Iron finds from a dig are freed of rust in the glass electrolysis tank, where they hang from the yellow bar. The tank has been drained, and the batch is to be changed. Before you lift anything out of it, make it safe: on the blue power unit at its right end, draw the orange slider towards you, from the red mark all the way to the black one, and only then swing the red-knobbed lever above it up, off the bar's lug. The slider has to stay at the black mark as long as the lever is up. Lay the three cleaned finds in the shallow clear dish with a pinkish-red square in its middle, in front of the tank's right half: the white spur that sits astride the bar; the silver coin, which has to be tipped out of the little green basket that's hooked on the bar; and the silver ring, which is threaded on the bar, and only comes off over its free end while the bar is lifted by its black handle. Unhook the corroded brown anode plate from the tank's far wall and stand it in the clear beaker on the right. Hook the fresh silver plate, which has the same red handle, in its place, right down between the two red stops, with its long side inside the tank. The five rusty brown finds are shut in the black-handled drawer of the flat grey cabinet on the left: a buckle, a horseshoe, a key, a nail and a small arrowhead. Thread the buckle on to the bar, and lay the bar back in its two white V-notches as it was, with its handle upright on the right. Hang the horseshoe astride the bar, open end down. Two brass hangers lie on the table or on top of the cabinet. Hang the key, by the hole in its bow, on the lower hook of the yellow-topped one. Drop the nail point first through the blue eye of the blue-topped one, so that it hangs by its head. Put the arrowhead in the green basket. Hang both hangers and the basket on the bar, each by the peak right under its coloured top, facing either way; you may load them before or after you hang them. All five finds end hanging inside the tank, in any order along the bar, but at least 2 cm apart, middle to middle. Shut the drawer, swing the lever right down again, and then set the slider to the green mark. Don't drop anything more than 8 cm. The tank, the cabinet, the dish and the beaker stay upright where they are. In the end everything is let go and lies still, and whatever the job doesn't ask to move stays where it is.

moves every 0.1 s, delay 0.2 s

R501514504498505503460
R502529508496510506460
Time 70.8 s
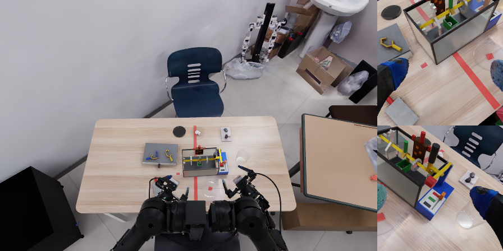C559 R546761338450530582577471557087e573726245 L486765328547548574582505444095e435723246

R502533509495510507460
R502533510495510507469
R503533513495511508481
R501532512495511508493
R502529516496510507500
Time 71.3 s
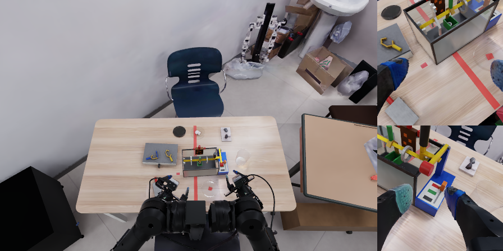C559 R548776343462531587588485544030e567734250 L486765328547548574582505444095e435723246

R502529521496510507500
R503529524496510507500
R501518515498506505500
R500514518498504503500
R500514522498504503500
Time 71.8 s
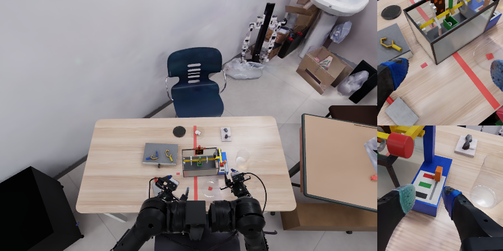C559 R549788351471533590595495532030e561741259 L486765328547548574582505444095e435723246

R499512524499504503500
R499511519499503503500
R499507512499502502500
R498505509
R497505509
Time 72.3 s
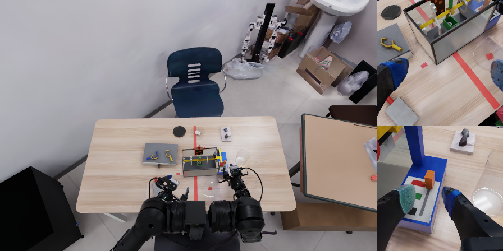C559 R549793361475534591596499527030e558744269 L486765328547548574582505444095e435723246

R497504509
R498503508
R498503507
R497503507
R497503507
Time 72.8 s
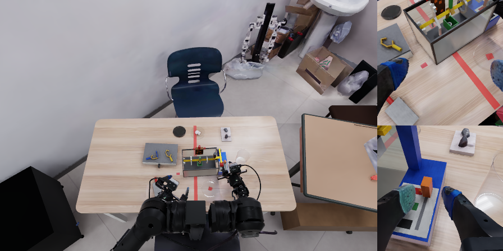C559 R548795364475534591596500527030e557745273 L486765328547548574582505444095e435723246

R498502505
R499501503
R499501501
hold
hold
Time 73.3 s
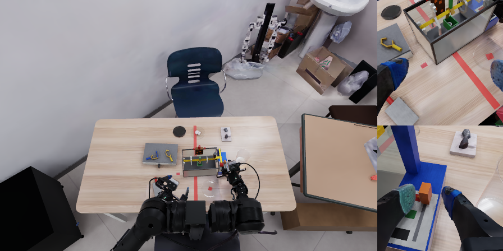C559 R547795366475534591596500527030e556745276 L486765328547548574582505444095e435723246

hold
hold
R500500500500500500470
R500500500500500500470
R500500500500500500484
R501500500500501500488
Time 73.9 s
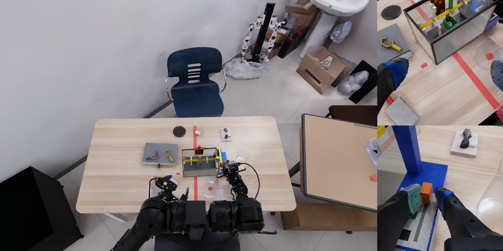C559 R547796366474534591596500527012e556745276 L486765328547548574582505444095e435723246

R501500500500501500488
R501500500500500500488
R501500490
R502500483
R501502479
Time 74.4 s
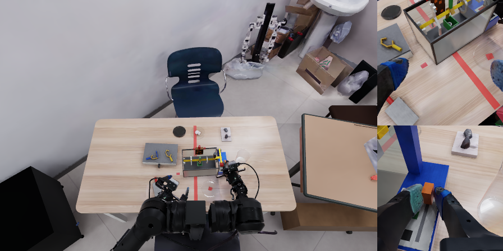C559 R547796365475533591596500527012e556745274 L486765328547548574582505444095e435723246

R500502486
R500502488
R500502488
R500502488
R500502488
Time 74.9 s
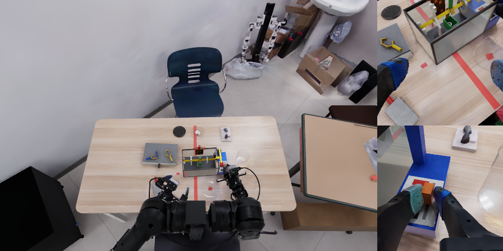C559 R547796360475533591597500526012e556744270 L486765328547548574582505444095e435723246

R500502489
R500502489
R500502489
R500502492
R500502495
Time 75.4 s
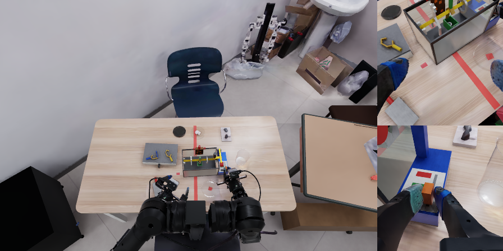C559 R547796356475533591597500526012e557744267 L486765328547548574582505444095e435723246

R500502496
R500502496
R500502496
R500501497
R500501497
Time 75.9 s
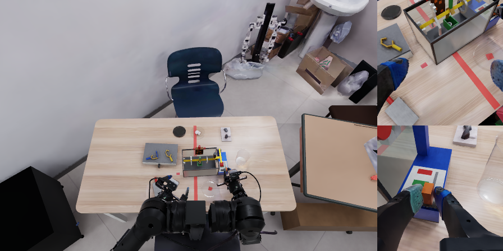C559 R547796355475533591597500526012e557744266 L486765328547548574582505444095e435723246

R500501497
R499502498
R499501499
hold
R499500500500500500524
R499501499499500500524
R501500501500501499518
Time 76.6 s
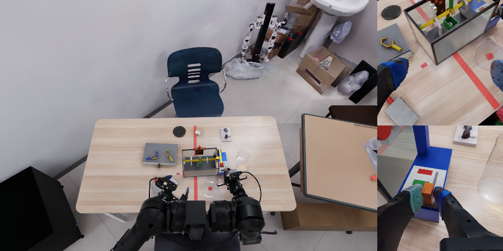C559 R547796354474534590596501527024e557744265 L486765328547548574582505444095e435723246

R501498504
R501498503
R501498502
R500499502
R502489486499502500500
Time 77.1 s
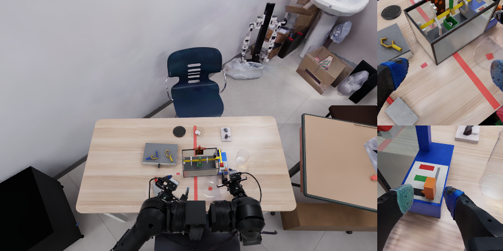C559 R547796354475534590596500527034e557742261 L486765328547548574582505444095e435723246

R504479470498502500500
R497466466493506499500
R489457472489510498500
R478454501492510499500
R474463523493509500500
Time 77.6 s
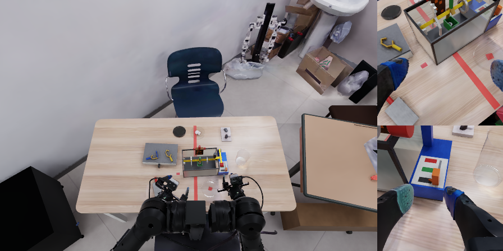C559 R546785343483545588598499519034e556739253 L486765328547548574582505444095e435723246

R481480527498504501500e497512520
R490492519e509507516
R499505509
R499506506
R498504507
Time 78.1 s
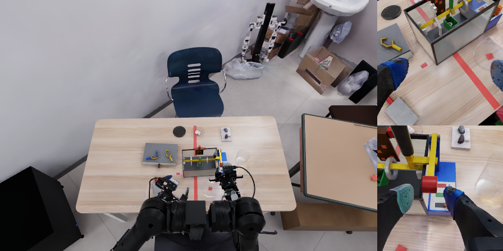C559 R540777352490549586599500511034e552741254 L486765328547548574582505444095e435723246

R498505506
R498504506e509502509
R498503505e510502508
R499501503
hold
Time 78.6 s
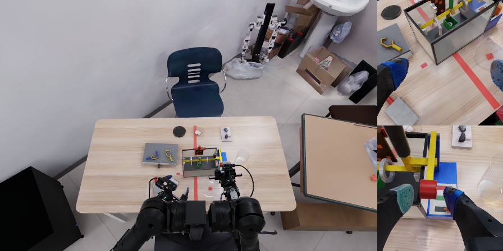C559 R539779354490550586599500511034e553742257 L486765328547548574582505444095e435723246

hold
hold
R499500500500500500465
R499500500500500500465
R499501500500500500480
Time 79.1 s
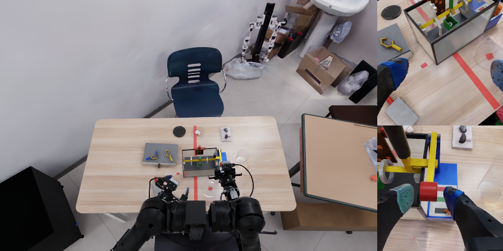C559 R539779355490550586599500511019e554742257 L486765328547548574582505444095e435723246

R499500500500500500482
R499500500500500500482
R499500500500500500482
R500484502503500500490
R500468504506500501490
R500459512508500501490
R499460518509499501490
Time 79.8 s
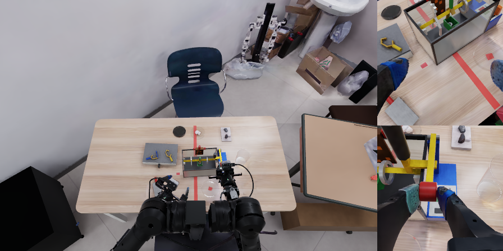C559 R539773355491547588599500510018e554742259 L486765328547548574582505444095e435723246

R499464527509499501490
R498467533509500501490
R497478531508499501490
R498487527506500501490e503504524
R499492522505500501490e503503520
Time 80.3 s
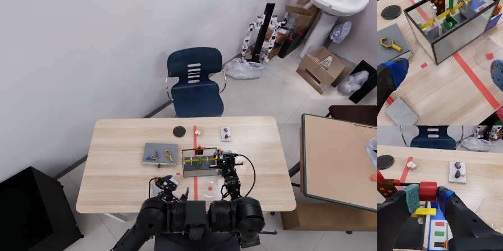C559 R539759367490535593599500511018e555744265 L486765328547548574582505444095e435723246

R499494516503500500490
R500497512503500500490
R500499511
R500500510
R500501509502500500490
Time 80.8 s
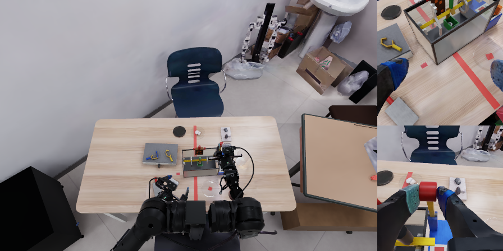C559 R538756375489529595599500511018e555745273 L486765328547548574582505444095e435723246

R500501508
R500501507
R500501507501500500490
R501501505e505499505
R501501502e506499503
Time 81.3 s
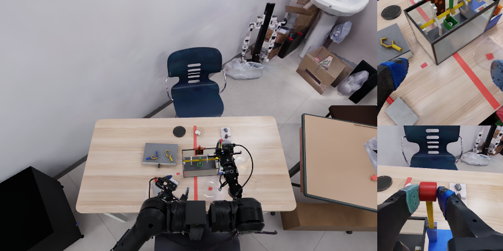C559 R538757380489527596599500511018e554745276 L486765328547548574582505444095e435723246

hold
hold
hold
R500500500500500500516
R500501500500500500516
R501501500500500500513
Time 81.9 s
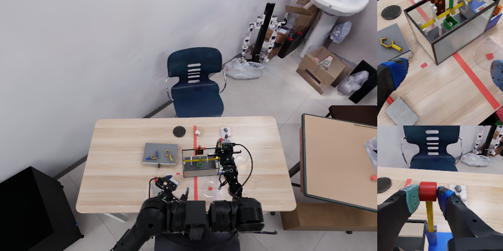C559 R538757380489526596599500511026e555745277 L486765328547548574582505444095e435723246

hold
hold
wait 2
R499496485499499499500
R499493471498497499500
R499495476
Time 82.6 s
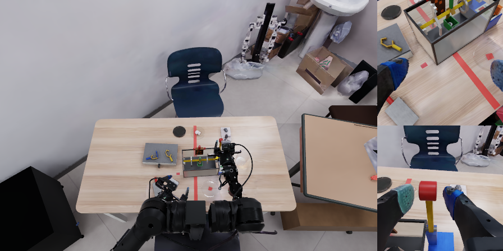C559 R537756377488527596599500513033e557745275 L486765328547548574582505444095e435723246

R492501485495494496500
R484503488491490493500
R478502488490487493500
R476500488491486493500
R478499490491486493500
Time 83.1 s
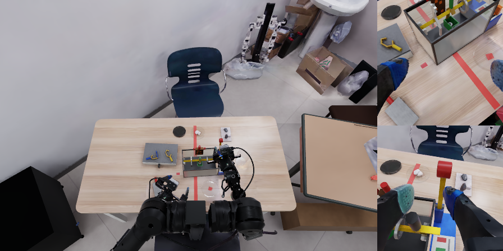C559 R531757369477541588596494528033e560744273 L486765328547548574582505444095e435723246

R478500489491486493500
R478500490491487492500
R477500489490487492500
R478500491491486493500
R479500492491486493500
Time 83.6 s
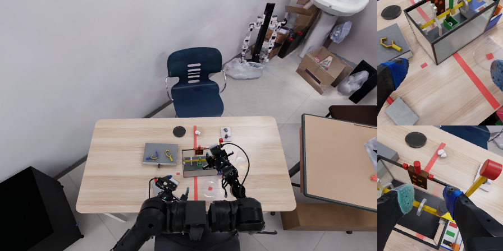C559 R521759364466559573587490549033e562743279 L486765328547548574582505444095e435723246

R481502493491487493500
R481503495491487493500
R483505499490487493500
R485505503490487493500
R491508509490487492500
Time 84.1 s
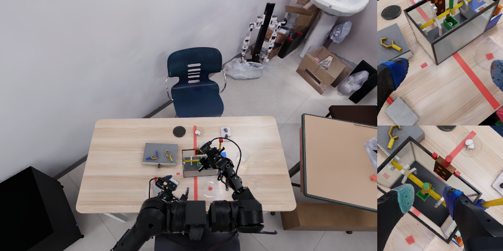C559 R512760360458576550569491572033e560741293 L486765328547548574582505444095e435723246

R493510514490487492500
R501512524491488493500
R506514530491489494500e500474540
R509512526493493494500e504474534
R508513521495495494500
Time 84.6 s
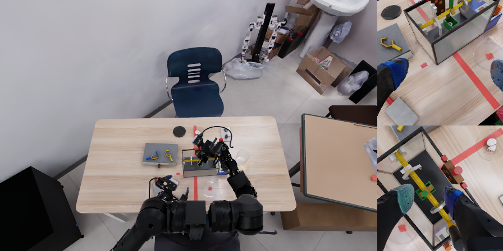C559 R510766370458587527550498586033e557735308 L486765328547548574582505444095e435723246

R504515517496496496500
R500515514496497497500
R499511511497497498500e496485515
R498510506e500488511
R498509503
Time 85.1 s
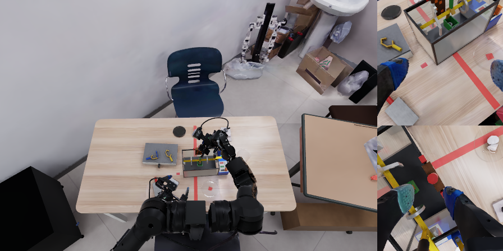C559 R511772377461590519544500590033e555727317 L486765328547548574582505444095e435723246

R499509501
R498507502
R495506502
R495507501e500494505
R496506501e501493505
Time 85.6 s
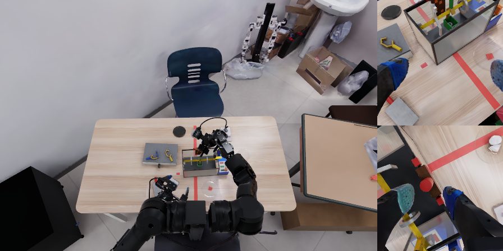C559 R510776378461590519545501590033e555724320 L486765328547548574582505444095e435723246

R499504501
R502502501
hold
hold
hold
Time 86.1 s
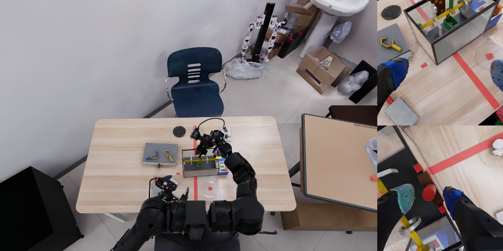C559 R510777378461590518544500590033e554723321 L486765328547548574582505444095e435723246

R499500500501500500466 L500500500500500500460
R499500500501500500466 L500500500500500500460
R501501500500500500481 L500500500500500500460
R501500500500500500488 L500500500500500500474
R500500500500500500488 L500500500500500500487
R500500500500500500488
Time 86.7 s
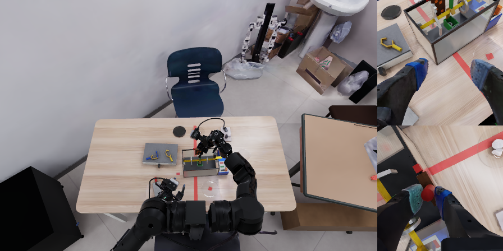C559 R510777378461590519544500590013e554723321 L486765328547548574582505444040e435723246

hold
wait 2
R501489500 L503502509496505505500
R502477500500501499490 L507503519492510509500
R501466497 L509497525494511509500
R500462495 L508497523494510509500
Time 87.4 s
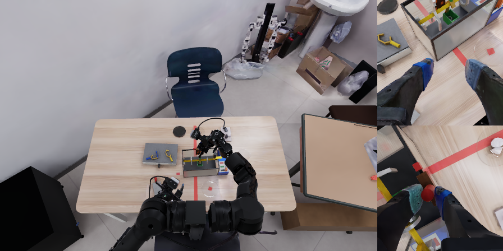C559 R510774378463591519545500589013e556723321 L487767331548557567579506439037e434726251

R500466498 L506499517495508507500
R501465499e513485505 L505500517496508507500
R504463499e516481507 L505503516494508508500
R507463501502501499490 L505501518495508507500
R514469496501502500490 L506500517495508507500
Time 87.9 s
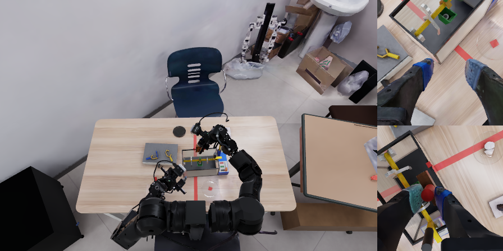C559 R512756376463591519546501589013e563718321 L491767340548571551566509425037e435735270

R522474492500503501490 L505502517494507507500
R529475492501504500490e531484492 L506501518494507507500
R517482495e523483496 L503501512497505505500
R518484495502502499490 L504500511497505504500
R521481491500503500490 L505502512494507506500
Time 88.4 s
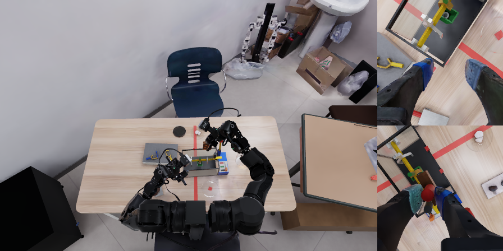C559 R522745373464591521550500586013e572712320 L493767348545580540557509418037e439738284

R528476491501505500490 L506501518494507507500
R518482496502503501490e517485492 L504501512497504504500
R520489497501504501490e518486490 L504501511496505504500e499489525
R529494495500507500490 L504502513494507507500e501485533
R537493495500509499490 L501501520495507509500
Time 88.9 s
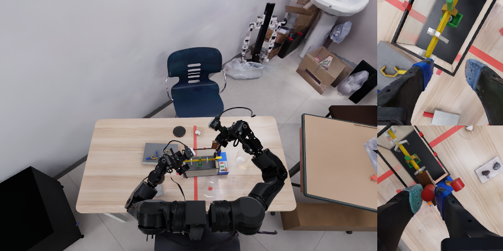C559 R532738369464591523555501584013e581707315 L496769351543587526546504411037e443737297

R520495497500505500490 L500502512497504505500
R518505500500505501490 L505502509496505504500
R524515501500508501490 L504503512494507507500e506481529
R533520501500511500490 L506500517494508507500e509476534
R520512501500507500490 L500500514497504506500
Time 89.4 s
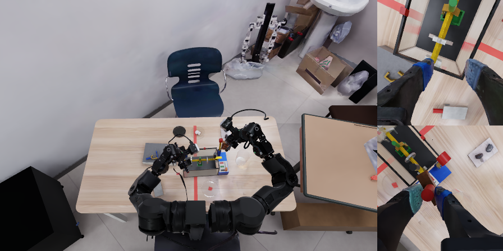C559 R547740368468591528567501574013e588705308 L498770359534593513534500406037e446732309

R518514502499506500490 L499501506499501503500
R523518505500508500490
R530525504499511499490 Le492488506
R520517502499507500490 Le490485507
R518517501500507501490 L496500502
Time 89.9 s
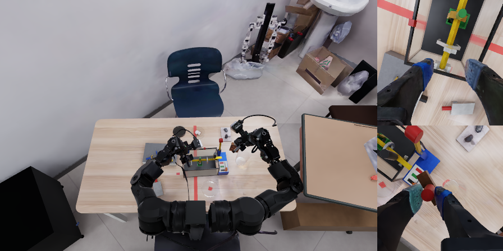C559 R558748370472591532576500565013e591706303 L500770360532594509531499405037e447727315

R523520504500509500490 L498500501
R531526503499511499490
R519517502499507500490 Le493487506
R514522499499505500490 Le492486506
R512529502500504500490 L497500501
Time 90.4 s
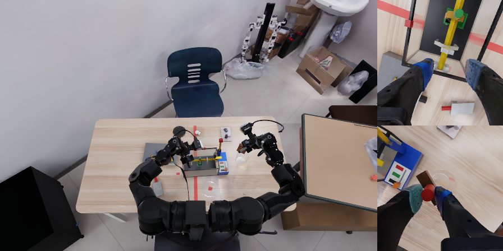C559 R569757372477590537585500553013e592708300 L499770361531595510531500405037e445724317

R512533499498504500490
R505534499
R499535500
R497534498 Le497491504
R498529498e491516502 Le497491504
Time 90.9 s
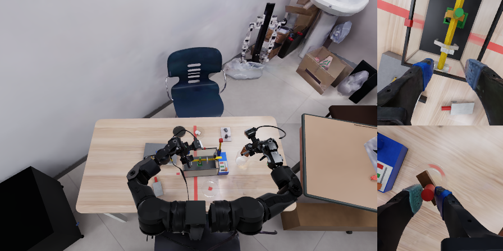C559 R574771372479590538587500549013e591712300 L498770361530595510531500405037e444721318

R498524499e491514502
R497520500
R498516500
R498513499
R497508499
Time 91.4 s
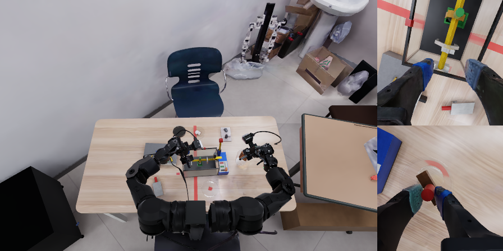C559 R574782372479590537587500549013e587717301 L498770361530595510531500405037e443720319

R497508499
R497508500
R496510499
R496509499
R497509499
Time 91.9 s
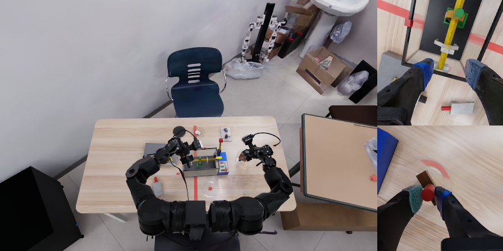C559 R574786372479590537587500549013e586718302 L498770361530595510531500405037e443719319

R497507499
R497504499
R497502499
R497502499
R497502499
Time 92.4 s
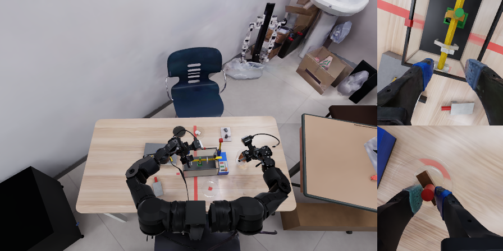C559 R574788372479590537587500549013e585719303 L498770361530595510531500405037e443719319

R497502499
R497501500
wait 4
R500500500500500500515
R500500500500500500515
R500500500500500500512
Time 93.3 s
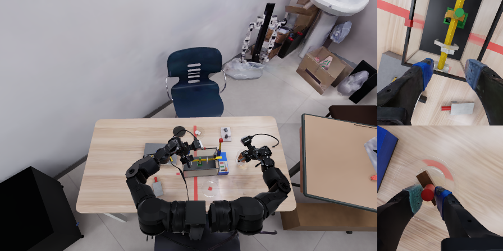C559 R573788372479590537587501549015e585719303 L498770361530595510531500405037e443719319

hold
hold
hold
hold
R502494497 L502506501
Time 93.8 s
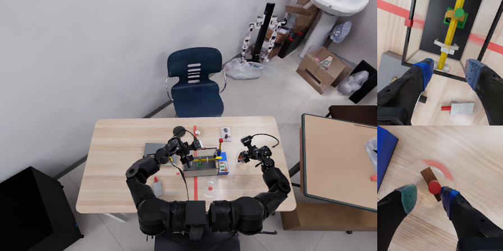C559 R573788372479590537587501549026e585719302 L498770361530595510531500405037e443719319

R503489495 L504512502
R504487495 L503514502
R504492497 L504509499
R503493498 L503508498
R503493497 L504508499
R504491497 L504510498
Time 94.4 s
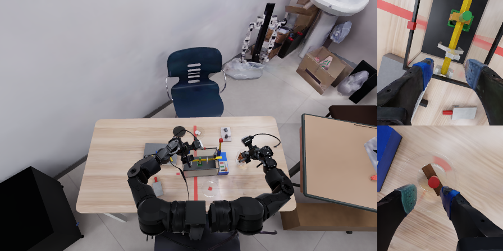C559 R573784370478591536586501550027e588717300 L499774363530595512533501406037e445720319

R504492497 L503510499
R504492497 L503510499
R504493498 L503508498
R503495499 L502505498
R502498499 L502503498
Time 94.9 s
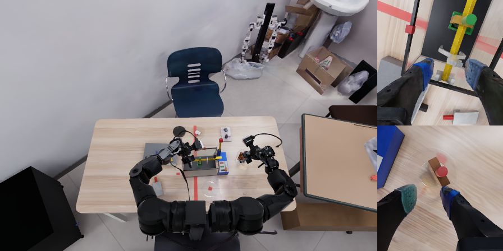C559 R574781368478591536586501550027e589716299 L500777364530595512533501406037e446721319

R502499500 L502502498
R502499500 L502502498
R503499500 L502502498
R502499500 L502502498
R502499500
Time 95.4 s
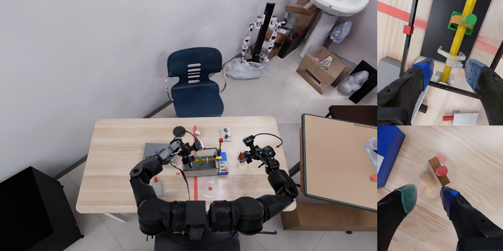C559 R574781368478591536586501550027e589716298 L500777363530595511532501405037e447721319

hold
hold
hold
hold
L500500500500500500464
L500500500500499500464
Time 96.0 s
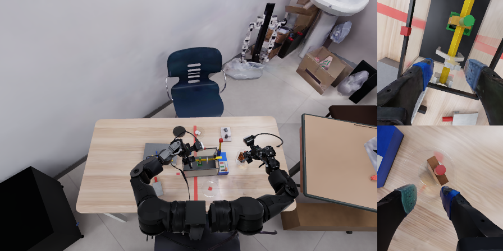C559 R575781368478591537587501549027e590716298 L500778363530595511532501405029e447722319

L500500500500499500479
L500500500500500500482
L500500500500500500482
L500500500500500500482
L500486500
L500472500
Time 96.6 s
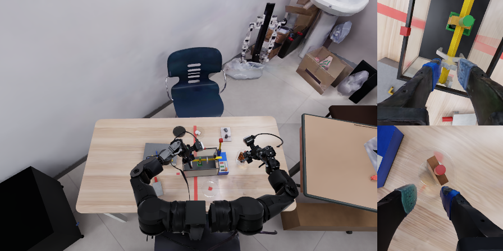C559 R575781368478591537587501550027e590716298 L500778363530595511532500405019e446721319

L502461498502498494490
L502455499506494488490
L508468487507496487490
L516481475507500486490
L517491472504502488490
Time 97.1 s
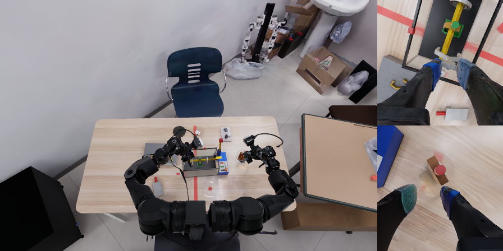C559 R575781368478591536587501550027e590716298 L502762361540590518538501408018e440720316

L516493472503502489490
L518490472505501488490
L517492472504501489490
L517496471505501488490
L518499470506501486490
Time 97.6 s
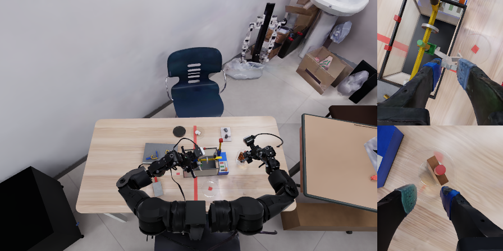C559 R575781368478591536587501550027e590716298 L511759346558578521535499406018e434723308

L512501475503502490490
L510510479503501489490
L510519480505500485490
L507532478502501486490
L502538486502501489490
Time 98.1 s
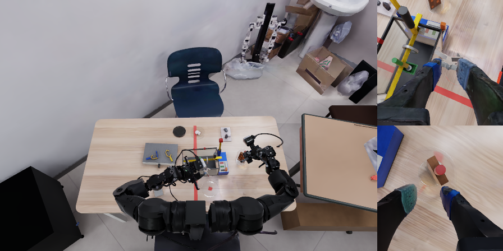C559 R575781368478591536587501550027e590716298 L519761335576558529535501406018e431728298

L499533493502500492490e505512483
L499533494502500492490e509514485
L501534495503500489490
L498535497502500491490
L498535497502500492490
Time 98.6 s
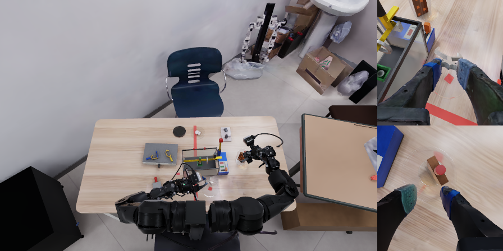C559 R575781368478591536587501550027e590716298 L520778331587538531533501406018e434734289

L500534496502500493490
L500532496501500494490
L498521498500500496490
L499517501e514508497
L502515502e514508497
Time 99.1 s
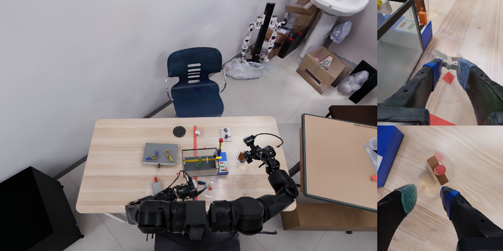C559 R575781368478591536587501550027e590716298 L520792329591527531532501405018e442740288

L503513503
L500510503
L500508503
L501507503
L501505502
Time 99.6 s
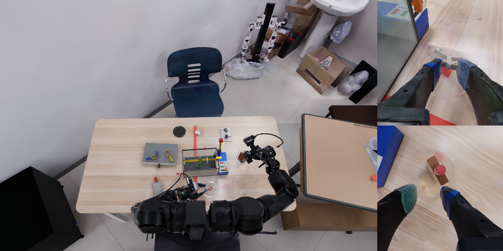C559 R575781368478591536587501550027e590716298 L521798328591528531533499406018e447743288

L503503504
L506502505
L505500504
L501500503
L499500503
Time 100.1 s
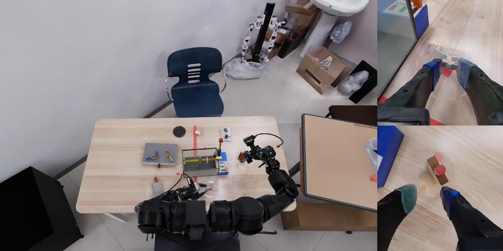C559 R575781368478591536587501550027e590716298 L523799329591527532533499406018e450743288

L499499503
L499499502
L500499502
hold
hold
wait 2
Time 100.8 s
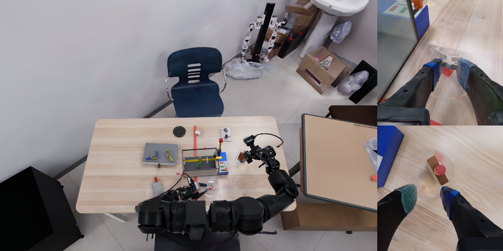C559 R575781368478591536587501549027e590716298 L523799330591527532533500406018e450743289

L500500500501500500514
L500500500501500500513
L500500500500500500510
hold
hold
hold
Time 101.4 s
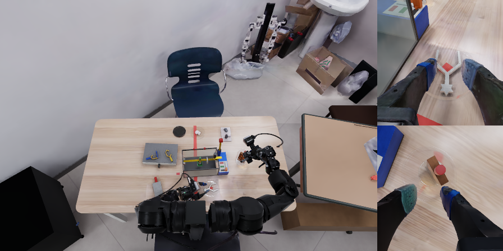C559 R575781368478591536587501549027e590716298 L523799329591527532533500406029e448743288

L485497497499497501500
L471494494497495501500
L475497493497496501500
L480500497494492503500
L481499501491487503500
L474501501490485504500
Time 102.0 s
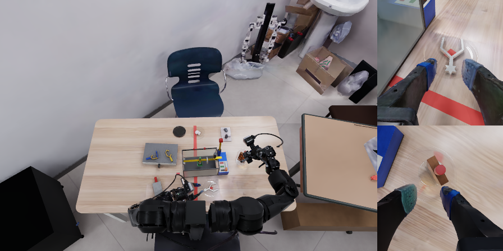C559 R575781368478591536587501549027e590716298 L514798329588531537540497408029e442740284

L473501501490484505500
L474500501490484505500
L475500501490484504500
L474501501490484504500
L474501501490485505500
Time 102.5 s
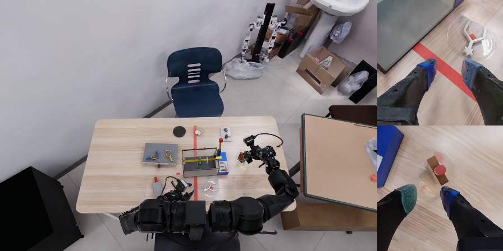C559 R575781368478591536587501549027e590716298 L499799331569548554567485428029e434736277

L474500501489485505500
L475500502490484505500
L475500502490484505500e496494488
L474501501490485504500
L473500502490484504500
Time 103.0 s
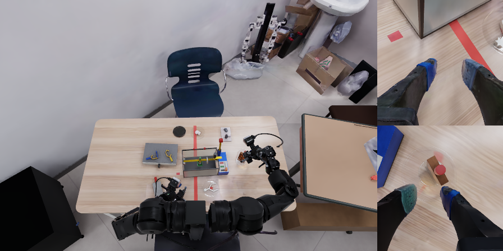C559 R575781368478591536587501549027e590716298 L486800332547565560586481453029e431732272

L473501501490484505500
L474500501490485505500
L474501501490485505500
L473501502490484505500
L474501501490484505500
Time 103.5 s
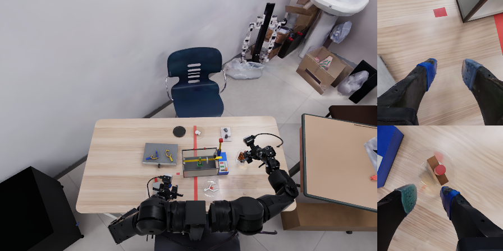C559 R575781368478591536587501549027e590716298 L472801333524579557597483483029e429731270

L473500502490484505500
L473500503490485505500
L483499504495491503500
L486498504496492503500e505505497
L484501501493490503500e507506497
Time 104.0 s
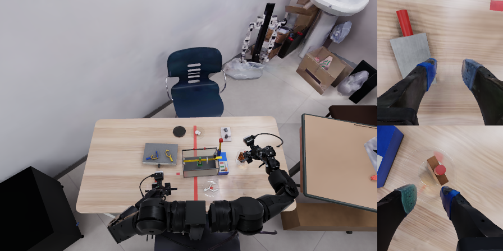C559 R575781368478591536587501549027e590716298 L461802334505588546599490508029e429731271

L484500502495489502500
L491501499496494502500
L492501500497495502500
L492501501497495501500
L491502500496494501500e508507497
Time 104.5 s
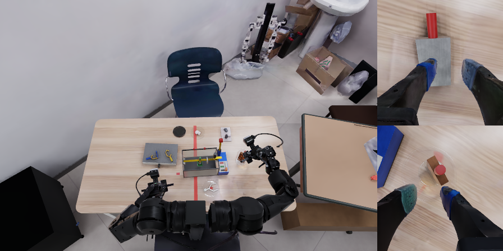C559 R575781368478591537587501549027e590716298 L455802334496592540598495521029e431733271

L491501501497494501500e510508496
L493501501497494501500
L493503496496495501500
L494502499497496501500
L497500501e507505497
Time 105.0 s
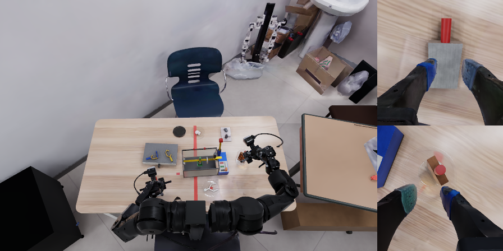C559 R575781368478591537587501549027e590716298 L451802334491594534596499529029e433734271

Le506505496
hold
L501502496
L501502497
L501502497
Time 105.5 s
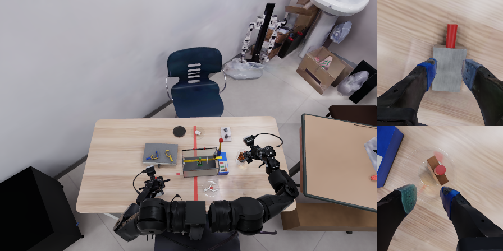C559 R575781368478591537587501549027e590716298 L450801336489593534595500531029e434736271

L501501498
hold
hold
hold
L504500501507505501533
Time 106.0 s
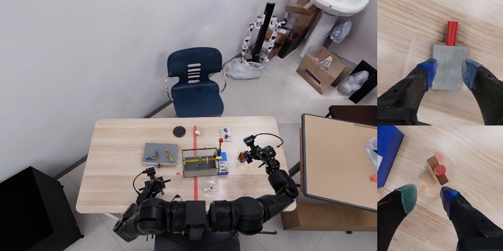C559 R575781368478591537587501549027e590716298 L450802335489594534595500531029e434735270

L508500502513510501533
L511501500513513501519
L510499502514513501500e506499482
L509498503514514501500e505499484
L508500500512514501500
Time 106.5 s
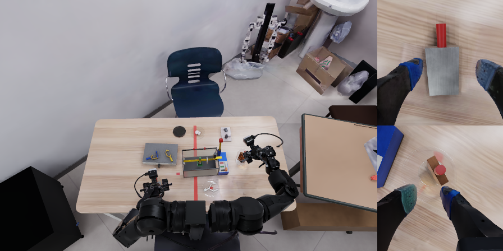C559 R575781368478591537587501549027e590716298 L454802336495585552599497514061e435735265

L505501501511514503500
L504501500510515503500
L503501500509517503500
L503502499508517504500
L502502499507517504500
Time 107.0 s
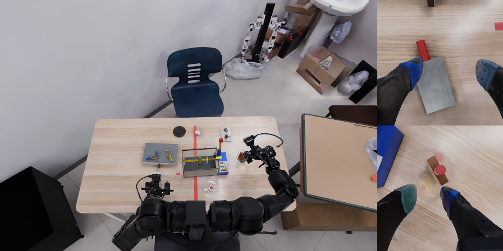C559 R575781368478591537587501549027e590716298 L458801338512571570599499484061e434733262

L502501500507518503500
L500501501507519504500
L500500503506519504500
L499500503505518505500
L499499503505518505500
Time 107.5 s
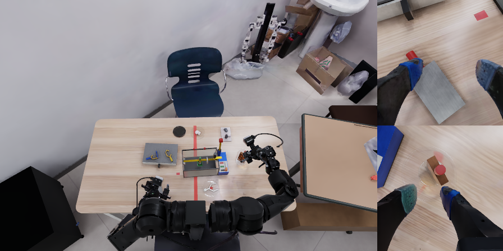C559 R575781368478591537587501549027e590716298 L460801337530564571590507456061e430730264

L499500502504519505500
L497500502503519505500
L496500503503518506500
L496500503503518506500
L496499502502519506500
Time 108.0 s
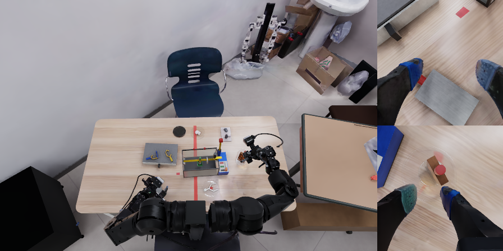C559 R575781368478591537587501549027e590716298 L461801338549563561567518428061e427728271

L494500502501519507500
L494499503501518507500
L495499502501518507500
L494499502500518507500
L493500502500518507500
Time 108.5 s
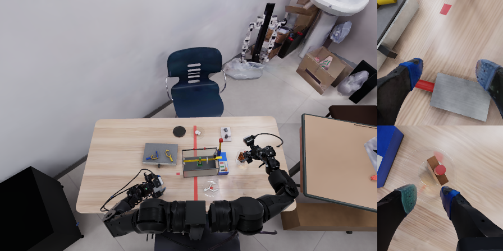C559 R575781368478591537587501549027e590716298 L460801337560568543537524410061e425727278

L493499503501518507500
L493500502500518507500
L493499503500518507500
L493499504500518507500
L495499503500518507500
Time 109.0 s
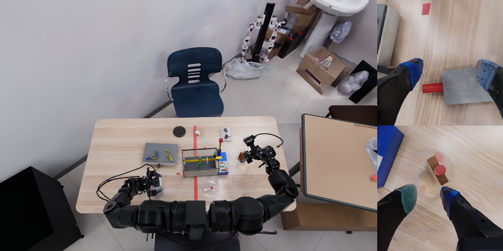C559 R575781368478591537587501549027e590716298 L459802337562574524505527404061e425725285

L496499502500518507500
L497499502500518506500
L496499503500518506500
L495499503500518506500
L496499503500518506500
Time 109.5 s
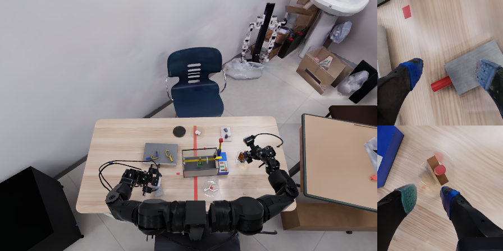C559 R575781368478591537587501549027e590716298 L456802337557582501467524409061e426724295

L495499502500518507500
L496499503501518506500
L496499503501518506500
L496499502500518507500
L496499502500519507500
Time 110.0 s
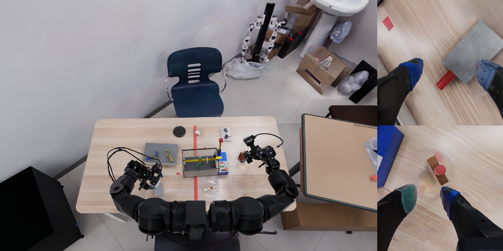C559 R575781368478591537587501549027e590716298 L454802337546588486440519422061e429722302

L496499503500519506500
L496499503500519506500
L495499502500519506500e508503507
L495498502500518506500e507504505
L499498504500516505500
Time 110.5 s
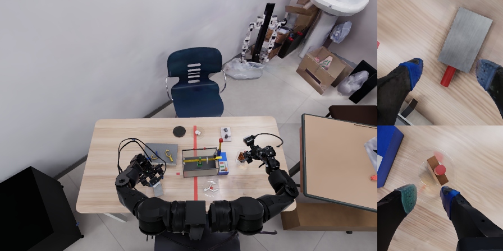C559 R575781368478591537587501549027e590716298 L452802337525593472413508451061e433721308

L497500501500519506500
L497499503500519506500
L497498502500511504500
L501498502500504501500
L499498501
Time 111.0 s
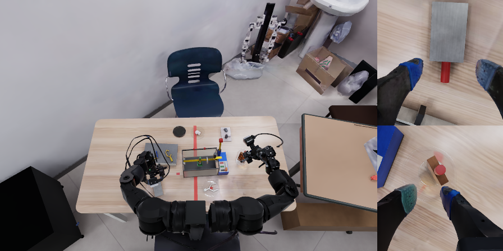C559 R575781368478591537587501549027e590716298 L451802337510594467404500473061e436722311

L498499501
L499499501
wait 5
L500506499
L501512498
L501514497
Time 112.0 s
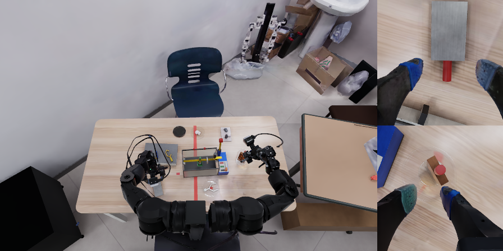C559 R575781368478591537587501549027e590716298 L451802338509594467403500474061e437722312

L501512495
L500509496
L501508497
L501508496
L501509496
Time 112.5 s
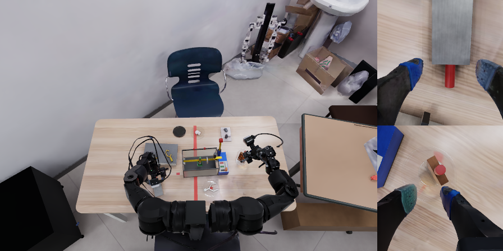C559 R575781368478591537587501549027e590716298 L451807338509594467403500474061e439724312

L500509496
L500507496
L500504497
L500502498
L501502499
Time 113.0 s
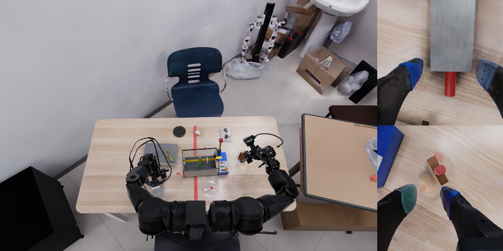C559 R575781368478591537587501549027e590716298 L451809337509594467403500474061e441726312

L500502499
L500502499
L500501498
hold
hold
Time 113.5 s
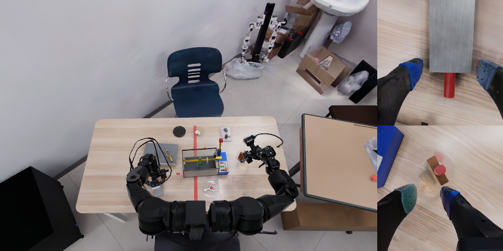C559 R575781368478591537587501549027e590716298 L451810336509594467403500474061e441726312

hold
hold
L501486500500498499500
L502472499500496498500
L502477500501490496500
L506488504502484493500
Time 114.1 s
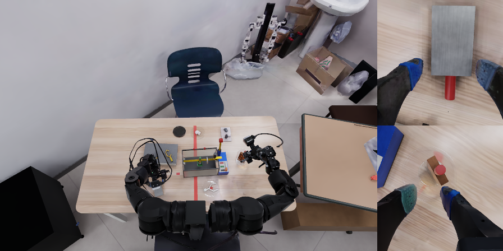C559 R575781368478591537587501549027e590716298 L451805334512593466405501469061e437725310

L505496502501482493500
L501499499500482494500
L500500500500481494500
L501499501501481494500
L500500500500482495500
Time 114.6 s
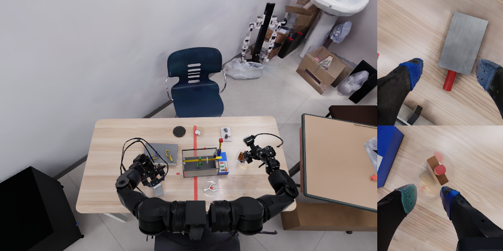C559 R575781368478591537587501549027e590716298 L455802336532591474418512444061e432723305

L500499499500482495500
L502499500501481494500
L501499500500482494500
L501500500500482494500
L502499500501482494500
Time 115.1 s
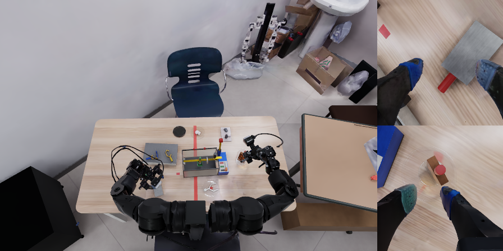C559 R575781368478591537587501549027e590716298 L456802336549586490446521418061e428725298

L501500499500482494500
L502500499500482494500
L502499500500482494500
L501499499500482494500
L501499500501482494500
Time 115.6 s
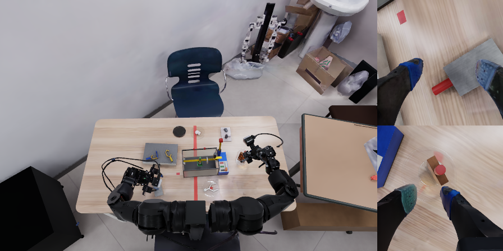C559 R575781368478591537587501549027e590716298 L458802337560580508479526406061e427726290

L502500499501483495500e495496488
L502499500500483494500e494495489
L501500498500484495500
L502501498500483495500
L502499500501482494500
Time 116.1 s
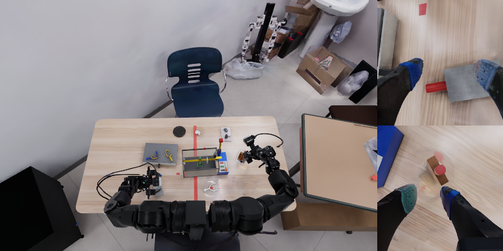C559 R575781368478591537587501549027e590716298 L459802337562574527510526404061e425726283

L503499501501482494500
L503500500501483494500
L505499500501483493500
L504499500500482494500
L504499500500482494500
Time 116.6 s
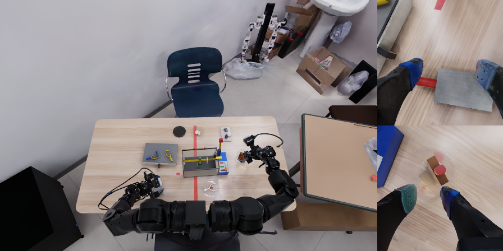C559 R575781368478591537587501549027e590716298 L459802337556567549547523415061e426728274

L505498501500482494500
L503499500500482494500
L503499500500482494500
L501500500499481495500e505502489
L501499500498481495500e505502490
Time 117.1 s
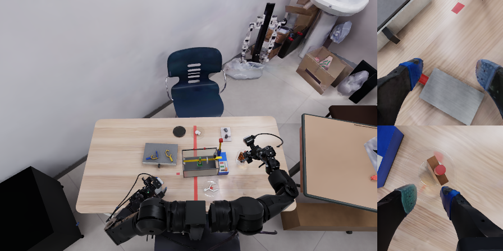C559 R575781368478591537587501549027e590716298 L460802337543562565574516435061e429730267

L501498500498482496500
L503499498498482495500
L500498500498482495500
L499499500496482496500
L497499500495482497500
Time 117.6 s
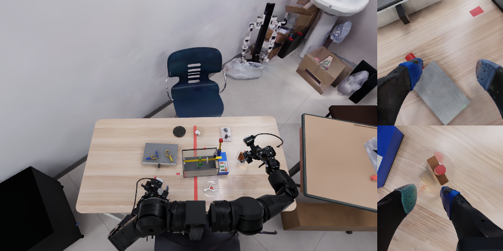C559 R575781368478591537587501549027e590716298 L459802336527563573591508460061e432731262

L497498500496482496500
L496498499495482497500
L495499498493482497500
L495498499493483497500
L493498499492483498500
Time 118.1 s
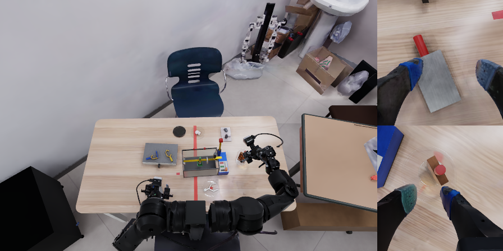C559 R575781368478591537587501549027e590716298 L457803335506571570600500491061e437734258

L493499499491484498500
L493498501492486498500
L495497502495490499500
L495496503496492499500
L494498501494492499500
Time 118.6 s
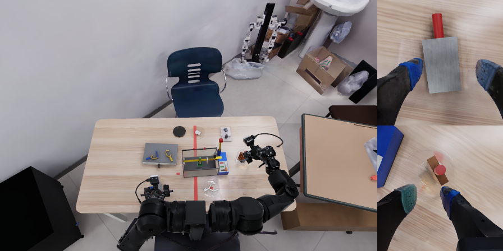C559 R575781368478591537587501549027e590716298 L453803332491581558599499516061e440736258

L492498503493491500500e510508503
L495497504496494500500e512508501
L499497504500497499500
L499498503
L500498502
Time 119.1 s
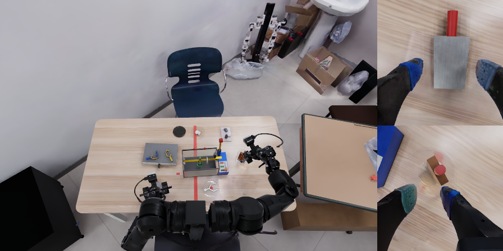C559 R575781368478591537587501549027e590716298 L451803332486587548596500527061e443738259

L500499502
L500499503
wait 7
L500506503
L499510506
L499512506
L499511505
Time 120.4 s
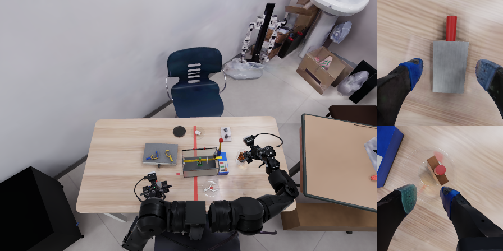C559 R575781368478591537587501549027e590716298 L450805334486586549596500528061e444739260

L501508502
L501507501e508504501
L501507502e509505501
L499508502
L497507503
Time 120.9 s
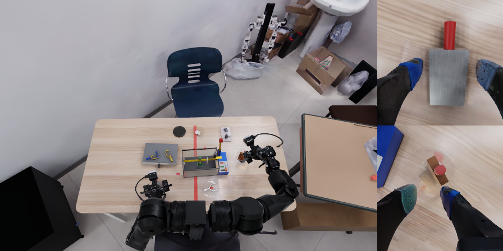C559 R575781368478591537587501549027e590716298 L451809336487586549596499527061e447741262

L498505502
L499503501
hold
hold
hold
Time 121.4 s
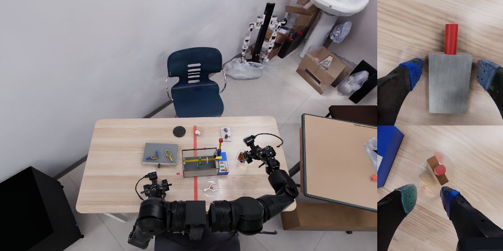C559 R575781368478591537587501549027e590716298 L450810337486586549596500527061e448742264

L501500499500501500460
L501500499500501500460
L500500499500500500460
L499500499500500500460
L499500500500500500460
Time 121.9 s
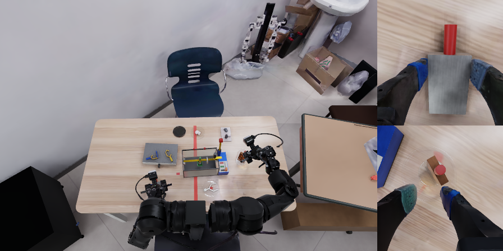C559 R575781368478591537587501549027e590715298 L450810337487586549596500527046e448742264

L500500500500500500460
R487497493498498502500 L501490500
R473494486496497504500 L502479500501501500490
R465493483495496505500 L502472502503502501490
R479496490497497503500 L500483501
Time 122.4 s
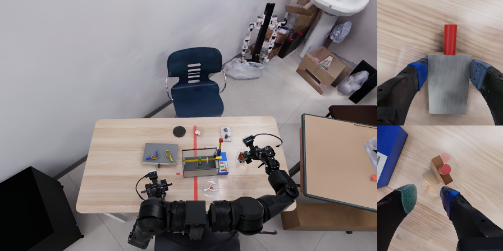C559 R568780365474591532586506551027e590715298 L452805337488586550597499526046e447741262

R480495490497497504500 L505489501505503501490
R474494486496497505500 L510490499508505502490
R466493484495496505500 L514489498510506503490e510498483
R466493483495496505500 L516489498510507503490e511498483
R466493483495496506500 L518491497510506501490
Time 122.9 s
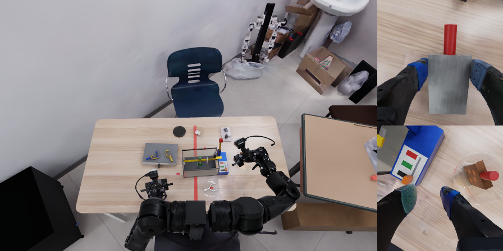C559 R557777359467591525583515554027e590716296 L454799338487579560598501519046e446739258

R465493483495496506500e494511499 L515490498510506502490
R464493483495496506500e492513500 L516490497510506502490
R462493484495496506500 L517490497510507502490
R464493483495496506500 L517491497510507502490
R463493484495495506500 L517491497510507502490
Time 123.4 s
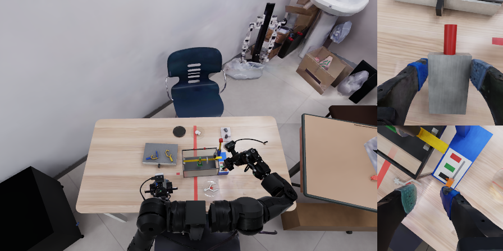C559 R539773350457589514577528557027e588720297 L461793337492564576600504508046e449737252

R464494484495495505500 L517491497509507502490
R463493485496496505500e485517503 L516492497509506502490
R462493486496496505500e482518504 L516492497510506502490
R462494488497497505500 L516493496509506502490
R463495489497497504500 L516494496509507502490
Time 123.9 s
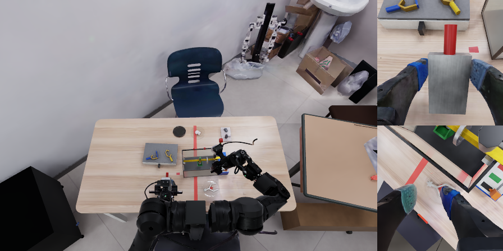C559 R523771344449586504571539559027e583724299 L469788337498549587600507498046e450736249

R463495489497497504500 L516493497509507502490
R462495490497497503500 L515493496509506503490
R462494491498497503500 L516492496509506503490
R477496495499498502500 L509497497505503501490
R480497495499498502500 L508497498505503501490
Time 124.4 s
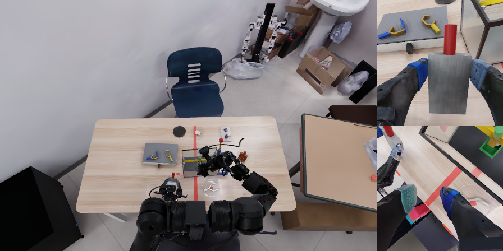C559 R503768338443582498565547559027e573730303 L477783336508533594598513487046e451736248

R477497496499499501500 L509495498506504502490
R473496494498498502500 L511495498506504502490
R479497495 L508496498505503501490
R484498497499499501500 L507497499504503501490
R490499498 L504498499503502501490
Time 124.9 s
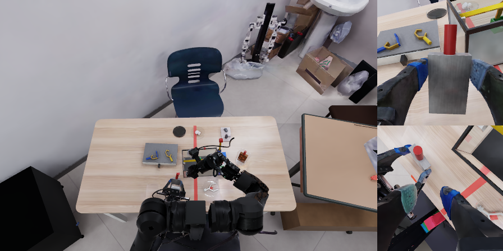C559 R494767336441581495563550559027e568732306 L481781335513525596597517483046e451736248

R496499500 L505497499504502501490
L507496500505503501490
L508496500505503501490
L507496501505502501490
L507496500505502501490
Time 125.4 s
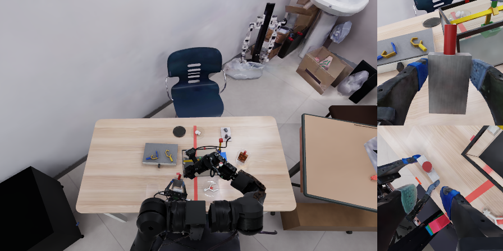C559 R491767335440580494562551559027e565733307 L484779334518517597596520479046e452736248

L507495500505503502490
L505496500503502501490
L502498501e505501499
Le505501498
hold
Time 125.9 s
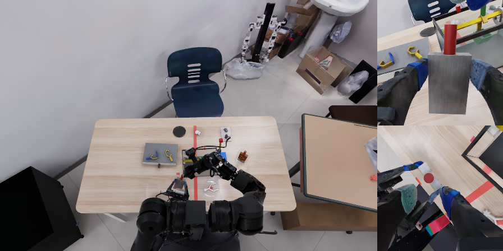C559 R491767336441580494562551560027e565733307 L487778334521512597595522476046e453737248

hold
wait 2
R497504499501499498500
R494508498501499497500
R492508497501499497500
R494506498
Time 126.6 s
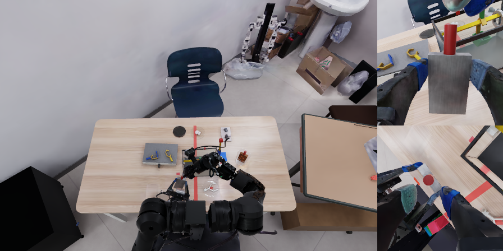C559 R490768335443582494563549561027e564733307 L487778334521512597595523477046e453737248

R495505499
R496505500
R496506499
R495506498
R497505498
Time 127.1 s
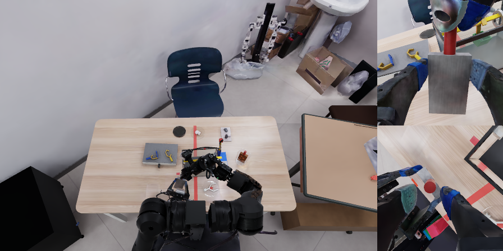C559 R488771335444583495564547561027e562733308 L487778334521512597595523477046e453737248

R499503498
R500502499
hold
hold
hold
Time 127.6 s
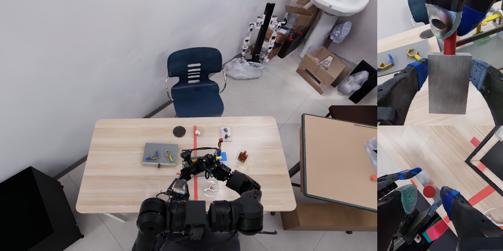C559 R487772335444583495564547561027e561734308 L487778334521512597595523477046e453737248

hold
hold
hold
R500500500500500500473
R500500500500500500473
R500499499500500500486
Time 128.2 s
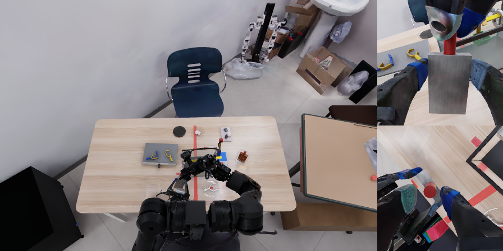C559 R487772335445583495564546561013e561734308 L487777334521512597595523477046e453737248

R500499499500500500487
R500500500500500500487
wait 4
L500500500500500500517
L500500500500500500517
L500500500500500500514
hold
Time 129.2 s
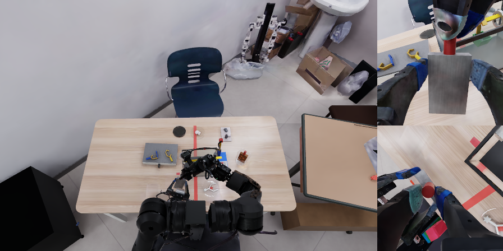C559 R487772335445583495564546561013e561734308 L487777334521512597595523477060e453737248

hold
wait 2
L497498485
L494497471
L495499477
R501490511502499498490 L496500493
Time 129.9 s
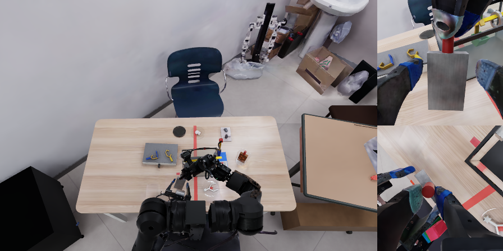C559 R487772335445583495564546561013e561733309 L487777327522512597595522476062e453735246

R503480522505498497490 L497498501
R502472530507497498490 L497498501
R502479522505499499490 L498498501
R502480522505499498490 L489505509496498500500
R503477524505497497490e498479520 L481512516491497499500
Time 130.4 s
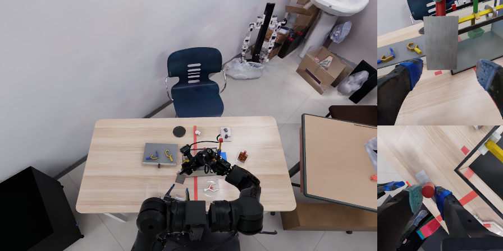C559 R489765343448586499564540566013e560728315 L485778327521514597595521477062e452734244

R502471531507497498490e497475523 L478513521491496498500
R503480523506498498490 L487507515495498499500e500504506
R504483521505498497490 L487509515494498499500
R506480524505497497490 L482513518490496498500
R507475531507497497490 L479513522490496498500
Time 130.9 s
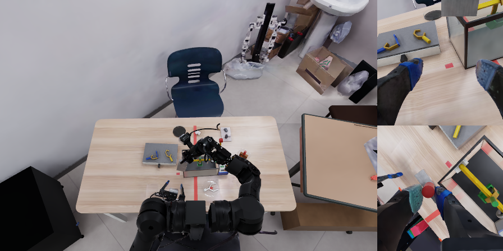C559 R491755354452588503562531572013e559720321 L476785334516529594597515479062e450735248

R505481523505498498490 L486507515495498499500
R511488522507497497490 L485509515493497499500
R519494525510495495490 L480516518488496498500
R522495527511496494490e509483506 L477514522490496498500
R528503525510497493490e514487502 L477514522491496498500
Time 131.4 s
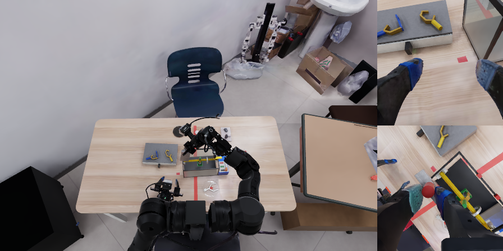C559 R495749365456589510558520579013e558715325 L469790342511543590598509484062e449738253

R531510521511495493490 L477517520489496498500
R532513519511495493490 L476516521489496499500
R523520513507497496490 L476516522488496499500
R512526507503499498490 L477516521489496498500
R508528504501500498490 L478513519491496499500
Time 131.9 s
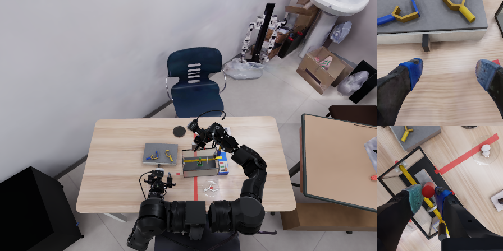C559 R508754375463590523553500585013e563712324 L457799354507561579600501490062e447742264

R507519503 L484510512493497499500
R504515502 L493505506497499500500
R501515502 L497502501
R502515501
R500512500
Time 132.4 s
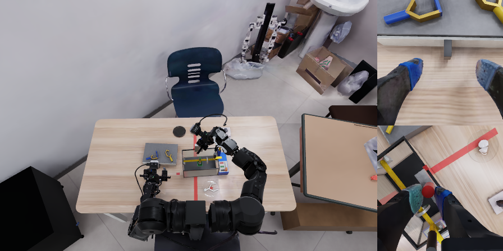C559 R510763377464590524554499584013e564715323 L452802358505566575600499494062e446743271

R499509500
R499508500
R499508500
R500508500
R500508500
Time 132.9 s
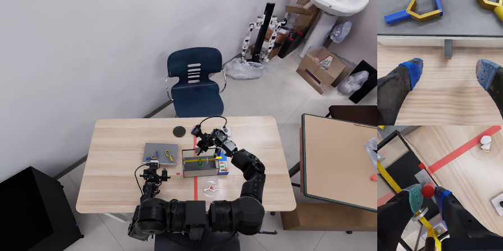C559 R510767377464590524554499584013e563717322 L452802358505566575600500494062e446743271

R500505500
R499502500
hold
hold
R499504503500498498490 L500500500500500500467
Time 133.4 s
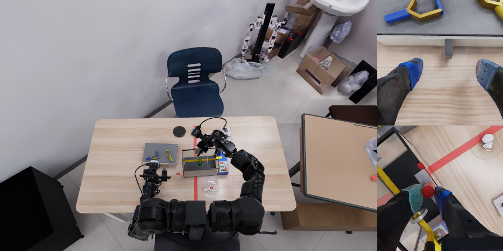C559 R510769377464590524554499584013e562717322 L452802358505566575600500494062e446743271

R499507506 L500500500500500500467
R500509505 L500500500500500500479
R501508504
R500508502
R499507500
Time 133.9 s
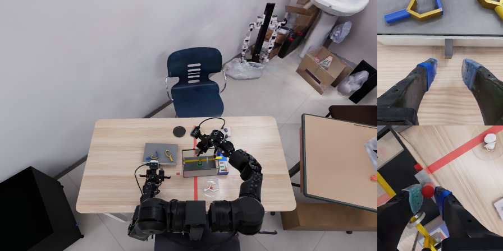C559 R510773378465591523552498585013e560718323 L452802358505566575600500494028e446743271

R500507500
R501508500e495507497
R501508500e495507497
R499504499
hold
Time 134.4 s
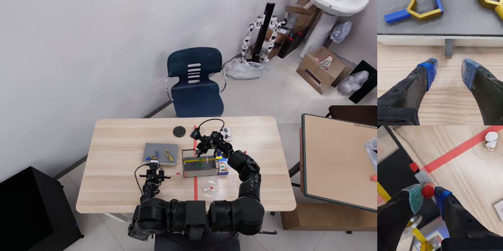C559 R510777378466591523552498585013e559719322 L452802358505566575600500494028e446743271

hold
hold
R500501499499500500514
R500501499499500500513
R500501500500500500510
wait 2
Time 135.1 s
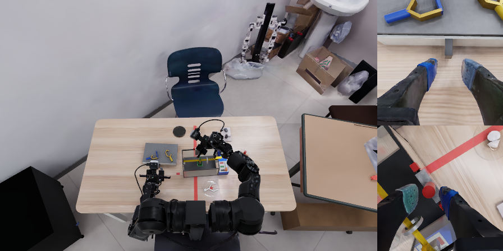C559 R510777378466591523552498585024e559720322 L452802358505566575600500494028e446743272

hold
R503491498 L500503504
R506484496 L501506507
R506482497 L501506508
R507485499 L504505506
R504488500 L503504504
R503492502 L503504505
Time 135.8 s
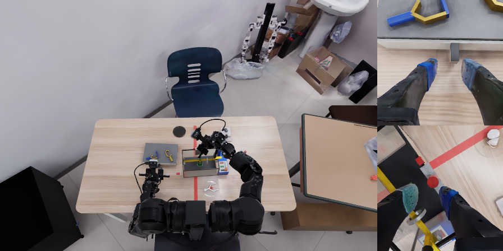C559 R512773376466591522551499586024e561719321 L451804361504566575600501494028e447743274

R502496502 L504505506
R502498502 L504505507
R502498502 L503505506
R502497502 L503505506
R501498501 L504504505
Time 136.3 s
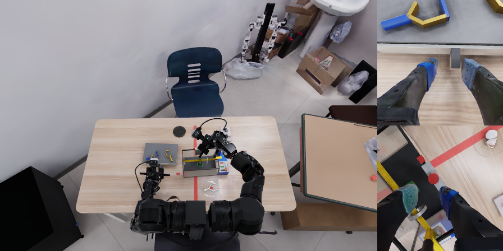C559 R512771376465591522551498586024e563719321 L450806363504566575600501494028e448744278

L504502503
L504500501
L504500500
L504500500
L503500500
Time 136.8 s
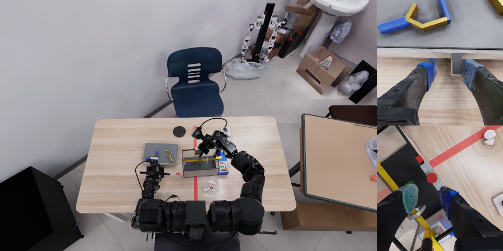C559 R512771376465591523552498586024e563719321 L451807364504566575600500494028e449744279

hold
hold
hold
L500500500500500500472
L500500500500500500472
L499500500500499500486
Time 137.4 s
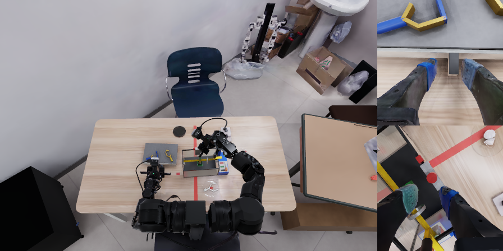C559 R512771376465591523552498586024e563719321 L452807364505566575600499493012e449744279

L498500500500499500491
L498500500500499500491
L498500500500499500491
R500496495497507498500 L498501490
R500493488494513495500 L498500480
R496492485494514495500 L499500469
R495494485494513496500 L498500464
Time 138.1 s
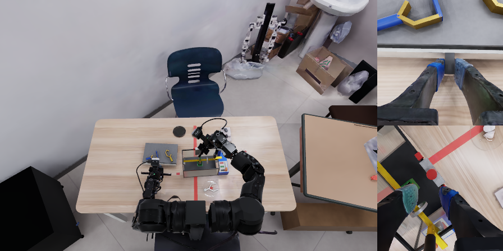C559 R513770374472593522560500580024e563719321 L452807361505566575600500494010e448744276

R495497490496507498500 L499500476
R494499489496508498500 L499500476
R497501488495511496500 L499500471
R495501490497507497500 L499500475
R496502491497506498500e498495503 L499500480
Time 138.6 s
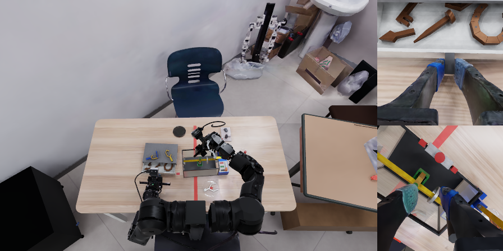C559 R513768369483597519577502564024e562719322 L452807347505566575600500494010e446742265

R497504491497507498500e499494504 L499500481
R499504493498506497500 L499500481
R498503495498504497500 L499500484
R498502495498503498500 L499500487
R497501497 L499500492
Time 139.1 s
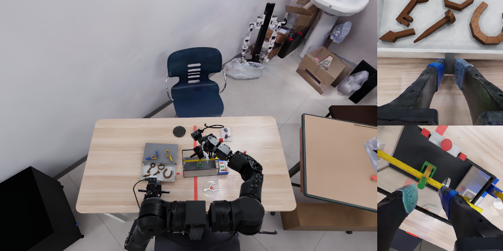C559 R513769365488598516584502554024e561718322 L451807338505566575600500494010e445739258

R499503496499503498500 L500500497
R498505494498505498500
R497506492497505498500
R498506492497505497500
R498507492497505497500
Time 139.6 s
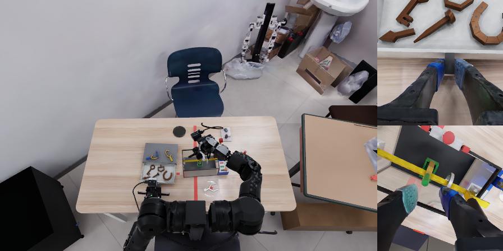C559 R512769363491599514588501547024e559718323 L451807337505566575600500494010e445738256

R498506494498503498500
R499504497
R500503498
R499503498
R499503498
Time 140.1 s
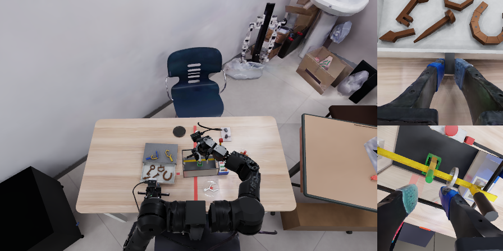C559 R512770362494599512590501543024e558718323 L451807337505566575600500494010e445738256

R499503498
R500503498
R500502499
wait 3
L499500500500500500515
L499500500500500500515
L500500500500500501511
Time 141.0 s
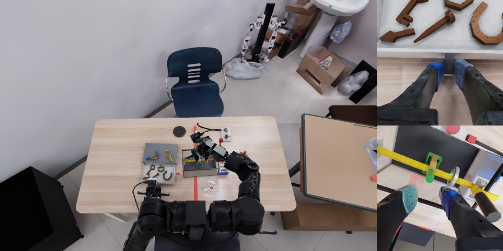C559 R512771361494599512590500543024e558719323 L451807337505566575600499494012e445738256

L502501499
L503501499
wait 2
R499505500 L500494493
R499510500 L499490488
R500512500 L499490486
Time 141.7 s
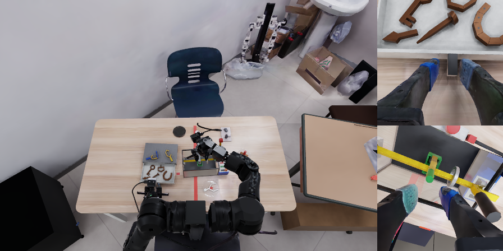C559 R512771361494599511590500543024e558719323 L451806336505566575600500494024e445737255

R500510501 L497490490
R500505501 L499494495
R499505501 L498497499
R499506501 L498499501
R500508500
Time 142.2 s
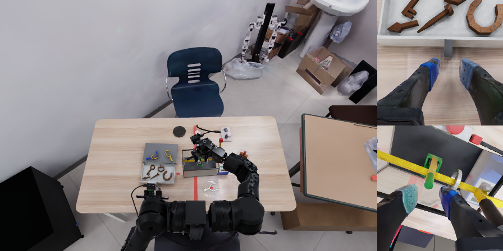C559 R511776361494599511590500543024e557721322 L451803331505566575600500494024e444734251

R500508500
R500508501
R499507501501499500500
R500503501
hold
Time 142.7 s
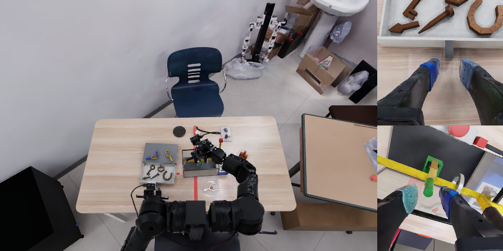C559 R511779362494599512590500543024e556722322 L450803331505566575600500494024e443734251

hold
hold
R500500500500500500475
R500500500500500500475
R500500500500500500488
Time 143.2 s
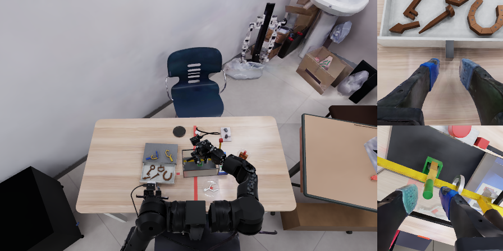C559 R511779362494599512590500544010e556722321 L450803331505566575600500494024e443734251

R500500500500500500491
R500500500500500500491
R500500500500500500491
R500495500
R500490500
R499487500
R500486503
R501492507
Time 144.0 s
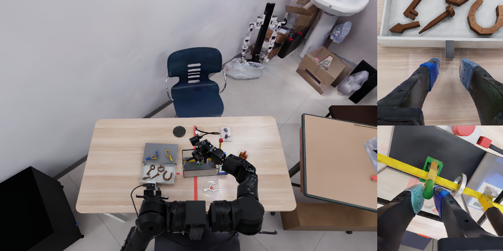C559 R511777361494599511589500545010e555721322 L450803331505566575600500494024e443734251

R501497510
R500501513
R497503514
R497502515
R498501517
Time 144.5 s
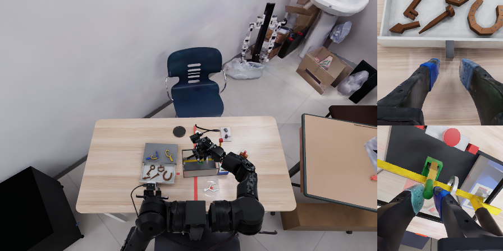C559 R511777364495599510589500545010e554720323 L450803331505566575600500494024e443734251

R499498519504502501490
R500495519505502501490
R501485516505501500490
R501477512504501500490
R500468503
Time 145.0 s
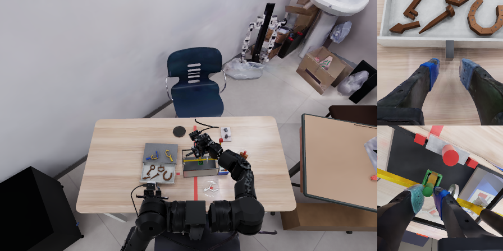C559 R511775369495599511589499545010e551717325 L450803331505566575600500494024e443734251

R500461503
R502457497504500502491
R503456489506499503491
R507471477508496504491
R508484471511495505491e540497487
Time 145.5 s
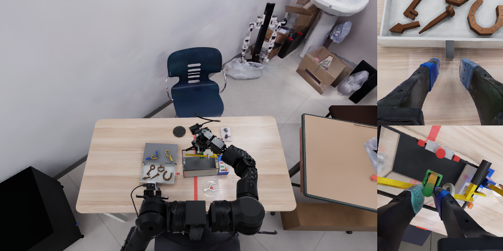C559 R512758366493599516589499546010e559713325 L450803331505566575600500494024e443734251

R510493468511495504491e538499484
R510498465511493503491
R509501465511492504491
R509503467509493504491
R509508469509493503491
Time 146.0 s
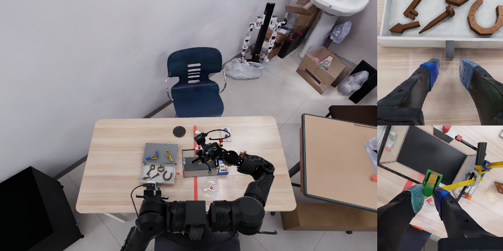C559 R517755351484593534584495554010e575714316 L450803331505566575600500494024e443734251

R510513468510492503491
R509515468508493502491e520516463
R508518470508493502491e518517460
R507521471508492503491
R510524471506492502491
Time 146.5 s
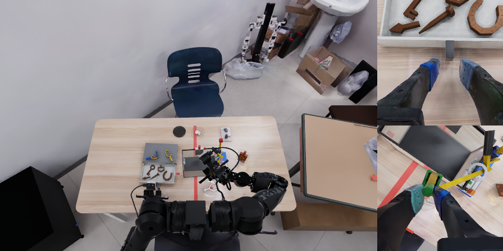C559 R520761339475585547578488562010e585717302 L450803331505566575600500494024e443734251

R510526470506491501491
R510526471507491501491e512497463
R510528470506492500491e509498464
R510528477510495503491
R509528483513497506491
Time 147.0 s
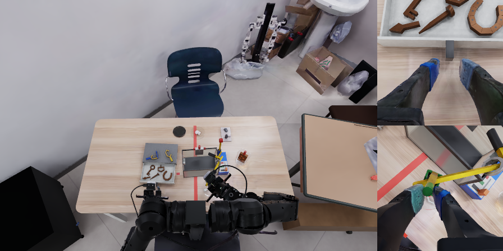C559 R523772326463575554567481572010e592718286 L450803331505566575600500494024e443734251

R509529488514499506491
R508527493514500507491e492514476
R505524496515500508491e487519473
R506524497515502508491
R506524497515502507491
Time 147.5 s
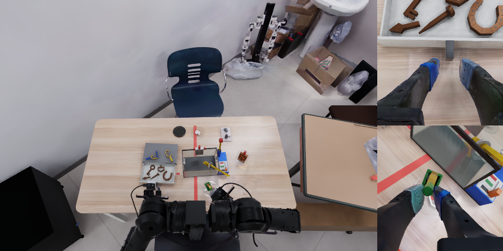C559 R525784321450548572568471567010e589723274 L450803331505566575600500494024e443734251

R506522499514502507491
R506516500509502504491e482516485
R505513500508501503491e481514485
R504510500510501505491
R505512499509502504491
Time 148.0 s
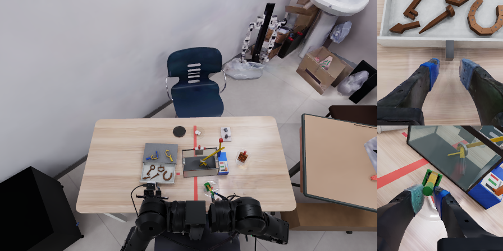C559 R525791320445525580572466560010e580732267 L450803331505566575600500494024e443734251

R505509500505502502491
R504507501505501503491
R504505502508501504491
R504508503508502504491
R504508503508502504491
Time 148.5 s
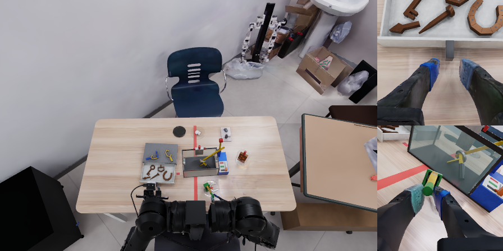C559 R526795318444511582575464556010e572738266 L450803331505566575600500494024e443734251

R504506503505501501491
R504503504
R503500504
R502499504
R502498504
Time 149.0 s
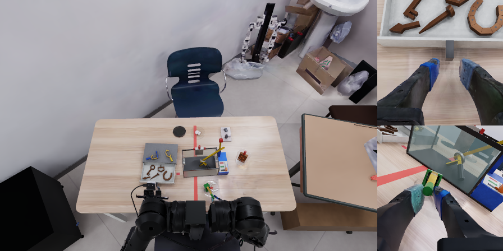C559 R526797318444506583576463554010e566741267 L450803331505566575600500494024e443734251

R502498504
R501499503
R501500502
hold
hold
hold
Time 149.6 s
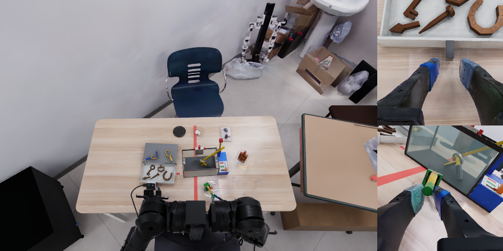C559 R526797319445505583576463553010e568740267 L450803331505566575600500494024e443734251

hold
R499489502493501497491
R499478504487501493491
R499470502485500493491
R498470501483500494491
R510478505484503497491
R521489508485506499491e520476496
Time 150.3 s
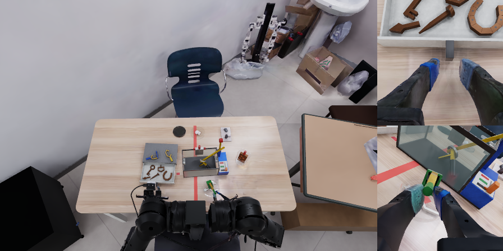C559 R530788323451530582575467557010e582730266 L450803331505566575600500494024e443734251

R529499508483507498491e515479496
R533499511484509498491
R530497511485508498491
R528498509485508498491
R525498508485508498491
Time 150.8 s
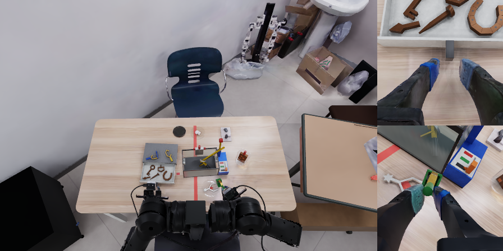C559 R545787328464554576583481553010e592718267 L450803331505566575600500494024e443734251

R522499508485507498491
R519499508485507498491
R518497509486508497491
R514497507486508498491
R512498506485508498491
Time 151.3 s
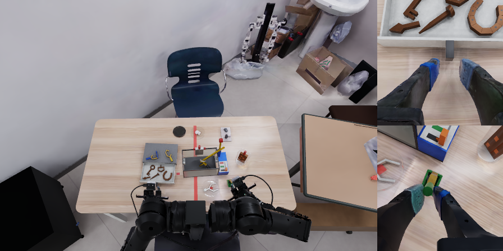C559 R555788331476574563589491544010e596712271 L450803331505566575600500494024e443734251

R511498506485508498491
R511497507486508498491
R509501506489506498491
R506505505492505499491
R504507502493504499491
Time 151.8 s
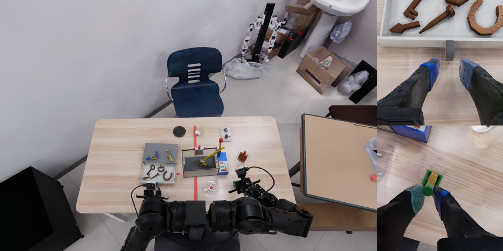C559 R561788333487589544595498532010e596712274 L450803331505566575600500494024e443734251

R502508501496502500491
R500508500
R500509498
R500509498
R499507499
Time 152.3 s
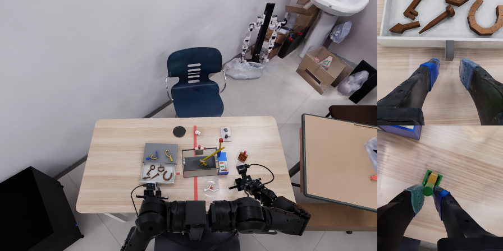C559 R563791334489591540596499528010e595714275 L450803331505566575600500494024e443734251

R499504499
R499502499
R500502498
R499502498
hold
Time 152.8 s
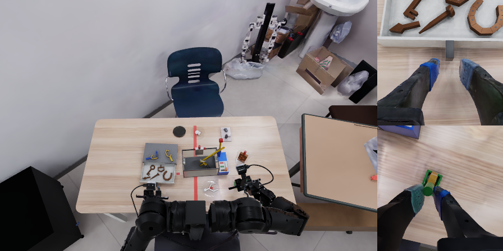C559 R562792334489591540596499529010e594715275 L450803331505566575600500494024e443734251

hold
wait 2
R500500500500500499519
R500500500500500499519
R500500500500500500514
hold
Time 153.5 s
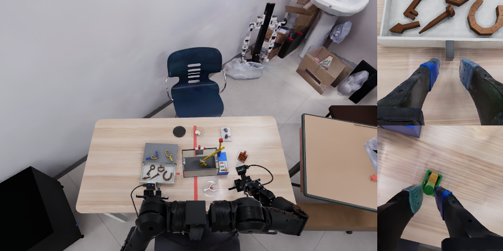C559 R562792334489591540596499529026e595715275 L450803331505566575600500494024e443734251

hold
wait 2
R501484495501499501500
R502469489
R495471500507494503500
R484480513512490507500
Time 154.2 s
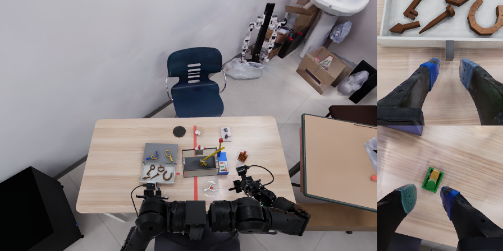C559 R562785332487590542595500531027e596712275 L450803331505566575600500494024e443734251

R480487516512490509500
R482489518513490508500
R483489520513490508500
R482489520513490509500
R483488522514491509500
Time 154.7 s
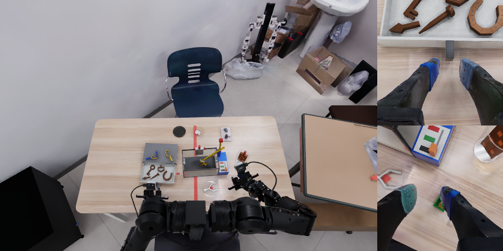C559 R553779339467577554588505547027e597709275 L450803331505566575600500494024e443734251

R483488522513491509500
R482488521513491508500
R482488522513491508500
R490493514508495505500
R492495511507495505500
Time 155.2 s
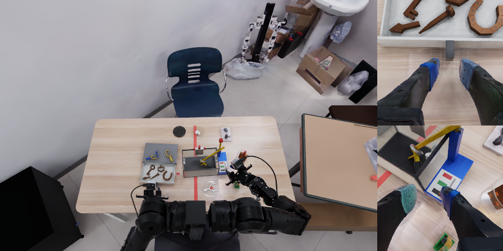C559 R544772350446556563577504563027e595715276 L450803331505566575600500494024e443734251

R489494511508493506500
R489494513507494505500
R495496508504497503500
R495496506504498503500
R494497506504497503500
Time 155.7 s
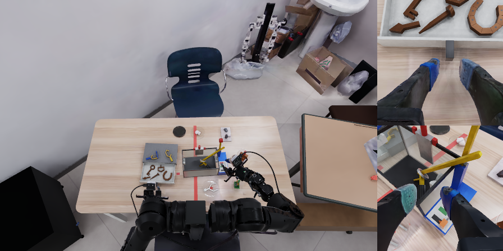C559 R539770355437544563571502570027e592720278 L450803331505566575600500494024e443734251

R493497506504497503500
R495497506504497502500
R495497505503497502500
R495497506503498502500
R495497506504498503500
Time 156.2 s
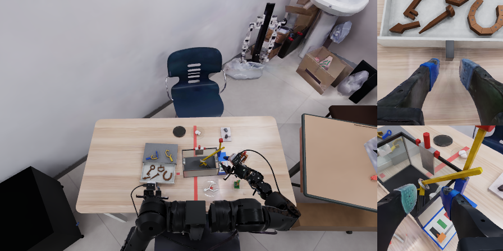C559 R537768358431537563568500574027e590723280 L450803331505566575600500494024e443734251

R496498503502498502500
hold
hold
hold
hold
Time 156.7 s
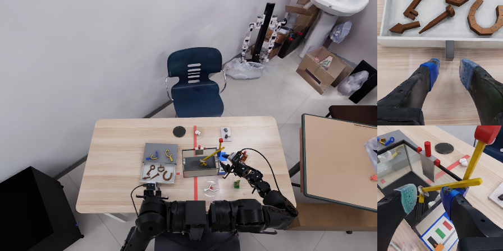C559 R535767359429534562566499575027e588725282 L450803331505566575600500494024e443734251

R494503504500500500506
R490505507500500500506
R489505507
R492505507
R496503504
R497502504
R497503504
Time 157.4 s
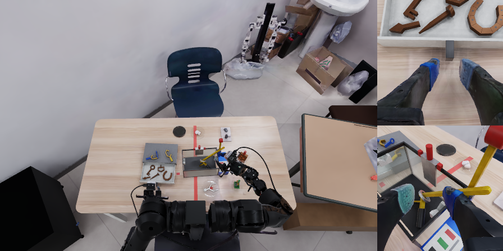C559 R531769362429533562566500575032e586728284 L450803331505566575600500494024e443734251

R495503505
R495504505
R495503505
R497502503
hold
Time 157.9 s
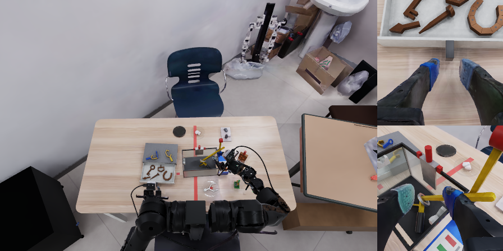C559 R529770364429533562566500575032e584729286 L450803331505566575600500494024e443734251

hold
hold
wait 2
R501500500499500500467 L501500500500501500527
R500500500499500500467 L500500500500501500527
R501500500500500500482 L500500499500500500514
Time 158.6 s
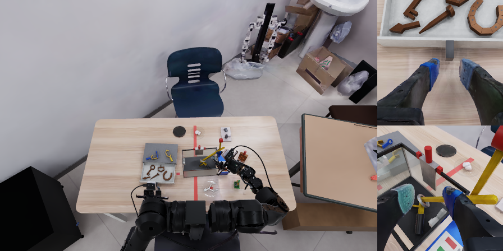C559 R529771365429534562566500575009e583730286 L450803331505566575600500494042e443734251

hold
hold
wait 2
R500492500 L502493510492498499500
R500484500 L504486521485496499500
R499472500 L505479535486497500500
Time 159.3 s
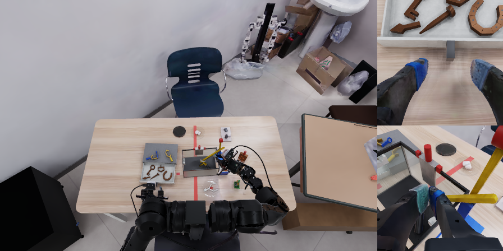C559 R528769364429535561566501575000e585728286 L451804331504575566600499496050e443736255

R501465501 L505481537486497500500
R507468490502503500500 L505489531486496500500
R514475479502506500500 L506494528487497499500
R512487478500504499500 L504498520490497499500
R512493476501504500500 L503500517491497499500
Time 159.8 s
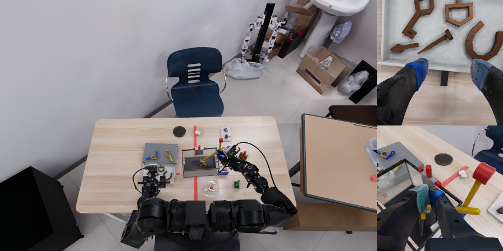C559 R532757361433534566570500572000e590722282 L452798344500588547600499502050e442740268

R516495472501507500500 L504502516489497499500
R519500467500508499500 L504501519489497500500
R511499477500504500500 L503500514494498500500
R512503477500504500500 L503502513493498500500
R517502474501507500500 L504504514489497500500
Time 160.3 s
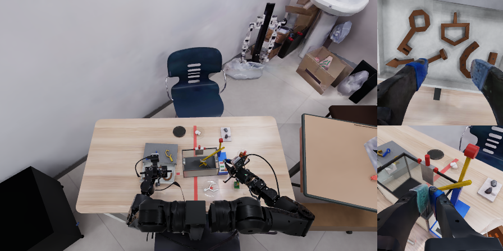C559 R540754348441532574577498563000e597707274 L454799353499595530600499507050e445742285

R519506467500508499500 L505502520488497499500
R517510467500507500500 L502500513493498500500
R516516467499506500500 L500500504
R516517470498506500500 L502501499
R517519472499507499500 L502501499
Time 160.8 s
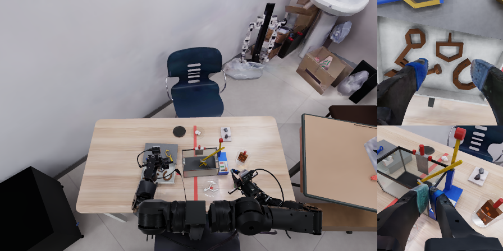C559 R548757334451529582585497552000e599698273 L455799358498598519599500511050e448741295

R517522473500507499500
R515522476499506500500
R515521477499506500500
R515522475500506500500
R513522476500506499500e492515477
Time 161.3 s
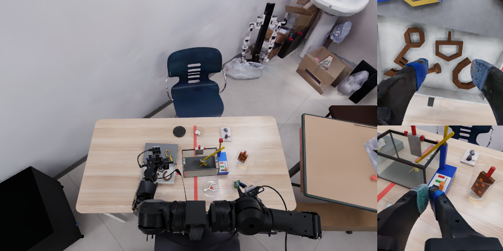C559 R556766323460528587591496542000e598702268 L455799358498598519599500511050e448741295

R514522477500506499500e490516476 Le495497501
R516521477501507500500 Le494497501
R515520479500506500500 L497500501
R510524484500504500500 L497499503
R507528488 L499499501
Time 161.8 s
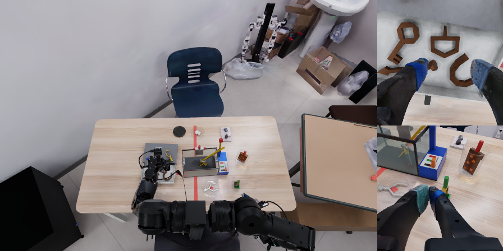C559 R563776313470527591594496533000e594709260 L456800357499599517600500510050e447740295

R501518496498502496500
R496504502496501491500
R490493505496500491500
R491490503495499491500
R491488503496499492500
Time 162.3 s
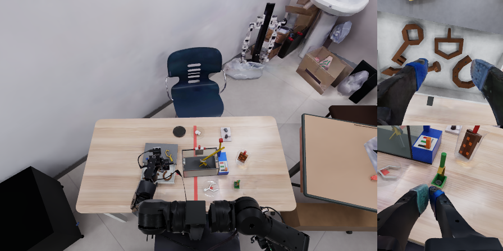C559 R563782311475534590594488531000e592713257 L455800357498598517599500511050e447740295

R491487503496499492500
R490487503495500492500
R490487504495500492500
R493492502498499496500e501493496
R494493501498499496500e499494493
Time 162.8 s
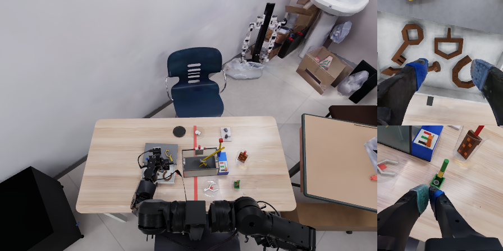C559 R560777313482546587592475532000e595707260 L455800357498598517599500511050e447740295

R497494501497501494500 Le495497501
R493490503498500495500 Le494497501
R497494502499500497500 L498500501
R497495501499500498500
R497495502498500496500e497496489
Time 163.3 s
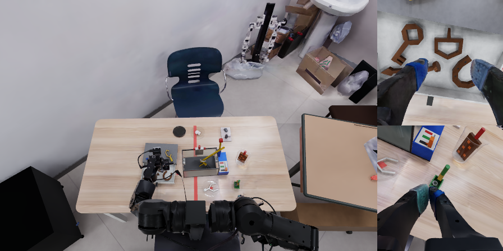C559 R557774313485551585589470534000e596704259 L455800357498598518599500511050e446740296

R496492503498500495500
R496493502498501496500
R497496501
R500498500
R501499500
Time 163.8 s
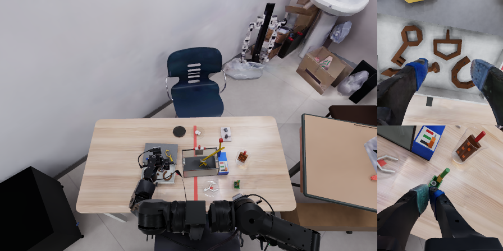C559 R556772314488555583587465535000e595703257 L456800357499598518599500510050e446739296

hold
hold
hold
hold
R502503506493502501528 L512490501504507499471
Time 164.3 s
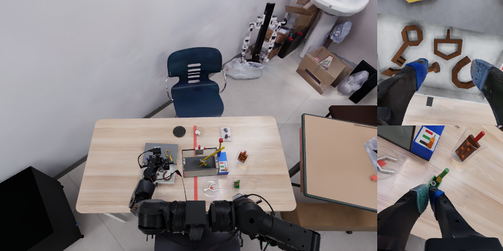C559 R556772314488555583587465535000e595703257 L455800357499598518599500510050e445739296

R503507511486503501528 L523480502507514498471
R500502511492501501519 L519484502505511498483
R500501512492501501500e499502497 L520486499504511499500
R503507512485503501500e498504497 L524481500506514499500
R503502511492503500500 L520485501505511499500
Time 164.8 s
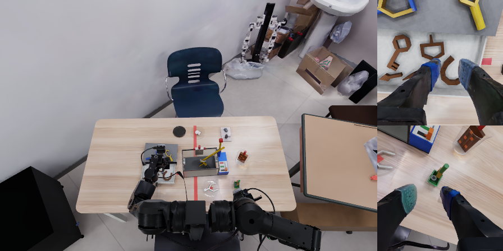C559 R558776317492571570589474537027e596703260 L463792359504596527600497494021e444739294

R502501512492502500500 L519485500505511499500
R503506512486503501500 L523481500506514499500
R502501513493501501500e497510500 L519485501505511499500e494496502
R502501514493502500500e496514500 L519485500505511499500e494495504
R504507512486504500500 L523480502507514500500
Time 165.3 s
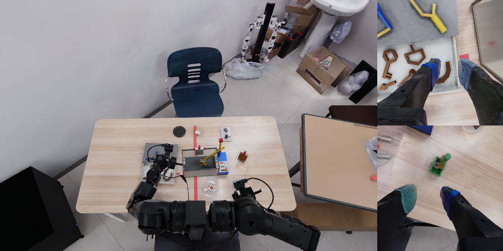C559 R559778322494582557591481536027e595707263 L473785359512594533596497474021e443739294

R504506518485504501500 L531477505509517498500
R505506518485504501500 L532481504509518498500
R504507518485504501500 L531485503509517498500
R505507518485504501500 L533487502508517498500
R505507517484505501500 L532490502508518498500
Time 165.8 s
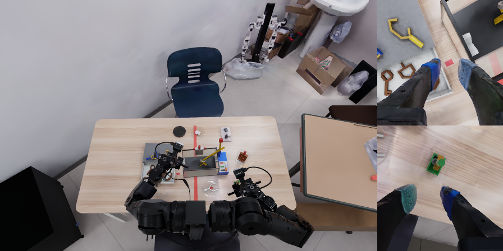C559 R561782328496595531594493533027e593716270 L486776361524588541586501449021e442738296

R505507518484505500500 L532492503509518498500
R502504513491503500500 L532495502508517498500
R500500507 L532497501508517498500
L530500502508517498500
L530501502507517498500
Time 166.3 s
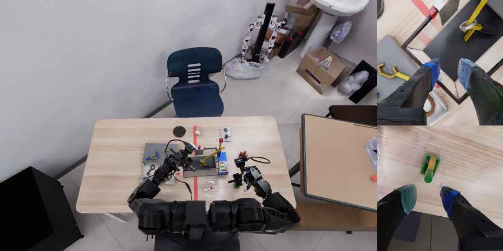C559 R563784333498599514596499528027e589724278 L501773362540581544566508426021e445738299

Re505493504 L530501502507516499500
Re505492504 L530501502508516499500
R504500501 L528506503506513499500
R502500502 L522510505504509499500
L518510505502506500500
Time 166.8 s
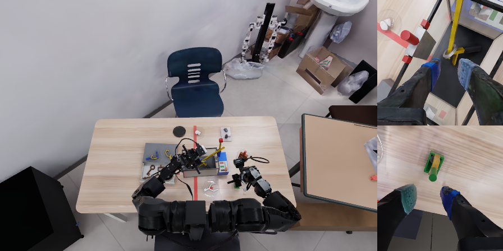C559 R562784332496599513596500529027e590723279 L515775364553574542546517413021e450738303

L511507503501503500500
L509506503
L507507503
Re504494503 L508507502
Re504493503 L507506502
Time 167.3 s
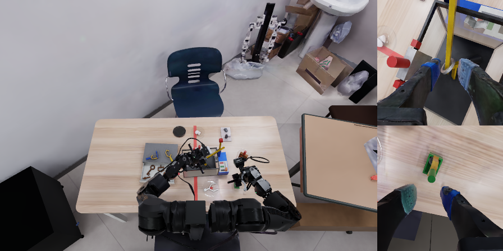C559 R562784333496599513596499529027e590722279 L519779366554573542543518412021e453738305

L506505502
L506505503
L507505502
L506504501
L504501500
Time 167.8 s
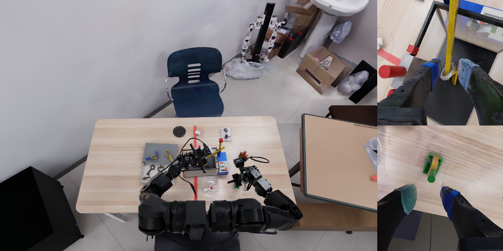C559 R562784333497599513596499529027e591721280 L521782367554573542543518412021e456738306

L503499500
L503499499
L503499499
L503499499
L502500499
hold
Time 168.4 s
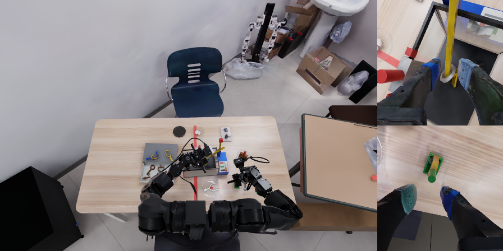C559 R562784333496599513596500529027e591721280 L522782368554573541543518411021e457738307

hold
R500506500
R501512501
R501514501500501501500
R499511500
R499509500
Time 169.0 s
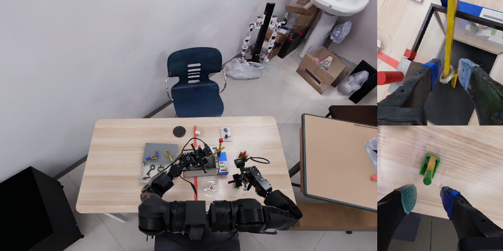C559 R563787333497599514596499527027e591722280 L522782368555573541542518411021e457738307

R498509499
R497509499
R497508500
R497509500
R498506500
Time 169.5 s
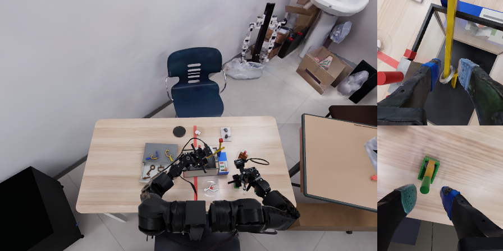C559 R563791333497599514596500527027e589724280 L522782368555573541542518411021e457738307

R498502500
R498501500
R498501500
R498501500
R498500500
hold
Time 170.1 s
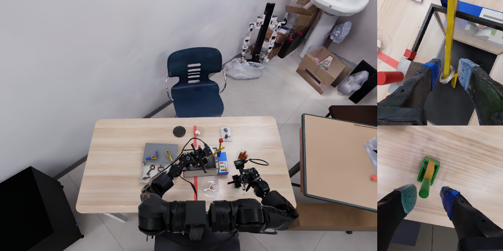C559 R563792334496599514596500527027e589724280 L522782368555573541542518411021e457738307

hold
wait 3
R500500500500500500472
R500500500500500500472
R500500500500500500486
R500500500500500500491
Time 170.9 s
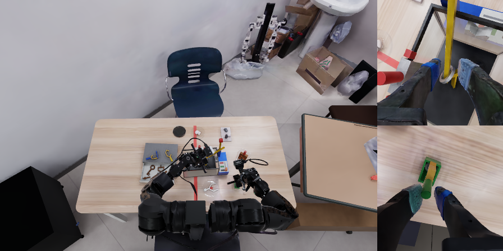C559 R563792334496599514596500527010e589724280 L522782368555573541542518411021e457738307

R500500500500500500491
R500500500500500500491
R496487498501498500491
R492473497503496501491
R483476495508492502491
R478487493512489502491
R472493488512487503491
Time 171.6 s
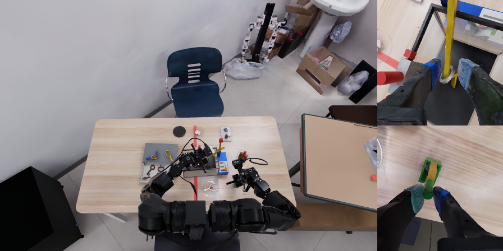C559 R559785334494598520594499533010e590722279 L522782368555573541542518411021e457738307

R473493486512487503491
R472493487512487503491
R472493487511487502491
R472493487511487503491
R471493487512487504491
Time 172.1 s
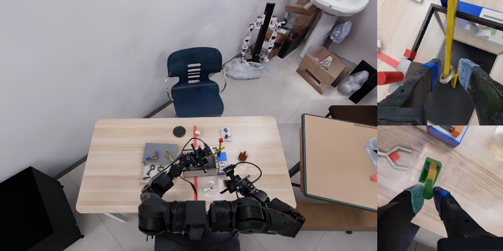C559 R545782329483590539584493553010e592719273 L522782368555573541542518411021e457738307

R473494487512488503491
R472494487511488503491
R472494487511488504491
R472495488512488505491
R482504490513492506491
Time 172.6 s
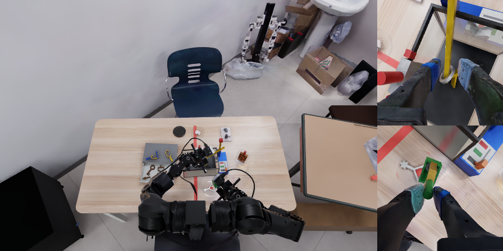C559 R530777325466576555569480570010e591720269 L522782368555573541542518411021e457738307

R490512492514496507491
R501521492513499507491e492506483
R502523493514500509491
R506525495514502508491
R506524496514502507491
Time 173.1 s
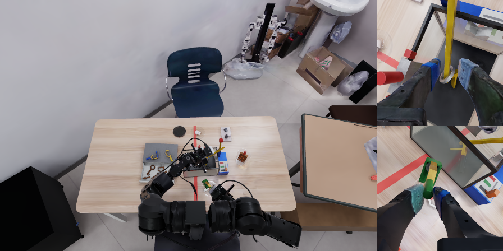C559 R525783322451552570568472568010e587724264 L522782368555573541542518411021e457738307

R505523496514501507491
R505522496513501507491
R506516498508501504491
R505512500508501503491
R504508501510501505491
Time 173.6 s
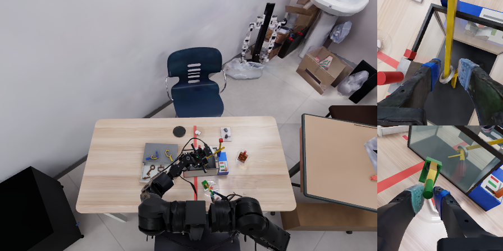C559 R526792320446529579572467561010e578732260 L522782368555573541542518411021e457738307

R504510501509501504491
R505508502506501502491
R504507502506501502491
R504506501508501504491
R504508501508501504491
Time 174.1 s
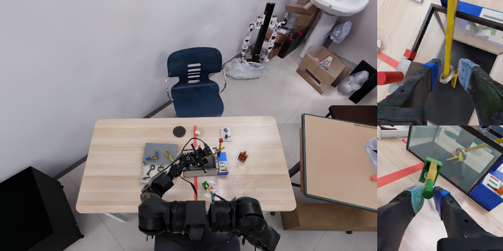C559 R526794319444515582574465557010e571737262 L522782368555573541542518411021e457738307

R505508501507501504491
R504505502504502502491
R504503503
R503499502
R502498503
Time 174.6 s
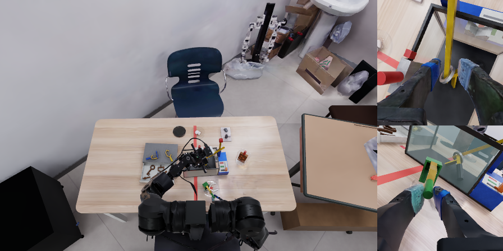C559 R527797318444505583576464554010e563742265 L522782368555573541542518411021e457738307

R502499502
R502499502
R501499502
hold
hold
hold
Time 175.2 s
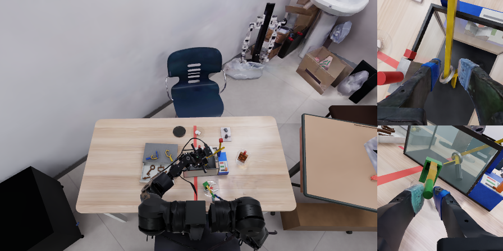C559 R527797319445504583577464553010e566740264 L522782368555573541542518411021e458738307

hold
R499488502493500496491 L504504502
R498477504486500492491 L508509505500501500500
R499469502483499492491 L508510506
R498470500480501492491 L506509506
R505477501481503494491 L505509505
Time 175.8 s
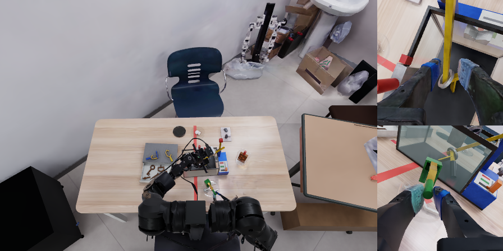C559 R529791323450525583575466556010e575734261 L525785369555573541542518411021e461738308

R510487502482505497491 L506509505
R515496503482507497491 L506509506
R518498505483507496491 L506509506
R517498505483507496491 L503505503
R518499505483507495491e509489503 L500502501
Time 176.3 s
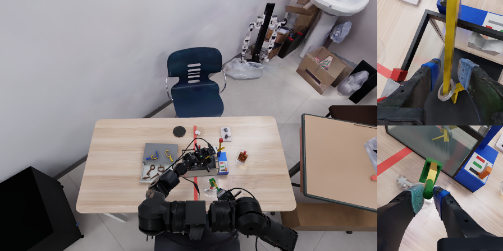C559 R535787324461552576580478556010e587723261 L528789371555573541542518411021e465737310

R517498506484507496491e507491504 Le497496505
R518498506484508496491 Le497495506
R518499506483507495491 L497499503
R518497509484507496491 L496500503
R519497510484507496491
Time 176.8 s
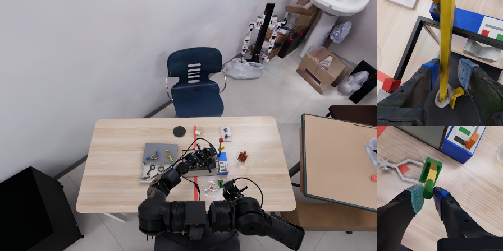C559 R546788327478579558587490548010e591719265 L529790371555573540541518410021e466736312

R520497510484507495491
R519497510485507495491
R520497510485507495491
R520498510484508495491
R521498510485508495491
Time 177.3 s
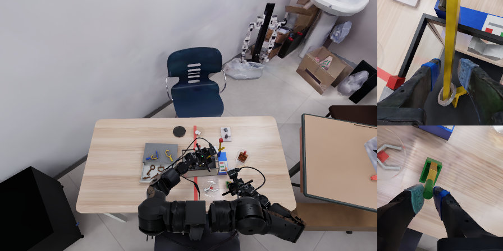C559 R554788330488593536592496539010e591720271 L529789371555573540541518411021e465736312

R512499507491505497491
R510503505493504498491
R508506502491504498491
R509506503492504498491 Le497496505
R505505501495502499491 Le497496505
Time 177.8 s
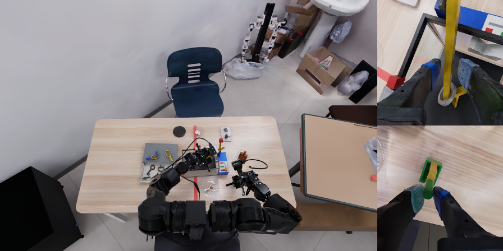C559 R562788334497598518596498529010e590723278 L529789371556573540541518411021e465735312

R503506498497500499491
R501508497
R500509497 L501501498
R500509498 L501501498
R501508498
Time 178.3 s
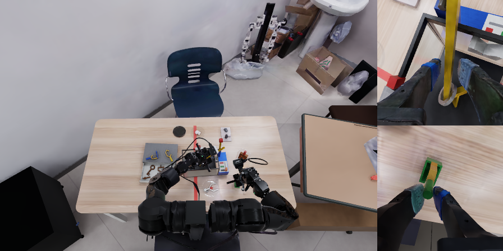C559 R562790334498599514596498527010e588725280 L529789371555573540541519411021e465735313

R501505498
R501502498
R500502498
R500502498
R501502498
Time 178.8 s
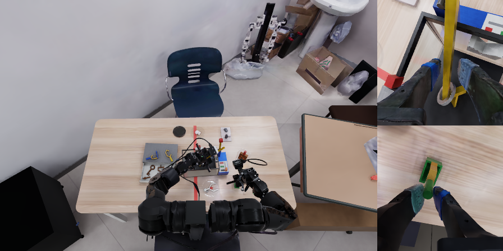C559 R562792334498599514596498527010e588726280 L529790371555573540541518411021e464735313

hold
hold
R501500499500500500519 L500499500500500500480
R501500499500500500519 L500500500500500501480
R500500500500500500514 L500500500500500500491
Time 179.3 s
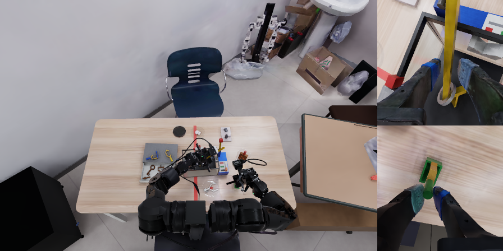C559 R562792334498599514596498528019e588726280 L529790371555573540541518411010e464735313

L501499500500500500491
L501500500500500500491
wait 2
R500492498 L498494499
R501483497 L497489498
R501478497 L496483498
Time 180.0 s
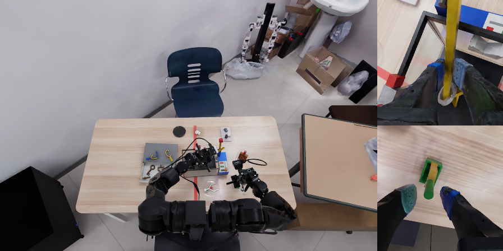C559 R562792333498599514596498528027e588725280 L528789371554574540541519411010e463734313

R501477498 L495481498
R500486499 L496484499
R500495499 L499489499
L499492499
L498492500
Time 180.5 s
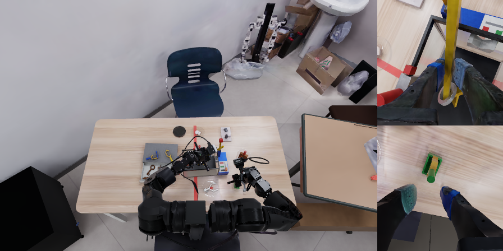C559 R562784332498599514596498529027e591722279 L526782370555574540540519410010e459734313

L497492500
L499493500
Re503496503 L500495501
Re502496503 L500497501
L500498501
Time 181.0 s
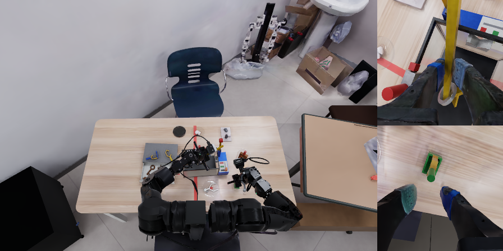C559 R563784332498599513596498528027e591721279 L525780370555574540540518410010e458734313

R499499502 L500498501
R499499502
hold
hold
hold
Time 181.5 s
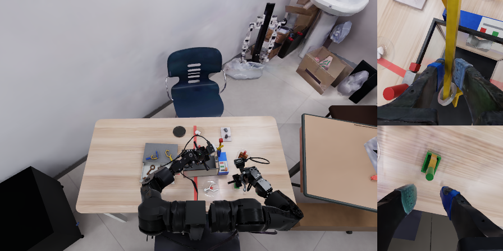C559 R563784332498599514596498528027e591721279 L525780370555574540541518411010e457734313

hold
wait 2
R500497499507502502509 L497486502
R498494498515504505509 L495473504
R498493493516504506505 L497462506
R498493492516504506500 L499461502
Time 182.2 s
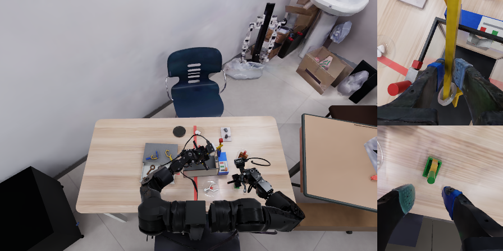C559 R562783333495596526597499525035e593718277 L524775371554574540542518411010e456733313

R499496493509502503500 L500476500
R499497492508502503500 L501476499
R498493496513503505500 L500471496
R499496493508502504500 L501474500
R498495493509502504500 L503479496500498492491
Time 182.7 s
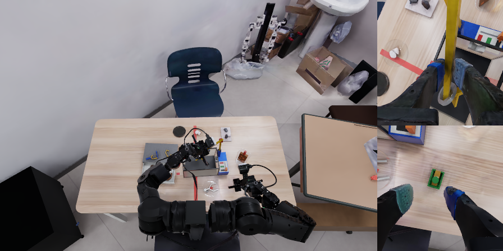C559 R561779332489586549598502519035e596709268 L523760370554574539541517410010e453730315

R498491495515503506500 L503483488496497487491
R497491491516504507500 L505488486496497484491
R497491490515504508500e492499472 L506495485496496482491
R495489490515504508500e489502470 L505501484494496482491
R498488491516504508500 L505502485494496483491
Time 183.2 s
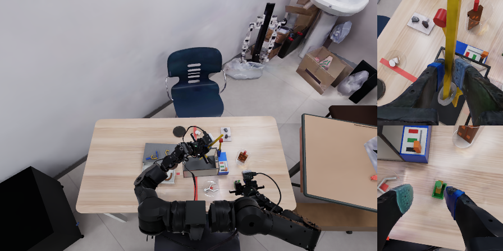C559 R559774330483569570598508516035e596705261 L525751367568561540548505412010e450732312

R497488490516504509500 L506501486495496483491
R498488489515504508500 L506501484495496482491
R496485488515503509500 L505501484494496482491
R495484487515502510500 L505502485494496483491
R494481485514502510500 L505501486495496483491e504513474
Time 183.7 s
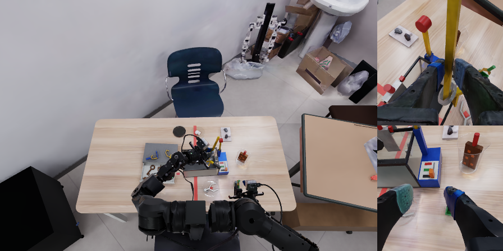C559 R556763327479536591597520515035e590706249 L528750359583539541551479417010e448738300

R494479484514502510500 L505501484495497482491e505512473
R493477484514501511500 L507500484494497481491
R493477483514500511500 L508499484494496481491
R492476483514500511500 L507500485494496482491
R492477484513501511500 L506501485494497483491
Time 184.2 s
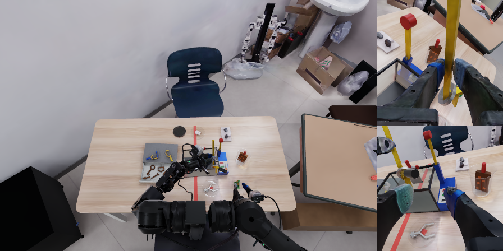C559 R553751321476507597593531520035e586706243 L530749353588518544548459422010e448742290

R495487490507501507500 L504502491496498489491
R498498495 L504502490496498489491
R500501497 L505500488495497484491
R500502498 L506502484494496482491
R499502498e505499505 L506502485494496482491
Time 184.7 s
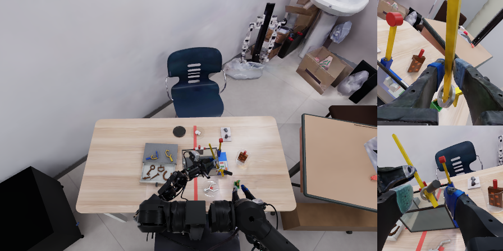C559 R551745318477493597590538524035e584706241 L532748347587495549537441428010e452745281

R499501498e506499506 L506502485494497484491
L506502487495498486491
L506502489495498488491
L504503493497499494491
L504502493497500494491e500500500
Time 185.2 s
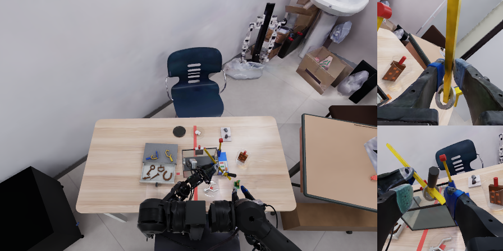C559 R551745317477494597589538524035e585705241 L533748343581479555526429434010e455746275

L504500492497499491491e500500500
L505502489497499491491
Re507500508 L503502491497499492491
Re506500508 L504502493498500495491
L504503495
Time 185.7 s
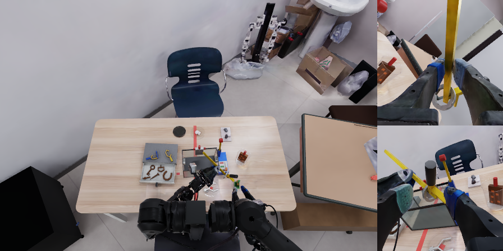C559 R551746317478494597590538523035e585705242 L533747341576471558518424437010e457747274

L502501497e498500502
L502501497e498500502
L503502497
hold
hold
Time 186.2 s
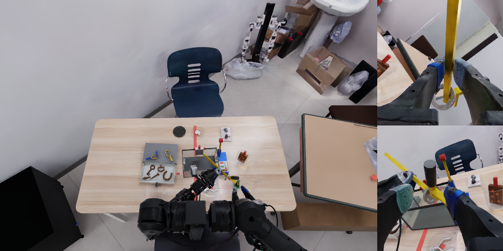C559 R551746317477494597589538523035e586705243 L535748339576470558517423438010e457747273

hold
R498500508
R496500515501500500500
R496500516
R497500513
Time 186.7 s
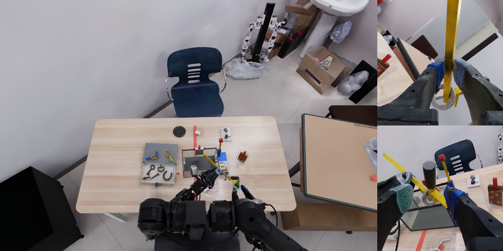C559 R551746320477494597590537524035e586706244 L535748339576470558516423438010e457747273

R497500507
R498499506
R498500506
R498499507
R498500507
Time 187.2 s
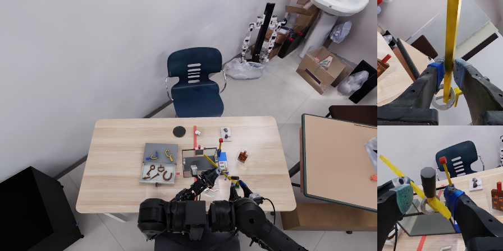C559 R549746324477493597590537524035e586710246 L535748339576470558516423438010e457747274

R498500508
R498500506
R499499503
hold
hold
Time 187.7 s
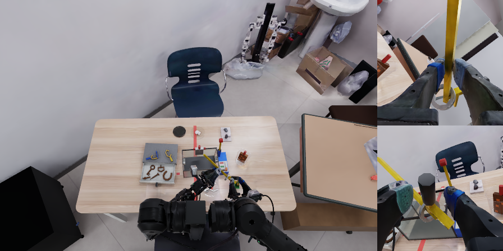C559 R549745327477493597590537524035e586711246 L535748339576470558516423438010e457747274

hold
R500501500500500500464
R500500500500500500464
R500500500500500500479
R500500500500500500485
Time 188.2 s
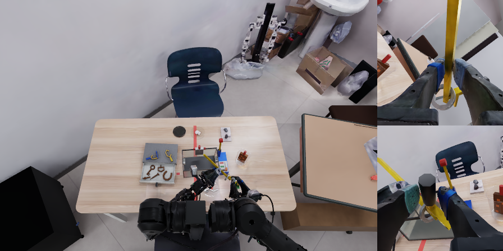C559 R549745327477493597590537524016e586711246 L535748339576470558516423438010e457747274

R500501499500500500484
R500501499500500500484
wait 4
L499500500500500500517
L499500500500500500517
L500500500500500500513
hold
hold
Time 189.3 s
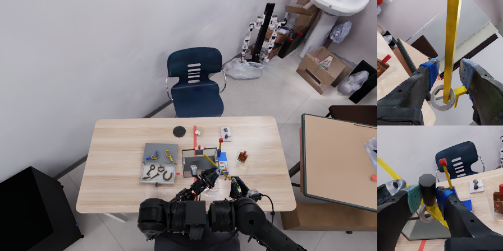C559 R549745327477493597590537524016e586711246 L535748339576470558516423439026e457746273

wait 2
L489505491
L477510483
L481510484
R506512494498499494490 L482510493496499505500
R512525488495497489490 L478509498494498508500e472489499
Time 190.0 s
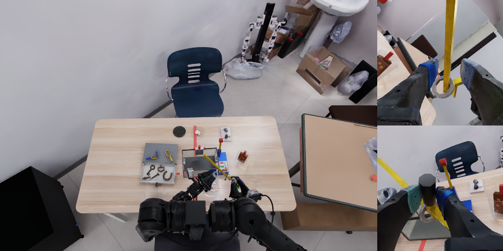C559 R549746327477493597590537524016e586711246 L529751334577471557517423439026e452745271

R513527487495497488490 L476510500494498508500e471488501
R513526486495497488490 L482509500494500509500
R514528485495497487490 L483508504492499510500
R512525487495497489490 L483507505493499510500
R514526487495497488490 L483507506493499510500
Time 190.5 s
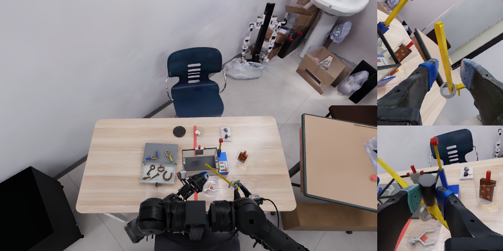C559 R555760320473507596595521525016e587710247 L518756336578492562532420449026e440740270

R514528485495496487490 L481508506492498510500
R513526487495497488490 L482507505493498509500
R513525489496497489490 L483508505493499510500
R514528488496497488490 L481509506492499511500
R513524489496498489490 L482507506493499510500
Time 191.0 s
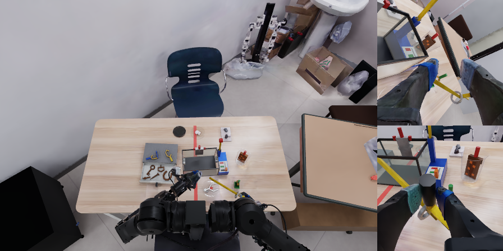C559 R560771314470520593596506529016e587711247 L510761339576512564546421460026e434735270

R508524493497499493490 L481508507492499511500e494494497
R505528497498499496490 L477511509491498513500e496495497
R500516501497500494490 L472512511490497514500
R496501504496500491490 L473515508489498515500
R491489505497499491490 L472515510490498515500
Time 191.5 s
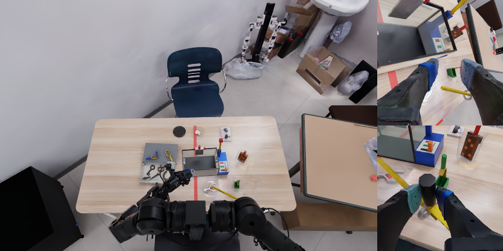C559 R564784310473533591595493531016e586714248 L497768343567543560566429477026e430732272

R492487505497499491490 L473514512490498515500e503503504
R492487505496499491490 L472517511489497516500e506507504
R492487505496499491490 L472518512489496514500
R492486505497499491490 L472520511489497514500
R491486505497499491490 L471521512490497515500
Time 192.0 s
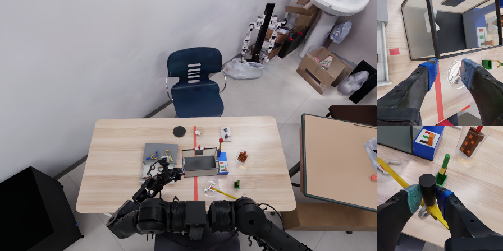C559 R560779312479544587593480532016e589708248 L483777348550570551584446492026e429731276

R492486505496499491490 L472524509489498516500e507506517
R492487505496500492490 L472524510489498516500e509507518
R492487505496499492490e501493498 L475523510488497514500
R491487505496499491490e498494495 L472522511489497515500
R496490504499501495490 L484514506493498508500
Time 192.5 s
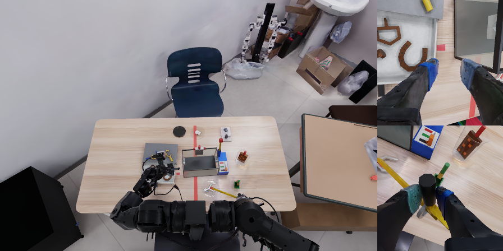C559 R557774313486554583588468536016e591704250 L469788353525589537596472503026e431732285

R498494502 L486513505494498507500
R501498501 L485515504492498509500
R501499501e493501489 L484515505492498509500
R501499501e491501486 L491509503496499505500
R502500500 L493507502497499504500
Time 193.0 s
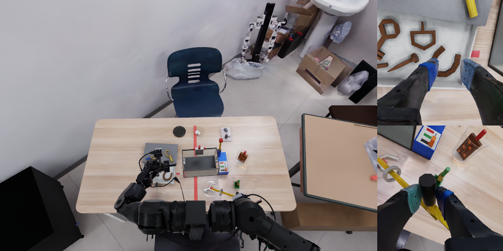C559 R556772314488554583587466535016e590703248 L461794356510596527599487508026e434733293

L493508502496500504500
L493508503496499504500
Re491501489 L494507502497499504500
Re490501488 L496506501497500503500
L496505501497500503500
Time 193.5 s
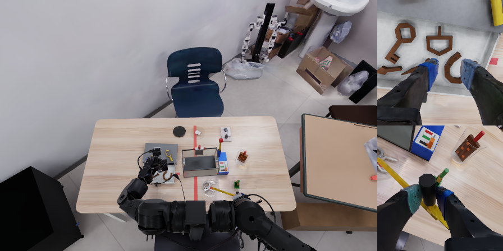C559 R556772314488554583587466535016e588704245 L457798357503597522599494510026e436733297

L495505501497500503500
L496506501497500503500
L498504501e507504502
Re495500494 Le505504499
Re496500495 L503501500
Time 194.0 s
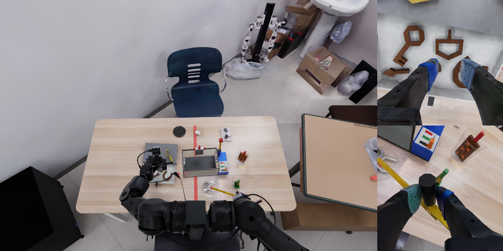C559 R556772314488554583587466535016e587704243 L455799358498598519600500510026e437733299

L501502498
L501502498
L501501498
hold
hold
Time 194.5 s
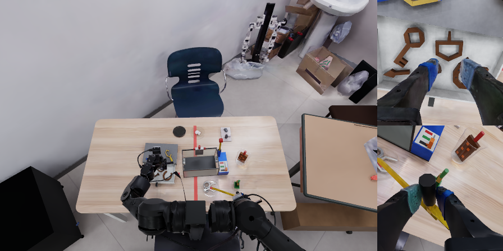C559 R556772314488554583587466535016e586704242 L455799358499598519600500510026e438733299

hold
L500507500500500500524
L500513501500500501524
L499515500500500501513
L499512500
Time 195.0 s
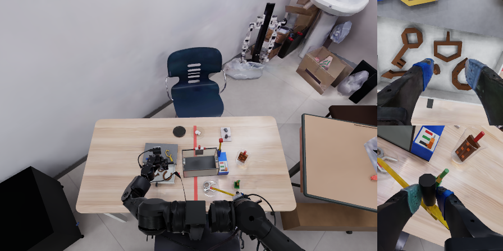C559 R556772314488554583587466535016e586704242 L455802358499598519600499510049e439734300

L498507500
L499506500
L499507502
L499508502
L498508502
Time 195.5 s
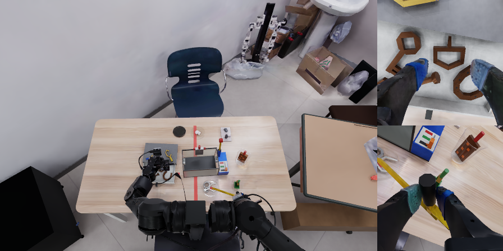C559 R556772314488554583587466535016e586704242 L455806358499598519599499510049e441735300

L499505501
L499501502
L500501501
hold
hold
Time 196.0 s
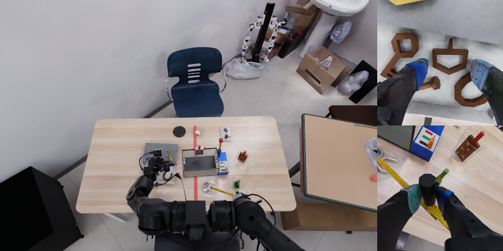C559 R556772314488554583587466535016e586704242 L455808358499598518599500510049e443736301

hold
hold
L499500500500500500460
L499500500500500500460
L499500500500500500462
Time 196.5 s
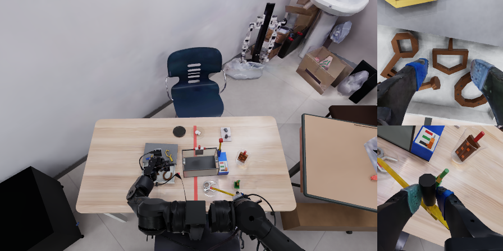C559 R556772314488554583587466535016e586704242 L455808359498598519599500510039e443736301

L499500500500500500462
L499500500500500500462
R501496506502499507490 L500485499
R503492511505497514490 L501470499501501498490
R504493510505498509490 L503474503503501498490
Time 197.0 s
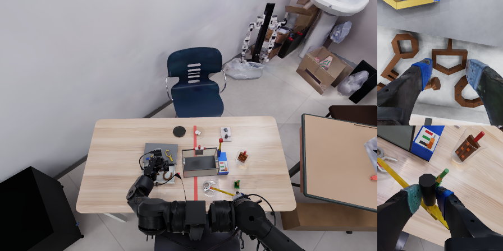C559 R555771315485553583589470535016e586704243 L455807358498598518600500510039e442735300

R501497508502494507490 L508484499506504492490
R495496510502488511490 L512489492508507486490
R496495514503485511490 L510489490510507485490
R496495515502485511490 L512489492511507485490
R496494515502485511490 L514490491511507485490
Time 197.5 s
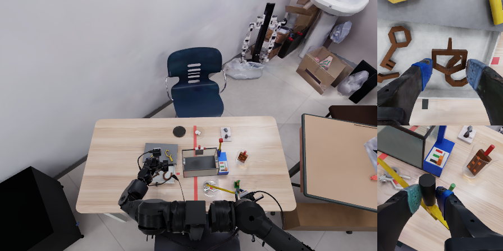C559 R554769319463544582587486547016e590703248 L459798356516595527599483501039e435733293

R496494515503485511490 L513490490510507485490
R496495514502485511490 L514489489510507485490
R496496513501485511490 L515487489510507485490
R496495514502486511490 L518486486510507485490
R496495514502486511490 L520484484510507485490
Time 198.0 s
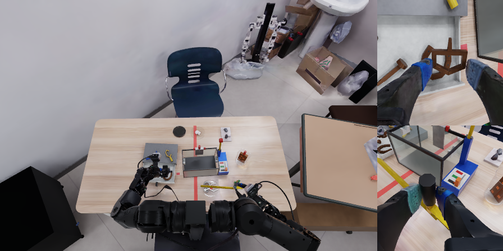C559 R551767325434531568572502569016e594707258 L467794351546580539589458483039e430732282

R496495514502486511490 L523483481510507485490
R497495515502487510490 L524481480510507486490e502501478
R498497512502492507490e500510521 L518486485506505491490e504503483
R501498508502498503490e504499516 L519485487506504491490
R501500502 L524482484508505489490
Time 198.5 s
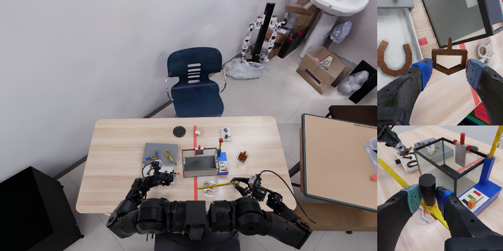C559 R548765330415516551552512584016e593715266 L477786341568560543573441466039e429731272

R502498502 L525483481507505489490
R501498502 L525482480506505489490
R501498502 L526480480507505488490
R501498502e505492510 L525481481507505489490
Re506491511 L525482482507504490490
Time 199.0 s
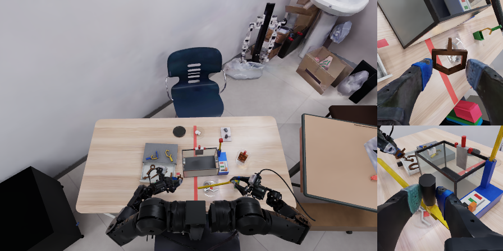C559 R548765330415516550552511585016e594715269 L488779333580542543560435453039e430731267

L524482483507504490490
L521484484505504490490e499498497
L516487488504503492490e496497502
L514491490503504495490
L512492494503502496490
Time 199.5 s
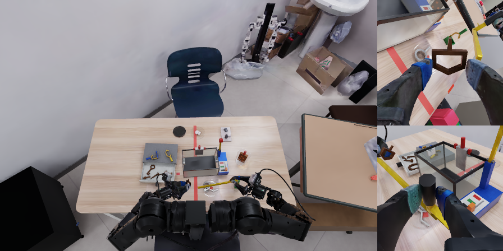C559 R548765331415516550552511585016e595713272 L498773324588525541545431444039e431731263

Re503494508 L510493496503501497490
Re503493508 L510492496502501496490e497499505
L509493496502502497490e495497508
L507495497502502498490
L506494500503501498490
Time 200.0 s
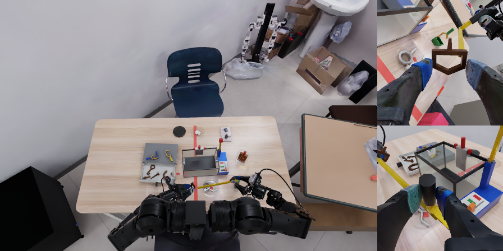C559 R548765331415516550552511585016e596712273 L503771321590519538540430441039e431731263

L507494499503501498490
L505495500e497499506
L503495501e496498506
L500498501
L500497502
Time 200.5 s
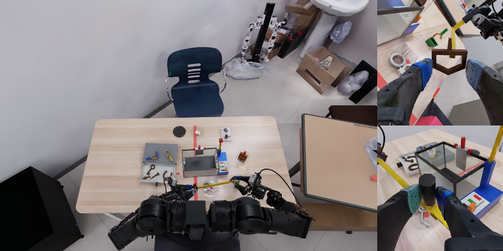C559 R548765331415516550552511585016e596712273 L505770320591517538538431438039e430731265

L500497502
L500497502
L500498502
L500499501
hold
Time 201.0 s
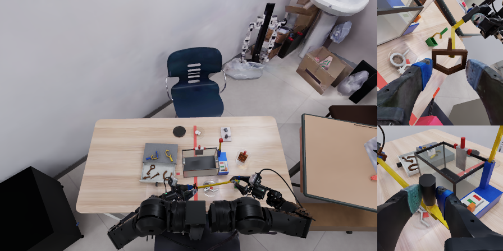C559 R548765331415516550552511585016e596712273 L505769320591516538538431438039e430730265

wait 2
L504499500
L508499500
L510500501
L512501501
L513502502e502505509
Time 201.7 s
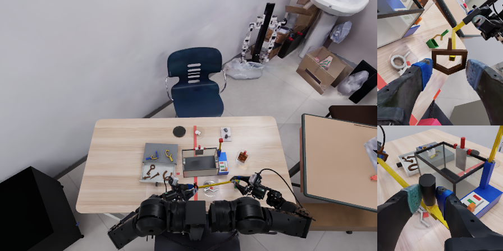C559 R548765331415516550552511585016e596712273 L507769321591517538539432438039e431731266

L513503502e502505510
L511503501
L509504502
L509503501
L508504501
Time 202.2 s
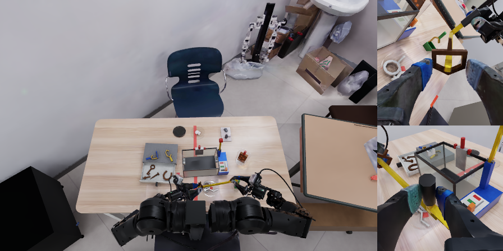C559 R548765331415516550552511585016e596712273 L512769322591516538538432438039e433734269

L508504501
L508503501e502503507
L506503500e499501508
L503502500
L499503500
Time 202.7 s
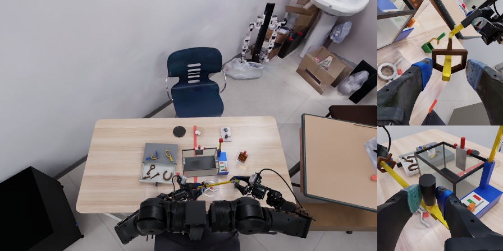C559 R548765331415516550552511585016e596712273 L517770323591515538537432437039e434735270

L499502500
L499502500
L499502499
hold
hold
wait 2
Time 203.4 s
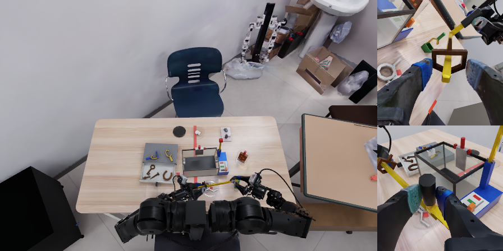C559 R548765331415516550552511585016e596712273 L516771323591516538538432438039e434735271

L500500500500500500514
L500500500500500500513
L500500500500500500511
hold
hold
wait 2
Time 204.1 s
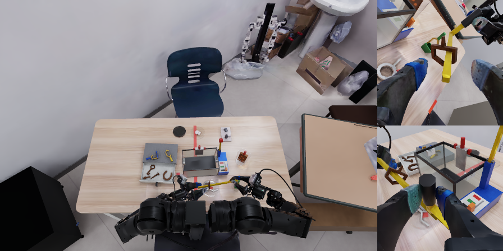C559 R548765331415516550552511584016e596712274 L516771323591516538538432438051e433734271

R494495508498501505490 L487498494
R489490517497502509490 L473495488
R491492514498501507490 L479496489
R490492514498501508490 L480501500499501506500
R488489519497503510490 L475505506498501511500
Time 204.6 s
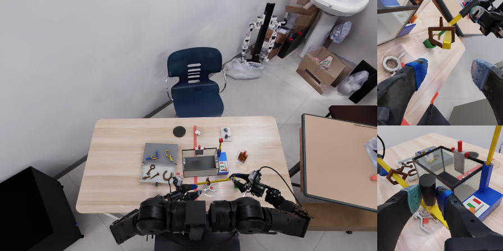C559 R546763335415512551553517583016e595714275 L509771320591518538539432438051e429731270

R485486523498503512490e495509513 L471511513498502516500
R485485523498502512490e496508515 L477512516498503517500
R489492512498500507490 L479511520499502517500
R495498503 L479511520499502517500
R491500510500501493490 L479512520499503517500e495494516
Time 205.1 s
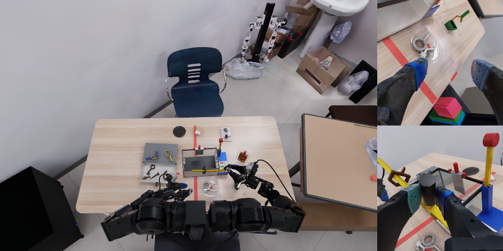C559 R541757344416499555552529580016e594717279 L496778325583546532555442440051e423724274

R485499521501502486490 L478512521499503517500
R480493526502502484490e503493513 L477514520498502518500
R482492528503503484490e501495514 L477515518497502518500
R481493526502501483490 L478514519497502517500
R480494526502501483490 L478514520498502517500
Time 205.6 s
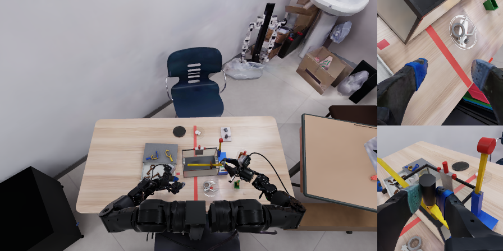C559 R536757355422518560562515577016e593717283 L485784334568568527567457439051e423723281

R482499523502502487490 L480514519498502517500
R484507519502501490490 L480514519498502518500
R491518510501500494490 L480514519498502517500
R496524504 L480513519497502517500
R500518500 L481513518497502516500
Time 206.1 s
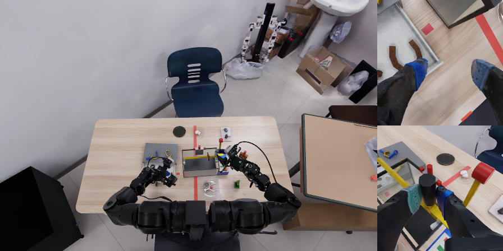C559 R530761365429534562566499575016e591720288 L472792344541589520575479438051e426726289

R498508498 L485510516498502513500
R497501498 L487509512499501510500
R497501498 L494505507499501506500
R497501498 L496504505499501505500
R497501498 L496504506500501505500
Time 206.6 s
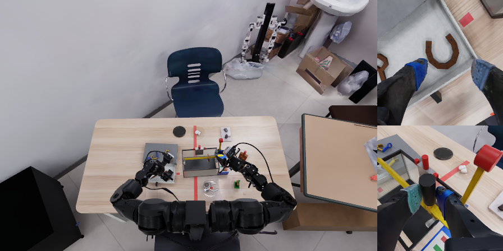C559 R530764365430535562566499575016e589722289 L465797349523596516577492436051e430727296

R498501499 L495504506499501505500
L496504505499501505500
L497503506500501504500
L497503505499501504500
L496503505499501504500
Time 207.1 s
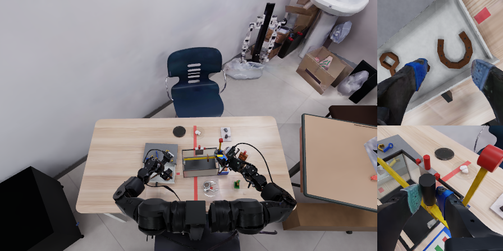C559 R530765365430535562566499575016e589722289 L463799351516598515577497436051e432728298

L499502504
L500501502
hold
L502500501
L503500501
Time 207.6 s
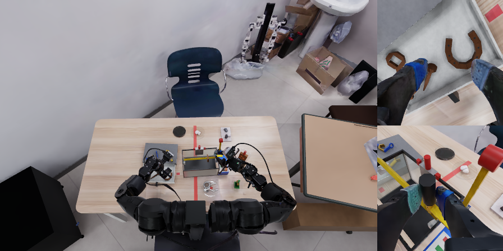C559 R530765365430535562566500575016e589722289 L461800353513598514577499436051e433728300

L503500501
L502500501
hold
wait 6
R499503500 L500500500500500501469
R498507500 L500500500500500501469
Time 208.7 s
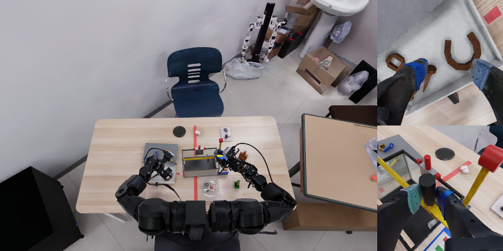C559 R529765365429535562566500575016e589722289 L461800353513598514576499435051e433728300

R498509499 L501499500500500500482
R500510499 L500499500
R501509499
R500509499
R500508499
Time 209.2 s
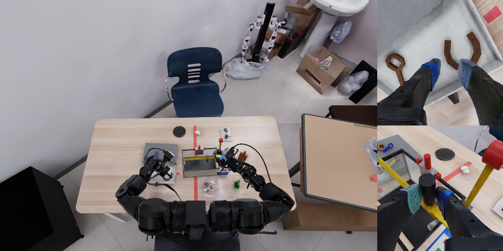C559 R529767365429534562566499575016e587724290 L461800353512598514576500435021e433729300

R500508499
R500506499
R500503499
hold
hold
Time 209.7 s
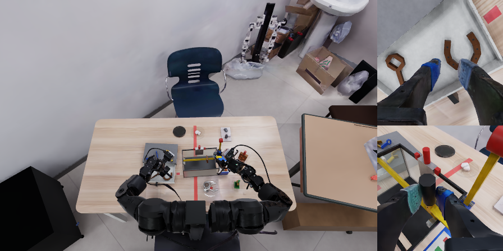C559 R529770365429534562566499575016e587725290 L461800353512598514576500435021e433729300

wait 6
R501491500500500503490
R501482499499500506490
R500477499499500513490
R498476501500500518490
R501483501499500519490
R503487502498501519490
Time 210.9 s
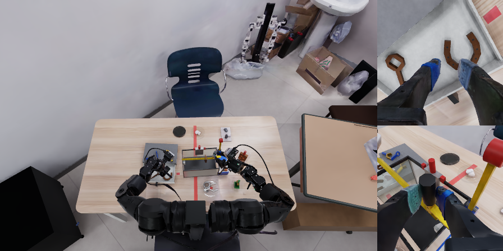C559 R528762364424523561564511576016e587724289 L461800353512598514576500435021e433729300

R501490502498501519490
R501493502499501519490
R501495502499501520490
R502496502498501520490
R502498502499501511490e494503506
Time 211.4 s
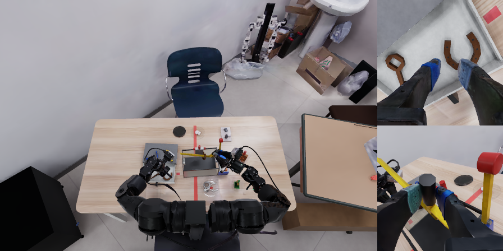C559 R528758364420497560556534576016e585727290 L461800353512598514576500435021e433729300

R501501502
R500499502501500493490
R500499503502500487490
R500498502502500484490
R500498502502500484490
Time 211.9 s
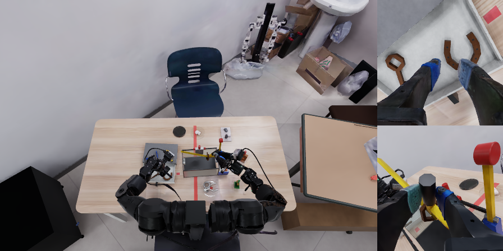C559 R528759364421498561557535575016e584728291 L461800353512598514576500435021e433729300

R499498501502500484490
R499499501502499484490
R499502501502499485490e508488504
R500504502502500486490
R500504501501499489490
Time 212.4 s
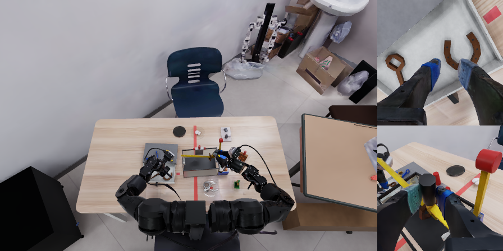C559 R529761364424521562565515575016e588723290 L461800353512598514576500435021e433729300

R499503501502499491490
R500504502502500490490
R501505501501500490490
R501502502502500493490
R501499502501500496490
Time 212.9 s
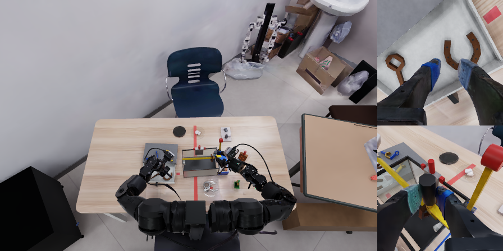C559 R529764364428532561566504575016e589721291 L461800353512598514576500435021e433729300

R500498502
R501497502
R501498502
R501498502
R501498502
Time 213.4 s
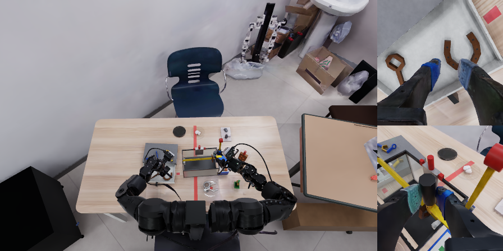C559 R529765364429534561565501576016e590720291 L461800353512598514576500435021e433729300

R501499501
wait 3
R500504500
R500507501
R500509500
R499510499
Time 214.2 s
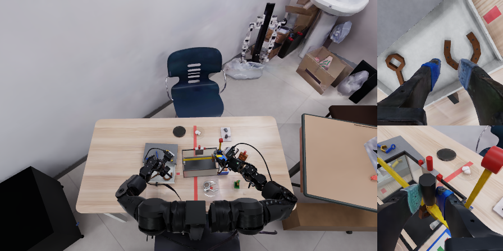C559 R529765365429534562566500575016e589720291 L461800353512598514576500435021e433729300

R498509499
R498509498
R498509498
R498509498
R498508497
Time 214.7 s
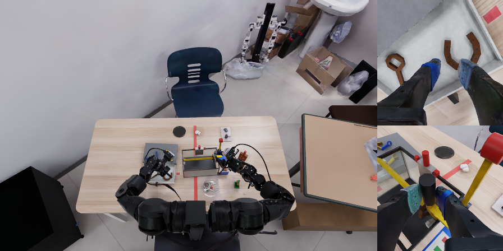C559 R530768366430534562566499575016e588722292 L461800353512598514576500435021e433729300

R498505497
R498503497
R498502498
R498502498
R498503498
R498502498
R499501498
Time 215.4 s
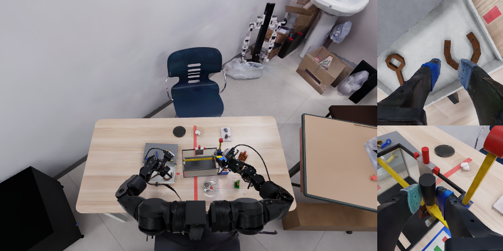C559 R529770365429534562566500575016e588723292 L461800353512598514576500435021e433729300

hold
hold
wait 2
R500500500500500500518
R500500500500500500518
R500501500500500500514
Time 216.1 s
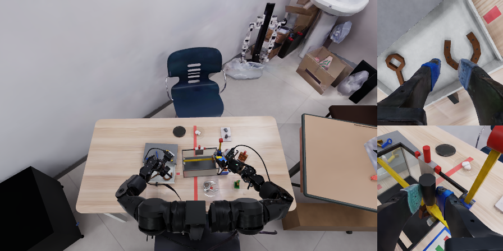C559 R529770365429534562566500575025e587723292 L461800353512598514576500435021e433729300

hold
hold
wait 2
R506498495 L501506501
R511495490 L501511502
R514494490 L501513501
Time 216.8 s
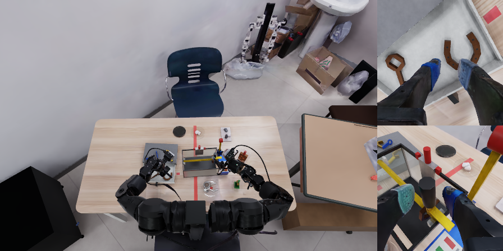C559 R529770364429534562566500575032e588722291 L461800353512598514576500435021e434729300

R511494492 L501510501
R508495494 L500508502
R506496496 L500506502
R504497499 L500506501
R502497501 L501507501
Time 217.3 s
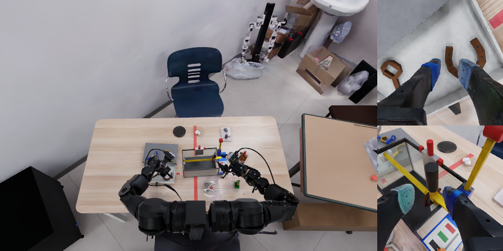C559 R534769360429535561565500576032e591719289 L462805354512598514576500435021e436730302

R501497501 L502508501
R502497501 L502508501
R502498502 L501506500
R502499502 L500503500
R500499501
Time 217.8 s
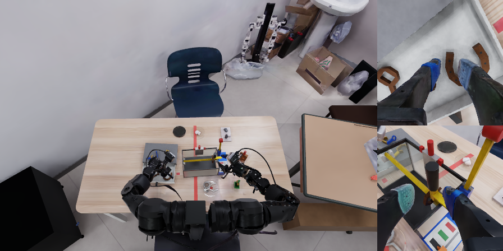C559 R534768360429535561565500576032e591719288 L462808354512598514576500435021e438731302

hold
hold
hold
hold
hold
hold
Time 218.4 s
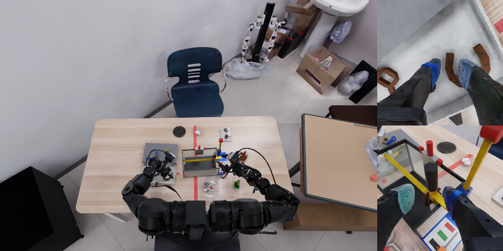C559 R534768360429534561565500576032e591719288 L462808354512598514576500435021e438731303

R500500500500500500489 L500500500500501500479
R500500500500500500489 L500500500500501500479
R500500500500500500494 L500500500500500500492
L499500500500500500492
L500500500500500500492
hold
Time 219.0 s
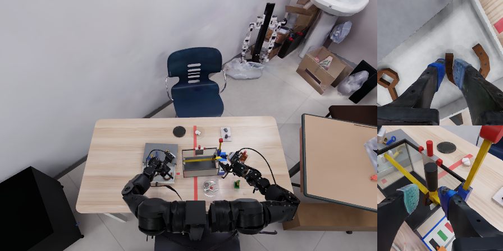C559 R534768360429534561565500576022e591719287 L462808354512598514576500435009e437731302

R499504486502504506500 L500485499
R497507473504509512500 L501470498500499499492
R497511475501505508500 L501476500
R496512474500505508500 L505482496500494494492
R497508472504509512500 L510482489497489489492
R494513464503509515500 L511480488498487488492
R493513466502509515500 L511483486498487489492
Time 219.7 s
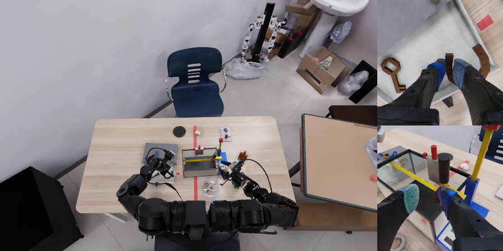C559 R533769350434514573575507566022e590722282 L465797353519597513580492441009e433729299

R493509472503510514500 L512483486498488488492
R492505475503509514500 L511483486497488488492
R492502480503509515500 L511483487497487488492
R492500483503510515500 L513483489498487488492
R491498485503510514500 L514484489498487488492
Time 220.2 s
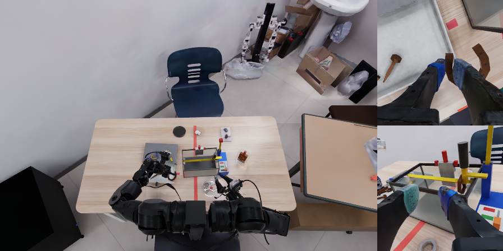C559 R530771337446491584580524555022e583731274 L471789346537592515588471462009e428727292

R491497486503510514500 L516484489498487488492
R491495489504510515500e474515483 L517485490498488488492e503509479
R490494491504510515500e472514483 L519485492498488488492e508513478
R491492492504511515500 L523486493498487486492
R490491493504510515500 L525487493498487486492
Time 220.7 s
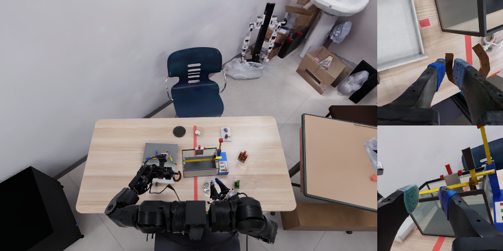C559 R525768332466473590580542543022e572738268 L478782342550584522586452485009e428729283

R493495496502506509500 L527489496497487487492
R497499498500502503500 L530489497497487487492e525523482
Re495500491 L531490499498487487492e533526481
Re494499490 L533490499497487486492
L532491501497487487492
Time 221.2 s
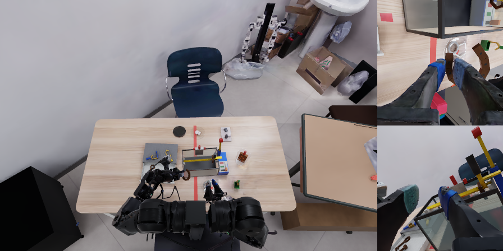C559 R523765330479465591578551537022e564741265 L494776340563571533572431509009e437737275

L532491502498487487492
L520494499499493492492e531512486
L518495499499494493492e533511485
Re494500492 L518493502499491491492
Re493500491 L520493500498492491492
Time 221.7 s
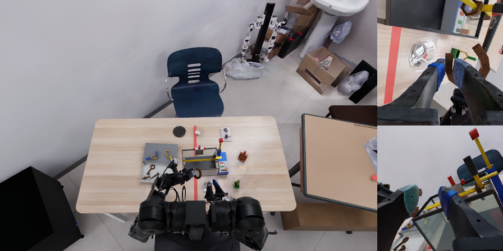C559 R523765330479465591578551537022e563741263 L506774341567561542557421523009e451744269

R502502500 L511496499498495495492
L510496499499496496492e517502493
L511496500500496496492e518502492
L512496499499496495492
L507497500500496496492
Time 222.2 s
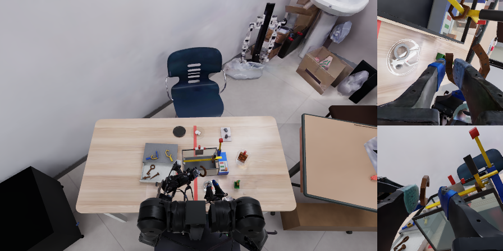C559 R523765330479466592578551537022e562741261 L512772341568557547548418529009e459746265

Re494499492 L507498499499497496492
Re494499492 L507498499499497497492
R502501500 L507498500499497497492
L506499499499498497492
L504499499
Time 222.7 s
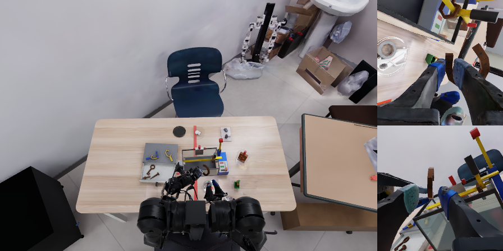C559 R523765330479465591578551537022e560741260 L515771342568553551542415532009e464746264

L502500498
hold
hold
hold
hold
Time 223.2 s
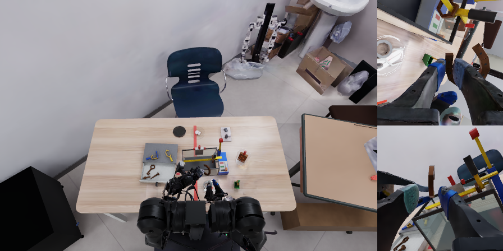C559 R523765330479465591578551537022e560741260 L516771342568552551541415533009e465746263

hold
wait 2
R498499506500498500500
R497498511499497500500
R498496513
R500495512501499500500
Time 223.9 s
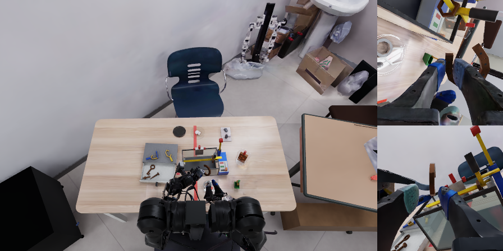C559 R521766331477468592577552538022e560741260 L516771341568553551541415533009e465746263

R501496510
R501496510
R500496510
R500496510e496501500
R500496508e496501499
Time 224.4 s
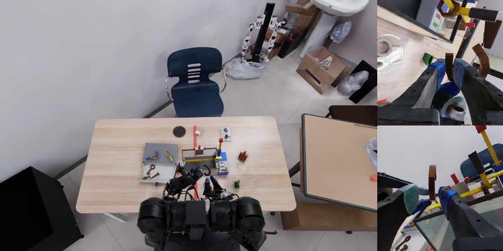C559 R521765336475468591576551539022e560742262 L516771341568552551541415533009e465746263

R501497504
hold
hold
hold
R500499501500500501477
R500499501500500501477
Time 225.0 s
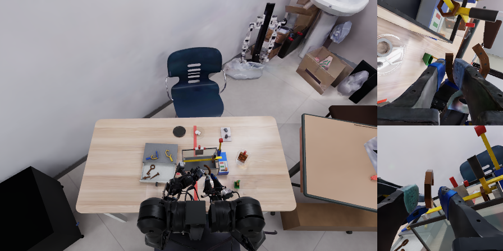C559 R521764337476467591577551539016e560742262 L516771341568552551541415533009e465746263

R500499501500500500491
R500499500500500500493
R500499500500500500493
R500500500500500500493
hold
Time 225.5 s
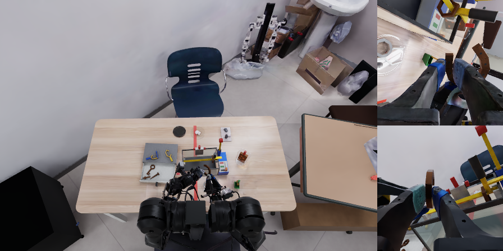C559 R521764337475467591576552539007e560742262 L516771342568552551540415533009e465746263

hold
hold
hold
L500501500500500500514
L500501500500500500512
L500500500500500500508
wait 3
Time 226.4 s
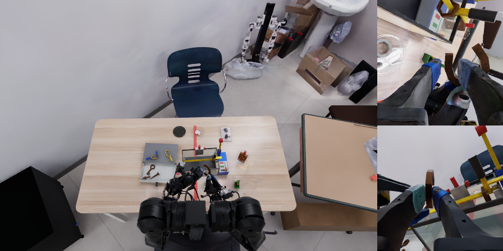C559 R521764338475467591576552539007e560742262 L516770341569552551541415533020e463745263

L489494493501502502500
L479486486502504503500
L479490493507507507500
L484497503510511510500
L488502507511513511500
L488503510512512512500
L489504509511512512500
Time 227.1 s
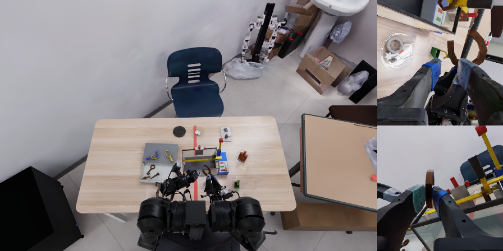C559 R521764338475467591576552539007e560742262 L509768339570554547553417517020e456744263

L490504509511513511500
L489504509511513511500
L489505509510513512500
L490504509511513512500
L489503509511512511500
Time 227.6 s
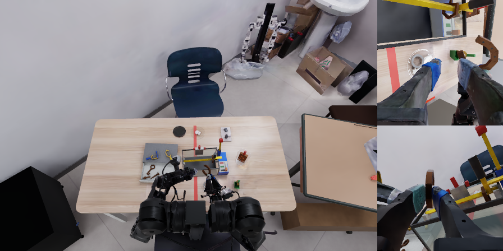C559 R521764338475467591576552539007e560742261 L504769343569559541570430484020e447743272

R500499506494500495493 L489504509510512511500
R500499511489501491493 L489504509510513512500
R502495513488502489493 L490503509511513511500
R501496513488501489493 L489503509511512511500
R501494513488501490493 L489504508510512511500
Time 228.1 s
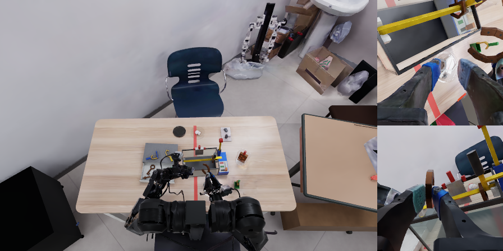C559 R520765342473486595583547530007e563740260 L500771347567564537574449456020e442741279

R502495513488501489493e505496494 L489503509511513511500
R501494513488501489493e503497497 L489503509511513511500
R502495513488502489493 L489503509511512511500
R500494514488501489493 L489503510511512511500
R500493515489501489493 L490503509510512511500
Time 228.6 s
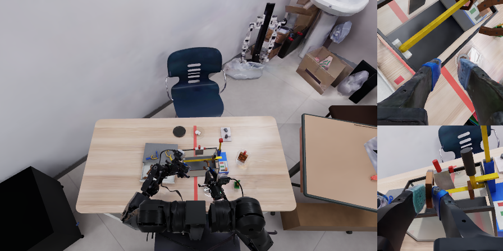C559 R520766347475514596591536519007e566739259 L496772350563569535569471433020e438739283

R499490515491500490493 L490502509509511510500
R498492512492500492493 L491502508508509508500
R499493510494500493493 L492502507507507507500
R499494506498500497493e491504501 L495501504504504504500
R499495506497500497493e488505499 L495500504504504504500
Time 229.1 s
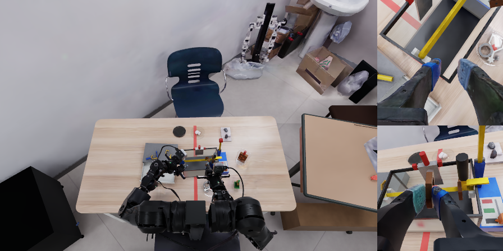C559 R521765353481537591597523511007e566740264 L493774353559573535558492419020e436736287

R501498507494501495493 L493501505506506506500
R500496509494501494493 L493501506506507506500
R499493510496501495493e487506508 L494501506505506505500e491490508
R497494505e487504500 L495500504503502503500e492491507
R499496502 L495500503
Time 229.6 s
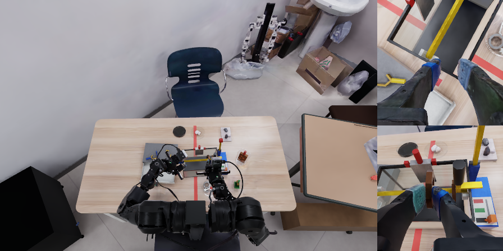C559 R521764356484548587598515510007e563742267 L491775354557575535549503413020e435735289

R501498501 L498499502
L498498502
L498498502
L498499503
L499499502
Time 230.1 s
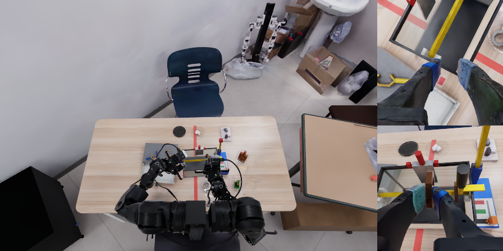C559 R521764356485548587598515509007e561743268 L491775354556575535549504413020e434734290

hold
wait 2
R500499506495500496493 L496501503504506505500
R500499511489501491493 L493502506509511509500
R500495517489501489493 L492503507510513510500
R497497516489500489493e475506530 L491504506509513510500e490487511
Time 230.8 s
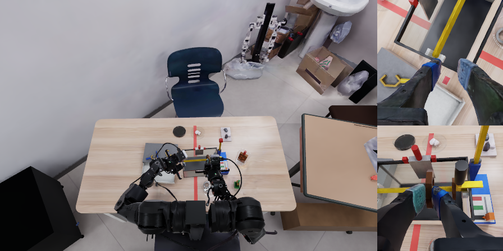C559 R522764358490558581599507507007e558744272 L489775357553576537539516410020e432732292

R499510512491501492493e473505513 L491504507509513510500e489484512
R498522508493501496493 L489504507510512511500
R502519504496501497493 L491505506509513511500
R501506503 L491505506508513511500
R499498503 L490504508508513511500e494485512
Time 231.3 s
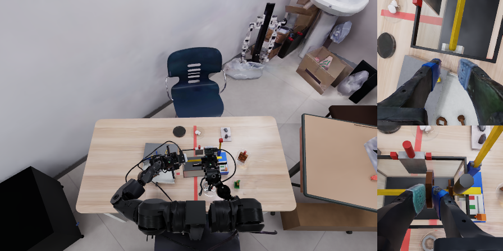C559 R521770361497569572600497507007e552746280 L485776360548578539515536408020e429727296

R500498502 L490505507508513511500e493482514
R500499502e495501497 L488506508508513512500
Re495501497 L489506508507513511500
L489506508506514511500
L489507508506514512500e499488512
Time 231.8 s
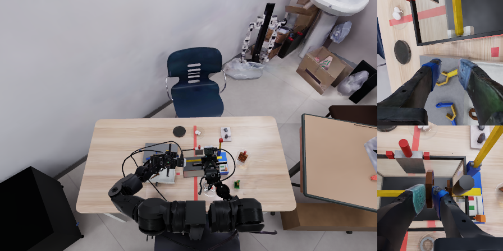C559 R521769363497567574600498506007e551746280 L481779364542581540481551416020e428721301

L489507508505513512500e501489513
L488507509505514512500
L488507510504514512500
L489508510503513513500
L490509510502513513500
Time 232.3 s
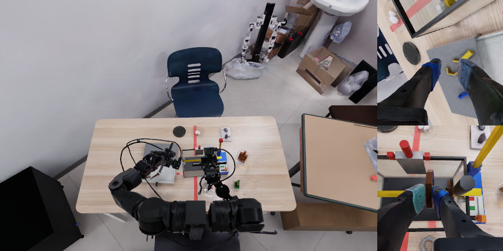C559 R521769362497568573600497506007e551746280 L474782368533586538450551430020e429717307

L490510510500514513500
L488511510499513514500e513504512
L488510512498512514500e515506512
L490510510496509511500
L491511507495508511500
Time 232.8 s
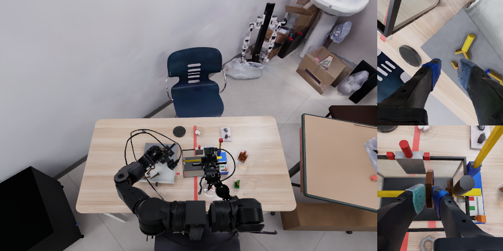C559 R521769362497568574600497506007e551746280 L469787373520593531424535446020e434716313

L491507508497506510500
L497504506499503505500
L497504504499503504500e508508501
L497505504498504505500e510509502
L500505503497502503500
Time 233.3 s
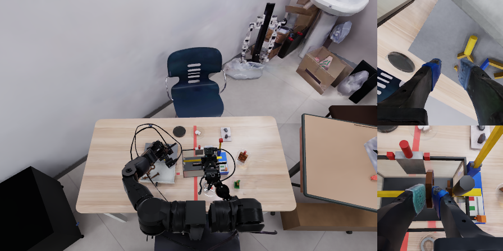C559 R521769362497568574600497506007e551746280 L465790376510596526415522453020e439716318

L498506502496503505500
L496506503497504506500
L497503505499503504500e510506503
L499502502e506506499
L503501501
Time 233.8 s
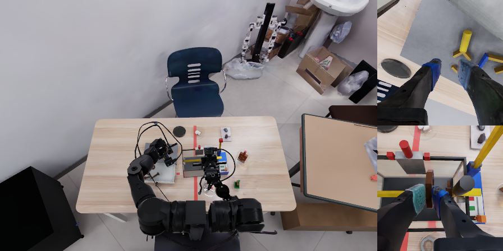C559 R521769362497568574600497506007e551746280 L463792377502598521410512457020e444718320

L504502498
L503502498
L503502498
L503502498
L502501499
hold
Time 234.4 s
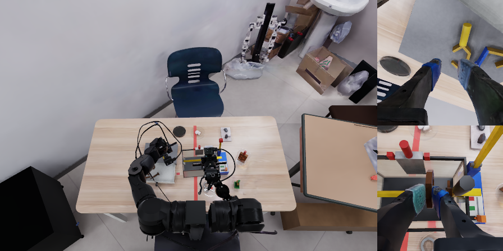C559 R521769362497568574600497506007e551746280 L463792378503598522411513456020e444719320

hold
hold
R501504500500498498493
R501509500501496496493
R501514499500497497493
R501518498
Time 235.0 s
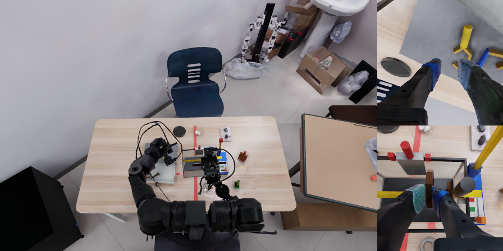C559 R521771363497566575600495508007e551746279 L463792377504598521411513457020e445719320

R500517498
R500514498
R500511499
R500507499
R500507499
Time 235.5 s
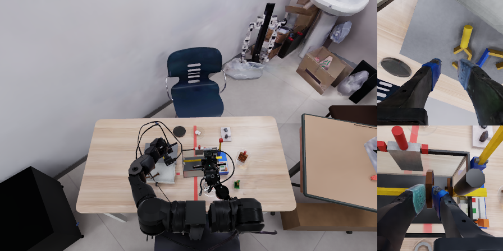C559 R521777363498567574599494509007e551746278 L463792377504598521411513457020e445719320

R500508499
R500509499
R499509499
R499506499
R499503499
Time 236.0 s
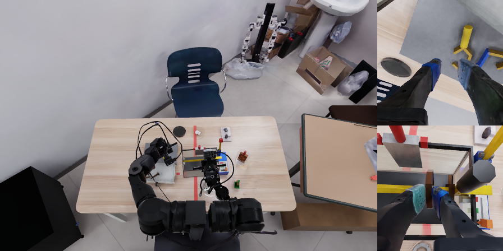C559 R521780363497567574599493510007e551746278 L463792377504598521411513457020e445719320

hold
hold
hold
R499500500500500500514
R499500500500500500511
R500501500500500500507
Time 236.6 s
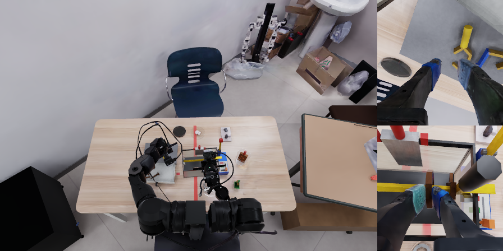C559 R521781363497567574599493510013e551746278 L463792377504598521411513457020e445719320

hold
hold
hold
R501490488501499499500 L501500500500494496500
R501481477502498499500 L503500500500489492500
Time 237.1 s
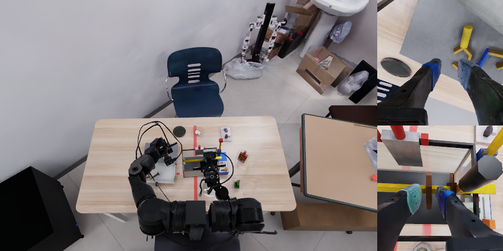C559 R521781363497567574599493510017e552746276 L463792377504598521411513457020e444719319

R501482479 L500500500500490493500
R501486479507495498500 L498500500501489493500
R501485476514492496500 L497500500501486491500
R501489473515490495500e515488462 L498500499501485489500
R501491476514489495500e513487466 L500499500501485488500
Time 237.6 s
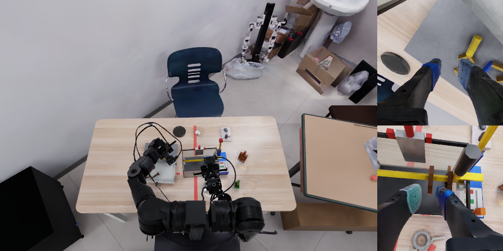C559 R522773353494558581598489515017e557744268 L465793377514596523424526441020e443721317

R502494481514490495500 L500499500501485489500
R504495485515491494500 L500499500501485489500
R502497487515490494500 L500499500501485488500
R503500487514490493500 L499499500500485489500
R502501488514490493500 L499499500500485489500
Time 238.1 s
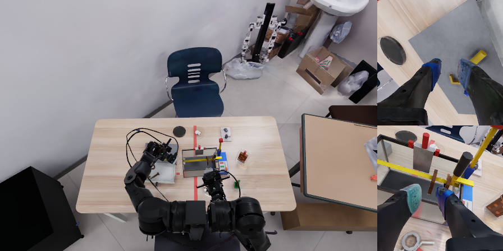C559 R522767345481531593592473528017e564738256 L467793377530591530453542422020e441726312

R502501489514490494500e505493492 L500499500501485489500
R502502489515490494500e502495493 L499500499500484489500
R504503491514491494500 L500499499500484488500e494503491
R503503491514490494500 L500498500500485488500e494502491
R504501493515490494500 L498500500500486491500
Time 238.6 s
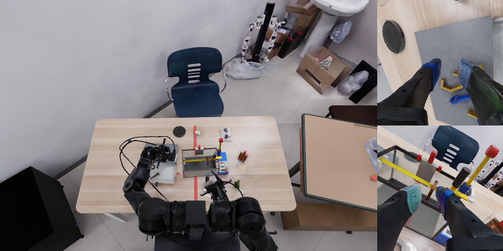C559 R521766339465507593583457535017e568735254 L469792377540583540487548413020e440730306

R504501494516491494500 L500501499500485489500
R504500495516491493500e497504504 L502498501501485488500
R504501495515491493500e495505504 L503499501501485489500
R504501496515491495500 L504499501501485488500e497503491
R502501495516491495500 L503498500500485488500e496501492
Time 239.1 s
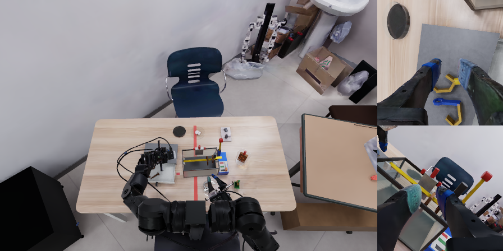C559 R522766335449486585572439534017e569736257 L469792377544574551522547414020e439733301

R503501496516491494500 L499500499500486491500
R502502496515491494500 L499501498499485490500
R502501496516491494500e491509513 L500499500500485489500
R502501499509495496500e490506506 L502498501500485490500
R503501503 L501499500498484490500
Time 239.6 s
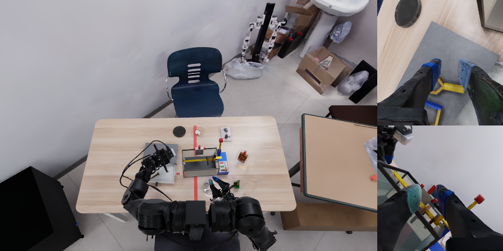C559 R522766332434471569561426527017e568739261 L469792377543567561550539422020e440736296

L500498499497483491500
L498498499497483492500
L494498498494485497500e501502494
L490499497490487502500e499500499
Re493502498 L488497497489494509500
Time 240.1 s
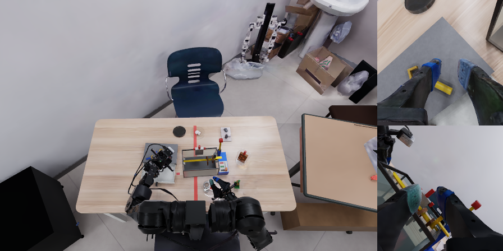C559 R523766332434470569560425526017e566740262 L468793376532567567576525439020e442739292

Re492502497 L486496498489500513500
L485494501490504514500
R500501498 L486494501490507515500
L486497499490508515500
L486498500491509515500
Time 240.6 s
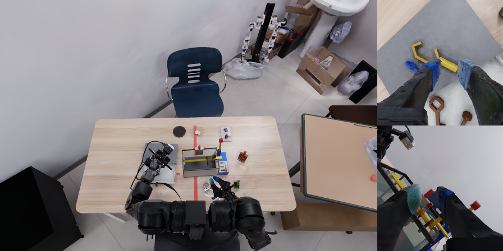C559 R523765333434470569560424525017e564740262 L462793373516585551571526435020e442738295

L484499500491509515500
L485498499491509515500
L486498499491509515500
L487498499491510515500e497485519
Re494502498 L489498500492509513500e496484519
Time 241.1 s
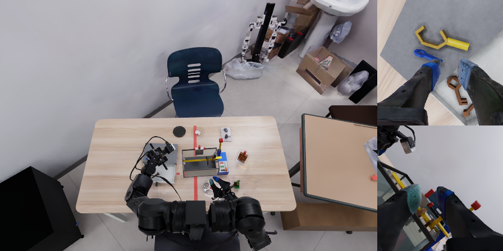C559 R523766333434470569560424525017e564741261 L456793371498595533549529418020e442733303

Re493502498 L486497501493508512500
L485498500494505511500
L488498500494505510500
L492499500494507510500e501489514
L492498501494507510500e501487515
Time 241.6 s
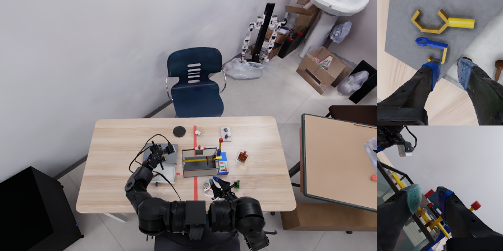C559 R523766333434470569560424525017e563741261 L451794370484596521533526409020e442729310

L492497502497504507500
L493497502499500503500
L498498501
L499498501
L500498502
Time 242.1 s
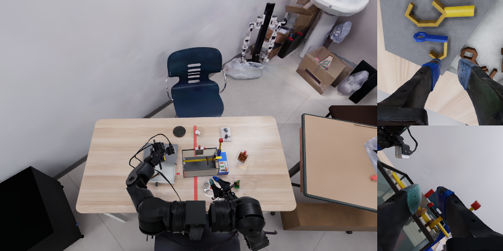C559 R523766333434470569560424525017e562741261 L449793370478596518527524407020e443726313

L500498502
L499499501
hold
hold
R500500500500500500507 L497506502
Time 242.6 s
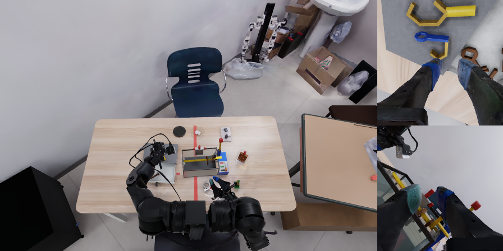C559 R523766333434470569560424525018e562741261 L449793371478596518527524407020e444726313

R500500500500500500507 L496511503
L496513503
L497510503
L498506502e502494506
L498505501e501494506
L496505503
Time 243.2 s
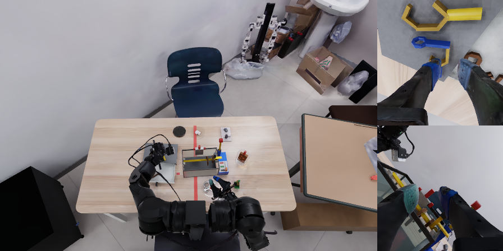C559 R523766333434470569560424525023e562741261 L448798372479596518527523407020e446726315

L495507502
L498508502
L499505502
L499502501
hold
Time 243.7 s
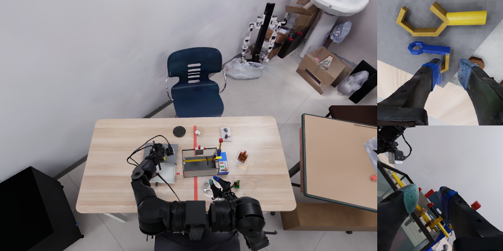C559 R523766333434470569560424525023e562741261 L447801372478596518527523407020e447725317

hold
hold
L500500500501500500480
L500500500500500500480
L500500500500501500493
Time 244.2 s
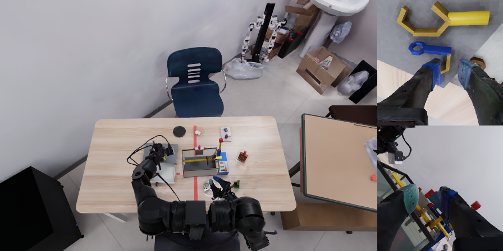C559 R523766333434470569560424525023e562741261 L447801373478596519527524407006e448725317

hold
hold
hold
L501485500500499500498
L502469500
L512469498498494494498
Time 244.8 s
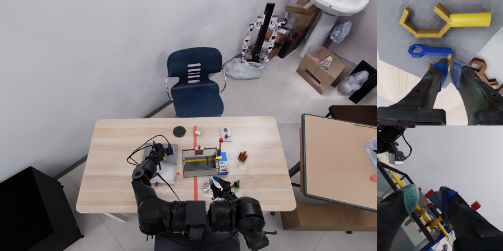C559 R523766333434470569560424525023e562741261 L447800372477596518527524407003e447725317

L523476497497490488498
L525481495497488487498
L524483494496488488498e495491503
L521485493496487488498e494490504
L518484494496488490498
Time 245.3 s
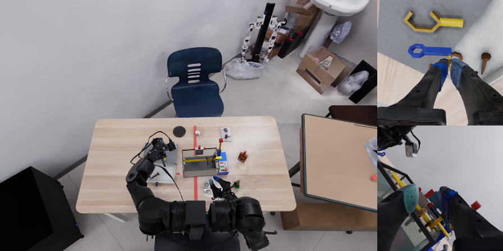C559 R523766333434470569560424525023e562741261 L457788368494600507547509412003e443723315

L520484493496487489498
L522484494496487488498
L522485493495487488498
L521485493495487488498e493493500
L522486492496487487498e491493499
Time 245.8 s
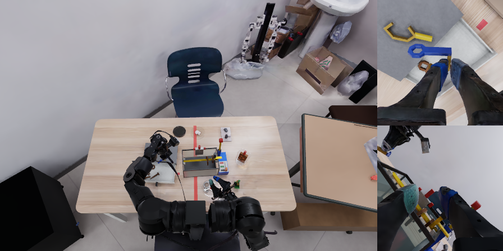C559 R523766333434470569560424525023e562741261 L468781365513599499566491425003e441721316

L518486493496488489498
L522486493495488488498
L523487492495487488498
L522490490495487488498
L522490491495488488498
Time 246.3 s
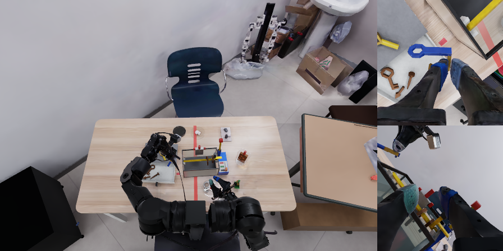C559 R523766333434470569560424525023e562741261 L480774361535593496577468444003e438721314

L523490492495488488498
L523490492495487487498
L522491491495487487498e503518485
L521492491495487488498e507522484
L525492491494487487498
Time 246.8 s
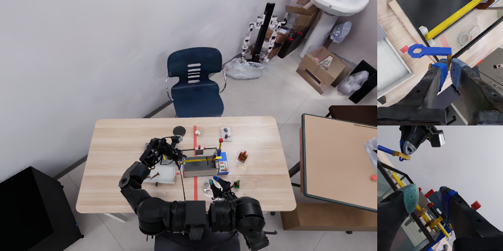C559 R523766333434470569560424525023e562741261 L490769356555583498578448466003e437725309

L526492491495488486498
L525492492495487487498
L525492491495487487498e515523480
L525491490495488487498e520525477
L525491490494488486498
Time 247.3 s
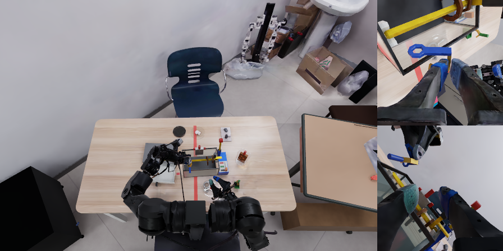C559 R523766333434470569560424525023e562741261 L502766353571570506570429490003e440733302

L515495494497493491498
L513495495498493492498
L514494496497491492498e521515483
L516494494496493492498e526516482
L510495496498496494498
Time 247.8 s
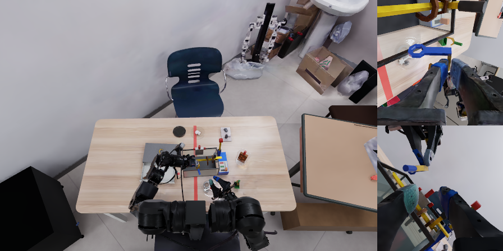C559 R523766333434470569560424525023e562741261 L510764349580558514558419505003e447741293

L506496498499496496498
L506497498498495495498
L508496497498496495498e520508488
L507497497498496496498e522507488
L509495497498495494498
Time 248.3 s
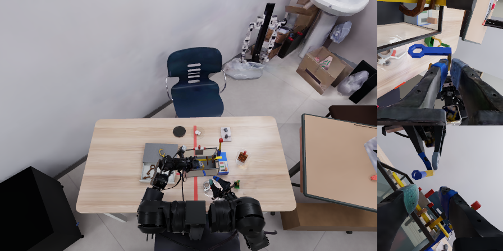C559 R523766333434470569560424525023e562741261 L515763348583552519550415513003e455745287

L507496497498496495498
L505498498499497497498
L502498500
hold
hold
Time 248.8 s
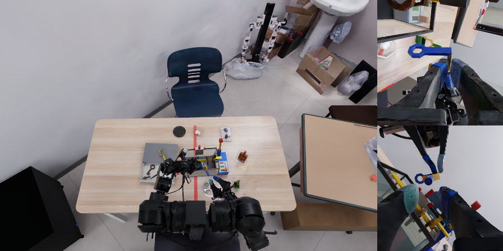C559 R523766333434470569560424525023e562741261 L518762346585548521545412517003e460747284

hold
R496499504498500506500
R494499508496500510500
R493498509496500510500
R494498507498500506500
R494498505
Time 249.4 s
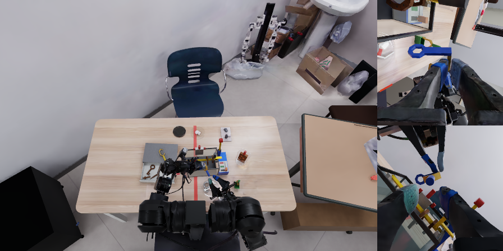C559 R522766335437467570567432528023e560742262 L518762346585548522545412517003e460747284

R494497506
R494496506
R494496506
R495497504
R497498502
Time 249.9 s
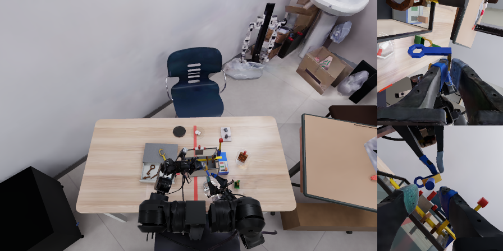C559 R520765337438466571569434529023e559743263 L518762346585548522545412517004e460747284

R498499500
hold
hold
hold
hold
hold
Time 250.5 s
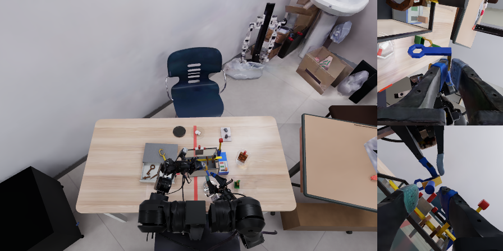C559 R519765338438466571569434529023e559743264 L518761346585548522545412517004e460747284

R500500501500500501476
R500500501500500501476
R500500500500500500490
R500500500500500500491
R500500499500500500491
R500500499500500500491
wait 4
L500500500500500500514
L500500500500500500514
L500500500500500500510
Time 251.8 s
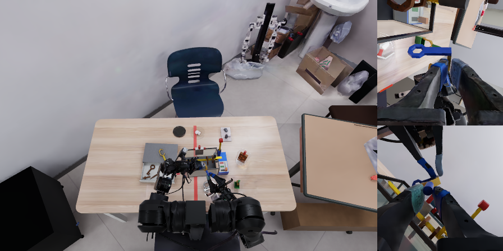C559 R519764338438466571569434529009e558743264 L518761347585548522545412517006e460747284

hold
hold
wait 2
L486495497500501501500
L472490494501503502500
L475493498502501503500
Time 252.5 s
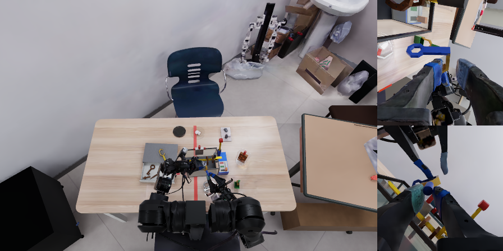C559 R519764338438466571569434529009e559743263 L515760345586547520545412516016e458746284

R498502500492501499491 L480504500504505507500
R497504500485502497491 L479513500506510511500
R495503498483501497491 L473518503508511514500
R496502498483501497491 L473517503508512514500
R495501498483501497491 L474518502507512513500
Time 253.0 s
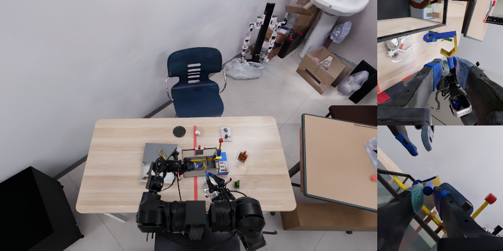C559 R518767339440483578569439540009e560740258 L503764345580558515558419502016e450744286

R496501498483501497491 L474518504507512513500
R496501498483501497491 L474518503507512514500
R496501499483501497491 L474517503507511514500
R497500499483502498491 L474517503507511513500e480486508
R497500500484502498491 L474517503507512513500e479485508
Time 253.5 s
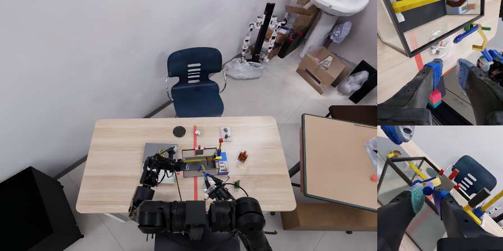C559 R515769338442513580567452556009e563737252 L492772346568573507573435478016e443740290

R497501499483502497491 L472517503508512514500
R497500501483502497491 L473517503508512513500
R497499501484502498491 L473517503507511513500
R497499501484503498491 L473516503507511513500e486487505
R497499502484503498491 L474515503508511513500e485486504
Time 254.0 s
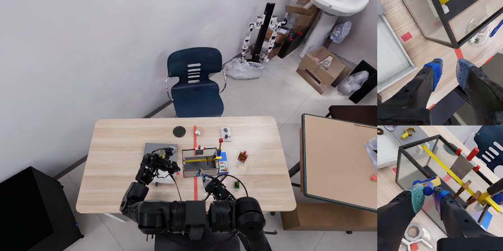C559 R514772336445540574566467567009e562736250 L481780347553585505577455456016e437735292

R496498504484502498491 L472516503508511514500
R496498504484502498491 L473516502507512513500
R496498504485503498491 L473516503507512513500
R496498504485503498491 L472516503507511513500
R496499504484502497491e497511526 L474516502507511513500
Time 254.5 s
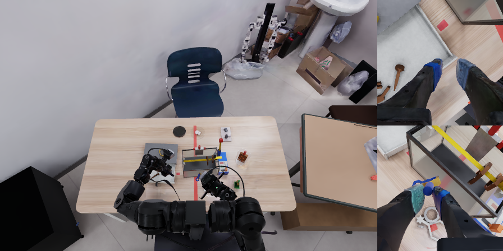C559 R512774335451565558568487572009e556740255 L468789348534594509573480435016e432731293

R497499505485502497491e502510530 L473516502507511513500
R496499503487501497491 L476514501505510511500
R497499503491501499491 L482510500503506508500
R496499502492501500491 L485508499503505506500e493492501
R498501502492502499491e504503518 L486508499503505506500e493491502
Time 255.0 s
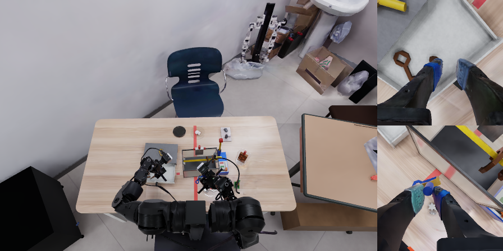C559 R511775336456580541571502571009e553744265 L458795350517597517562502422016e431730293

R498500503493502499491e508502519 L484507500502505507500
R500500502495500498491 L488503504503504505500
R500500501496500499491 L489503502503503505500
R500500501497500499491 L491503500502502504500
R498502501491501498491e506500522 L495502500
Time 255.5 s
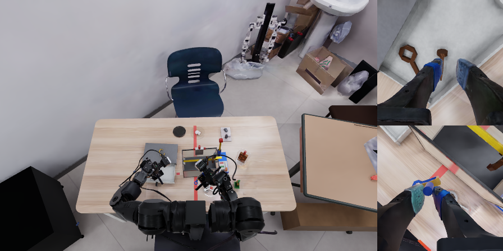C559 R510775336458585532572510569009e553745274 L453799350510597520554512417016e429728293

R495502501484502498491e505500533 L496500501
R498502503483502496491 L496500501e496493504
R498502502483502496491 L496500501e496493505
R499501502491501498491 L494499502
R506502505499500497491 L496498502
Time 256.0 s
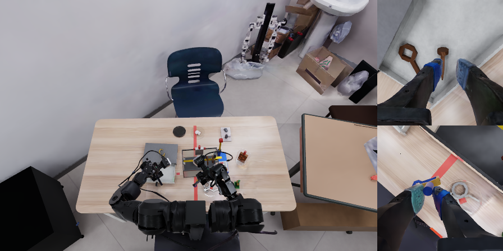C559 R506776334460591510574526562009e554745283 L453800349510598519553512416016e428727293

R502501502 L497499501
hold
hold
hold
hold
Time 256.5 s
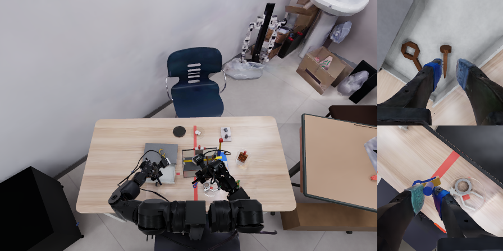C559 R508777335462592508575525561009e558743289 L452799350509598520554513417016e428727293

hold
hold
hold
L500507502500500500511
L500512503500501500511
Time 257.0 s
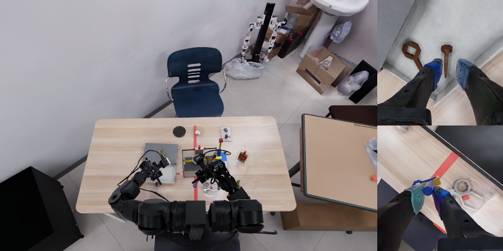C559 R508777335462592508575525561009e558743289 L451799350509597521554513417019e428727294

L502513503499501500506
L503511502
L502507502
L502507501
L504507501
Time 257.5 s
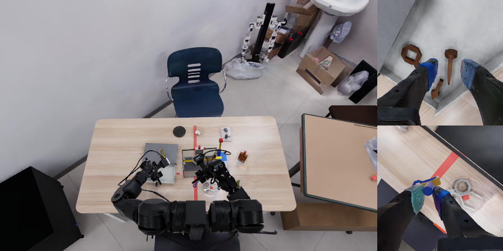C559 R508777335462592508575525561009e558743289 L451804351508598520554513417027e430728296

L504508501e502499507
L503508501e502498507
L502506501
L502503500
L504501500
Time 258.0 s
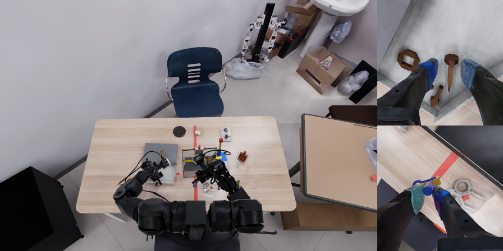C559 R508777335462592508575525561009e558743289 L451807352508598520554513417027e431728298

L503501500
L503501500
L503500500
L502500500
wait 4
L501500500500500500473
L501500500500500500473
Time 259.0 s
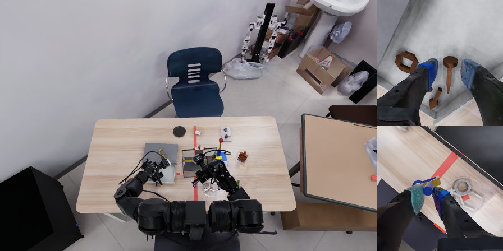C559 R508777335462592508575525561009e558743289 L452808352509598520553512416027e432728298

L500500500500500499485
L500500500500500499485
L500500500500500500485
L501485500500500499490
L502469500
L511464498505501492490
L520467495508501486490
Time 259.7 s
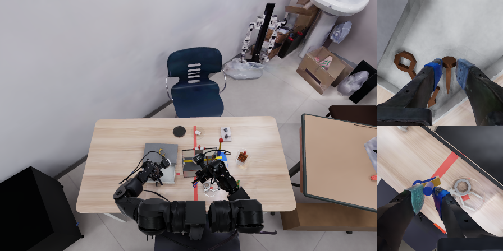C559 R508777335462592508575525561009e558743289 L453801351512597520554511416016e429726295

L524474489507501483490
L524477488507501483490
L523480489507500483490
L523482489507500484490
L523485488507500484490
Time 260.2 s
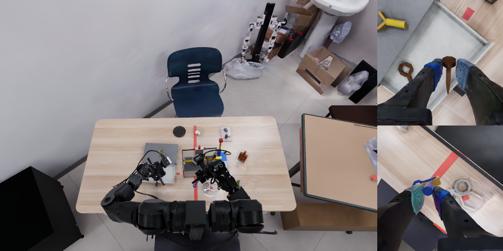C559 R508777335462592508575525561009e558743289 L464788348537587532556507417016e422721289

L523486489507500483490
L522488488506500483490
L522489489506500484490
L522490489506499484490
L522490489507499484490
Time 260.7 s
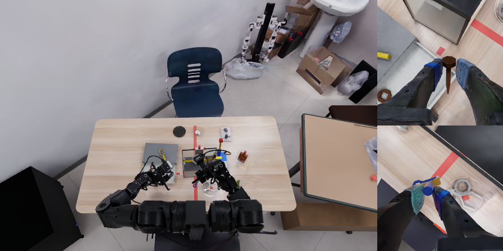C559 R508777335462592508575525561009e558743289 L478780343563565543557499418016e420719282

L522490488507500484490
L524490488506500483490
L523492489506500483490
L522493489506500483490
L521494488506500484490
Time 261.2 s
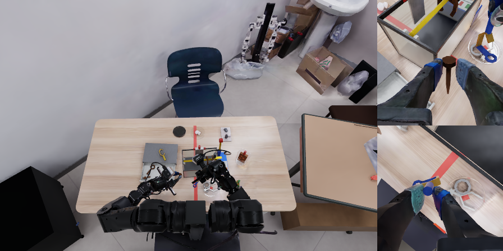C559 R508777335462592508575525561009e558743289 L489774339578538550556494417016e422722279

L520494489505499485490
L512498493502499491490
L510499494502500492490
L511497494504500491490
L512498493503500492490
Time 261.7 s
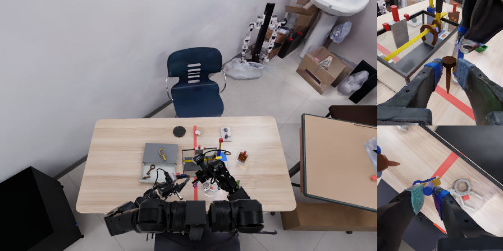C559 R508777335462592508575525561009e558743289 L497770336584515553554489417016e426728277

L509499494501500494490
L504500497500500497490
L503502496501500497490
L505503496501500496490
L507505495501500496490
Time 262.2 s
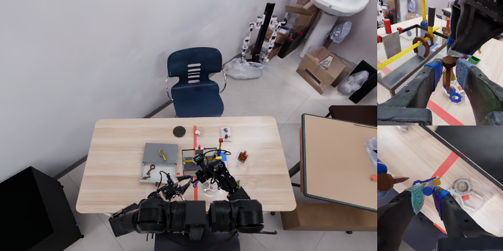C559 R508777335462592508575525561009e558743289 L502769333585502553553487416016e429732276

L506504495501500496490
L505503495501500496490
L503503497
L501503498
L499502499
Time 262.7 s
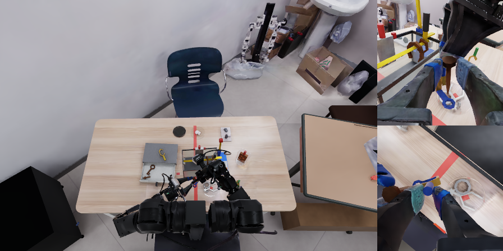C559 R508777335462592508575525561009e558743289 L504769332585496553552486416016e432734276

L500501499
L499502499
L500502498
L500501499
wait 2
L499503498
L499506497
L499507497
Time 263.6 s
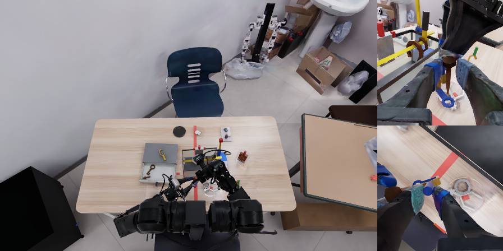C559 R508777335462592508575525561009e558743289 L504770332585496553552486416016e432734276

L499504498
hold
hold
hold
hold
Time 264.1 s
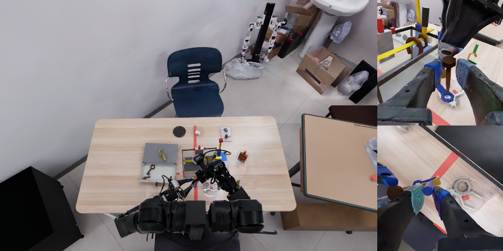C559 R508777335462592508575525561009e558743289 L504772331585496553552486416016e433735276

L500503500
L501506499
L501507499
L500506500
L500504501
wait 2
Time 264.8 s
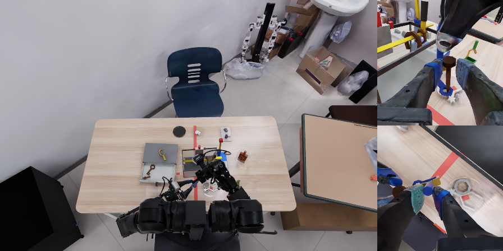C559 R508777335462592508575525561009e558743289 L504775330584497553552485416016e434736276

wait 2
L501504500
L501509500
L500511500
L500507500
L500506500
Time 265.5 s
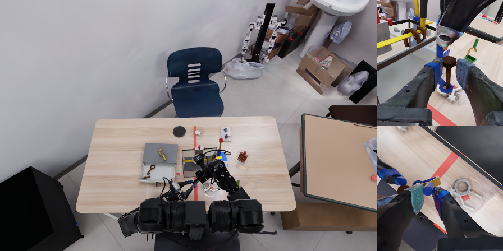C559 R508777335462592508575525561009e558743289 L504778330585496553552485416016e436737276

L500506500
L500508500
L500508500
L501506500
L500503501
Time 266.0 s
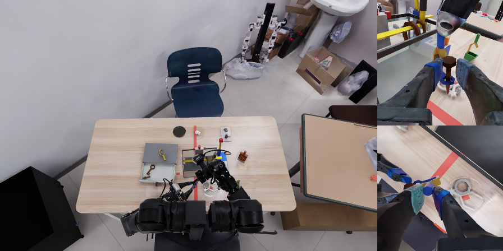C559 R508777335462592508575525561009e558743289 L504781329585497553552485416016e438739277

hold
hold
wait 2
L500500500500500500514
L500500500500500500513
L500500500500500500510
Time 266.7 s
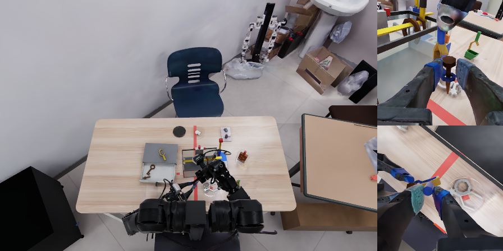C559 R508777335462592508575525561009e558743289 L504782329585497553552485416017e439739277

hold
hold
hold
hold
L486501495499499500500
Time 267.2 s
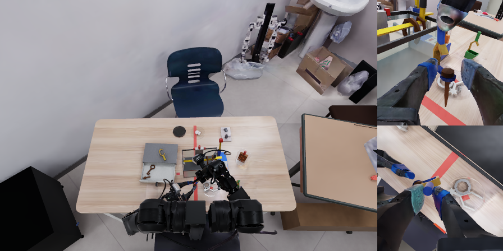C559 R508777335462592508575525561009e558743289 L505782329585497553552485416027e438739277

L471501491497497500500
L474503492497498502500
R500487507501500499491e512491518 L482505504494496503500
R500474514503501498491e522482535 L485502518492493502500
R501468520505501497491 L481502521492492503500
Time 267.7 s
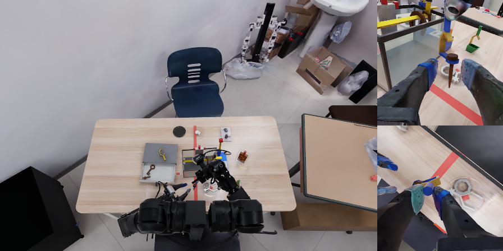C559 R508774336463593508576525560009e561740294 L496783329582502557556480420027e435736276

R499467519505500497491 L480503521492492503500
R499467518505501497491 L481503522491492503500
R501469518505501497491 L482502521491492504500
R500471520505501497491 L481502521491492504500
R499472523505501496491 L480502523491491503500
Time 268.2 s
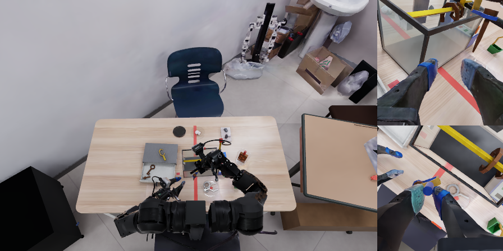C559 R507759345466593516578518560009e567730309 L488786339573516566567472432027e432734276

R499476522505501496491 L481502522492492503500
R499485527506502496491 L480501523492492504500
R497492533506503496491 L478502525490491505500
R496495527504502497491e493482515 L481500522493492504500
R495502527505502497491e493482513 L483500521493492503500
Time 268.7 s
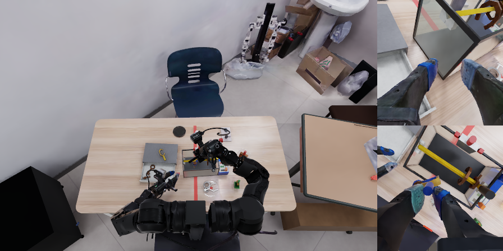C559 R507750358473593526581507558009e566719319 L478788349561533572579465449027e430733278

R497509532506503495491 L481503521490491504500
R497510525504503496491 L484500519493493503500
R497517512502504498491 L485499518492492503500
R498527506501507499491 L483503518488489505500
R498536500499509499491 L483500520487488505500
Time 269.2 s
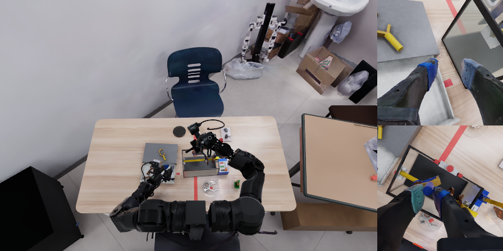C559 R506754371480591536585498552009e561716323 L469791359547551573588463470027e430732282

R498538496498509500491 L485499520488488504500
R499524496498505500491 L486499518488488505500
R499510497 L488500516487488504500
R498501499 L490499515487488503500e511507513
R497500499 L489500515487488504500e513507515
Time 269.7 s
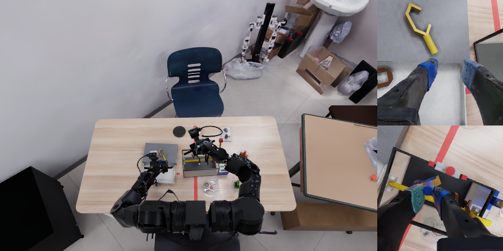C559 R506765371484592536590499543009e559721321 L462792367527570566594467495027e431732287

R498500499 L488501514487487504500
R498500499 L488500513487487504500
L493500509492492503500
L494501507493494503500
L493503504491493503500
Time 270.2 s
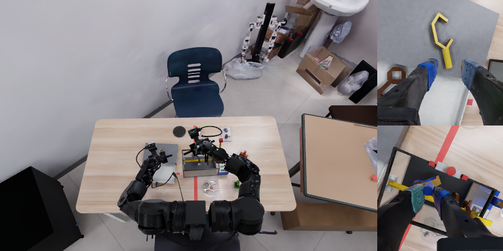C559 R506765371484592536590499544009e559721321 L457792374510584554594475522027e437733296

L493501506492492503500
L495500505495495502500
L496502503495495501500
L494502503493494502500
L495501504492494503500
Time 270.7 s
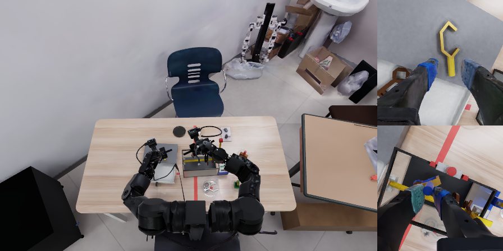C559 R505765371484592536590499544009e558721322 L455793376502589545593481533027e440733302

L495501505493494502500
L496502502496496501500
L497501500e505503501
L498501498
L502501499
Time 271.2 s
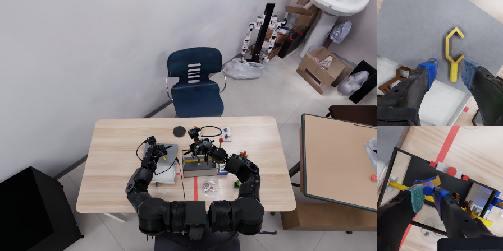C559 R505765371484592536590499544009e558721322 L453793378496593538591488540027e443731307

L500503497
L500502498
L500501498
hold
hold
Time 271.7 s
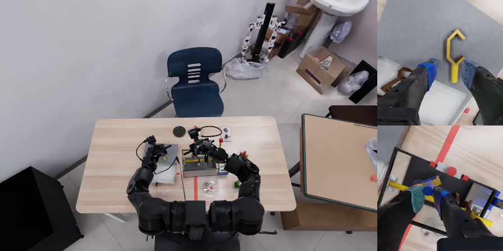C559 R505765371484592536590499544009e558721322 L453793378496593537591488541027e443732307

hold
hold
R499509500 L500500500500500500490
R499517500499500501491 L500500500500500500490
R500525498 L500500500500500500494
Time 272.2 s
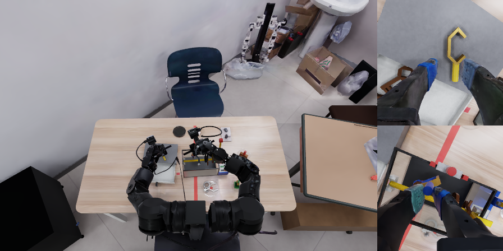C559 R505765371483591537590499543009e558721321 L453793378496593537590488541024e443732307

R501528498
R500522495499492500491
R500517492499484500491
R502509492500481500491
R505505491499481499491
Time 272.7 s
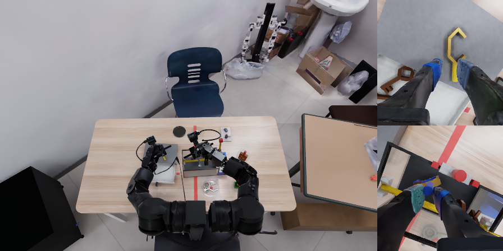C559 R504775370478591534584500554009e558724319 L453793378496593537590488541018e443732307

R504501492500481499491e509502495
R501497492500481500491e507502496
R502495492499482501491 Le505504498
R504495492500482500491 Le505505498
R504495492500481500491 L502500500
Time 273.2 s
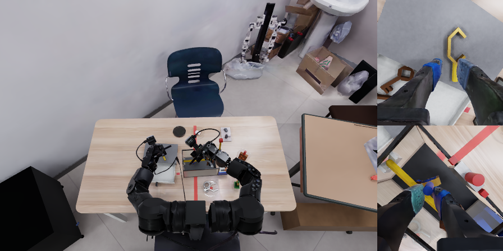C559 R505776365468592523558500581009e562724318 L453793378496593537590488541018e444732307

R502496492500481500491
R503502494500483500491
R503505497500485500491
R504506499500489500491
R503507501500495500491e498503498
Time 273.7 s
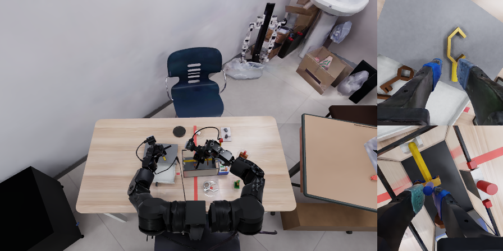C559 R504776361462592512530500595009e564723318 L453793378496593537590488541018e444733307

R502507501
R501508499
R499504498 Le505504498
R500502499 Le505504498
L502501499
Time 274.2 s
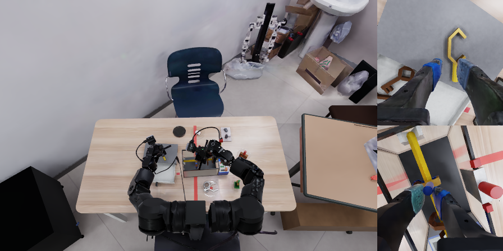C559 R506779362463592512528499596009e563723318 L453793378495593537591488540018e445733307

hold
hold
hold
hold
hold
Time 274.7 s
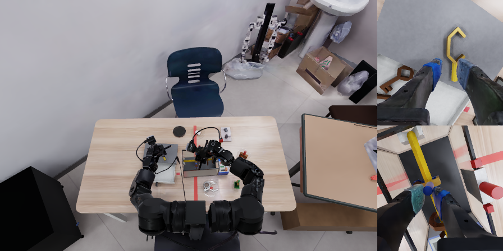C559 R506779362462592511528500596009e563723318 L453793377496593537590488541018e446734306

hold
hold
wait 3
R500500500500500500514
R500500500500500500513
R500500500500500500509
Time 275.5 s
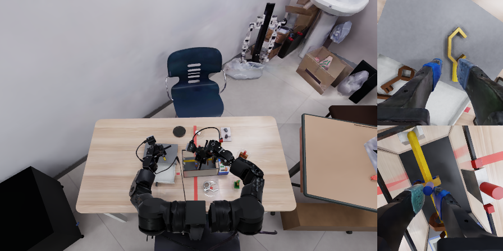C559 R506779362462592511528500596016e563723318 L453793377496593537590487541018e446734306

hold
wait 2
R503491499 L501506502
R505485499 L501511504
R506483500 L500512504
R508485502 L498508504
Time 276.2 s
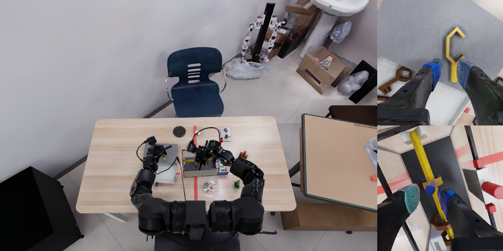C559 R506777360462592510527501596021e564723318 L454796377497593536591487540018e447734307

R506487502 L498506505500499500500
R504491502 L498504503
R503494502 L498504503
R503497502 L498505504
R503498502 L498506504
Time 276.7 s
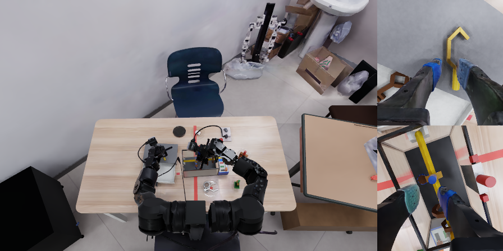C559 R507772360462592510527501596021e566721318 L454800378497593536591488540018e450734309

R502498502 L497506504
R502498502 L498504503
R502498502 L498502502
R501499501 L498501500
L498501500
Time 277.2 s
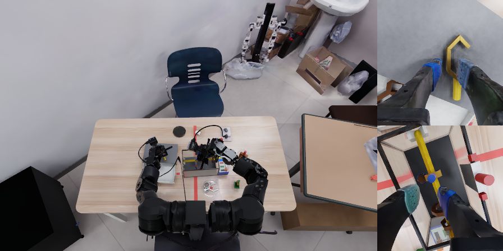C559 R508772361462592511527500596021e567721318 L454802380497593536591487540018e452733311

hold
hold
hold
hold
L499500500500499500483
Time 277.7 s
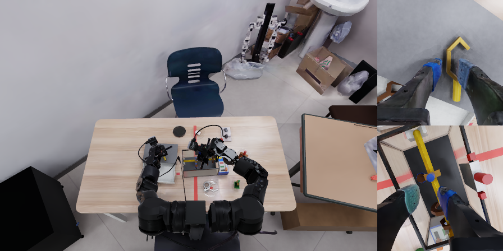C559 R508772361462592511528500596021e567721318 L454802380497593536590487541018e452733311

L499500500500499500483
L500499500500500500495
hold
hold
hold
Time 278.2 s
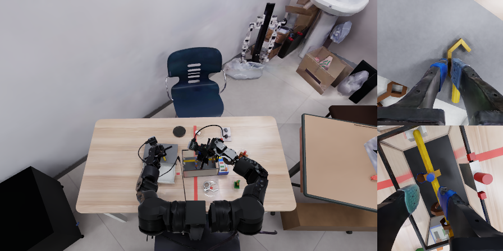C559 R508772361462592511528500596021e569722316 L454802380496593536590487541004e452733311

R501498496504504506500
R503495491507507513500
R506498486508508515500
R504498485508508515500
R502497484507507515500
R503497484507507515500
R504497485508508515500
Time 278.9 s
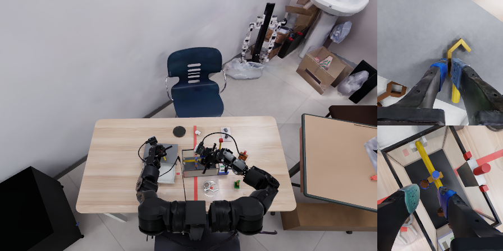C559 R509768356442574532543495590021e580724303 L454801381497593537590487541004e452733311

R505498484507508515500
R504498484507507515500
R505498485507508515500
R505498485507508515500
R505498485507508514500
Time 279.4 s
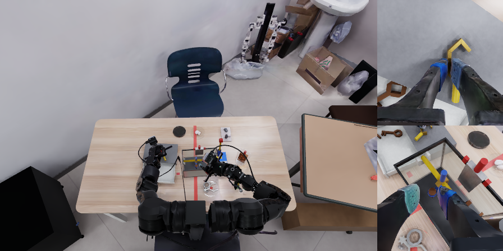C559 R511765350430549552558496582021e587724290 L454801381497593537590487541004e452733311

R505498485507508514500 L500486500
R504498485507508515500 L500471499501499499497
R505499486507507514500 L504469491504498494497
R505500486507507513500 L511476479505497488497
R504501490504505509500e495507485 L510489479502498491497
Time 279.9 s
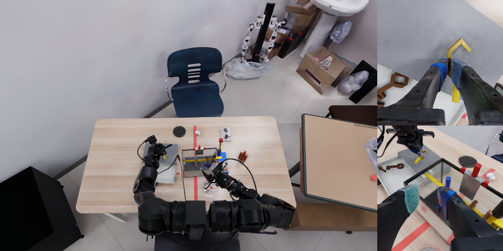C559 R513762344429521567569501573021e588726280 L455792378502592538588481543004e447735305

R502501490503505509500 L510488480503497491497
R503496490506507513500 L514485476505495487497e498514465
R502500490504505509500 L508489481504497491497e502512471
R503502490504505509500 L509491479503496490497
R504497489507507512500 L516485476504496486497
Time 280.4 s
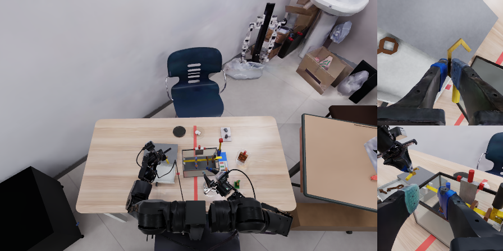C559 R514760341433504574574507567021e585728275 L459788367514590542581465548004e443739292

R502501490503505508500 L510489480503497490497
R502501490503505509500 L511490481503496491497
R504497490507507513500 L516486478504495487497e516509468
R502501490504505509500 L514489482503497490497e518508475
R502501491503504508500 L517489485503496490497
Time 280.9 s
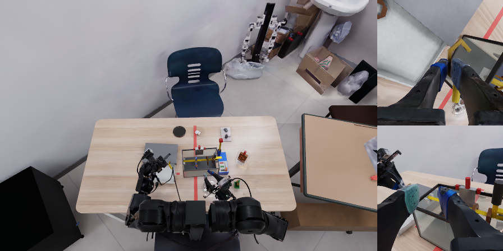C559 R516758337443482580579514559021e581732271 L467781357529582549568446550004e445742279

R503497490506506512500 L522485485505495488497
R502500490504505510500 L521488486503497490497
R502501490503504509500 L522489488502497491497
R503498490505505510500 L527485491504495489497e530504483
R502499490504505510500 L529485490504496489497e532503483
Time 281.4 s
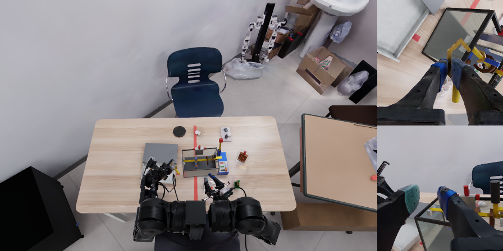C559 R518756333455464582581523554021e574737267 L478775349540573555553432551004e455745266

R502500491504505510500 L529487491503496489497
R504499490504506511500 L530486493503496489497
R503499490504506511500e478507488 L532485492503497489497
R502501494502503506500e484504488 L534485492503497489497
R501503497 L533485492504496489497
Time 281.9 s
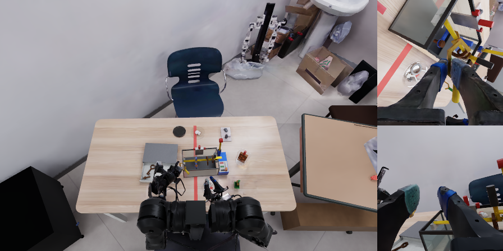C559 R519754329469451582581532550021e568740265 L491769345548563561536422551004e466745260

R501502498 L532486492503497489497e510493485
R500502497 L520491495502498493497e497496491
R499502498 L515494495501499496497
R499502498 L514494495501498496497
Re494500492 L517493495501499494497
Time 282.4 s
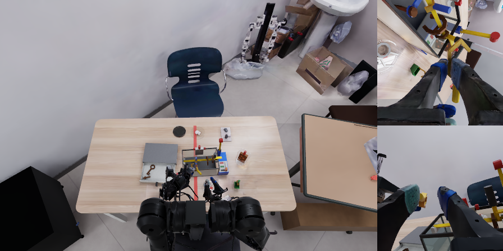C559 R519754329471451582581533548021e564741263 L503763342553553567522416549004e472743254

Re493500491 L514494497502499495497e497498496
L510495498501499497497e493499497
L508498497501500499497
L507497498501499498497
L507498498501499497497
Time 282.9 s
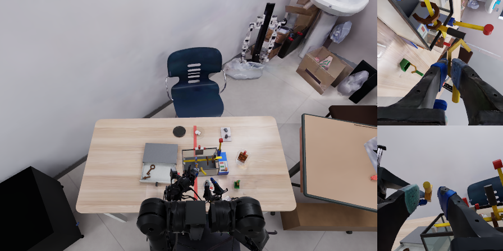C559 R520754328472450582581533548021e563741261 L509760341555547569515413548004e473741252

L508497498501499497497e497499498
L507498498e495500499
Re495500493 L505500498
Re495500494 L502501499
hold
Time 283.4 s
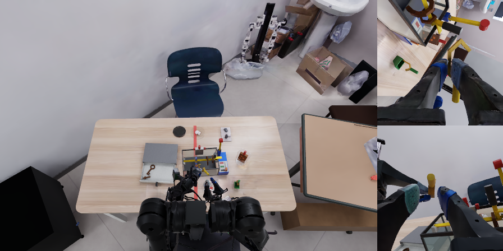C559 R519754328471450581580533549021e563741261 L512759340556544570511412547004e473741251

hold
hold
R498498505502500500500
R497496509503499500500
R496495511503499500500
R497496510503499499500
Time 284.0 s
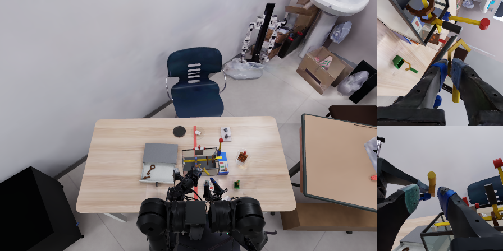C559 R519754330471450581581533549021e561741261 L512759340556544570511412547004e473741251

R496494511
R495492513e493502500
R497493508e493502498
R500495503
hold
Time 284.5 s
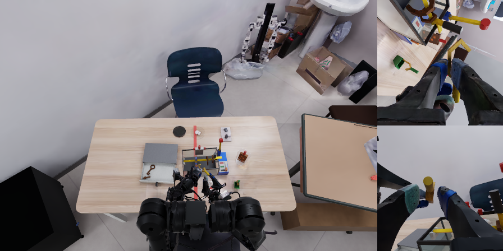C559 R518752335470448580581531550021e560742263 L512759340556545570511412547004e473741251

hold
hold
R499499500500500500479
R499500500500500501479
R499500500500500501491
R500499500500500500491
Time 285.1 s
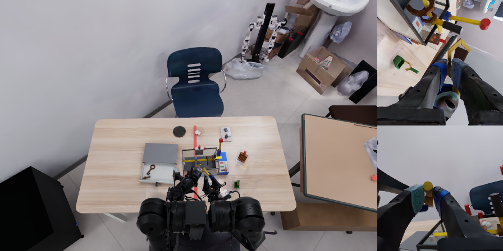C559 R517752335470448580581531550010e559742262 L512759340556545570512412547004e473741251

R500499500500500500491
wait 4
L500500500500500499514
L500500500500500499514
L500500500500500500510
hold
hold
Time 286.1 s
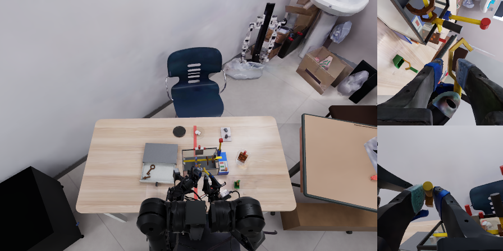C559 R517752335470448580581531550010e559742262 L513759340556544570511412547016e472740249

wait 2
L489495491500502501500
L478491481500504502500
L481493486500502503500
R495504498498496494491 L484503498500506507500
R490509495496491487491 L481511505500512510500
R489510493495489484491 L473514511501513513500e477512525
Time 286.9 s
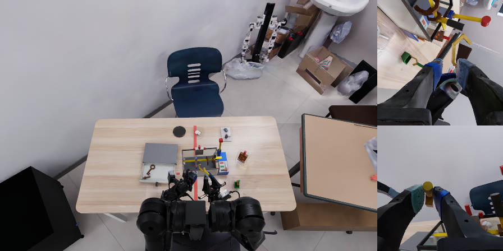C559 R516753335465452580580528553010e562741262 L506758334560548563521414546017e464740250

R488509492495489484491 L473516511500513513500e481509525
R488508492495489485491 L474515511500513512500
R489508492495490485491 L473516511500514513500
R489508492495490485491 L474515510500514513500
R488508492495489485491 L473515510500514513500e486502524
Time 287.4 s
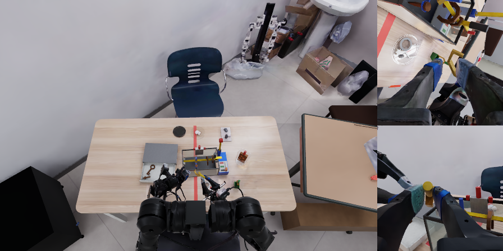C559 R510759331439474575575512565010e570738261 L494766339563562547550422537017e453743261

R488508493495489484491 L474515510500514513500e491502523
R488508492495489485491e511493500 L475514511500512511500
R488507492495489485491e509494500 L475515510500513512500
R490508493495489485491 L474516509500514513500
R491507495496489485491 L475516508499515513500
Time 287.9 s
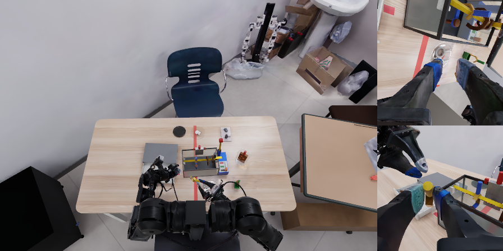C559 R504765327422502563563501578010e576734262 L481774343558575533573435521017e444741273

R489507495496489485491 L474516509499514513500
R488505495496489486491 L475515509499514512500
R488506494496489486491 L475515508499514512500e482485523
R488506494496489485491 L474515508500514513500e482484522
R488506494496489485491 L473516509500514513500
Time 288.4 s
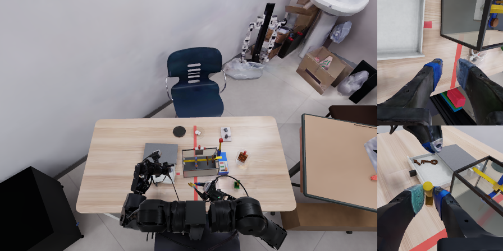C559 R499771324417531546547495588010e579733266 L469781347547587518588452500017e437737284

R488505494496489486491 L474515509499514513500
R488506495496489486491 L474515508499514513500
R487505495495489486491 L474514509499514512500
R486504495495489486491 L474515508499514512500e496489520
R490500499498493493491 L474515508499514512500e497489519
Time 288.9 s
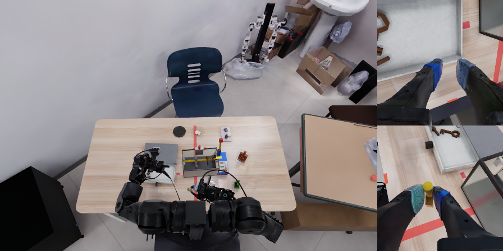C559 R495776320422556528529494595010e578735271 L458788350532594508593471478017e434733293

R494496501 L473515507499514513500
R499498501 L483508506500507508500
R499499500 L489507505500506505500
R499499500 L488508506500509507500
L486508506500509507500
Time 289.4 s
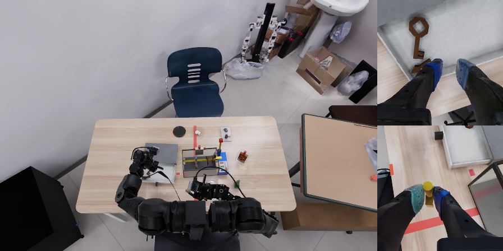C559 R493777320425562522523494597010e575737275 L448794353516599503591486460017e434730300

L493504504500505503500
L494504503500504503500
L493505504500505504500
L495504504500504504500
Re503498505 L494503504500504503500
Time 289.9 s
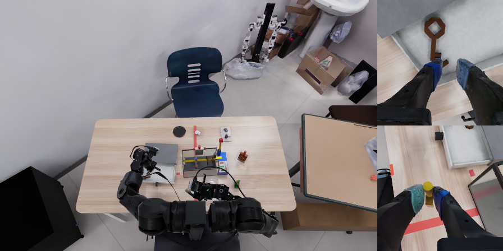C559 R493777320425562522523494597010e575737275 L443798355507600501587494450017e435729303

Re504498505 L495503504500504503500e500494507
L495503503500504503500e500494507
L493503503500504503500
L493501502
L497500502
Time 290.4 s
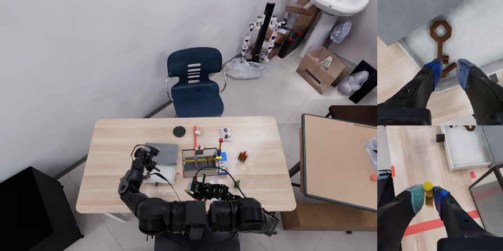C559 R492776319424562521522494597010e575737276 L440800356502600500583499444017e436728305

L501499502
L501499502
L501499502
L501499502
L501499501
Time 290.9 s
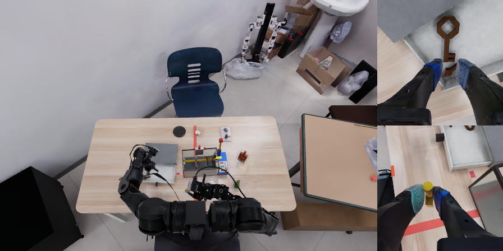C559 R493776319424562521523494597010e575737276 L439800356501600500583499444017e436727306

L501500500
hold
L500507501
L500513502
L499514501499501500500
L498511500
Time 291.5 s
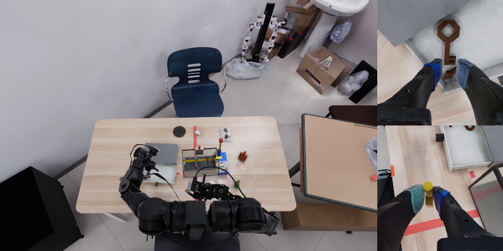C559 R493776319424562521523494597010e575737276 L440802357502600501583499444017e438728307

L498507500
L499506500
L500506501
L500507500
L500508500
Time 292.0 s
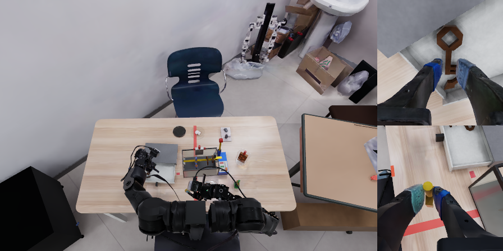C559 R493776319424562521523494597010e575737276 L439806357501600500582499443017e441728310

L499506500
L499502500
hold
hold
hold
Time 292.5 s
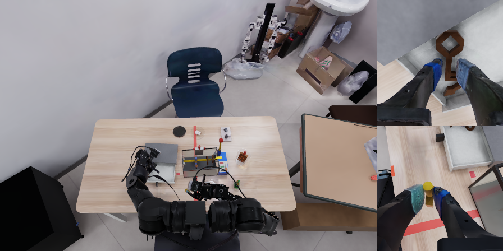C559 R493776319424562521523494597010e575737276 L439808357502600500582499443017e443729311

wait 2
L499501499500500501484
L499501499500500501484
L500500500500500500495
L500499501501500500495
L500500500500500500495
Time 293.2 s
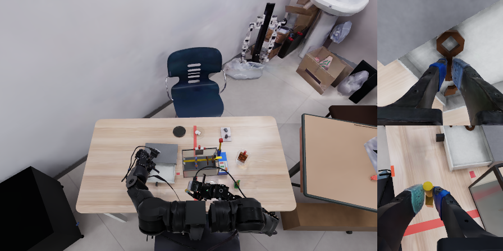C559 R493776319424562521523494597010e575737276 L439808357501600500582499443006e442728310

L502485499
L501469497500500500495
L514471494505505495495
L527481487507509491495
L528490483504509491495
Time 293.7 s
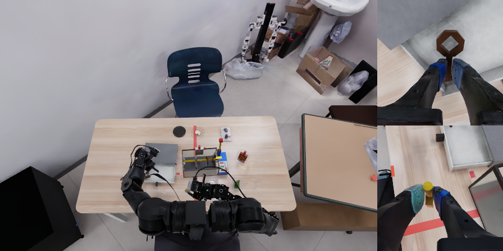C559 R493776319424562521523494597010e575737276 L440800356502600502581500442006e437728306

L526490483505509492495
L528489483506510491495
L524492483504509492495
L524492485505509490495
L524492485507511488495
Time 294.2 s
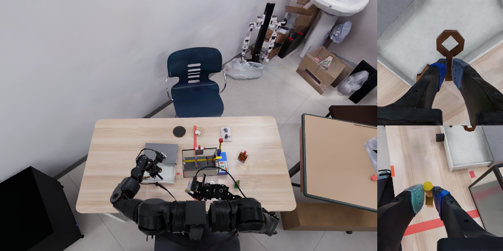C559 R493776319424562521523494597010e575737276 L454796347518598508570493429006e428726295

L524493483507512488495e487489487
L522494484506512488495e489488491
L518496485506513488495
L517497486507513488495
L515498486506512488495
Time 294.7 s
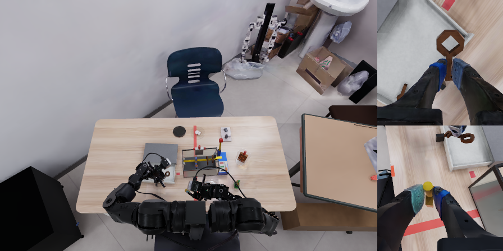C559 R493776319424562521523494597010e575737276 L465792341541590515553490415006e424723289

L516498487505512488495
L514499488506512488495
L512500488506512488495e497493504
L511500488505512488495e497493508
L508500491506512490495
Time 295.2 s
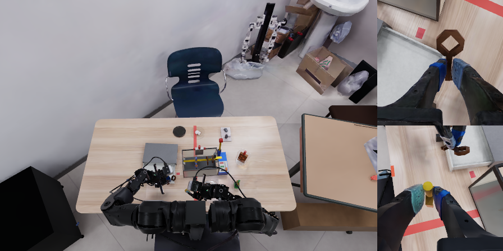C559 R493776319424562521523494597010e575737276 L475792333565575512526492404006e423723287

L509498495506511489495
L511498494506511488495
L513499493506511487495
L511500493506511488495e506503514
L511500494506511488495e507504515
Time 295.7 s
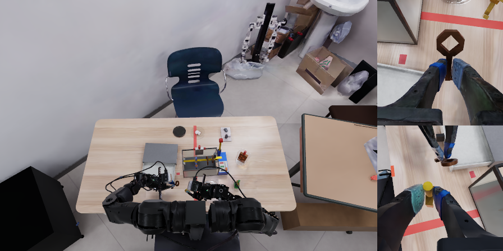C559 R493776319424562521523494597010e575737276 L480791329581558504504501400006e424723290

L510500494507511489495
L511499495507510489495
L510499495506509490495
L507500498504506493495
L505501500502504495495
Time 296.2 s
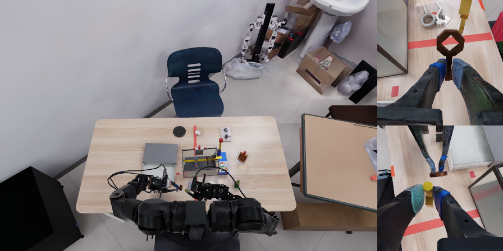C559 R493776319424562521523494597010e575737276 L485791325590542493486513402006e429727295

L505501500502503496495
L506502499502503497495e508509498
L507502498502503497495e508509497
L508499500502501495495
L504500499501501497495
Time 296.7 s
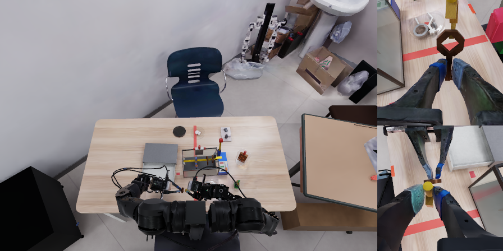C559 R493776319424562521523494597010e575737276 L487792324592538488480517403007e432729297

hold
hold
hold
hold
L503502498
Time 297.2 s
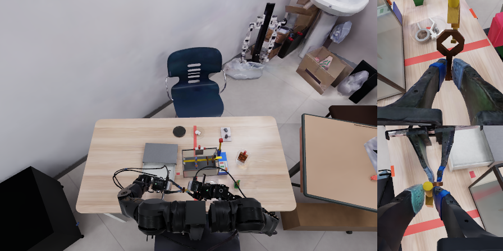C559 R493776319424562521523494597010e575737276 L488792324593536487480518404007e434731297

L504505497
L506507496
L505507497
L504505497
L504505497
L505505497
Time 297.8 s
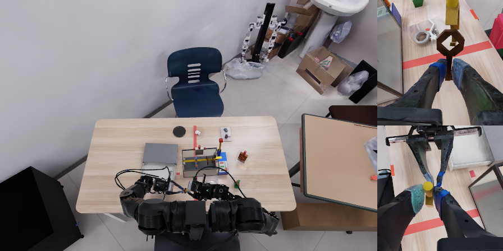C559 R493776319424562521523494597010e576737276 L491794323593535488480519404007e435733297

L505506497
L504504498
L502502499
hold
hold
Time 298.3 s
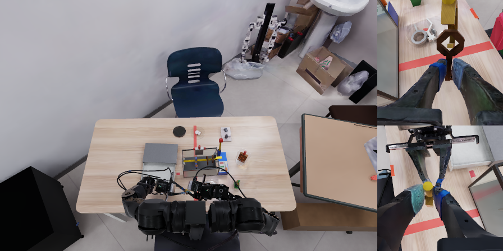C559 R493776319424562522523494597010e576737276 L493795322593535488480519404007e437734297

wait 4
L500500500500500500514
L500500500500500500513
L500500500500500500509
hold
hold
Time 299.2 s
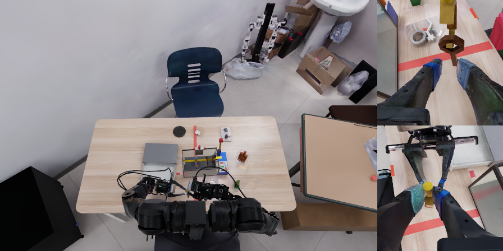C559 R493776319424562522523494597010e576737276 L493796322593535488480519404018e437734296

hold
L486496501500499503500
L472491503500499505500
R506489509500505501491 L474493502499498509500
R513478517500509501491 L487497501499497511500
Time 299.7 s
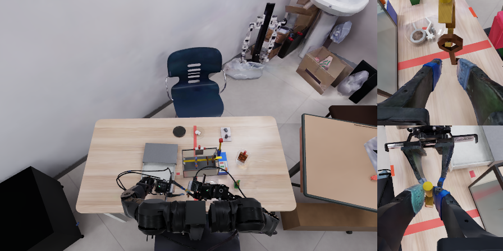C559 R493776320424561522523495597010e576736276 L486795322590541488480517403018e434731295

R518473523501512500491 L497495500499497509500
R512484514500507499491 L499497497499499505500
R511484513500507500491 L496498498499499507500
R516479517500510500491 L496499499499498510500
R519474522501512500491 L495498498499497511500
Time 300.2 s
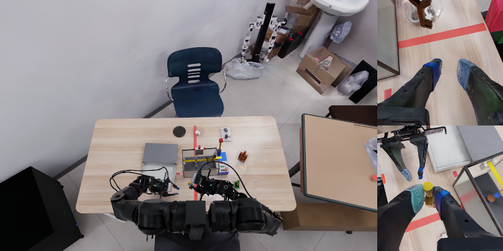C559 R498767326427561531535496593010e578735276 L483795322584553491482513402018e428727292

R512484514500507500491 L498497498500498506500
R512483515500507500491 L497498498500499506500
R516478519500510499491 L495499499499498510500e493489501
R518472524502512499491 L495498498499497511500e492487501
R511482515501507500491 L497498497500500507500
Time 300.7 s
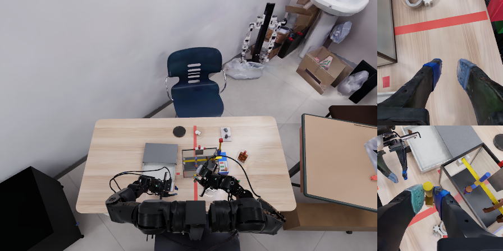C559 R506755336434561543552497585010e580733278 L481795322573568496487508401018e424723289

R512482515501507500491 L498498499500500507500
R516478519500510500491 L495499501499498510500
R519472524501512500491 L494498500499497511500
R512481515501507500491 L496497501500498507500
R511482516501509500491 L496498500499499508500e497493504
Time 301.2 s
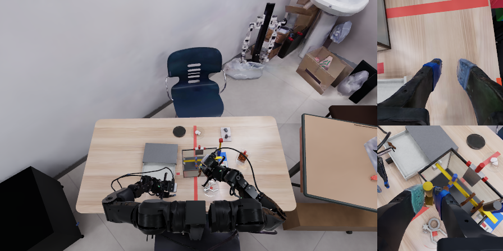C559 R512745343440561552564497577010e580733282 L479796322562578497490505401018e422721289

R515479520500513500491 L493500500498497512500e497493505
R514478521501512501491 L493499502500498511500
R508486517501513501491 L492498504500498512500
R506493516500517501491 L488500505499497516500
R499503511499519502491 L488499509499496517500
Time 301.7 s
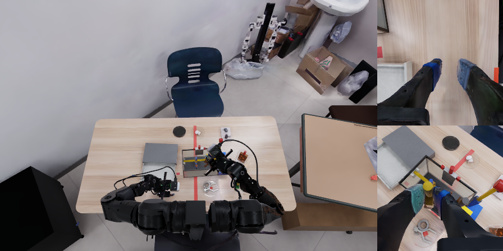C559 R519737352452560563578497562010e578734288 L475797322546589498494500400018e422719290

R494511507499518502491 L489499510500496516500
R489520502498517502491 L488499514500497516500
R489524501498518501491 L485500515499496517500
R488533498496516501491 L483501518500496517500
R489537498496514501491 L479502520500496517500
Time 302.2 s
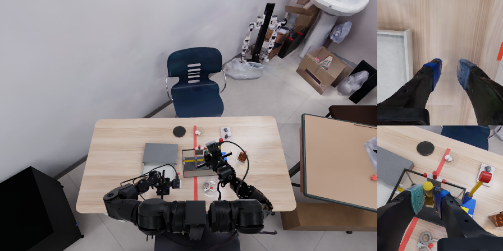C559 R517741357475558578595498532010e569739289 L468797326516599497502496400018e425721294

R494540498497508500491e474514470 L478502522499495517500
R497540498498503500491e480512465 L477503522499495518500
R502543497497502500491 L477503523499495518500
R503539498 L478502521499495517500
R502526498e489503482 L486501514499497511500
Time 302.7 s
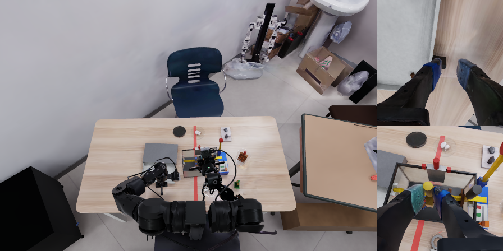C559 R514758357484559579598500520010e559744281 L457799336485599495512497401018e431725302

R503512498e487503485 L487501513499497510500
R501504499 L485501513499497511500
R502502500 L485501514500497511500
L490500509500498507500
R501502499 L492499507500499505500
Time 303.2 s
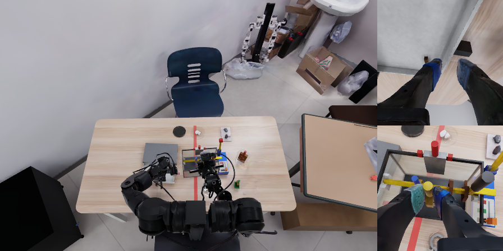C559 R514765356484561578598500520010e556745275 L450800342466594492519498402018e438727308

R501502499e494501494 L492499508500499506500
Re493501494 L492500509499499506500
L493500508499499505500
L492499507500499505500
L493499507500499505500
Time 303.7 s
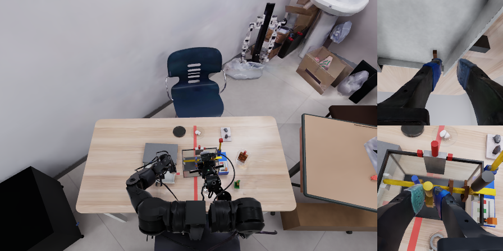C559 R514765356484561578598500520010e554745274 L446801345458590489521499402018e442728311

L493499507500499505500
L495498505500500503500
L497498503
L499498502
L499499502
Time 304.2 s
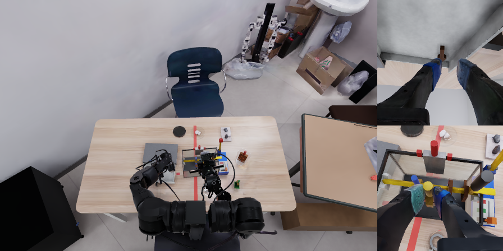C559 R514765356484561578598500520010e554745274 L444801346453588488523499403018e445728312

L499499502
L499498503
L499498502
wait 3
R500510500
R501520500499501500491
R501526501
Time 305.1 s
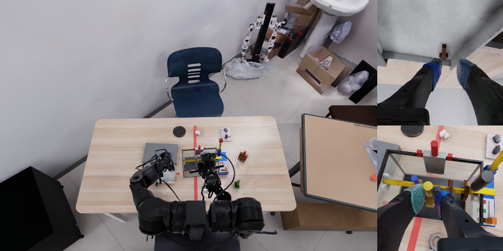C559 R514765357484559579598500520010e554745274 L444801347453587489523500403018e445728312

R500524504
R499515508
R499508510
R499501514
R499499514
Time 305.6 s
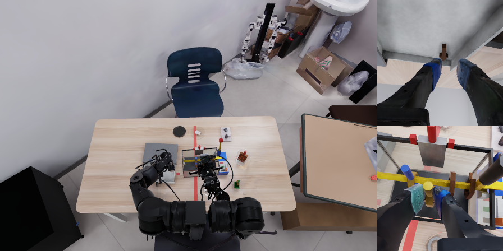C559 R514776358485562577598499519010e553746274 L444801347453587489523500403018e445728312

R500499509
R500502506
R499504505
R499506505
R499503504
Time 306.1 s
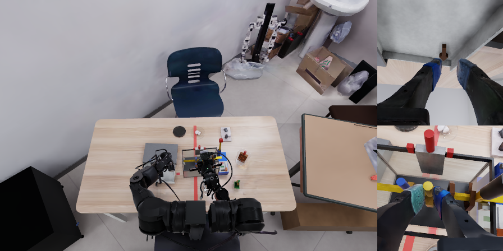C559 R514777362485562577598500519010e552746277 L444801347453587489523500403018e445728312

R500503503e505499505
R499504502e505499505
R500503502
R501502501
hold
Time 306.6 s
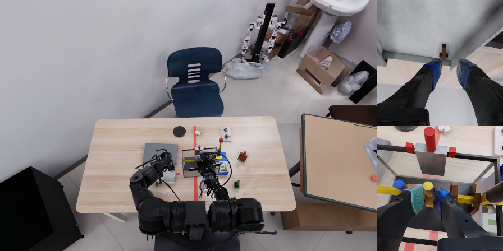C559 R513779363485561577598501519010e552746278 L444801347453587489523500403018e445728312

hold
hold
hold
hold
hold
R500500500500500500514
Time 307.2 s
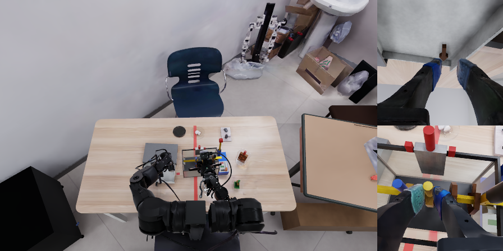C559 R513778363485561578598501519011e552746278 L444801347453587489523500403018e445728312

R500500500500500500511
R501500500500500500507
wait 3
R504492486499499500500
R509483474499498499500
R519489472496493497500
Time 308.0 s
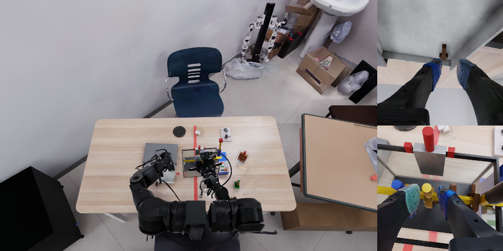C559 R514777362485562577598500519020e555745277 L444801347453587489522500403018e445728312

R526498476492488495500
R522501486494492496500
R523500488495492496500
R526503482492488495500
R525503487495492494500
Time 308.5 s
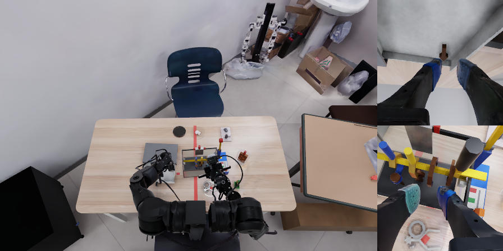C559 R525776351476571566593497536020e569740272 L444801347453587489522500403018e445728312

R523503488495491495500
R526505482491488495500
R525503489494493495500
R522503490495492495500
R526506485492487495500
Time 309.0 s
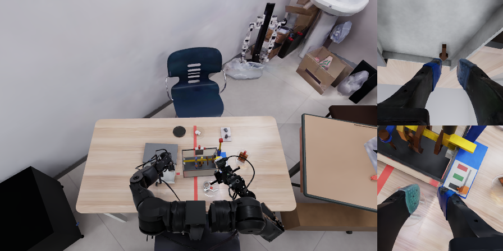C559 R537777344473580554586495551020e580733270 L444801347453587489522500403018e445728312

R524505490494492495500
R525506491494492495500e511488498
R527509486491488495500e513485500
R525507491494493494500
R522506492495494495500
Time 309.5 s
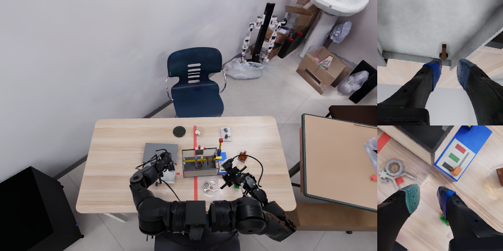C559 R547779339469586540574496567020e586727270 L444801347453587489522500403018e445728312

R521507490494491496500
R525508492494492495500
R514505496496496497500
R511503497497496498500
R511502496497495498500
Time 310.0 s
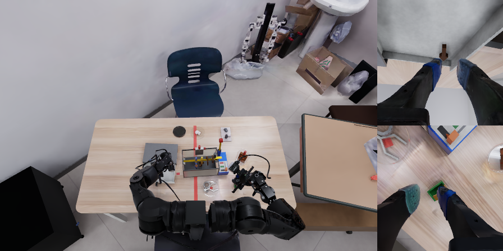C559 R557782335471592528565498576020e591721272 L444801347453587489522500403018e445728312

R513503497497496497500
R509502498498496498500e506490506
R508502497498497499500e507488507
R508503496498497498500
R507503497498497498500
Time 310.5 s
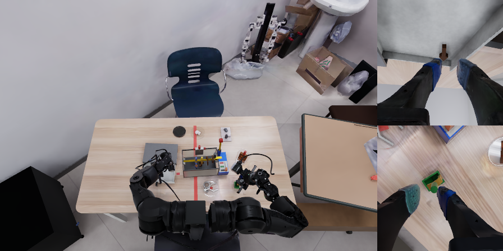C559 R561783333473594522560499580020e593718274 L444801347453587489522500403018e445728312

R507503497498496499500
R506501499
R503501499e504493505
Re503494505
hold
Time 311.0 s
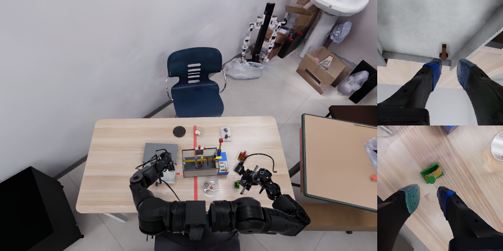C559 R563784333473594519557500582020e594716275 L444801347453587489522500403018e445728312

hold
hold
R499507502499500500508
R498512503500500500508
R497514502500500500505
R498510500
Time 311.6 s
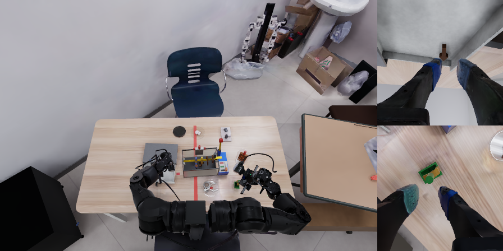C559 R564787333474595519558499582027e594716276 L444801347453587489522500403018e445728312

R498508501e500500506
R498508501e501499507
R498508500
R500507502
R499508502
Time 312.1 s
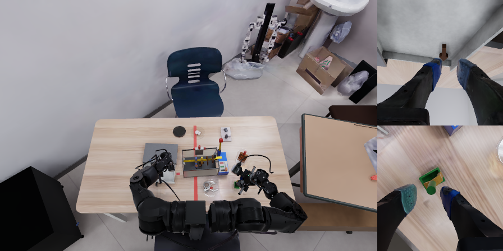C559 R562790334473594519557500582027e593718278 L444801347453587489522500403018e445728312

R498506501
R499503500
Re502496504
Re502496504
hold
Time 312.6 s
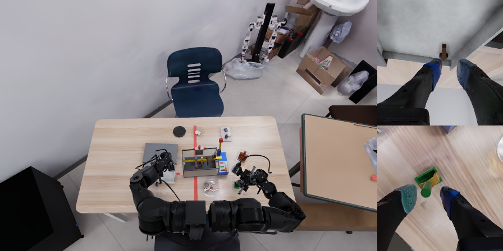C559 R561793334473594519557500582027e592719278 L444801347453587489522500403018e445728312

hold
hold
R500501499500500500472
R500500499500500499472
R500500500500500499486
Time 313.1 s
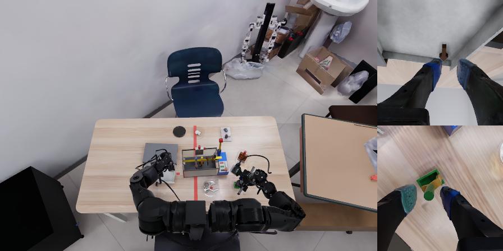C559 R562793334473594519557500582012e593719279 L444801347453587489522500403018e445728312

R500500500500500500491
R501500500500500500491
R500500499500500500491
L496506501
L493510502
L491511500
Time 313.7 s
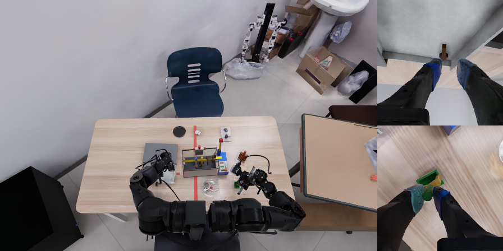C559 R562793334473594519557500582010e593719279 L444802347453588489522500402018e445728313

L494509500
L496506499
L496506499
Re503495505 L496507499
Re503494506 L497507498e506507496
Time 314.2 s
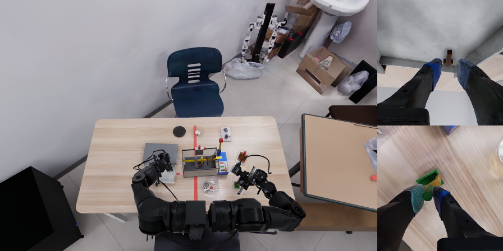C559 R562793334473594519558499582010e593718279 L440805348453588489522500403018e447729313

L496507497e505507496
L499507495
L500504496
L500502498
L501502498
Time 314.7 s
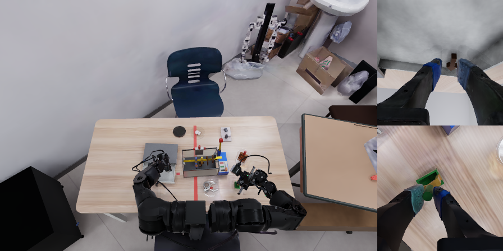C559 R562793334473594520557499582010e593717280 L439807349453587490522501403018e448730312

L500502498
L501502498
L500501498
hold
hold
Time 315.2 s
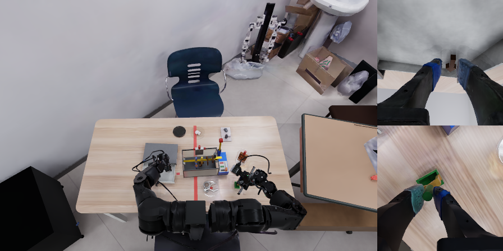C559 R562793334473594520557499582010e594717280 L439807348453588490522501403018e449730312

hold
L500500500500500501482
L500500500500500501482
L500500500500500500494
L500500500500500500495
L500500500500500500495
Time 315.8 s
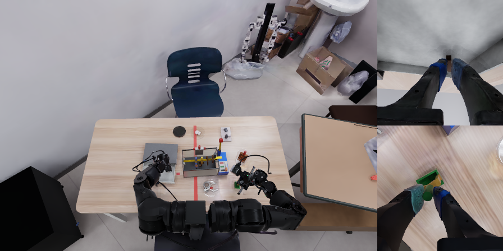C559 R562793334473594520557499582010e594717280 L439807348453587490522500403006e447730312

L500500500500500500495
L502486497501500499495
L503471495
L504477499
L517485496507501493495
L527487487510500488495
L522489488508501490495e477489488
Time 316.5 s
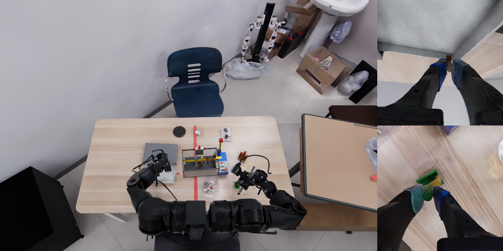C559 R562793334473594520557499582010e594717280 L442799346455589492522503403006e440728308

L524488488508502489495e480488490
L526485487511502488495
Re502496504 L521488491508501491495
Re502495505 L520491490507501490495
L521489491511500487495
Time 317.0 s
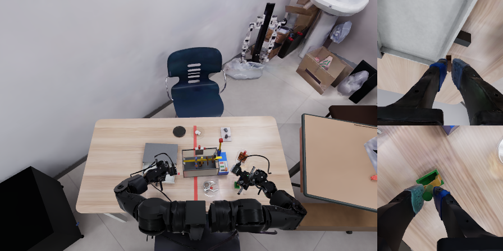C559 R562793334473594520558499582010e594717281 L454794338474596507523513404006e429724300

L521489489513500485495
L521490489512501484495
L518490491512501485495
L515490492512500486495
R494487500 L514491492512500485495
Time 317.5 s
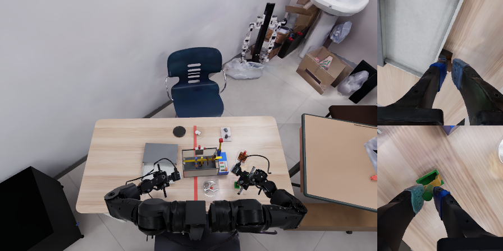C559 R562793334473594520557499582010e594715281 L462789334496597526528526407006e423720292

R487474500499499500491 L513492493512500485495
R474476504501496501491 L510494494510500488495
R467486507502496502491 L509495495508501490495
R461492505501496503491 L507495496508500491495
R474494504501498502491 L503497497505500495495
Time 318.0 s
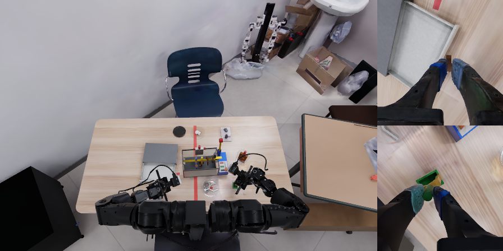C559 R553786333473595516554501584010e594716283 L469785332520586546536537414006e418714284

R475495504501498502491 L504498496504500495495
R470495504501497501491 L506496498507500492495
R459493504501495503491 L506496496507500491495
R475494504501497502491 L502499497504500495495
R476494504501498501491 L501499498505500495495
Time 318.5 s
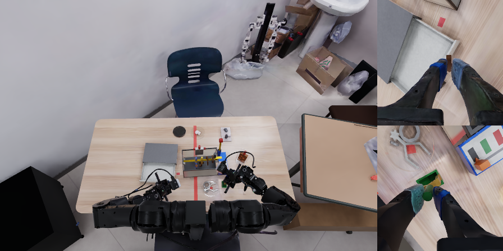C559 R539785334469594513550504586010e589722286 L472783331531578554541541418006e417712282

R471495504501498501491 L503497498507500492496
R458493503501495503491 L503498496507500492495
R476495503501497501491 L500500498504500496495e500502492
R476495504501498502491 L501500498504500495495e501502492
R472495504500498501491 L503497500507499492496
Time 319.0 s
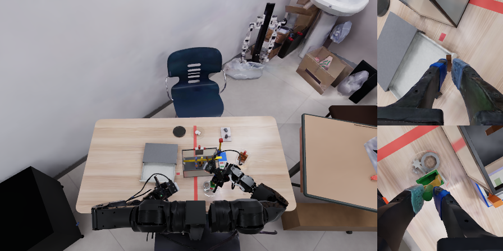C559 R524782334465593511545506589010e582729292 L474783328540569561545543422006e417712279

R460493504500496503491 L505497498508500491495
R476495504 L503499498505500495495
R478496504501498500491 L503499499505500495495
R472496504501498500491 L505497499507500492495
R460493503501496503491 L505498498508499491495
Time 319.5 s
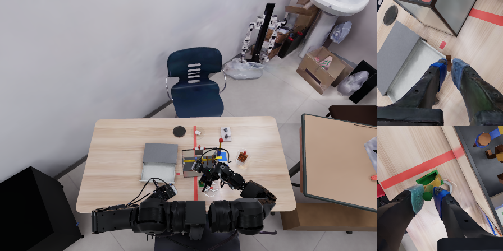C559 R511781334464593508541507591010e572734298 L476780329549554569551546428006e417713277

R477495503 L502500498504499495495
R479497504500498500491 L502500497504500495495
R472497504500498500491e479499518 L504497498507500492495
R462493503500497502491e475498519 L505499497507500491495e507512488
R477495504 L502500499504499495496e505509489
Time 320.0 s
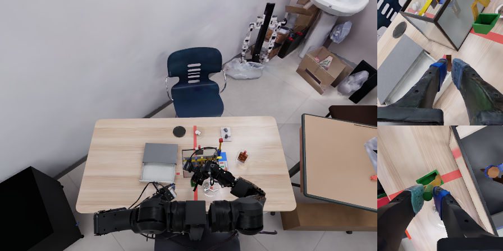C559 R496779334462592506535509593010e563736303 L479779327555539574557546432006e419716274

R482496504501499501491 L500499500504499496496
R481497503501499501491 L503497500505500495496
R479496503500498501491 L503499500504500495495
R483496503500498501491e489494512 L501499501503499496496
R488497504e494493512 L500499501503499497496
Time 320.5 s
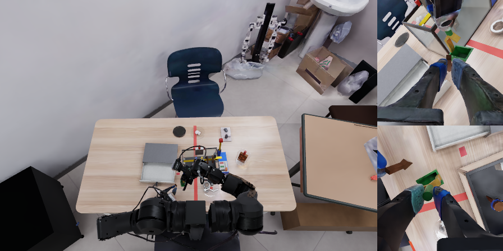C559 R485778335460591503531510594010e555736308 L480778326559529576561545435006e421720271

R490497504 L501499500503499497495e505506490
R490497503 L500499501502499498495e505505489
R490497502501499501491 L500500500502499498495
R493497503
R496498503 L502502501504500495495
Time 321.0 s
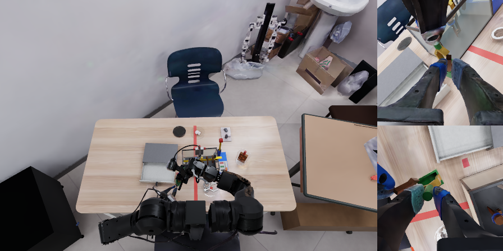C559 R481778335460592503530510595010e552734311 L481778326559524577564545438006e423722268

R498498503 L504502503507500491495
R498498503e502495506 L502504503505500495495
R498498503e502495506 L499502504
R500498504 L499499504e503502496
R500499502 L499499503e503502496
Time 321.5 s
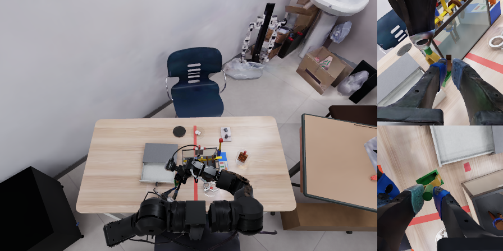C559 R480777335459591503529510595010e551733312 L482779325561515578567543440006e426726267

hold
hold
hold
hold
hold
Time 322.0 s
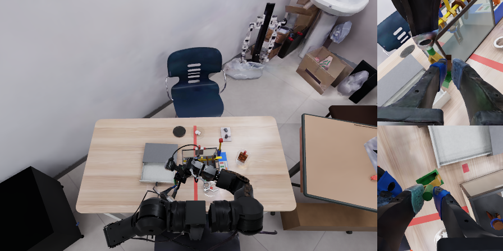C559 R480777335459591504529509595010e551733312 L481779326561513578567545441006e426727266

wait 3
L498502501
L496504503
L496506505
L498507506
L499504506
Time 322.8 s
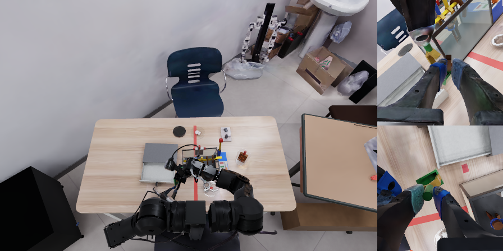C559 R480777335459591503529510595010e551733312 L481781326561514578567544440006e427728266

L499504505
L499505505
L499507505
L498507505
L498506504
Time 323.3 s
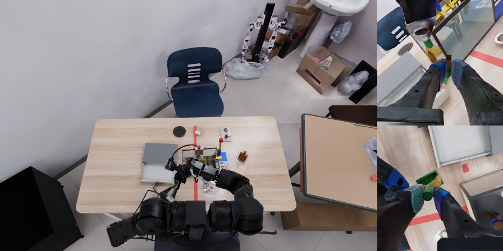C559 R480777335459591503529510595010e551733312 L481783328561513578567544440006e429730267

L498504502
L500502501
L500501501
hold
hold
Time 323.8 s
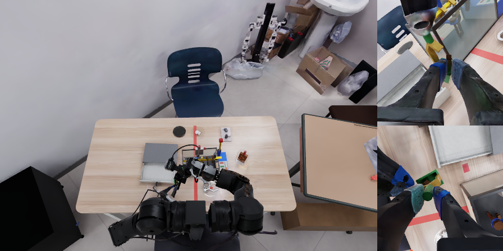C559 R480777335459591503529510595010e551733312 L481784329561513578567544440006e430731268

L499500501500500500514
L499500501500500500514
L500500501500500500510
hold
hold
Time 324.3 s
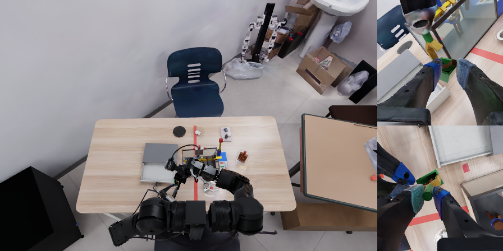C559 R480777335459591503529510595010e551733312 L480785329561514578567544440018e430731268

hold
hold
L490499489499498499500
L480498478498497499500
R499489510500501500491 L479504482495495498500
R498477520501502499491 L484507496494492497500
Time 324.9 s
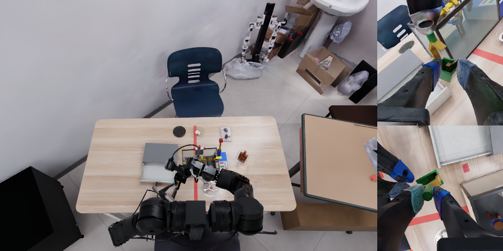C559 R480777335459591503529510595010e550732314 L476785325559515580570541441018e429730266

R498472525502503498491 L488507502495491496500
R497472523502502499491 L488509502494491496500
R499474524501503499491e496476521 L488511501493490496500
R500475524501503499491e498474521 L489510501494491497500
R506479528503503497491 L489510501493491496500
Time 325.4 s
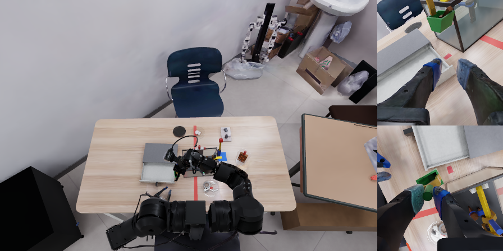C559 R480765346461592506534508594010e548726319 L469788326547518586580532449018e429729264

R510483529502503497491 L486511501492490496500
R509486523501502498491 L489509501494492497500
R513491524502503498491e506482509 L489510501494491496500
R518496525501503498491e509482508 L487512501492489495500
R520499523502502497491 L490510500494491497500
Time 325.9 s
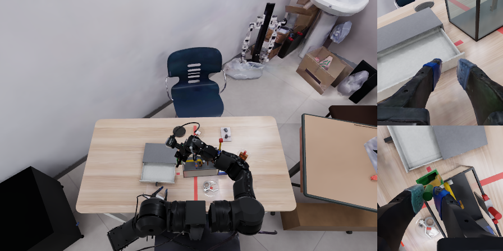C559 R483757358464593511539504592010e548717325 L464792328534525590589521460018e430730263

R522503523501503497491 L489509501494491497500
R521505522501502498491 L487511502493490496500
R519504519501503499491 L490508501494492497500
R512511511 L491508501494493497500
R505516505 L491508501494492496500
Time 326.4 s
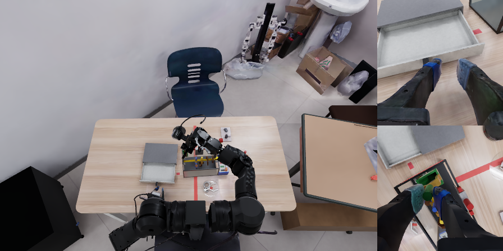C559 R493758369468594515543500590010e551713327 L457797330521534592596511474018e432731262

R503518501 L493506501496493496500
R503518499 L495505501497494497500
R502511499 L497503500498497499500
R501505498 L496503501498497499500
R499503497 L494504501497495498500
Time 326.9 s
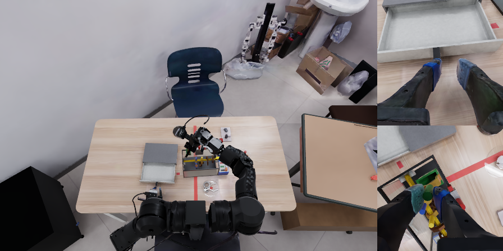C559 R495763372468593516544500590010e552714327 L454800330513541590599505484018e433732261

R499503497 L494505501497495498500
R499503498 L495504501497495498500
R499503498 L495505501496495498500
R499501498 L495504501497496498500
L499501501
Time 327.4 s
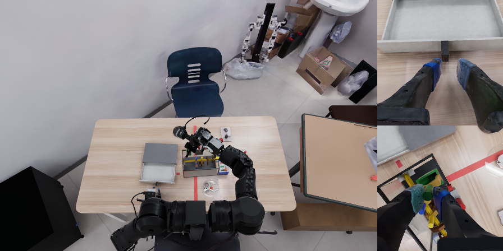C559 R495764372468593516544500590010e552714326 L450803330506547588600501492018e433732261

hold
hold
hold
R500512499500499498491
R499523498
R499530497
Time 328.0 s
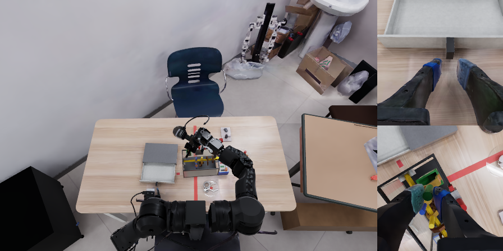C559 R495766371469594516543499590010e550716326 L450804330506547588600500493018e433732261

R500530500
R501521498
R501512494e498512493
R501505490e503513492
R499502486
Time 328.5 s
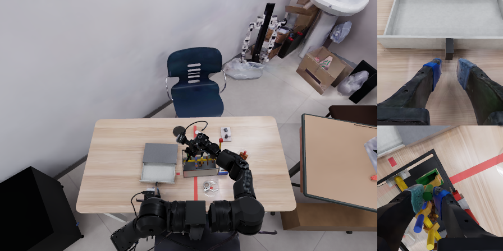C559 R496777370471594516542498591010e549719324 L450803331506547588600500493018e433732261

R499496489
R503492493
R501492496
R501494497
R501497494
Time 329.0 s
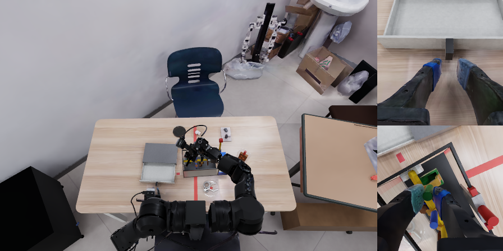C559 R495776365470594515541498591010e551723322 L450803331506547588600500493018e433732261

R502499492
R501503493
R502506496
R502507498
R502504500
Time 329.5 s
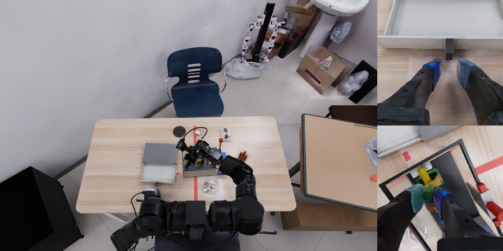C559 R495777361470594514542500591010e553724321 L450803331506547588600500493018e433732261

R502505500
R502507501
R502507501
R502504501
Re497504497
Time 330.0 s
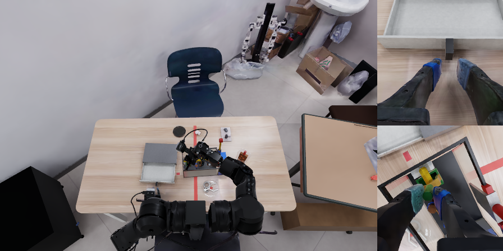C559 R495779361469594515542499591010e553725320 L450803331506547588600500493018e433732261

Re498504498
hold
hold
hold
R500499501499500500514
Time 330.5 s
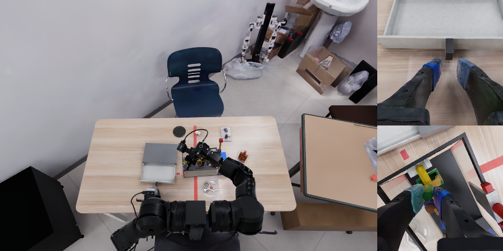C559 R495780361469594515542499591011e553726319 L450803331506547588600500493018e433732261

R500500500499500500513
R500500500500500500509
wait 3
R506486499500501500500 L500507510
R512472498501503500500 L501513521
R509476500502502501500 L499511517
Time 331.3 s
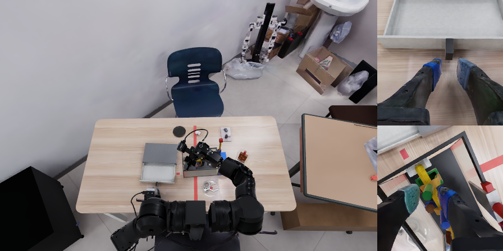C559 R497777360470594514543500590021e555725319 L450805334505546589600499494018e434733263

R511481505507506504500 L499506518
R517484505510511507500 L500504524
R520486505510511507500 L502501533
R517488503509510507500 L502499537
R511490502508507506500 L501500530
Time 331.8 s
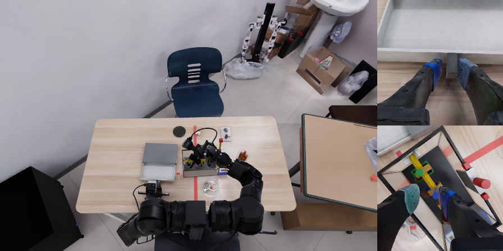C559 R504768362466589531556493583021e565725315 L451807347505547588600499495018e438738271

R513492502507508505500 L501500530
R514490503508509506500 L501501532
R513492503507508505500 L500500528
R515492503508509506500 L500500522
R517490505510511507500 L499502518
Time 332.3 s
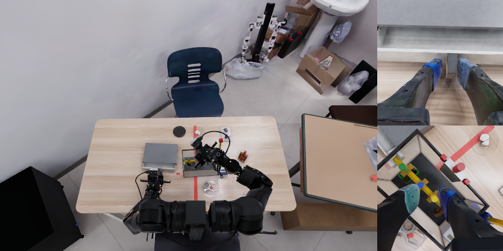C559 R510764364463581545567490573021e573727308 L452807361505546589600499495018e441741280

R521490505511512507500 L500501511
R520491504511512508500 L499501503
R521493504511513508500
R521494504511513508500
R520495503511512508500
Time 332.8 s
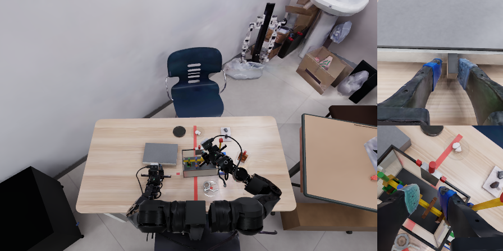C559 R520758368465562570584488552021e580728298 L452807365505547588600499495018e443741285

R521496503510512507500
R522497503510513507500
R521497504511513507500
R513500501506507504500e496508484
R511500502505506504500e494510484
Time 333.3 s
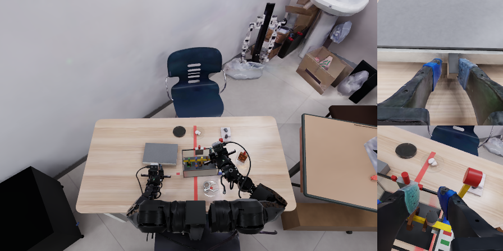C559 R529755370475543587595492532021e582730289 L452807365505547588600500494018e443741285

R512498503506508505500
R513501502506508505500
R507501501504505503500
R506501501502504502500
R506499501503504503500e491509489
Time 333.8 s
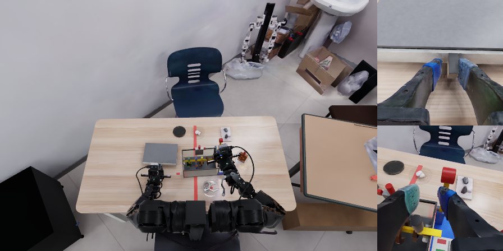C559 R534755371481534592598495522021e580733283 L452807365505547588600500494018e443741285

R508500502504505503500e489510487
R507501501504505503500
R508501501504505503500
R506500501503503502500
R503501500
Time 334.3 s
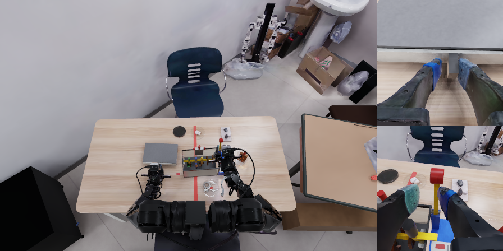C559 R538754372487526596599499514021e577736279 L452807365505547588600500494018e443741285

Re494504496
Re494504496
hold
hold
hold
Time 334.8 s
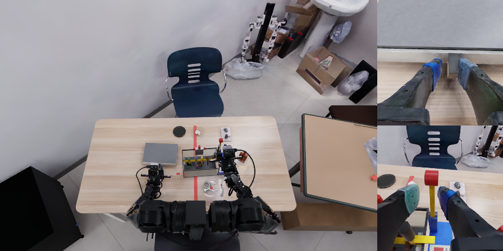C559 R538754372488525596599499512021e576737278 L452807365505547588600500494018e443741283

R499502507500500500514 L500494487
R499504512500500500514 L499488477
R498503514500500500508 L500488473
R498501509 L500493485
R497501507e491505502 L501493489
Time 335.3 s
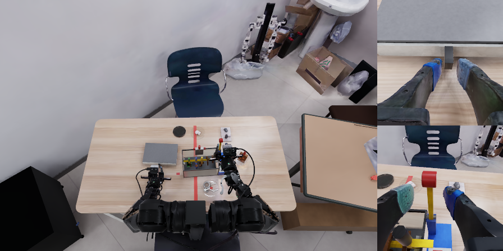C559 R539755375489526596599499512034e574738279 L452804359506546588600500493018e440740279

R497502506e490506501 L499492488
R500500507 L498494486
R501501506 L499494489
R500499505 L499495491
R499499505 L499495492
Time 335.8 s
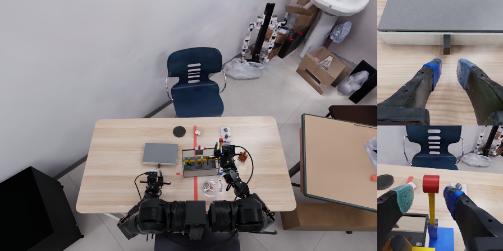C559 R538757378488526596599499512034e571739281 L452801353506547588600500493018e436737273

R499499505 L499496493
R499499505 L498495493
R499500504 L498496493
R498499503 L499497495
R498499501 L499498498
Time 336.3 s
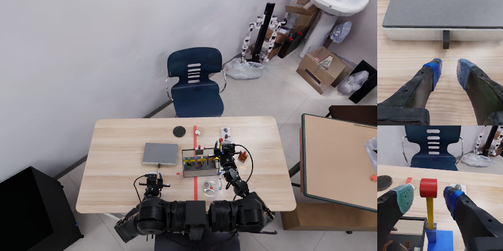C559 R538757380489527596599499512034e571740282 L452800350506547588600500493018e434735271

R499498501 L498498500
R499498501 L498499500
R499498501
R499499501
R499499500
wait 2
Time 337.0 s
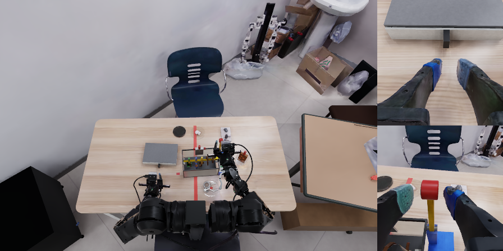C559 R537757380488526596599499513034e570740283 L452799350506546588600499493018e434735270

hold
R500500500500501500465
R500500500500501500465
R499500500500500501479
R499500500500499501482
R499501500500499500482
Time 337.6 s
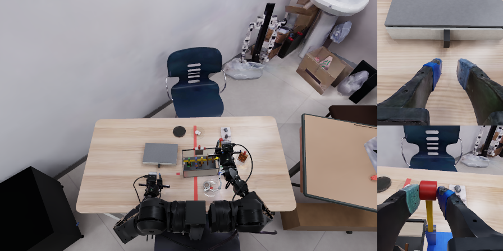C559 R538757380489526596599499511018e570740283 L452799350506546588600500493018e434735270

R499500500500499500482
R499500485497499500490
R501500470494500499490
R502500473495500499490
R502507473495500499490
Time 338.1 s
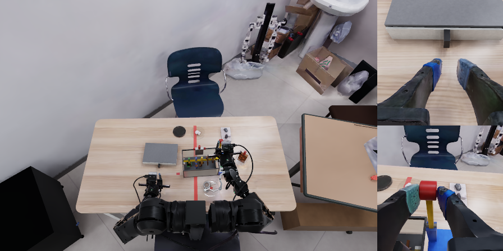C559 R538756375490530595599500511018e571739280 L452799350506546588600500493018e434735270

R502512469494500499490e503497473
R502512475495500499490e499499476
R502518477495499499490
R502524476493499499490
R502522480494500499490
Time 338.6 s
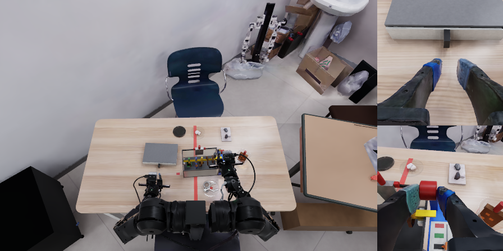C559 R539761363490537593599500511018e574738270 L452799350506546588600500493018e434735270

R501524485494500499490e495501488
R500525487494500499490e492502490
R501527488493500499490
R501524490494499499490
R500517495496499499490
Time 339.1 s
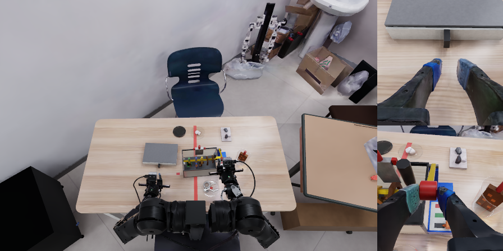C559 R540772356490545589599500511018e572737265 L452799350506546588600500493018e434735270

R500513498
R500512499
R500510500498500499490
R500508500
R500507501499500499490
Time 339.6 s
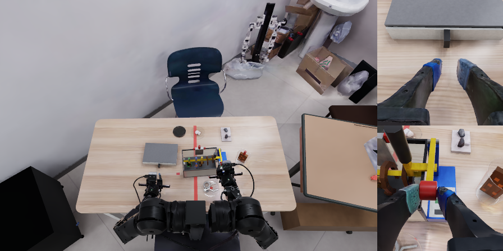C559 R540778355490549587599500511018e571738264 L452799350506546588600500493018e434735270

R500508501
R500506500499499500490
R500505500
R500505499
R500505499
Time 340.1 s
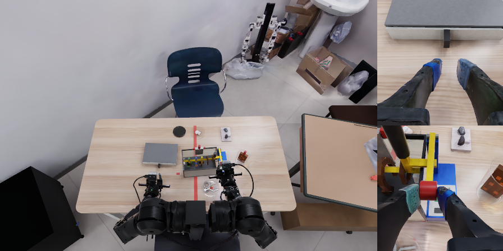C559 R540779355490548587599500511018e570738265 L452799350506546588600500493018e434735270

R500505499
R500505499
R500505499
R500505499
R500505499
R500505499
R500505499
R500505499
R500505498
R500505499
R500505499498500499516
R500505498498500499516
R500504498498500499513
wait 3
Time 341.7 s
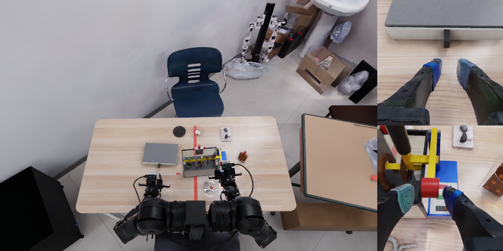C559 R539780355490550586599500512033e571738264 L452799350506546588600500493018e434735270

hold
R503494487
R504488475500500500500
R509501470503497501500
R514514473507495501500
R516520476504496500500
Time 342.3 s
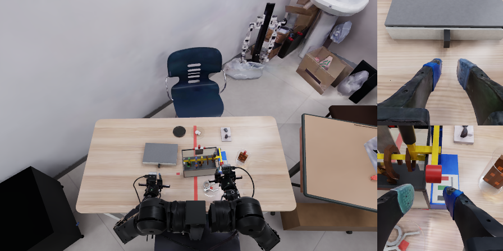C559 R540778347486546588599501515033e573736260 L452799350506546588600500493018e434735270

R517525490505495500500
R518526505508493501500
R520525508506496500500
R513517514504498500500
R506512517503498501500
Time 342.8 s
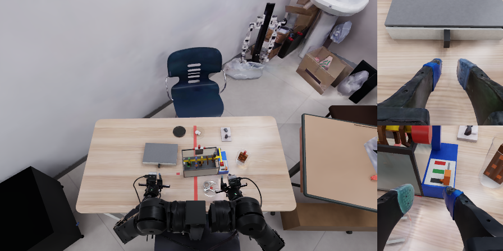C559 R547790344477538590597499525033e574734259 L452799350506546588600500493018e434735270

R502508518504498501500
R502507513
R499505510
R497502509
R496501509
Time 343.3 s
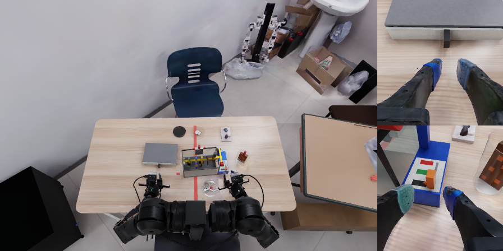C559 R549794351476535590596499527033e572738266 L452799350506546588600500493018e434735270

R497501508
R497501508
R497502507
R497501506
R498500503
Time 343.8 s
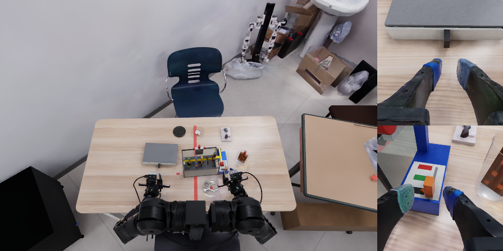C559 R548796355475535591596499527033e570739269 L452799350506546588600500493018e434735270

R498499502
R498499501
R498499501
hold
R499499501
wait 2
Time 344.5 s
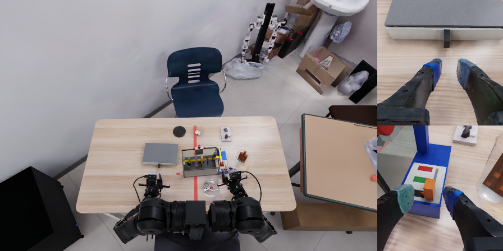C559 R547796355475535590596499527033e570740270 L452799350506546588600500493018e434735270

hold
R500499500500500501466
R500499500500500500466
R501499500500500500481
R500501499500499500488
R500501499500499500488
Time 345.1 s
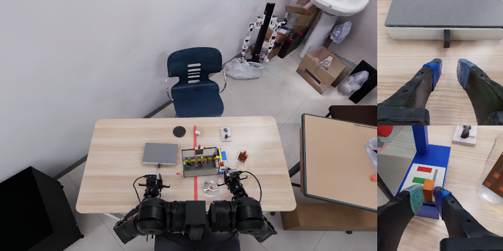C559 R548796355476534591596499526012e570740270 L452799350506546588600500493018e434735270

R499499500500499500488
R498499504
R498501507
R499500509
R499499510
R498499509
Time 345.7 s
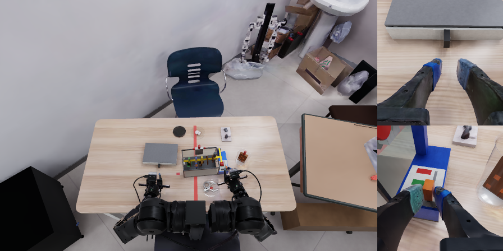C559 R548796357475534591596499527012e569740271 L452799350506546588600500493018e434735270

R498498509
R499499508
R499499506
R499499503
hold
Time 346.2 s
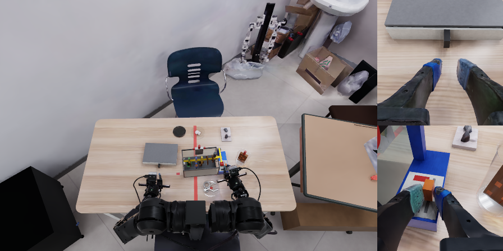C559 R547796360475534591596499527012e569741274 L452799350506546588600500493018e434735270

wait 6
R500500500500500500524
R500500500500500500524
R501500500500501501518
hold
hold
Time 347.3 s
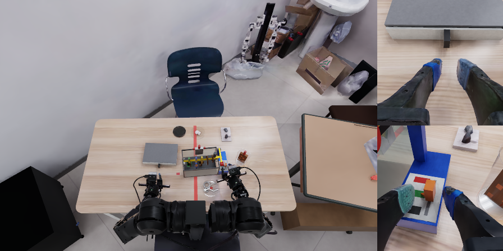C559 R547796361474534590596499528034e568741274 L452799350506546588600500493018e434735270

hold
hold
R505494487
R508488474499499500500
R514480464497495498500
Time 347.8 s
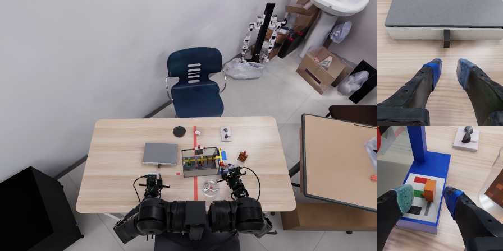C559 R546795359474533590596501528034e571739272 L452799350506546588600500493018e434735270

R518472465495492497500
R516467465495490497500
R514467465495489497500
R507482478497493498500
R502494492
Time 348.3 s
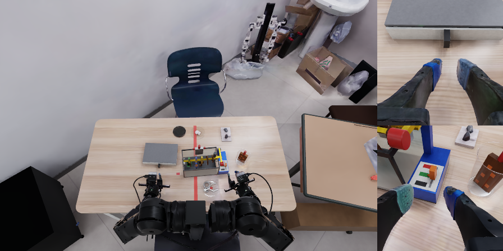C559 R554781341464542583592500540034e583727261 L452799350506546588600500493018e434735270

hold
hold
hold
hold
hold
hold
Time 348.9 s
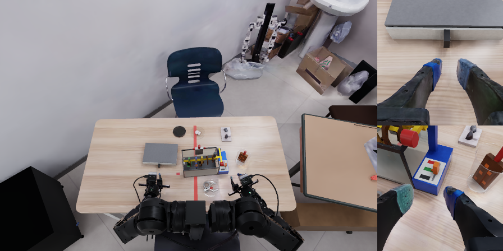C559 R554780340463542583591499541034e587722259 L452799350506546588600500493018e434735270

hold
hold
hold
hold
hold
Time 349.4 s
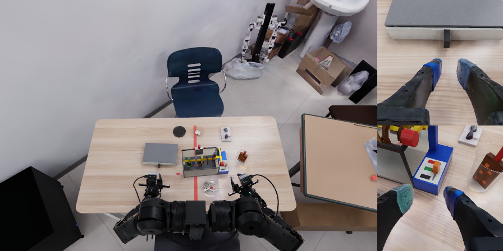C559 R554780340463542583591499541034e587722259 L452799350506546588600500493018e434735270

hold
hold
hold
hold
hold
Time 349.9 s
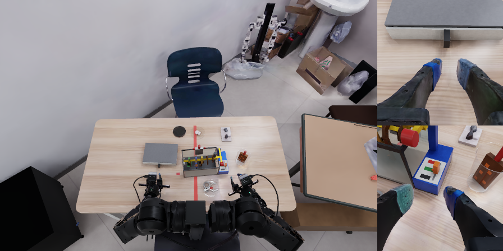C559 R554780340463542583591499541034e587722259 L452799350506546588600500493018e434735270

hold
hold
hold
hold
hold
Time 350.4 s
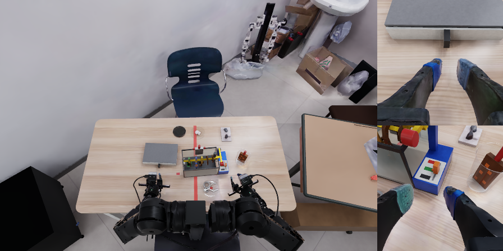C559 R554780340463542583591499541034e587722259 L452799350506546588600500493018e434735270

done
